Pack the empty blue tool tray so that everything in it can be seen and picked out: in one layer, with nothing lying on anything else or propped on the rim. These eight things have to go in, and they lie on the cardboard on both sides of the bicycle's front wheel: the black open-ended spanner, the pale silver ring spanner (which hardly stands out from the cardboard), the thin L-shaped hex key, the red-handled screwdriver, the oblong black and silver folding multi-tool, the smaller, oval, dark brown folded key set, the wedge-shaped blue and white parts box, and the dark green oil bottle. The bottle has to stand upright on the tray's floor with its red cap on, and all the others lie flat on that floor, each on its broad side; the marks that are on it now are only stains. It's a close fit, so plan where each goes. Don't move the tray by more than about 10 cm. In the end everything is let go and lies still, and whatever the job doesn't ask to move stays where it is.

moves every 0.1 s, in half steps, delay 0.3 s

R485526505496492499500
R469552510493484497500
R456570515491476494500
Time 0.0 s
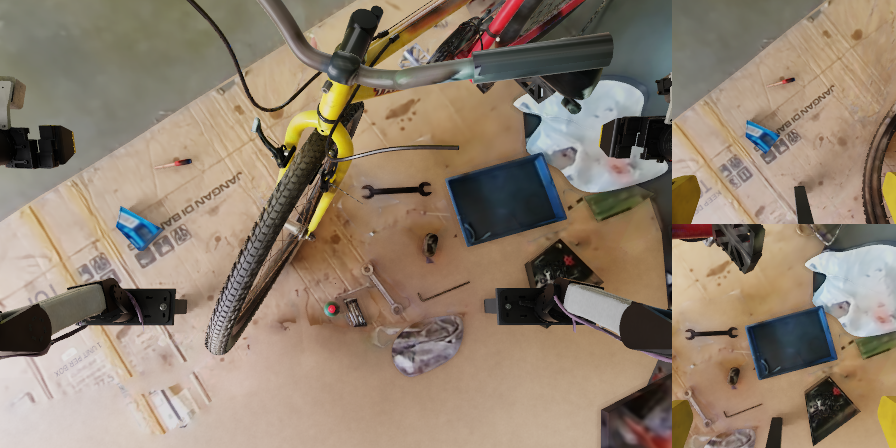C580 R625681321501589545600497503094 L379680320500589545600501499094

R466544515497480494500
R469536520503480493500
R468542523505480493500
R457562522500474492500
R467540521503480493500
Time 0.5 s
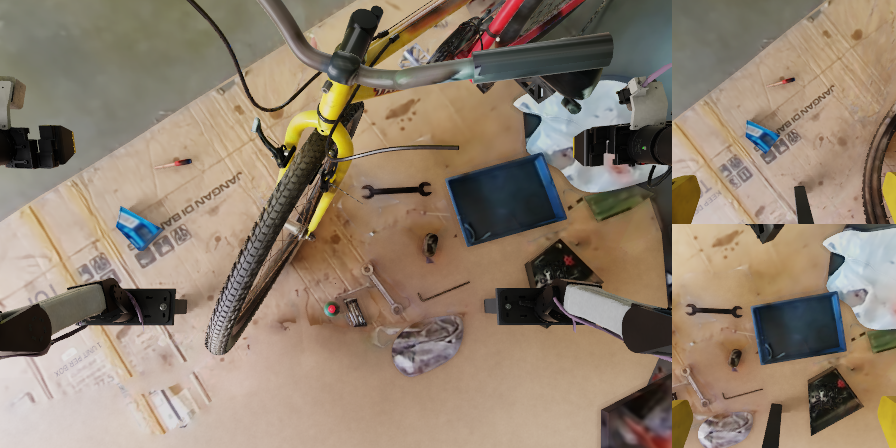C580 R619692322497593537599497514094 L379680320500589545600501499094

R468538525505480493500
R465546529503478493500
R456566527498474492500
R466552523499480494500
R466550525501480494500
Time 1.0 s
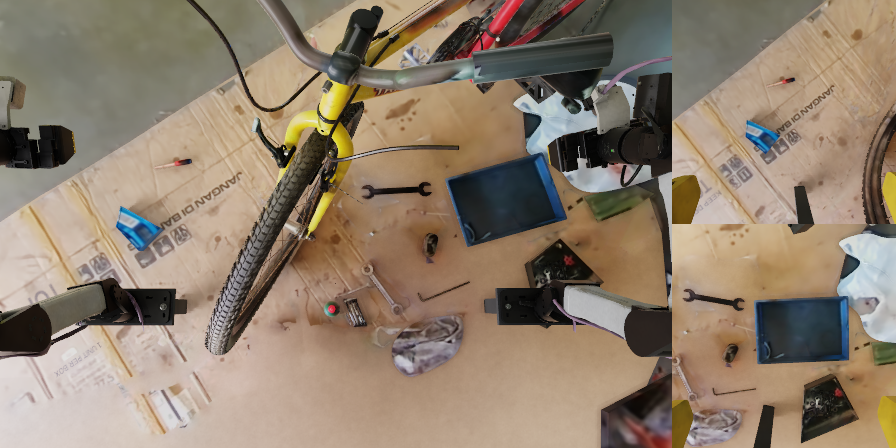C580 R612703324496594534596494527094 L379680320500589545600501499094

R462552526501478494500
R452568526498472492500
R463556521499478494500
R463554521499478494500
R462554524501478494500
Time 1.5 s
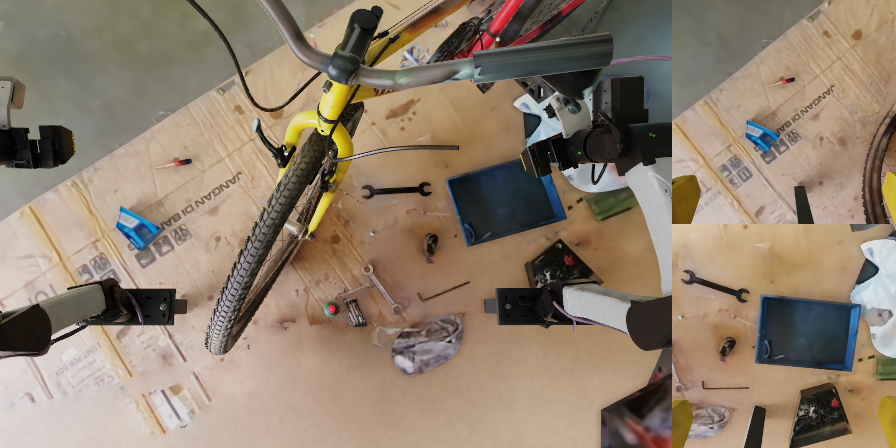C580 R605715326495595529591492541094 L379680320500589545600501499094

R451568522499474494500
R462556515497478494500
R463554517497478494500
R461556520499478494500
R451570520497474494500
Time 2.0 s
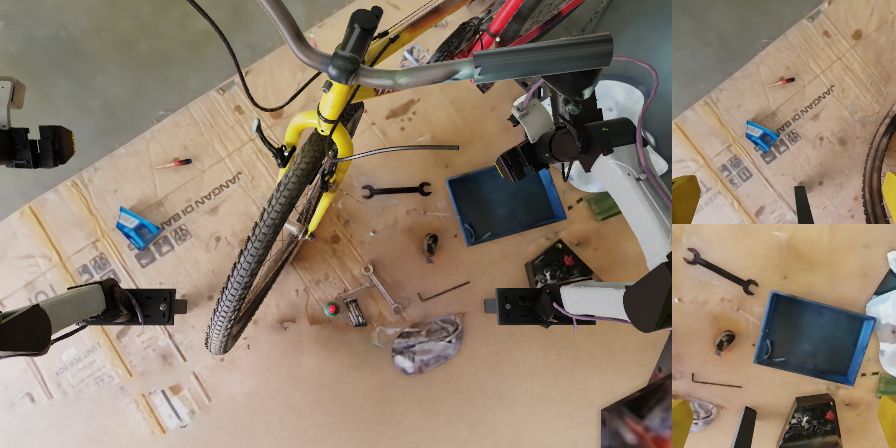C580 R597728328494597524583491555094 L379680320500589545600501499094

R463560511495480495500
R464558513495480497500
R462560513497478496500
R452574513495474495500
R461560508495478495500
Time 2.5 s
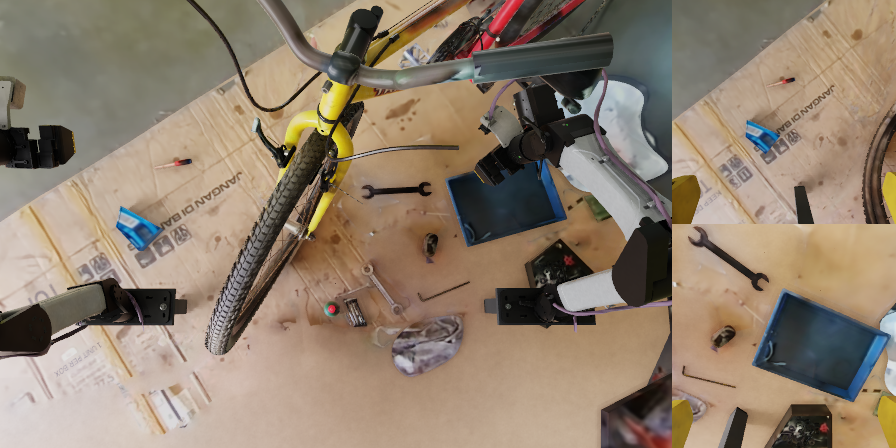C580 R590740330495598519575491565094 L379680320500589545600501499094

R463560509495478495500
R462558513497478494500
R452572517495474495500
R460554516497478496500
R457548522500478498500
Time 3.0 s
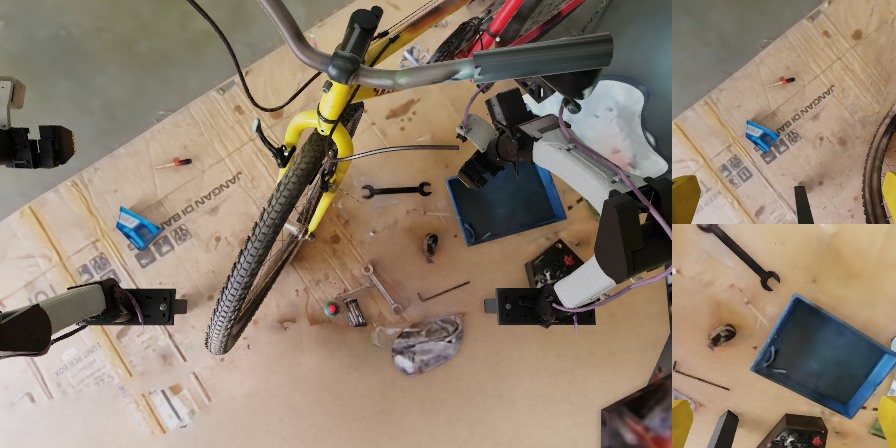C580 R583752332495599514566492575094 L379680320500589545600501499094

R454548525500476498500
R446562527498472498500
R458554516497478496500
R461554512497478496500
R456556517497476496500
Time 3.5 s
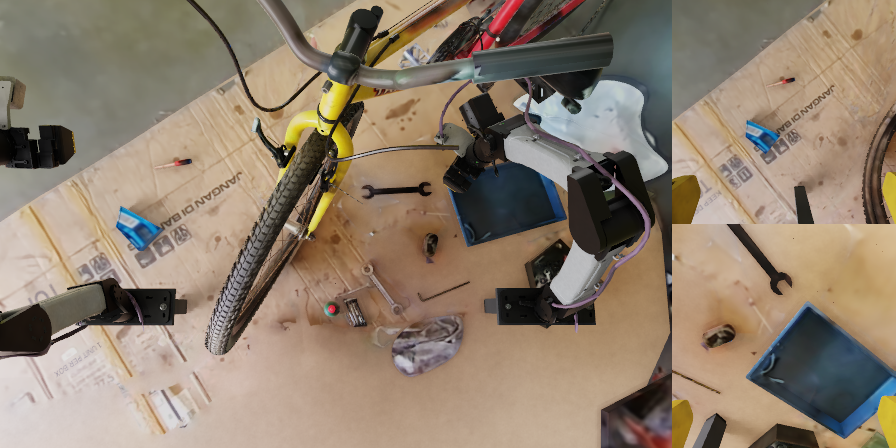C580 R576765333497600509554494584094 L379680320500589545600501499094

R447568522497472496500
R458556514497476496500
R463558507497476496500
R461558510497474496500
R452570513497470494500
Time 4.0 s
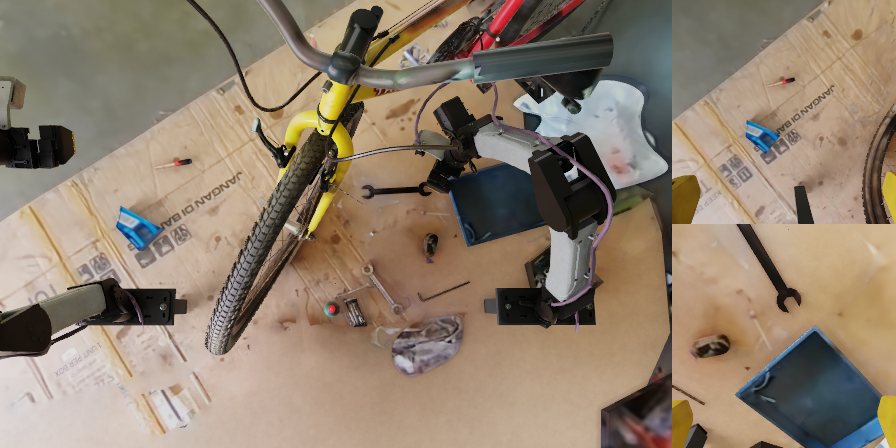C580 R569778336498600506542495591094 L379680320500589545600501499094

R460560506497476496500
R463562499495474495500
R462562501497474494500
R454574507497470494500
R468562494495476495500
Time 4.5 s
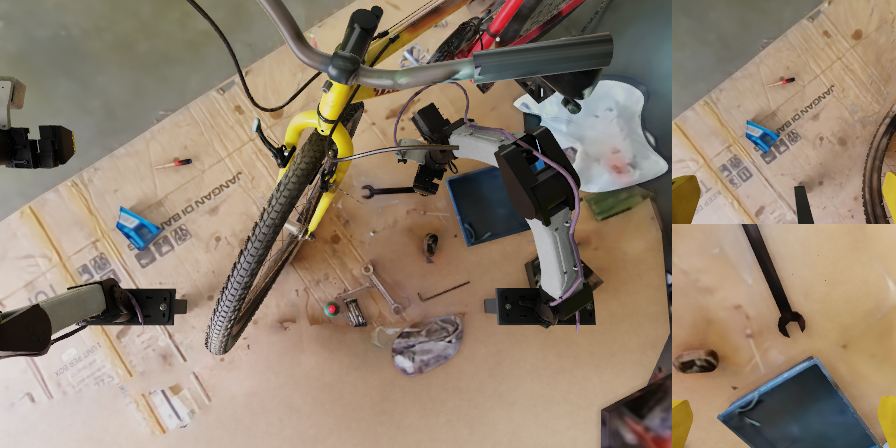C580 R561790338499600505528496596094 L379680320500589545600501499094

R471566489495474493500
R472568491495474495500
R465576497497472494500
R473566489495476495500
R481560485495478493500
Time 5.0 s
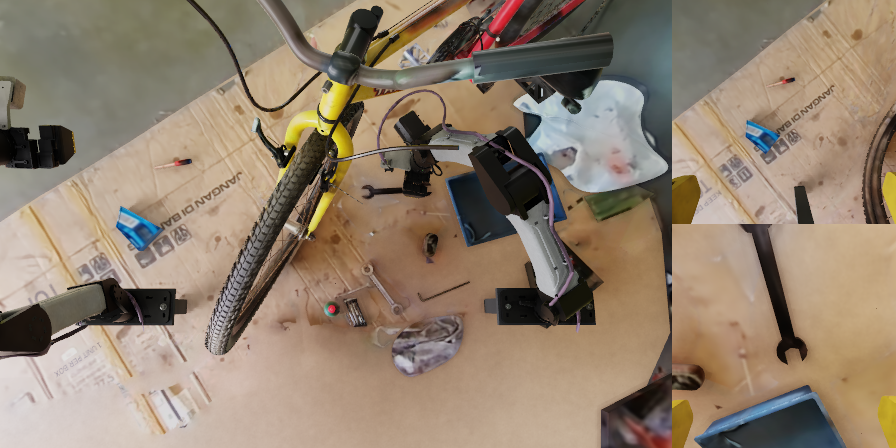C580 R554801339501600504513496599094 L379680320500589545600501499094

R486552489495482495500
R488548490497486494500
R495544485495488495500
R497540482495490495500
R495534487495490497500
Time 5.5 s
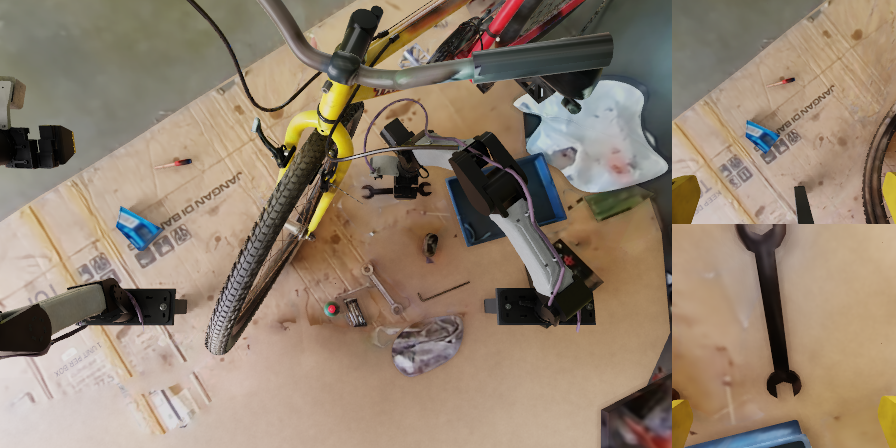C580 R549813340501600504501496600094 L379680320500589545600501499094

R494530489497490496500
R494530489497492496500
R496530489495492497500
R495532487495492497500
R499526486495494497500
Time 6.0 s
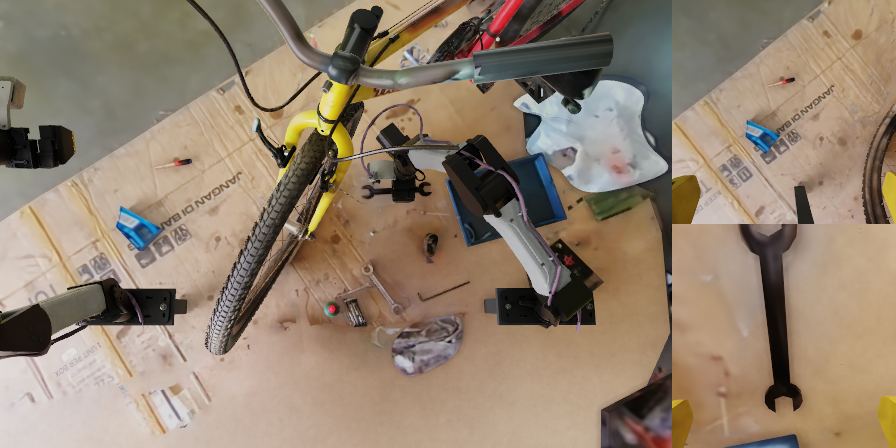C580 R548818339502600504496496600094 L379680320500589545600501499094

R501520485495494497500
R501514485495496497500
R500514488495496497500
R500514488495496497500
R500514488495496497500
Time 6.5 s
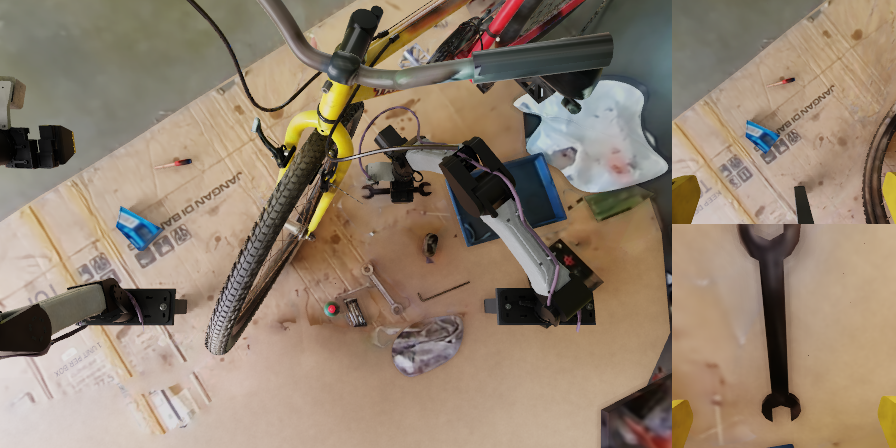C580 R547820339502600504494496600094 L379680320500589545600501499094

R503512483495498497500
R507508484495498497500
R506504491
R505502495
R505502495
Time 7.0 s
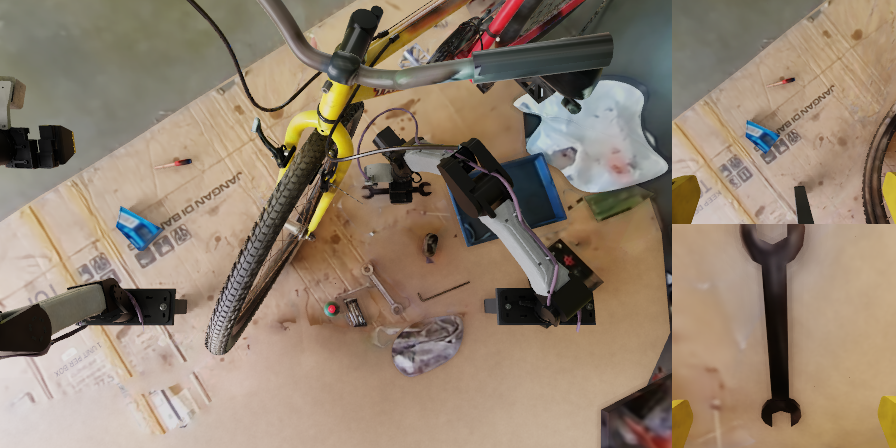C580 R547822339503600504493496600094 L379680320500589545600501499094

R504502497
R504502497
hold
R504502497
hold
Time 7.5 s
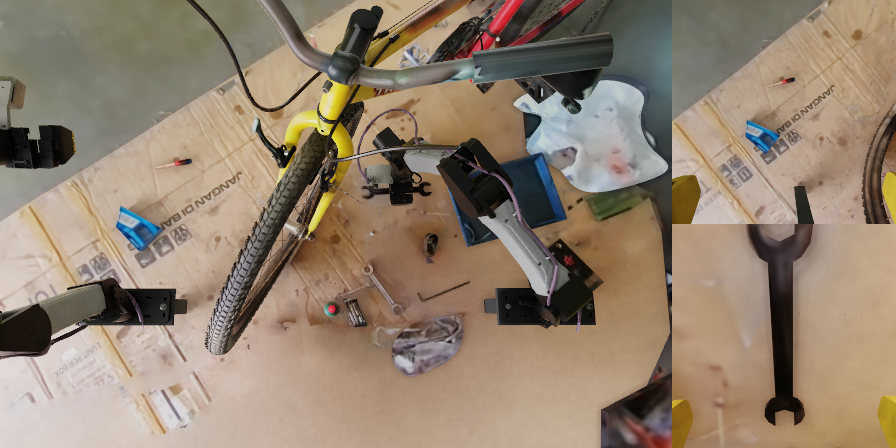C580 R547822338503600503492497600094 L379680320500589545600501499094

hold
hold
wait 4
R498528500500500500484
R496554501500500500484
R496566501500500500491
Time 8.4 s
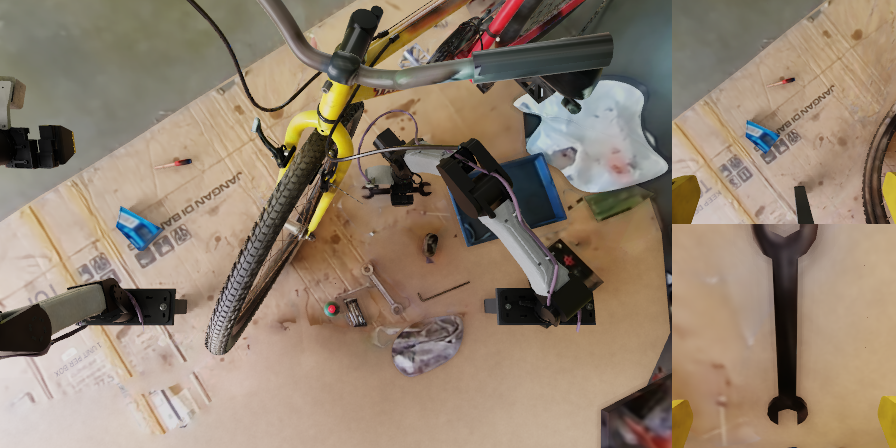C580 R548822338504600502492498600094 L379680320500589545600501499094

R494562503
R490544510
R481528520507502505500
R480520522507502505500
R483518518505500505500
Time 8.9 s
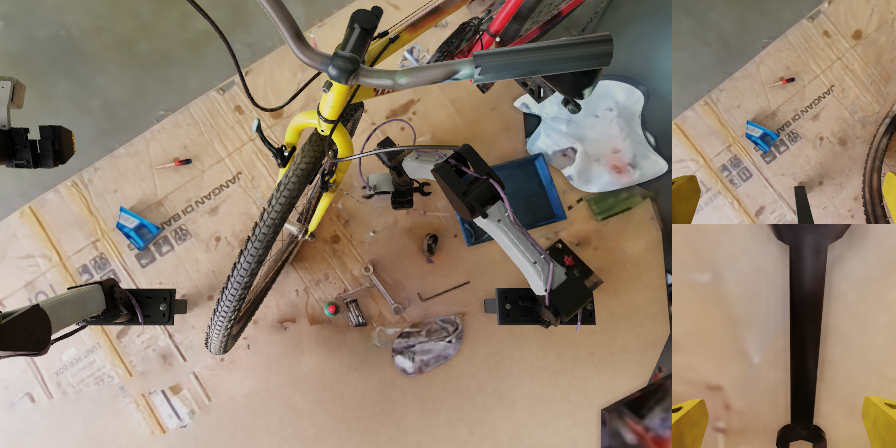C580 R550834335506600499492501600078 L379680320500589545600501499094

R485516515505500503500
R488514511
R488512511
R488512512
R488512511
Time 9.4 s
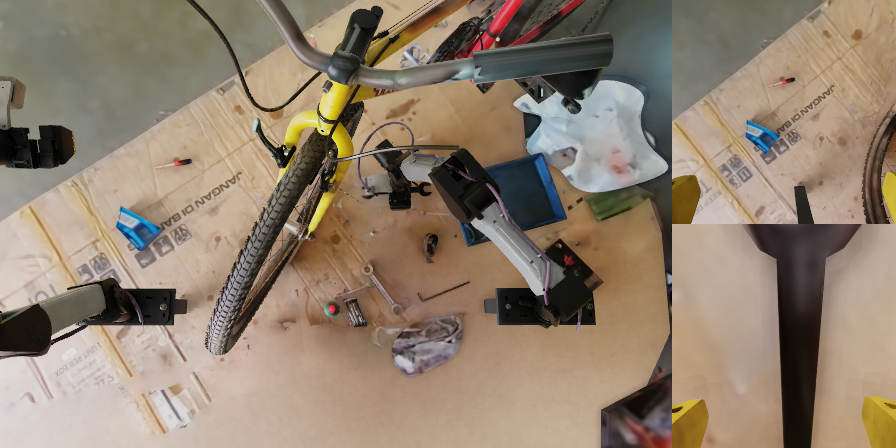C580 R549840336505600501492500600078 L379680320500589545600501499094

R490506510
R491500508
R491498508
R491496508
R493498505
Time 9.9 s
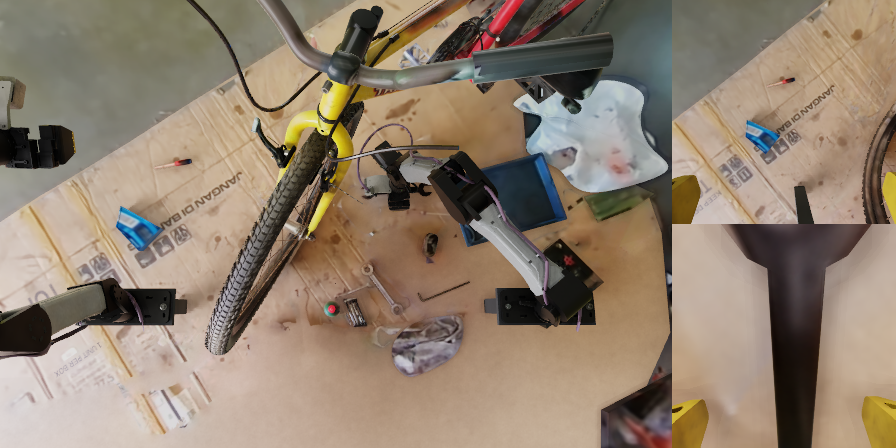C580 R548842336505600501492499600078 L379680320500589545600501499094

R493496505
R493496505
R495498505
R496498503
hold
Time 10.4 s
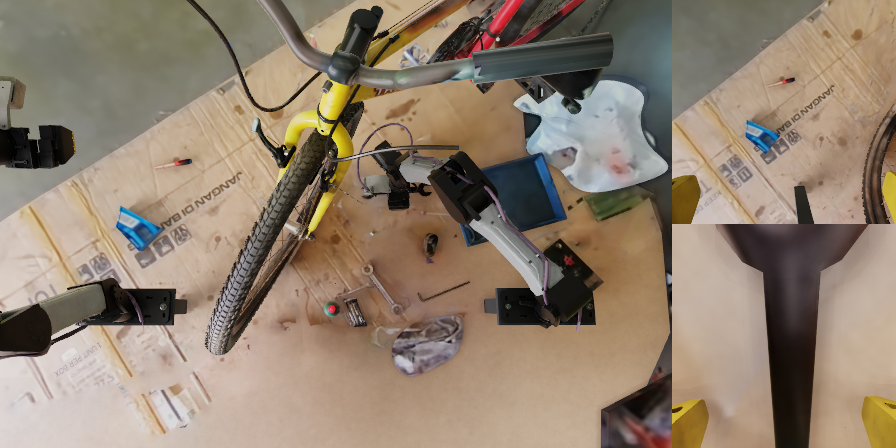C580 R548842337504600502492499600078 L379680320500589545600501499094

R501500496
hold
hold
hold
hold
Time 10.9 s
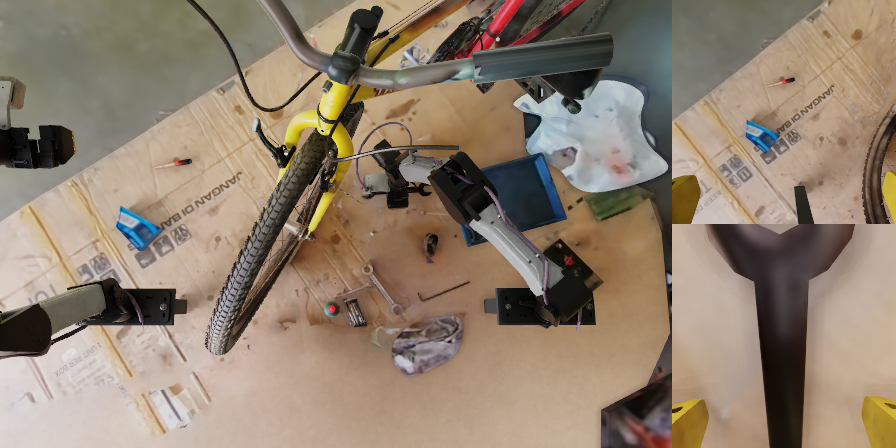C580 R547842338504600502492498600078 L379680320500589545600501499094

hold
R502500500500502500460
R502500500500500500460
R502500500500500500460
R502500498500500500460
R502500498500500500460
R502500498500500500460
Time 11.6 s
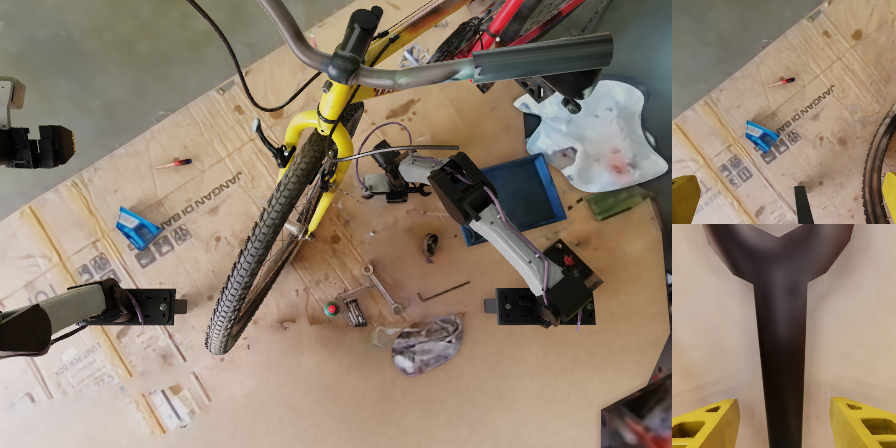C580 R547842338504600502492498600046 L379680320500589545600501499094

R489480514503500504490
R475460531507500507490
R477432529507500507490
R479402527507500507490
R488368535508512509490
R487342558513524516490
R473364570518524519490
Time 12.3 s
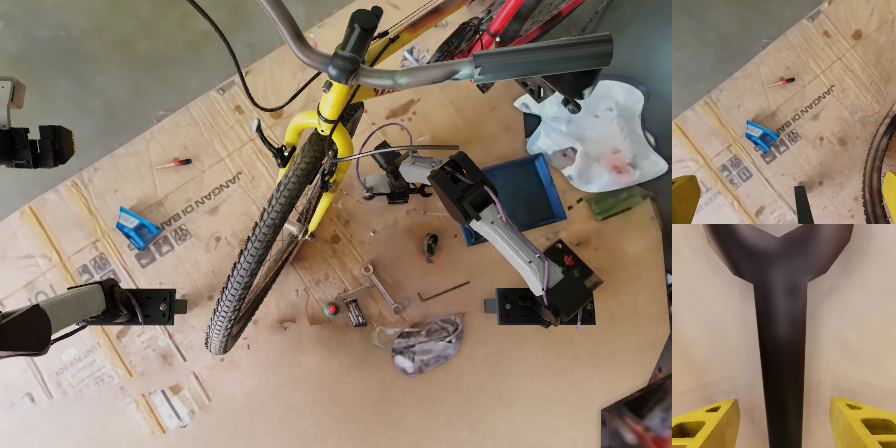C580 R549841335505600501492500600045 L379680320500589545600501499094

R487392572518534521490
R508422562516544519490
R536440538507552517490
R542442537507556517490
R533438546512558518490
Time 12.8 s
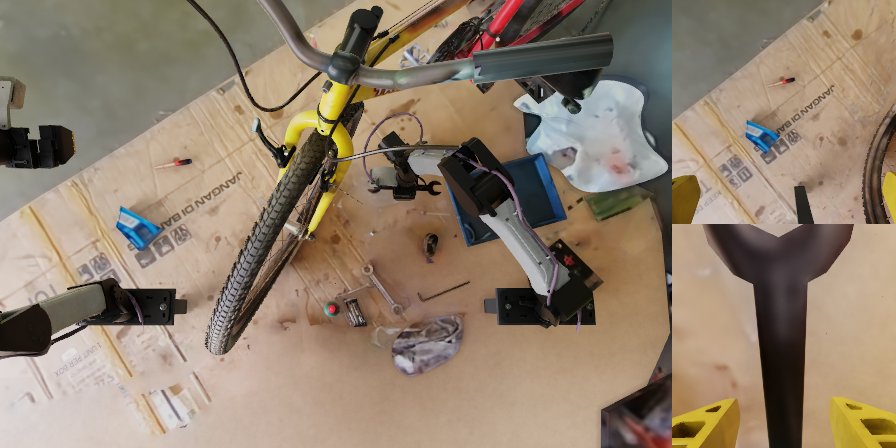C580 R552825336504600502504498600045 L379680320500589545600501499094

R523434555516558519490
R518434560516558519490
R520438559516558519490
R527440556516558517490
R533444553513558514490
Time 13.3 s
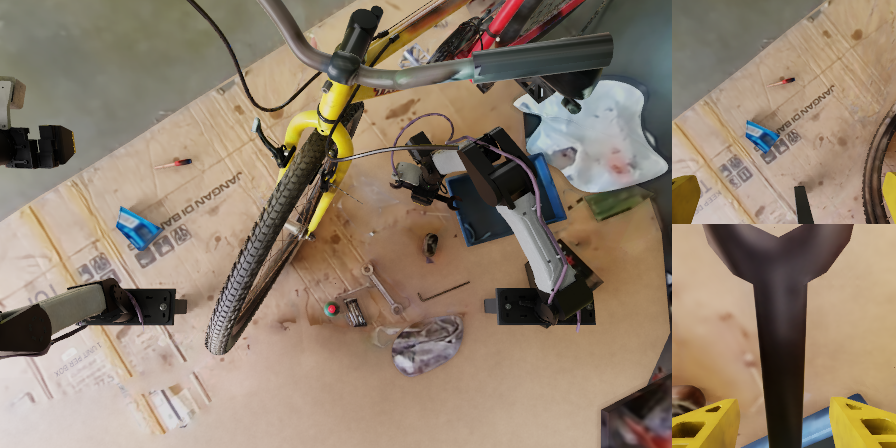C580 R566822332504600497537501593045 L379680320500589545600501499094

R533444553512558512490
R533444557512558510490
R535442556512558508490
R538442558511558506490
R544442557511558504490
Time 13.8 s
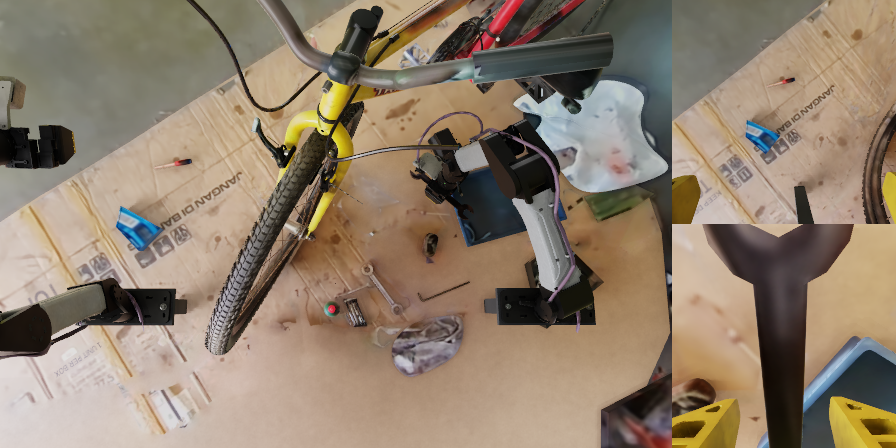C580 R577819331502600496567502574045 L379680320500589545600501499094

R547444556509558502490
R553444551508558500490
R558446548508558498490
R563446543507558497490
R565448542507558497490
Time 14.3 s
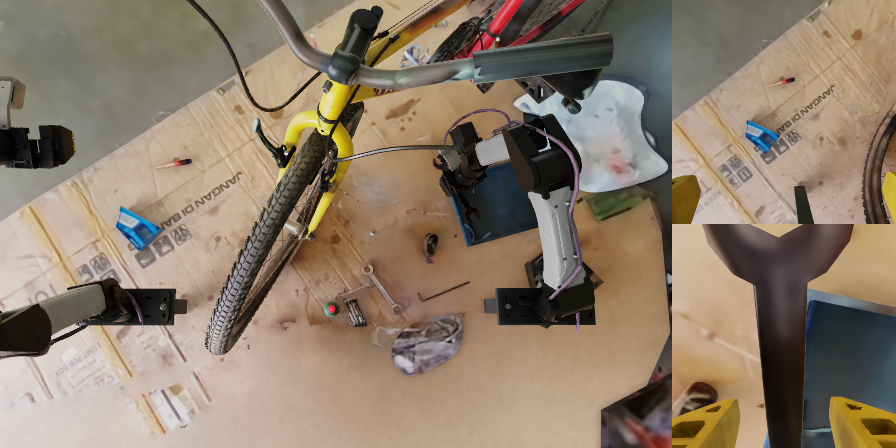C580 R587815334501600495589501546045 L379680320500589545600501499094

R567448540509558496490
R570450537512558498490
R570450535512558498490
R571452539514558497490
R572454543516558497490
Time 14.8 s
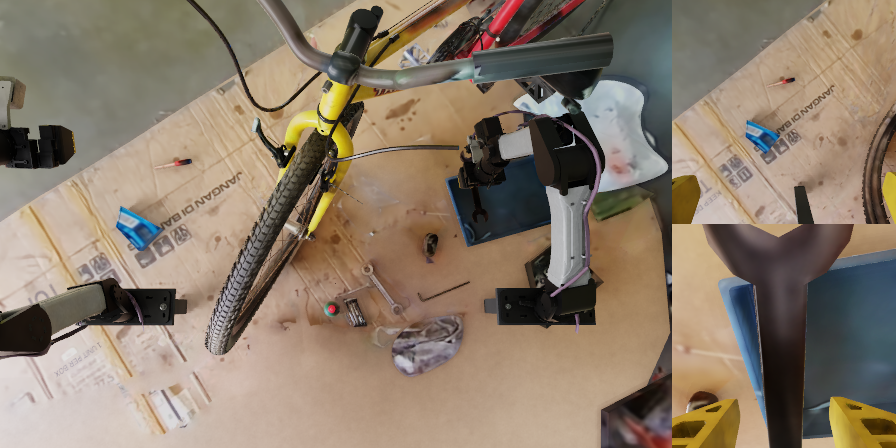C580 R599812335502600492599499511045 L379680320500589545600501499094

R572452543518558497490
R572452545518558497490
R574452547520558496490
R575452551520558496490
R575452551518558497490
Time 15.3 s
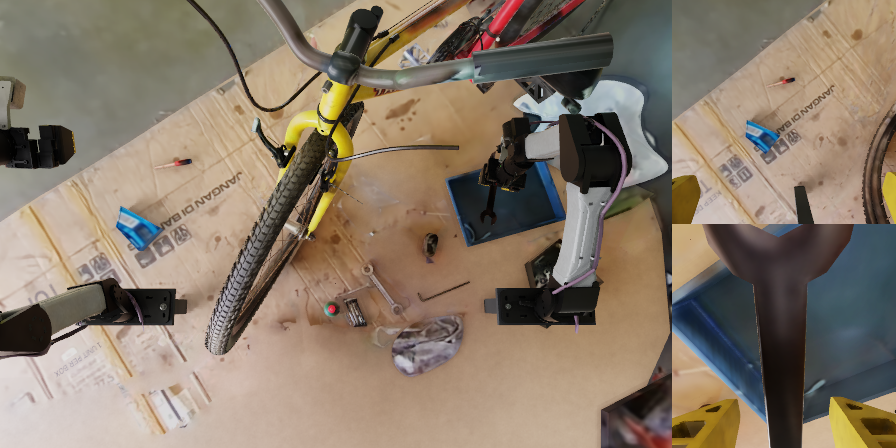C580 R612810333500600490597497475045 L379680320500589545600501499094

R575450553515556495490
R578448554515556495490
R578446558513556495490
R583444561513558493490
R585444563511558494490
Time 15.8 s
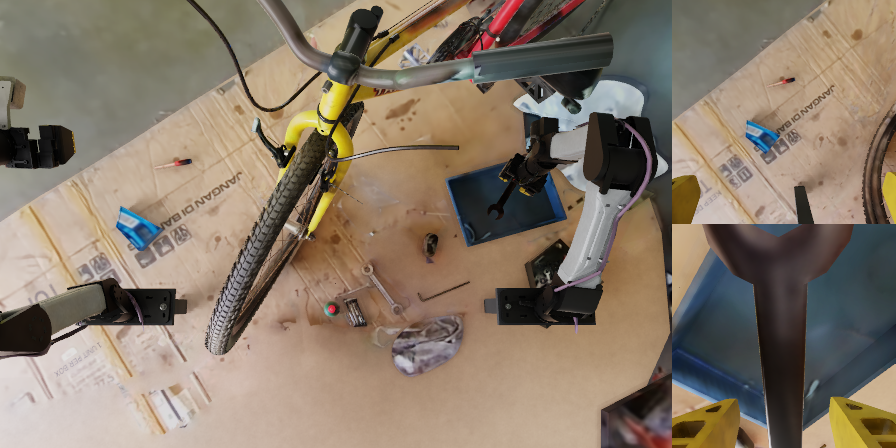C580 R624808334498600491582496443045 L379680320500589545600501499094

R586448557509558494490
R587464550507558495490
R585478541505556495490
R563488529503542495490
R544512516499530496490
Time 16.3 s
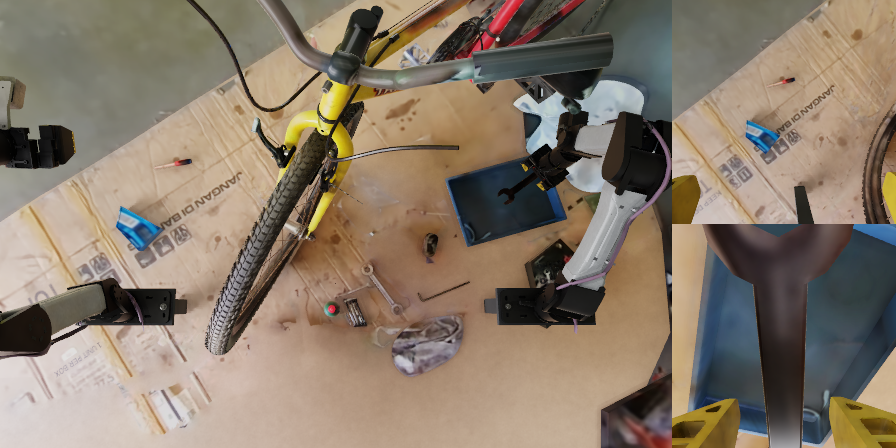C580 R637804340497600494557496418045 L379680320500589545600501499094

R527526505497520496490
R524530508497514496490
R525522515501512496490
R529512525505510495490
R532506528507508495490
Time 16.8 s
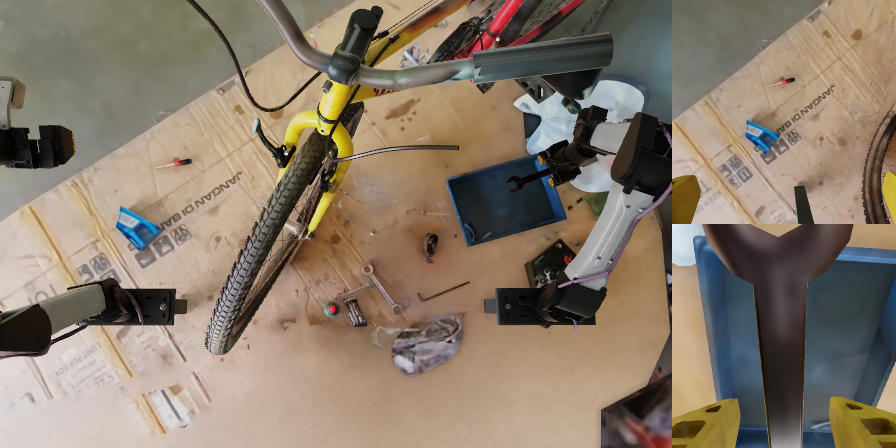C580 R645806342496600494537496407045 L379680320500589545600501499094

R532506528507508495490
R532508526507508493490
R529508525507508493490
R529506525507508493490
R529500525507506493490
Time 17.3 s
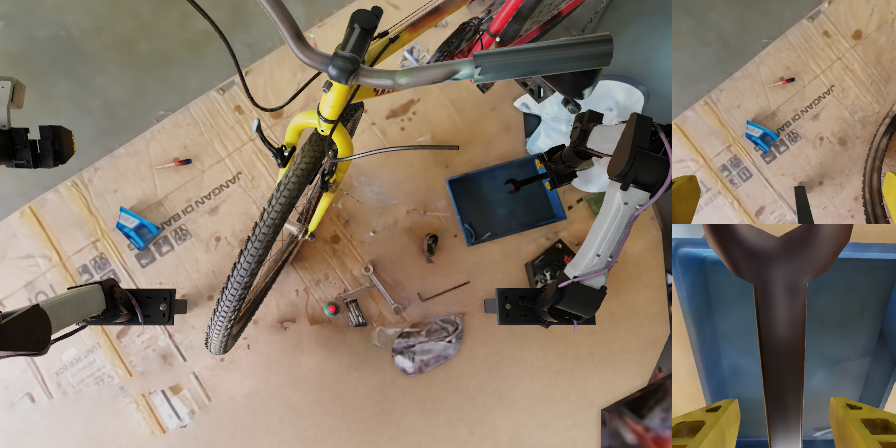C580 R646811341495600492533494406045 L379680320500589545600501499094

R530494527509506492490
R528490527509504492490
R528490527509504494490
R527490525507502495490
R525490524507502495490
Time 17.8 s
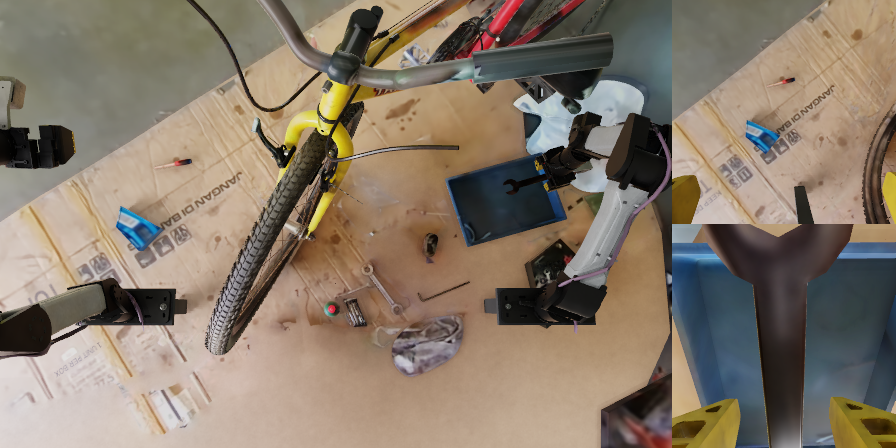C580 R646814341495600492531494405045 L379680320500589545600501499094

R522490520505502495490
R512494512
R505496507
R503498504
hold
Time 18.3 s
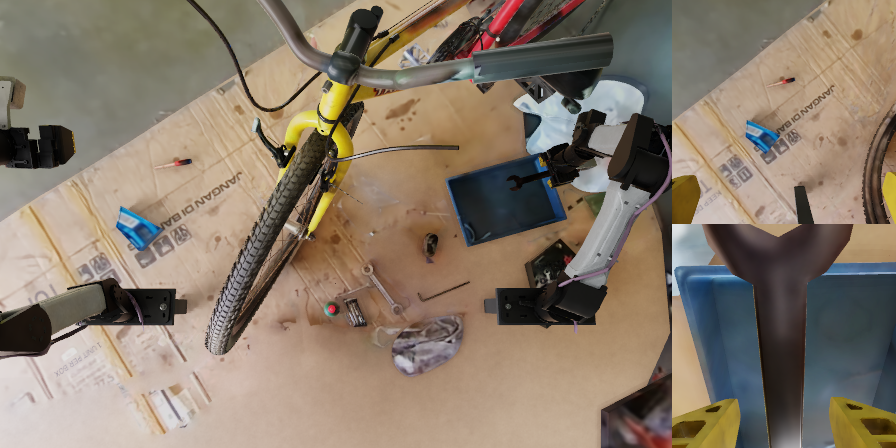C580 R649813344497600494530496405045 L379680320500589545600501499094

hold
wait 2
R480508504515500503490
R461518512528500509490
R442524515541502512490
R437518533552502514490
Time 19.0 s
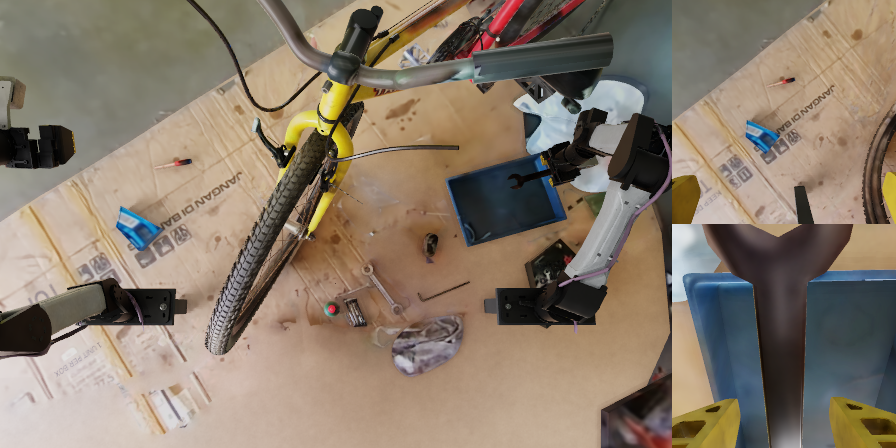C580 R650813345498600496530496405045 L379680320500589545600501499094

R438510557562502515490
R437504575568502513490
R438504579570502515490
R434510568568500515490
R448530547552500514490
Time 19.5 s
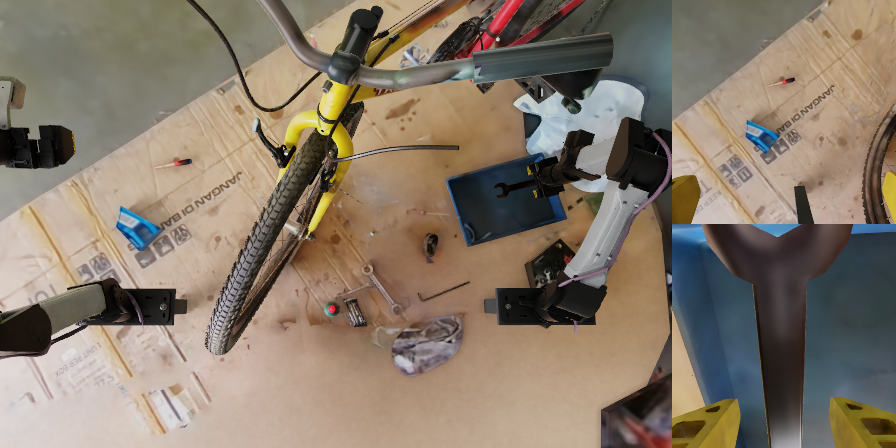C580 R641820341492599511527513405045 L379680320500589545600501499094

R464540535537498511490
R483528536528498507490
R492504540523498504490
R494484542523498502490
R493480538519496502490
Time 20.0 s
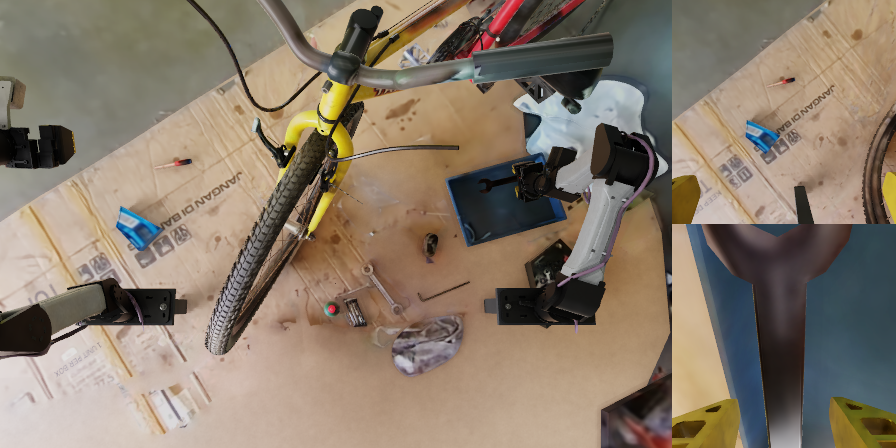C580 R633828345487593534523537410045 L379680320500589545600501499094

R490482531517496503490
R489484527515496503490
R488484523513496504490
R489502518511496504490
R490516512509496502490
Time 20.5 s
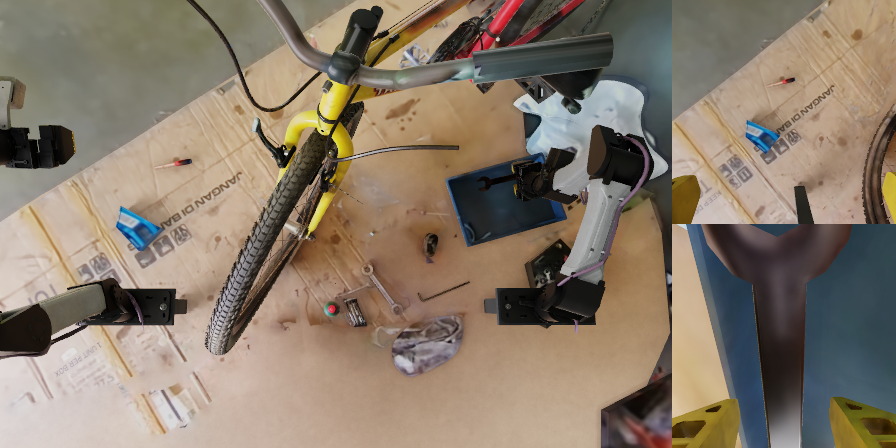C580 R633829347487591539523541412045 L379680320500589545600501499094

R493528507
R494524499
R494520499
R497516505
R498518509
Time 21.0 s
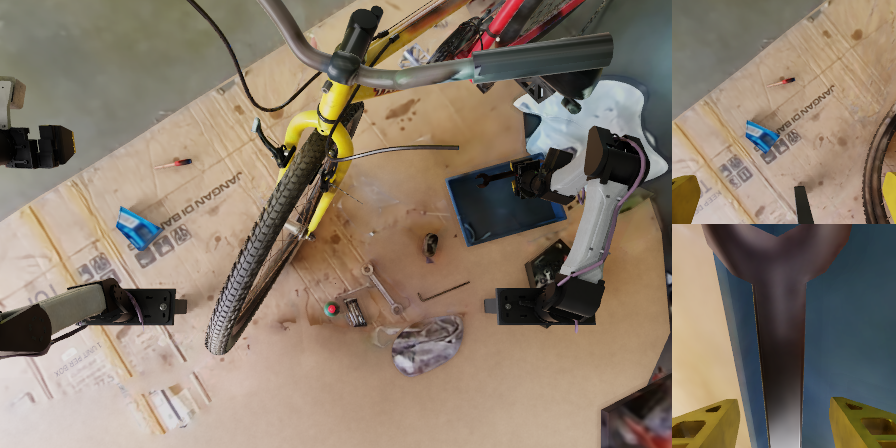C580 R632831350486589543524545414045 L379680320500589545600501499094

R497520505
R496522501
R496520499
R496514501
R496506501
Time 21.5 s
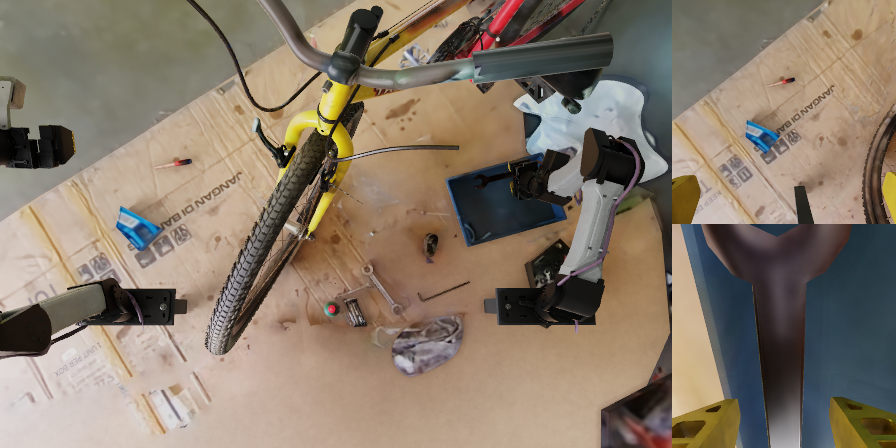C580 R632834350486589543524546414045 L379680320500589545600501499094

R496504503
R496502501
R496502501
R498502500
hold
hold
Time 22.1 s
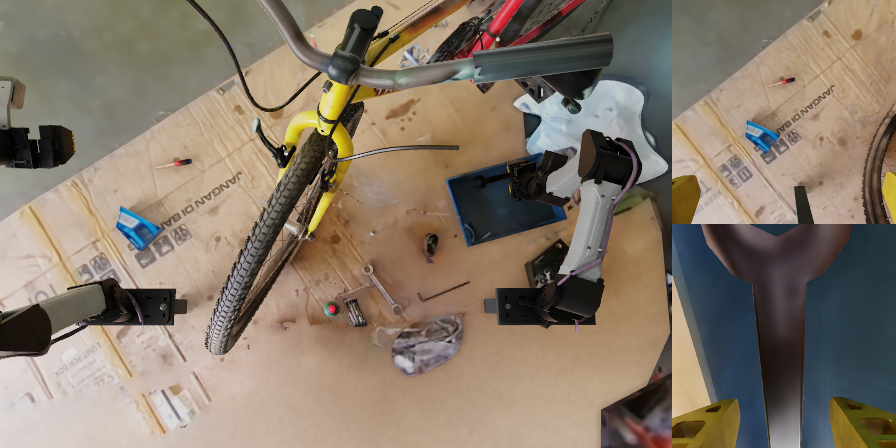C580 R632836350485589543524546414045 L379680320500589545600501499094

hold
hold
hold
R500500500500502500514
R500500500500502500507
R500500500500500500506
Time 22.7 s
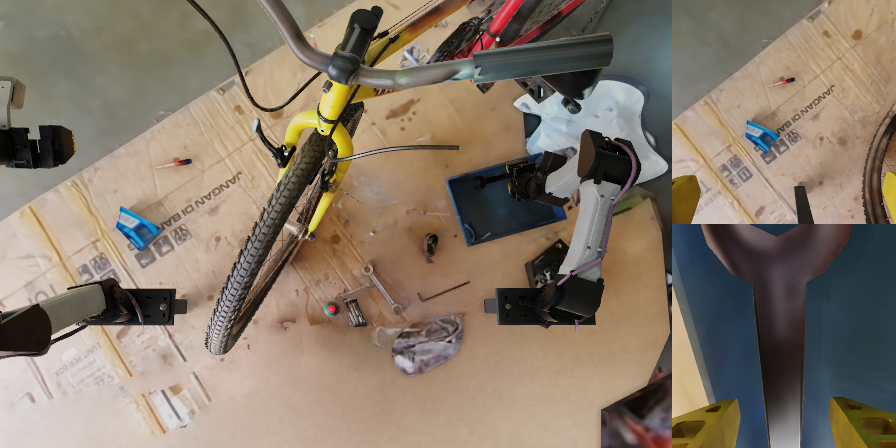C580 R632836350485589543524546414045 L379680320500589545600501499094

R499502496
R500504492
R500504492
R500504492
R504490499498500498500
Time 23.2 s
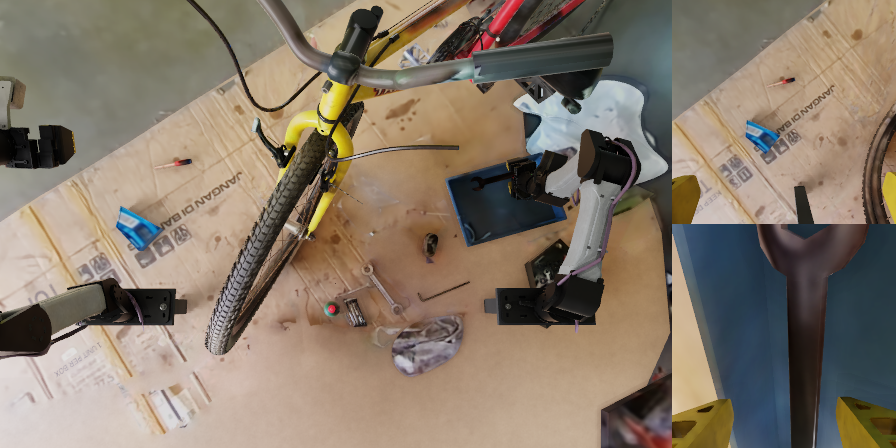C580 R632836351485588545524547415052 L379680320500589545600501499094

R507474507502500498500
R513444491
R519412480
R501380485505490493500
R485366499508478488500
R460398493505468485500
R442438476499460484500
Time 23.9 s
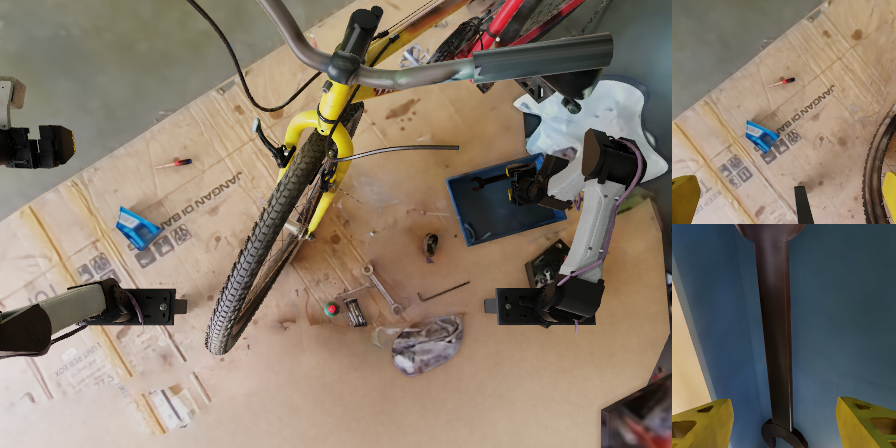C580 R630831345484590540524543413052 L379680320500589545600501499094

R443476466495464485500
R444492452491464485500
R449490455493464483500
R457486470497468484500
R452482473499466484500
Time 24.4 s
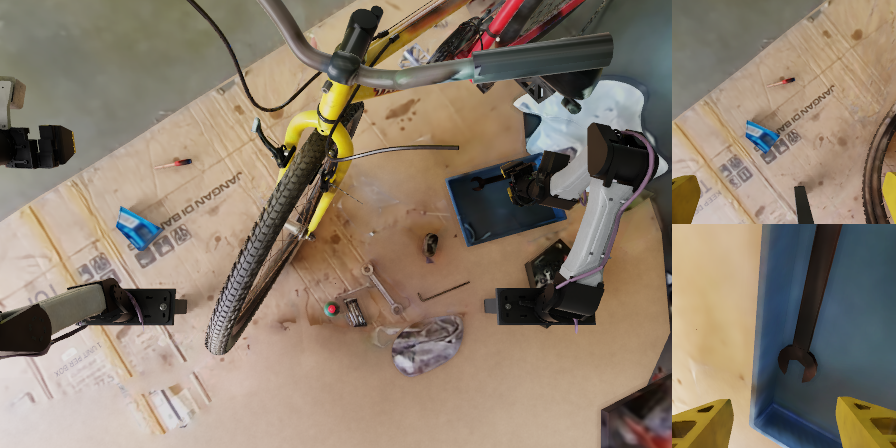C580 R620817340480591537543542420052 L379680320500589545600501499094

R452482471499464482500
R456482474499468484500
R452482475499466484500
R450482471499466484500
R454482472499468486500
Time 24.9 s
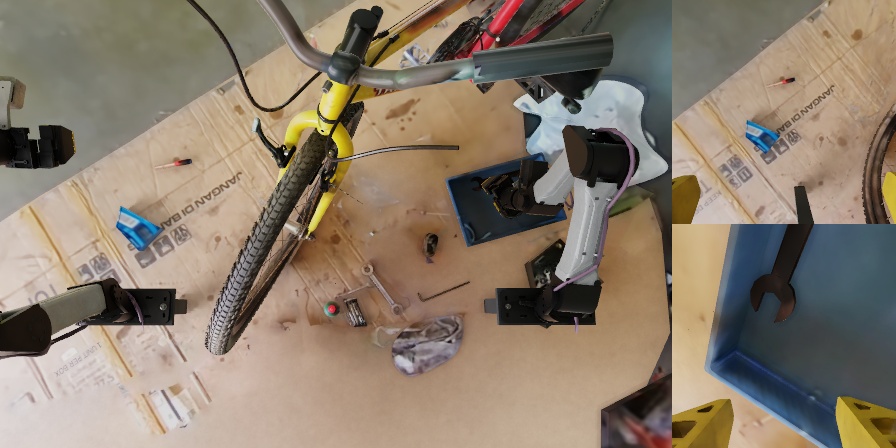C580 R608818329479594526563534430052 L379680320500589545600501499094

R448482465499468486500
R446482466497468484500
R448482465497470484500
R443482466499468486500
R446482462497470486500
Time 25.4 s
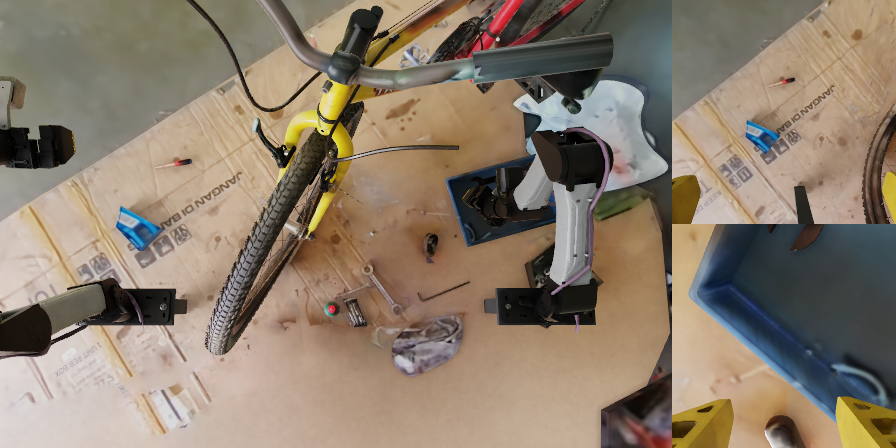C580 R597818320480596518580527446052 L379680320500589545600501499094

R449484457497470486500
R447484455497470486500
R446486453497472486500
R446486451497472486500
R447488449497472486500
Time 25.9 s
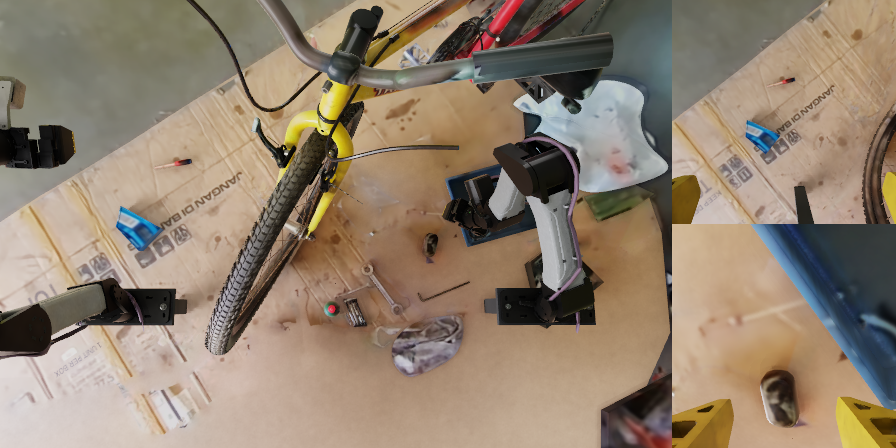C580 R583817310483598511592520468052 L379680320500589545600501499094

R447488449497474486500
R449488455497476486500
R445488456500474488500
R443488456500472488500
R449488459500474488500
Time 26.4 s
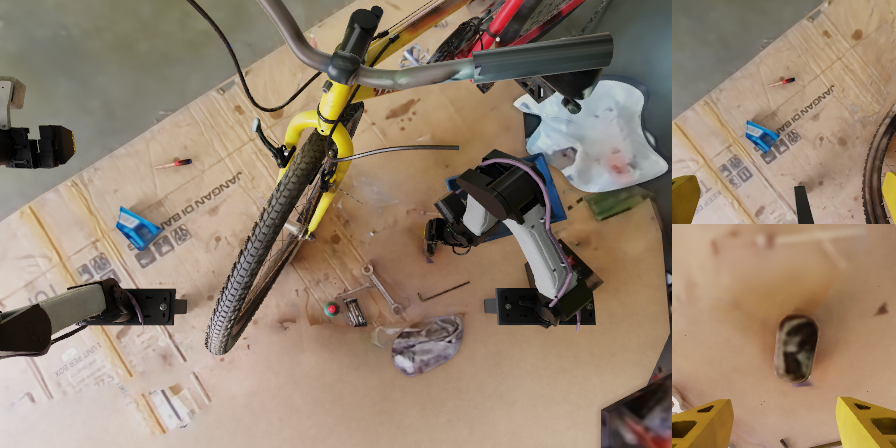C580 R571817297487599504599513491052 L379680320500589545600501499094

R449490457500474488500
R449490457502472487500
R454488460502474487500
R453488456502472487500
R455488456501470485500
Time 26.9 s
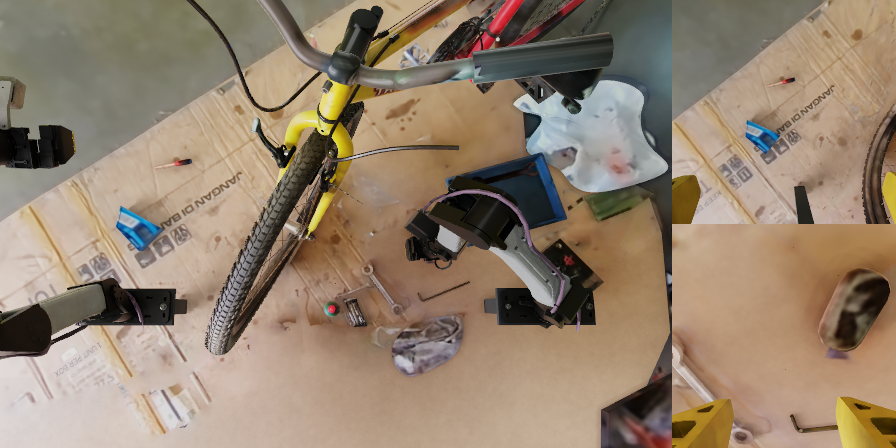C580 R558817287491600500599509515052 L379680320500589545600501499094

R460490461501472485500
R459490457501470485500
R465492458501470484500
R473496456503470483500
R492498471501480484500
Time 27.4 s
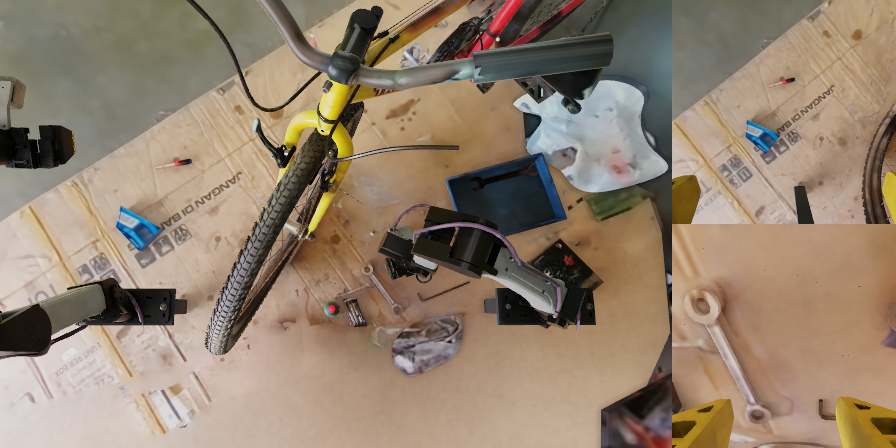C580 R545817276495600499593506536052 L379680320500589545600501499094

R508508476501484484500
R515516481503486483500
R513522481503486483500
R511520482503486485500
R510516486502488487500
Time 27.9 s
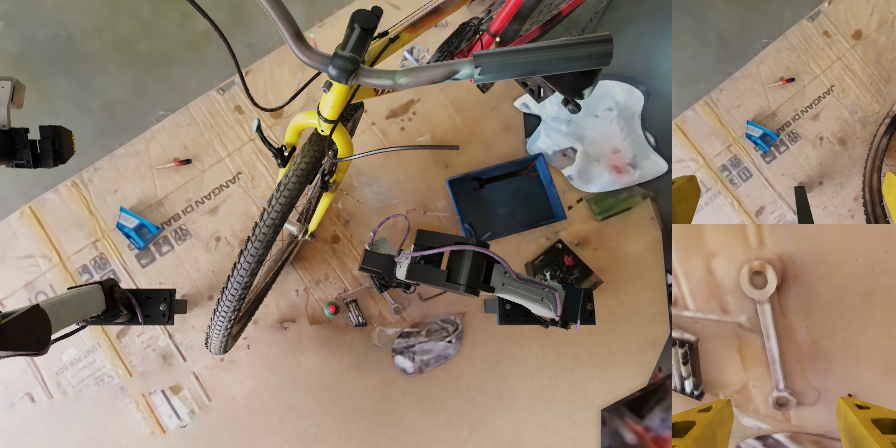C580 R536816269497600498586503551052 L379680320500589545600501499094

R513514491502490487500
R513514493502492489500
R512514489502492489500
R512514488504490489500
R513512491504492489500
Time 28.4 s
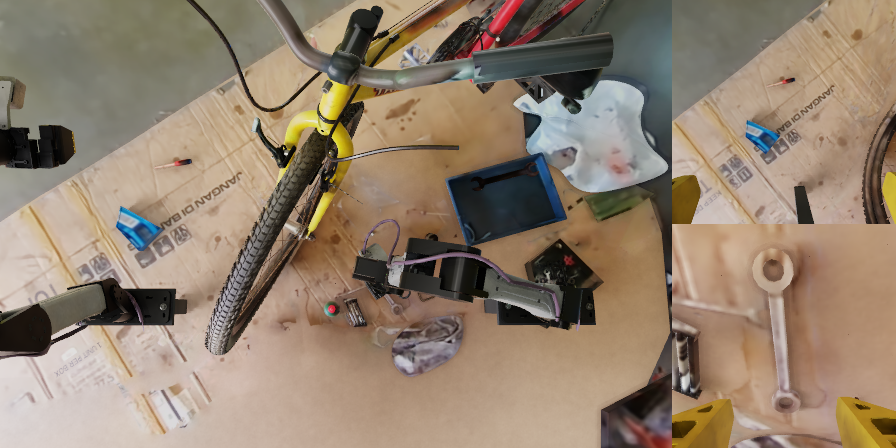C580 R534819266500600498582501557052 L379680320500589545600501499094

R516508499504496489500
R521506504502498489500
R523506506502498489500
R523506506502498491500
R522506506502500491500
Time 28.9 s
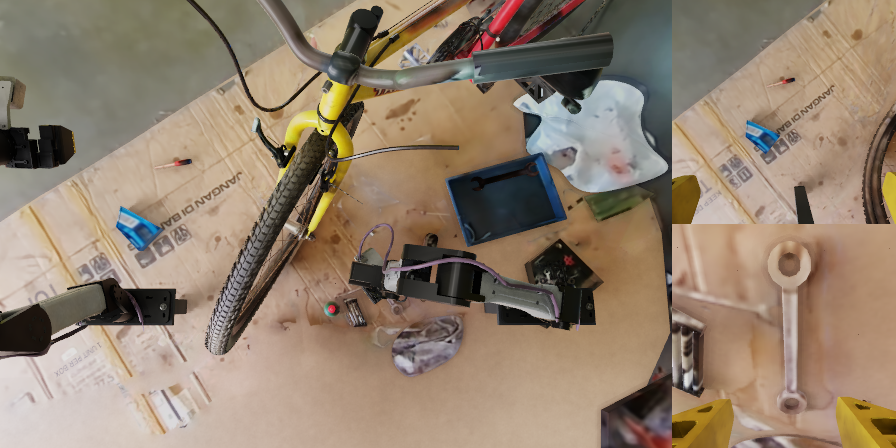C580 R532820264501600498580500560052 L379680320500589545600501499094

R517506505503500493500
R515504503503500493500
R507502503
hold
hold
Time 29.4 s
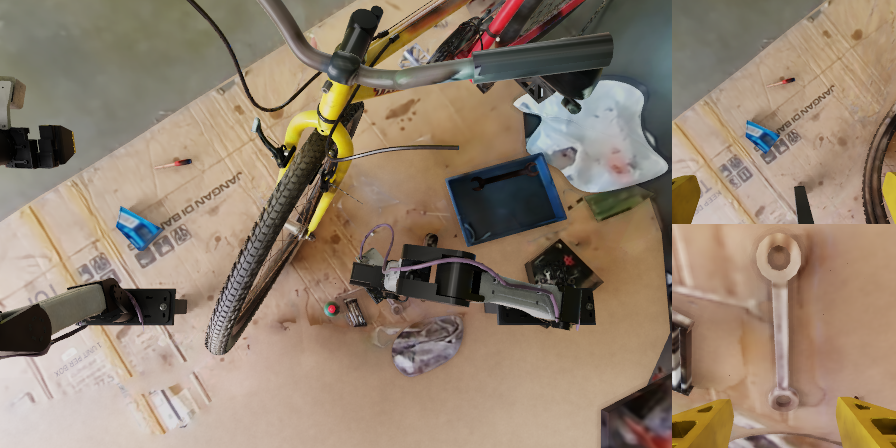C580 R535821264504600499579497561052 L379680320500589545600501499094

hold
hold
hold
R497528493500500502516
R493556487500500502516
R493574483500502502508
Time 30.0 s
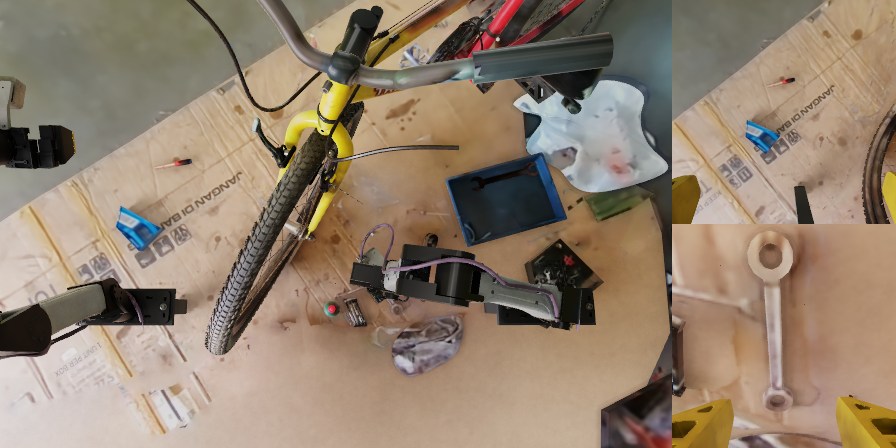C580 R535821264506600500579496561052 L379680320500589545600501499094

R490560482
R486546489
R479534496499502506500
R480532500500504508500
R489528498
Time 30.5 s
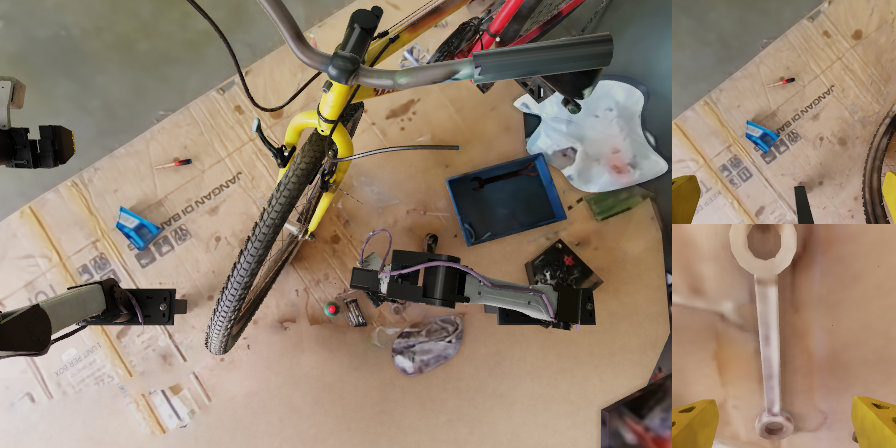C580 R537832262508600499578494562068 L379680320500589545600501499094

R495524497
R493520497
R489518498
R487518498
R489518498
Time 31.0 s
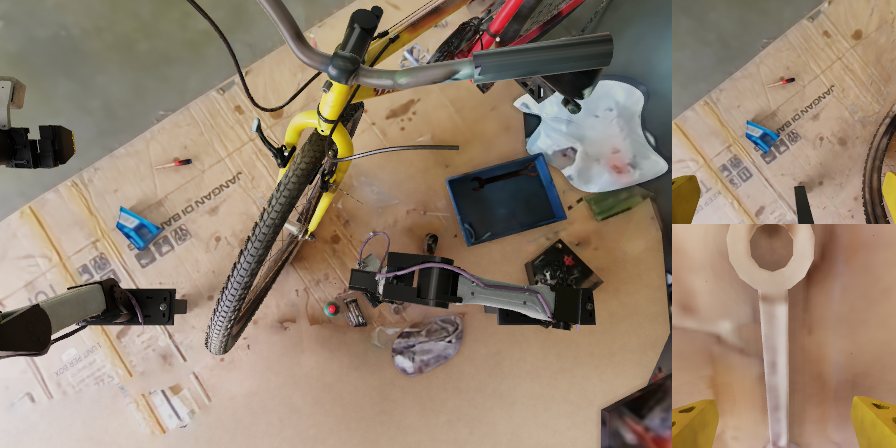C580 R536838262507600500578495562068 L379680320500589545600501499094

R491514498
R493508497
R493502497
R491500498
R493500497
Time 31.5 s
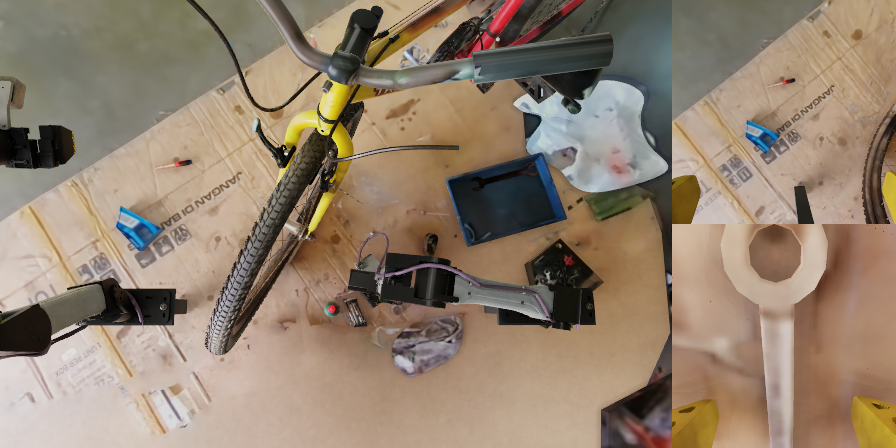C580 R535842262507600500579495562068 L379680320500589545600501499094

R493500497
R495500497
hold
R499500496
hold
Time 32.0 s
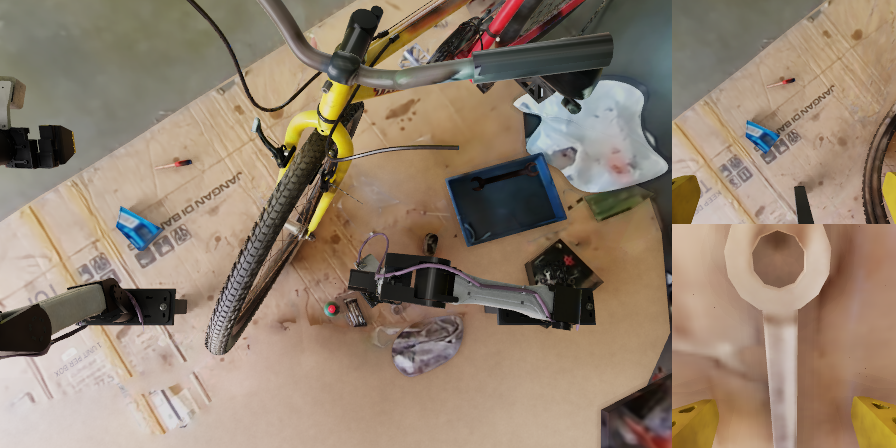C580 R534842262505600500579496561068 L379680320500589545600501499094

hold
hold
hold
R502500498500498498460
R502500500500498498460
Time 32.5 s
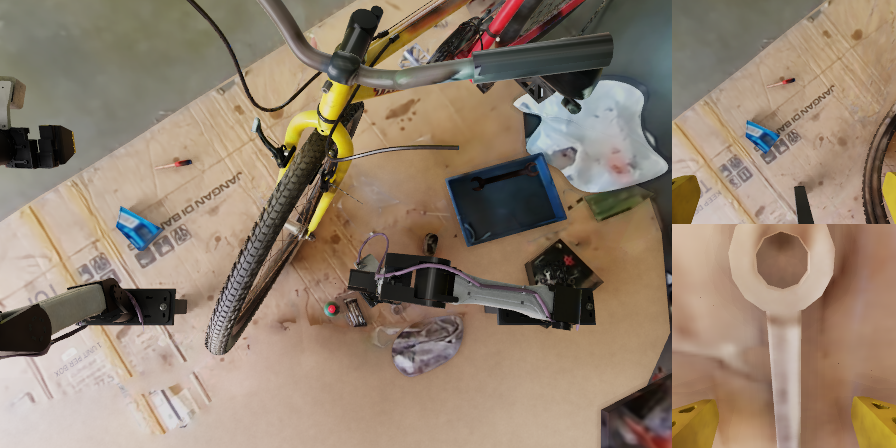C580 R534842262505600499580497560068 L379680320500589545600501499094

R502500500500498498460
R502500500500498500468
R502500500500498500468
R502500500500500500468
R480486502501500504490
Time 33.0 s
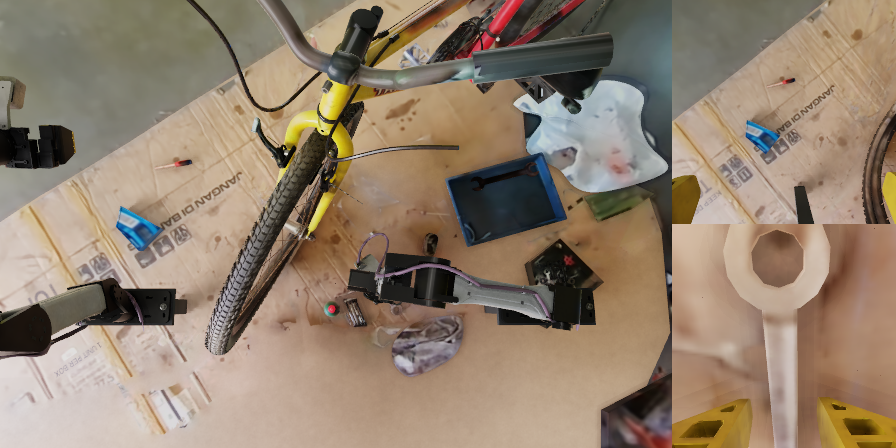C580 R534842262505600499580497560033 L379680320500589545600501499094

R460470506502500510490
R462442505502500510490
R464412505502500510490
R480376522502510508490
R486356543502522508490
R504382560500534508490
R527418574499542504490
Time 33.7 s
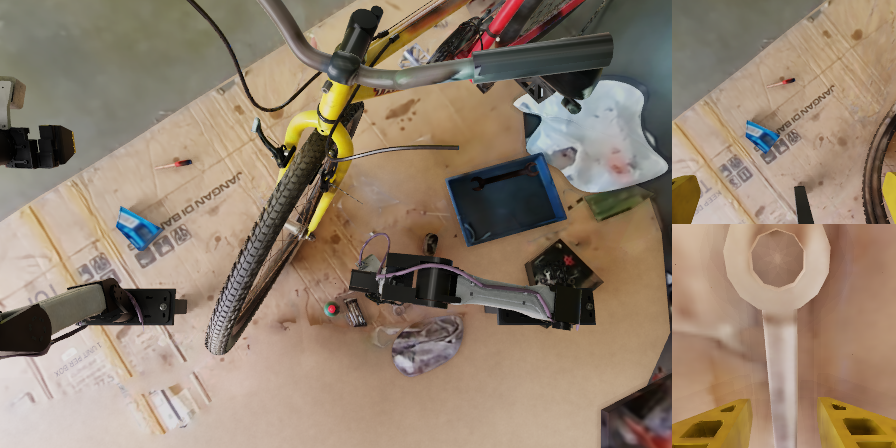C580 R535837261506600499580496560033 L379680320500589545600501499094

R537454566500540500490
R550468560500542498490
R544468559500542502490
R527464558501538506490
R521462567504540509490
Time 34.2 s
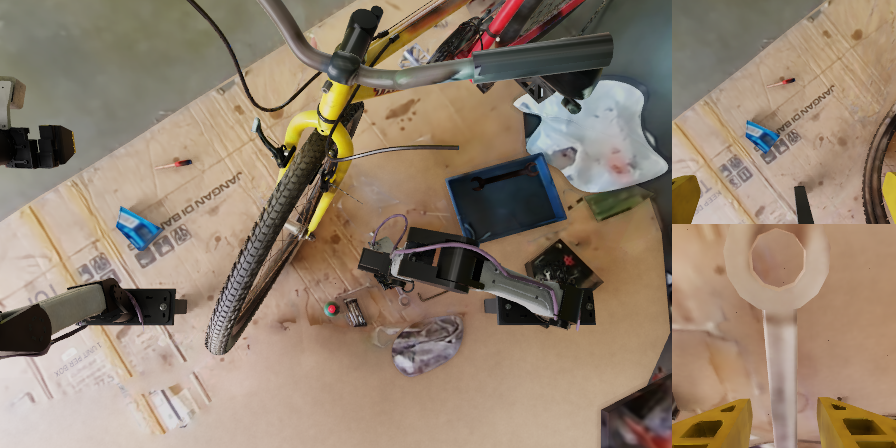C580 R542822271506600497590496544033 L379680320500589545600501499094

R522460571504542511490
R523462567504538509490
R530462570505540507490
R534464571505538507490
R538462568505538507490
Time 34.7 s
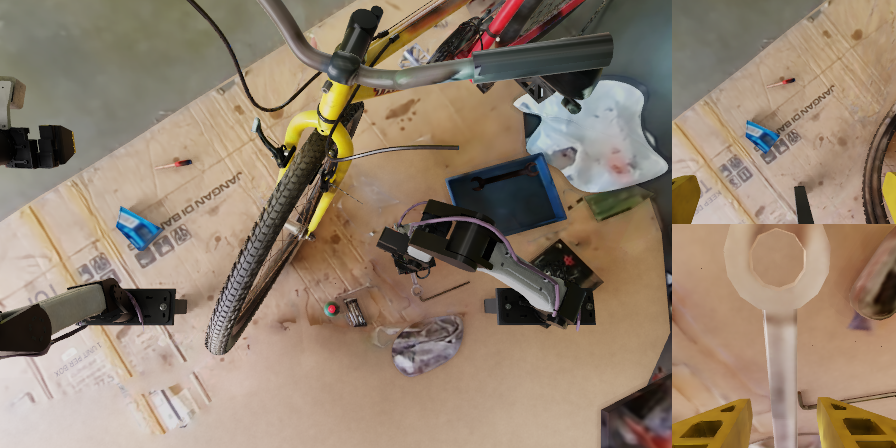C580 R554820279509599493597493521033 L379680320500589545600501499094

R542462571505538507490
R545462573507538505490
R547460574507538505490
R527466558507526505490
R533466555507526503490
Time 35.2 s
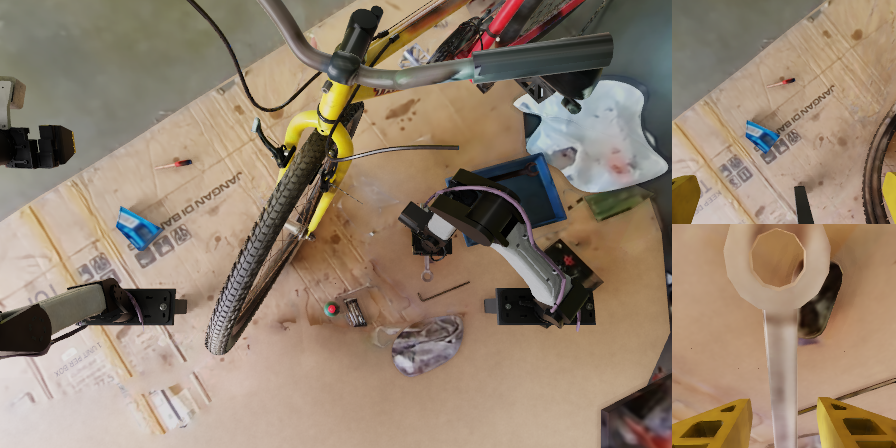C580 R565817290508599490600492497033 L379680320500589545600501499094

R545468554506528501490
R560466560506532499490
R551468553506528499490
R553470553506526499490
R557470552506526497490
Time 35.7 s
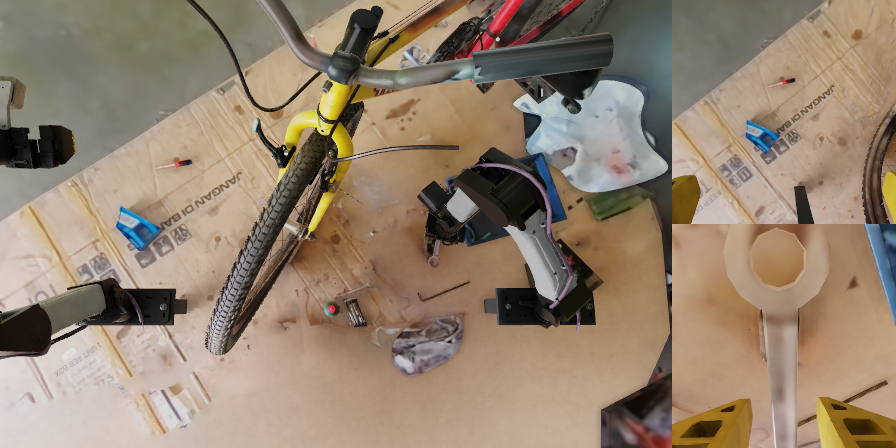C580 R573814299505599490597493477033 L379680320500589545600501499094

R570470556504530497490
R556472548506524497490
R557472552506524497490
R558470558507526497490
R565470565507530497490
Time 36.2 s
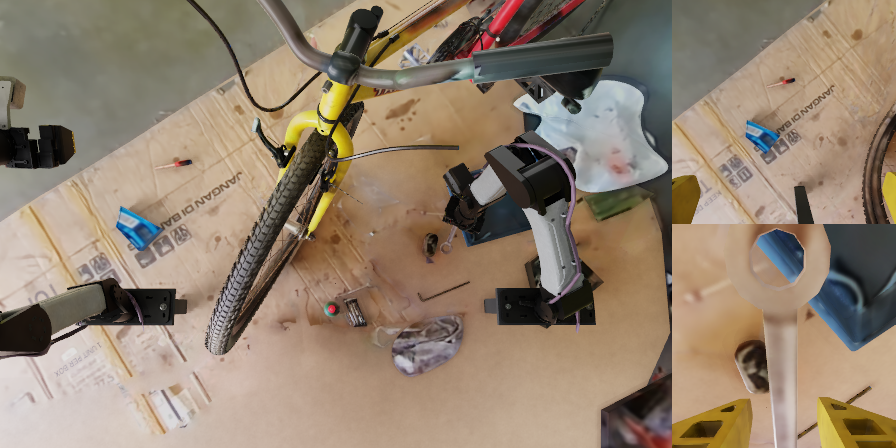C580 R585813307503599488590492457033 L379680320500589545600501499094

R579468570507536497490
R581466570507536497490
R573466563507534495490
R573462563507534495490
R575460563507538495490
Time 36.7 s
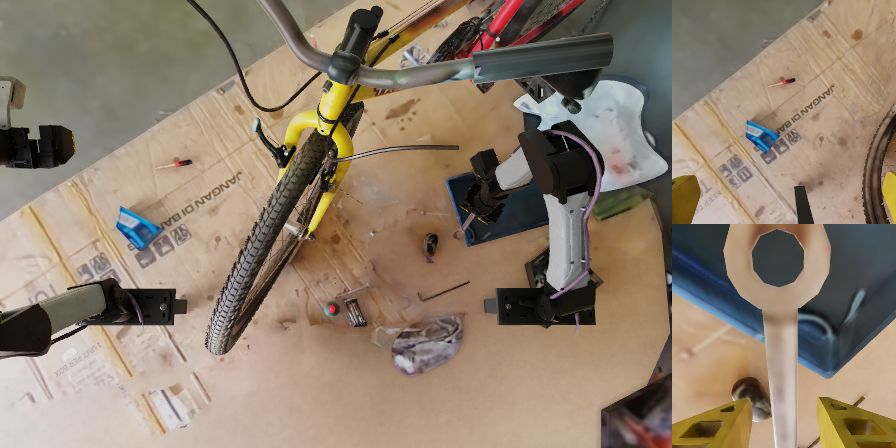C580 R597812315502599487580491440033 L379680320500589545600501499094

R573460559507536495490
R575458561507540497490
R577456562507540497490
R570456558507538497490
R575464559509540496490
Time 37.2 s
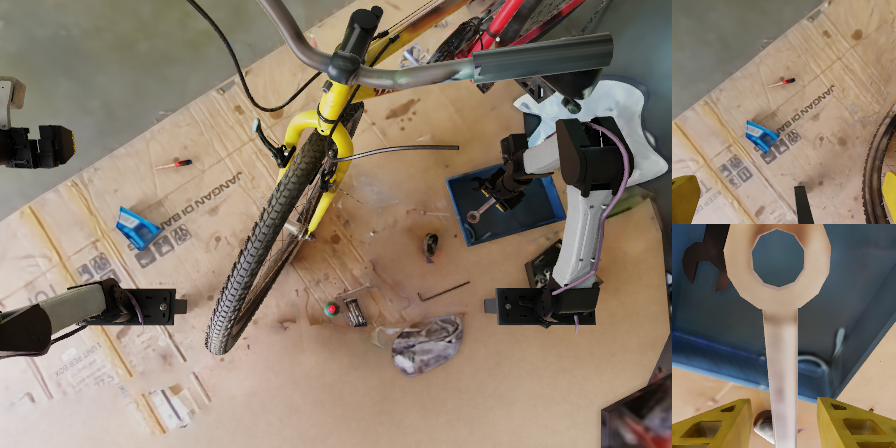C580 R610810324499599488564491424033 L379680320500589545600501499094

R574472555507540497490
R571478551507538497490
R556502538506532497490
R538522515502522498490
R524538497498516498490
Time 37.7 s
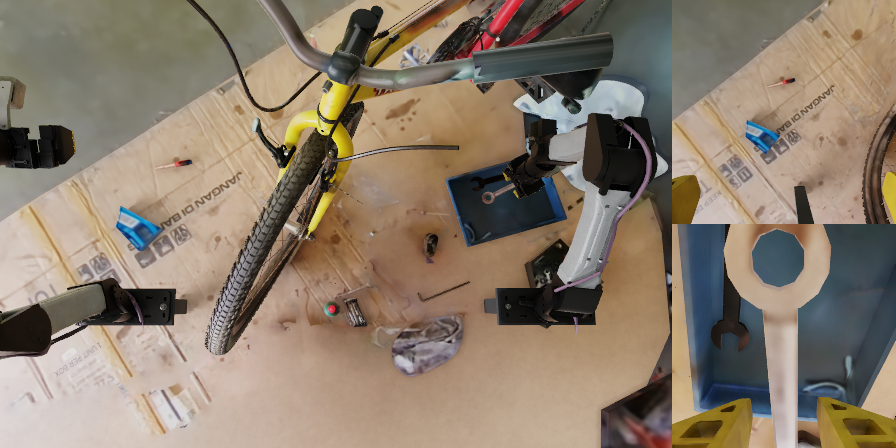C580 R623807335498600492544494410033 L379680320500589545600501499094

R520536496498514498490
R522524510502512498490
R525514522507512497490
R525510524507510497490
R524510518506510497490
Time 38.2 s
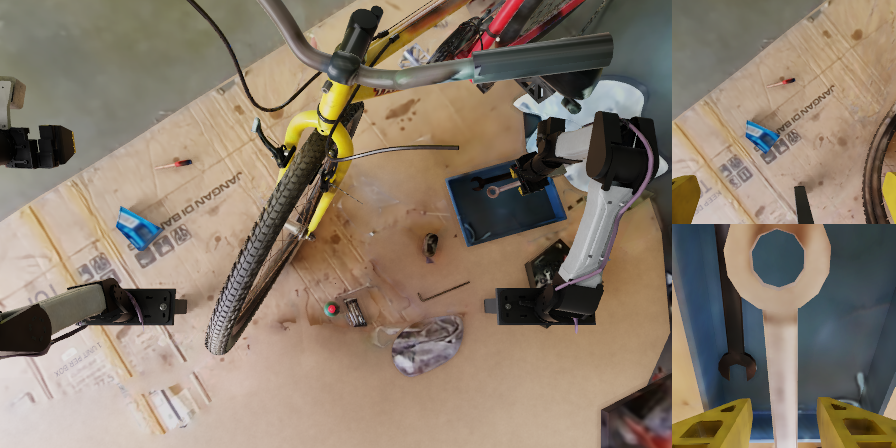C580 R628812336497600491534493406033 L379680320500589545600501499094

R521512514506510497490
R521514512504510497490
R518508511504508497490
R519502513504508497490
R516496511504506497490
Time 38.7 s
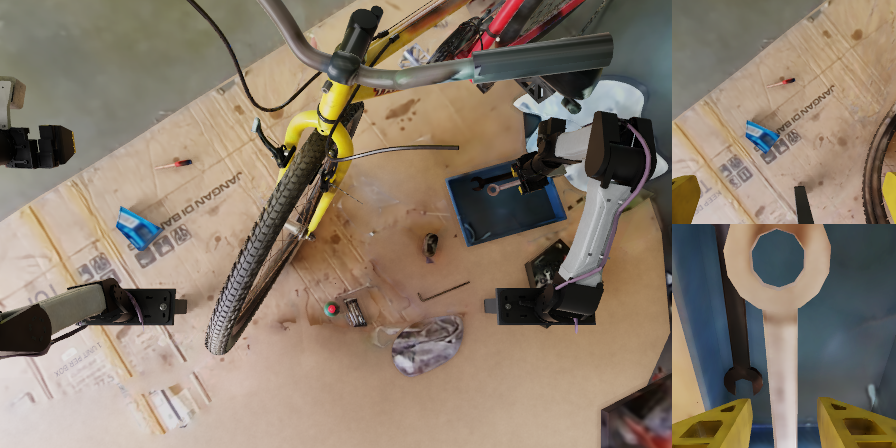C580 R629816338497600493532494405033 L379680320500589545600501499094

R516496511506506497490
R516496511504506497490
R516496509504506497490
R514496508504506497490
R509496506
R505496505
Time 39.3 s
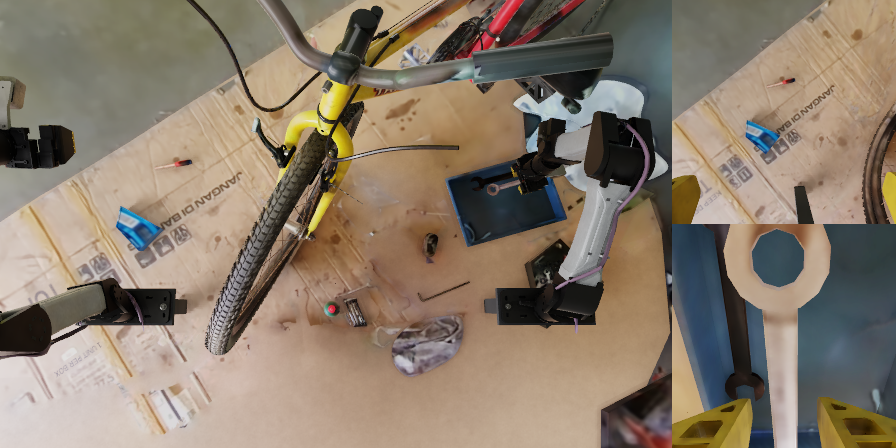C580 R630817339497600494530495405033 L379680320500589545600501499094

R503496504
R502496502
R502496502
hold
hold
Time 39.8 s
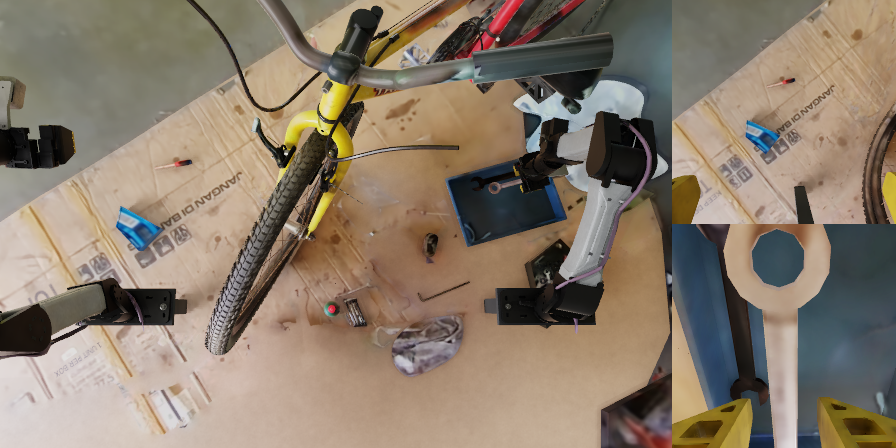C580 R631817340497600495528496404033 L379680320500589545600501499094

hold
R502526500
R504554497
R503578495
R504588487
R501574485
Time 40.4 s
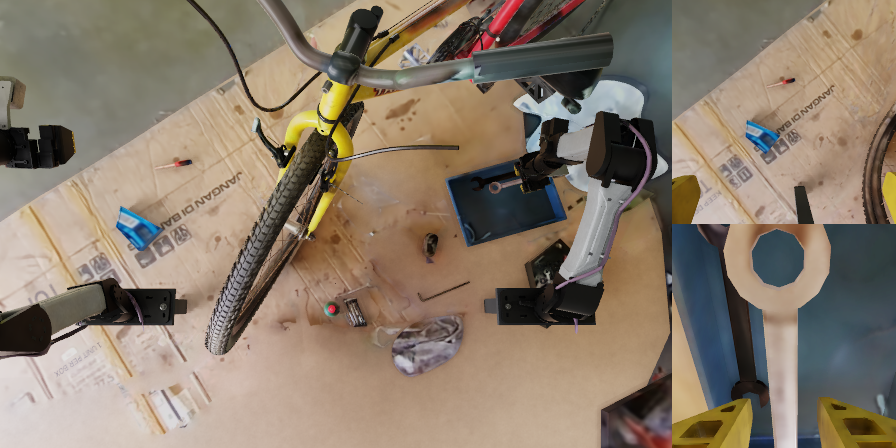C580 R632817340498600496528496404033 L379680320500589545600501499094

R503544493
R503522504
R503510506
R502510502
R501510496
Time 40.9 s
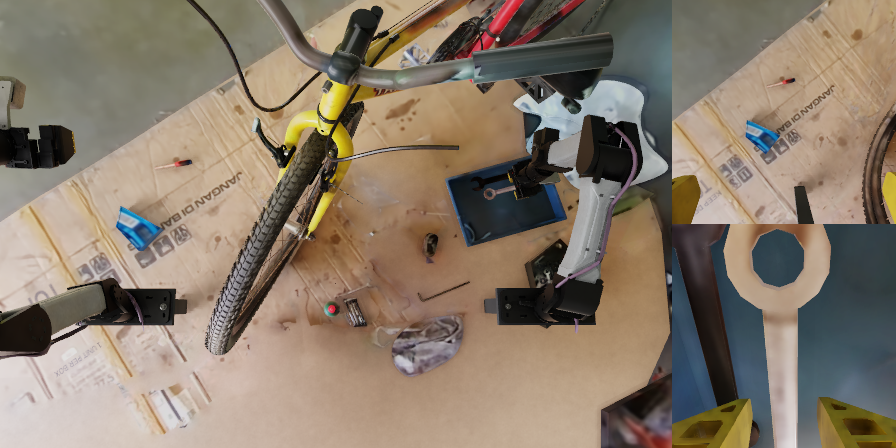C580 R632829338498600494527495404033 L379680320500589545600501499094

R501510496
R501524494
R499534494
R498538492
R498526492
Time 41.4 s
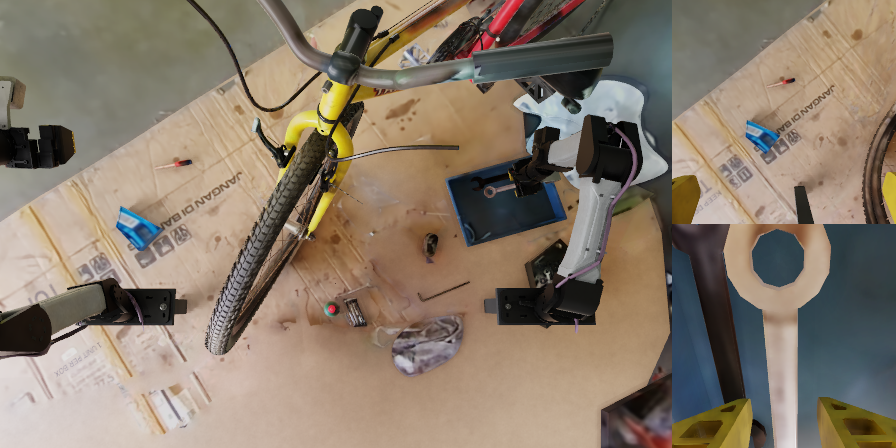C580 R633830340498600496527497404033 L379680320500589545600501499094

R499520496
R500516502
R501520504
R500522500
R499522494
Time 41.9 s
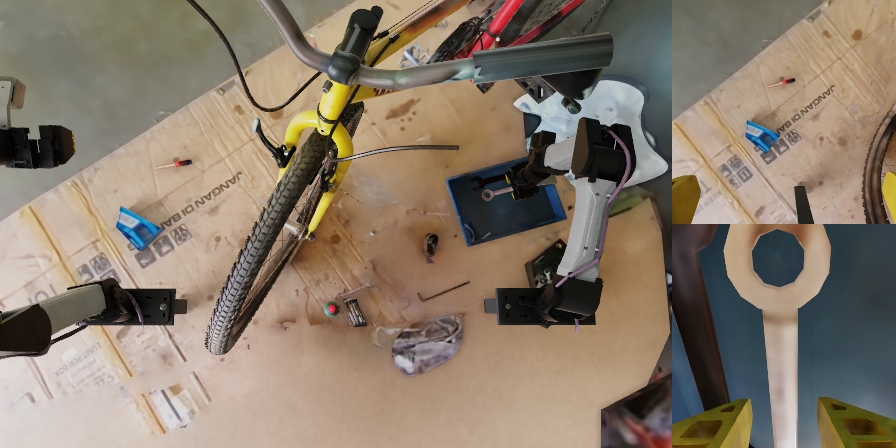C580 R632835339498600495527496404033 L379680320500589545600501499094

R499520494
R497512494
R499508496
R500504498
R500502498
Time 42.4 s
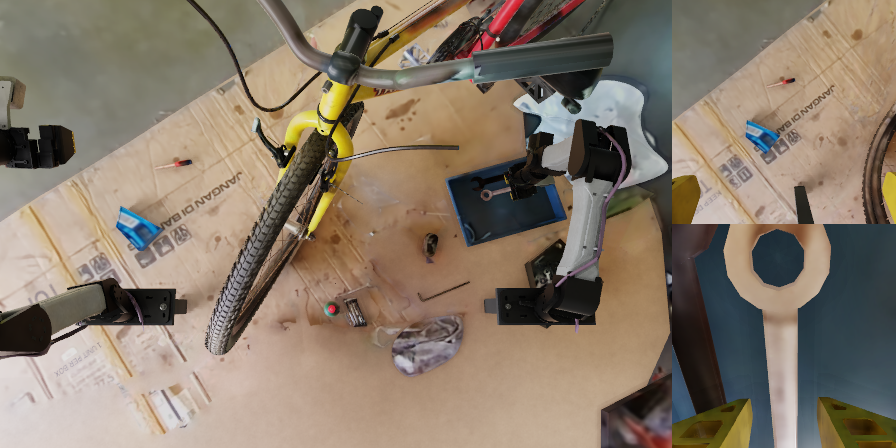C580 R633839339498600495527496404033 L379680320500589545600501499094

R499502496
R499504494
R499504494
R499504494
R497502496
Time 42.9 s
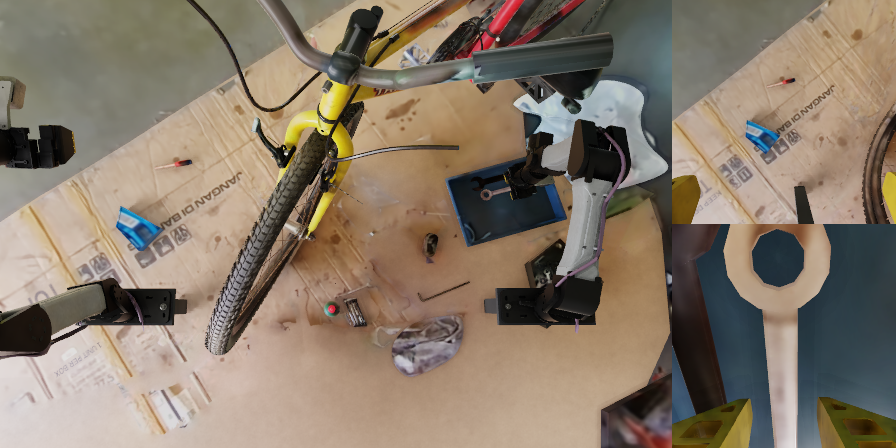C580 R633839340498600496527496404033 L379680320500589545600501499094

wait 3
R498500500500502500514
R498500500500502500507
R498500500500502500506
hold
hold
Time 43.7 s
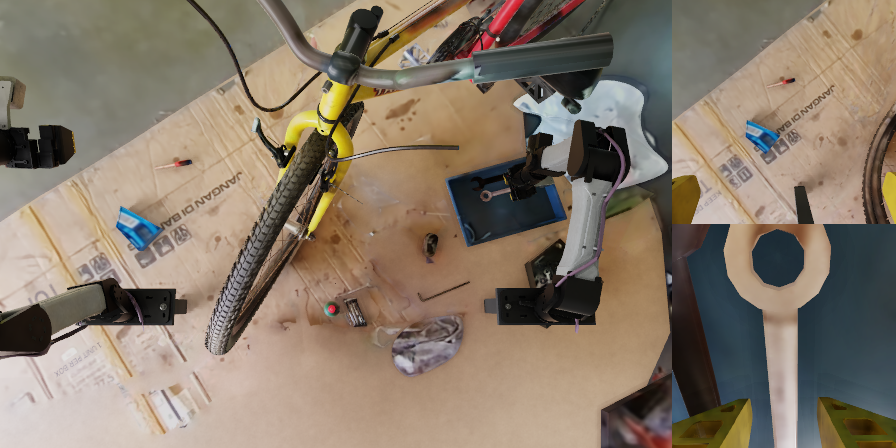C580 R633839339498600495528496404038 L379680320500589545600501499094

hold
hold
R503484518504500499500
R509470535508500498500
R508460533508500498500
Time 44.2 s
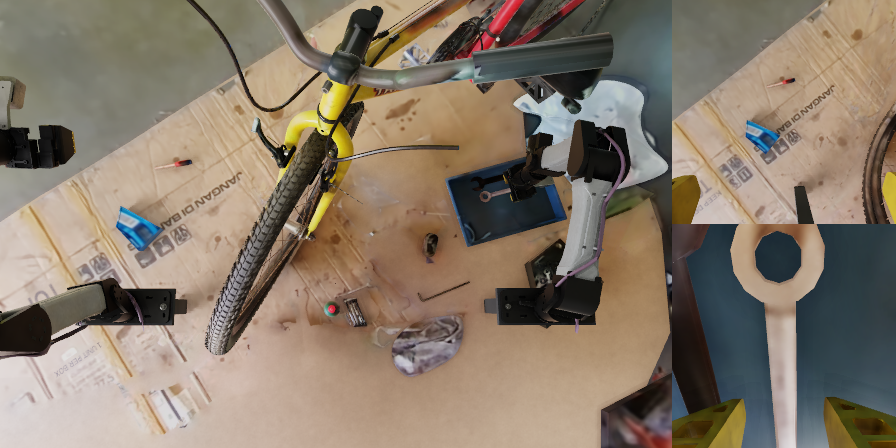C580 R633839339498600495527496404040 L379680320500589545600501499094

R506448533508500498500
R506424531508500498500
R505406527508500498500
R497390515506486499500
R487384507504472499500
R489414504502474500500
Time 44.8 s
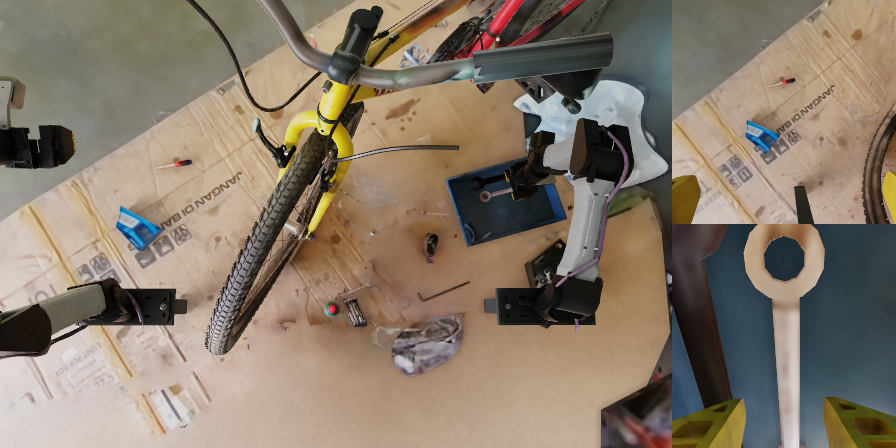C580 R633835340498600496527497404040 L379680320500589545600501499094

R491446508502482500500
R494474509502488500500
R494482501500492500500
R494482503500492500500
R495482505500494500500
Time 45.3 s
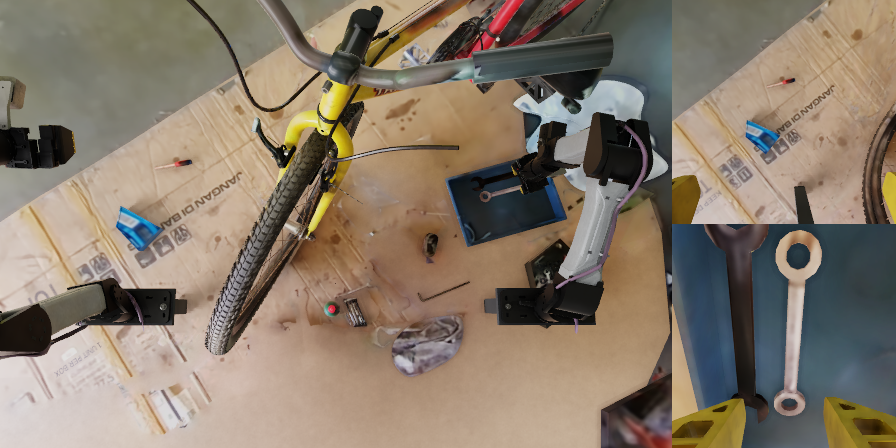C580 R633821341499600498534499406040 L379680320500589545600501499094

R495482507
R498482511
R502488510
R501494506
hold
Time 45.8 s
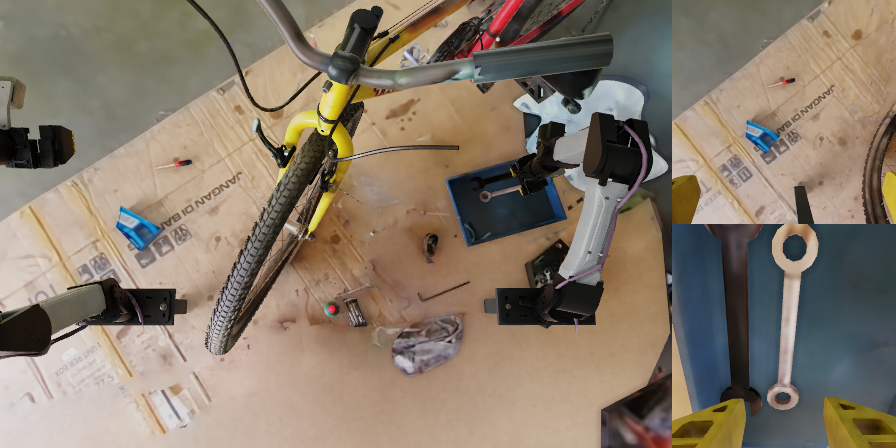C580 R632820340499600497537497407040 L379680320500589545600501499094

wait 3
R489496486500484500500
R477492474498468498500
R466490464498454498500
R464490474502446498500
R470494479504444497500
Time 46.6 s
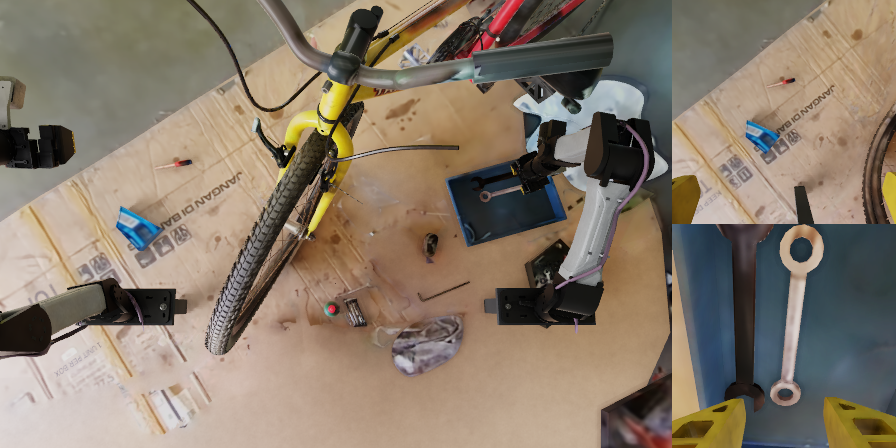C580 R631819339499600497540497408040 L379680320500589545600501499094

R472498479504442497500
R473500477504442497500
R471502475504442497500
R471502477506442497500
R472502479506442497500
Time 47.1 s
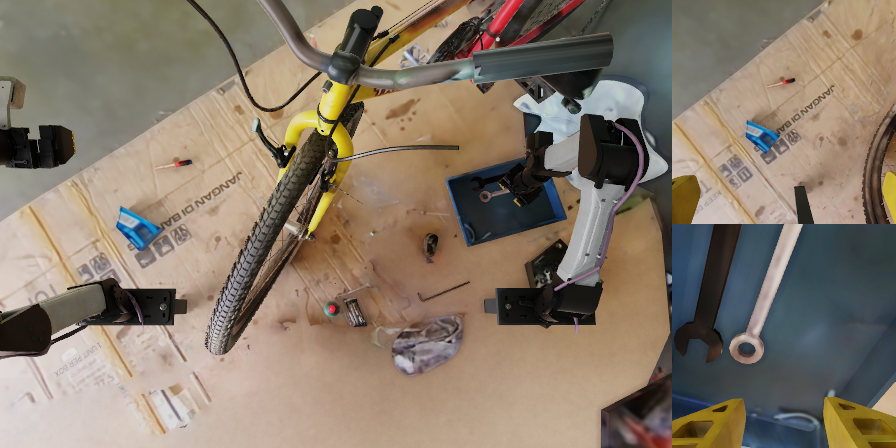C580 R623818329500600492567494426040 L379680320500589545600501499094

R470500479506442499500
R470498479506442499500
R467498478506442499500
R467498476506442499500
R464498474506444499500
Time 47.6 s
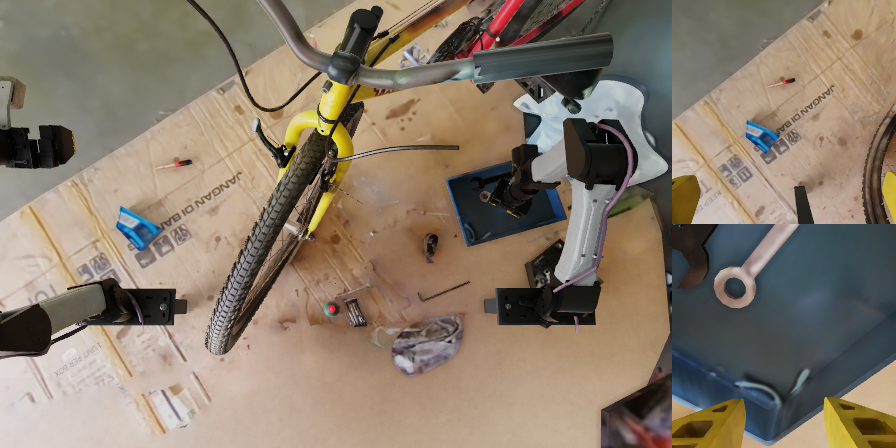C580 R617818319503599490589493455040 L379680320500589545600501499094

R464498474506444499500
R464496472506444501500
R463498475506444501500
R462498473504444501500
R460500471504444501500
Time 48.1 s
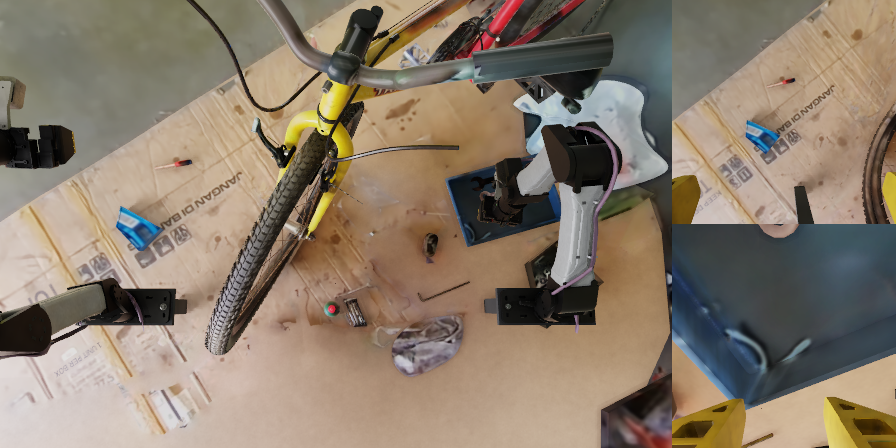C580 R610818309506599491599493490040 L379680320500589545600501499094

R459500469504444501500
R461500465505446503500
R461502465505446503500
R461504465503446504500
R460506463503446504500
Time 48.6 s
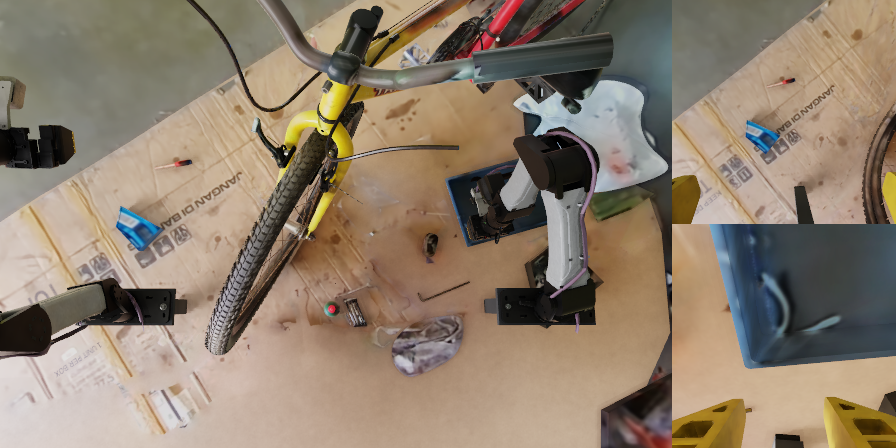C580 R603817300509599492596494527040 L379680320500589545600501499094

R461506459501446504500
R467508454500448502500
R471510446498448502500
R472512448498448502500
R475514446496448501500
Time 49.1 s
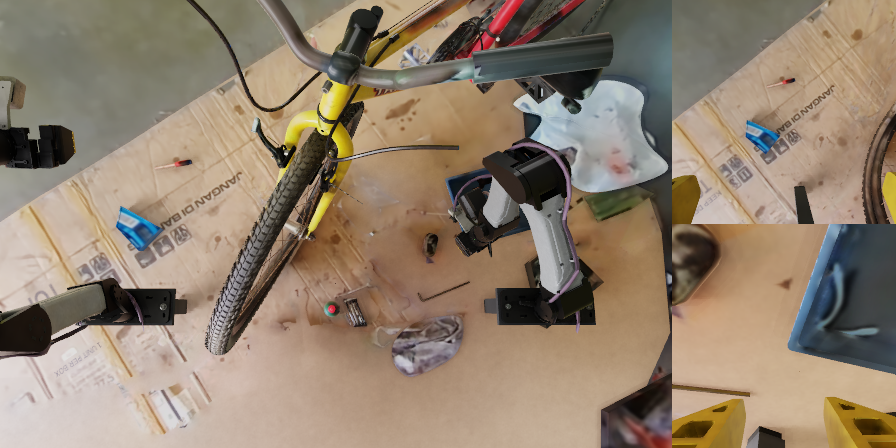C580 R595816292510599497580494560040 L379680320500589545600501499094

R479514443496448501500
R483514442494448499500
R485514442494448499500
R485514444494448501500
R485512446494448501500
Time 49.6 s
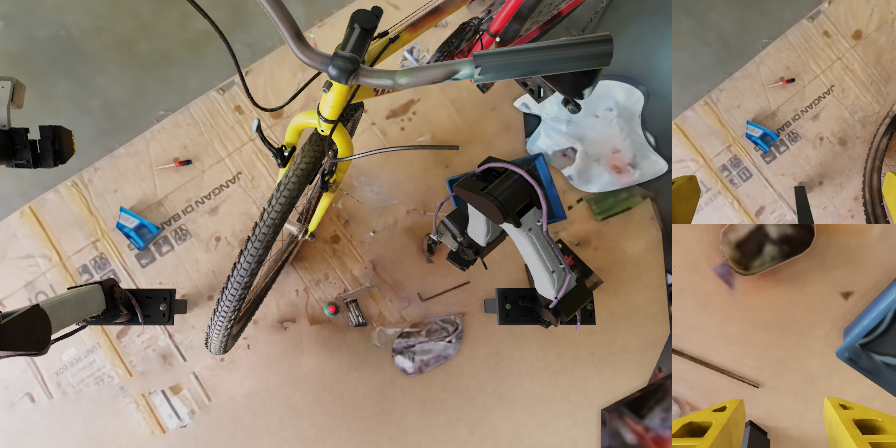C580 R588816284509600501554495584040 L379680320500589545600501499094

R487512445494448501500
R487512445494448501500
R487512445494448501500
R491514445494448499500
R491514445494448499500
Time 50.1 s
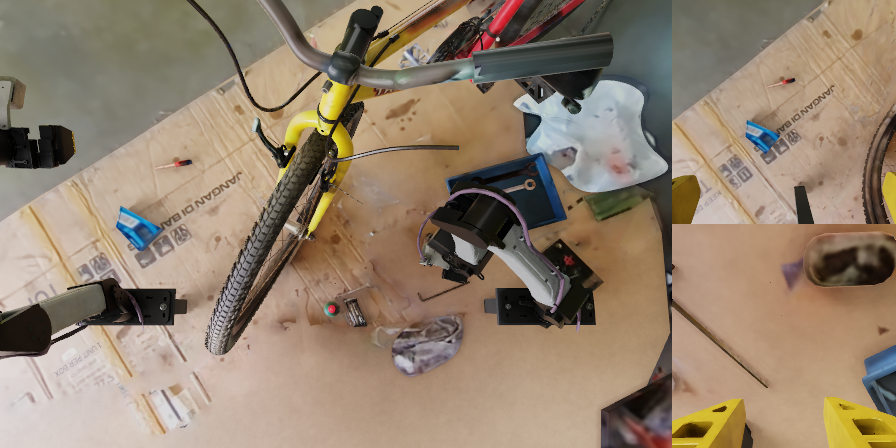C580 R582817277507600504521495598040 L379680320500589545600501499094

R493518444494450499500
R496520448494454499500
R502518459494466499500
R504524469494474499500
R503526475494480501500
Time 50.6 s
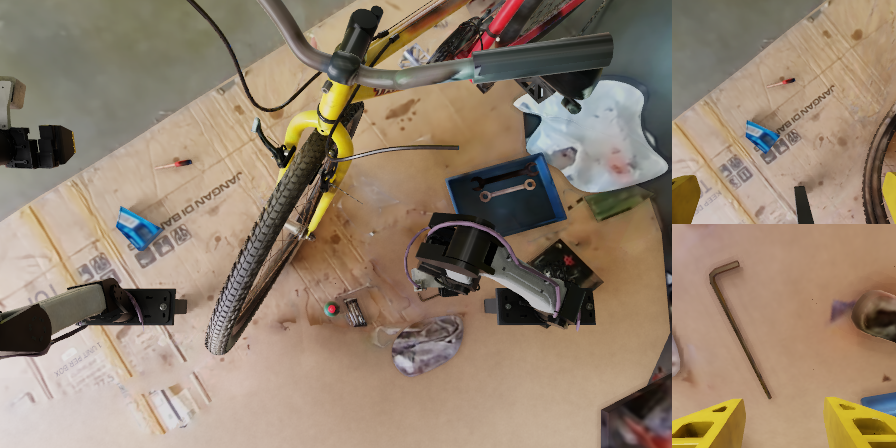C580 R577817269504600506485494599040 L379680320500589545600501499094

R506530477494482501500
R508528476494484499500
R506526477494486499500
R504526477492486500500
R506526477492486500500
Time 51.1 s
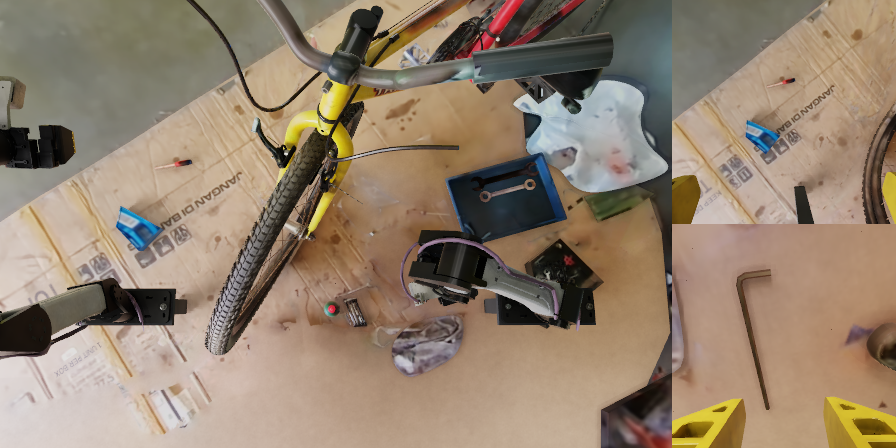C580 R575819265502600507469494595040 L379680320500589545600501499094

R510522480492490500500
R515516481493494497500
R515514483493498497500
R515514485493498497500
R516514487493500497500
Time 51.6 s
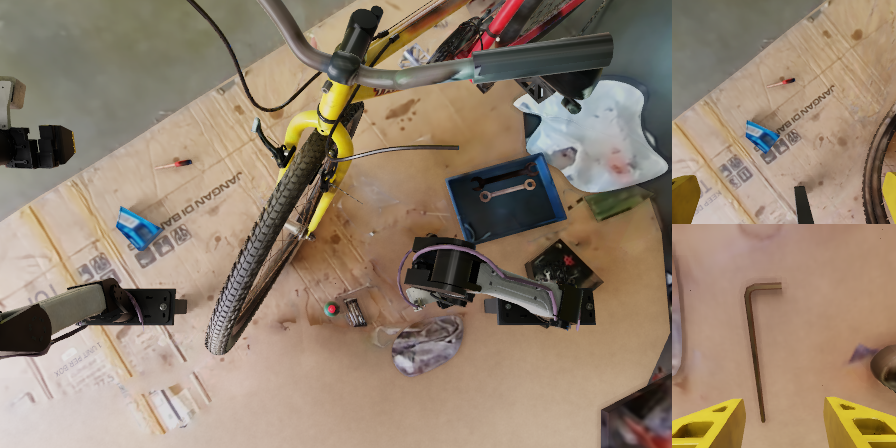C580 R574822264501600507462494592040 L379680320500589545600501499094

R516514487493500497500
R514510489493500497500
R507506493
hold
hold
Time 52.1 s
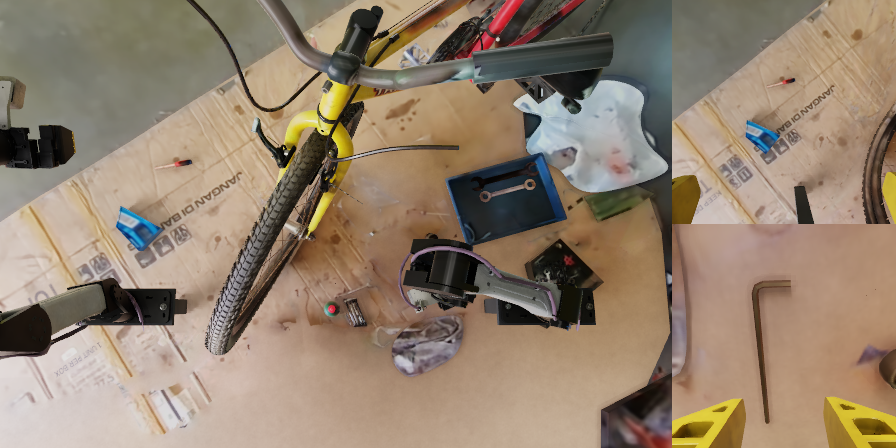C580 R575823263502600506461496592040 L379680320500589545600501499094

hold
hold
hold
R517524493502500500505
R530546488502500500505
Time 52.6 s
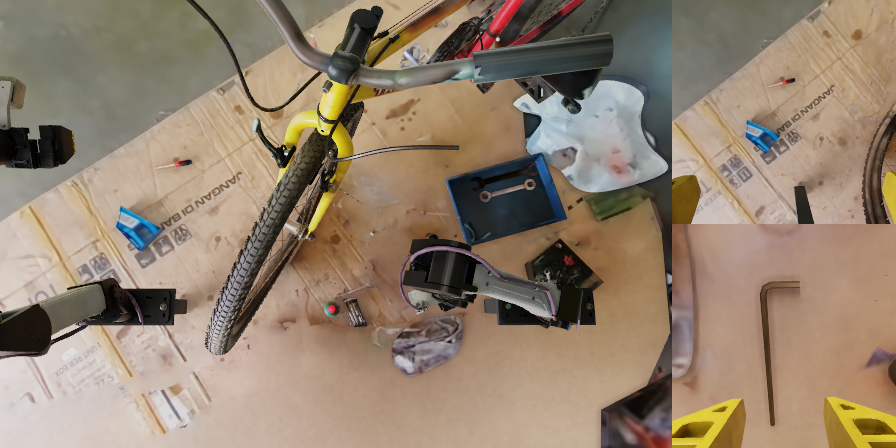C580 R575824262502600504461497592040 L379680320500589545600501499094

R540558484
R526542489
R496536499503502507500
R477534507504504509500
R477534507503504507500
R491528504
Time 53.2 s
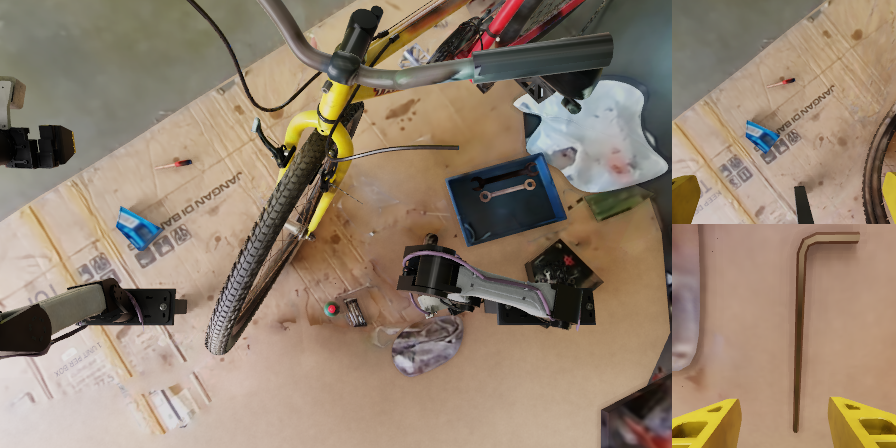C580 R584832259506600503459500591044 L379680320500589545600501499094

R498522502
R500520502
R500518502
R498516502
R500516502
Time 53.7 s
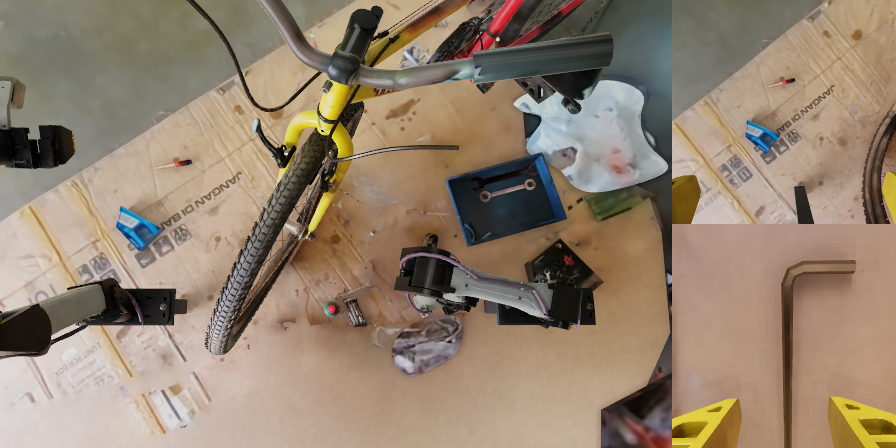C580 R581839259502600504460497592044 L379680320500589545600501499094

R498512502
R500506502
hold
hold
hold
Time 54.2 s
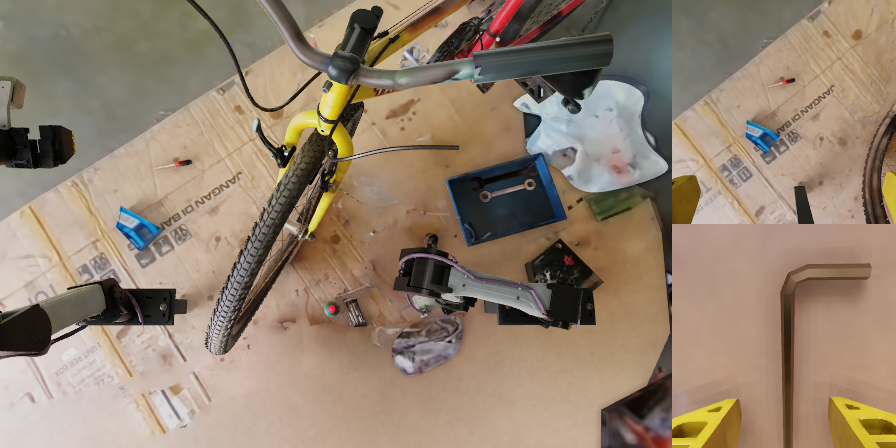C580 R581842259502600504460497592044 L379680320500589545600501499094

R500500502502502500460 L500500500500500500461
R500500502502502500460 L500500500500500500461
R500500502500502500478 L500500500500500500479
hold
hold
hold
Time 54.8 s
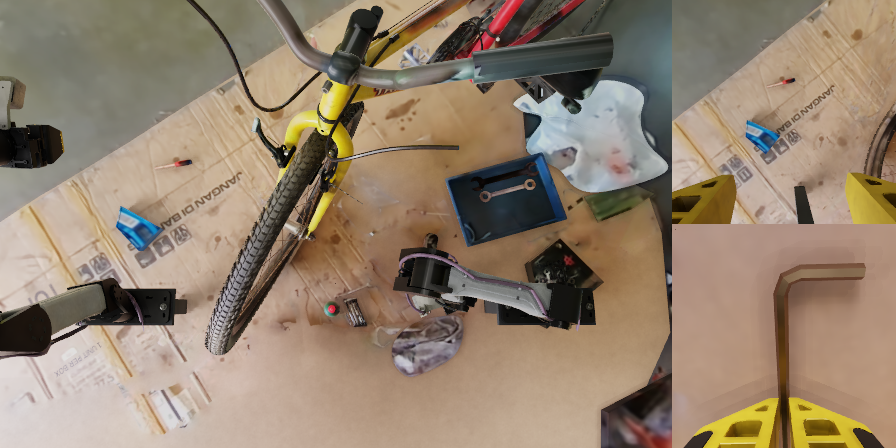C580 R581842259502600504461497592004 L379680320500589545600501499056

R486496503501500504496 L502528512496508501500
R475492507503500507496 L505556524493516503500
R463488509504500509496 L504580534491524504500
R461488510504500509496 L506564533493522503500
R463470509502500510497 L506562540497524505500
R465452509502498510496 L508564543497528505500
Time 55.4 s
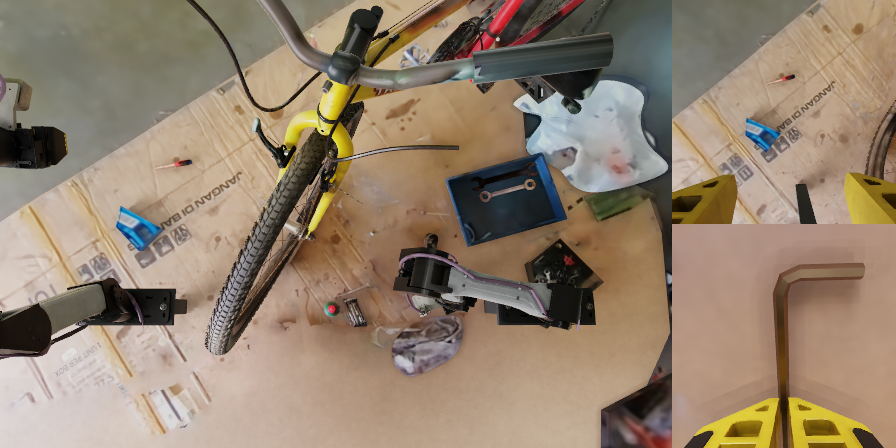C580 R581842259501600504461497592004 L379685320501591542600501496055

R471436508502498508496 L510578543495530505500
R479446506501498506496 L509564537494526503500
R484444511501500504496 L509566537497526505500
R491438516 L510566539497528505500
R498426521500502500496 L510582539495532505500
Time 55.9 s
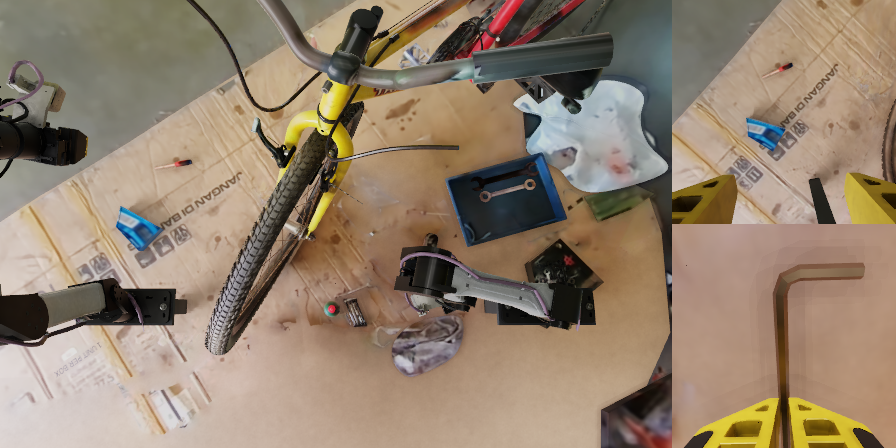C580 R578836260499600505461495592004 L379699326504594535598503482055

R496440519 L508568533494526503500
R508458529500502498496 L508568531494526503500
R524470540497504494496 L510568533496528503500
R538470550494508491496 L513584534494530503500
R528472539495504493496 L511572526493524503500
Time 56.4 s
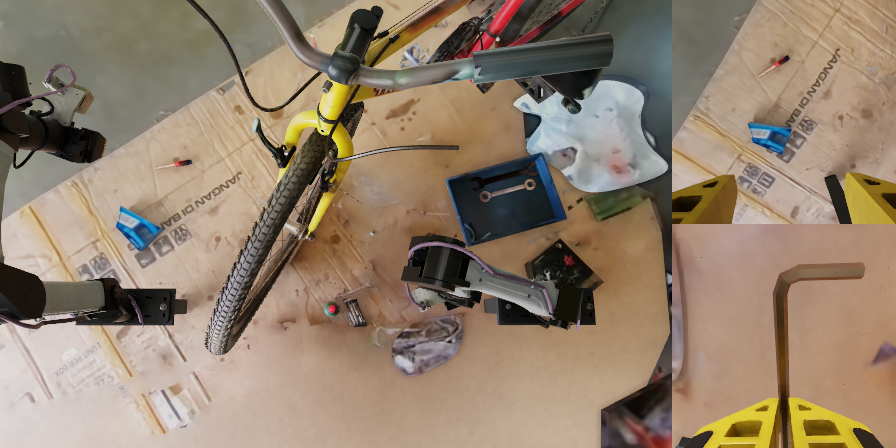C580 R578826263498600505464495593004 L380713331506595529595504468055

R524476538495500495496 L511572526494524503500
R530480539495498497496 L509572527494526503500
R540480547495502495496 L509588527493528503500
R532480539 L510576518493524503500
R530476537496498499496 L509576517493524503500
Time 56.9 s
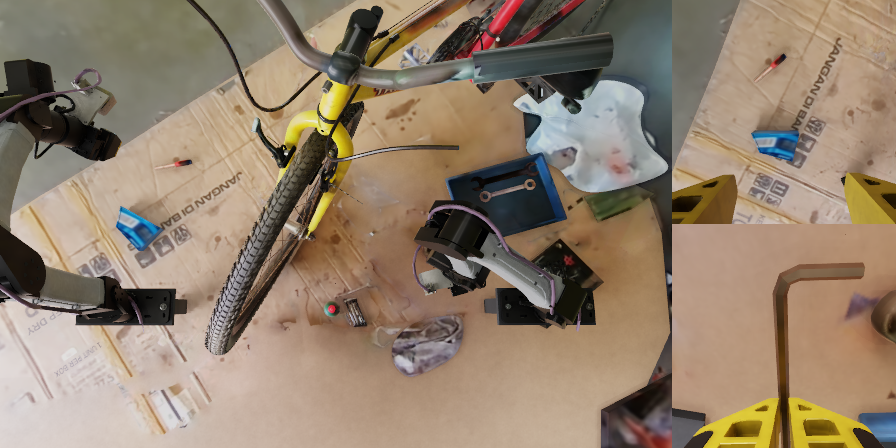C580 R584823272503600503473498596004 L381726337507597525589505455055

R532472539498496498496 L508576521495524505500
R541470545498500498496 L508590523493526505500
R534474536 L507578515493522503500
R535474536500496498496 L507578513493522505500
R540474537499496496496 L505578515493524505500
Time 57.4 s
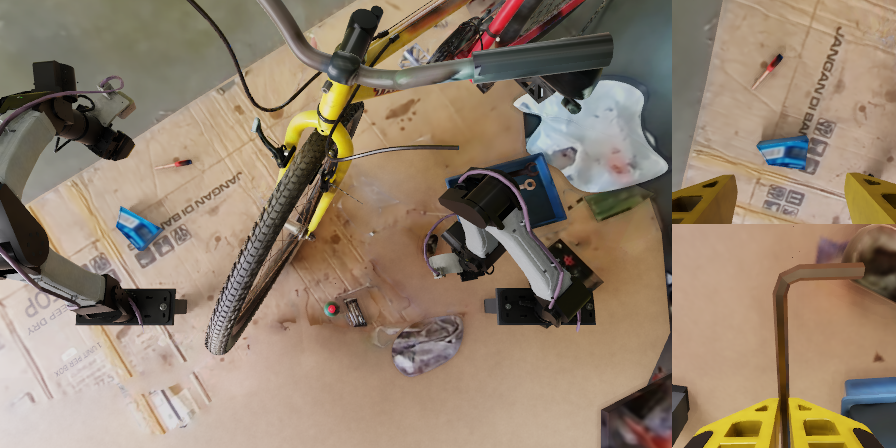C580 R591821280504600501480500598004 L382741341509598519582504443055

R547472544500500498496 L508590519491526506500
R540474537 L507576513493522505500
R540478537502498498496 L504570520495524505500
R542480539500498498496 L504566530499526506500
R548482546500500498496 L504580534497528507500
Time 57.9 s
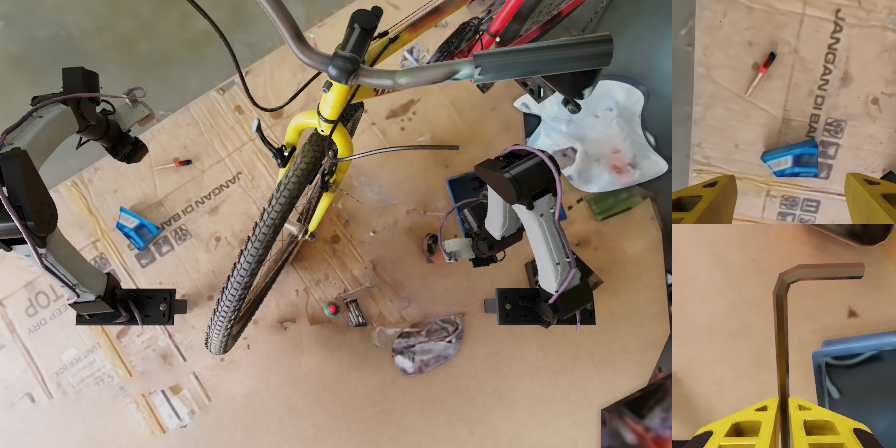C580 R599817288505600501487500599004 L383757344509599512574502432055

R539482543 L506568521497522505500
R537480544502498500496 L506570519495524505500
R541480541500498500496 L505570524497526507500
R548478548500500500496 L506584529495530507500
R540480539 L505572517495526507500
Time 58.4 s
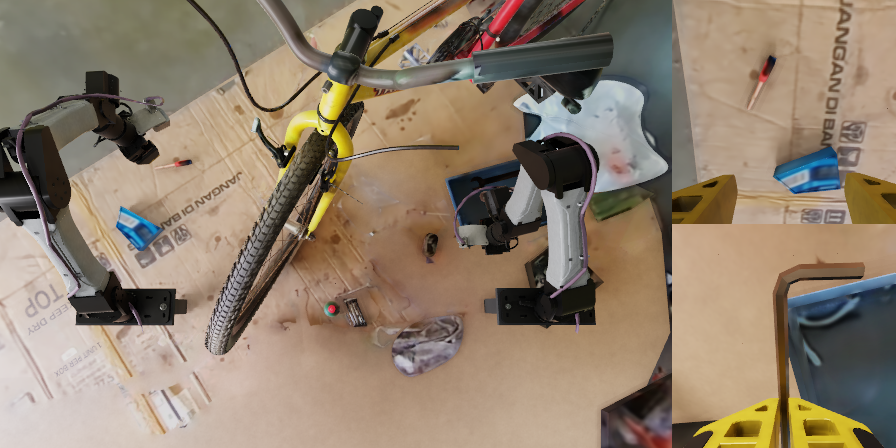C580 R608816296505600501492499600004 L384771348508599509564502423055

R537476542502500500496 L507574513493526507500
R538472539500500500496 L505574515495528507500
R547468544498502500496 L507586523495530507500
R541470541 L506574511495526505500
R538482539500502502496 L507576503493526505500
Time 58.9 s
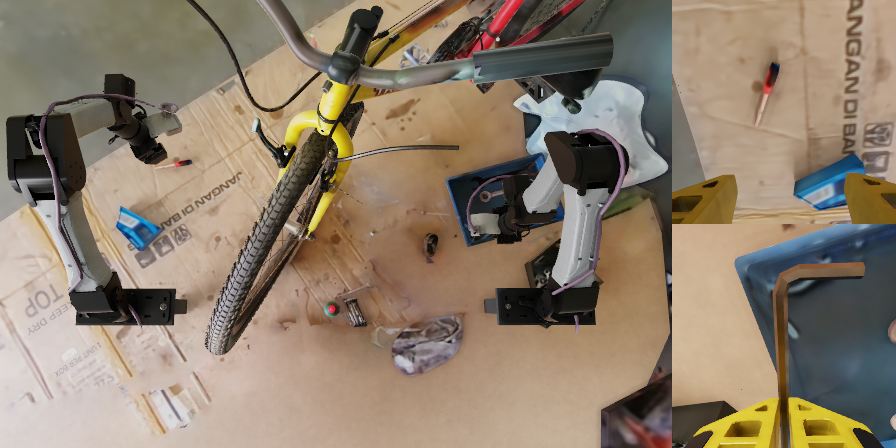C580 R615814302505600502497499600004 L384785353505600507552503415055

R537494532498502502496 L507578505493528507500
R541502533497502505496 L506588511493530507500
R536504526 L507578503493526505500
R520520506495500505496 L504570491493520505500
R501532484491496506496 L504558489493516503500
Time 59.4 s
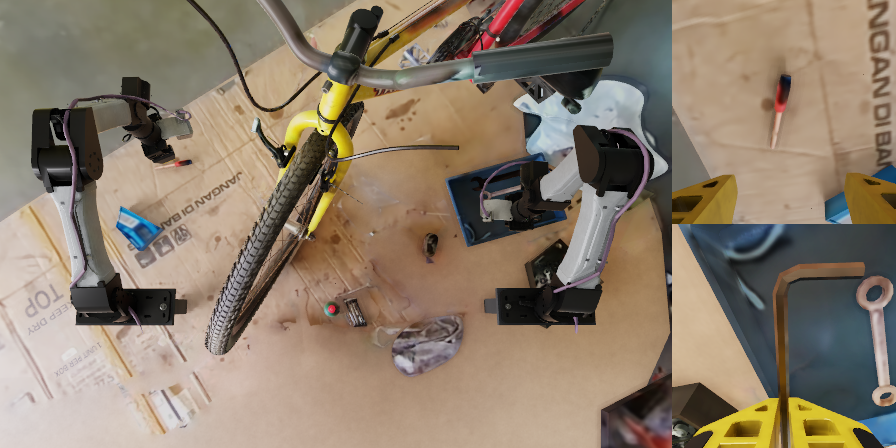C580 R624812311505600503502496600004 L385799358503600506538505408055

R496536478491496506496 L503554493494514503500
R495530487495496505496 L505550493494514503500
R498522502 L504546487493512503500
R500516510 L505540485493510503500
R502514508 L503536485493508503500
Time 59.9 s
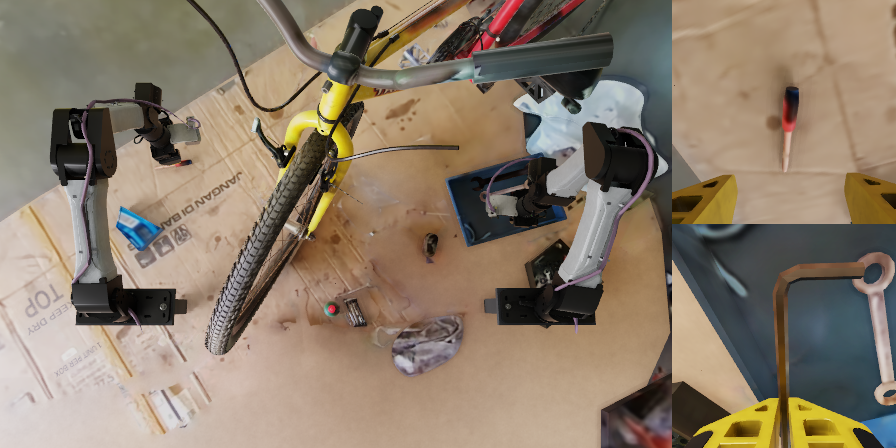C580 R628817313505600501504499600004 L386810360501600506529505404055

R501514504 L503534483492508502500
R500514502 L503534483492508502500
R500516500 L503536483492508502500
R500510500 L502532481492506502500
R500506500 L504526479492504502500
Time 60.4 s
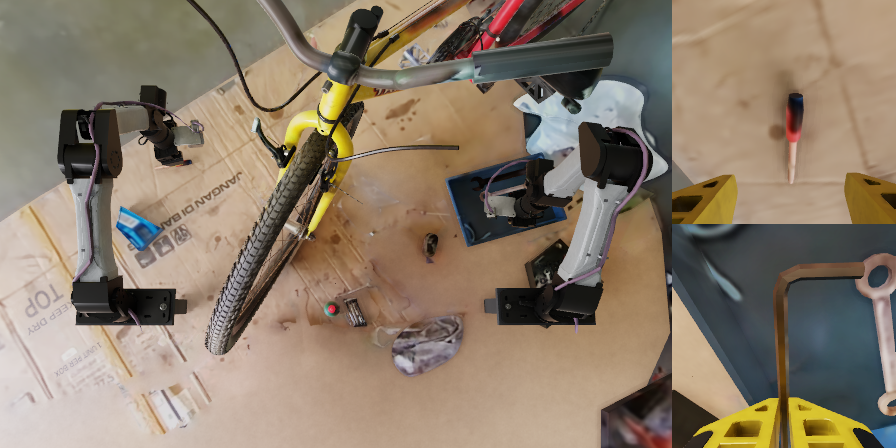C580 R628821314505600502504498600004 L386815361500600506525505403055

L504520479492504502500
L504518479492504502500
L504518479492504502500
L502518479492502502500
L502516479492502500500
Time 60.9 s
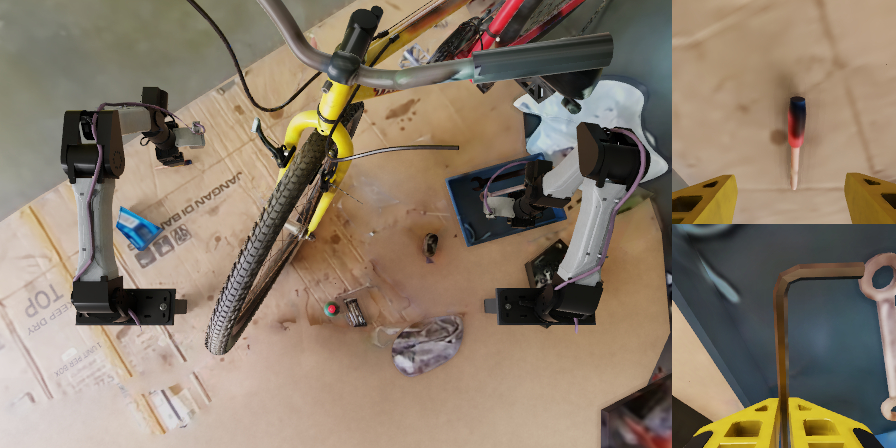C580 R628822314505600502504498600004 L386817361500600506523506403055

L501510484494502499500
L500504490
L499498496
hold
hold
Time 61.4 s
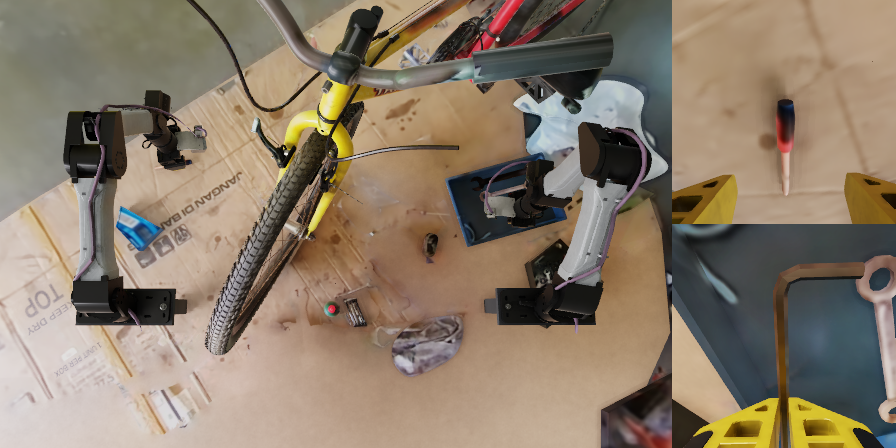C580 R628822314503600502503498600004 L386819359500600503522503402055

hold
hold
hold
hold
hold
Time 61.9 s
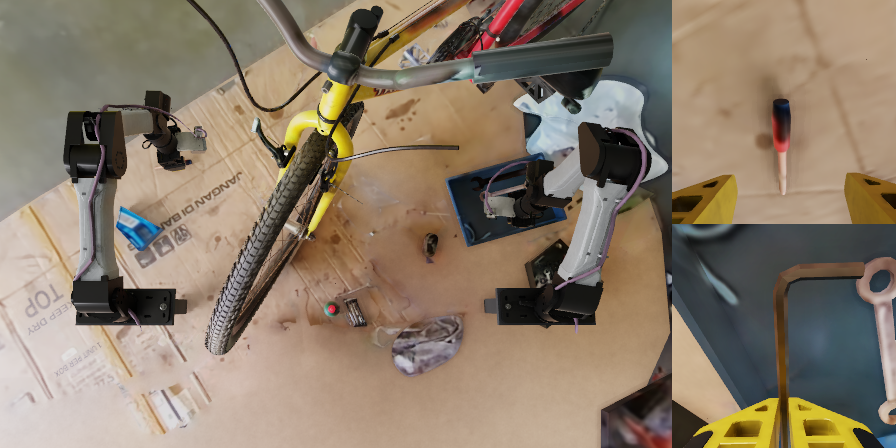C580 R628822314503600502503498600004 L386819358500600502521502402055

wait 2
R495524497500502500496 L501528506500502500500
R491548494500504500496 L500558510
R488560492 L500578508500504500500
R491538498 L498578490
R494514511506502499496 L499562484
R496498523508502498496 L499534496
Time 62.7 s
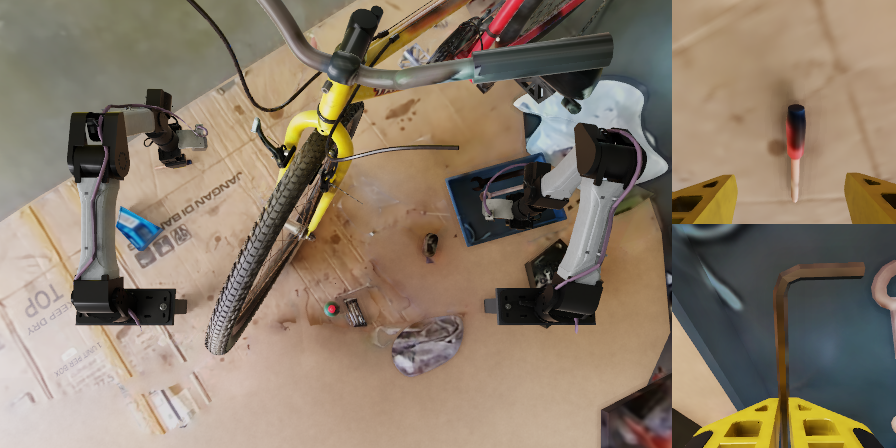C580 R627827312502600500504500600004 L386823361500600504521504402055

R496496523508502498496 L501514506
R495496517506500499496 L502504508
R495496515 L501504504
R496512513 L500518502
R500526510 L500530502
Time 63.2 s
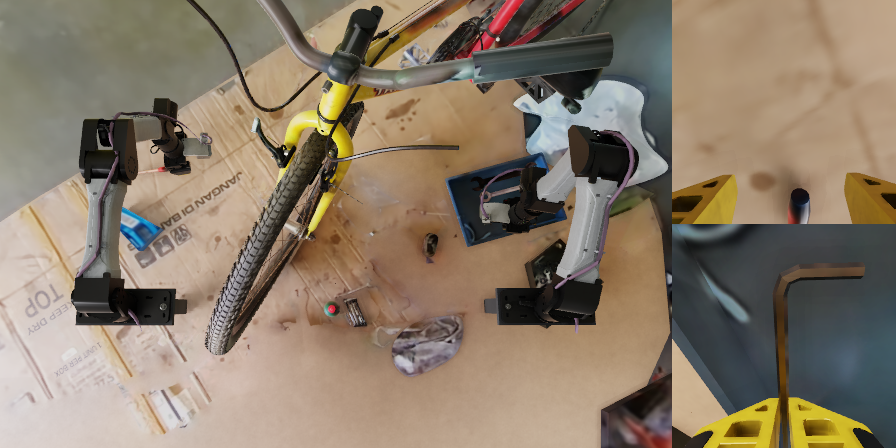C580 R627831311502600499505501600004 L386832359500600501519501402055

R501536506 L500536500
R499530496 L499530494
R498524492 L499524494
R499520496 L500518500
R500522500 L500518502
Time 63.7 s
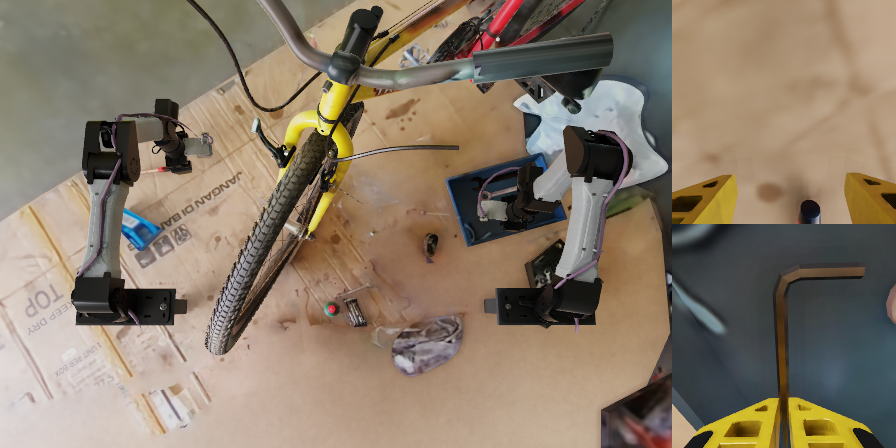C580 R627834313503600502505498600004 L386835360500600502519502402055

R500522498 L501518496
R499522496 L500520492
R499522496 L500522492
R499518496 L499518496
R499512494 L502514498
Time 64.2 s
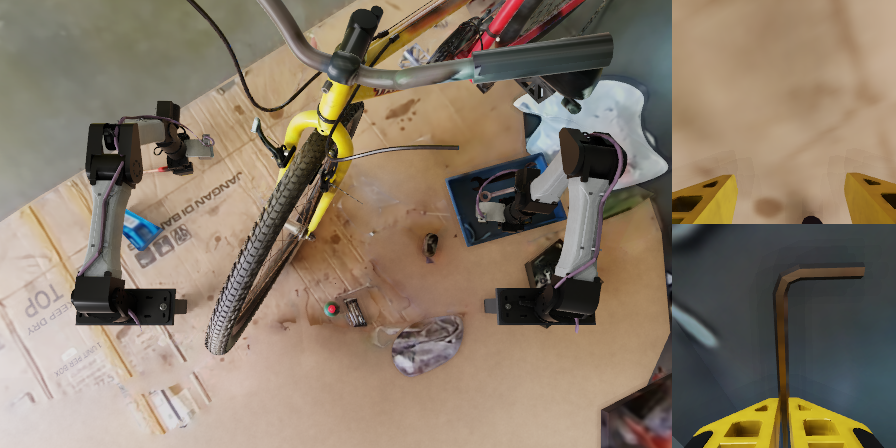C580 R627838313503600502505498600004 L386838360500600503519503402055

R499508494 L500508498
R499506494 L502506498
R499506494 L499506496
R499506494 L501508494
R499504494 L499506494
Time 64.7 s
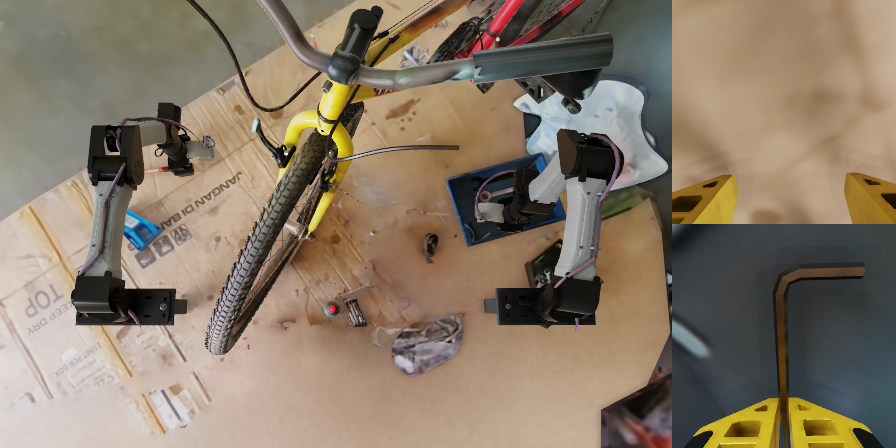C580 R627840313503600502505498600004 L386840360500600503519503402055

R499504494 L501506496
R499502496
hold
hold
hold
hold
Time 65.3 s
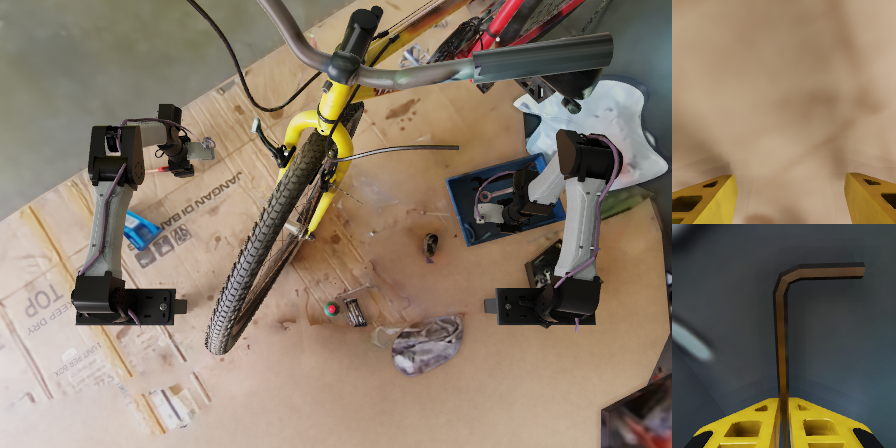C580 R627841313503600501505499600004 L386840359500600502519502402055

hold
L481496487500506500500
L467494476500510500500
L459490469498514500500
L460488473496510501500
L462490483498508502500
L465492486498504502500
L465492486
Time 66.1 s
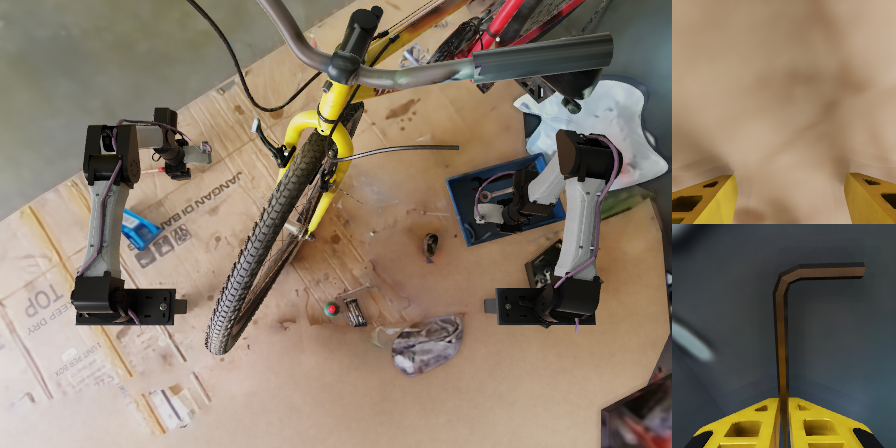C580 R627841313503600501505499600004 L383841357501600503515503401055

L463494489
L463494489497500505500
L463496489497500507500
L467496488497500507500
L473498489497502505500
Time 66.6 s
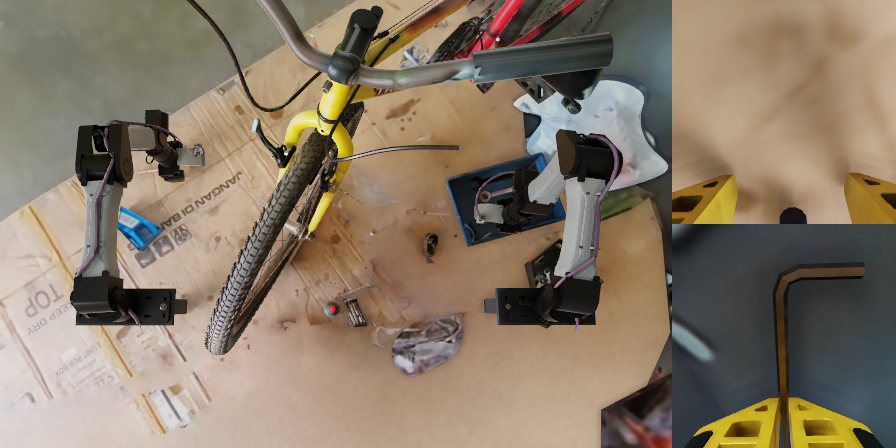C580 R627841313503600501505499600004 L379841355503600504512503401055

L480498490
L482498489
L482496489497500505500
L482498489497498505500
L482498489497498505500
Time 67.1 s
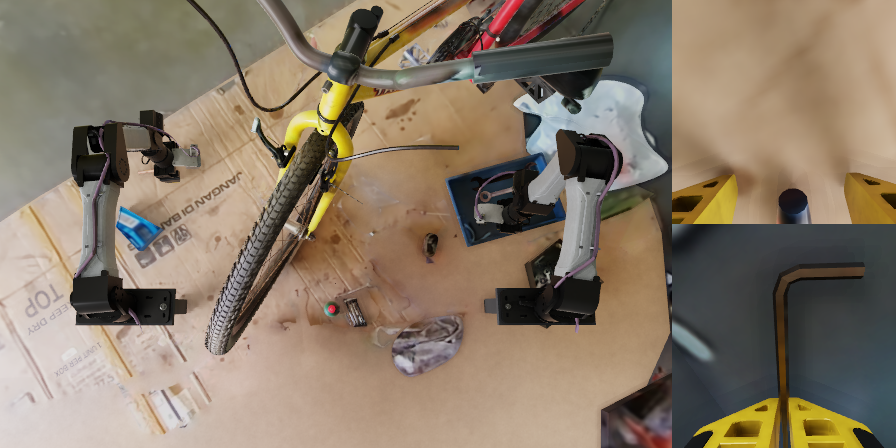C580 R627841313503600501505499600004 L376841355502600504512503401055

L482498489497498505500
L484498489497498505500
L486498490
L490498492
L492498491
L495498493
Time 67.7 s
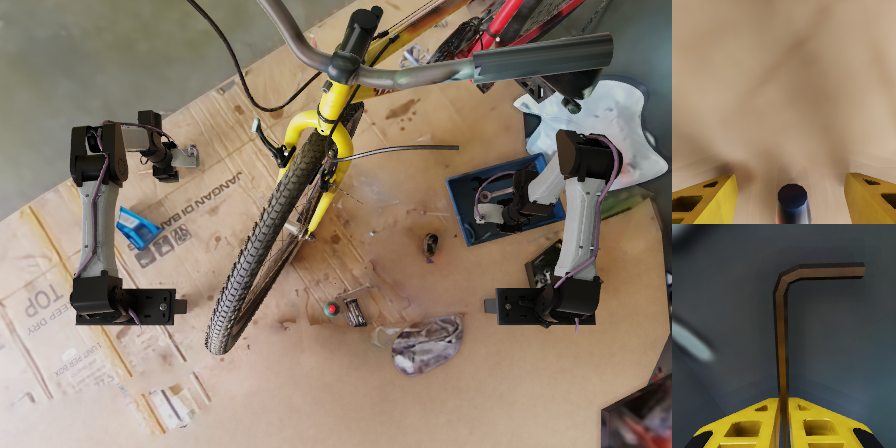C580 R627841313503600501505499600004 L376841355503600504512503401055

L497498494
L499498496
L499498496
L502498498
L502498498
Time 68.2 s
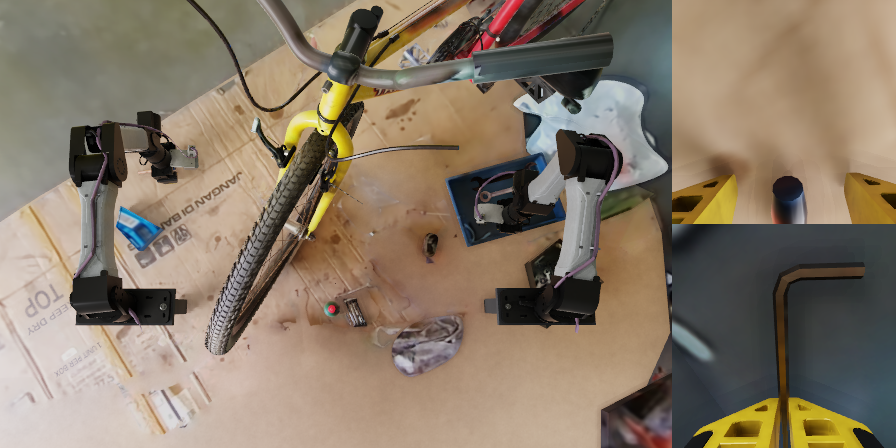C580 R627841313503600501505499600004 L374841354501600503512503401055

L502498498
L504498497
L504498499
L504498499
L504498499
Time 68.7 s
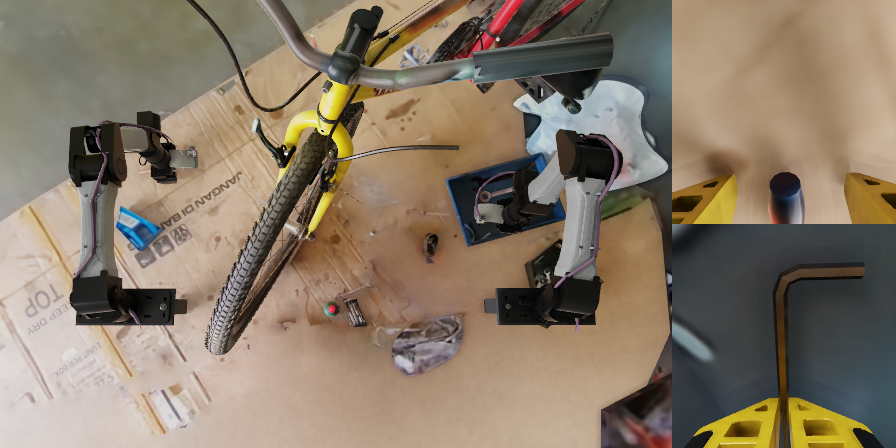C580 R627841313503600501505499600004 L374841354500600503512503401055

hold
R500500500500500500514 L502498500500500500460
R502500500500500500507 L502498500500500500460
L502498502500500500464
L503498507502500500483
L503498507502500500483
L503498514504500499483
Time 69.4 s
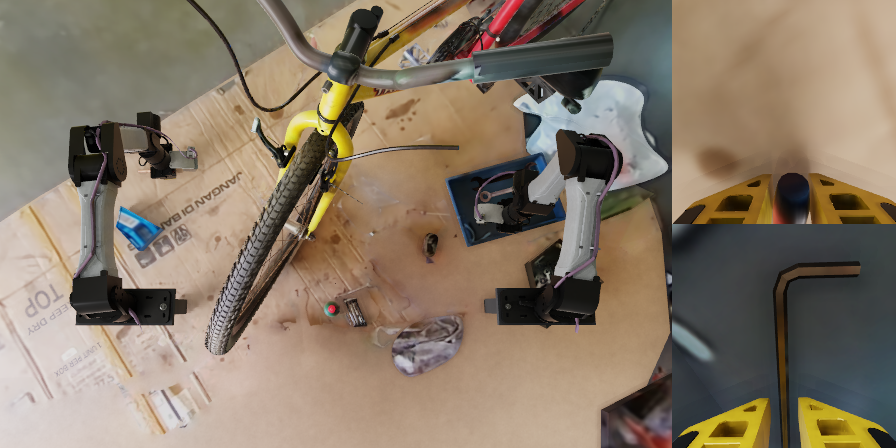C580 R627841313503600501505499600013 L374841353500600501512501401017

L501498516
R503490518506500499500 L499480535510500500490
R505480536510500498500 L497460556516502501490
R505468536510500498500 L498432553515502501490
R506456531508500498500 L498402551515502501490
R506434531508500498500 L499382535512502500490
R506418529508500498500 L500378520508500500490
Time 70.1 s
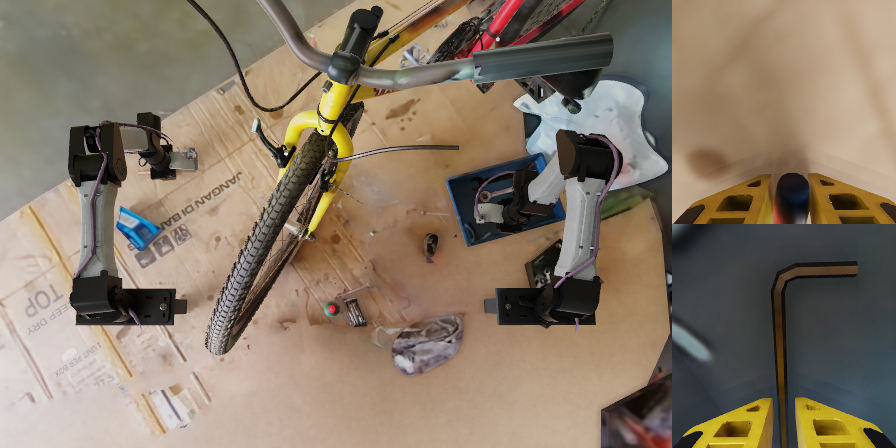C580 R627841313503600501505498600011 L374840352500600500512500401017

R503406514504500499500 L501390506502500500490
R500402502500500500500 L504402497
R500416498 L502436498
R500436498 L502462500
R500456500498500500500 L502480508
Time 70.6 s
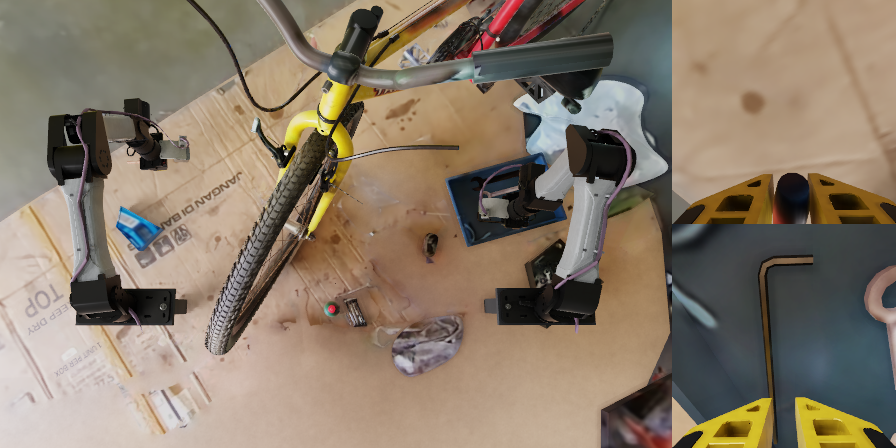C580 R627829315503600504505496600011 L374821354500600502513502401017

R500464500 L501486506
R500464502 L502486508
R501464506 L502486512
R502464508 L500484512
R502464508502500500500 L500486512
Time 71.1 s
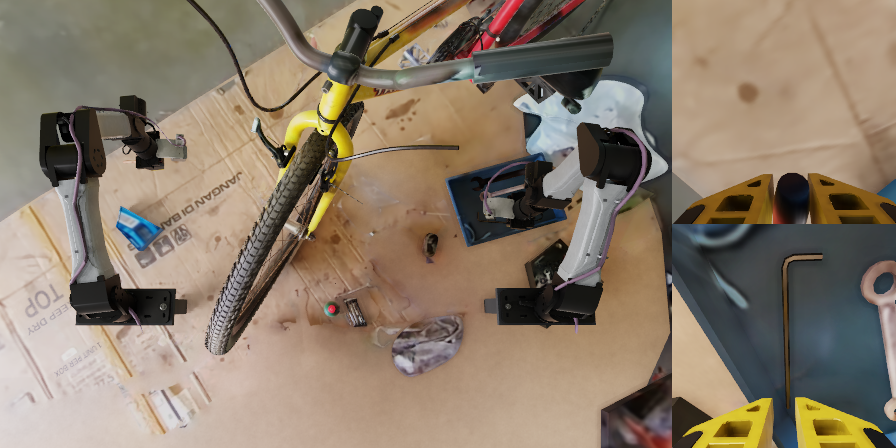C580 R627820312503600501505498600011 L374816353500600501513501401017

R502470508 L500490510
R502476508 L501496506
R502480510
R502482510
R502482510
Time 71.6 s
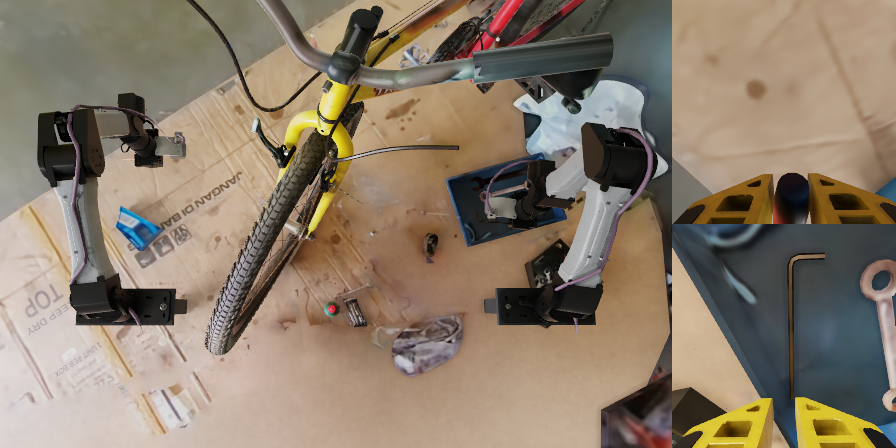C580 R626817312503600501505499600011 L374814354500600502513502401017

R502482512
R502484512
R502490508
hold
R499500494
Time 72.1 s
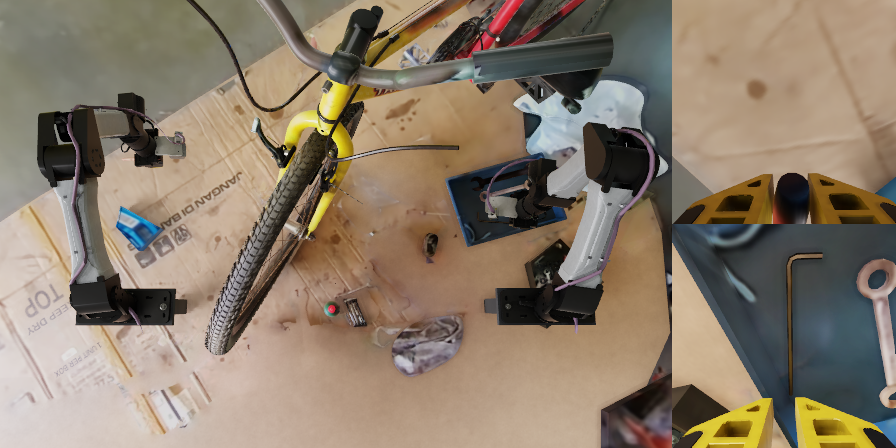C580 R627815312503600501505499600011 L374814354500600503513503401017

R499502496
hold
hold
hold
R486492492498500502540 L518480486499500494490
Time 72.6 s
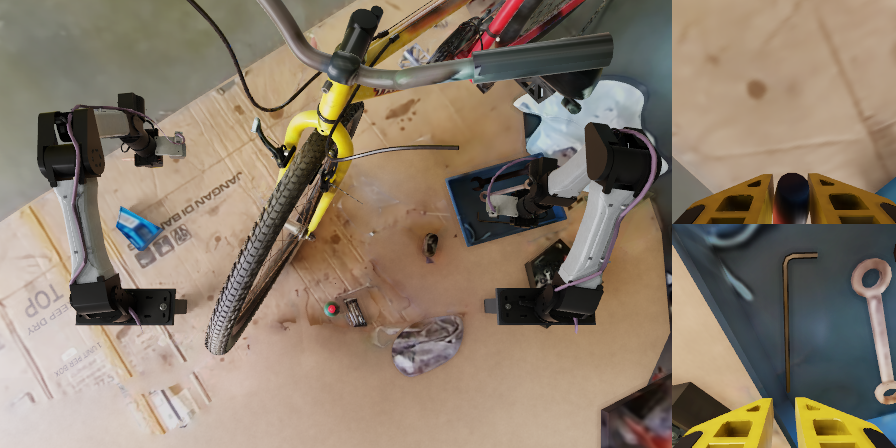C580 R627815312503600501505498600011 L374814354500600503513503401017

R473482485499500506540 L533460471498498488490
R459474477500498510540 L545438461499496482490
R460476485500500512540 L541442478501496485490
R457476490503500514534 L542436486505494485490
R455476488503502516515 L545438479505494483490
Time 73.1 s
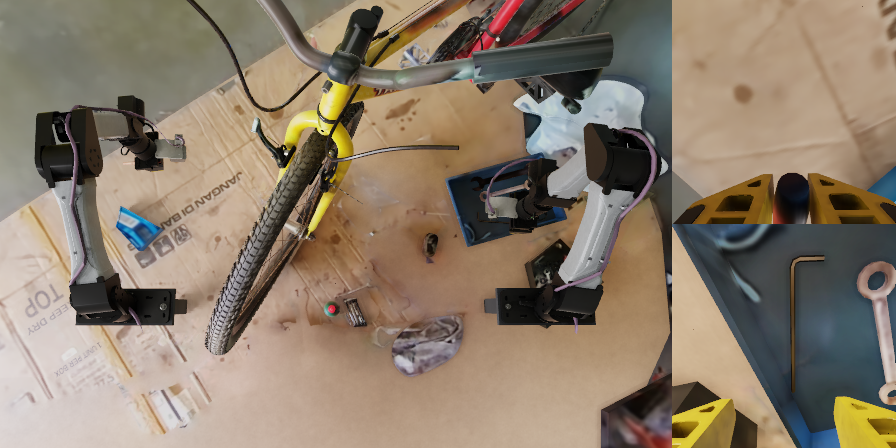C580 R625813310502600500505499600055 L376812350503600500514500401017

R448470482503502516500 L552432463502492481490
R455476490503502514500 L542446476503494485490
R455476497505502515500 L544442483505494485490
R452476495505504515500 L545438481505492483490
R447470488505502517500 L549430470504492481490
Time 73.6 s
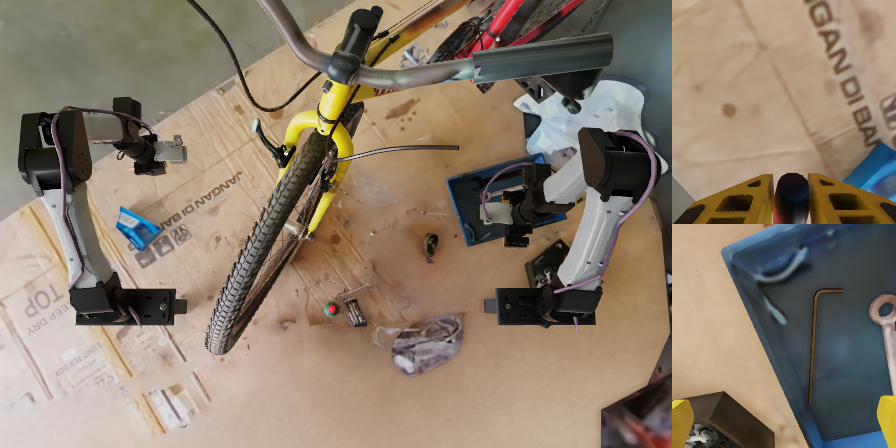C580 R618808305497600499503501600094 L383799344512599501517499401017

R454476493505502515500 L541440478505494485490
R455476497505504517500 L541440480507492484490
R453474497505506517500 L544438475505492483490
R444470493506504519500 L548430466504490481490
R452476495505504517500 L541442478505492485490
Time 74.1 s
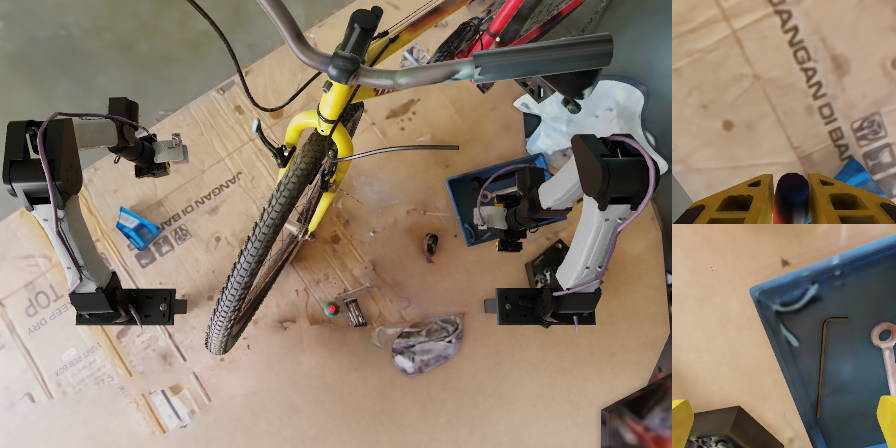C580 R611803302491600500503500600094 L390787340521598506521501402017

R453476497505504517500 L543440478507492482490
R450474495505506517500 L544440473507492482490
R444468493506504519500 L548432466506492480490
R451474497505504517500 L541442478507492482490
R451474497506504519500 L541440482507492482490
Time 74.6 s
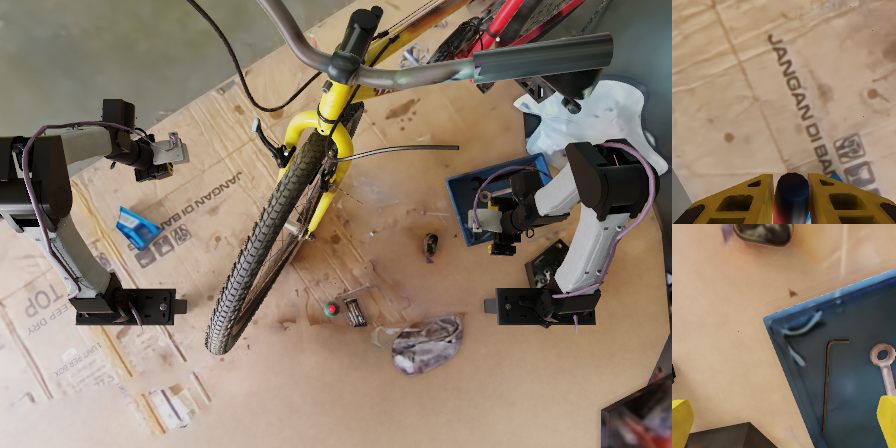C580 R604799299484599502504499600094 L397775335528595511526503404017

R450474493506506519500 L542440474506492480490
R443468489506504521500 L548432464506492478490
R451472497506504519500 L542442474507494482490
R449472500506504519500 L540442476506494480490
R448472496504506520500 L542442474506492480490
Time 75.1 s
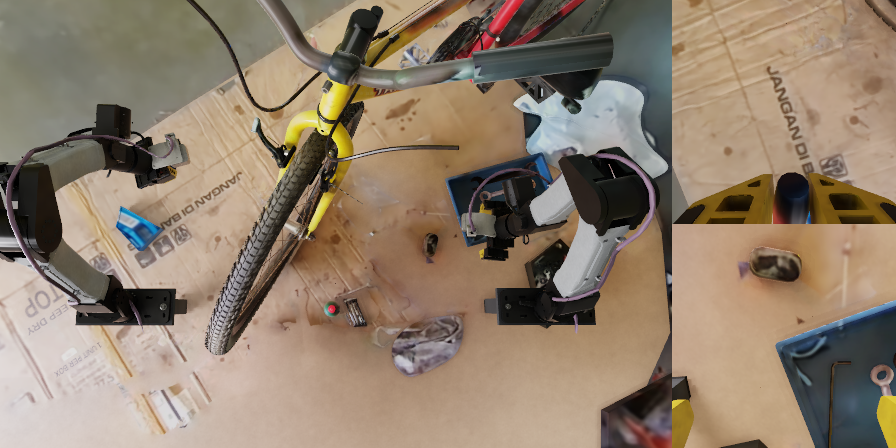C580 R596794296477597504505497600094 L404762330536591518531506405017

R441468489502504522500 L546434465508492478490
R450472493502504520500 L540444474506494480490
R450472495504504522500 L540442476508494478490
R447470492504504522500 L541444472506494478490
R442466485503502524500 L546434463508496476490
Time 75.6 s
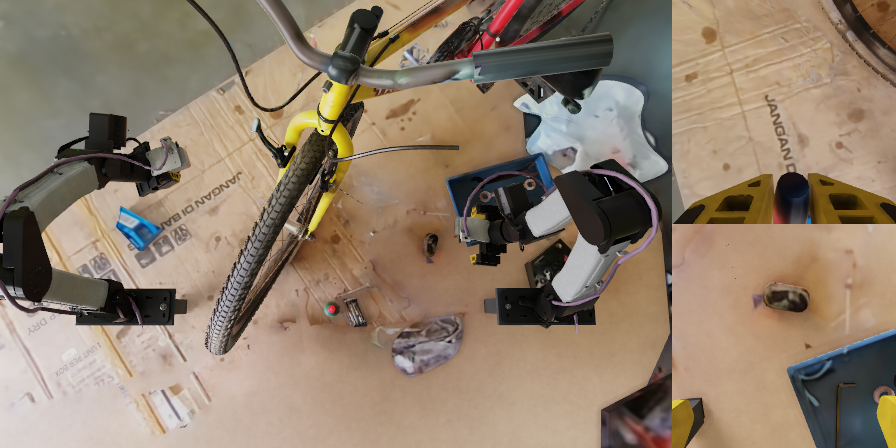C580 R588789293470595505506496600094 L411748325544586526536509407017

R450470493502502522500 L540442474508498480490
R448470496502504522500 L538442476508498478490
R447468492502504522500 L539446470506498478490
R440464485503502524500 L543438461508498476490
R449468491502502522500 L537446470506498478490
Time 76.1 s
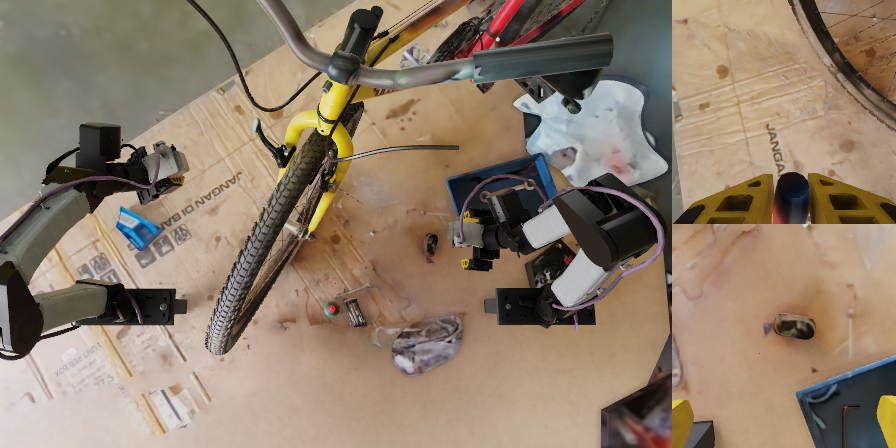C580 R581784290463593507507495600094 L418735320553578533539512409017

R449468491502502522500 L535444473506500478490
R447466490503502524500 L535444471504500477490
R442462483501500526500 L539434462508502476490
R449466489502500522500 L533444469506502478490
R449464491501500524500 L533444469506502478490
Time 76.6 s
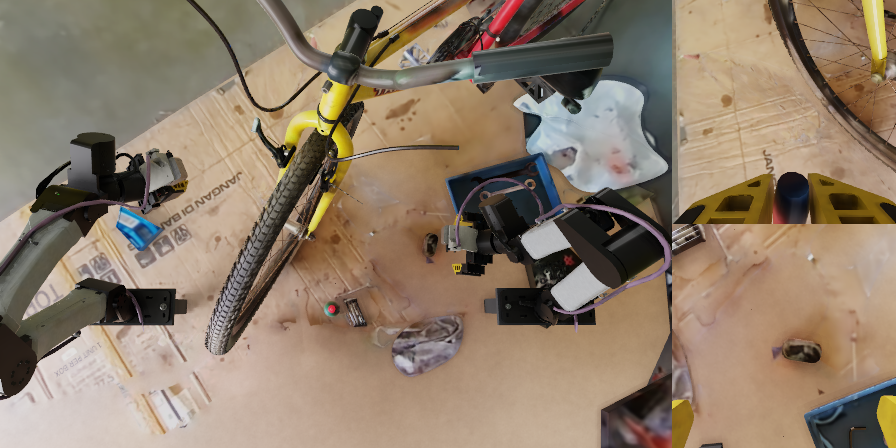C580 R574780286456589508507495600094 L425724313561569538542513410017

R447462488501500524500 L532446467504502479490
R441458481501498526500 L537436458506504477490
R448464486500498522500 L529444470506504480490
R451462487501500524500 L526444468506504480490
R450460485501500524500 L528442466504506479490
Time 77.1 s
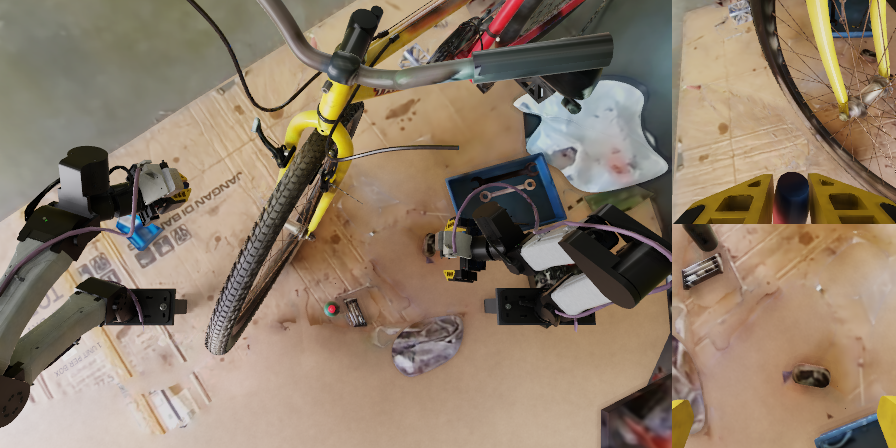C580 R567775282448585507506495600094 L430712306570559541542512410017

R445454478501498526500 L533426459508508476490
R450460485503498524500 L527434470508506480490
R451458487503500524500 L525428471508506478490
R450458485501500524500 L524420467508506478490
R445452480503500526500 L529408458510508476490
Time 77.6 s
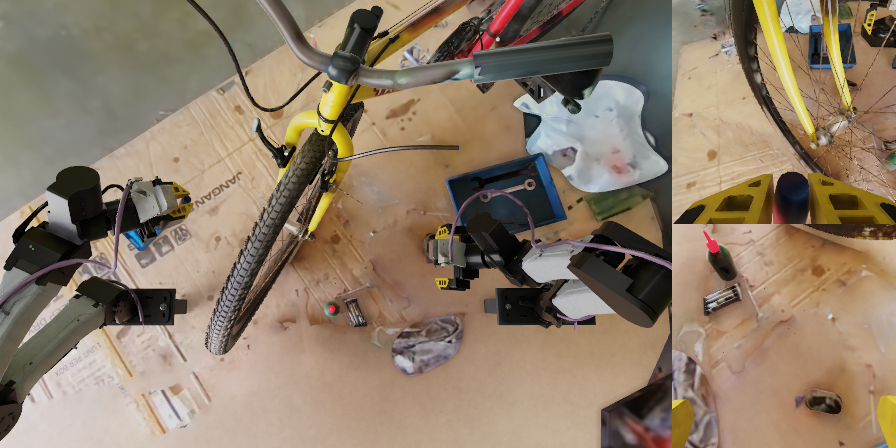C580 R560770277441580506504496600094 L435702296578550539539510409017

R453458491505502524500 L522416467512506477490
R455456490505502524500 L519418470510506478490
R455454490505502524500 L516420468508504478490
R448448484505500527500 L521412459506508478490
R455454490505502526500 L517420470508506480490
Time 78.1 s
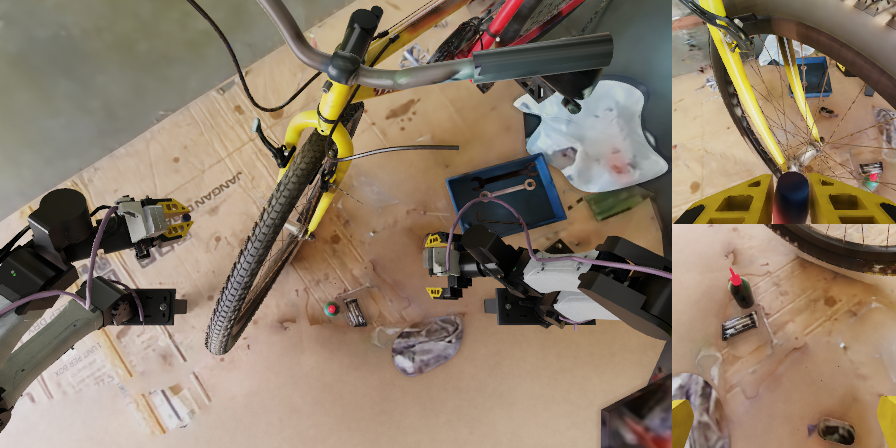C580 R554765272434575503502497600094 L439690286585539534534507406017

R457452490503504526500 L515418473506504480490
R455448488503504526500 L515418471504504479490
R448440482504502530500 L516408458504508477490
R455446488505502527500 L513416471506504478490
R457446490505504527500 L513416473504504479490
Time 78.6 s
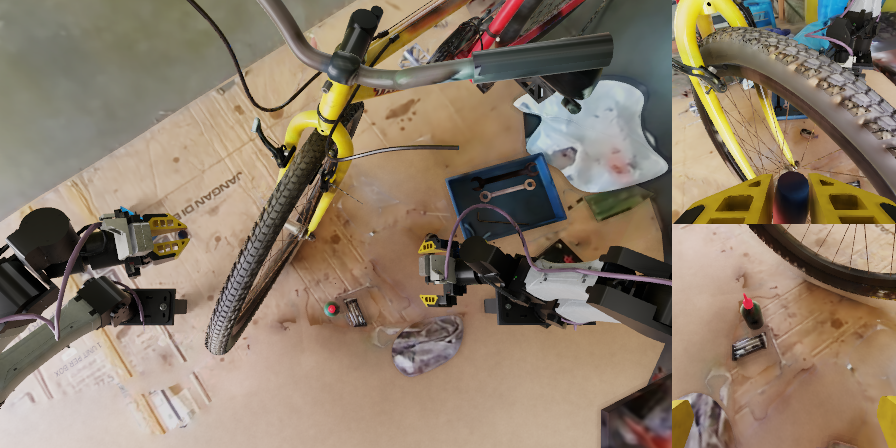C580 R548760267428569502501497600094 L442680277591531526527503404017

R457442488504504530500 L517416472502506479490
R451434481504502532500 L523404463502508477490
R457440488504504530500 L520416478502504479490
R457436490502504530500 L531420482499504482490
R457434488502506532500 L540420484497502482490
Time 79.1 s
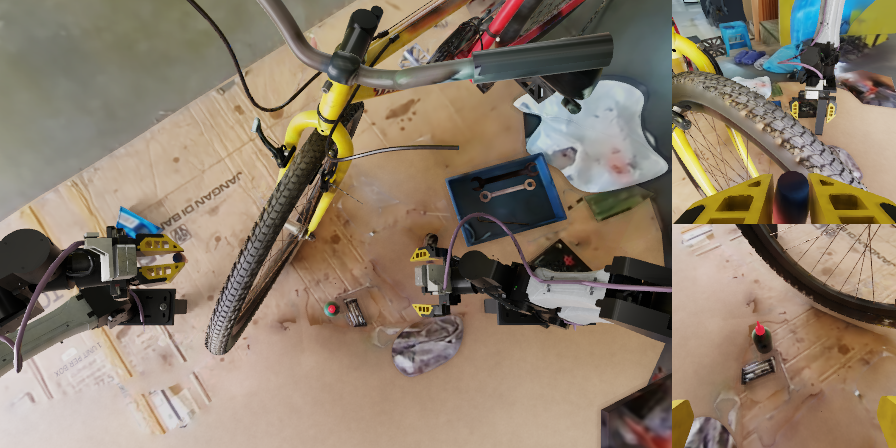C580 R543755262422562502499496600094 L444668266596523515516499401017

R453426480503504536500 L552410474496508480490
R457432486502504532500 L542418484498502480490
R457428488501504535500 L551422490500498478490
R457424488501506536500 L560424486500498478490
R453414479501504538500 L577420475498502478490
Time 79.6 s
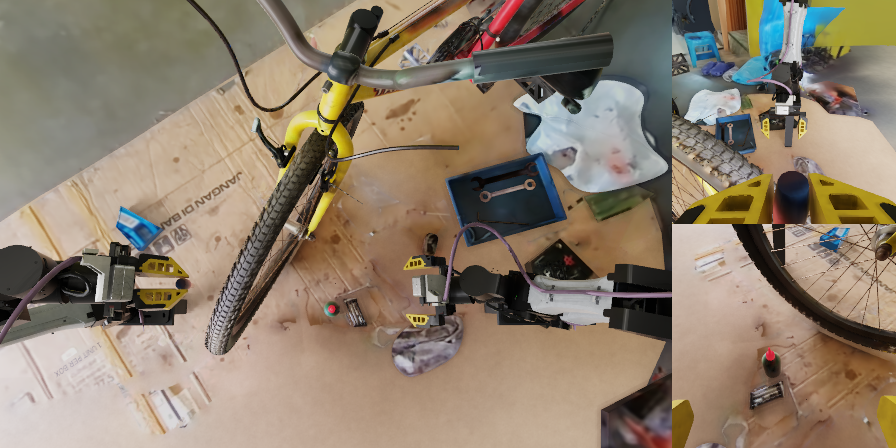C580 R538749257416555501498496600094 L450659256598521501503493400017

R457422486501504535500 L565426487498498478490
R457416488499504537500 L566434491500494478490
R455412486499504539500 L569440487500492478490
R449402477498504543500 L579440475502494477490
R452408483500504541500 L566436483501494475490
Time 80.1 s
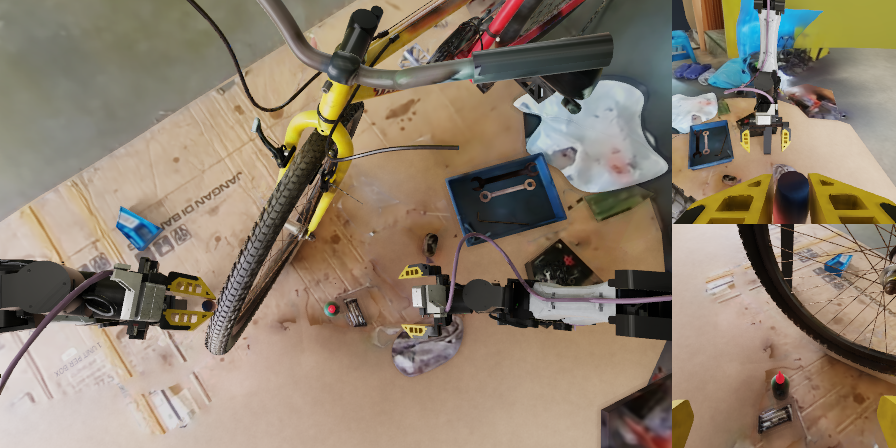C580 R534743252412547500498496600094 L461655249597522494496489401017

R454404482498506541500 L569446489501490475490
R458406482497506539500 L570454484501490475490
R457402476496504542500 L581456474501492475490
R462410483495504538500 L568456481500492478490
R462408483495506540500 L566462485500490478490
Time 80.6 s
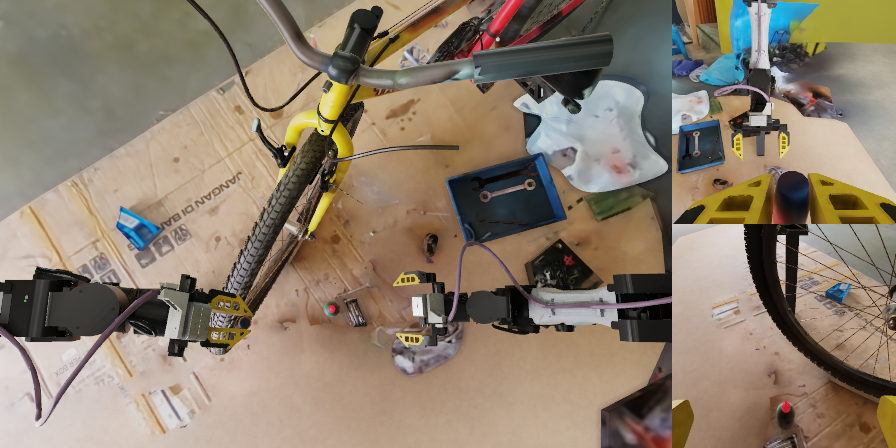C580 R530736248407537500498495600094 L473657243597524492495489401017

R466410480495506540500 L566464483501488475490
R464404472494504542500 L576472473501490475490
R468414482493504536500 L566470481500490478490
R468412482493504536500 L564480486500488478490
R469412477493506538500 L562484486502488477490
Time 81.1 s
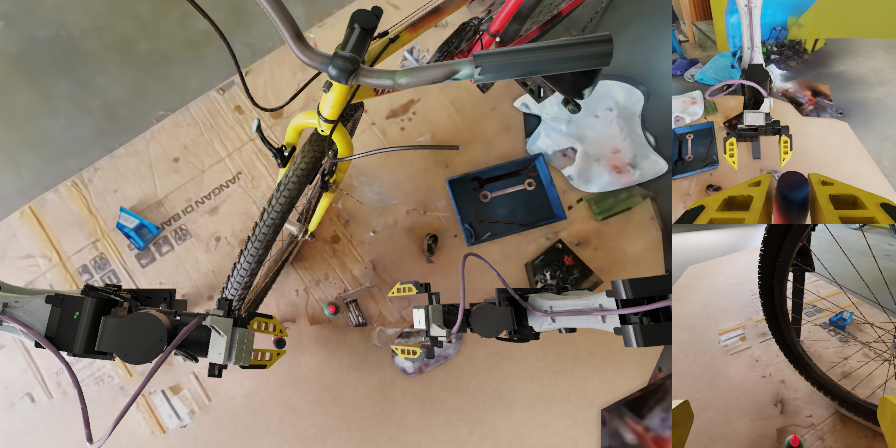C580 R526728243403525499498495600094 L485662235596526492494490401017

R470408469493504540500 L569496477502488477490
R475418476493504536500 L560498482502490481490
R476414480493506536500 L557512487503488483490
R477410476493506538500 L555522489505486483490
R475410468493504538500 L557534487505486485490
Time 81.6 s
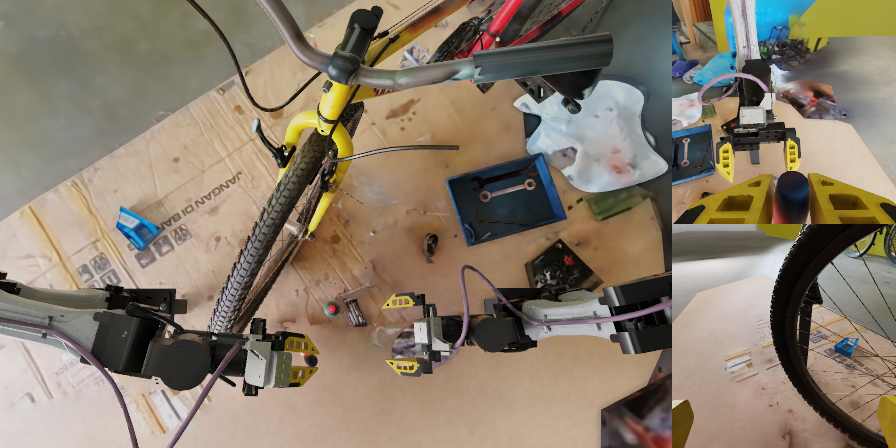C580 R522720237401514498498495600094 L495668229596526493495492400017

R479418476495504536500 L551528488505488485490
R482424483494506534500 L542522496505488485490
R485430485494506532500 L535510501505488483490
R486432482495504529500 L533506502504488481490
R489436484495504527500 L531508500505490483490
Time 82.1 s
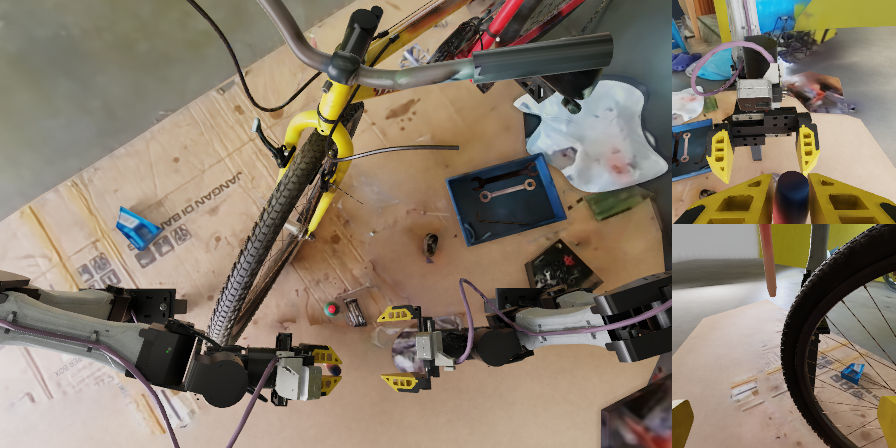C580 R519712231400503498498496600094 L503680225596528497499495400017

R489440488495504527500 L527506501505490485490
R492446489494504523500 L525500501503492485490
R492450491494504523500 L523496502503492485490
R492448491494504523500 L521498502503492485490
R492448491494504523500 L521502502504492487490
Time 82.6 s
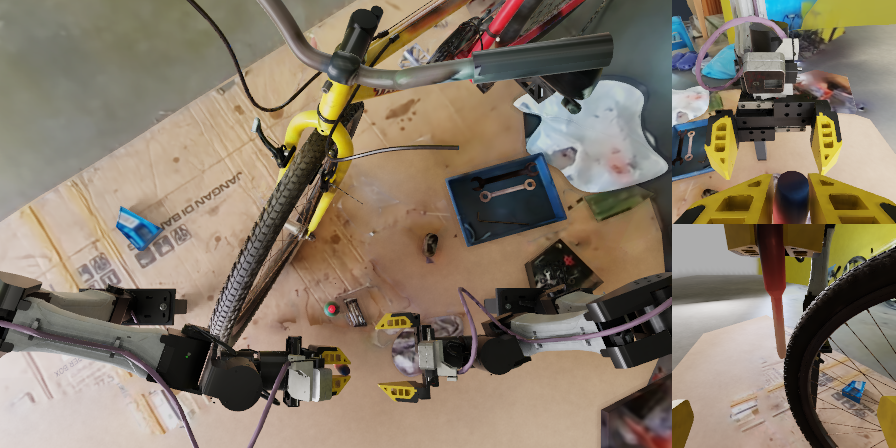C580 R517708228400496499499496600094 L506686224596527501502497400017

R492450489494502522500 L521504502504494489490
R494454491494502520500 L519498502504494487490
R495458495493502518500 L517492503504494487490
R495462497493502518500 L515488503504494487490
R495462497495502517500 L515488503504494487490
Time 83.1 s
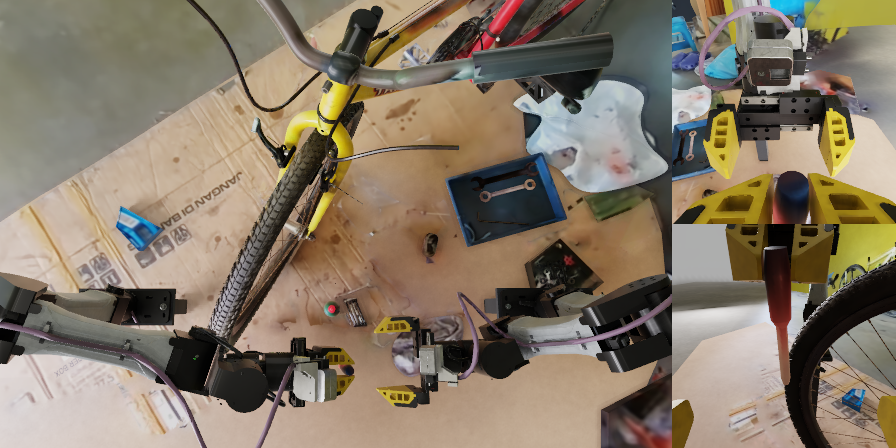C580 R517705227400492500500496600094 L508688224596527502503498400017

R495464497495502517500 L513488502504494487490
R495464497495502515500 L513488502504494487490
R498466498495502515500 L511488502502496489490
R500472500494500511500 L509486502500498490490
R500484500498500509500 L507484503498498492490
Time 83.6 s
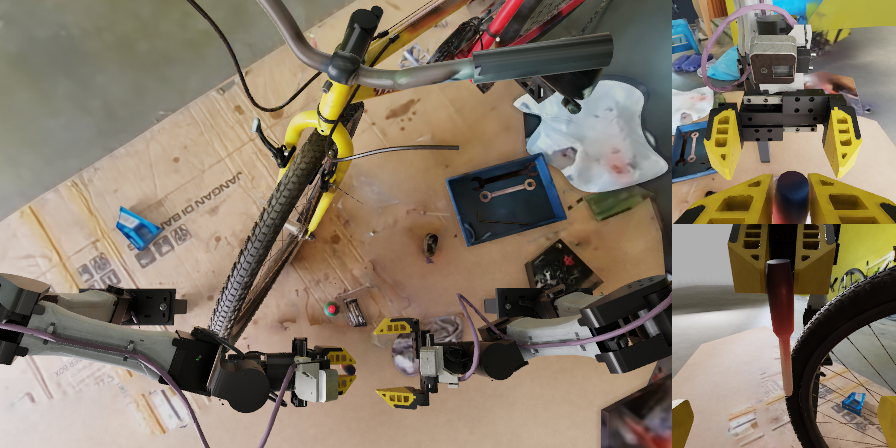C580 R516704226401490500501496600094 L509689224597526503504499400017

R500492500 L502488502
L502496502
hold
hold
hold
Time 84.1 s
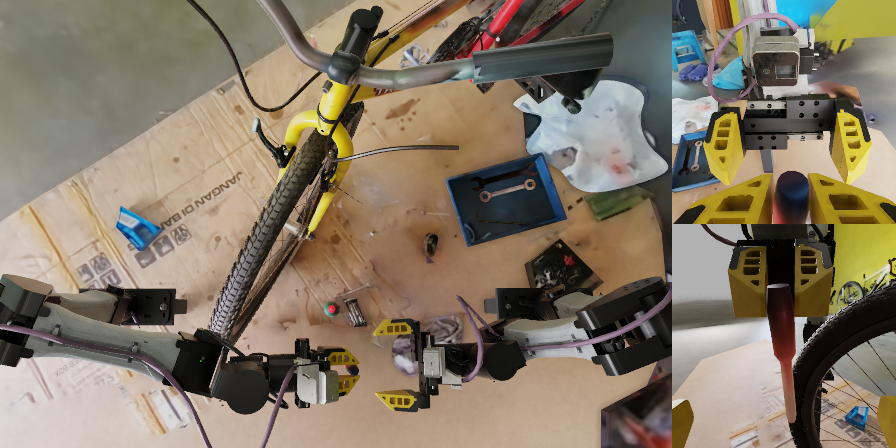C580 R516700226401484501501498600094 L510687224598521505505499400017

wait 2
R486492501508502498500
R472480501516502497500
R460482502514502497500
R462492501511502496500
R466502503507500495500
R469514500506498491500
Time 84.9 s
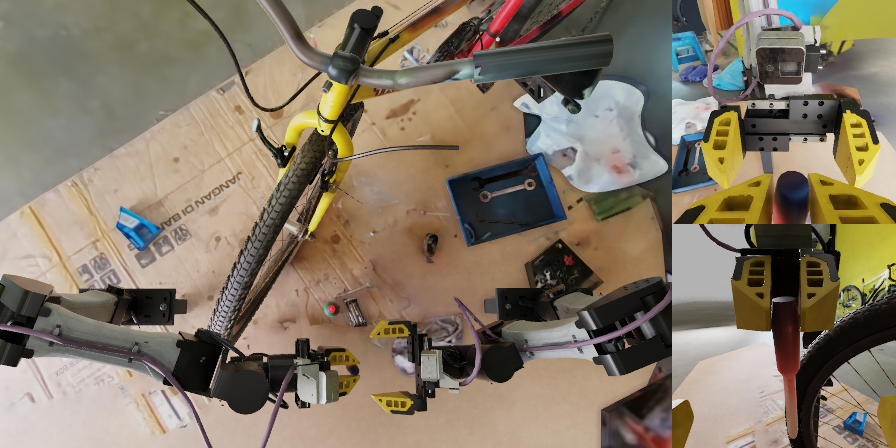C580 R513697226402482501502495600094 L510687224598521505505499400017

R471520499504498491500
R475518499504498491500
R477516498503498493500
R478514500503498493500
R478514502503500493500
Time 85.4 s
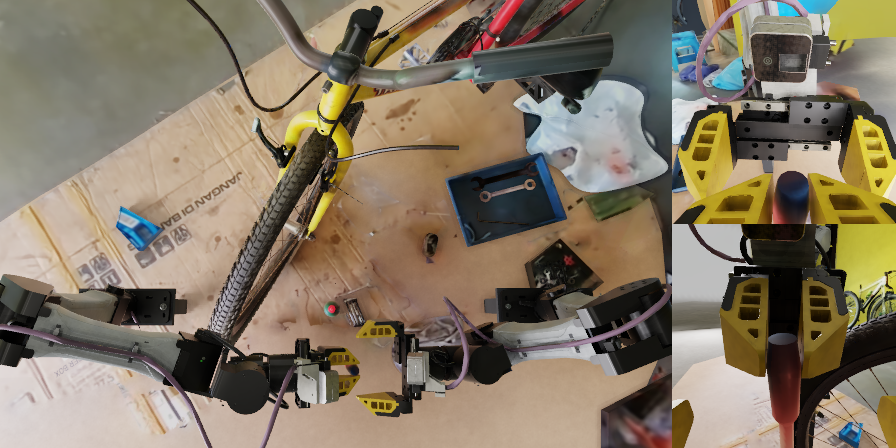C580 R507694226402481502503493600094 L510687224598521505505499400017

R484516503503500493500
R488516502503500493500
R493518503503500493500
R493516503503498493500
R493516503503500493500
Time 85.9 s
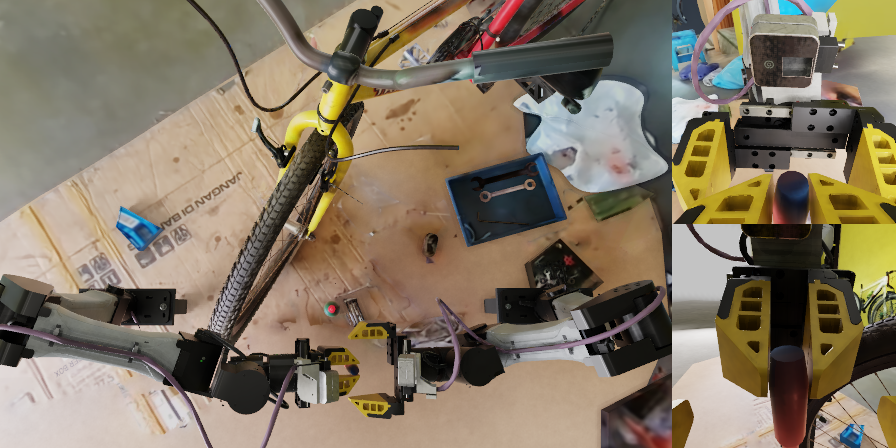C580 R504694225402482502503493600094 L510688224597522505505499400017

R494516503503500493500
R496512501
R498510500
R498506500
hold
hold
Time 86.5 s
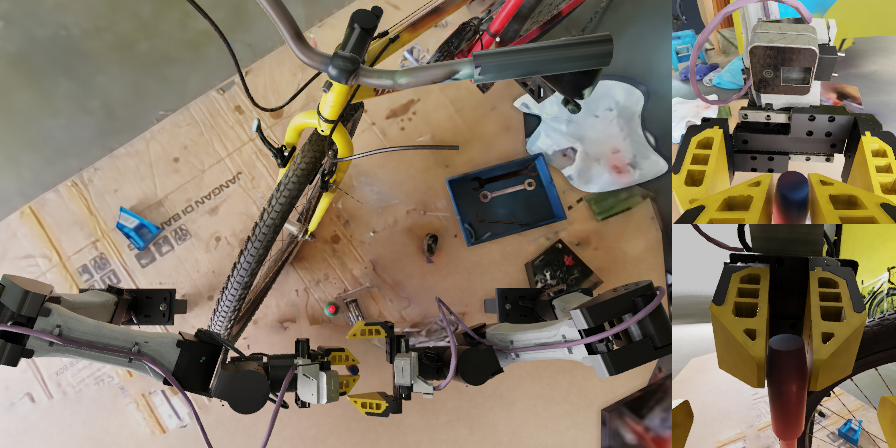C580 R504696226401484501503491600094 L510688224597522505505499400017

hold
hold
R500498500498500502460
R500498500498500502460
R500496500498500502460
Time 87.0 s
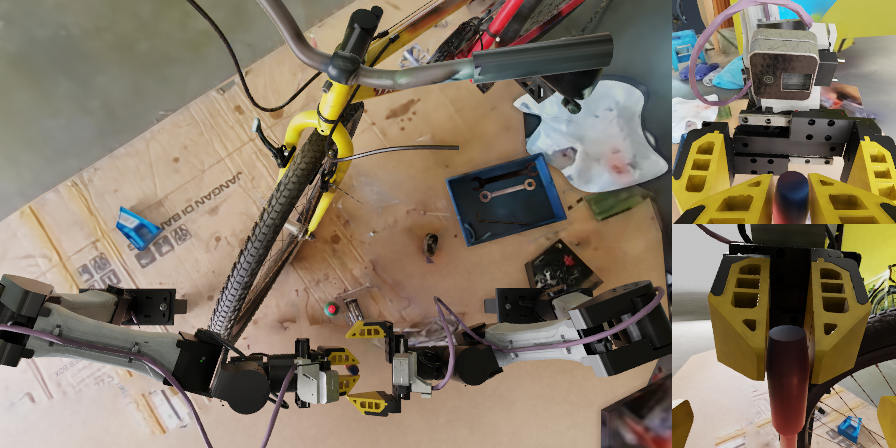C580 R504696226401485501502491600094 L510688224597522505505499400017

R502492502498500502460
R502492502498500502460
R502492502498500502475
R502492500498498502485
R502492500498500502485
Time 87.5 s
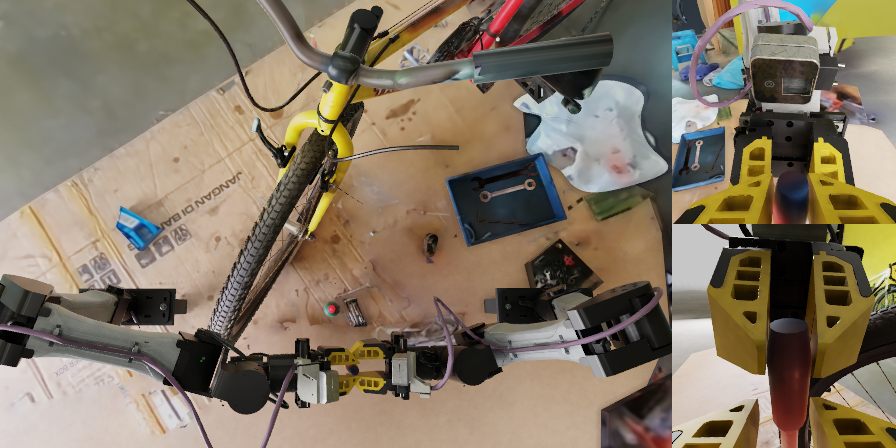C580 R503697226401486501502491600021 L510688224597522505505499400017

R502492500498500502485
R502492500
R502492500
R502492500
R502492500
R502492500
R502492500
R502492500
R502494500
R502494500
R502494502
R500494502
R500494502
R502496500
R502496500
R500496500
R500496502
R500496502
R500496500
R500496500
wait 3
L498500500500500500540
L498500500500500500540
L498502500500500500540
R498510498 L498504498500500500540
R498516498503500495490 L498504498500502502534
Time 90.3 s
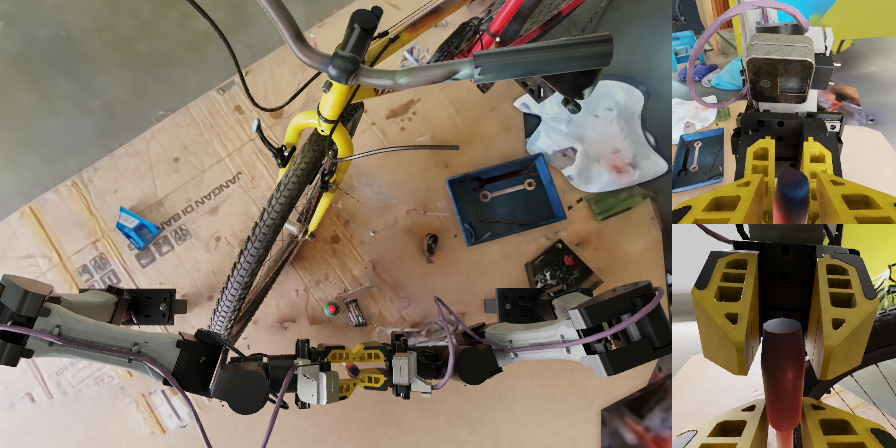C580 R504696226401484501503492600015 L510687224598521505505499400040

R498518498503500493490 L498504500500502502515
R498518498503500493490 L498506500
R498516500503500493490 L497506496
R498516500503500495490 L497506496
R517522503503500493490 L471494497498500502500
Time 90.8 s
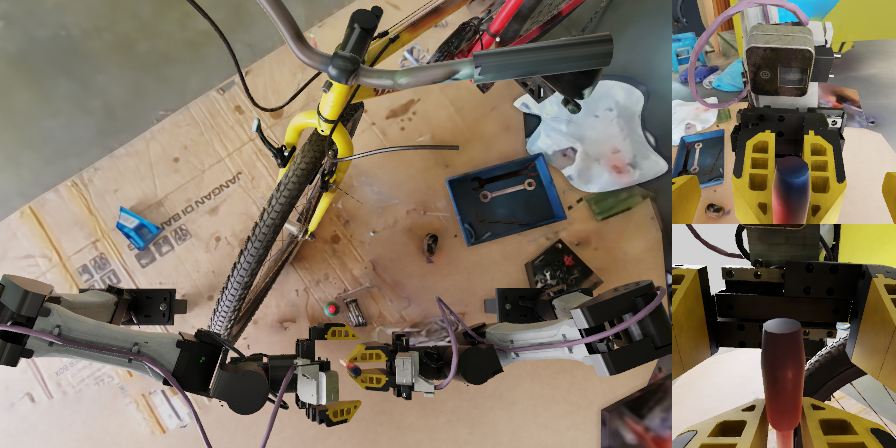C580 R504694226402482501503493600015 L510687224598520505506499400094

R538528505502500491490 L443482499496498503500
R557536511502500489490 L419470501495496505500
R553524510501500494490 L427464502494496501500
R546524516498500492490 L429464512491490504500
R541534523500500488490 L427482520489486508500
R545546530499502482490 L417490524489486514500
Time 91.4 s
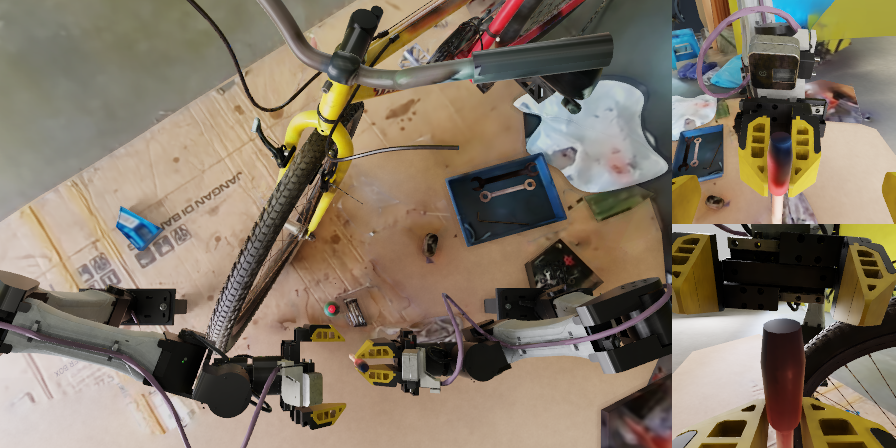C580 R509698227401487501502491600015 L503683223598521504505497400094

R535540524499500484490 L429494524490488512500
R528546531499502482490 L431492532488486512500
R525556536498502478490 L428500538489484514500
R528566539499502474490 L419502542487482517500
R524556528498500478490 L432502536489484514500
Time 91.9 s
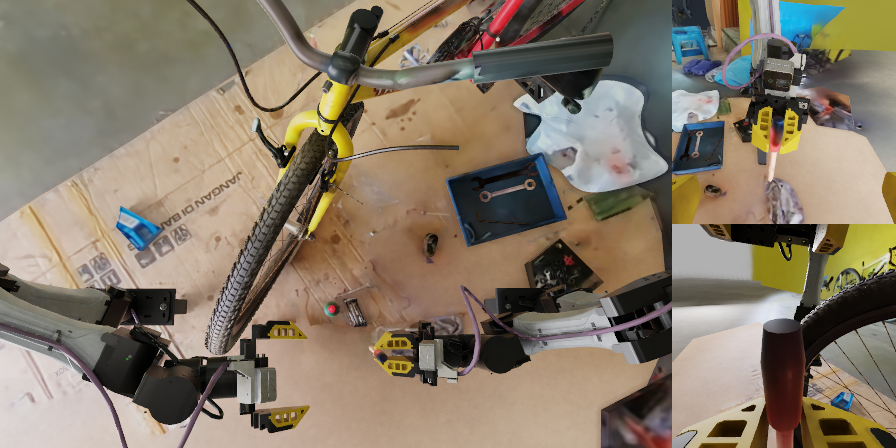C580 R516703231400493502502491600015 L489674226598521507509489401094

R523558526498498478490 L433506544489482514500
R524562528497498476490 L432512550487482515500
R527568535497500472490 L424508558487480515500
R524556528497500476490 L434504549488482511500
R525556524497498476490 L435512555488480512500
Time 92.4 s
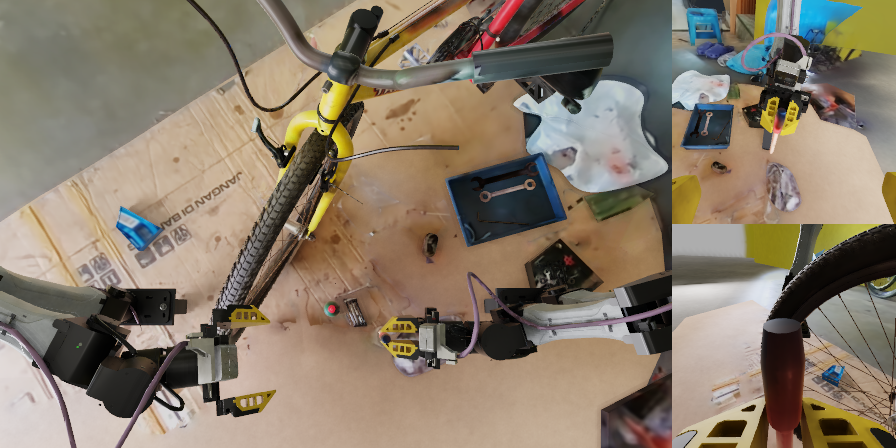C580 R520711238400505505504492600015 L477670232596526512518481403094

R527564525497498474490 L436522561489478514500
R533572532497500472490 L428524569487476517500
R527562525495500476490 L438520557489480514500
R529560523495498476490 L440532556489480514500
R531560525495498474490 L440540556487480517500
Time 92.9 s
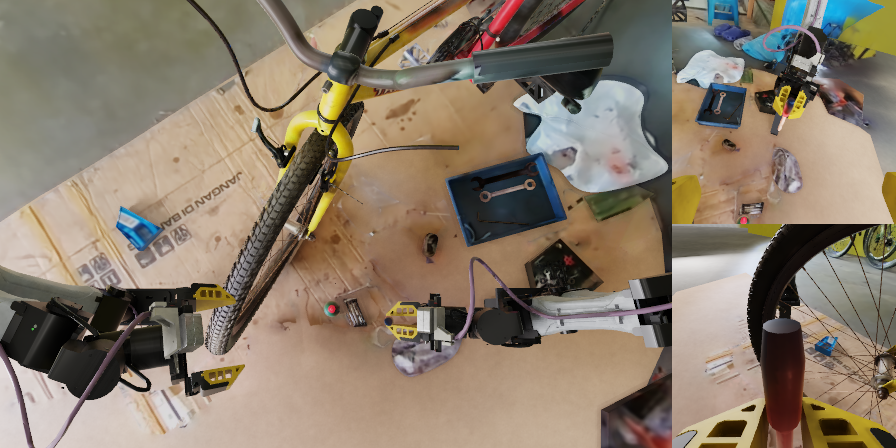C580 R524719245402517507506492600015 L465669241593532518527473408094

R536564530495500473490 L434548562485478517500
R533556522495500476490 L444546546487484517500
R534562520495498474490 L447558541485484519500
R539564523495498473490 L446566539484482521500
R542568529494500471490 L442580546480480524500
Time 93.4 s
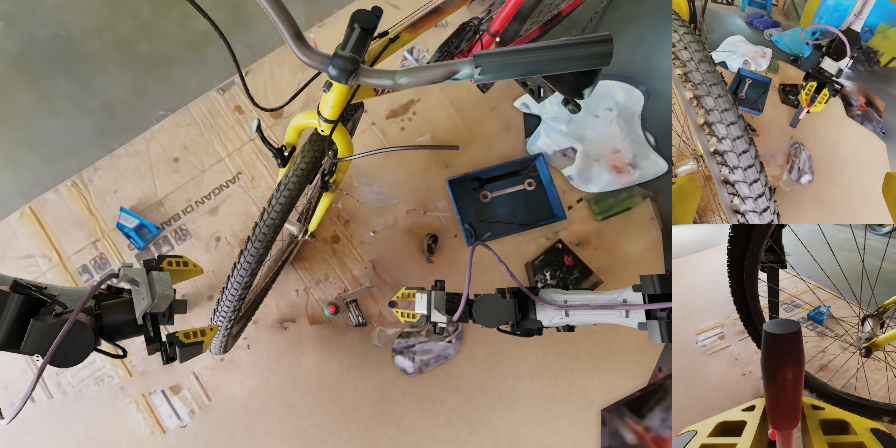C580 R528728252405530509507493599015 L453671253588537528541466415094

R536558517497498476490 L452564534484486521500
R540562517497496474490 L455566529483486520500
R545566522497496472490 L456572525479484520500
R550570529496498470490 L450582528478482521500
R554574528496498470490 L449586532476478521500
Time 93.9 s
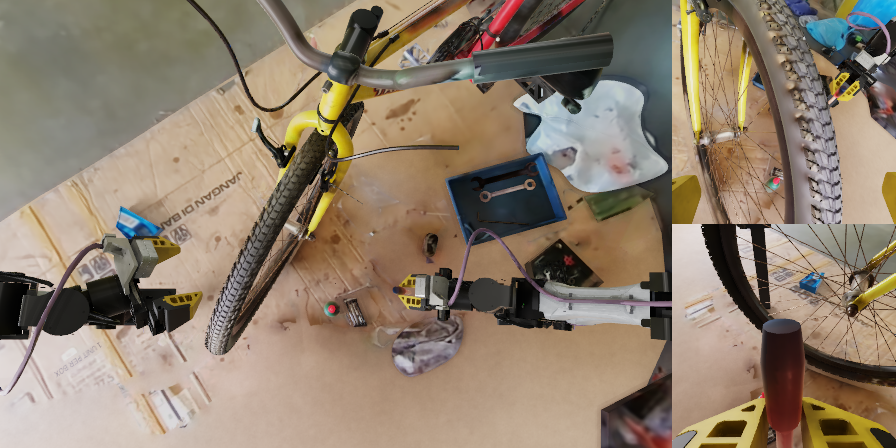C580 R533736258410543511510495599015 L444680263580547537556462426094

R556576524496496468490 L452588528473478519500
R553572520496494470490 L459582522475482519500
R557576520496494466490 L461582520473482517500
R559578519496494466490 L463580521472482516500
R558574517494494469490 L467576519474482515500
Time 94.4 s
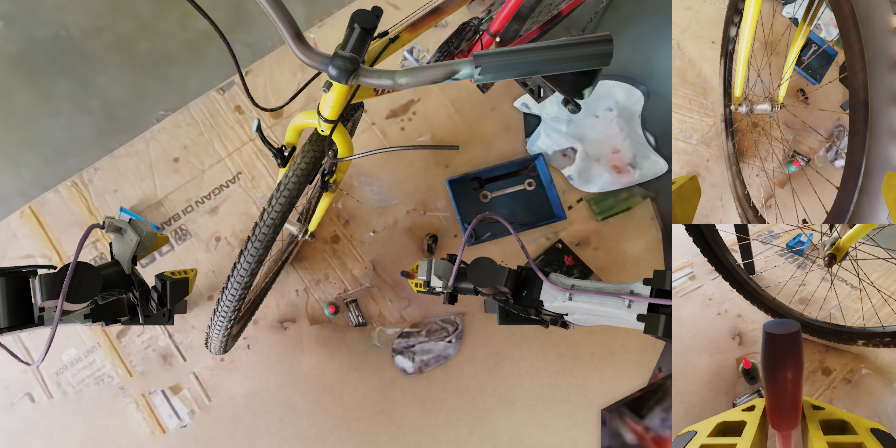C580 R540745267418555514513496599015 L436693272568559543571460442094

R558572515494492469490 L467576519474484515500
R558568515492492471490 L467578521474486513500
R554564514493492473490 L468580525474484515500
R551560512493492475490 L468580525474486513500
R547554511494490479490 L470576524476488511500
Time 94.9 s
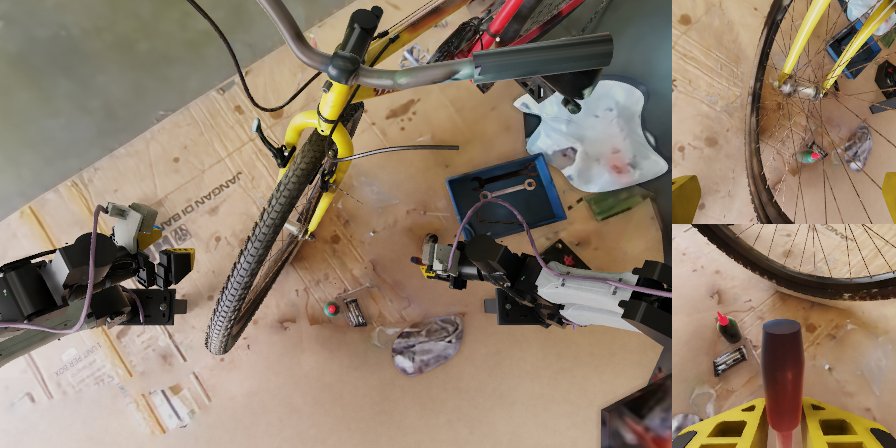C580 R550756275429569515516495599015 L429707280555571544583459463094

R544550516494492481490 L469574528477488508500
R532538506493490485490 L481552518485494507500
R531536504493490487490 L479550518487496505500
R535538503491490485490 L472552522487494505500
R544548508490494482490 L457566529483486505500
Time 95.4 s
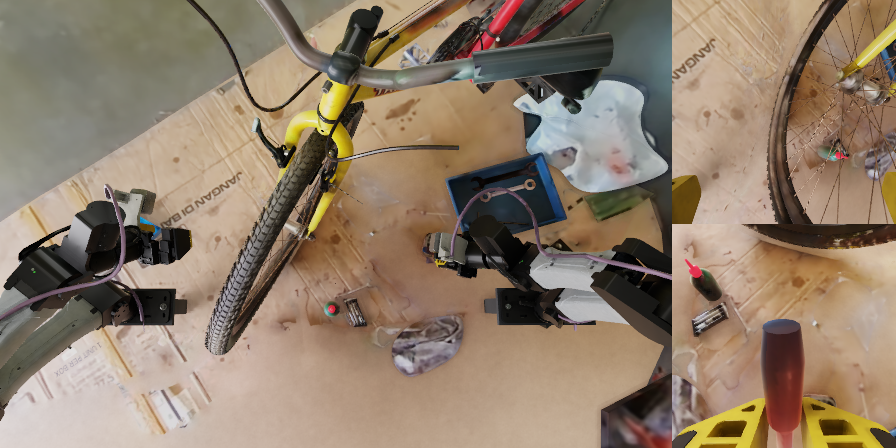C580 R560766281441579515517495598015 L420722288540583539592462487094

R538542499491494485490 L469556518485492505500
R538542497489492486490 L469552516487494505500
R543544500489492486490 L463552517486494503500
R546548505489494484490 L451562522484488503500
R538540497489494486490 L462552513486492503500
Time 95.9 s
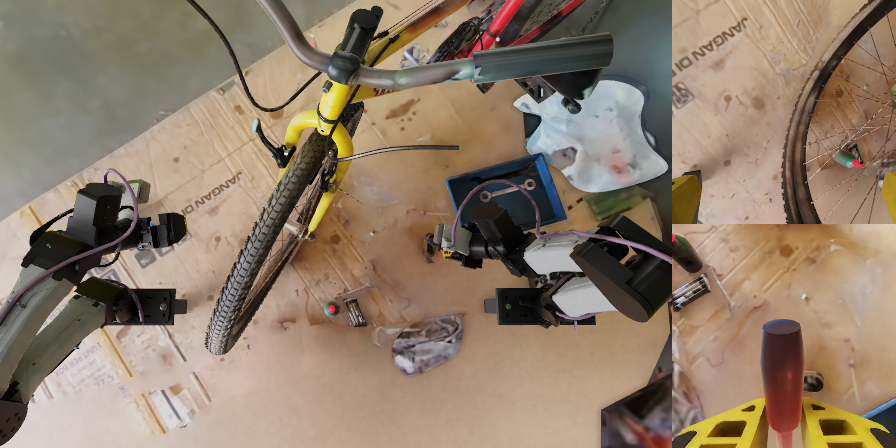C580 R566773286449585514518495598015 L413733294532589533594466501094

R539540492487492486490 L463552509486494503500
R546544495487494484490 L457552510488492502500
R555550498486496480490 L443560513484486501500
R546544487486496482490 L456552504486492501500
R546542487486494482490 L458548504486492501500
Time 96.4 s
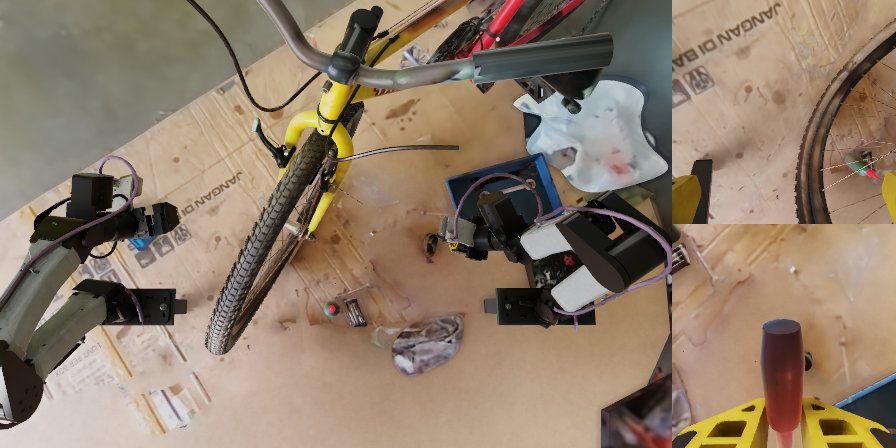C580 R573779291456589513518495598015 L404744298526593527594470516094

R551546490486496480490 L454550505488490500500
R558552497486498478490 L444560505484484501500
R551544488484498481490 L453548501486488501500
R550544484484496479490 L454546505488488502500
R552544486484496479490 L447546510489486504500
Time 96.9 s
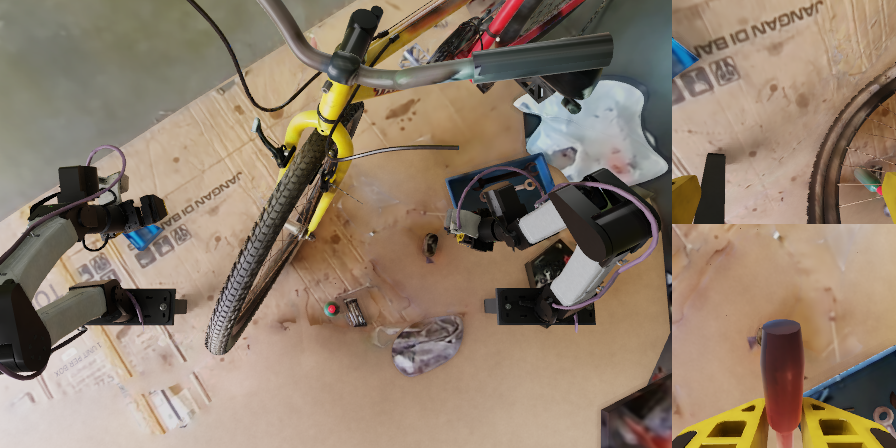C580 R580786297464592512519495598015 L392755302521596520591473531094

R559550487481498475490 L436554514485480507500
R553544480482498479490 L446540517489484506500
R553544478482498479490 L445540519489484508500
R555546477479498478490 L442546517489482508500
R559550480479498476490 L435558513483478509500
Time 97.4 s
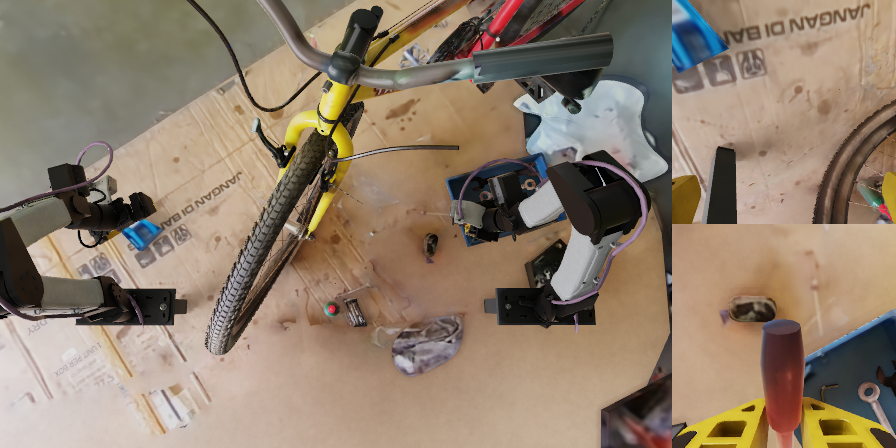C580 R588792303474596512521493598015 L382766303518597513586478546094

R550542476480498479490 L448548504485480509500
R549544470480498479490 L450550506487480509500
R551550470479498478490 L448554504487476509500
R556558473477498476490 L441566501483472509500
R549548468478498480490 L453554499485476507500
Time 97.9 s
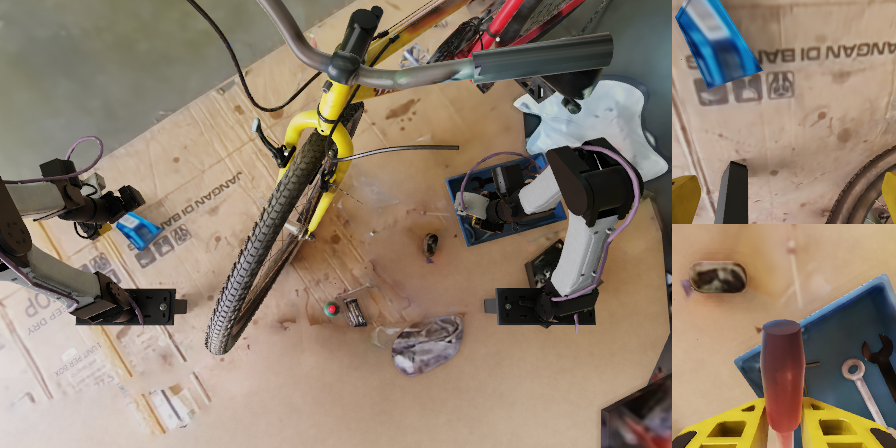C580 R596798309484598512521491597015 L371776308512599510581484557094

R544548465478498482490 L455556499485478509500
R541554461479498484490 L455562497485476509500
R541564461478498482490 L451572491483474509500
R539556458479498486490 L460562485485476507500
R530550455482498489490 L471554485487480507500
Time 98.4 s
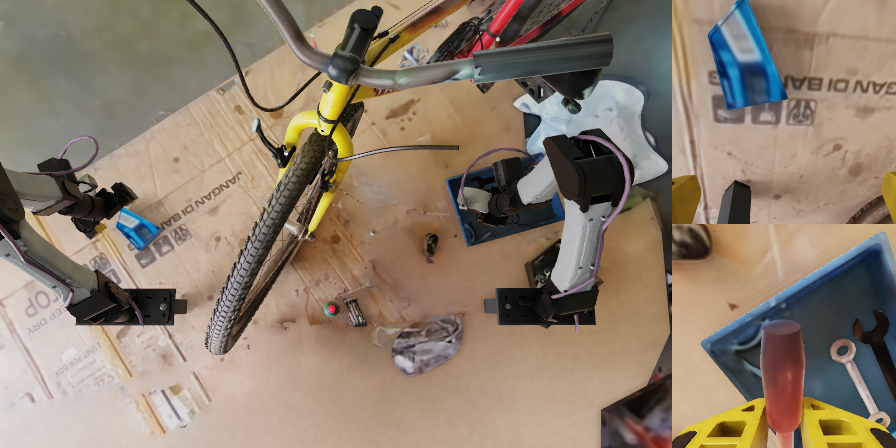C580 R602806314495599511522491597015 L361787312506600506572491568094

R522544455482498491490 L479548486489484506500
R518544454482498493490 L482548483489486504500
R516540454483498495490 L488544478488488502500
R515534450483498495490 L490536478488490502500
R515530450483498495490 L494530479488490502500
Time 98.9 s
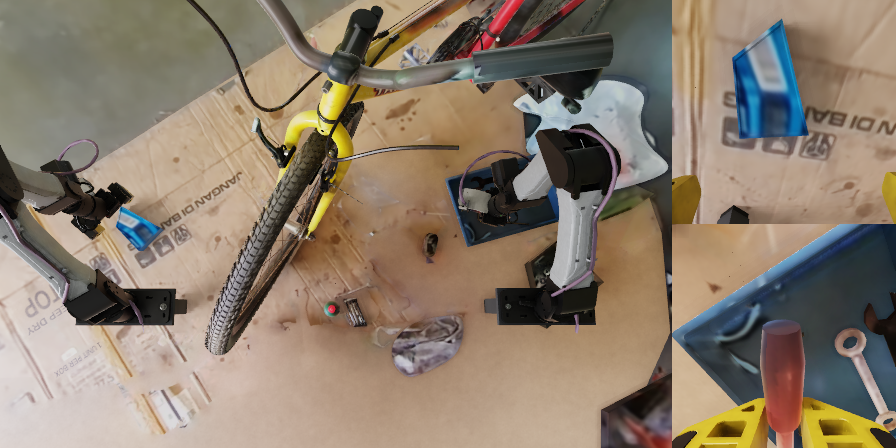C580 R607814315501600508522492597015 L354799313501600504564497577094

R512528449483498495490 L496526478488492500500
R513528451483498497490 L497526476488492500500
R512528449483498497490 L499526474487492498500
R512528449483498497490 L499526472487492498500
R512524447483498497490 L501524471487494498500
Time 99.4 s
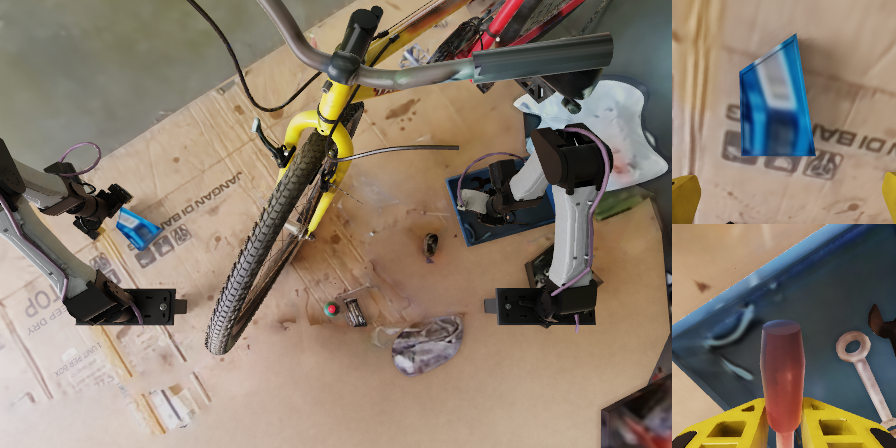C580 R608818316503600508521491597015 L351804314498600503561499579094

R512520447483498497490 L505518473487494498500
R510516447483500497490 L507512472487496498500
R510514447481500498490 L509510472487496496500
R510514445481500498490 L509510472487498496500
R512514445481498498490 L509510472487498496500
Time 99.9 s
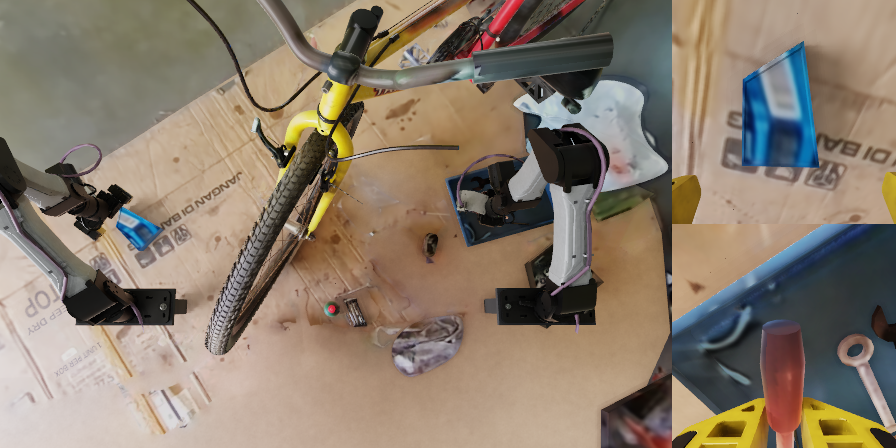C580 R608820316503600509521491597015 L350807314497600503559500581094

R510512447481500498490 L511510471489498496500
R508508458485500497490 L510506476491498496500
R505502473489498498490 L505502485493498497500
R501500485 L502500491
R499500496 L501500496
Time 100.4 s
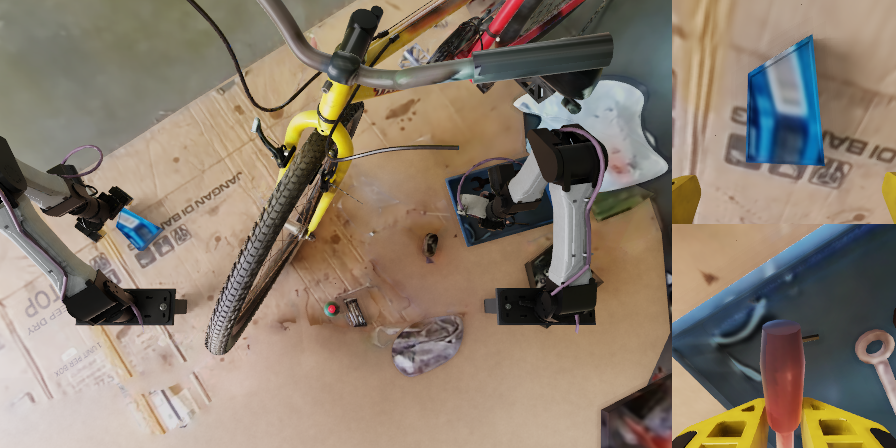C580 R609822312504600504521495598015 L350808312497600500558502581094

hold
hold
hold
hold
R500514502502490502490 L497530505
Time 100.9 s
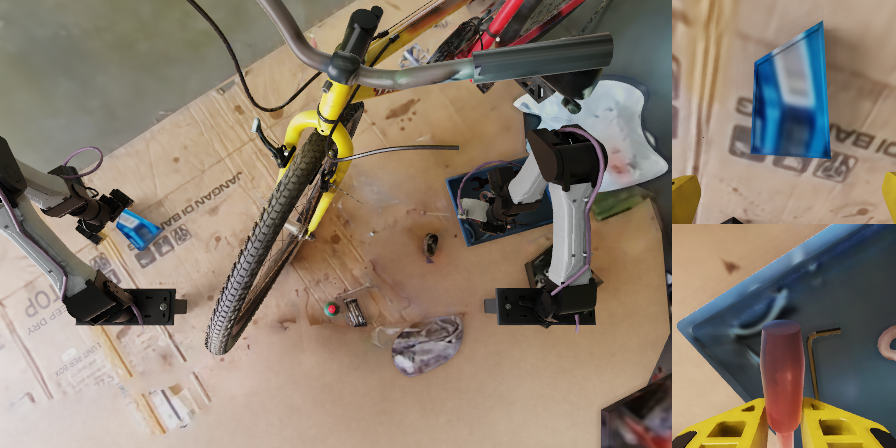C580 R609822309504600500521499598015 L351808311498600497558503582094

R504528501502482502490 L493560507
R505532503502480502490 L493566507
R506536509504476501490 L490568512
R505536515506472501490 L485568519507504503500
R504532520507476503490 L481562526509504504500
R503518516506484501490 L487550517507504505500
R501506514506492501490 L494536509507504503500
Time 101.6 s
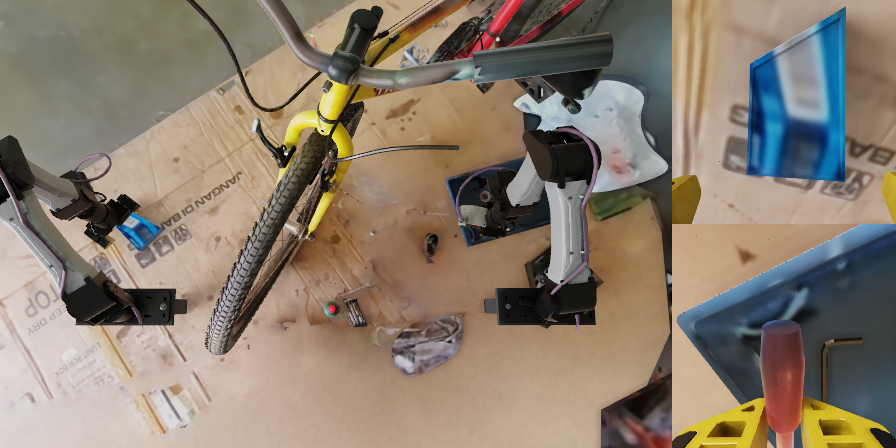C580 R610827307504600498510501599015 L351820310500600494557505582094

R499500515506496501490 L494522511507504503500
R498500513 L496510511505504503500
R500500510 L496502511505504503500
R500500510 L496500511505504503500
R500518508 L496500511504504501500
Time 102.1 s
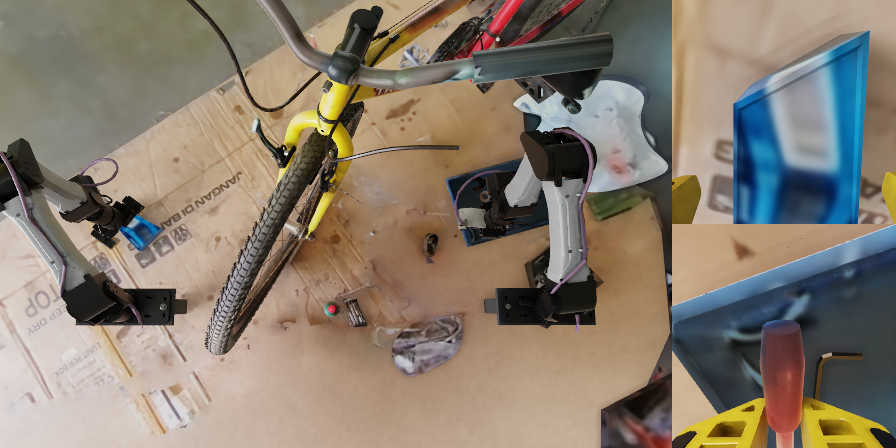C580 R611830308504600500501500600015 L350829311499600496557504582094

R499532506 L498500509
R501534504 L497500507
R500530500 L499510504
R501522504 L501518504
R499522506 L502524502
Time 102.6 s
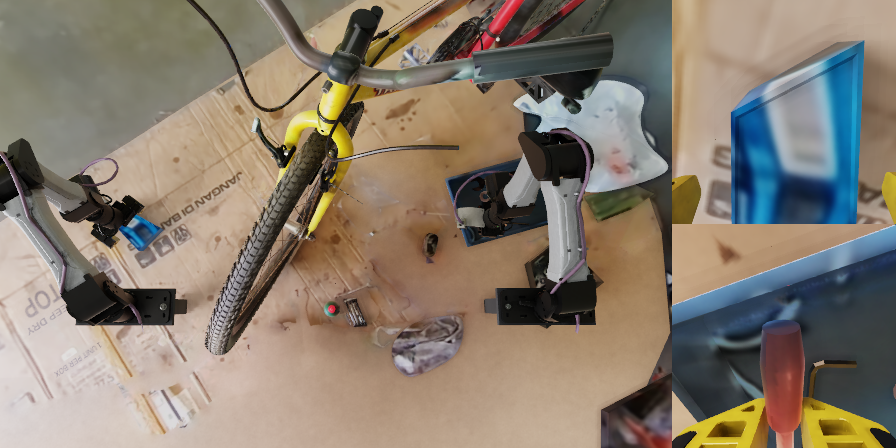C580 R611833309504600501501499600015 L349829311499600497557503582094

R501514504 L504518499
R500510502 L504514499
R500508500 L500514502
R500510502 L500518502
R500510500 L500520502
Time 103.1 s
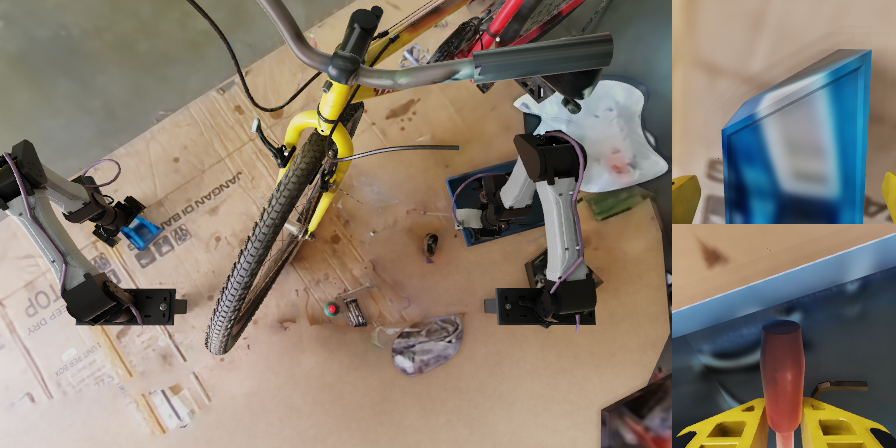C580 R611838309504600502501498600015 L349832312498600497558503582094

R502508500 L504516499
R500506500 L504510499
R500504500 L502504500
hold
hold
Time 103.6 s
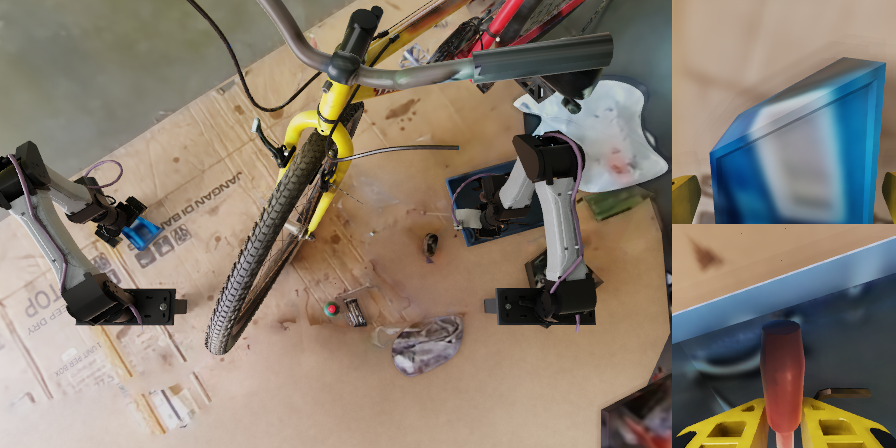C580 R611839309504600502501498600015 L349836312498600498558503582094

hold
L504502499
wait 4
R500500500500500500514 L500500500500500500460
R500500500500500500507 L500500500500500500460
R500500500500500500505 L500500500500500500460
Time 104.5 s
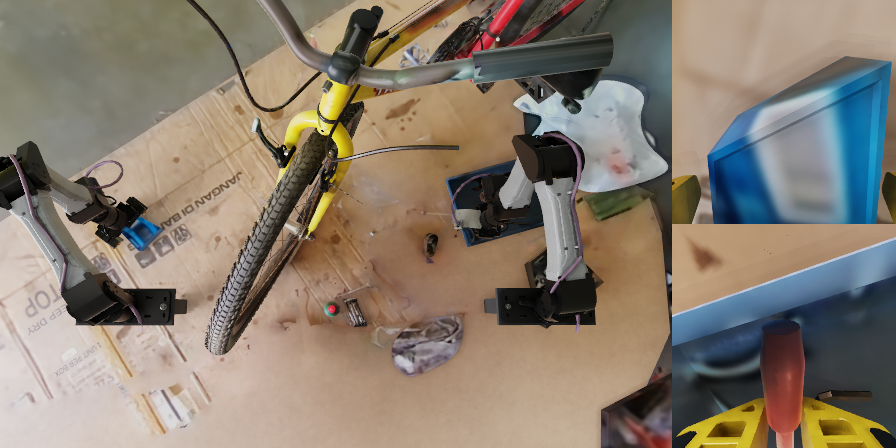C580 R611840309504600502501498600015 L349836312498600497558503581094

L500500498500500500460
L500500498500500500460
L500500498500500500460
hold
R499490516504500501500 L491486516505500503490
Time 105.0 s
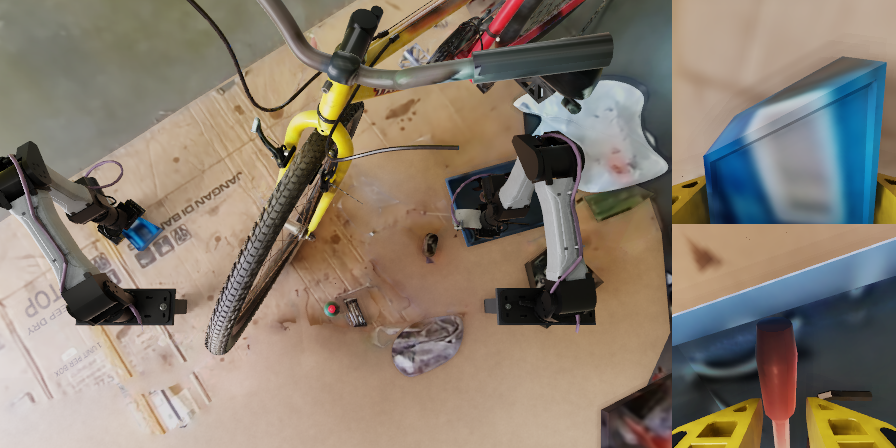C580 R611840309504600502501498600022 L349836312499600498558503581073

R497480535509500502500 L480474532509500506490
R497468535509500502500 L479444530507500507490
R496456533509500502500 L481416528507500507490
R496434533509500502500 L484386523507500505490
R495420529507500503500 L489376514503500504490
R497408515502500502500 L495380507500500500490
R498402502 L502388498
R499414494498500500500 L503422493
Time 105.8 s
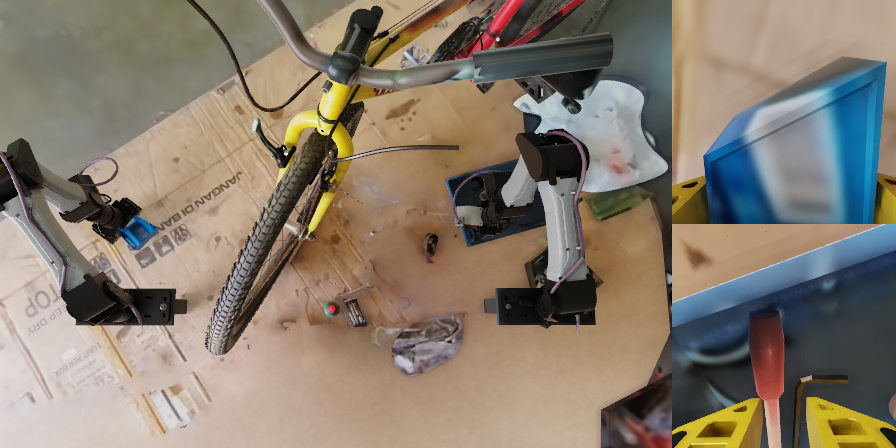C580 R611835312504600504501496600022 L349826312498600499558502581073

R499434494 L501454496
R499454494496500501500 L498476500
R498464500 L498482502
R498464500498498500500 L497482505
R499464504 L495482507
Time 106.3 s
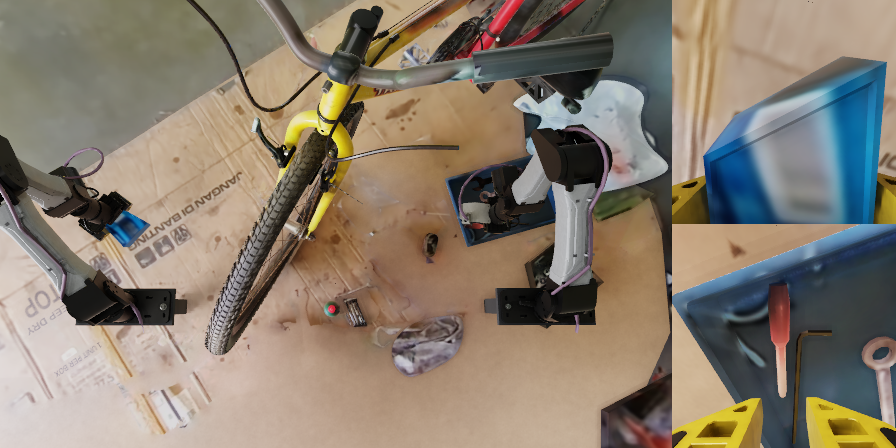C580 R611821310504600503501497600022 L349812312498600498558502581073

R497464505 L496482509
R497464507 L494484509
R497470507500500500500 L496490509
R497476507 L498498502
R497480507
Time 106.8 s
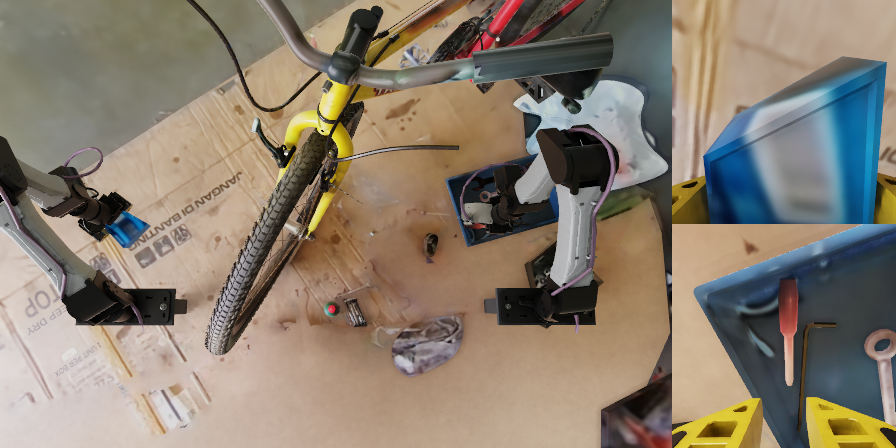C580 R611817309504600502501498600022 L349811312499600498558503581073

R498482509
R498482511
R498482511
R498484511
R497492505
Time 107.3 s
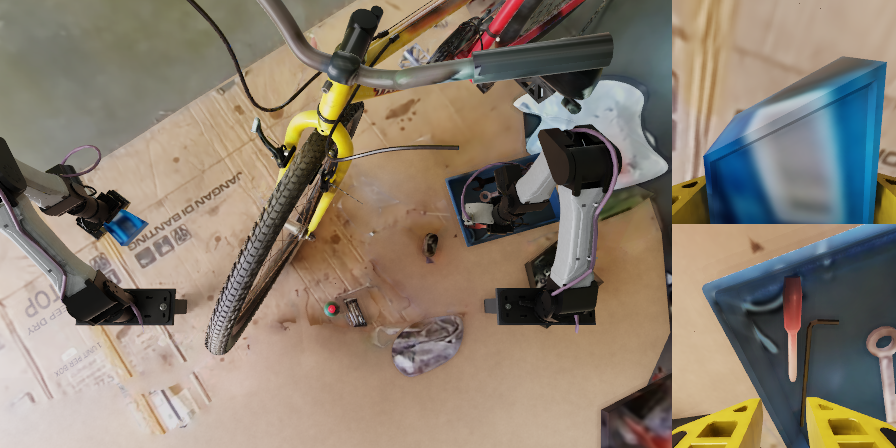C580 R611815308504600500501500600022 L349809312498600499558502581073

hold
R501500496
hold
hold
hold
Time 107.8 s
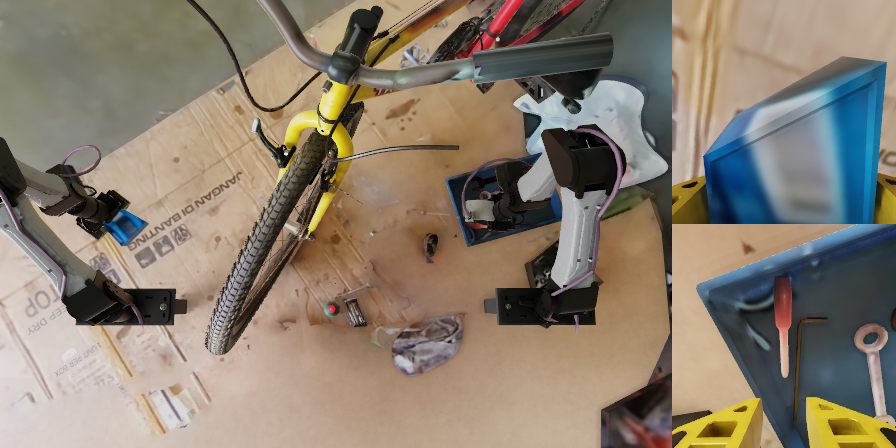C580 R611813310504600502501498600022 L349809312498600499558502581073

hold
hold
R488492492499502504540 L516476501501508504490
R478484482496504509540 L533452504506516509490
R468476474494508511540 L544428508509524513490
R468480480496506511533 L525434526513520516490
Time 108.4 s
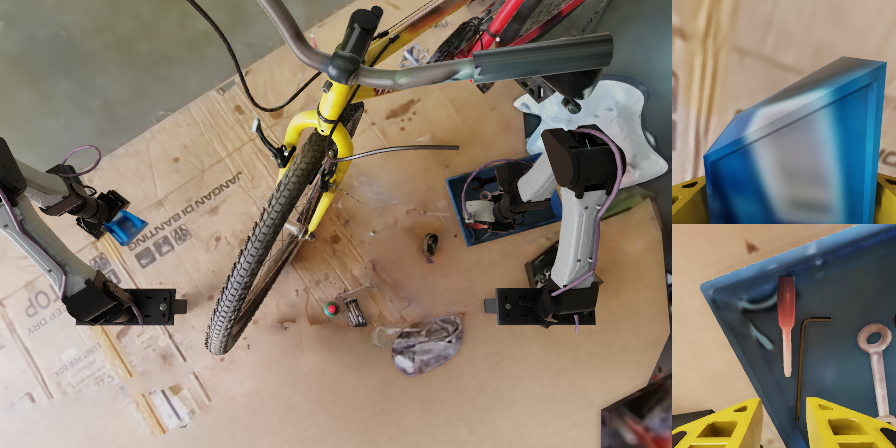C580 R611813309504600501501499600032 L349809312498600498558502581073

R461478477494508513523 L517432535518522519490
R458476473493510516507 L520432529518522521490
R455472468491512518500 L530426519516526521490
R451468467491514518500 L537422521516530521490
R451470469491516518500 L531426525518528521490
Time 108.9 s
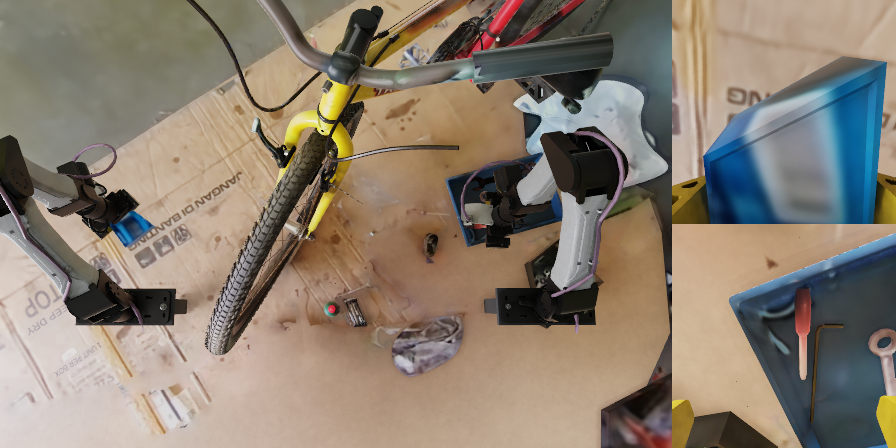C580 R607809305501600499505501600094 L358799311494600502569503572073

R454472470493514518500 L525434522516524521490
R463480479495512515500 L514452518514516518490
R466482480494512513500 L509462515511514514490
R468484484494510513500 L508468511509512513490
R469484486494508513500 L509466513511512512490
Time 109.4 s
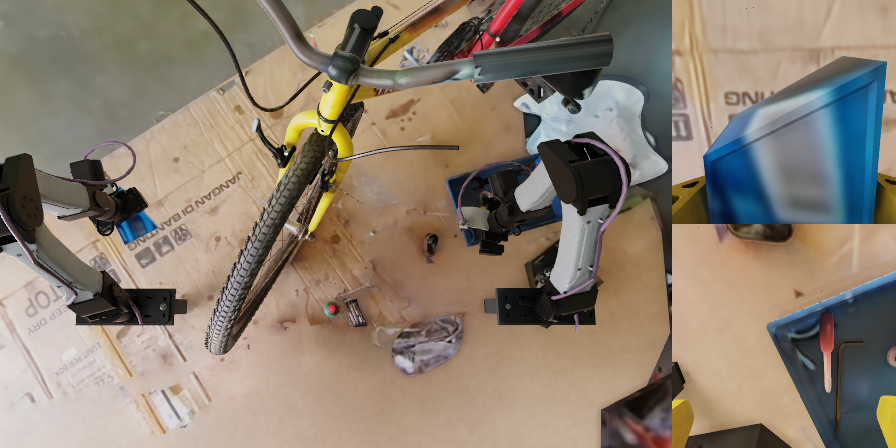C580 R601804299493600496511505599094 L368785312485598513581505558073

R471486487496508511500 L507468515511512512490
R475488488496508511500 L505472515511508512490
R477490488496506509500 L503474516508508511490
R478490490496506511500 L503476514508506511490
R478490490498504509500 L501474514510506510490
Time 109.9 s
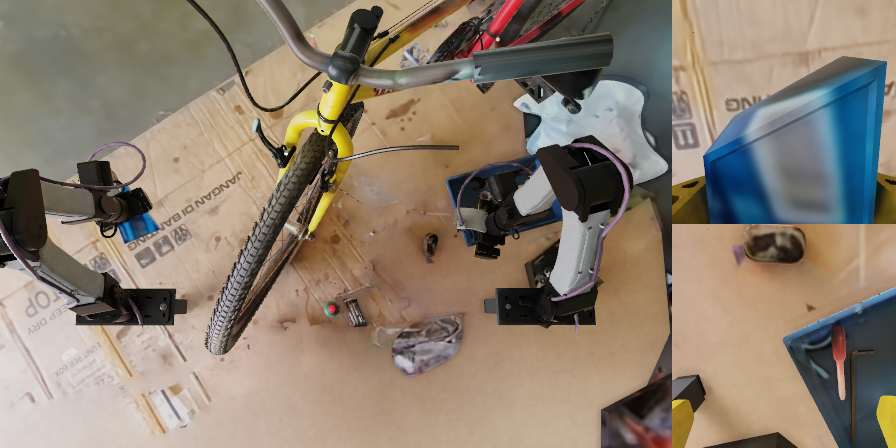C580 R597801297488599494516507598094 L372780311482597518586507550073

R478490490498504509500 L501476514510506510490
R480492494498502509500 L497480515508504509490
R484496499498502509500 L495484517507502507490
R487498498497502507500 L493488516507500507490
R487498498499502506500 L493488518507500505490
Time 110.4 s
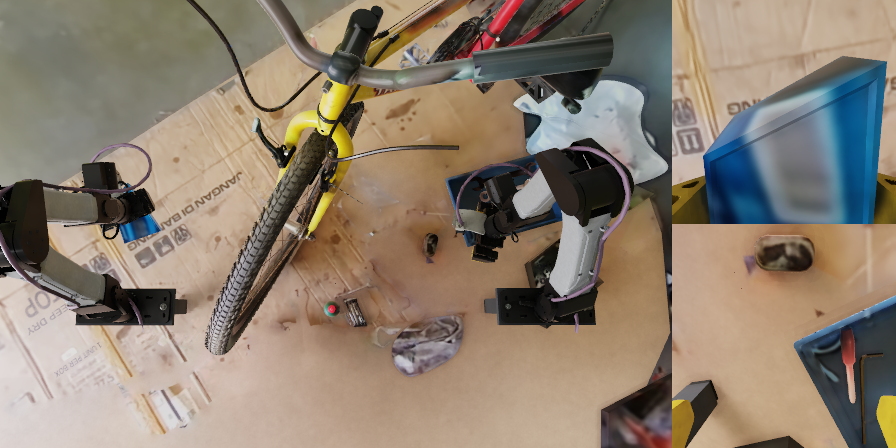C580 R595799295486599494518509598094 L374778311480596520588508546073

R488498500499502506500 L493488518507500505490
R488498500499500506500 L493488518509500504490
R490498500 L493488518507500505490
R492498502 L495492515507500505490
R494500503 L496496511
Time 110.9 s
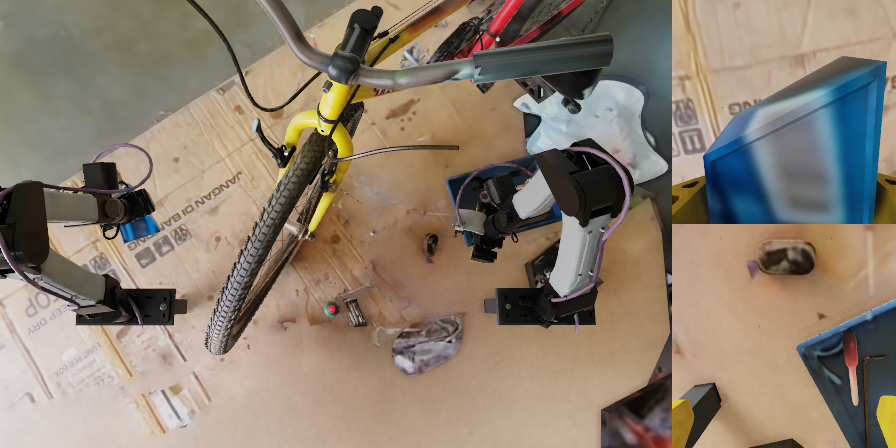C580 R594799295485599493519510598094 L374777311480596521589509546073

R496500503 L498496511
L497498507
L499498504
R501500504
R501500504
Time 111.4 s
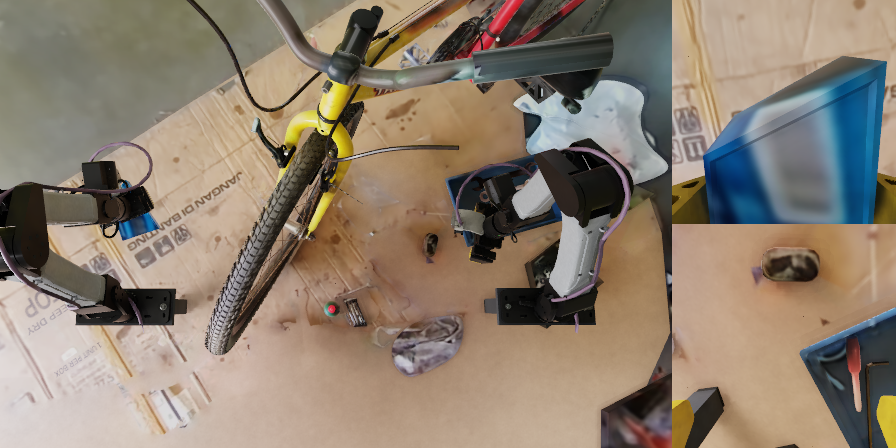C580 R593799294483598492519511598094 L373776313478595523588510546073

R501500504
R501500504
R501500504
R501500504
hold
R484486491499506504500 L520478500505512505490
R465472478496512511500 L539454503512524512490
R464472474494512511500 L540456498511524512490
R459468465491516516500 L541456490509528515490
R456466460489520516500 L541458482507530517490
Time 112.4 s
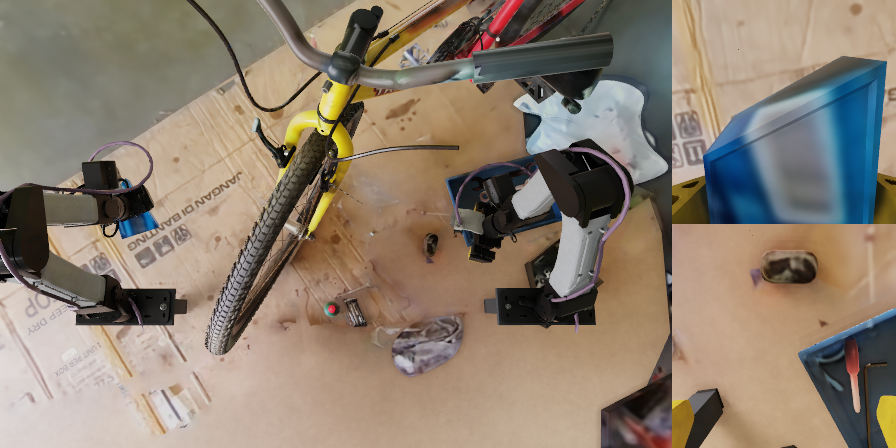C580 R592798294482598493519510598094 L375774314477593527590510543073

R466472462488516512500 L528472474503522516490
R459468465489518514500 L535464481507526515490
R457464466487520517500 L538460485508528519490
R466472464489516514500 L527470483505524517490
R460468463487518517500 L532464486509526517490
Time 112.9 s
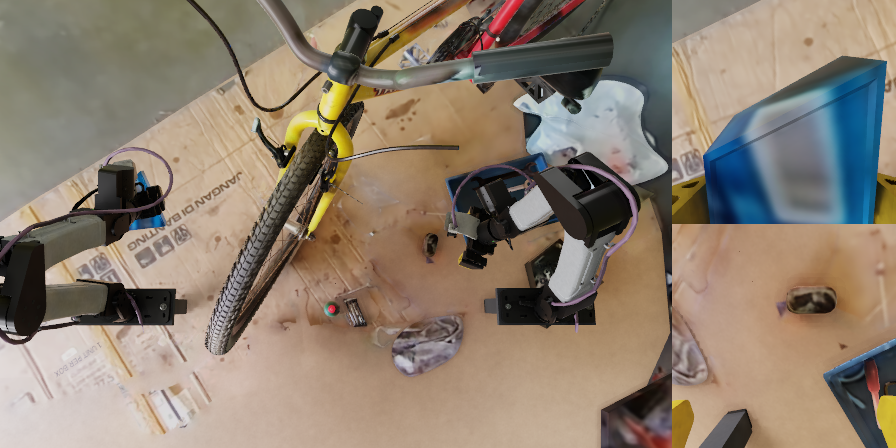C580 R584791290473596493525514596094 L385762315478587544596512525073

R458466461485520517500 L531462484510528518490
R465472466489516514500 L525472481507522517490
R461468469489516516500 L532464486509526517490
R459466467487518517500 L531460484512528520490
R466472470487514515500 L524468485510522518490
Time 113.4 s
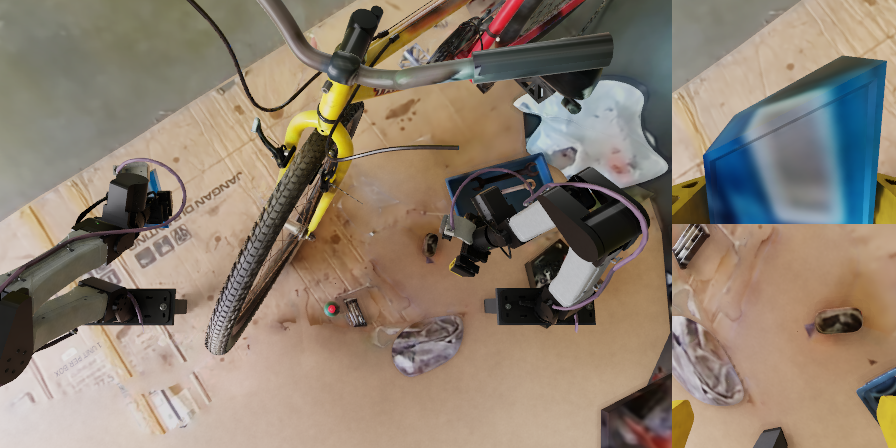C580 R576785284464593491532522592094 L394753314481580557598518507073

R462468471487516517500 L530460486513524516490
R461466469485518517500 L530456484514526518490
R467470468487514515500 L524460487513522516490
R464466470485514517500 L530450488517524515490
R462464471485516517500 L534444487520526517490
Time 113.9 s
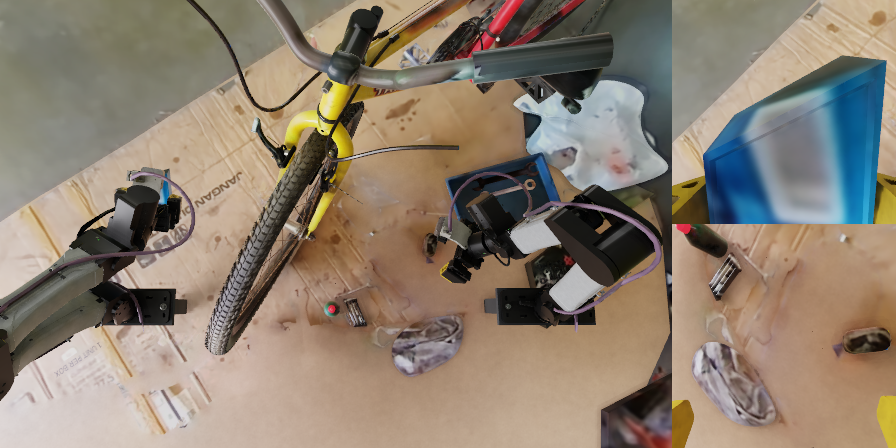C580 R569779279455589489537529588094 L403744312488572568596525490073

R468468472487512515500 L531446490517522515490
R466464470485512517500 L535434493521524512490
R464462470485514517500 L535424493523524512490
R468468472487512515500 L531430494522522510490
R468464472485512517500 L535424489522524510490
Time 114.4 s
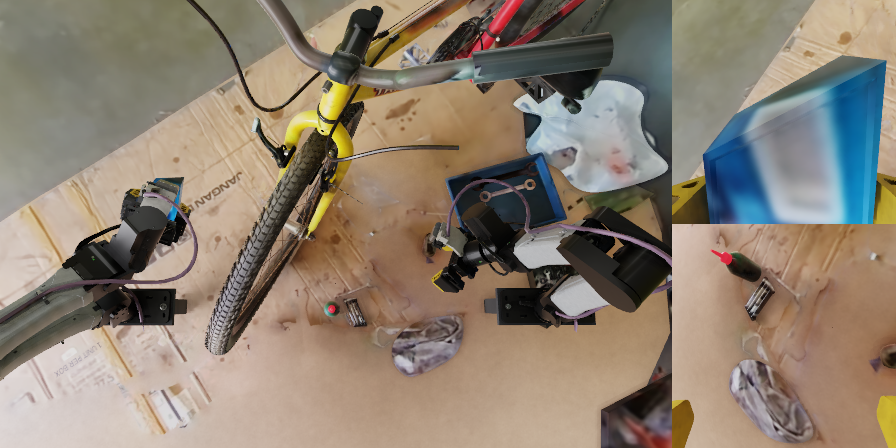C580 R562772273446583487540539583094 L411736307499564577590534473073

R466462474483514518500 L534420485525526512490
R470466473485512515500 L532426486522524510490
R466460474485512517500 L532420486524524508490
R466458474485512517500 L531416484524524510490
R471462477487512517500 L530422484522522510490
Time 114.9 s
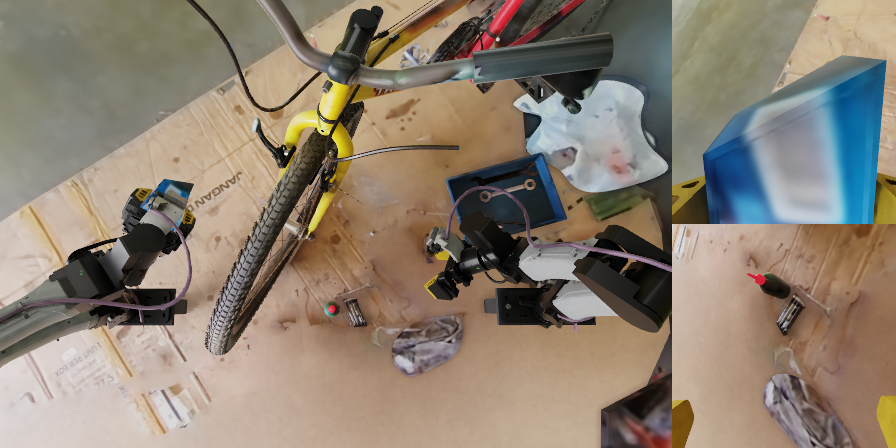C580 R556766268438577484541549577094 L418725302512554583581543460073

R471460477485512517500 L529416480524524510490
R471458475485512517500 L526412479526524509490
R472460479487510517500 L525420481524522508490
R472456479487510519500 L527414481526522507490
R472456481485512519500 L526412479526522509490
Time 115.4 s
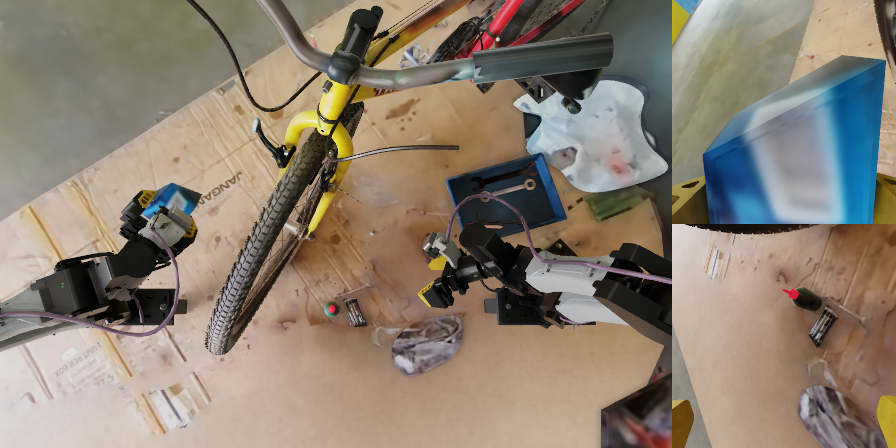C580 R550758262431570481540559570094 L425712297527544586570552451073

R474460483487512517500 L526418477524522508490
R473456485487512517500 L526412477526522507490
R471454485487514519500 L526410475528522509490
R473458489489514518500 L526416477524520508490
R474456491489514518500 L530414476526522507490
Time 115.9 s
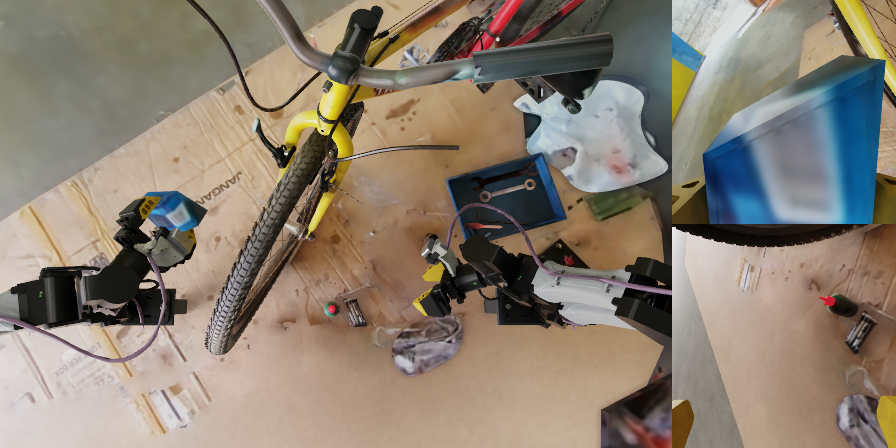C580 R545751257424561477537569562094 L430699291541534584557563447073

R474452493489516518500 L532414474526522509490
R475452495492516520500 L534422473524520510490
R475450495492516520500 L539418470526522509490
R475450495490516520500 L541416468526522509490
R477452496490516520500 L539422470524520508490
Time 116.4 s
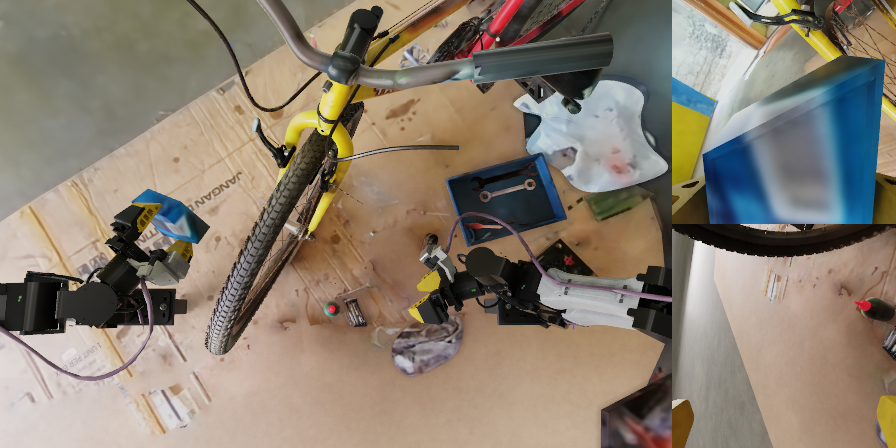C580 R541743252419553475533577554094 L435686284554525580542574448073

R477448496490516520500 L546418465525522505490
R477448496490516522500 L550418462525522503490
R479448498490514522500 L551420460523522502490
R479446498490514522500 L557420456523522502490
R479444498490516522500 L560422454525522501490
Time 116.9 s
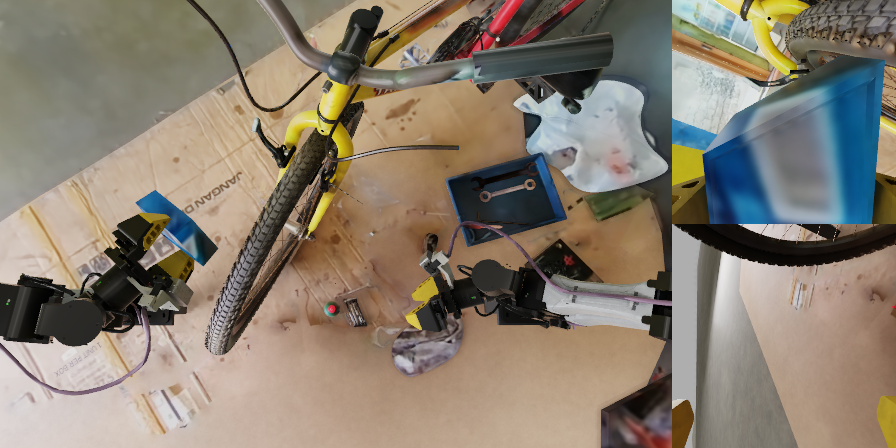C580 R538736248414544475529584546094 L441676277565520573525585454073

R479442496490516524500 L560424452522522500490
R480442500490516524500 L565430447522522500490
R480440502490516524500 L567432444520524498490
R480436502489516527500 L570434440520524498490
R483446505492514524500 L552444455513518493490
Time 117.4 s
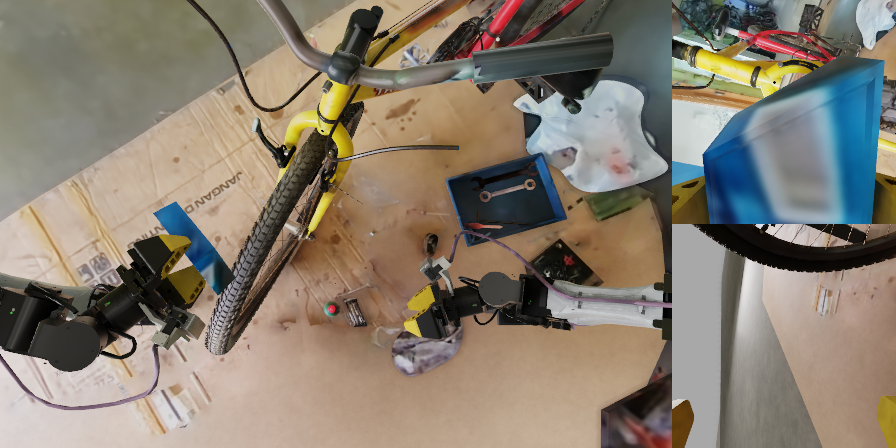C580 R535728244409534475523589538094 L451667268575516564509594466073

R483446505492514524500 L556452451511520494490
R485444505492514524500 L559452446511522492490
R484438499490514524500 L575452433513528493490
R484444503492514522500 L566456440509524492490
R484438503492514524500 L566464440509524492490
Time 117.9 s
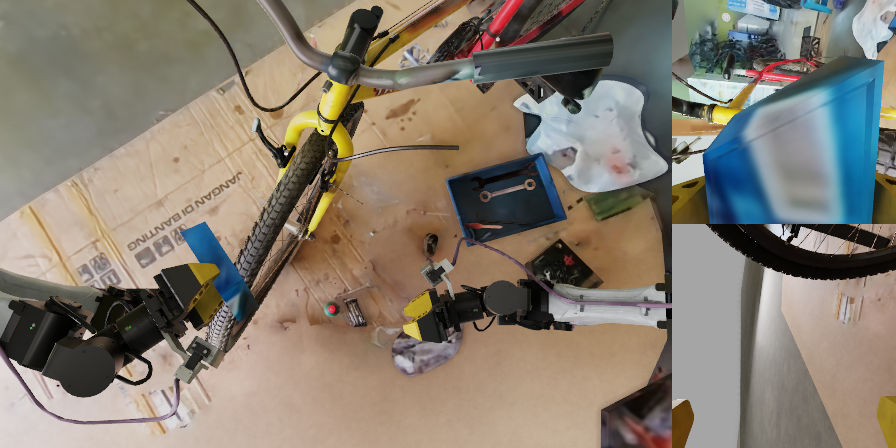C580 R533722242406526477518593532094 L462662260581514557498598479073

R483434505491514526500 L569466438506526491490
R482426501489514529500 L578468428508528490490
R482428503491514528500 L567468436504526489490
R482426503491514528500 L567474436504526489490
R482424503489516529500 L569478438502526487490
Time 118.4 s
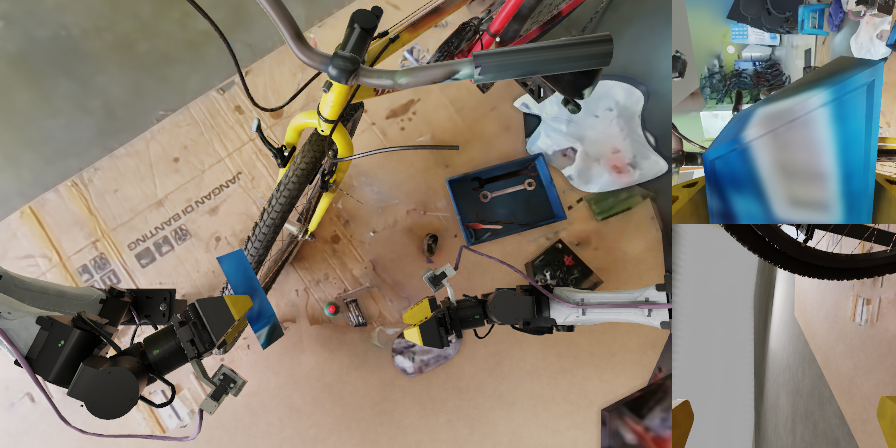C580 R532718239404520478514595526094 L473662250587514547490599489073

R482420501487516529500 L578482432502528487490
R484426503489514527500 L568482440500526488490
R485428505489516527500 L566488442498528488490
R487428505487516527500 L566490442495528487490
R488424500485516529500 L576498440495530487490
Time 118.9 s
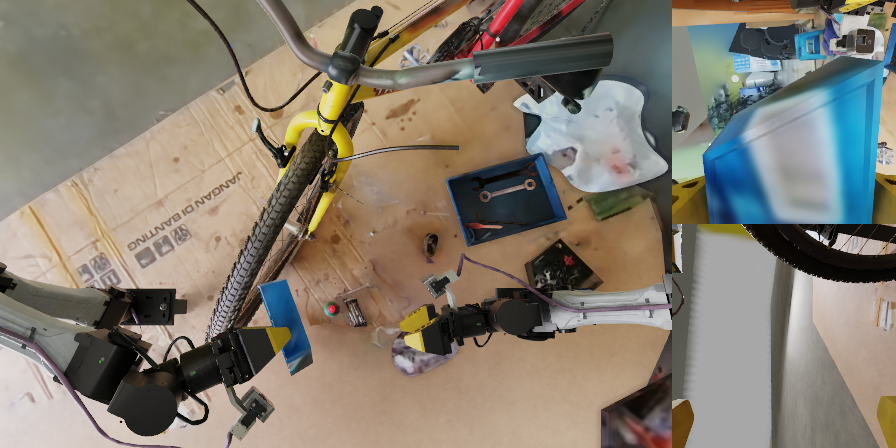C580 R530712237403512480507598521094 L484667241592516537484599499073

R489432504489516527500 L567496446495526487490
R489434504487516525500 L565504455493526487490
R489436504486516523500 L561510460489526486490
R488436500485516525500 L566520461489526486490
R491442504486516523500 L558524464489524488490
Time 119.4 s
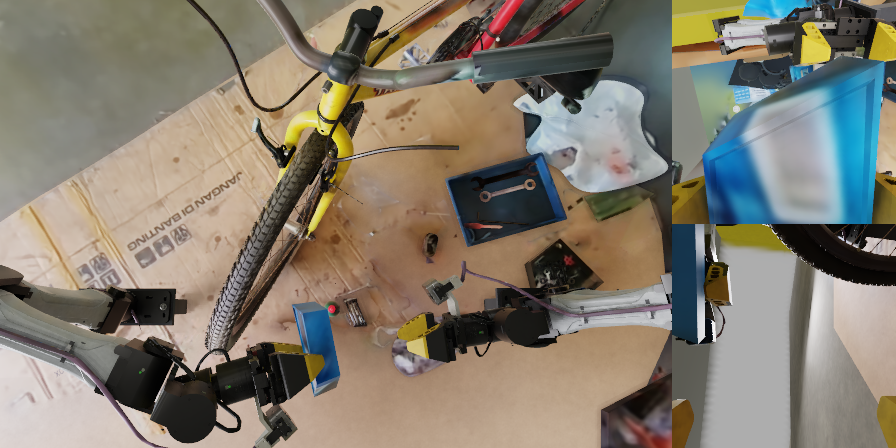C580 R529705234401502483500599515094 L494675232595519524479598504073

R491448504488516521500 L549530468490522492490
R493446507488516521500 L540524474488520492490
R493448505487516519500 L535516479488518490490
R495454507489514516500 L531514482488516488490
R495460507491514516500 L529512482488516490490
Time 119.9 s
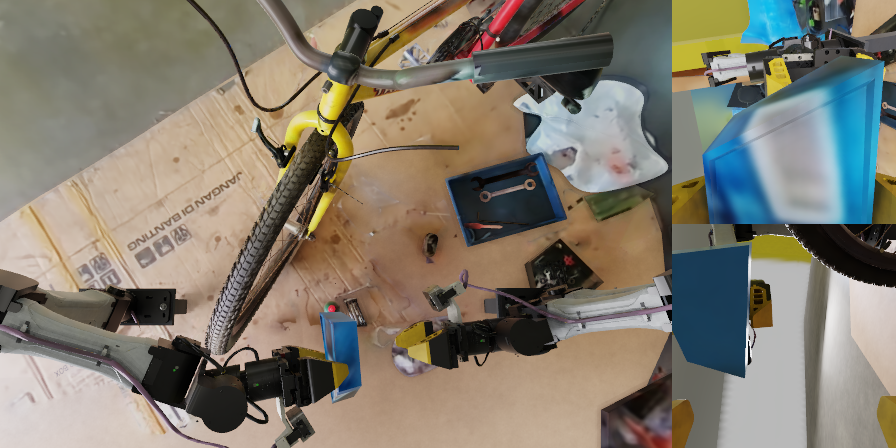C580 R528700232401495487494599510094 L503684229597521513478597504073

R495464507490512514500 L527508483488514490490
R495466507492510514500 L525502481488512488490
R495464507492510514500 L523500483488512488490
R495464507492510514500 L524502485488510490490
R495466505492510514500 L524504487488510490490
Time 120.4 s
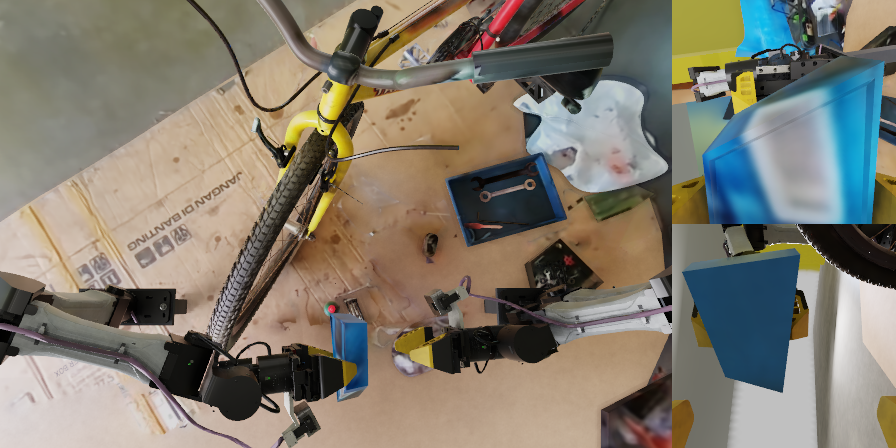C580 R528696231401491491491599507094 L505690228597523507476597504073

R495468505492508512500 L522500488488508490490
R495472507494508511500 L518494486489508488490
R497472507494508511500 L516488487489506488490
R497474507494506511500 L516486489489506488490
R497476507496506509500 L516486489489504488490
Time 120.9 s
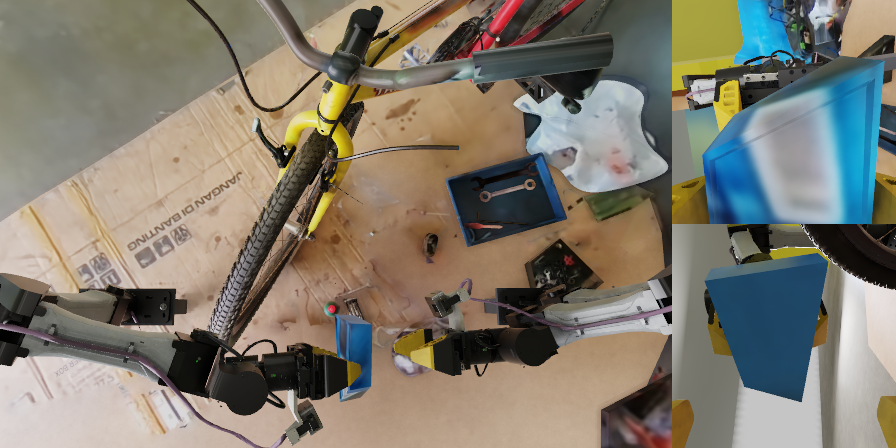C580 R527695231401489493489599506094 L507693227597524504476597503073

R497478507496506509500 L514486489490504490490
R499484504497504507500 L513488491492504489490
R500492502 L509486494492502491490
L506486497495502493490
L504490499
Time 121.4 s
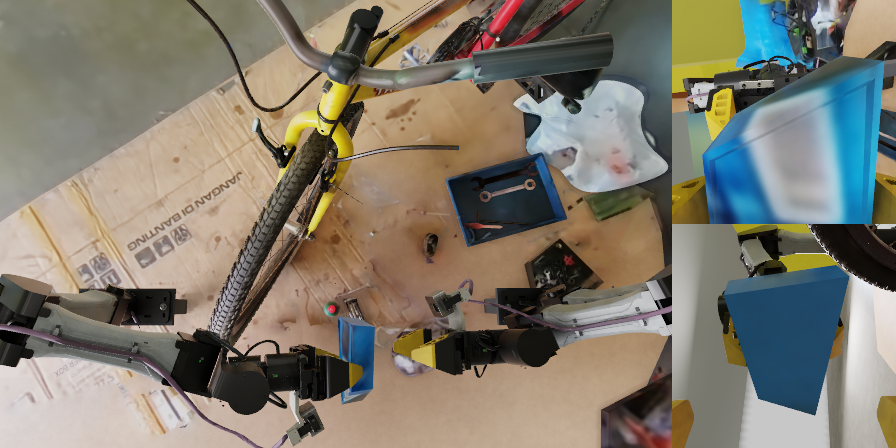C580 R527692231401485496485599504094 L508693226597523502477597501073

L502496500
hold
hold
hold
R473494497
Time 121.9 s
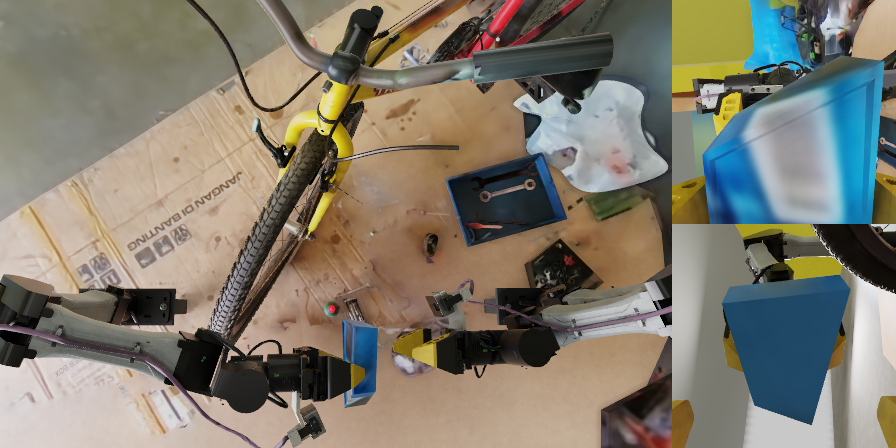C580 R527691232401484497484599503094 L509691226598519500481598499073

R453488497
R438486498
R459494500
R468502502
R470504502
R464506503
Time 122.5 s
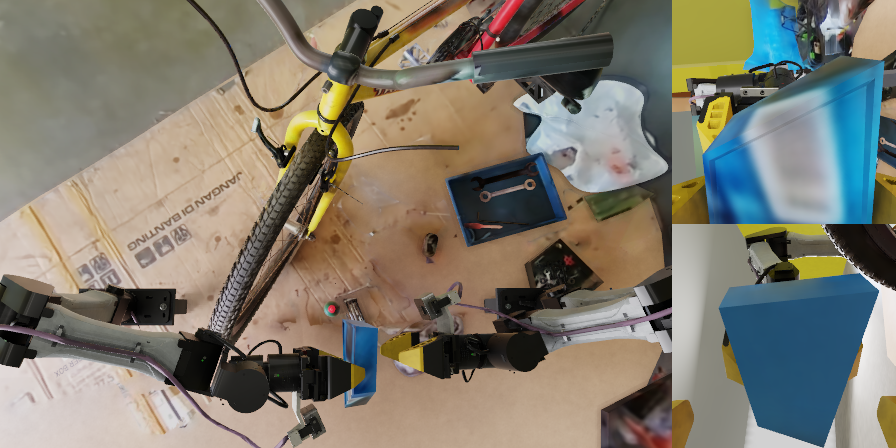C580 R521688231402483497483598503094 L509691226598519500481598499073

R467506500
R474510501499498494500
R476510503499498494500
R476510503499498494500
R474510503501498494500
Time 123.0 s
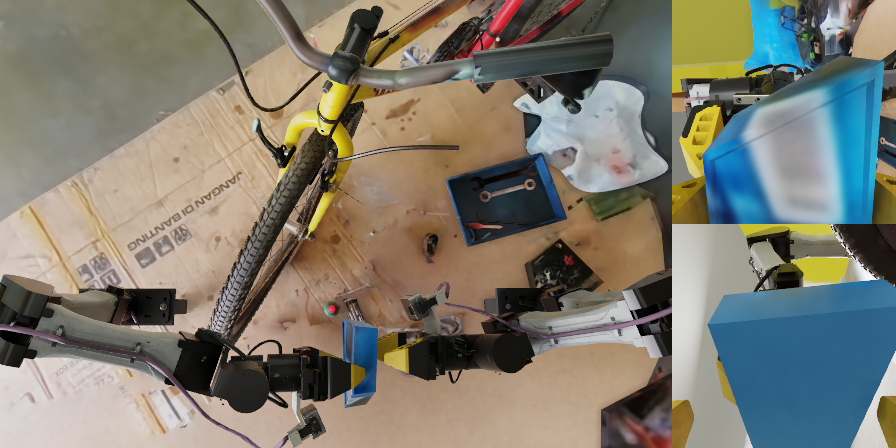C580 R515686230402482497482598504094 L509691226598519500481598499073

R474504503 L500494500
R478496502 L502486500499500494490
R482490501 L504480499498500490490
R486486503 L506476499498500488490
R486484503 L506474499498500488490
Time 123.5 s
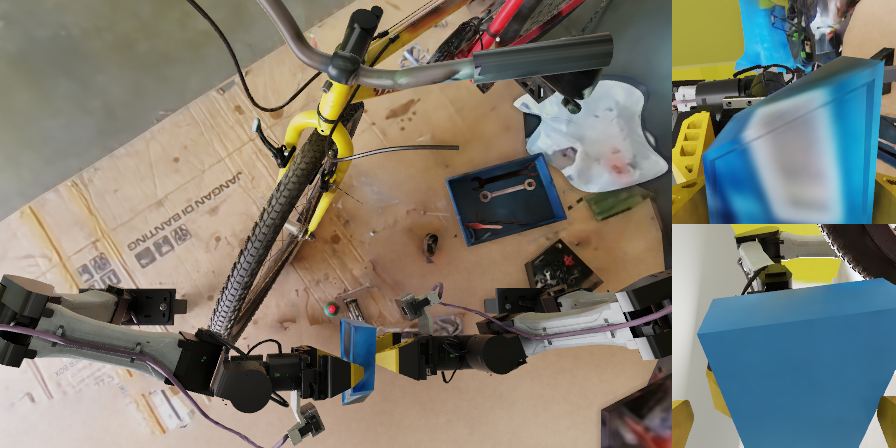C580 R512689230401486498486599505094 L508694226597524500476597500073

R486484503 L506474499498500488490
R486484503 L506474499498500488490
R486484503497498505500 L506474499498500488490
R486484503497498505500 L506474499498500488490
R486484503497498505500 L506472499498500488490
R488482502497498505500 L506472499497500486490
R488482502497498505500 L506472499497500486490
R488482502497498505500 L506472499497500486490
R488482502497498505500 L506472499497500486490
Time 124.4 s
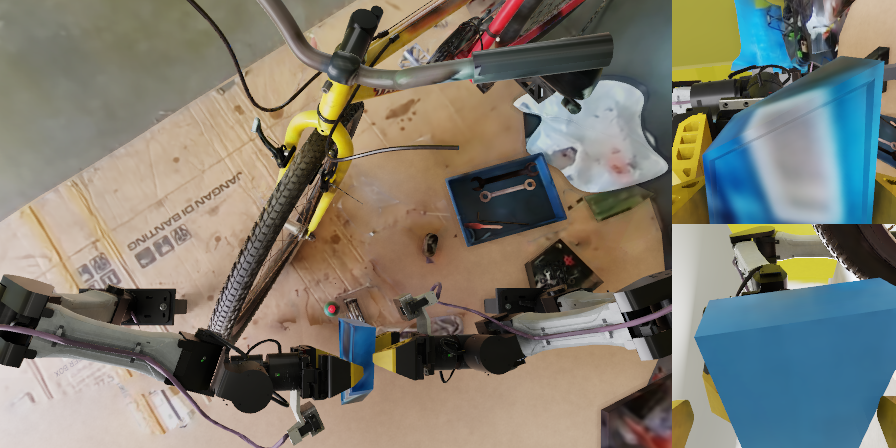C580 R512690230401487497487599505094 L508695226597525500475597500073

R488482502497498505500 L498470498497500486490
R488482502497498505500 L489468498497500486490
R488482502497498505500 L484468499497500486490
R488480502497498507500 L479464498497500486490
R493482503497498507500 L477464498498500488490
R498486502497498505500 L477468498498500488490
R500492502 L478472500496500491490
L480476500498498492490
R504502499 L484482499498498492490
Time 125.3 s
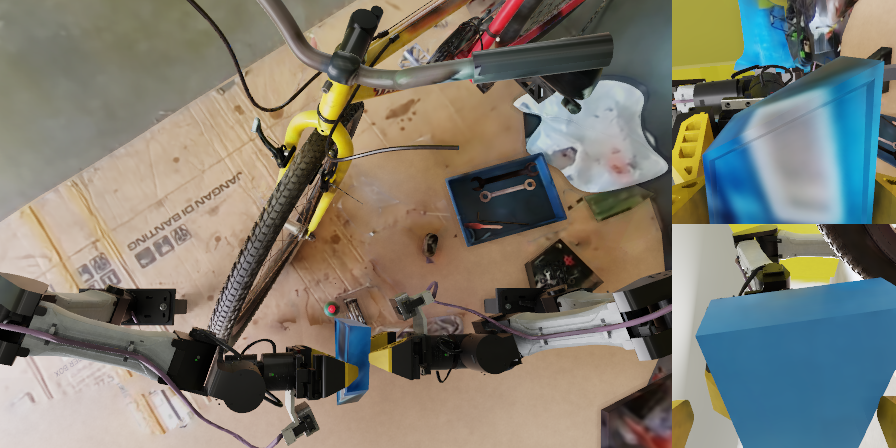C580 R510688231401486497486599504094 L506693226597524500476597500073

R504508499 L485484499499500494490
R502512500 L486486501
R502512500 L486484501
R502512500 L486484501
R502512500 L490482500499500494490
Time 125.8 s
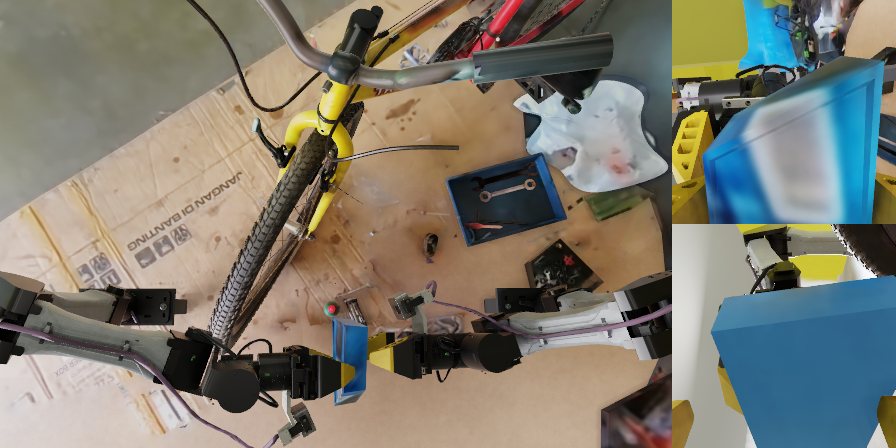C580 R510686231401483496483599503094 L505692226598522500478598500073

R502512502 L493482497499500494490
R502512502 L498488498
R501512504 L500496500
R500512502
R502512502 L500504502
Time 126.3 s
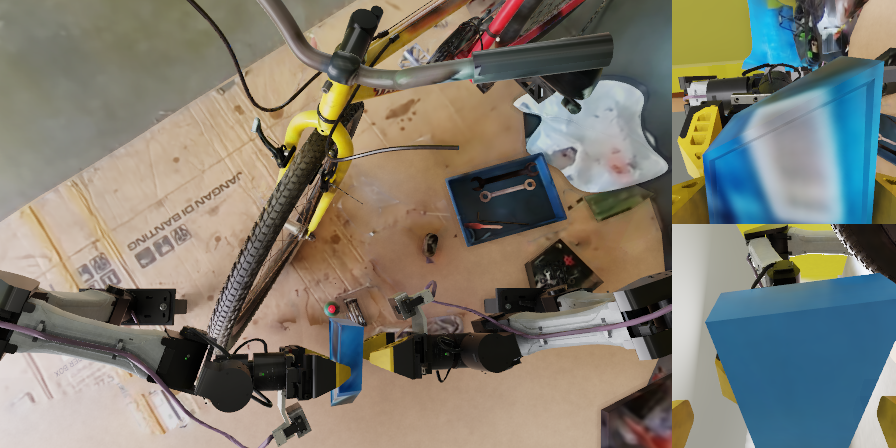C580 R510686231401483496483599503094 L503690226598520500480598499073

R502510500
R500506502
hold
hold
hold
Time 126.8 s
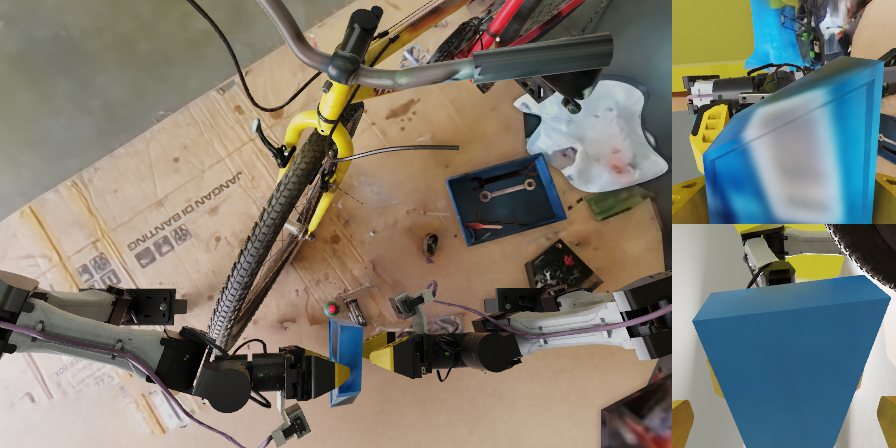C580 R510687231401485496484599503094 L503690226598519500481598499073

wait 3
R496498503
R494498503
R494498503
R494498503
R494498503
R494498503
R486496503
R480494502
R479492498
R481486496
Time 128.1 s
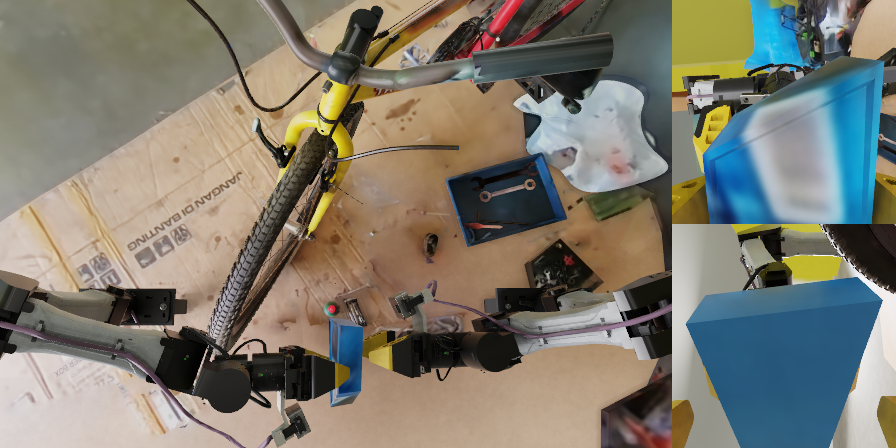C580 R510688231401486497486599503094 L503690226598519500481598499073

R480486494
R477488494
R475490495
R481492496
R487494494
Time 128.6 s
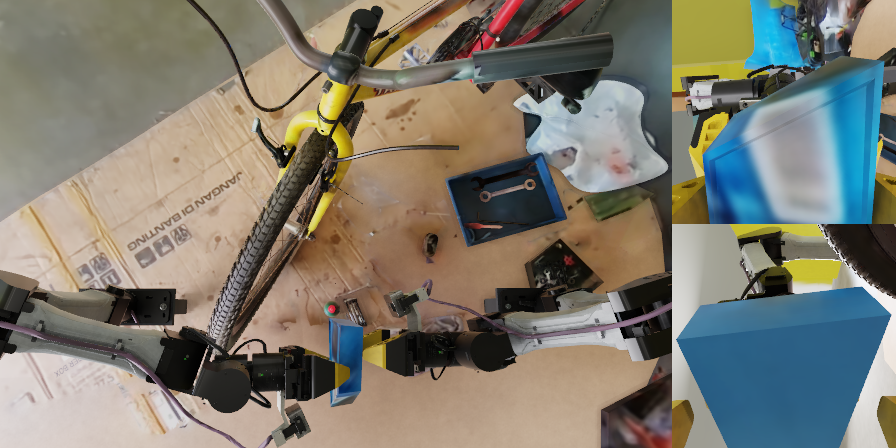C580 R507687232401485498485599503094 L503690226598519500481598499073

R491496494
R493496493
R493496493
R493496493
R493496495
R495498497
hold
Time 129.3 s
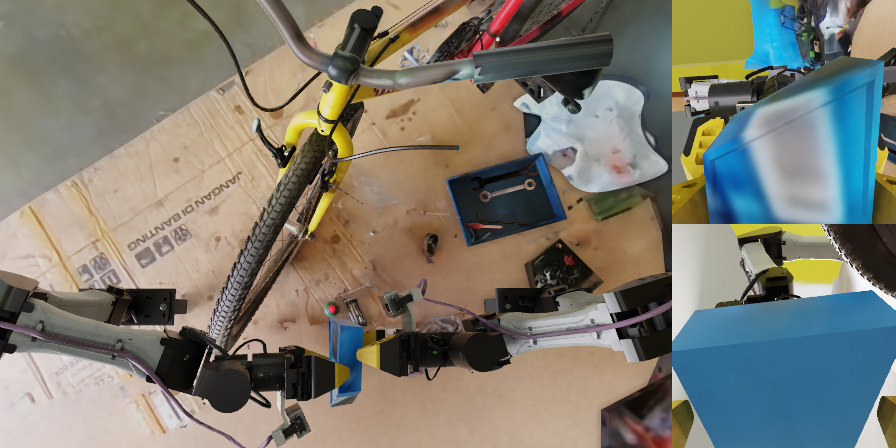C580 R505687232401485498485599504094 L503690226598519500481598499073

hold
hold
hold
R500500500500500500460
R500500500500500500460
R502496500500500502460
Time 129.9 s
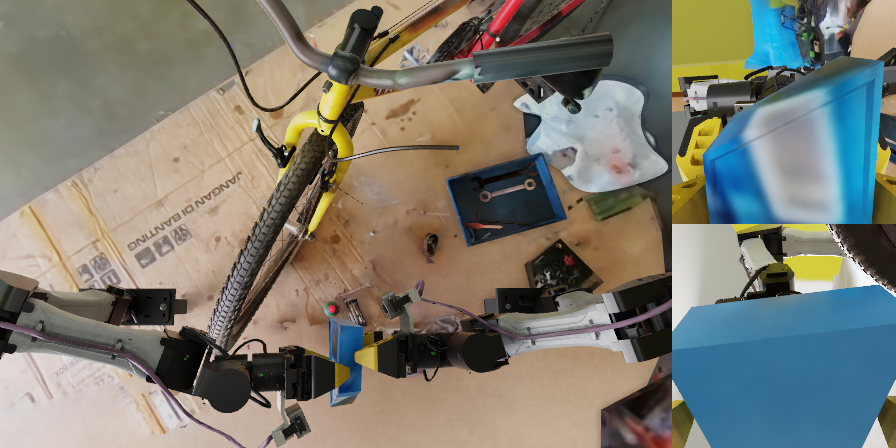C580 R505686231401485496485599503094 L503690226598519500481598499073

R502496500500500502460
R502496500500500502460
hold
hold
hold
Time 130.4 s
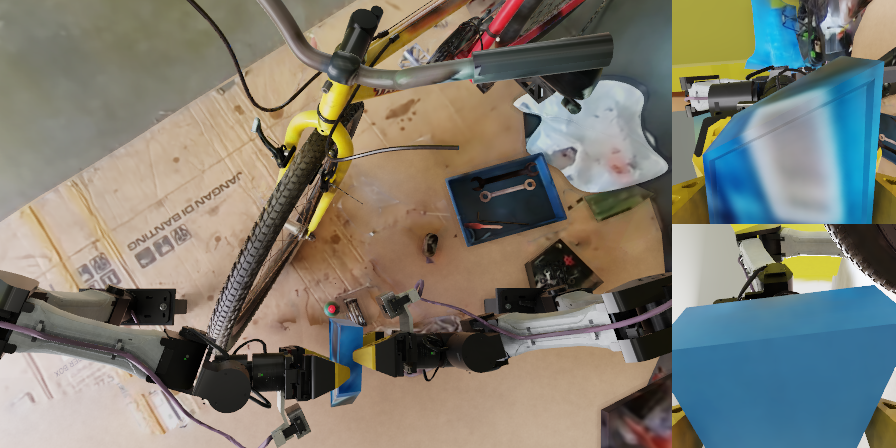C580 R505687231401486497486599503077 L503690226598519500481598499073

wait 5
L500502500498500500522
L500502500498500500522
L500502498500500500520
R502496500 L498506498
R502496502 L498508500
R502496502 L498508500
R502496502 L469502500
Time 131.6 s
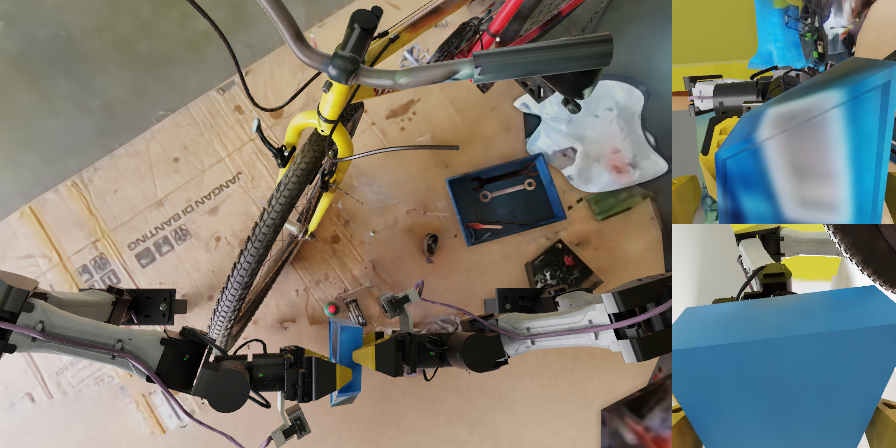C580 R504687231401486497486599504077 L504689226598518500482598499094

R502496500 L439496500
R502496500 L422492499
R528506509496502499490 L416486500
R554518518493504495490 L421492503
R578524526491506494490 L419506503502498508500
R561502521491506498490 L444518505502498510500
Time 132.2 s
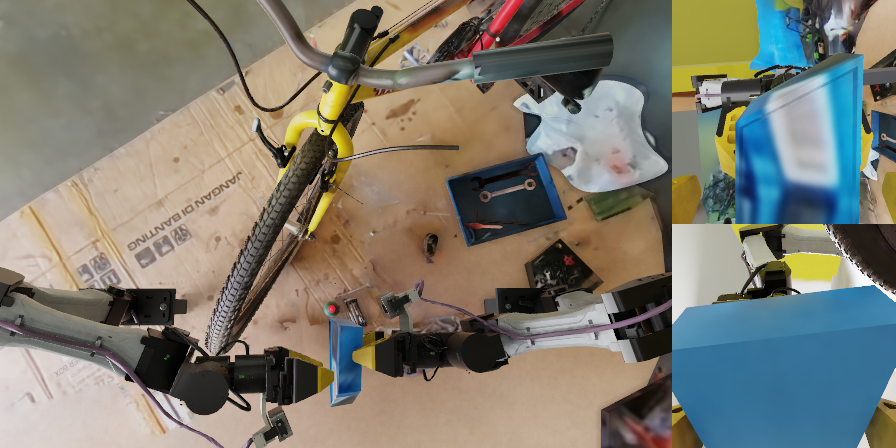C580 R505687231401486497486599504077 L496686225599516499484599499094

R549506533487508494490 L469522506504496509500
R541528541483510487490 L489528506504496509500
R547556554482512479490 L494532503504498511500
R535550546484512481490 L494528501502498510500
R530550551484514479490 L496526501502500510500
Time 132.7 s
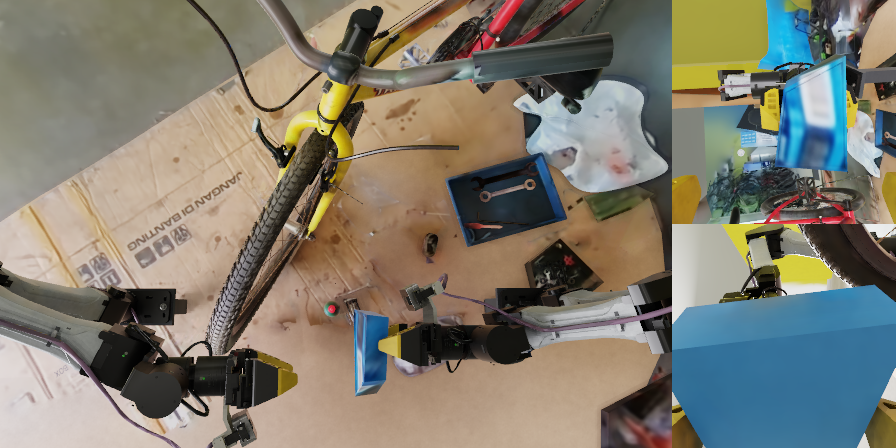C580 R516691235401489498489599501077 L485681225599514499486599498094

R529552554482516479490 L496522501502500508500
R537562564479518476490 L498514500
R528554550484514479490 L498508500
R528558548481514477490
R530562551481514475490
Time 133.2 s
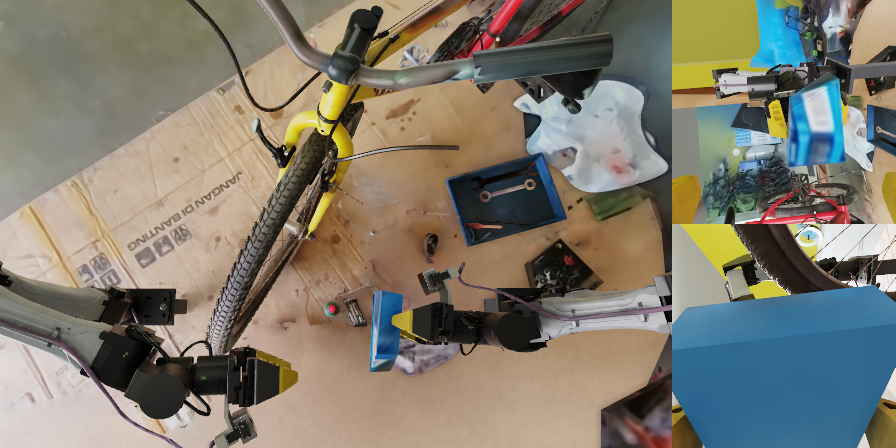C580 R523699245400500506499600493077 L484685226598518500482598499094

R538570560479516474490
R531556545484512479490
R530560541483512477490
R534564540481512475490
R543570553479514474490
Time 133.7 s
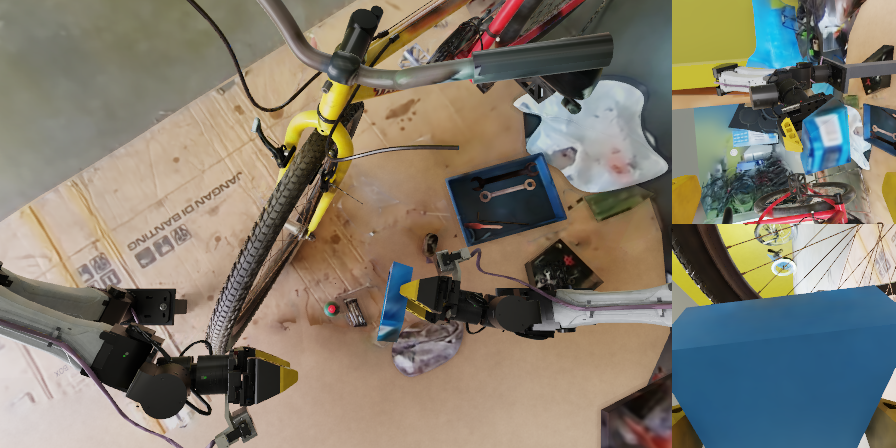C580 R528709257402513517510598483077 L484685226598519500481598500094

R534558540484512479490
R538562538483510477490
R540564537481510475490
R550570547479514474490
R539556535483512477490
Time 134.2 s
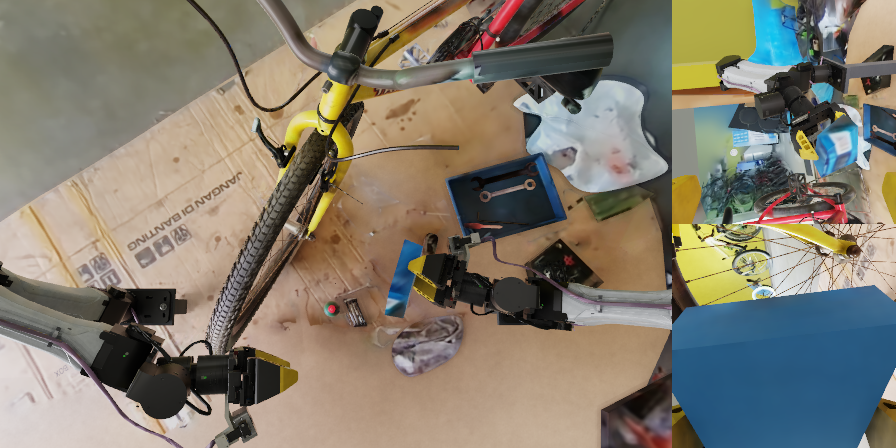C580 R534718266407526524520594473077 L484685226598519500481598500094

R542562529481510477490
R548564529481510475490
R559570540479512474490
R546556528483510477490
R547556521483508477490
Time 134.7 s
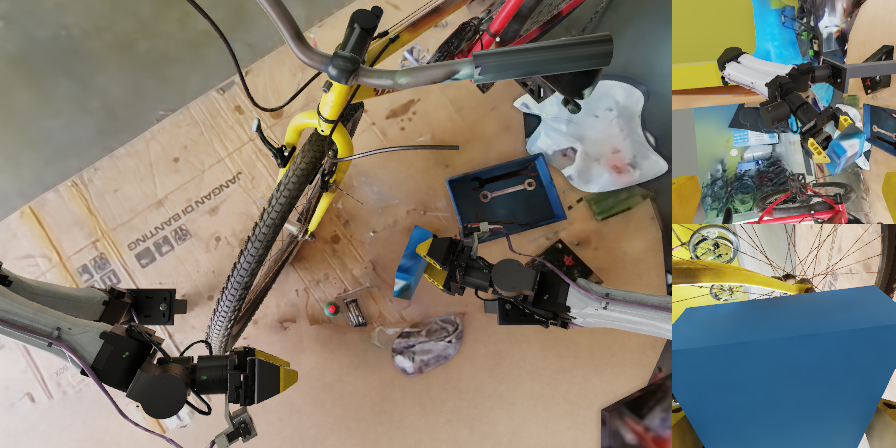C580 R541728275413540528528589463077 L484685226598519500481598500094

R551558523481506475490
R563564533479510474490
R551554523483508477490
R549556513483504477490
R552558514481504475490
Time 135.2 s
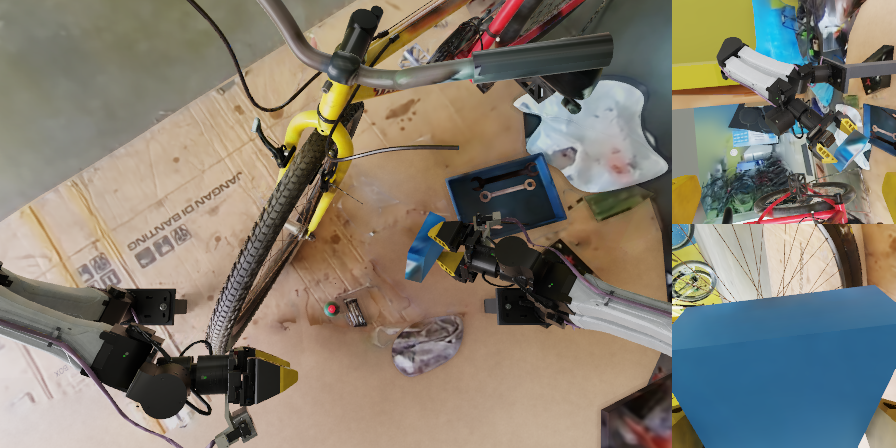C580 R551736285421553533534581451077 L484685226598519500481598500094

R564564526481508473490
R550550517484506479490
R547544513484502481490
R550540517486502482490
R562548527484506479490
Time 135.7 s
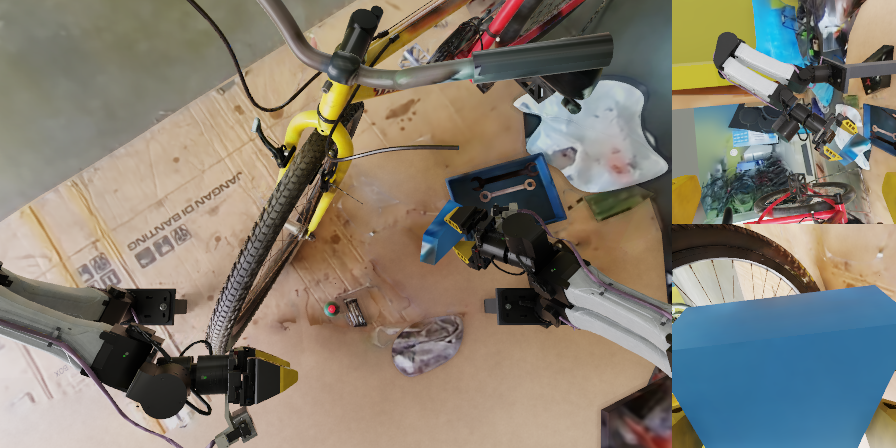C580 R562747292433566535538570440077 L484685226598519500481598500094

R544534518487504484490
R540530517487500486490
R545530520487502486490
R560540527482506483490
R546532516487502486490
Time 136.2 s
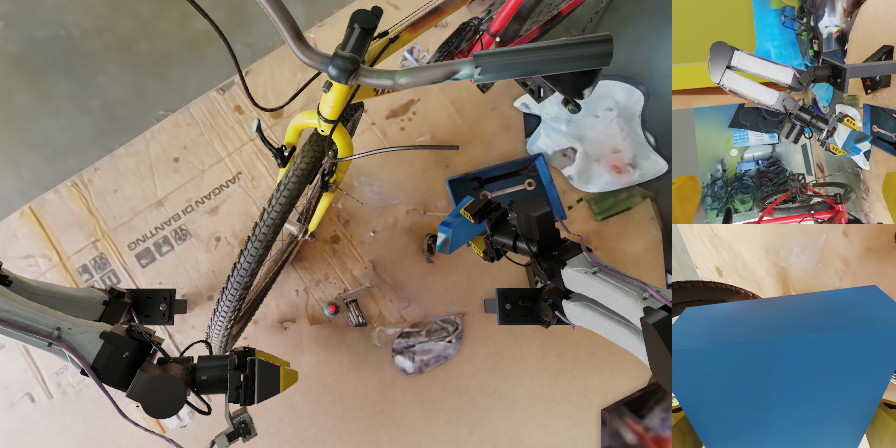C580 R573756297444576533541560431077 L484685226598519500481598500094

R545534512485500487490
R549538511483500487490
R562546516479504486490
R549536509484502489490
R545536503484500491490
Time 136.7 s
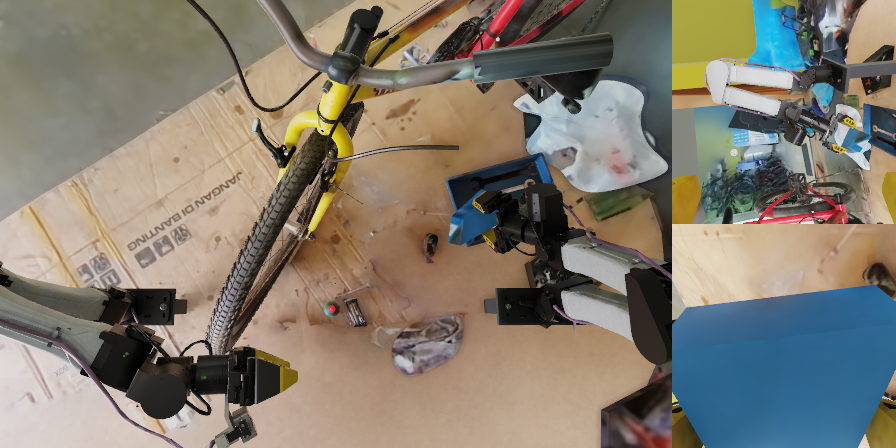C580 R584763303453582531541552425077 L484685226598519500481598500094

R551540502482500489490
R565550508477504488490
R547538503482502491490
R549540499480502490490
R554544496477504488490
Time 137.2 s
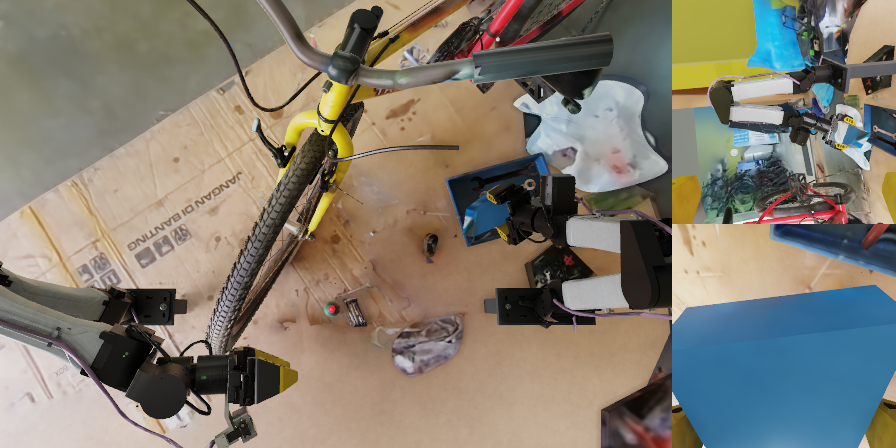C580 R595770309461588528540543419077 L484685226598519500481598499094

R569556499473508487490
R553544490473506489490
R550544484471504489490
R552546484469506490490
R564556486466510490490
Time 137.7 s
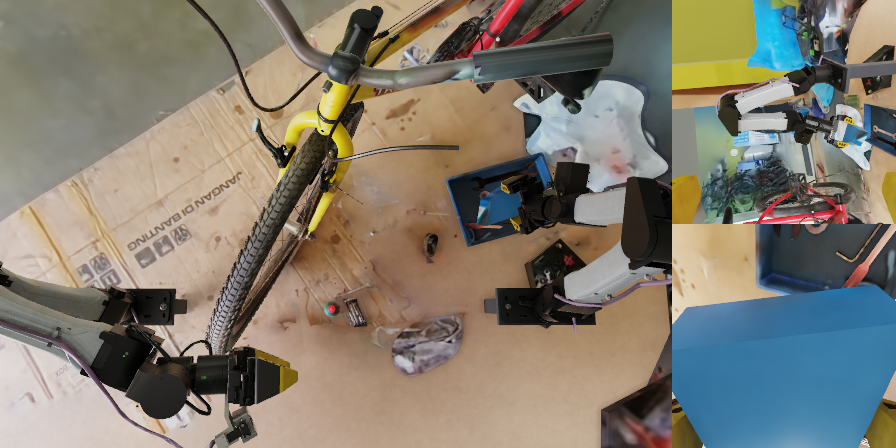C580 R607778316468591525538537415077 L484685226598519500481598499094

R550546476468508492490
R550544474468508492490
R550544474466508490490
R561554480464510491490
R548542472466508492490
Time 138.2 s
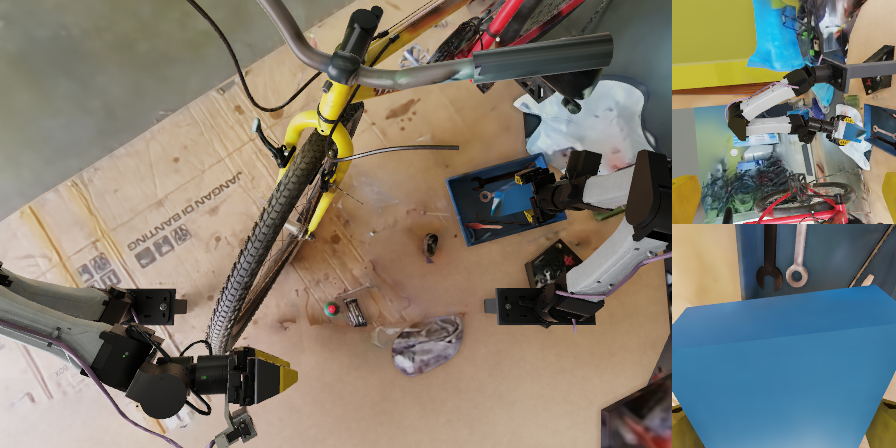C580 R619785321476595521536529411077 L484685226598519500481598499094

R545544469466508492490
R545548467464510493490
R555558471462512491490
R542546463464510493490
R539548462466510492490
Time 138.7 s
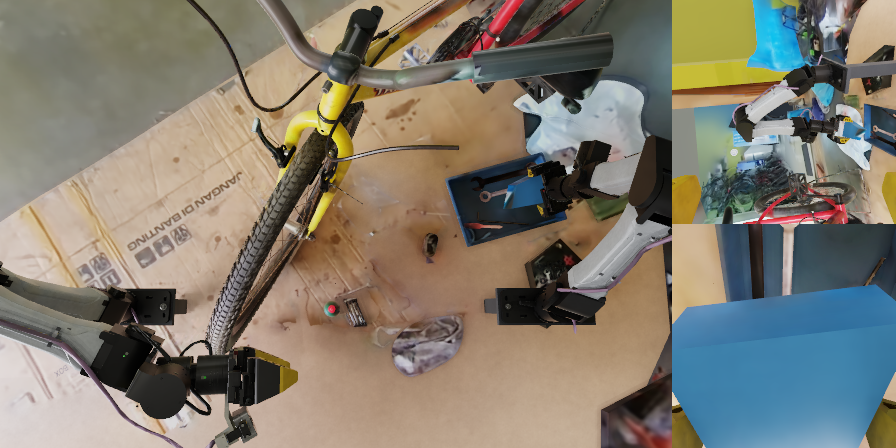C580 R631792327484597516532521408077 L484685226598519500481598499094

R536556463464510493490
R542566465464512493490
R533556459466512494490
R519550451469510496490
R509548449469508498490
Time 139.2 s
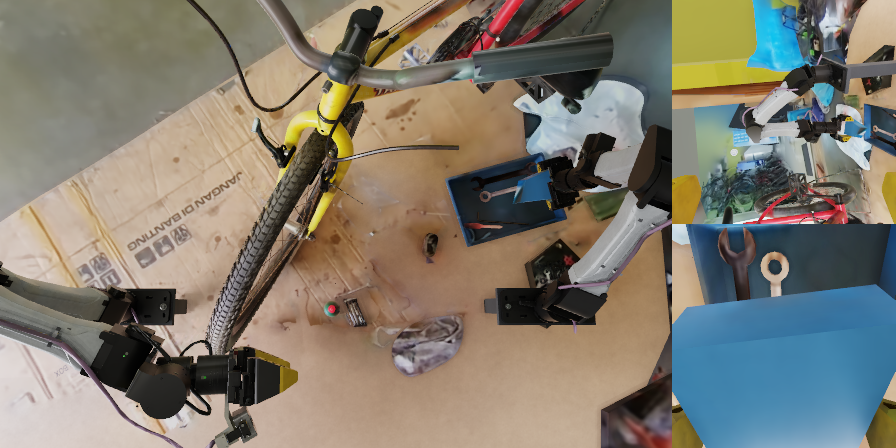C580 R642802332492599511528512405077 L484685226598519500481598499094

R503550451471506499490
R498546447472506501490
R498538447474506503490
R499532451476508503490
R499530453478508500490
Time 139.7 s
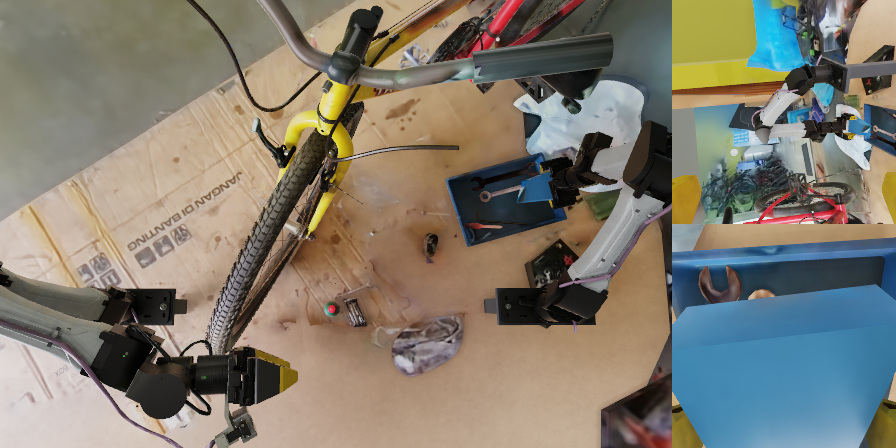C580 R647811334497600506526507404077 L484685226598519500481598499094

R497528454478506500490
R497528454476506503490
R497530454476506503490
R495524454476506503490
R492518449476506503490
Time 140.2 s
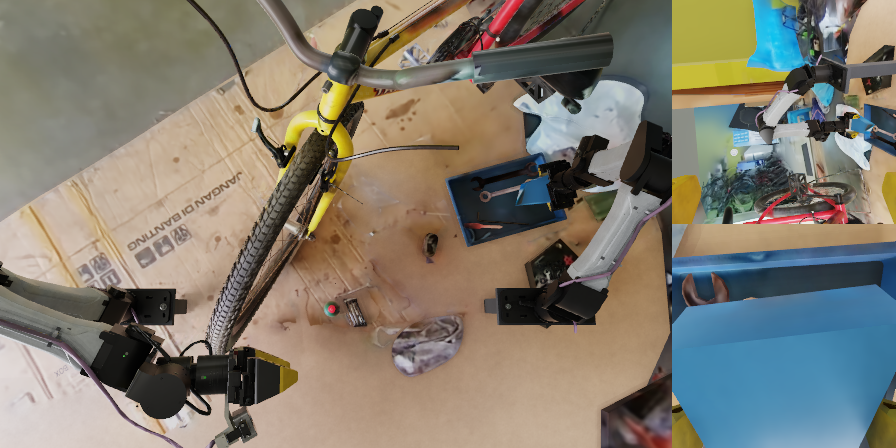C580 R648815333498600505525505403077 L484685226598519500481598499094

R490512447476506503490
R490512449476506503490
R490512449476506505490
R488512449476506505490
R489510451478504504490
R490508457482504503490
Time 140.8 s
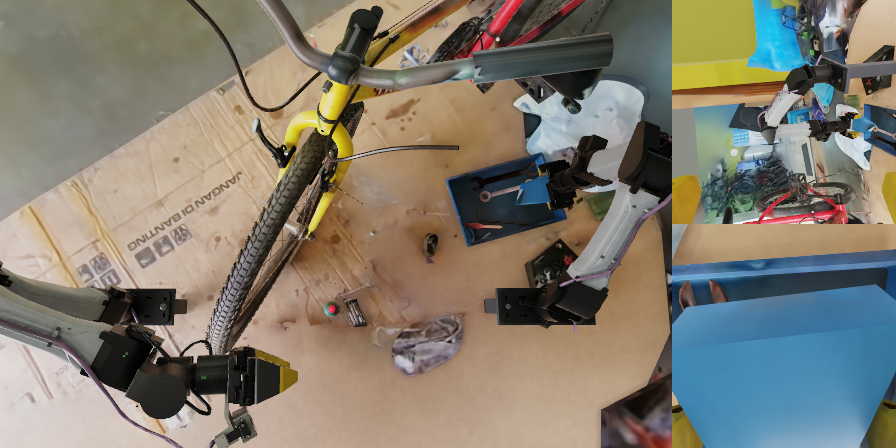C580 R649817334499600504524504403077 L484685226598519500481598499094

R489504465487502505490
R491502475491500504490
R492500481493500503490
R493500487
R497500493
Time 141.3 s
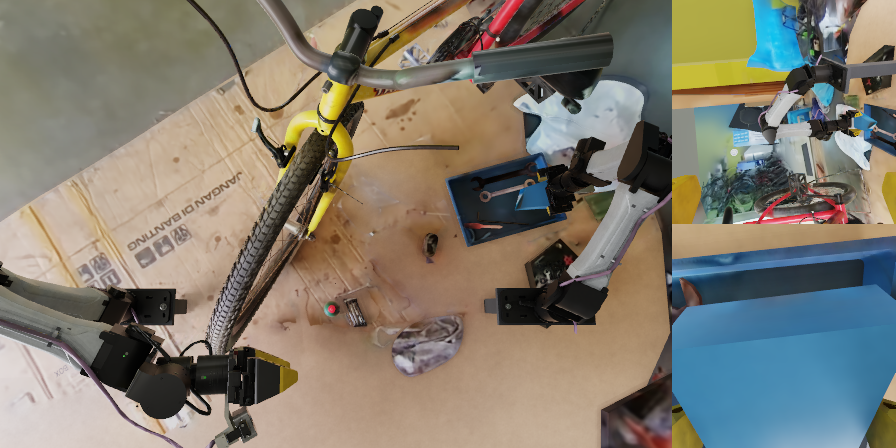C580 R649818330498600498522498402077 L484685226598519500481598499094

R497500496
hold
hold
hold
hold
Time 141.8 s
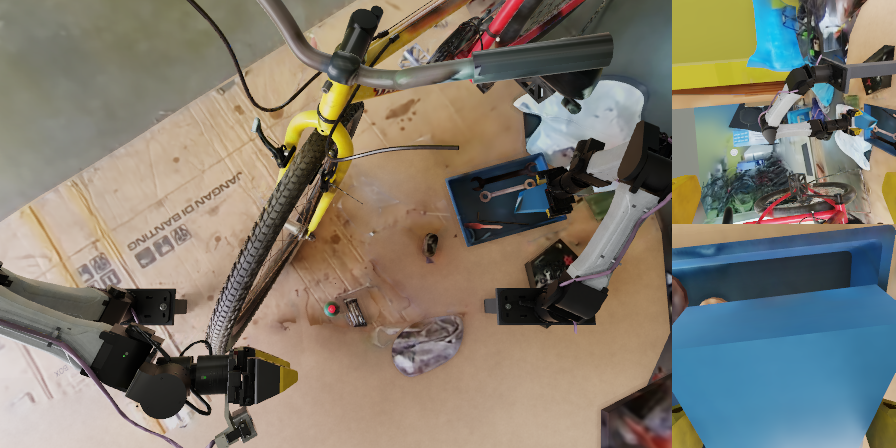C580 R648818328497600495522496403077 L484685226598519500481598499094

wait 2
R507530505
R513552504502502500490
R516560507
R514538510
R514510520506500497490
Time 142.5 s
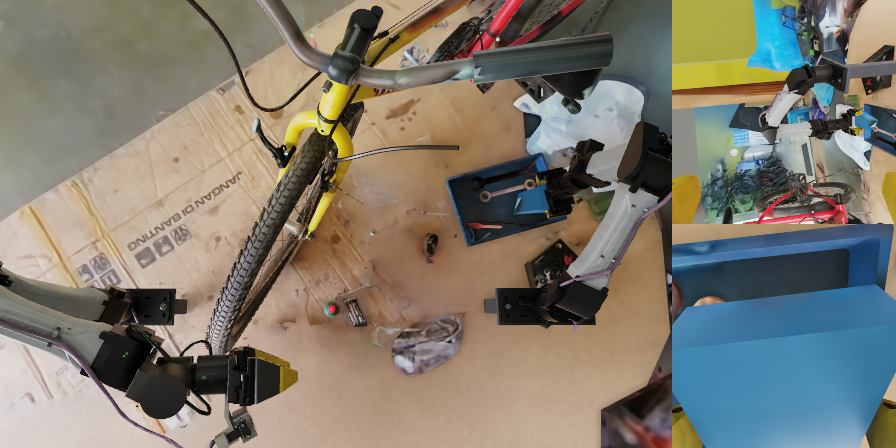C580 R648820327497600494522495402077 L484685226598519500481598499094

R514496530507500497490
R514494530509500496490
R511494524507500497490
R508496519506500497490
R507512517
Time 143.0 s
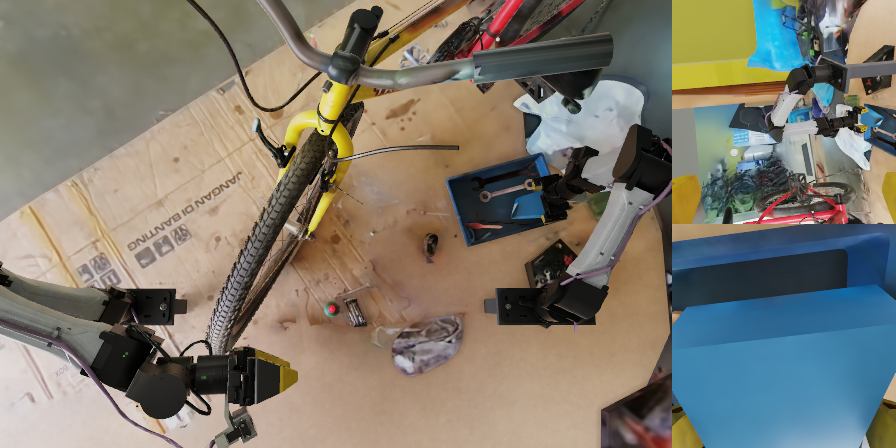C580 R649827325496600493520494402077 L484685226598519500481598499094

R507526515
R504536509
R497532496
R494528491
R497524496
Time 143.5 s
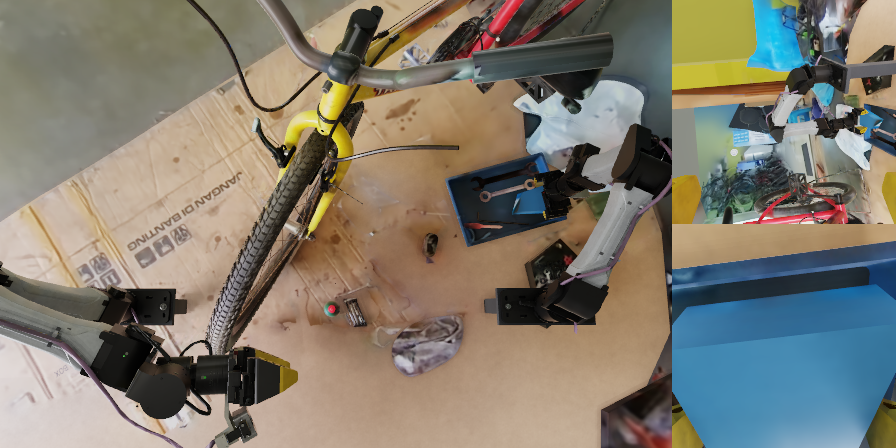C580 R651828329498600496520497402077 L484685226598519500481598499094

R500522502
R500522502
R498522500
R498524498
R498522498
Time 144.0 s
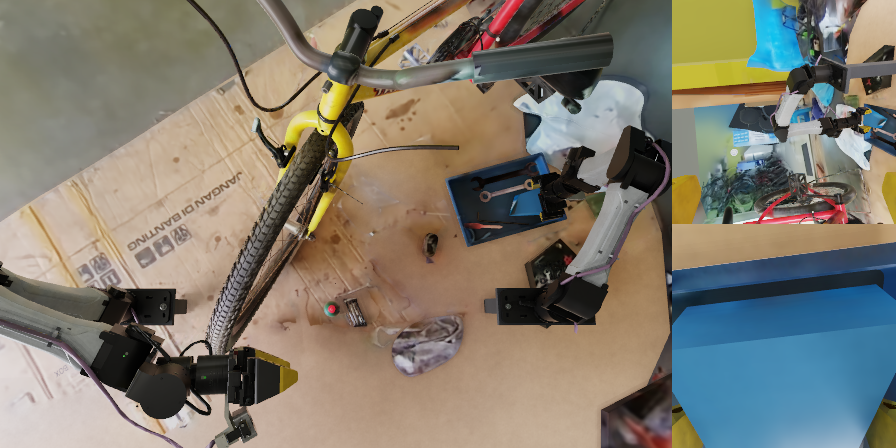C580 R650833329497600496520496402077 L484685226598519500481598499094

R497516496
R498510498
R498506498
R498504498
R498506498
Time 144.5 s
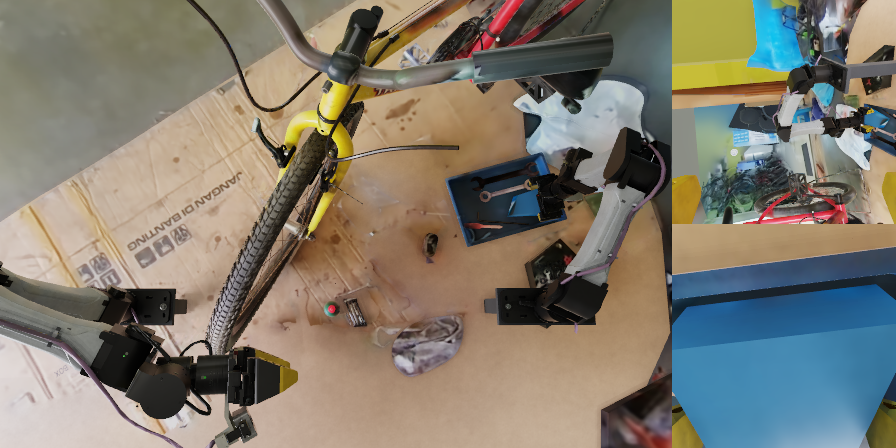C580 R650836329497600496520496402077 L484685226598519500481598499094

R497506496
R497504496
R497504496
R497504496
R499504496
R499504496
R499504496
R497504496
R497504496498500500514
R499504496498500500507
R499504494498500500506
hold
R501492504
R503494504
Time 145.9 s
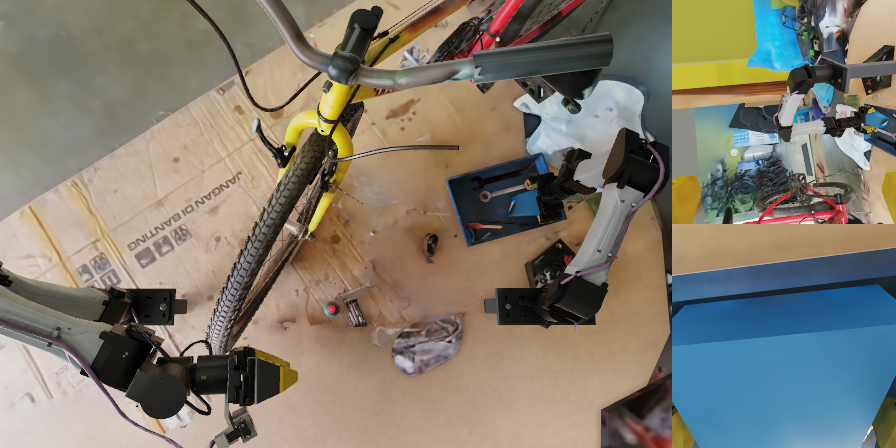C580 R650837328497600495520496402085 L484685226598519500481598499094

R503494504
R510480518506500499500
R517466535509500496500
R515454534509500496500
R514444532509500496500
R512424528507500497500
R510414522506500497500
R488394512504490497500
R466380504502482498500
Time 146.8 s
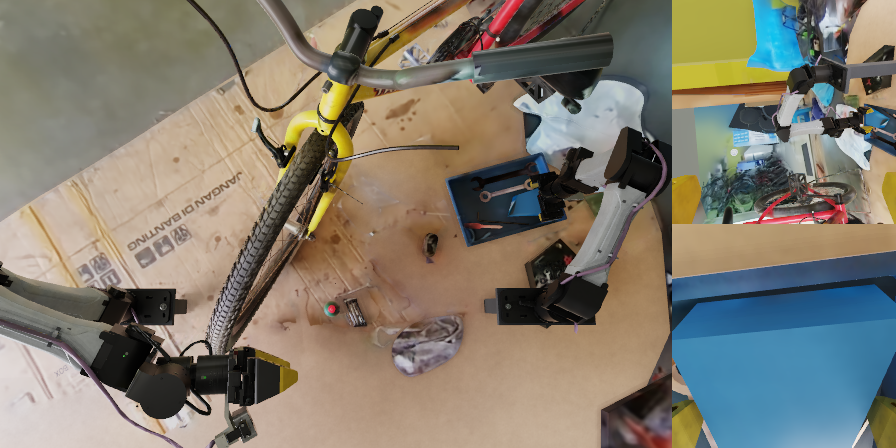C580 R651834329498600497520497402083 L484685226598519500481598499094

R442408493500472498500
R425444492500462500500
R424478486500462500500
R424492478500462500500
R428488483504462499500
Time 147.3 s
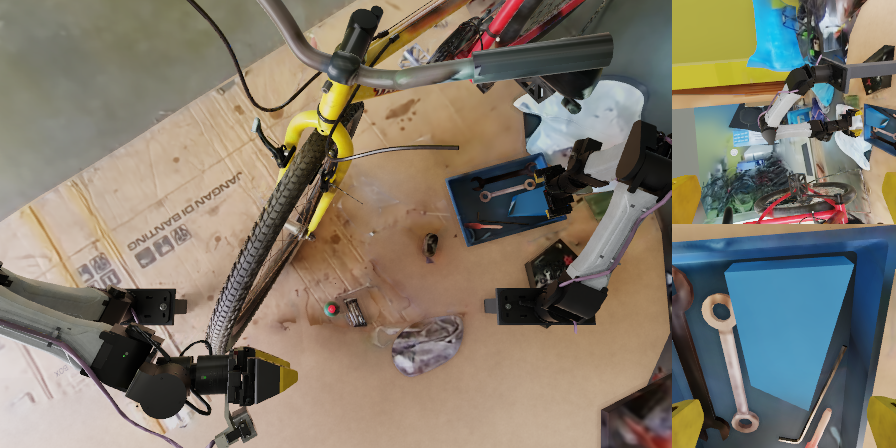C580 R646817328499600496527497404083 L484685226598519500481598499094

R430484497508462498500
R429480503510464498500
R428478508512464498500
R425478502510464498500
R447480508510474500500
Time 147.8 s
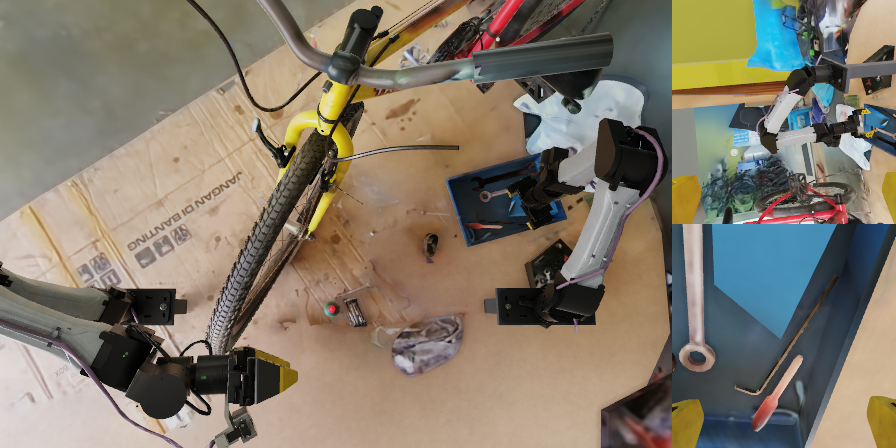C580 R629817318499599489550491414083 L484685226598519500481598499094

R446482506510476500500
R439484502511474502500
R425484492509470502500
R435484498509476502500
R435486500509478502500
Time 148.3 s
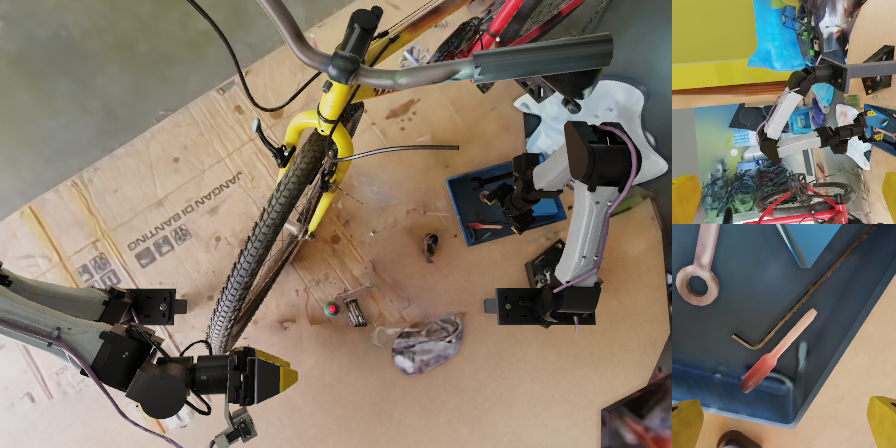C580 R616816313502599489566491425083 L484685226598519500481598499094

R432486497509478504500
R422488489507474505500
R435488492507478505500
R433488493507478505500
R429488489507478507500
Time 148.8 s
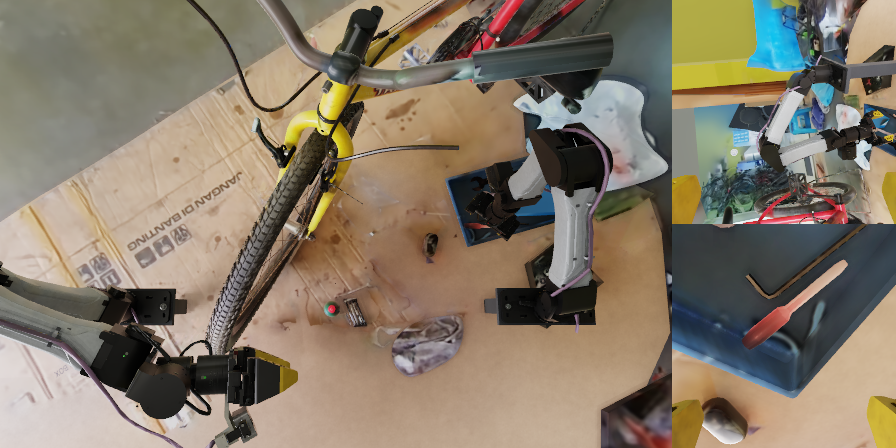C580 R603816307504599489579490439083 L484685226598519500481598499094

R422490485507474507500
R411488481507468507500
R413488482508470509500
R422488485506474509500
R444488493506482509500
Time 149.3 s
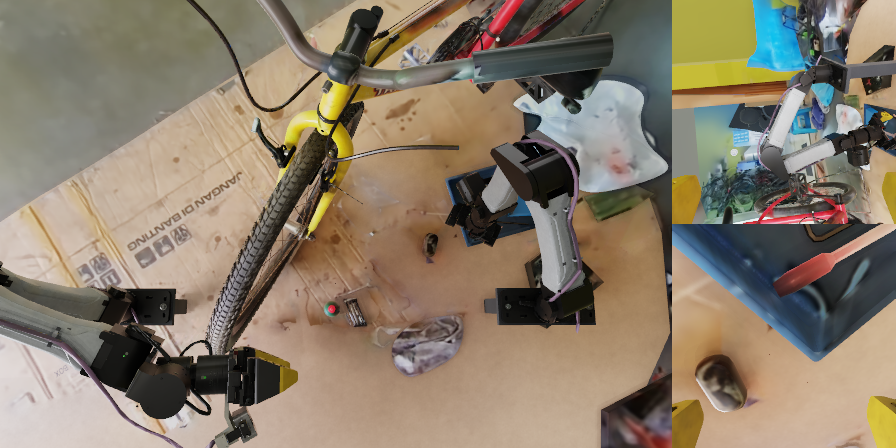C580 R591816301506599491589490456083 L484685226598519500481598499094

R451496499504488509500
R455502500504490509500
R453508501504488509500
R458510494503488507500
R469514488501490506500
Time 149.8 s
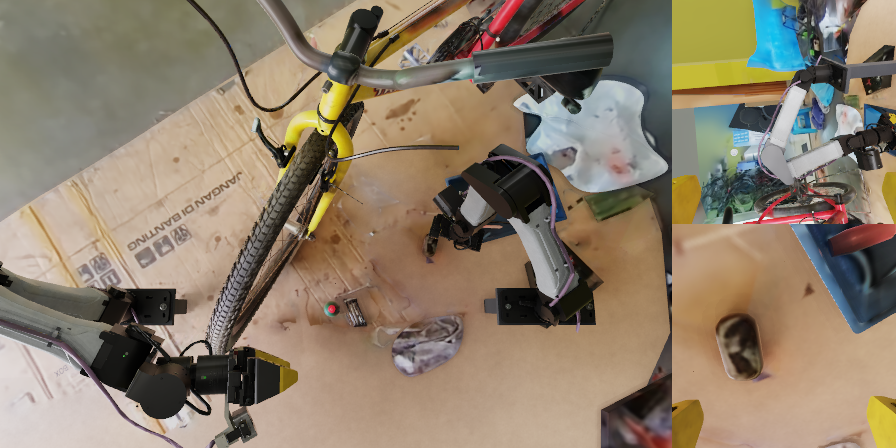C580 R581816297507600493595492471083 L484685226598519500481598499094

R479516486499494504500
R481514487499494504500
R478514490499494504500
R476512490499492504500
R480510492499494504500
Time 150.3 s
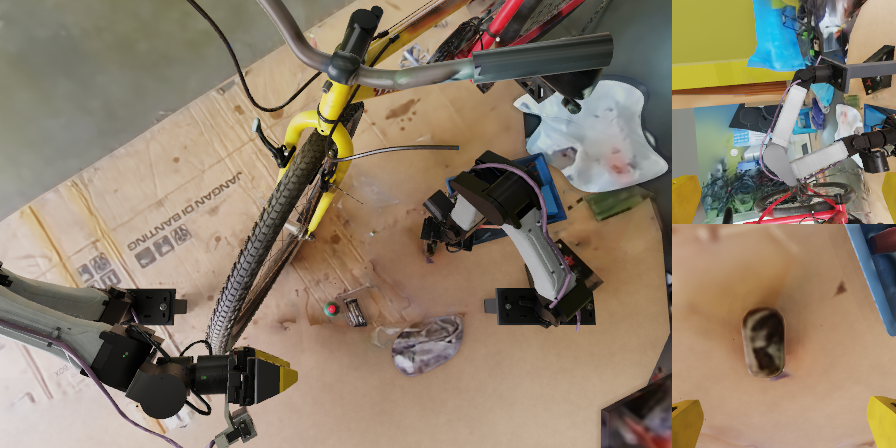C580 R575818296505600496597494478083 L484685226598519500481598499094

R488508492
R492506491
R493506493
R495504493
R493504493
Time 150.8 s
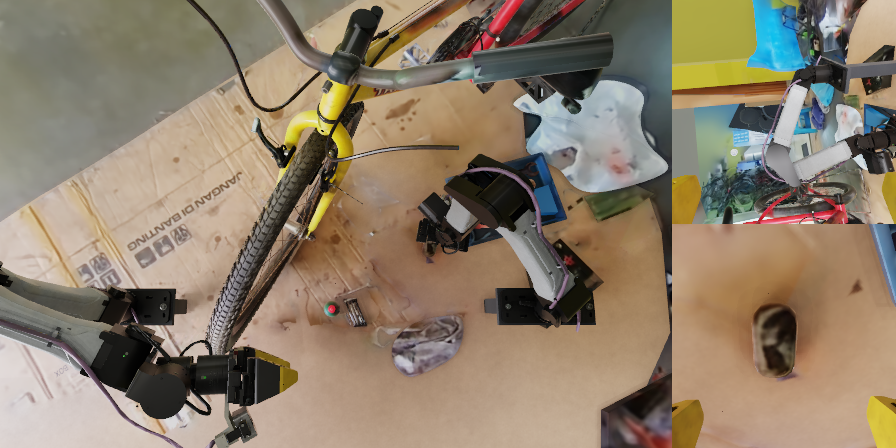C580 R573819296505600497598495481083 L484685226598519500481598499094

R493504493
R495502495
R497502496
hold
hold
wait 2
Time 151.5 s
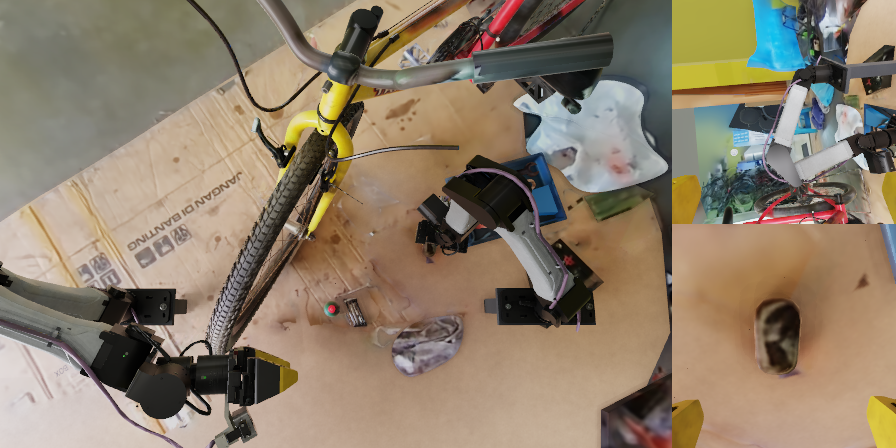C580 R572820295503600496598496482083 L484685226598519500481598499094

R496528501500504500492
R488556500500506500492
R484572501500508500495
R488548500500506500500
R491536504
R493530507
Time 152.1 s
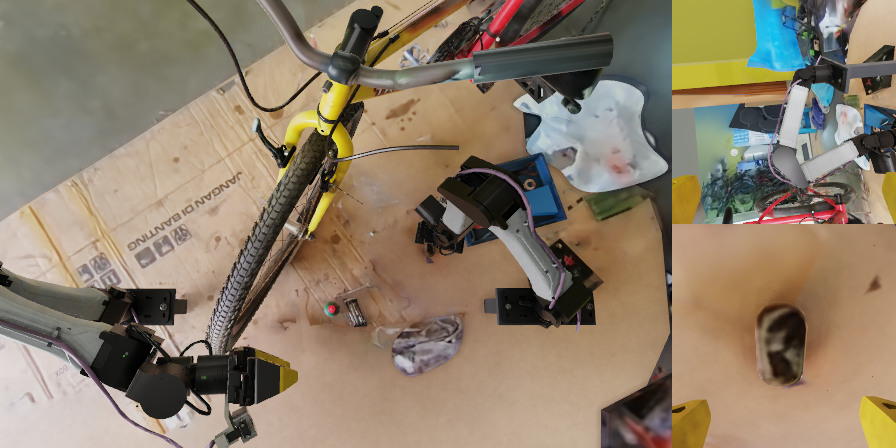C580 R571826295503600496598496480076 L484685226598519500481598499094

R495536505
R500534500
R502528500
R498520502
R496518503
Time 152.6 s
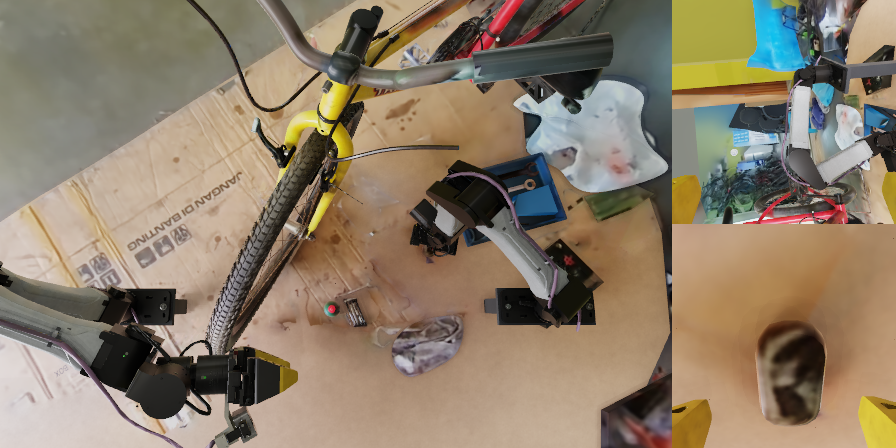C580 R570835295503600496597496478075 L484685226598519500481598499094

R498516502
R498518502
R500516500
R500510500
R500504500
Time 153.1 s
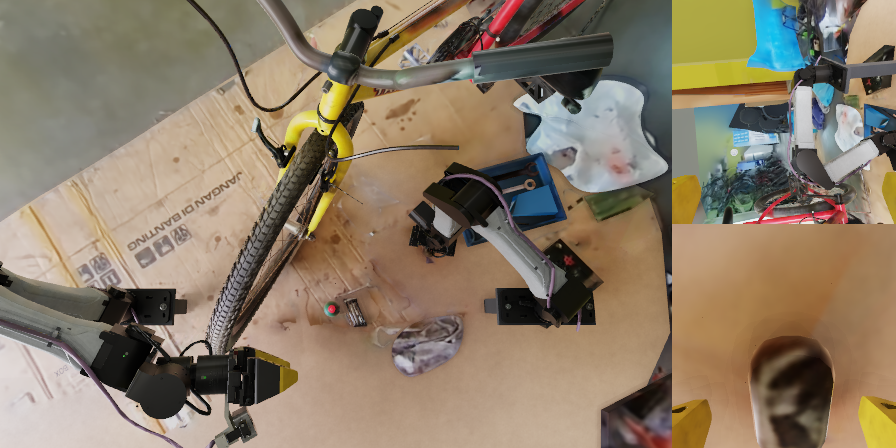C580 R570839295503600496597496478075 L484685226598519500481598499094

hold
hold
R500500500500500500460
R500500500500500500460
R500500500500500500460
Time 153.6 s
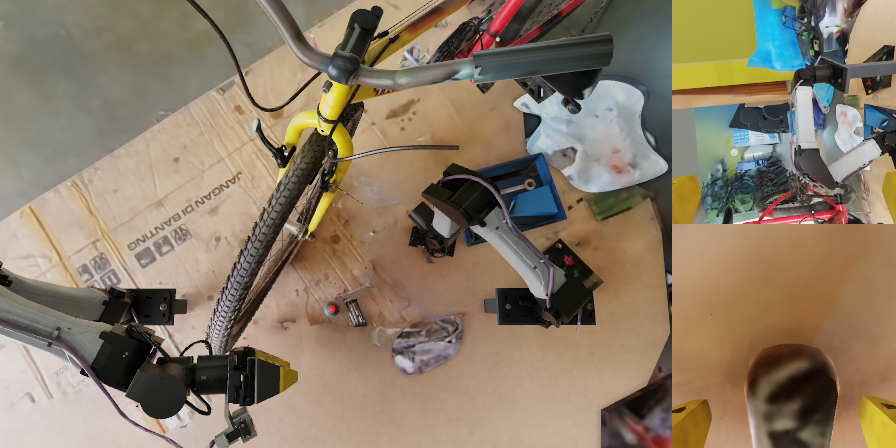C580 R570841295503600496597496478075 L484685226598519500481598499094

R500500500500500500460
R500500502500500500461
R500500502500500500461
R485488515505500503490
R471478530507500507490
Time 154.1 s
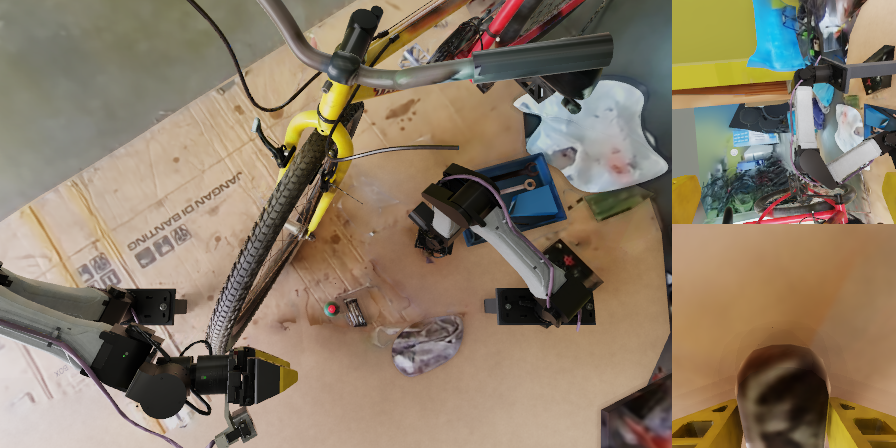C580 R570841295503600496597496478040 L484685226598519500481598499094

R473448530507500507490
R475418527507500507490
R481380536507504507490
R490358545505508505490
R518388553502518502490
R543422563500528500490
R564452559495532497490
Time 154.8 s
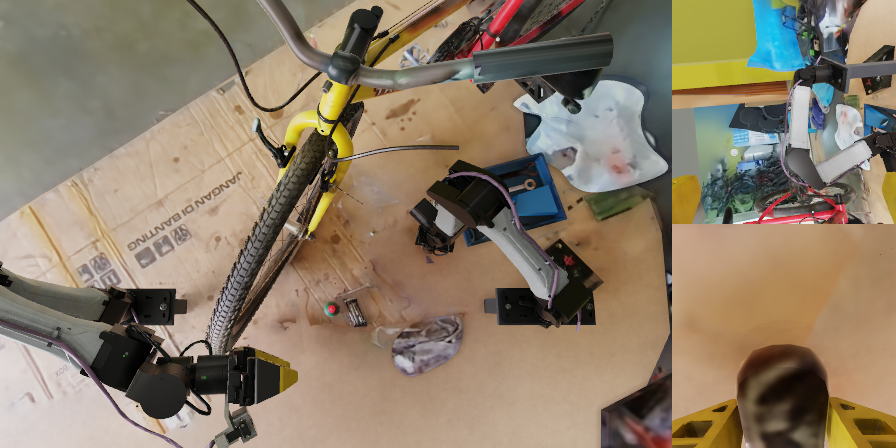C580 R568831297501600497597498477040 L484685226598519500481598499094

R576460544493530493490
R572454545493526495490
R564444555498522498490
R541452545502514500490
R543458545502514500490
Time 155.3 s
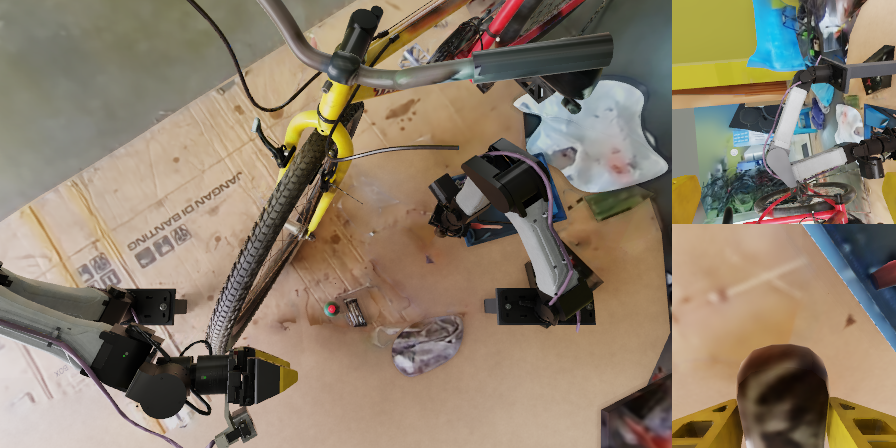C580 R577820307501600496591497458040 L484685226598519500481598499094

R551464545500518500490
R566464555500522498490
R551464553502518500490
R548464558504518501490
R549464556504518501490
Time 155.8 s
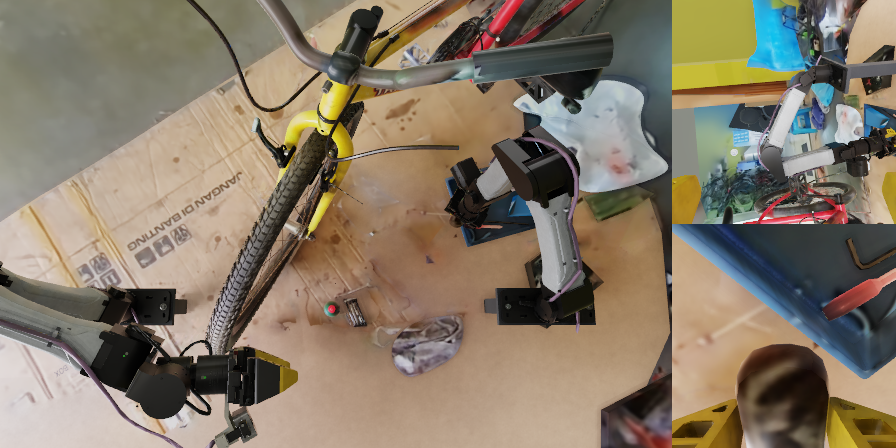C580 R588816314502600493583495445040 L484685226598519500481598499094

R555466554504522499490
R546486546504518499490
R527502534504508499490
R512514520
R507524507502500498490
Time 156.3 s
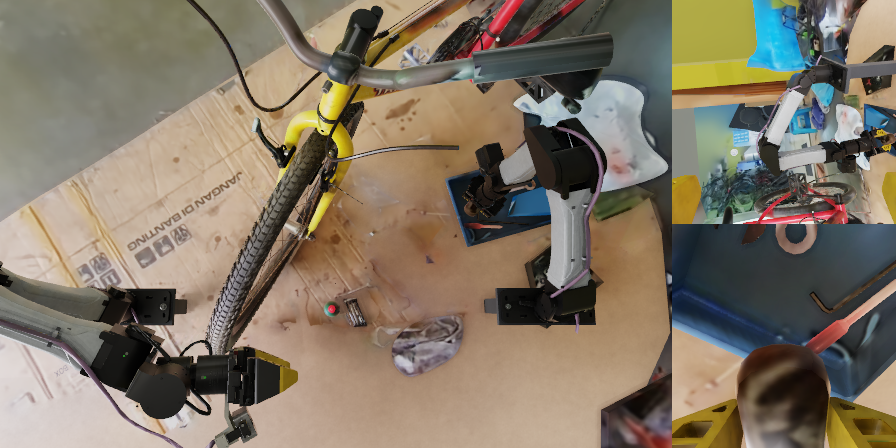C580 R599814322500600493573495432040 L484685226598519500481598499094

R510526498
R509520502
R506514511
R505512517
R507512515504500499490
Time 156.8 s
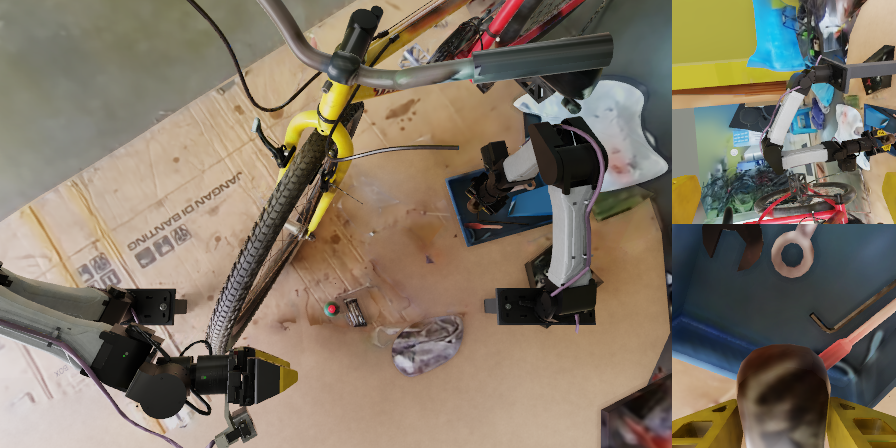C580 R601818323500600493571495430040 L484685226598519500481598499094

R508514511
R507508507
R507502507
R508498509
R508496511
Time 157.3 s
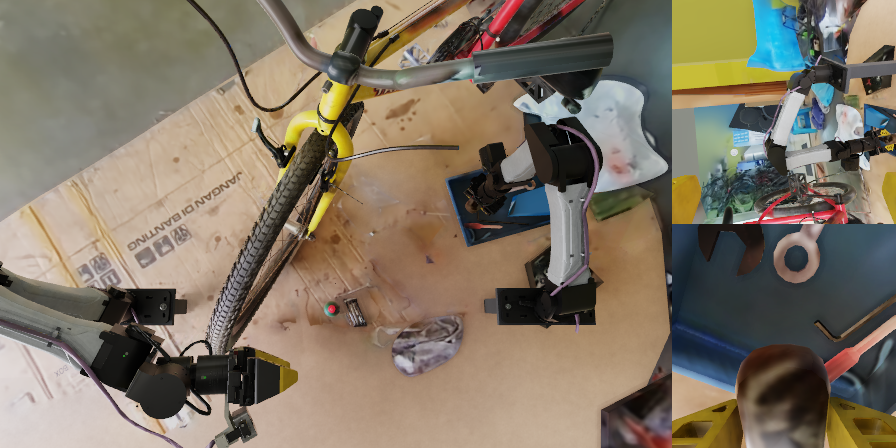C580 R601822324500600494571496430040 L484685226598519500481598499094

R506496509
R505496507
R503498504
R502498502
R502498502
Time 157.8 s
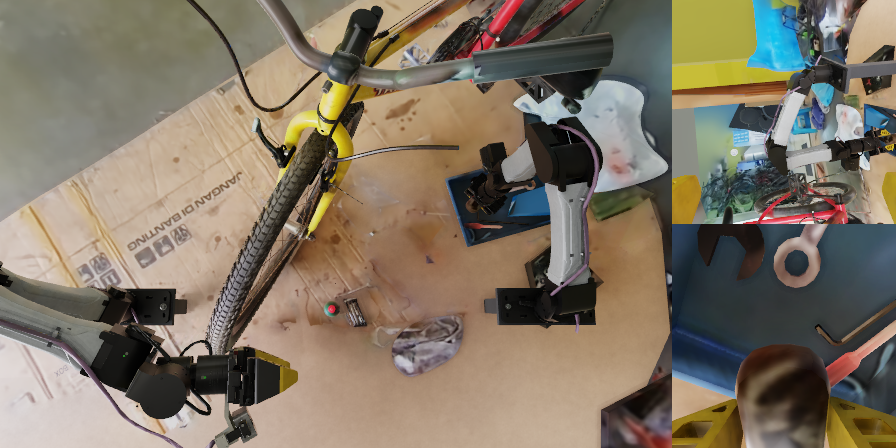C580 R601822325500600494571496430040 L484685226598519500481598499094

R502498502
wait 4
R498526502
R496550501500496500490
R496554499
R497540486
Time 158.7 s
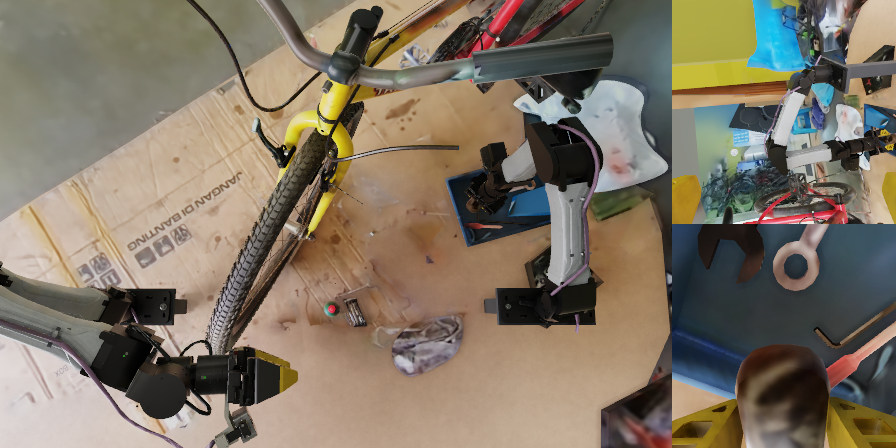C580 R602822325500600495571496430040 L484685226598519500481598499094

R499518486
R497508494
R497506494
R497506494
R497506494
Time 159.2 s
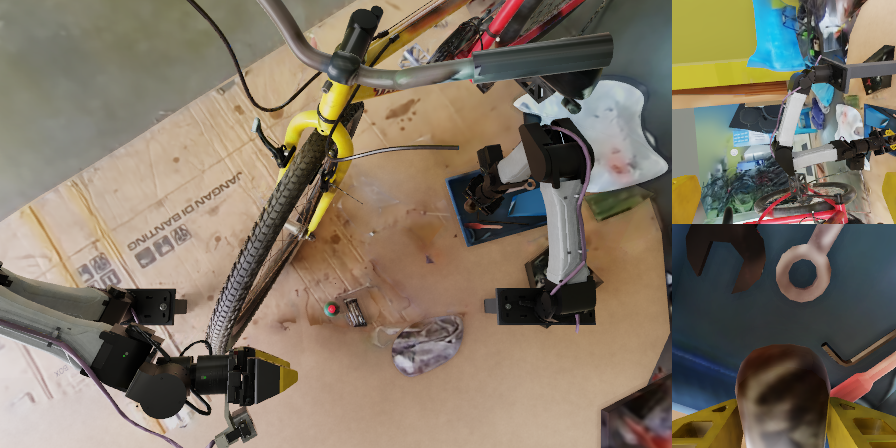C580 R602828326500600495572496431040 L484685226598519500481598499094

R497524494
R498538492
R500546492
R501530494
R500522498
R497518505
R497520507
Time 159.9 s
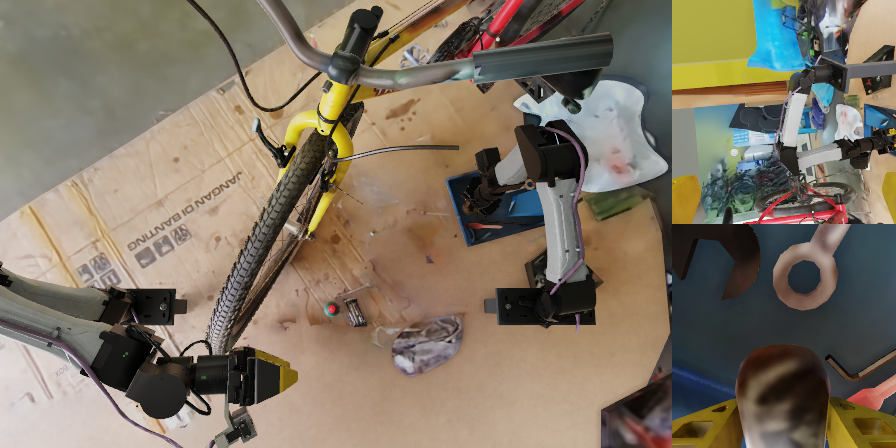C580 R602833325501600494572496431040 L484685226598519500481598499094

R498522500
R499522496
R499522496
R499518496
R499512496
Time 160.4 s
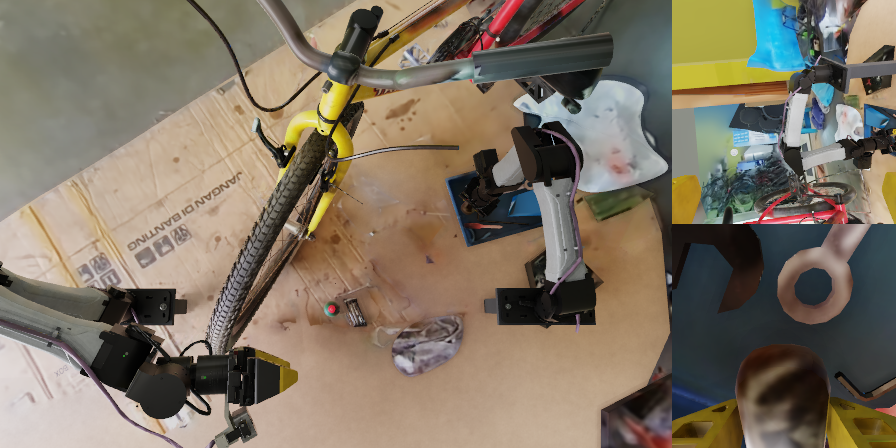C580 R602837326500600495572496431040 L484685226598519500481598499094

R499506496
R500504498
R500504498
R499504496
R501502496
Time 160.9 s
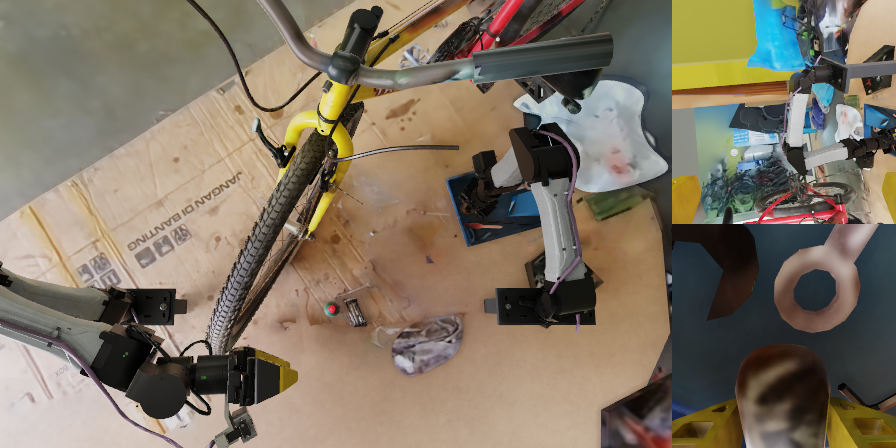C580 R602839326500600495572496431040 L484685226598519500481598499094

hold
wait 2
R500500498500500500514
R500500498500500500507
R500500498500500500506
hold
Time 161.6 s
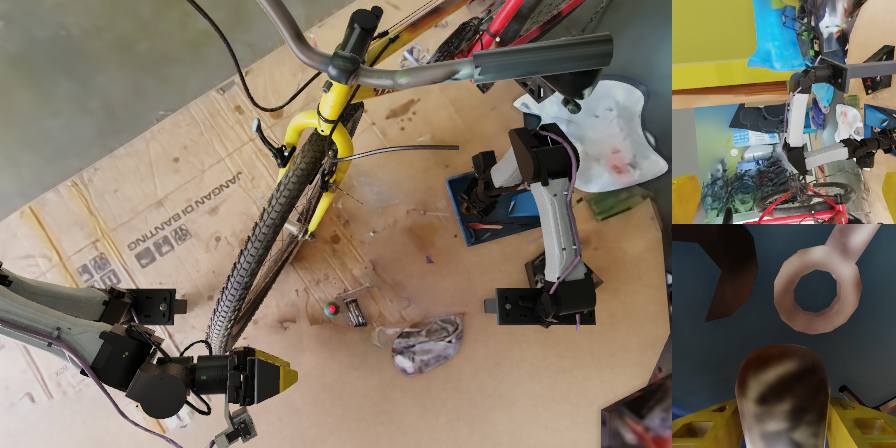C580 R602840326500600495572496431040 L484685226598519500481598499094

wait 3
R497488515502500502500
R494476534509500502500
R494464534509500502500
R494454532508500500500
R494430532509500502500
R495414536509500502500
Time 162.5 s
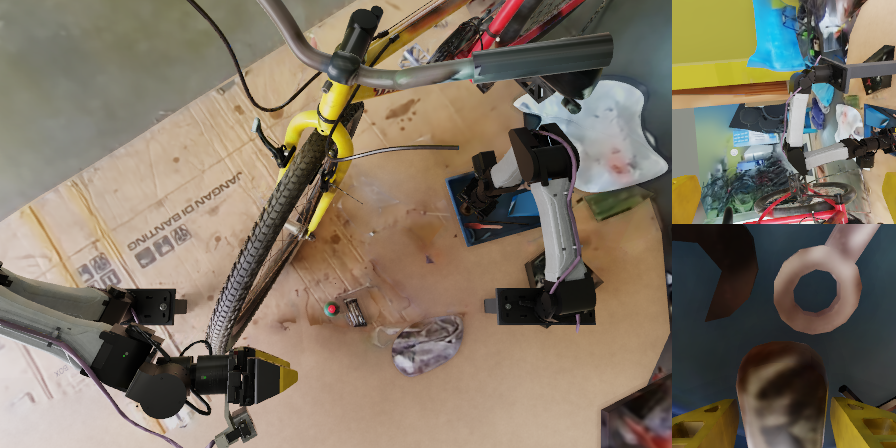C580 R602840326500600495572496431046 L484685226598519500481598499094

R476394523513490502500
R457384508517480503500
R437408488521468502500
R423438482527460503500
R438466496525468503500
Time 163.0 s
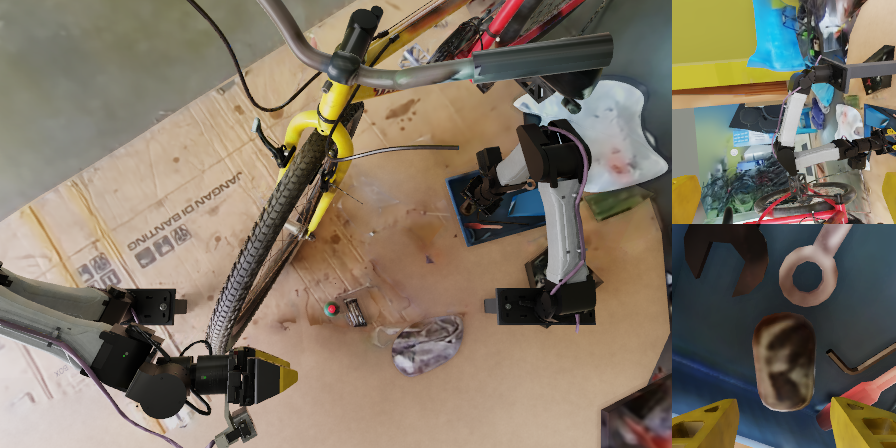C580 R601828325500600497573498432046 L484685226598519500481598499094

R440474495527468503500
R435472500532466506500
R441472511532472506500
R430470507532468508500
R424468509534466510500
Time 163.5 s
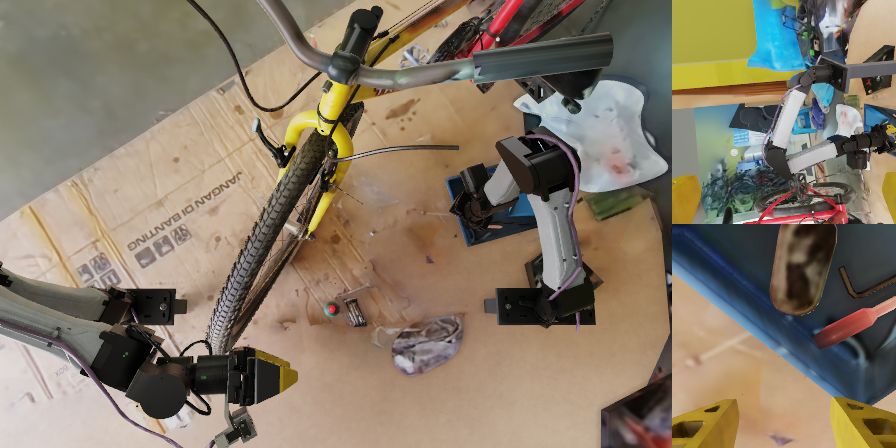C580 R591820313501600502587501451046 L484685226598519500481598499094

R432470509532472510500
R425468502531468510500
R422468499531468512500
R427470502531472510500
R419470493529470513500
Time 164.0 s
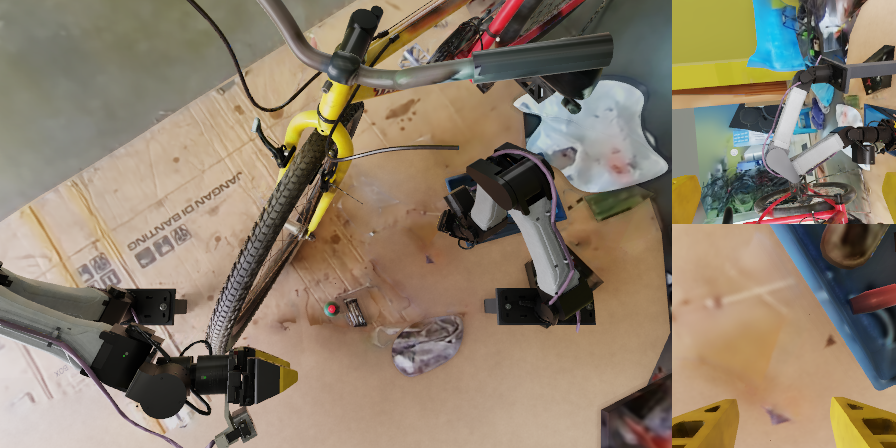C580 R581819304497599513596506472046 L484685226598519500481598499094

R420472485529470513500
R426474484525474512500
R422476476525472512500
R423480472525474512500
R431482471523476512500
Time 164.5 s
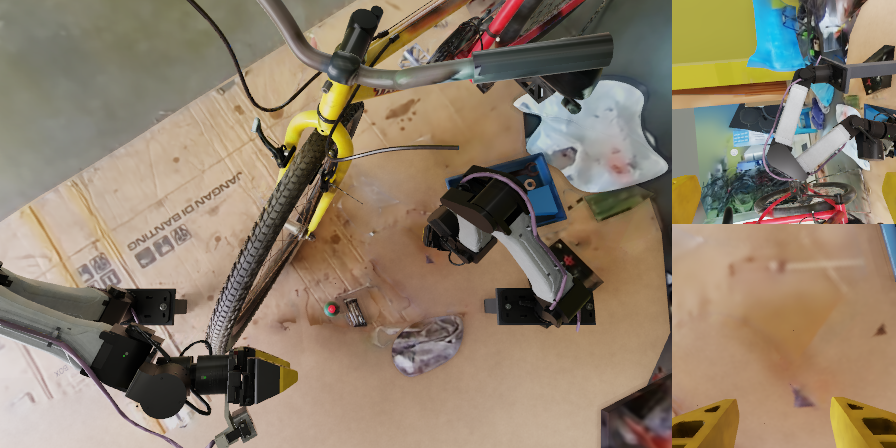C580 R569816298489597524599512497046 L484685226598519500481598499094

R434486462523476512500
R437488459523476512500
R442490462520478510500
R439488459523476512500
R435486458523474514500
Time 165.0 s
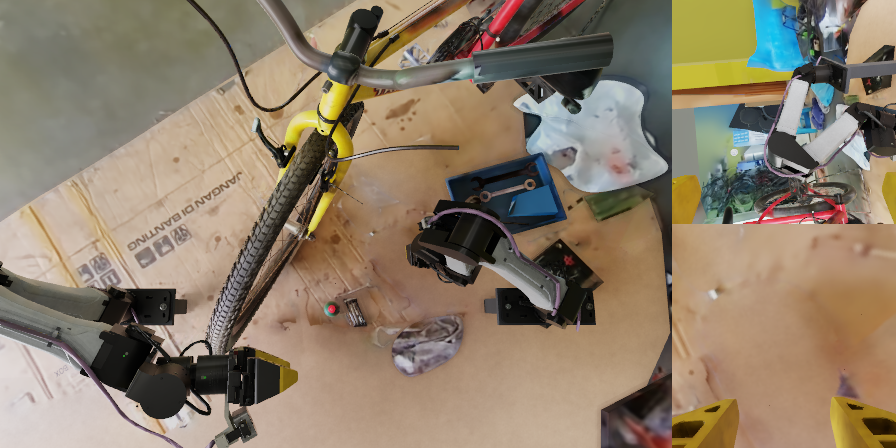C580 R556814289479593532597515521046 L484685226598519500481598499094

R444486464521478514500
R439486459521476516500
R433484458524474518500
R441486467521478516500
R435484458523472516500
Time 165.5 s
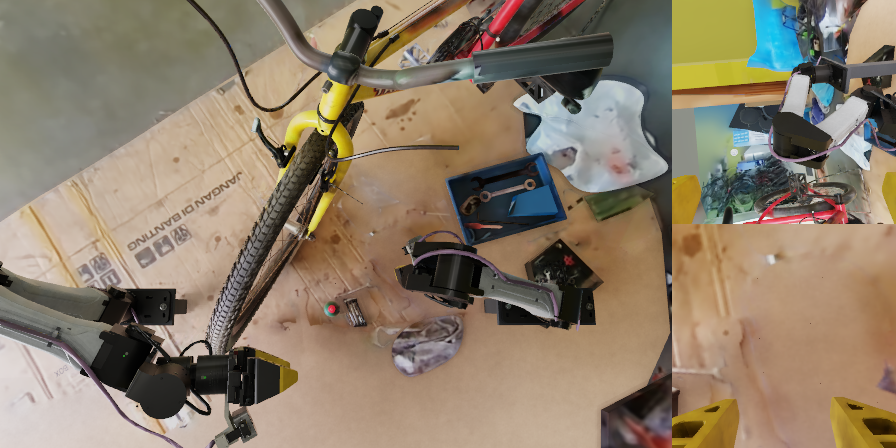C580 R548813277469588535589514542046 L484685226598519500481598499094

R434484456523470516500
R442484464521476514500
R438484455521472514500
R436482453523470516500
R444484462521474514500
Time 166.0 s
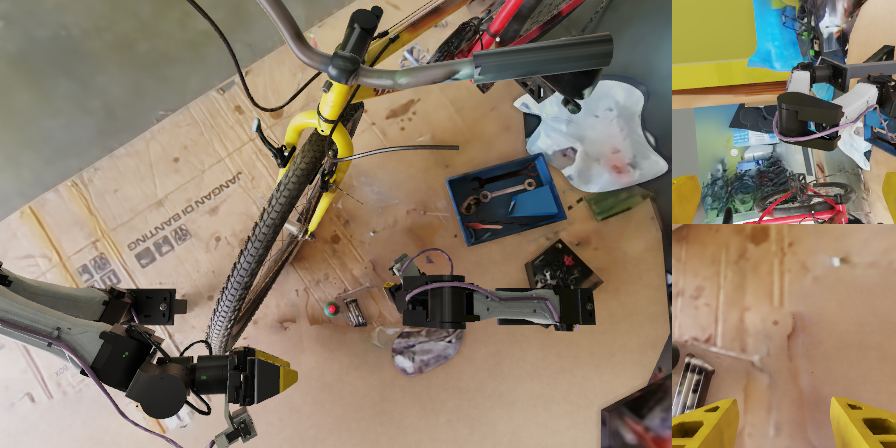C580 R539813267457582538578513561046 L484685226598519500481598499094

R440482455521470514500
R436480451523468514500
R441482460519474515500
R442484452519470515500
R447486457521472512500
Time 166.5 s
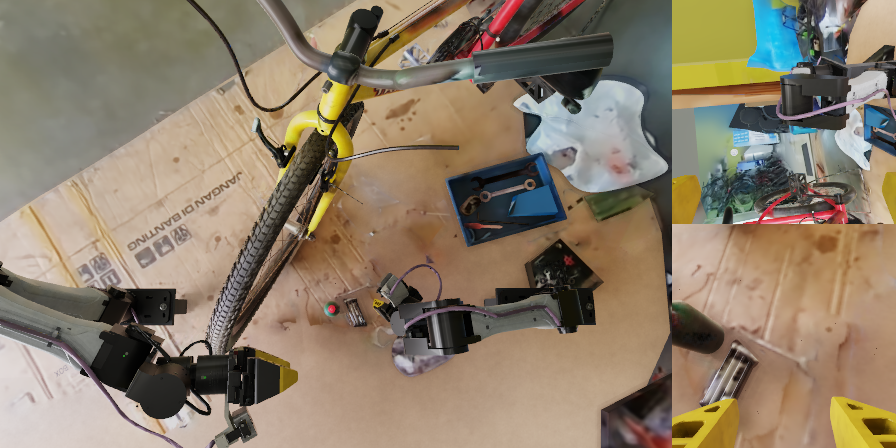C580 R530812257446575537564509576046 L484685226598519500481598499094

R447486455521472512500
R455484466514480511500
R462490473512484512500
R468498480510488510500
R469502477510488510500
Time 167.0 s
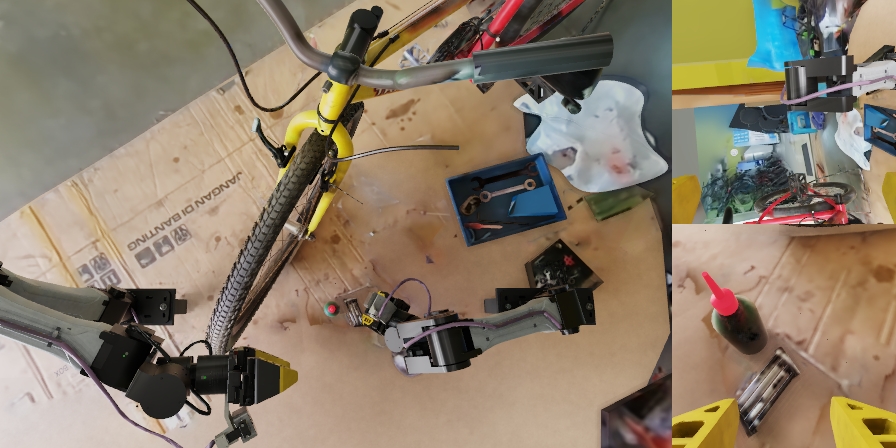C580 R521812248436569533547502588046 L484685226598519500481598499094

R469500477508488511500
R470496479507490513500
R470494481505492513500
R472492481504492511500
R472492481504492511500
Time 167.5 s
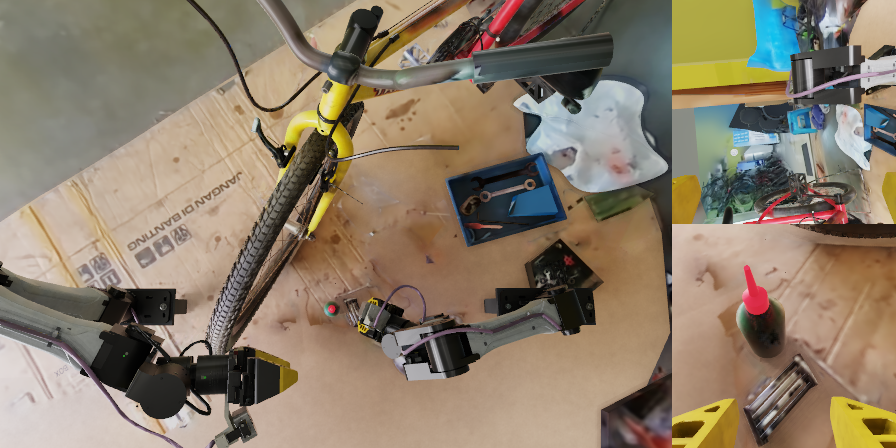C580 R518814245432567531539497592046 L484685226598519500481598499094

R472490483504492511500
R477490486502494512500
R482490489500496510500
R482488491500498510500
R480486492498500511500
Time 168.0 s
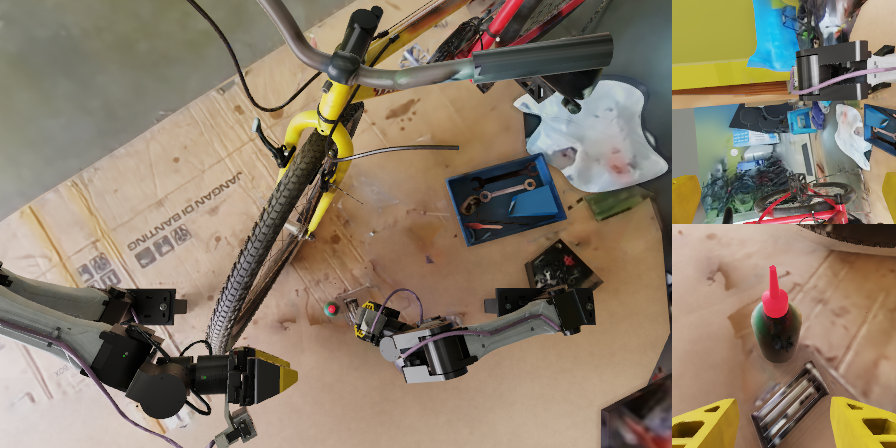C580 R516815243430565530535494594046 L484685226598519500481598499094

R482486491498500511500
R482486491498500511500
R484488493498500509500
R489492496499500506500
R496496499
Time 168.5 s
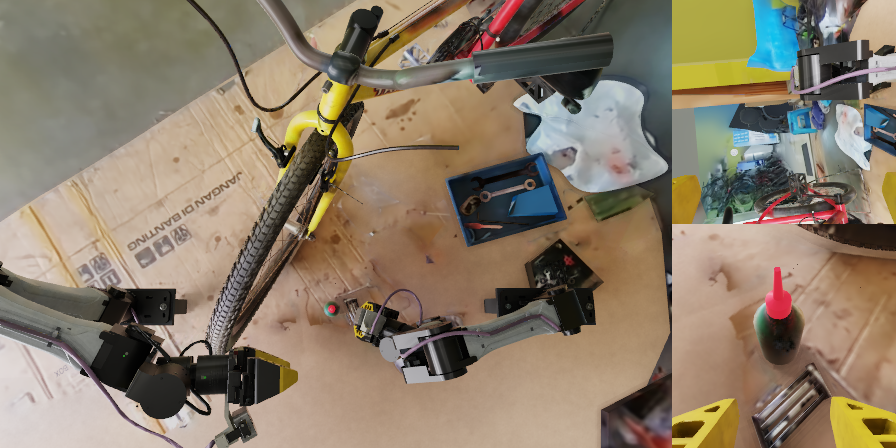C580 R515815242429564530534494594046 L484685226598519500481598499094

hold
hold
hold
hold
R477516508500500500540
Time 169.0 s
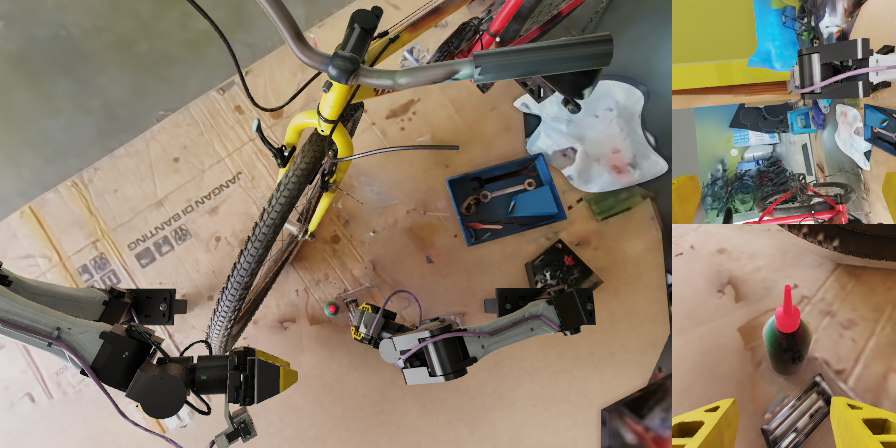C580 R513814242427562529534496594046 L484685226598519500481598499094

R454532517500500500540
R439546524500500498529
R445552531501498494509
R468546526500498490500
R479546516500496488500
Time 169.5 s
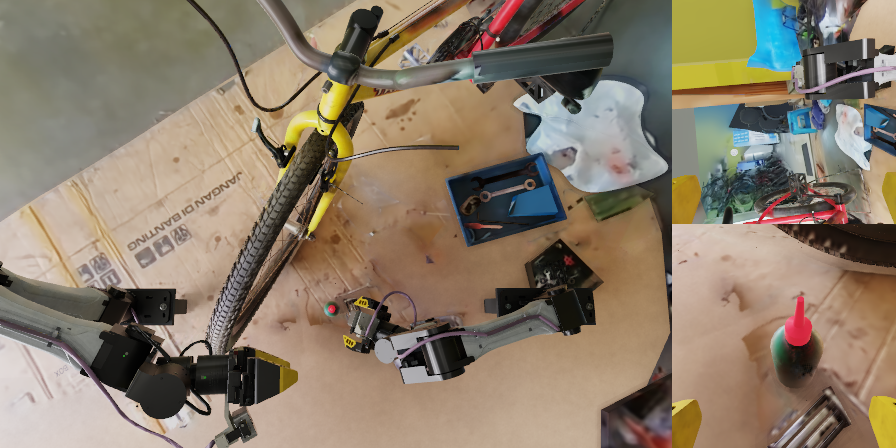C580 R508816241425559529534497594088 L484685226598519500481598499094

R483542509500494488500
R482540510498494490500
R484536513498496490500
R488532512498496492500
R492528510498496492500
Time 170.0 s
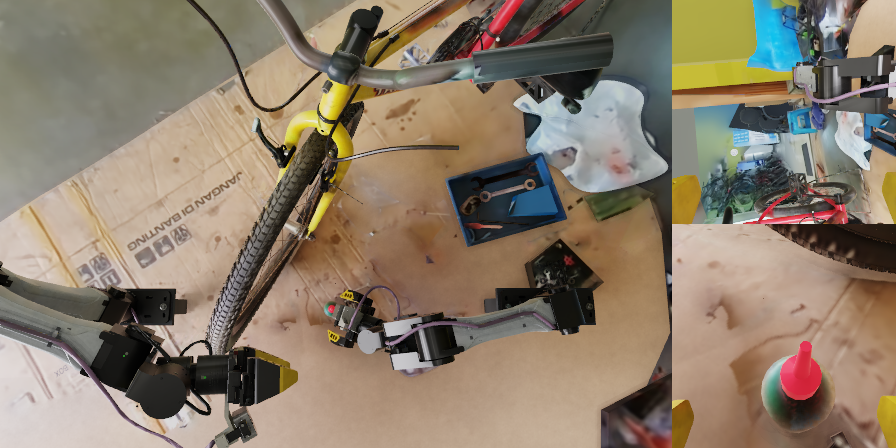C580 R499822245425559530535497594094 L484685226598519500481598499094

R493526507498496492500
R493524507498498492500
R491524508498498492500
R492522510497498494500
R498518509497498493500
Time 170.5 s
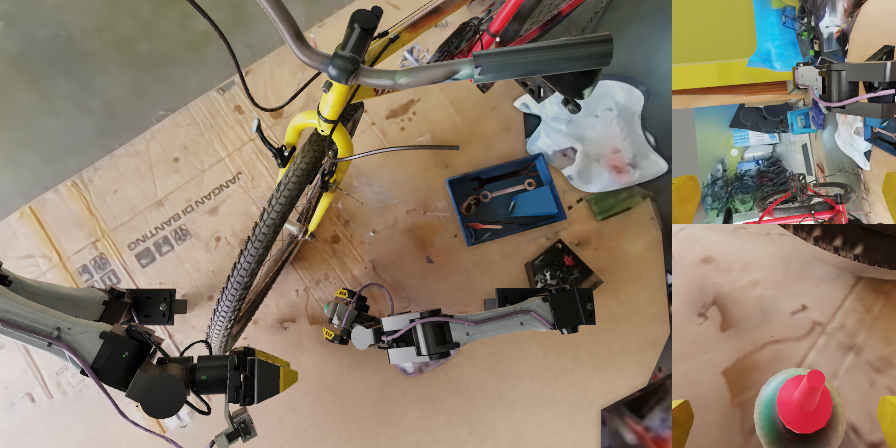C580 R496826246425559530534496594094 L484685226598519500481598499094

R502516508498498492500
R503512506499498494500
R503510504497498494500
R503510504
R503510504
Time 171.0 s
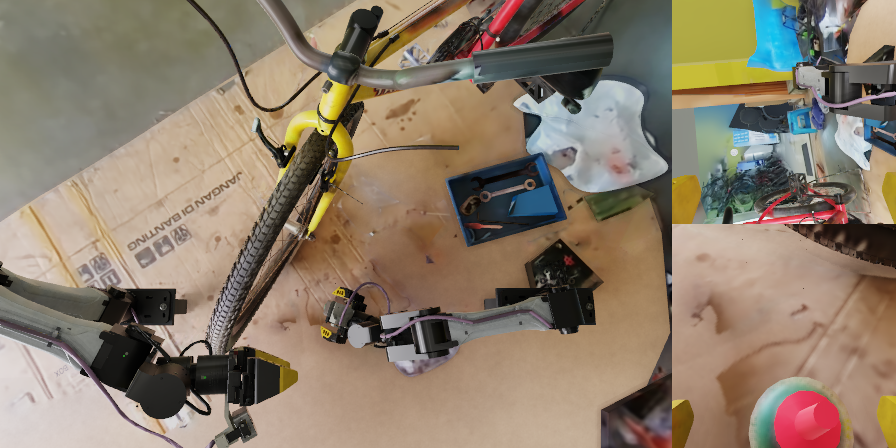C580 R494828247426560530535496594094 L484685226598519500481598499094

R501508504
R501506504
hold
hold
hold
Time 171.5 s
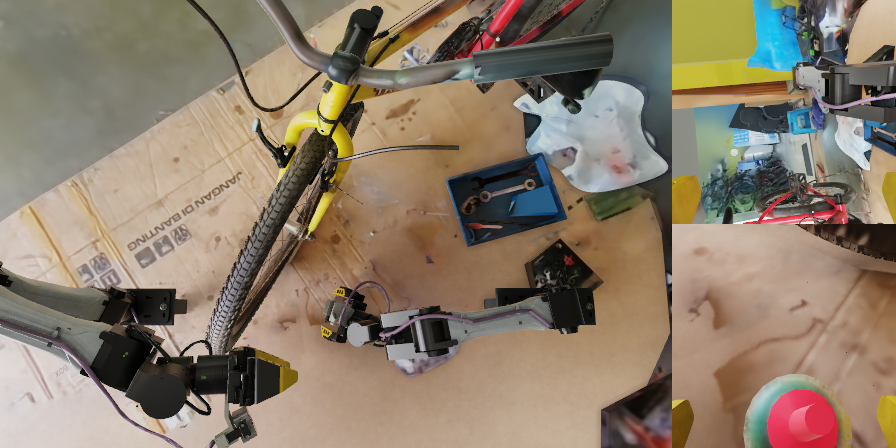C580 R495829248427562529534496594094 L484685226598519500481598499094

hold
hold
R500498500500500502460
R500498500500500502460
R500498500500500502460
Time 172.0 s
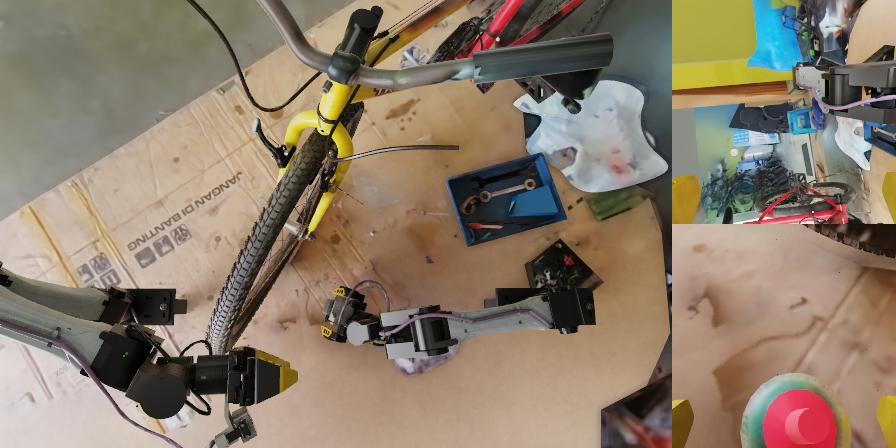C580 R495830248427562528533496594094 L484685226598519500481598499094

R498498500500500502460
R498498498500500502460
R498498498500500502460
R498498498500500502460
R481476496499500506490
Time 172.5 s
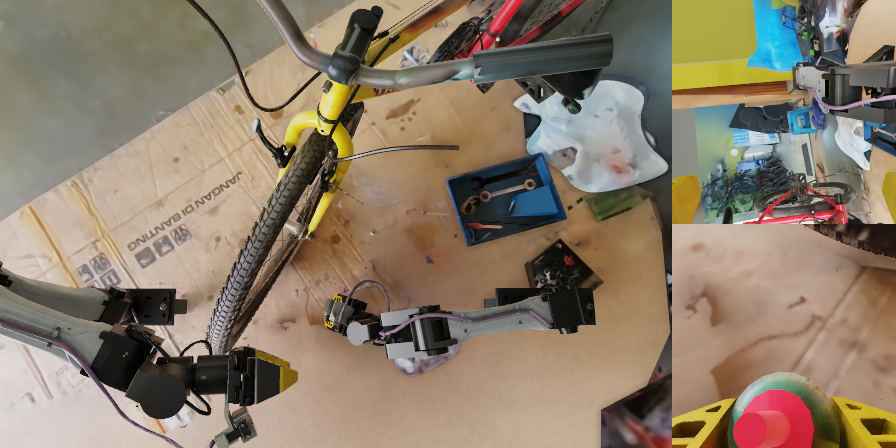C580 R495830248427562529534496594045 L484685226598519500481598499094

R462454493498500511490
R464424493498500511490
R466396494498500511490
R482362514498500511490
R490338531496502513490
R506364550496504511490
R516398560494506513490
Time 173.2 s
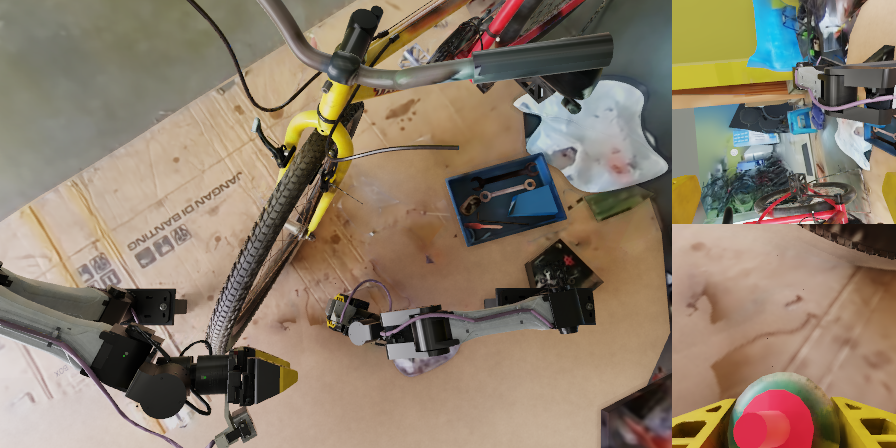C580 R497826248428564529533495594045 L484685226598519500481598499094

R526430560496504511490
R522450541495500507490
R518446539496500509490
R510434541496498513490
R516428552497500515490
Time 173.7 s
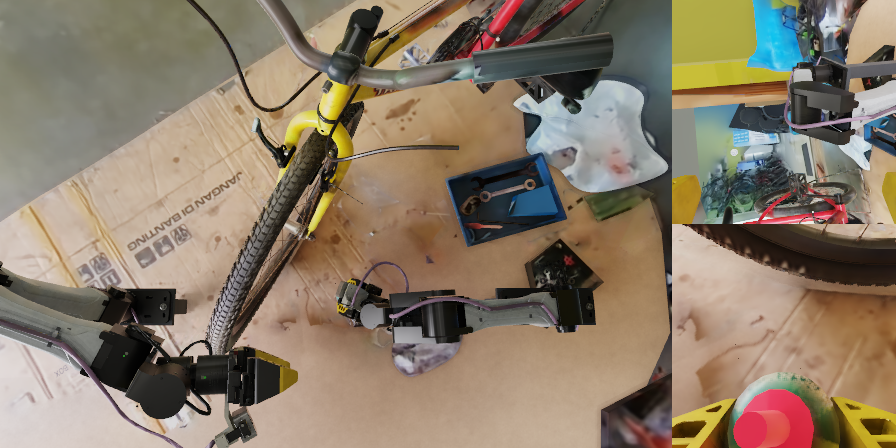C580 R506812259431566530538497593045 L484685226598519500481598499094

R504434544499500516490
R508438543499500515490
R513438544499498515490
R524438552498500513490
R511440547500500512490
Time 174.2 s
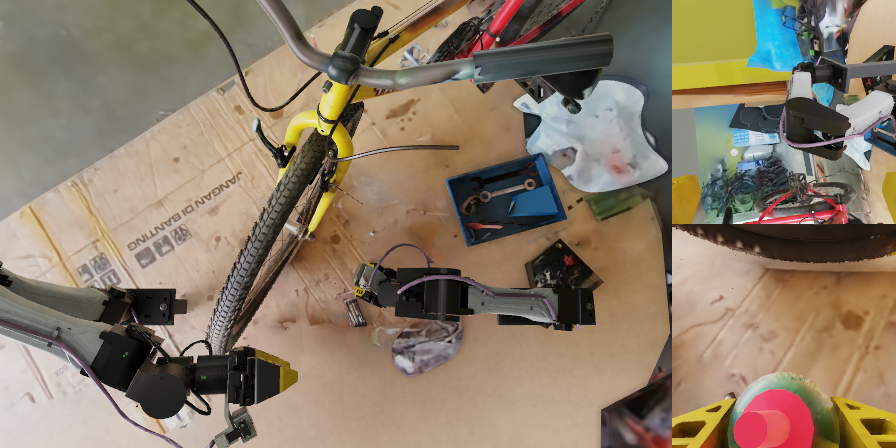C580 R517810269435569531541498591045 L484685226598519500481598499094

R509440547500500512490
R511440547500498512490
R522440553500498512490
R517446548502500510490
R519448547504498509490
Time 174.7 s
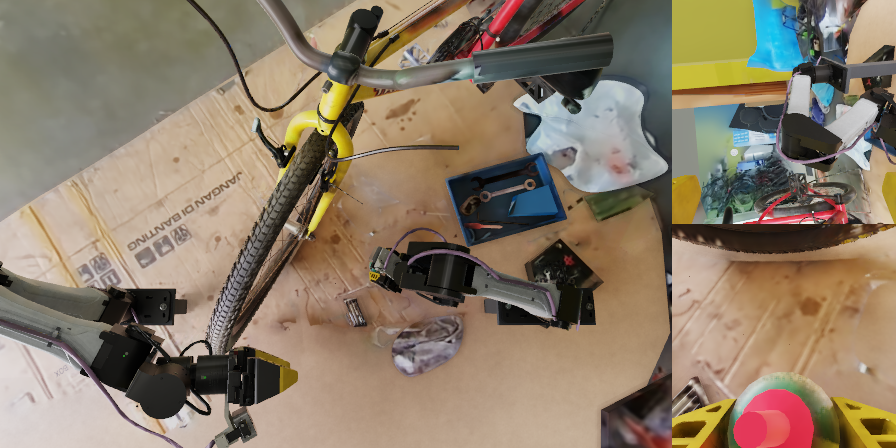C580 R527807278438572531544499590045 L484685226598519500481598499094

R519446547504496509490
R529446554504498509490
R520450549504498511490
R525454546506498509490
R529456545506496509490
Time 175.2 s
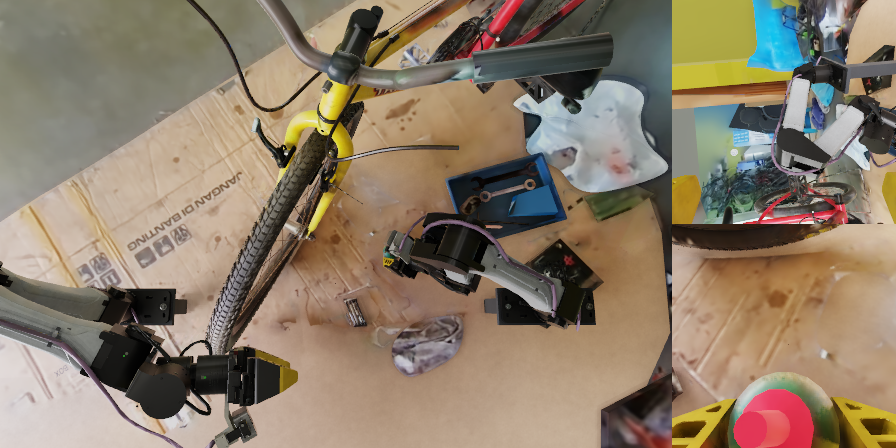C580 R537804288440573532548501588045 L484685226598519500481598499094

R537454552506498509490
R527456546506498511490
R527456544508496511490
R531458543508496511490
R542458549508496511490
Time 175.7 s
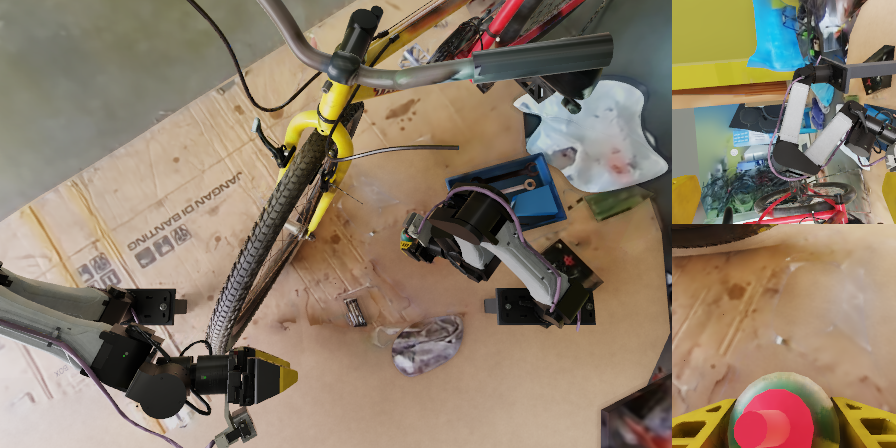C580 R549802298443574535554501584045 L484685226598519500481598499094

R533460545510498508490
R533460543512496510490
R536462540512494508490
R547464544510496510490
R541466541510498508490
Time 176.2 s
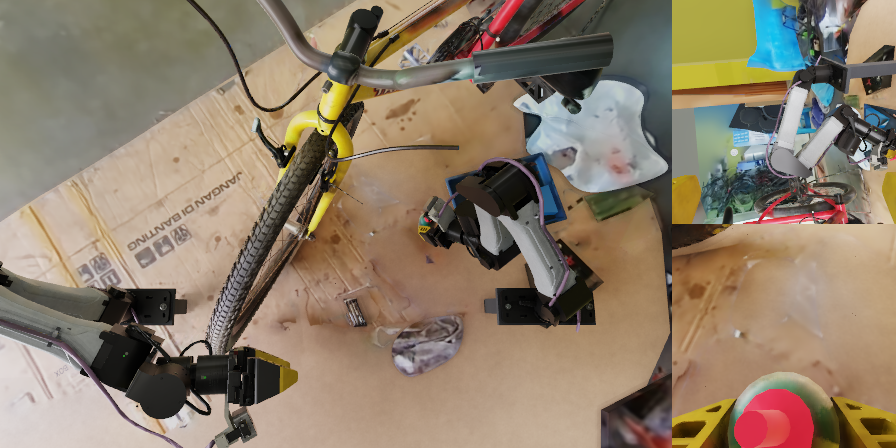C580 R560800307445574539559501581045 L484685226598519500481598499094

R538466538510496508490
R537468536508494509490
R549468541508496509490
R542472537507498507490
R539472533507496507490
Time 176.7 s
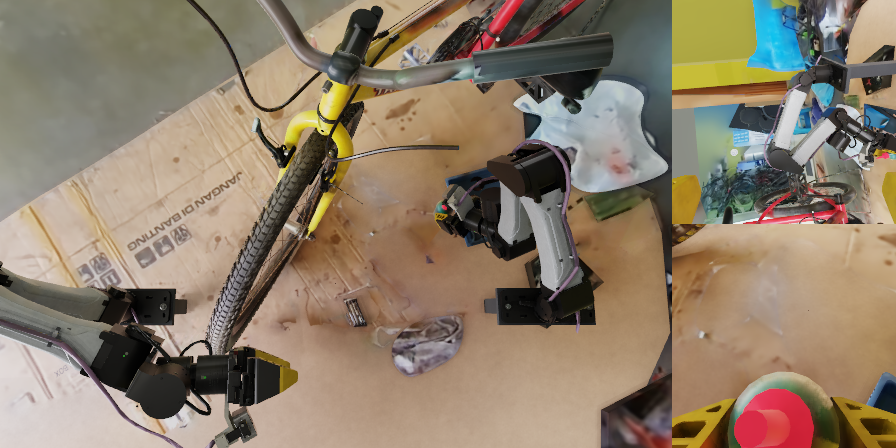C580 R572798315446571545563499578045 L484685226598519500481598499094

R539472535508494509490
R549470543506496511490
R542470539506496509490
R539478535506494509490
R538486529506494511490
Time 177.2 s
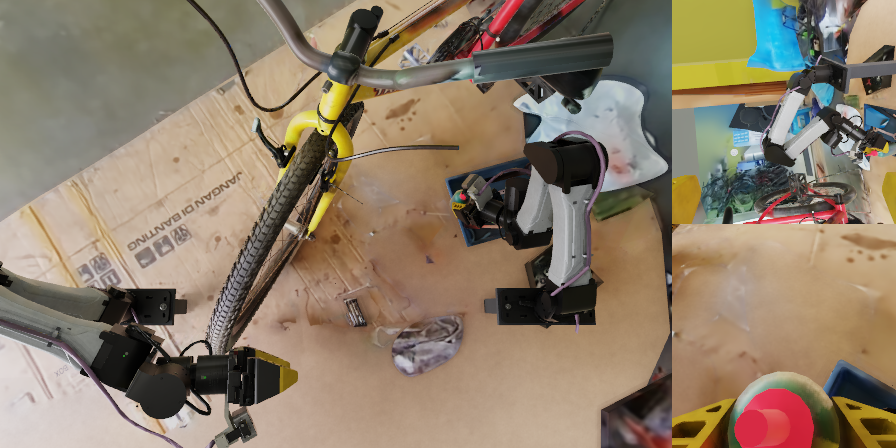C580 R584797323447569550567498574045 L484685226598519500481598499094

R545492532504496511490
R541494525504498509490
R522512506500494510490
R502526489498490511490
R493534483496490511490
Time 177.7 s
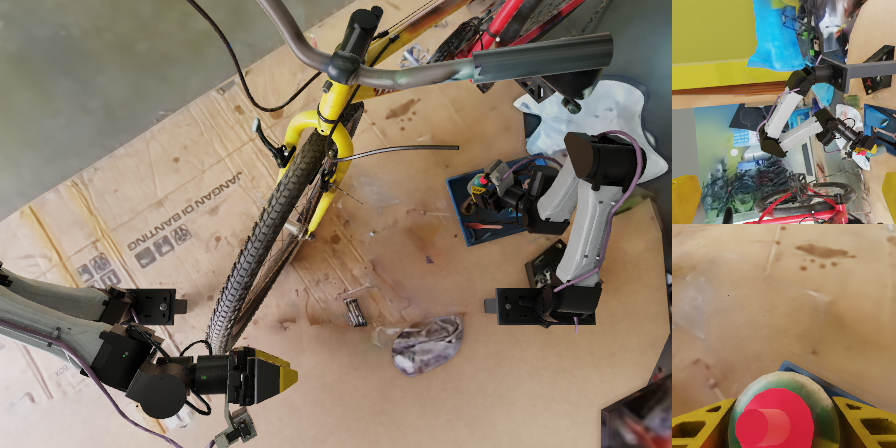C580 R597797334449565557572495570045 L484685226598519500481598499094

R493528483496490509490
R497516493500494508490
R498508498502494508490
R495508495502494508490
R495506493502494508490
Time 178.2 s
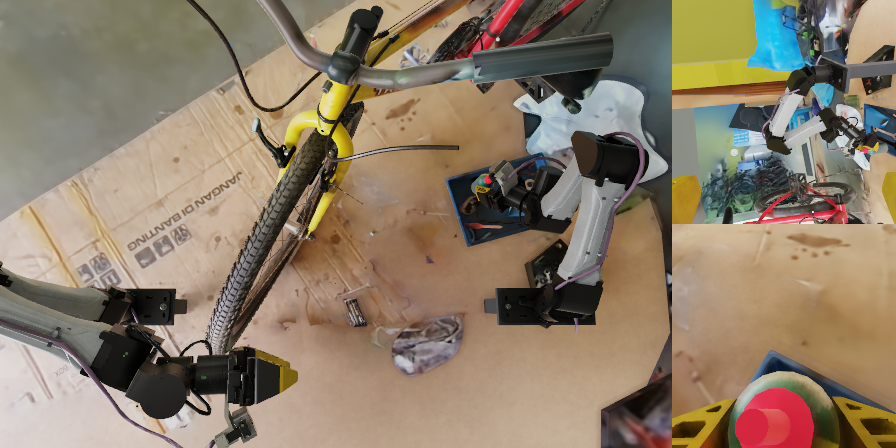C580 R601803335448564556571497570045 L484685226598519500481598499094

R495504495502494508490
R495504497502494508490
R493498497502494508490
R493494495502494508490
R490490492502494508490
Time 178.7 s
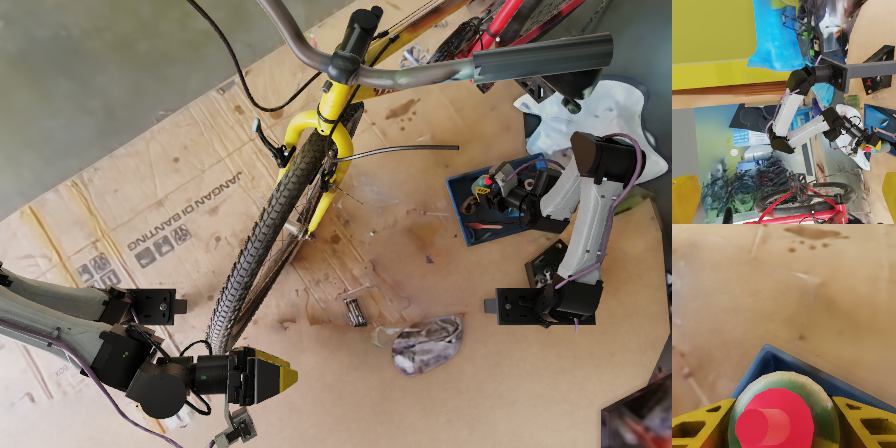C580 R602807335448564556572497570045 L484685226598519500481598499094

R490490492502494508490
R490490492502494508490
R490490492502494508490
R491492494499496506490
R493494493
R495496495
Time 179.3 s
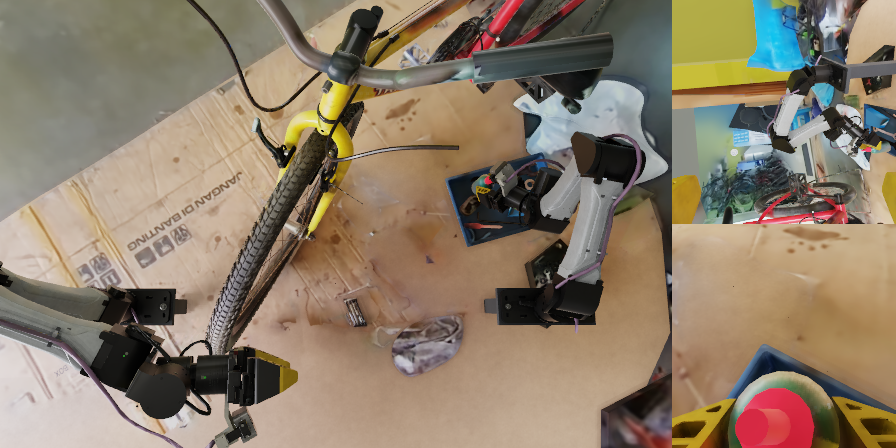C580 R602807335447563557571497570045 L484685226598519500481598499094

R498496498
hold
hold
hold
R479514516496502503490
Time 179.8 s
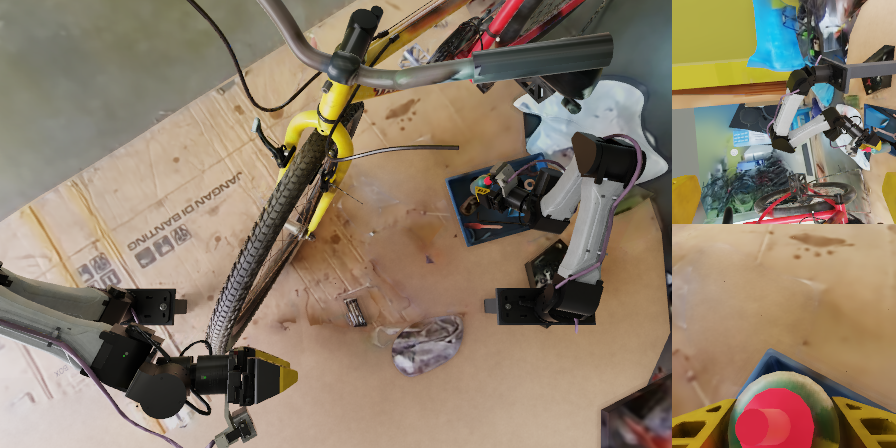C580 R601807335444561556570498571045 L484685226598519500481598499094

R459530532493502505490
R448540539491504508490
R464558523491506504490
R488568502492510502490
R505554495494510499490
R510534500497508496490
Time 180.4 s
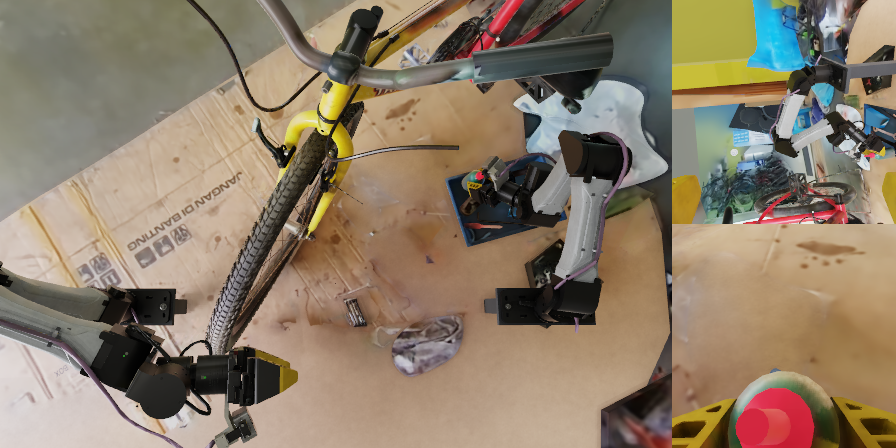C580 R595809339441560554568502573045 L484685226598519500481598499094

R510512508501508496490
R511506514503506495490
R511506512503506495490
R510506510503506495490
R508522509501506496490
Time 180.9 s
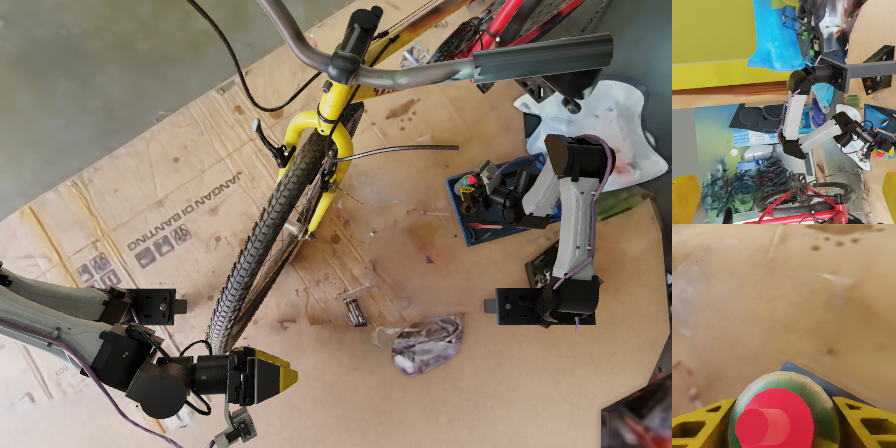C580 R593816338440561552569506572045 L484685226598519500481598499094

R507536503
R504544497
R501532494
R499524496
R500518500
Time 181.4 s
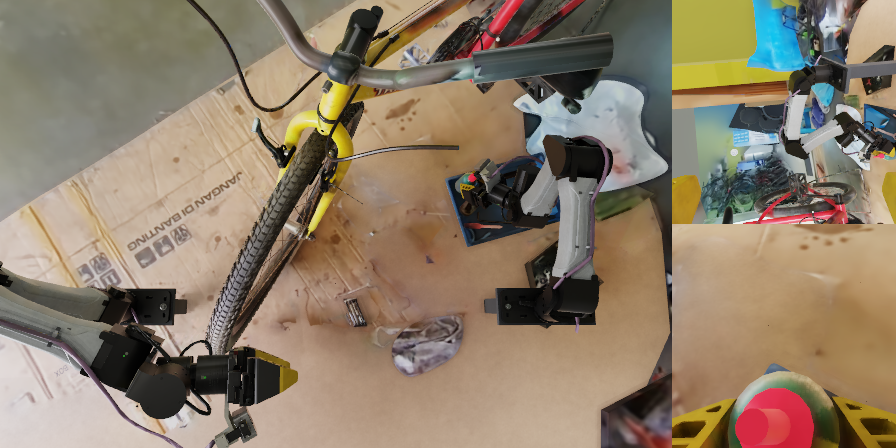C580 R594819340443561554571504571045 L484685226598519500481598499094

R500520500
R499522496
R499524496
R499522496
R500518498
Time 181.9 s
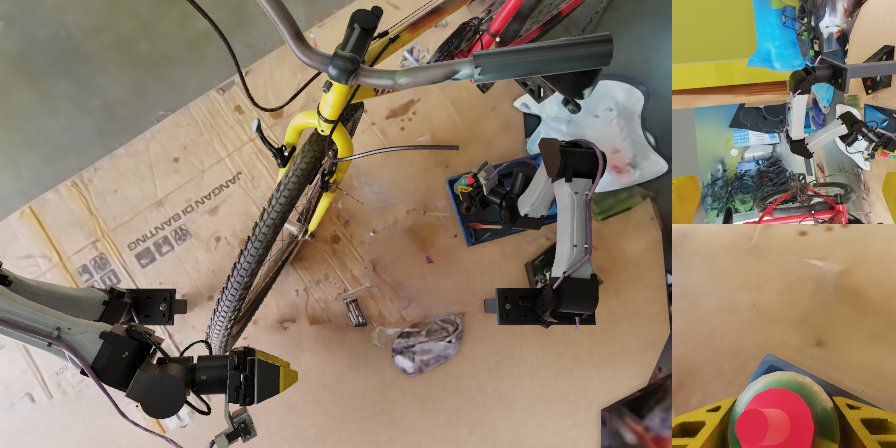C580 R594824340443562554571504570045 L484685226598519500481598499094

R499512496
R499508496
R499506494
R499506494
R499506494
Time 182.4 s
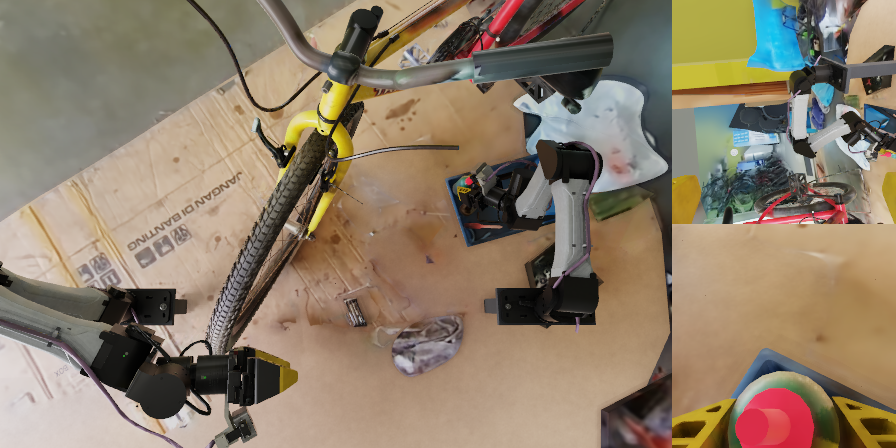C580 R594827340443562554571504570045 L484685226598519500481598499094

R499506494
R499506494
R500502498
R498500500
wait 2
R500500502502500500540
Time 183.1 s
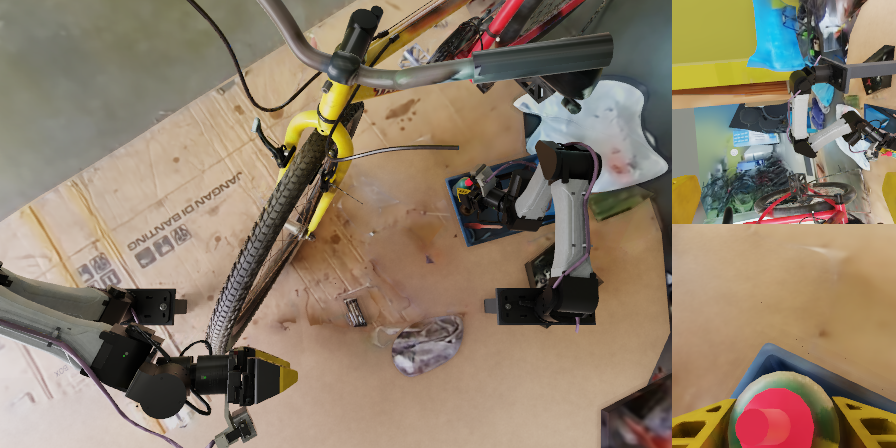C580 R594828339443562554571504570045 L484685226598519500481598499094

R500498502502500500540
R500500500500500500535
R499502496
R499504496
R499504496
R501502496
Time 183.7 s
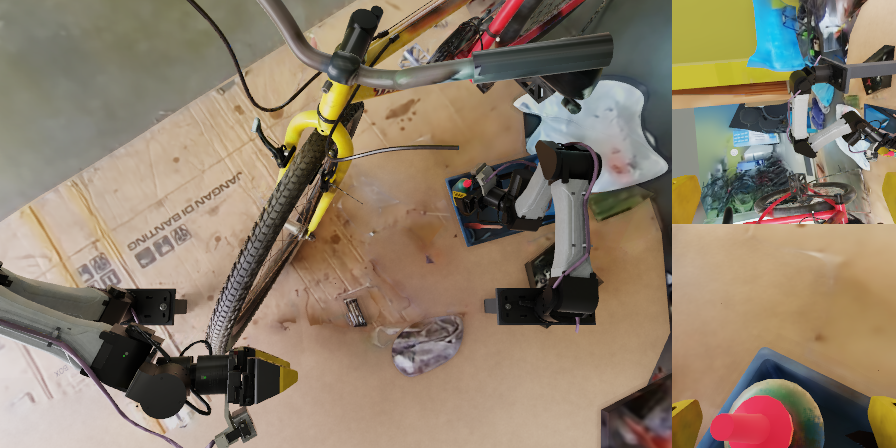C580 R594827340443561555571503570085 L484685226598519500481598499094

R501502496
R510488498502500500500
R519470502506500499500
R536456485506498499500
R550442474506498501500
R551436478508496500500
R552420472510492500500
R551408458510490500500
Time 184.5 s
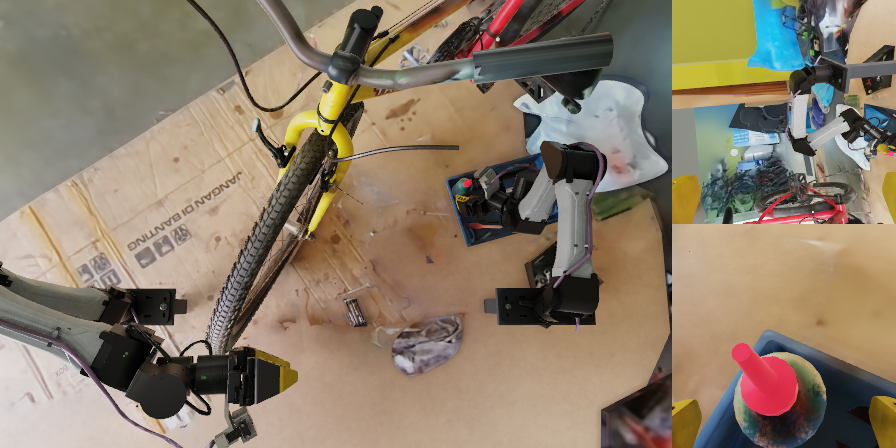C580 R597826336445563554573505568086 L484685226598519500481598499094

R548388452509490502500
R542376455507488503500
R492404461497486496500
R448436461488486490500
R420472454477488488500
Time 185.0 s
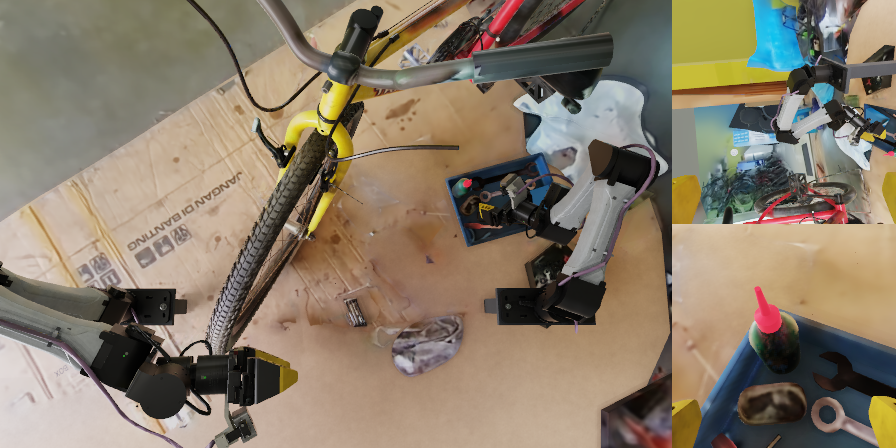C580 R610811327447564556575505566086 L484685226598519500481598499094

R419494448473496485500
R440498463476508480500
R449496477481514475500
R467492496490514480500
R467492498492518481500
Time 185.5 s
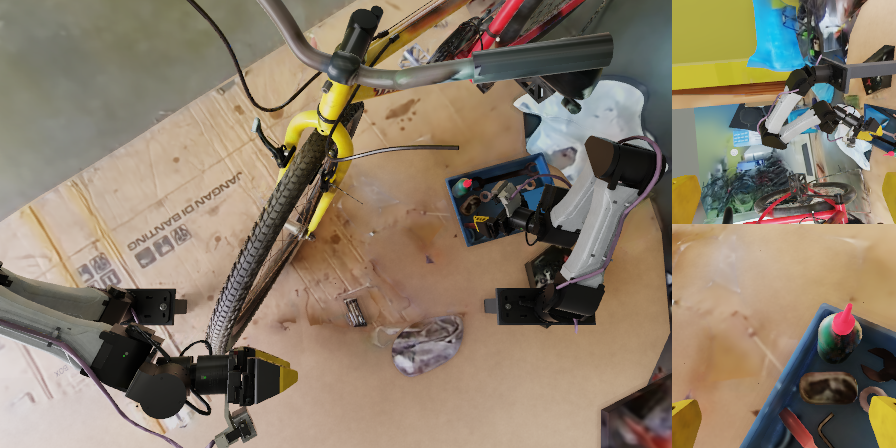C580 R599802315445573542569510572086 L484685226598519500481598499094

R462492493492520481500
R447494480488520480500
R454492484491516485500
R459492490493520487500
R459496488493522487500
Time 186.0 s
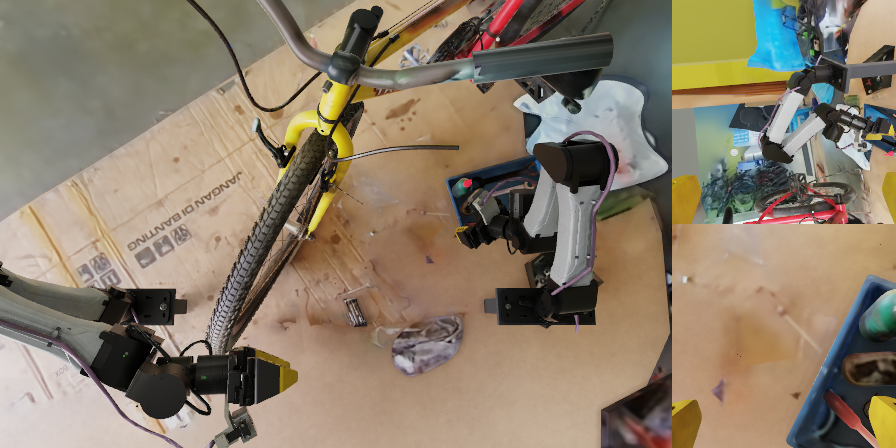C580 R588803306456584532571511570086 L484685226598519500481598499094

R444500474489520486500
R453498477490516490500
R457500478492520489500
R457504476491522487500
R443506466491518485500
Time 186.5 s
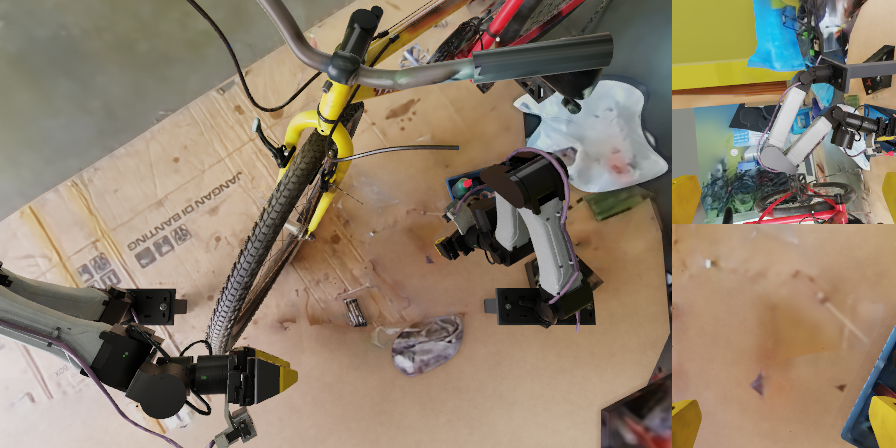C580 R575804298465590525573510568086 L484685226598519500481598499094

R450502475492514489500
R457500476494518489500
R461504469493520487500
R449506457493518485500
R454502464494514489500
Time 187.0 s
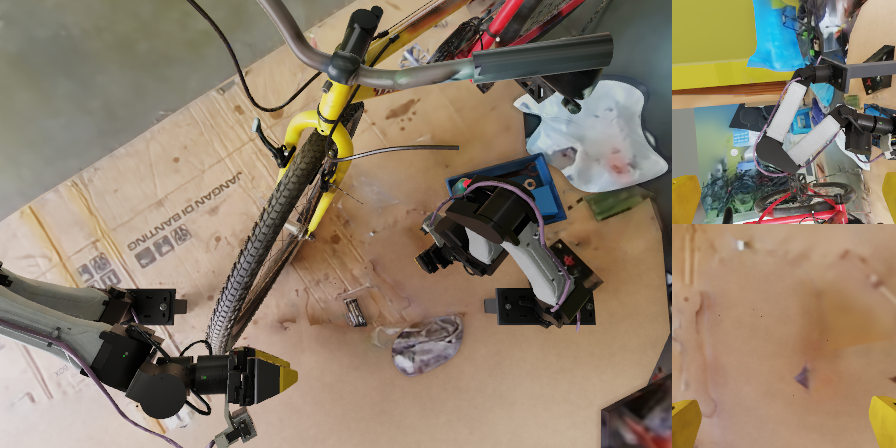C580 R564807289471594519576510564086 L484685226598519500481598499094

R457500468496516489500
R459500465495518487500
R449502457495518485500
R454498462496514489500
R460498463496516489500
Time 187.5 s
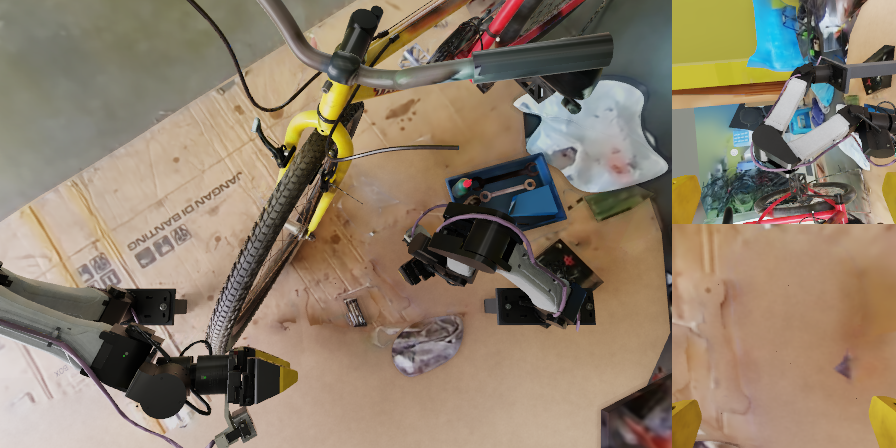C580 R555809280479597514580508560086 L484685226598519500481598499094

R464502460497518484500
R452504454497516484500
R460502461497512486500
R472508461497514482500
R482516459495516476500
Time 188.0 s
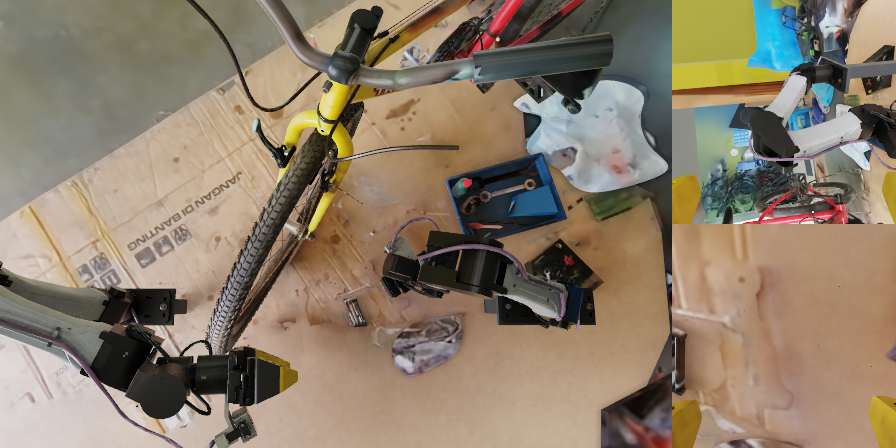C580 R543811270484598510583507555086 L484685226598519500481598499094

R472520450493516477500
R481514457496510478500
R485514454494510479500
R485516452493512477500
R476518448492512477500
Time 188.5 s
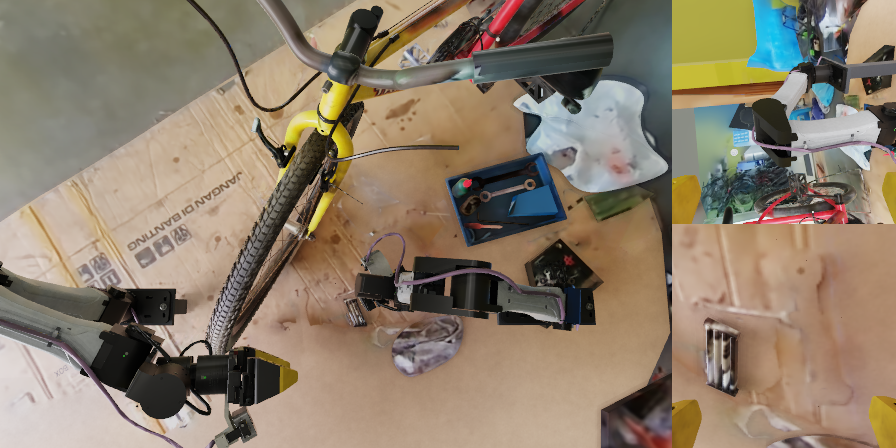C580 R529812261488599507586507550086 L484685226598519500481598499094

R482514449494510479500
R494516456494508479500
R506522468496508478500
R510528476496508480500
R512526477499506482500
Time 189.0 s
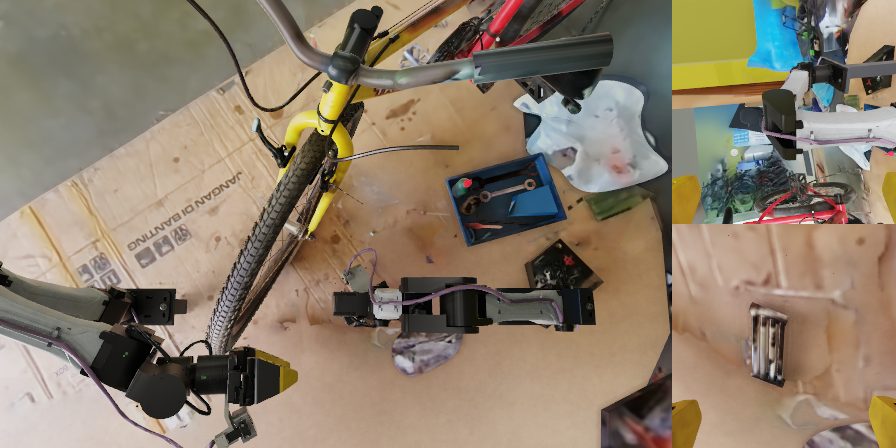C580 R518814251494600503589504546086 L484685226598519500481598499094

R510520480499504486500
R507514482500504488500
R505512485500502490500
R504512487500502490500
R506512487500502490500
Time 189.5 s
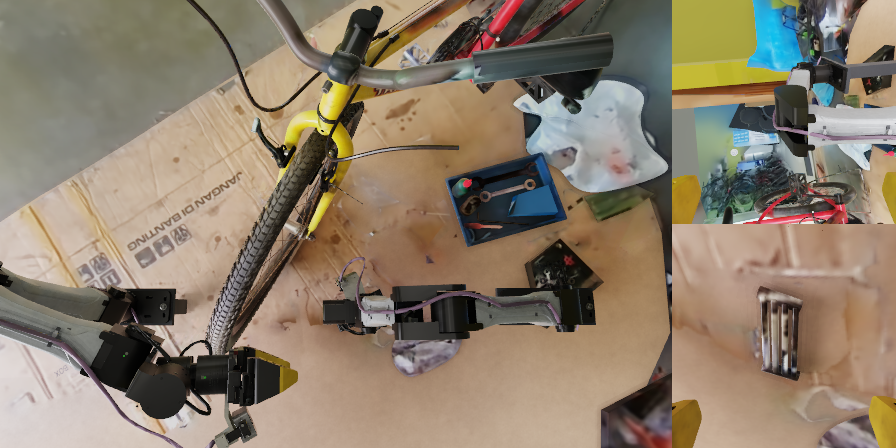C580 R516818246500600500591500542086 L484685226598519500481598499094

R508514486500502490500
R511510492500500490500
R513508495500500492500
R514504497502498491500
R514504499503498493500
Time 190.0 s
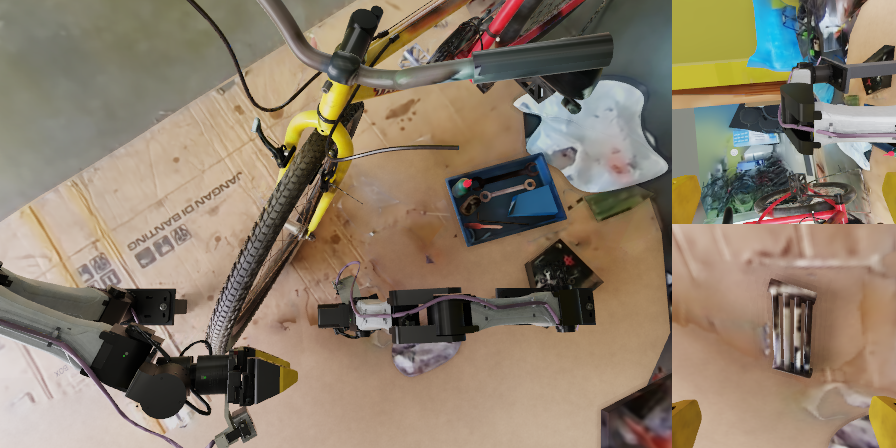C580 R513819244501600498592499540086 L484685226598519500481598499094

R514504499503498493500
R512504500503498493500
R510504500503498493500
R508504500
R504502501
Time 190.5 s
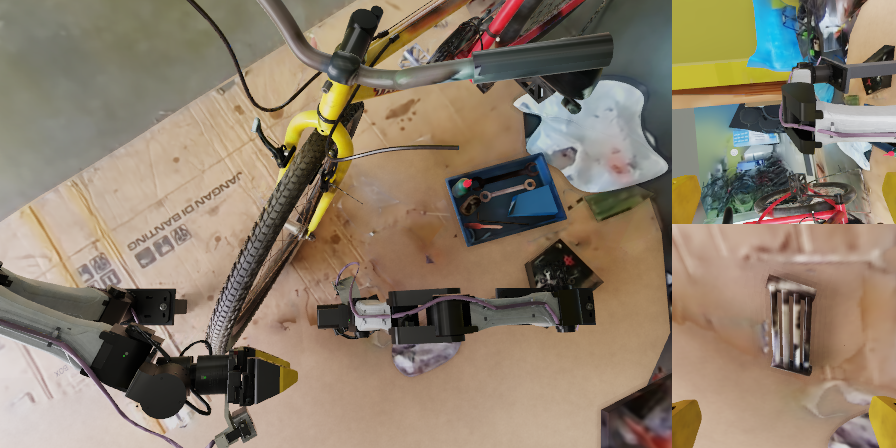C580 R514819243503600498592498540086 L484685226598519500481598499094

hold
hold
R499500504
R498500502
hold
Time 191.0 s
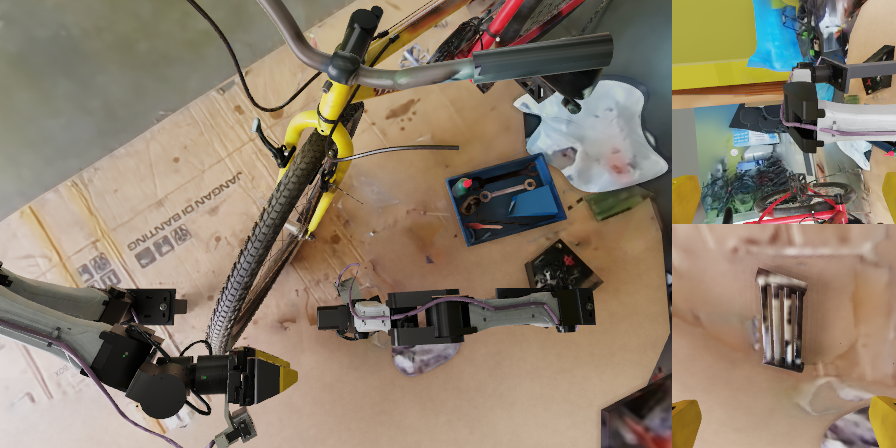C580 R515820243506600498591495541086 L484685226598519500481598499094

hold
hold
R495528505498502502489
R489556508498502502489
R488574512498504502494
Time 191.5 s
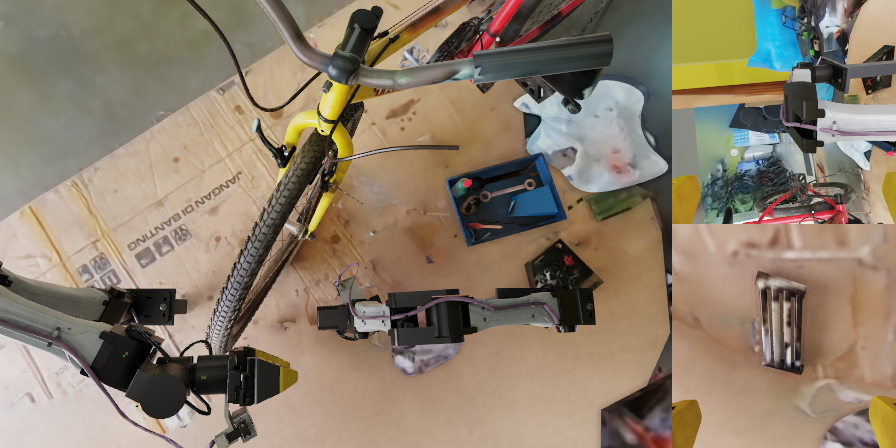C580 R515820243506600499591495541086 L484685226598519500481598499094

R494554509
R493540507
R485528507
R479530506499502506500
R487532507
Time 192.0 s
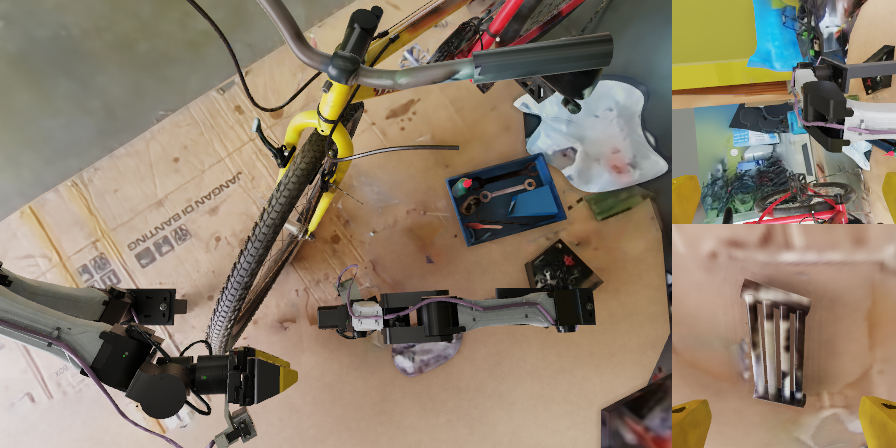C580 R516831243508600499591493541075 L484685226598519500481598499094

R493528507
R495522507
R493518507
R491516508
R491516508
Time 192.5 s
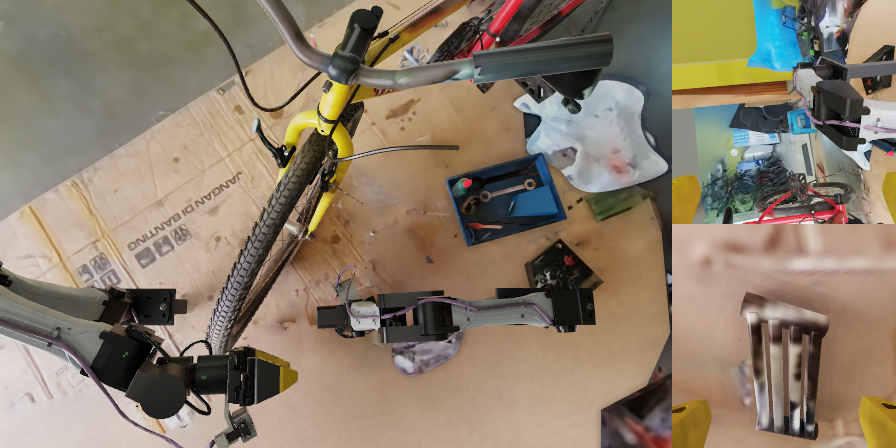C580 R515837243507600499591494541075 L484685226598519500481598499094

R493516507
R493512507
R493506507
R493500507
R491498508
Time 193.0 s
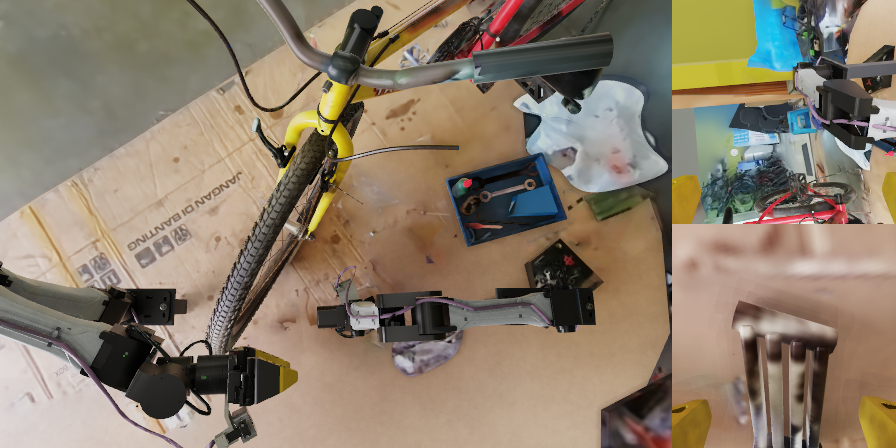C580 R515841243507600499591494541075 L484685226598519500481598499094

R493498507
R493498507
R493498505
R495498505
hold
hold
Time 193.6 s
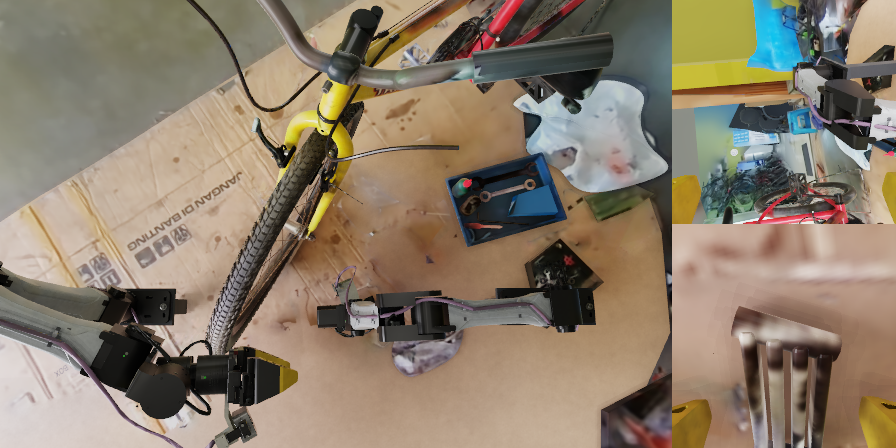C580 R514841244506600499591495540075 L484685226598519500481598499094

hold
hold
R500498498500500500460
R500498498500500500460
R500498498500500500460
R500498498500500500460
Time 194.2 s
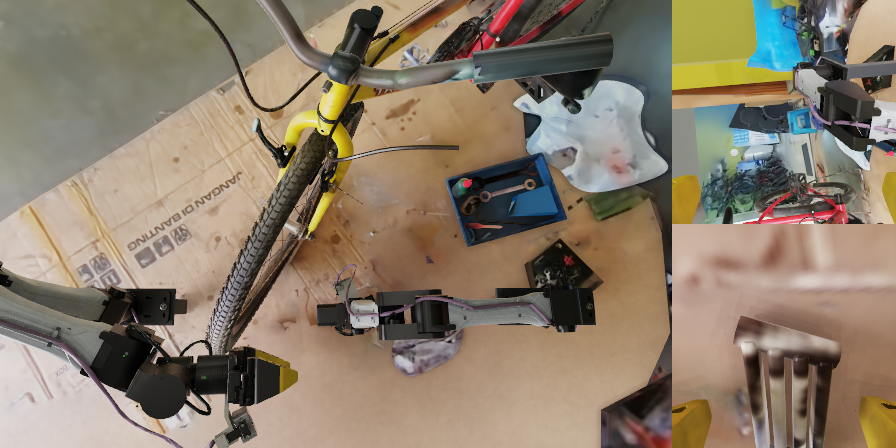C580 R514841244505600499592495540065 L484685226598519500481598499094

R500498498500500500460
R500498498500500500460
R479480498499500506490
R459462498498500511490
R461432497498500511490
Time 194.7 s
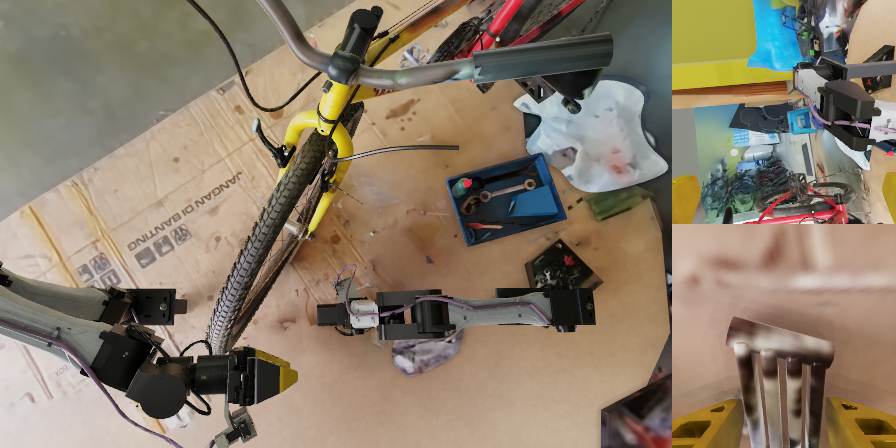C580 R514841244505600499592495540041 L484685226598519500481598499094

R463404497498500511490
R478372512498508509490
R485356525498518509490
R508384543497528507490
R528422552497536505490
R542458549496536501490
R552474547496536499490
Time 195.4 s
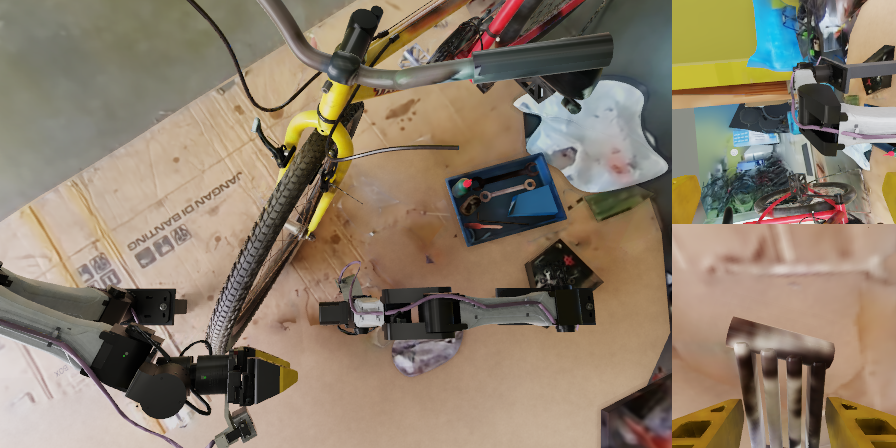C580 R516826246505600499593495537041 L484685226598519500481598499094

R547474544496536501490
R533468543497536505490
R525464544498536509490
R525464546498538511490
R533466546498536509490
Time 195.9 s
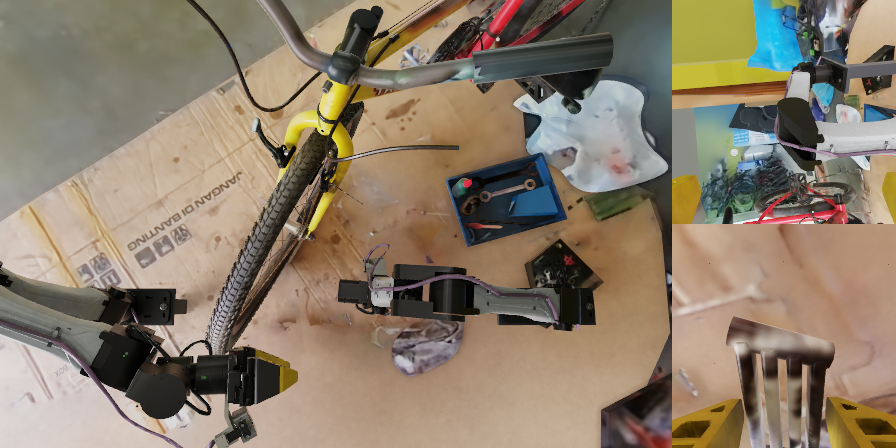C580 R532822257512599497598489515041 L484685226598519500481598499094

R538468550500536508490
R539470552500536508490
R539468552500534508490
R515472538500524508490
R518472539502524508490
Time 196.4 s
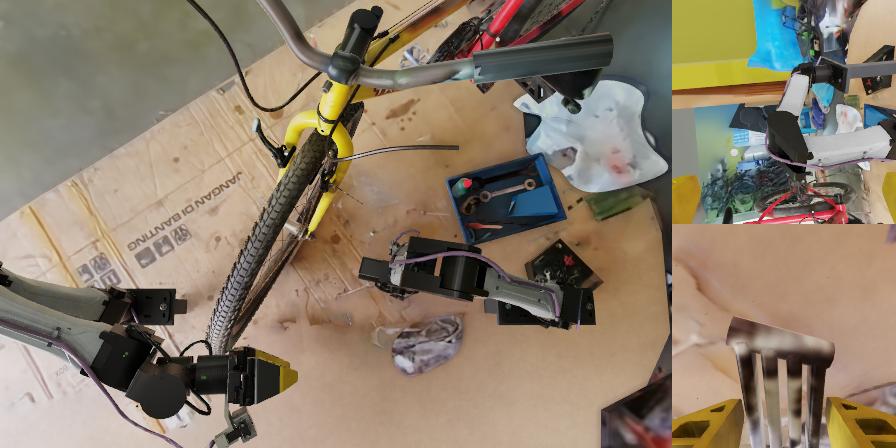C580 R544819266512599494599487492041 L484685226598519500481598499094

R524472542502524510490
R544470549502530508490
R530476541501524506490
R528478541502522508490
R529478545503522507490
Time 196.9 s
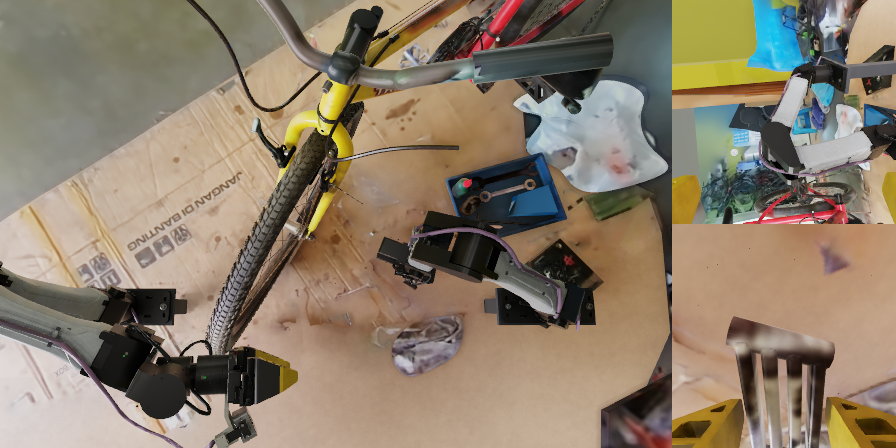C580 R555816274511599492596487475041 L484685226598519500481598499094

R546474550503524507490
R533478545503518506490
R535480544505516505490
R537480546505516505490
R553478551505520505490
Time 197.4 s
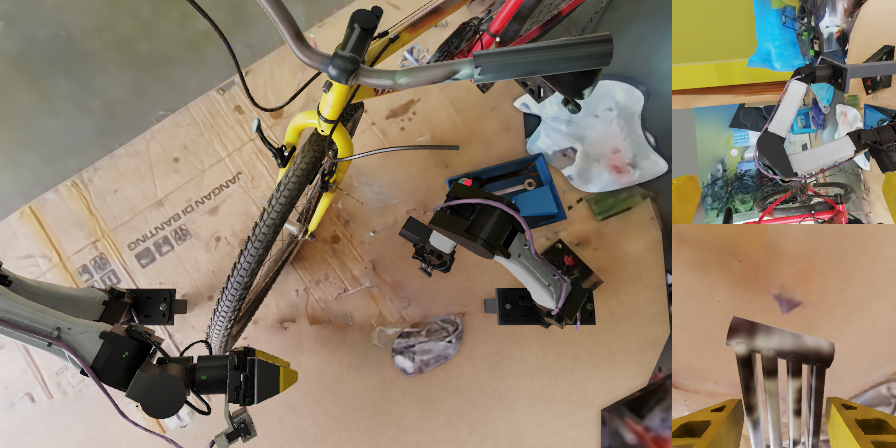C580 R566814282509599490589487457041 L484685226598519500481598499094

R541480545505518505490
R541482545507516505490
R546484546507516505490
R557482552507520503490
R545484544507516503490
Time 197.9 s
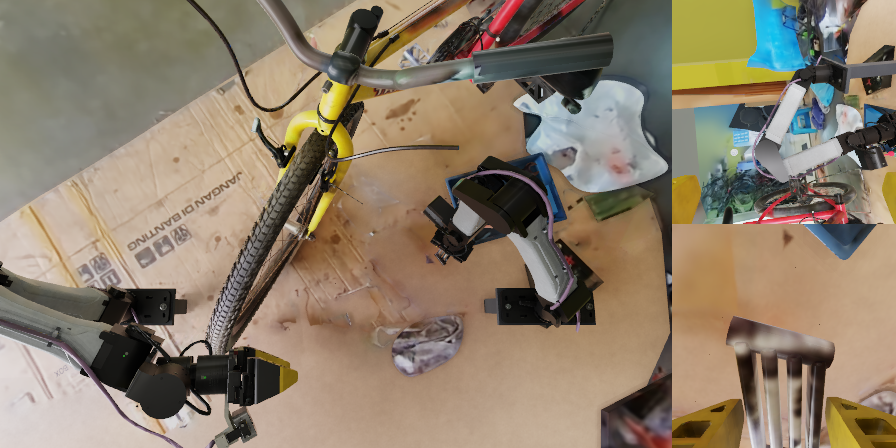C580 R577812290507599489581488443041 L484685226598519500481598499094

R545484544509516502490
R548484546509518502490
R562482555506524501490
R569482564506530501490
R568480566508528500490
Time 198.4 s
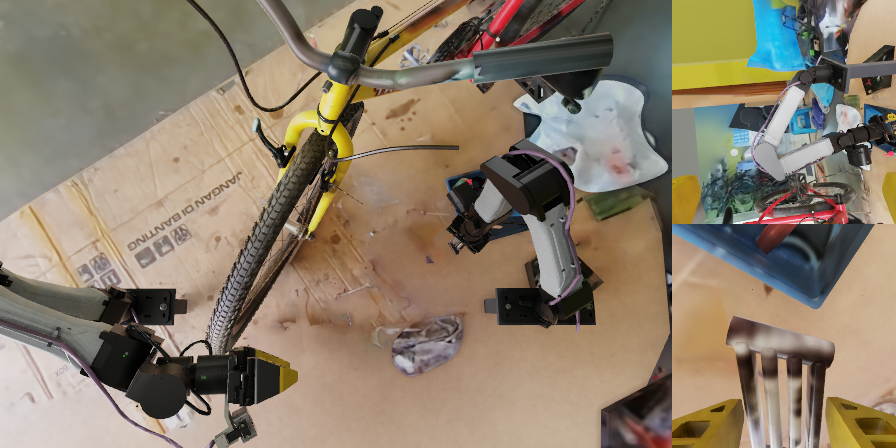C580 R587811297504599489572490432041 L484685226598519500481598499094

R559480564506524501490
R559480564506526499490
R561482564504526499490
R560482560504526499490
R564492559502528500490
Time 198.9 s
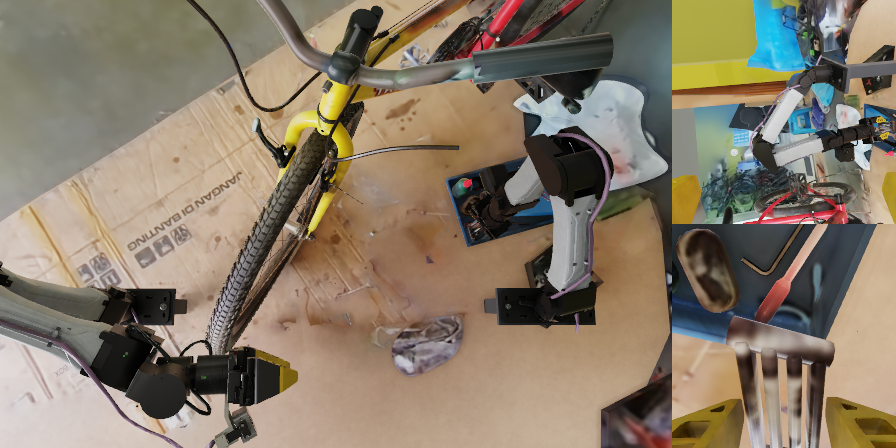C580 R601810308501600492555493417041 L484685226598519500481598499094

R564500555502528500490
R561508551500526500490
R542514527498518500490
R524530499492510502490
R511540486490506502490
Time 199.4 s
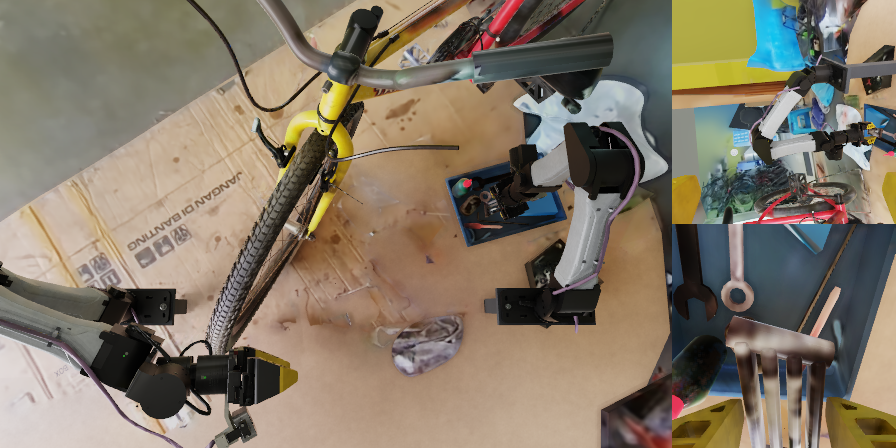C580 R614809322499600497536497407041 L484685226598519500481598499094

R508544488492506502490
R507536497496506501490
R509528504
R508522511
R509520513
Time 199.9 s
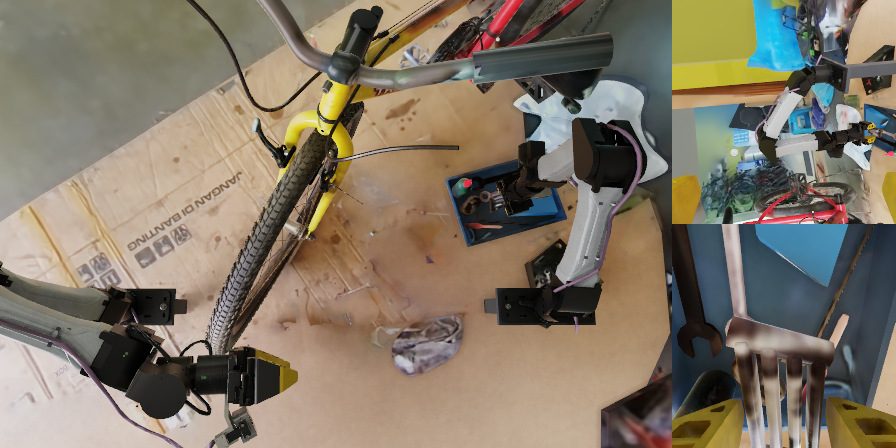C580 R619816324498600494530495405041 L484685226598519500481598499094

R508520509502506500490
R507522505
R507522503
R505516503
R505508503
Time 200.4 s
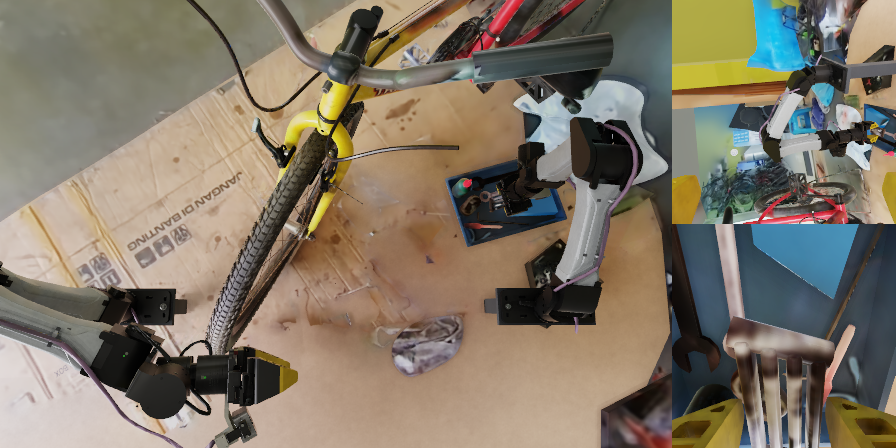C580 R620819325498600495529496404041 L484685226598519500481598499094

R505504505
R505504503
R505504503
R503504504
R502504502
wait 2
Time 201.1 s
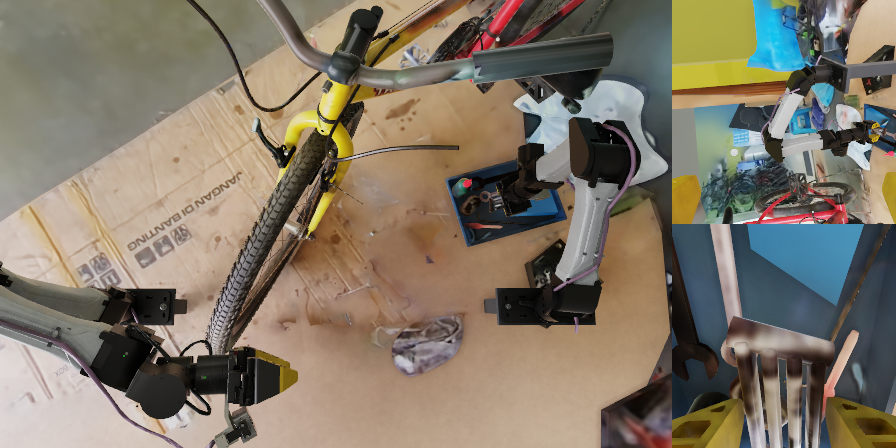C580 R620821325498600495528496404042 L484685226598519500481598499094

hold
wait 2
R499528496500502500490
R499550494
R498552492500504502490
R497530494
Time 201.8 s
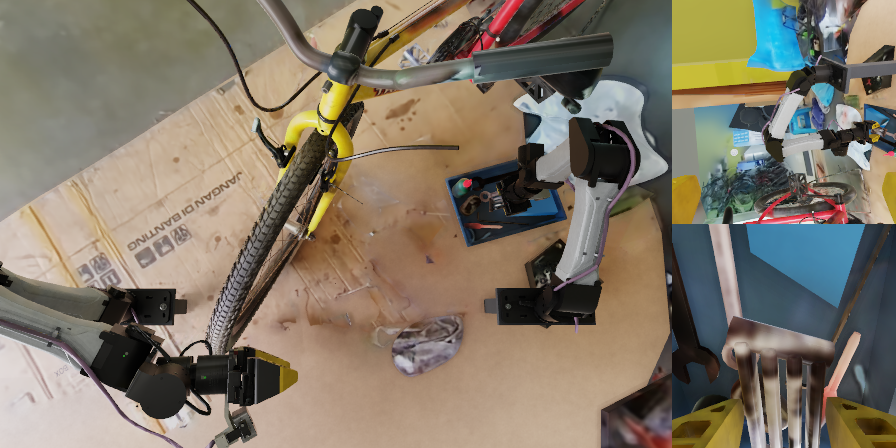C580 R620822326498600495526496404042 L484685226598519500481598499094

R499506504
R499496516
R499496515
R498496509
R497496507
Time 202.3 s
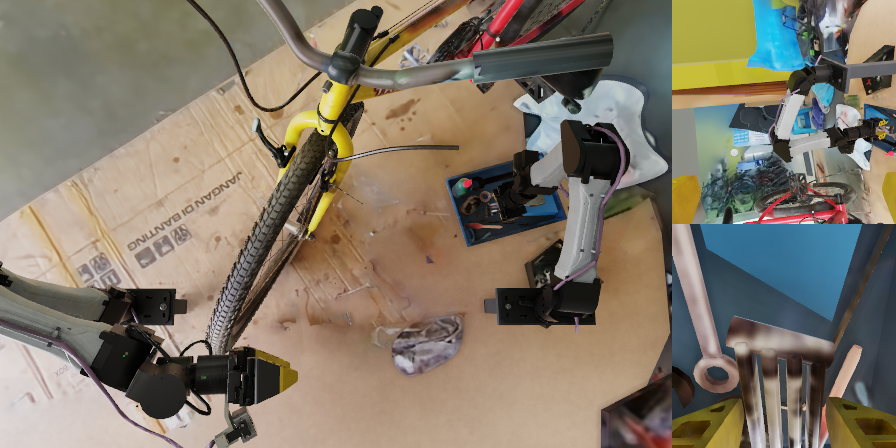C580 R620829323498600494525494403042 L484685226598519500481598499094

R497512505
R497526505
R498534502
R497528494
R496524491
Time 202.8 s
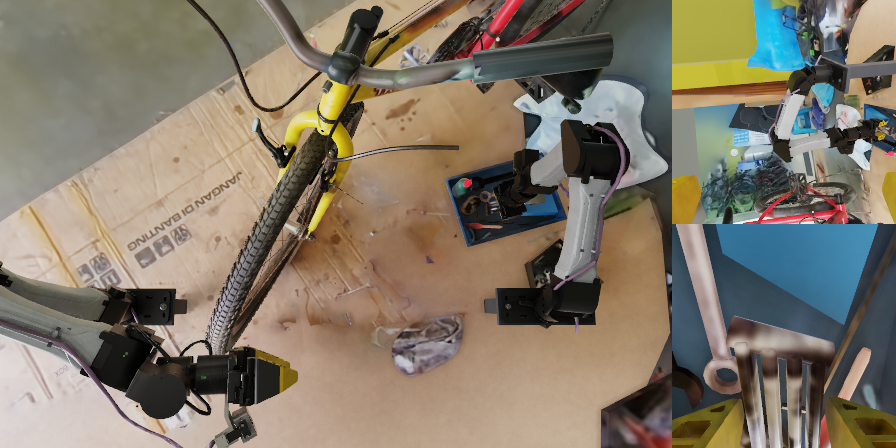C580 R621830325498600496525496403042 L484685226598519500481598499094

R497522494
R498522500
R498522498
R497522496
R497522494
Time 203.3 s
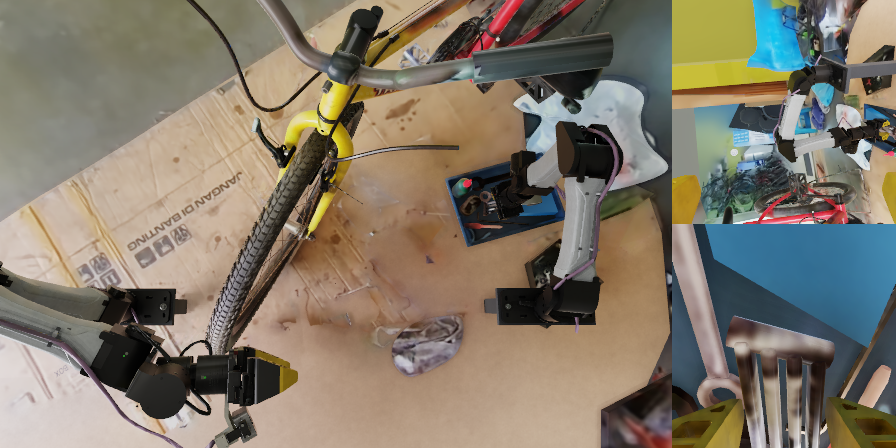C580 R621835325498600496525496403042 L484685226598519500481598499094

R497518494
R497512493
R497508494
R497506494
R497506494
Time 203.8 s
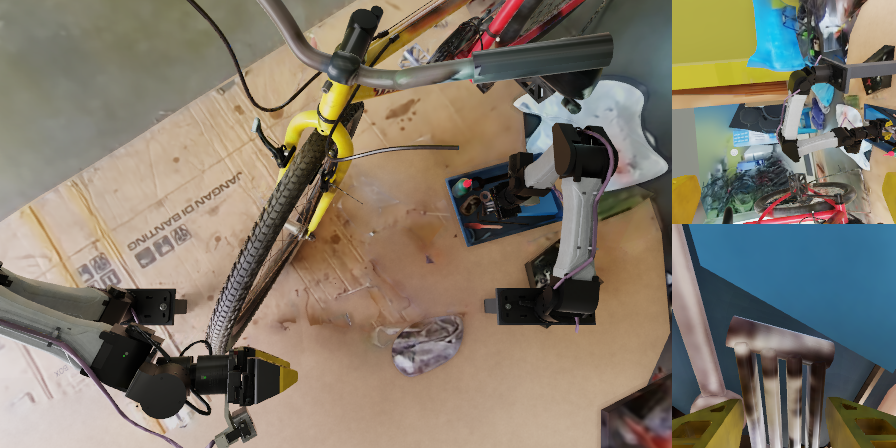C580 R621838325498600496525496403042 L484685226598519500481598499094

R497504494
R497504493
R499502496
hold
hold
hold
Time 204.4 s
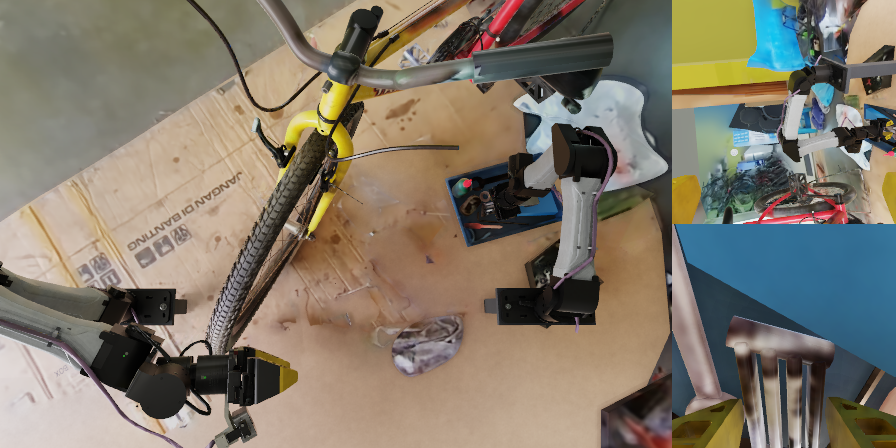C580 R620839325498600496525496403042 L484685226598519500481598499094

R500500500498498500514
R500500500498498500507
R500500498498498498506
R499500494
R498500492
R498500492
R499500496
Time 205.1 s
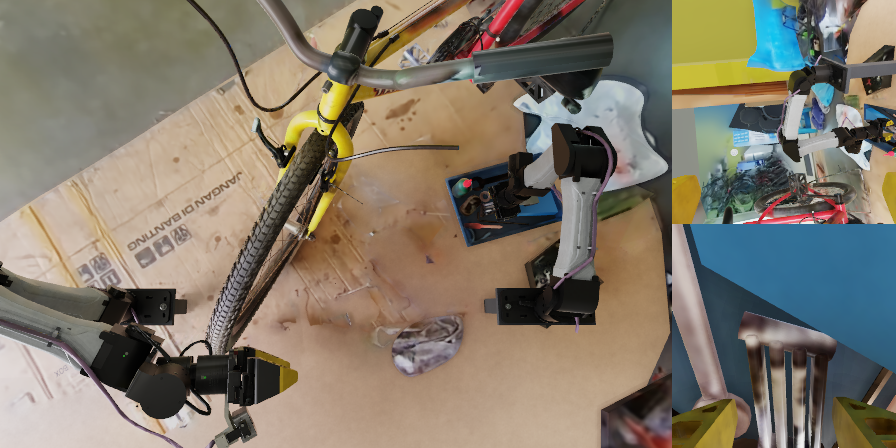C580 R620839326497600496525497403048 L484685226598519500481598499094

R503488514504500499500
R504478534510500498500
R504466532510500498500
R504454532510500498500
R504432532510500498500
R505414538510500498500
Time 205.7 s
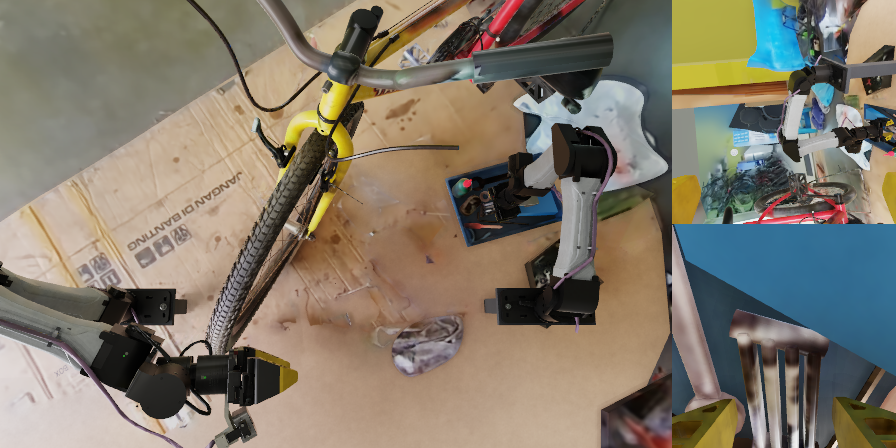C580 R620839325497600495525496403048 L484685226598519500481598499094

R503400528508500498500
R503396516504500499500
R500396502
R501396496498500498500
R500426500
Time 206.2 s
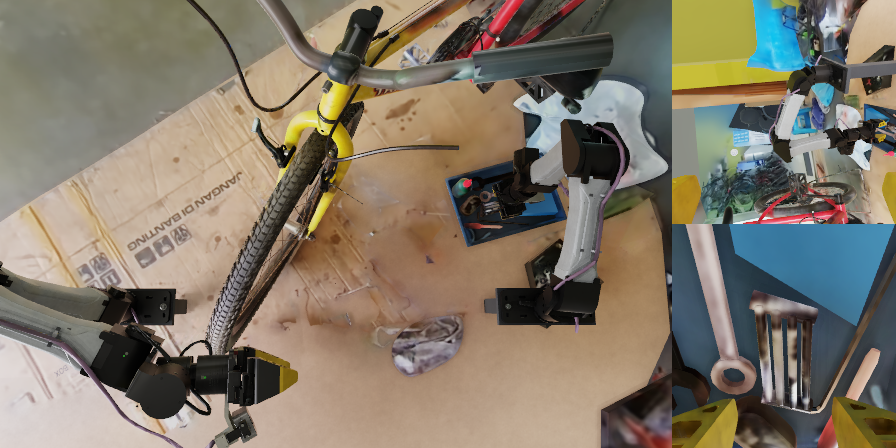C580 R620828326497600496525496403048 L484685226598519500481598499094

R502454508
R502478508
R503484504
R503484507
R504484511
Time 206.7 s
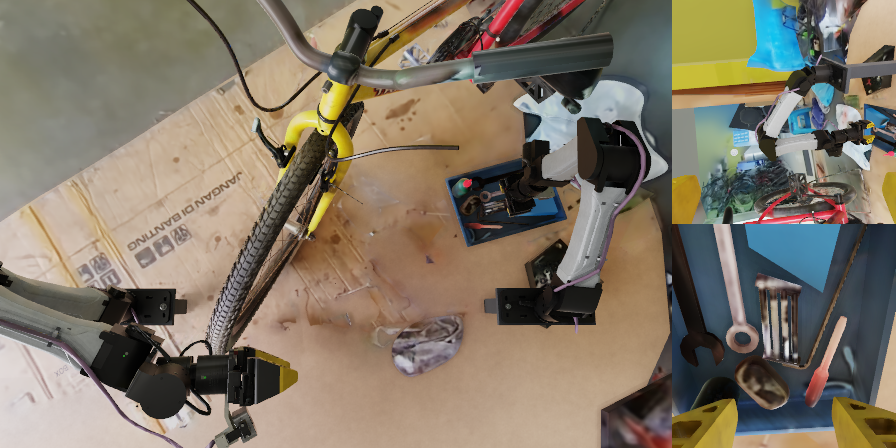C580 R620815324497600494525495403048 L484685226598519500481598499094

R503486516506500499500
R503492514
R501498506
hold
hold
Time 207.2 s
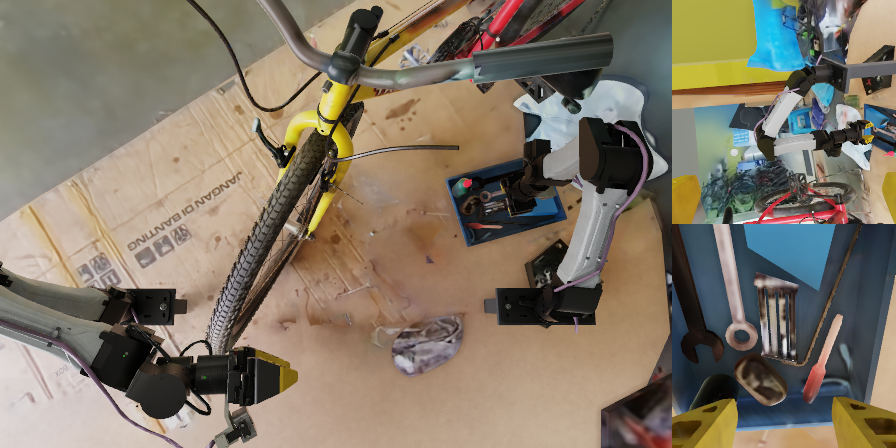C580 R620813325498600494525495403048 L484685226598519500481598499094

hold
hold
hold
hold
hold
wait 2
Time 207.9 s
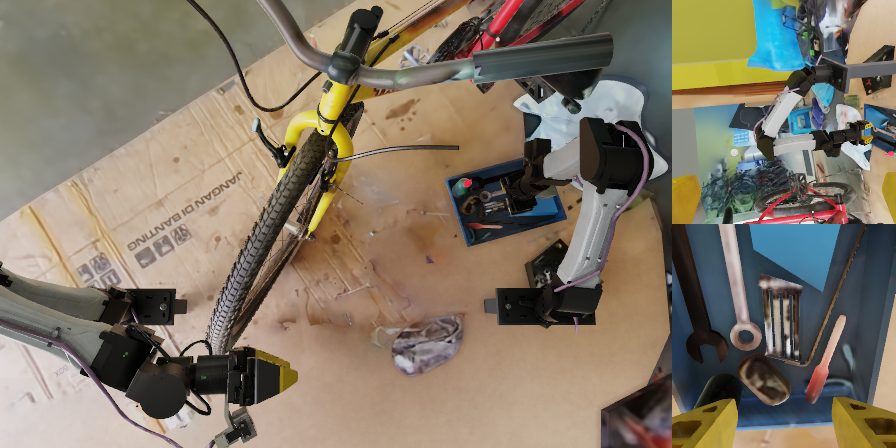C580 R620813325498600495525496403048 L484685226598519500481598499094

hold
hold
hold
hold
hold
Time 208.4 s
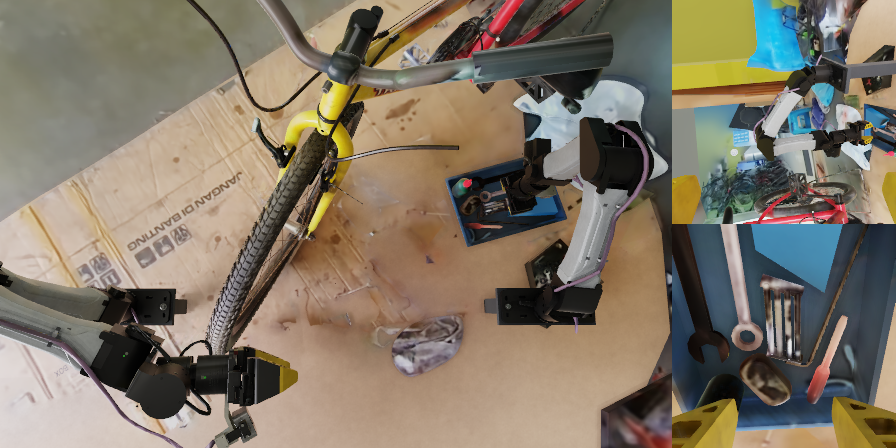C580 R620813325498600495525496403048 L484685226598519500481598499094

done
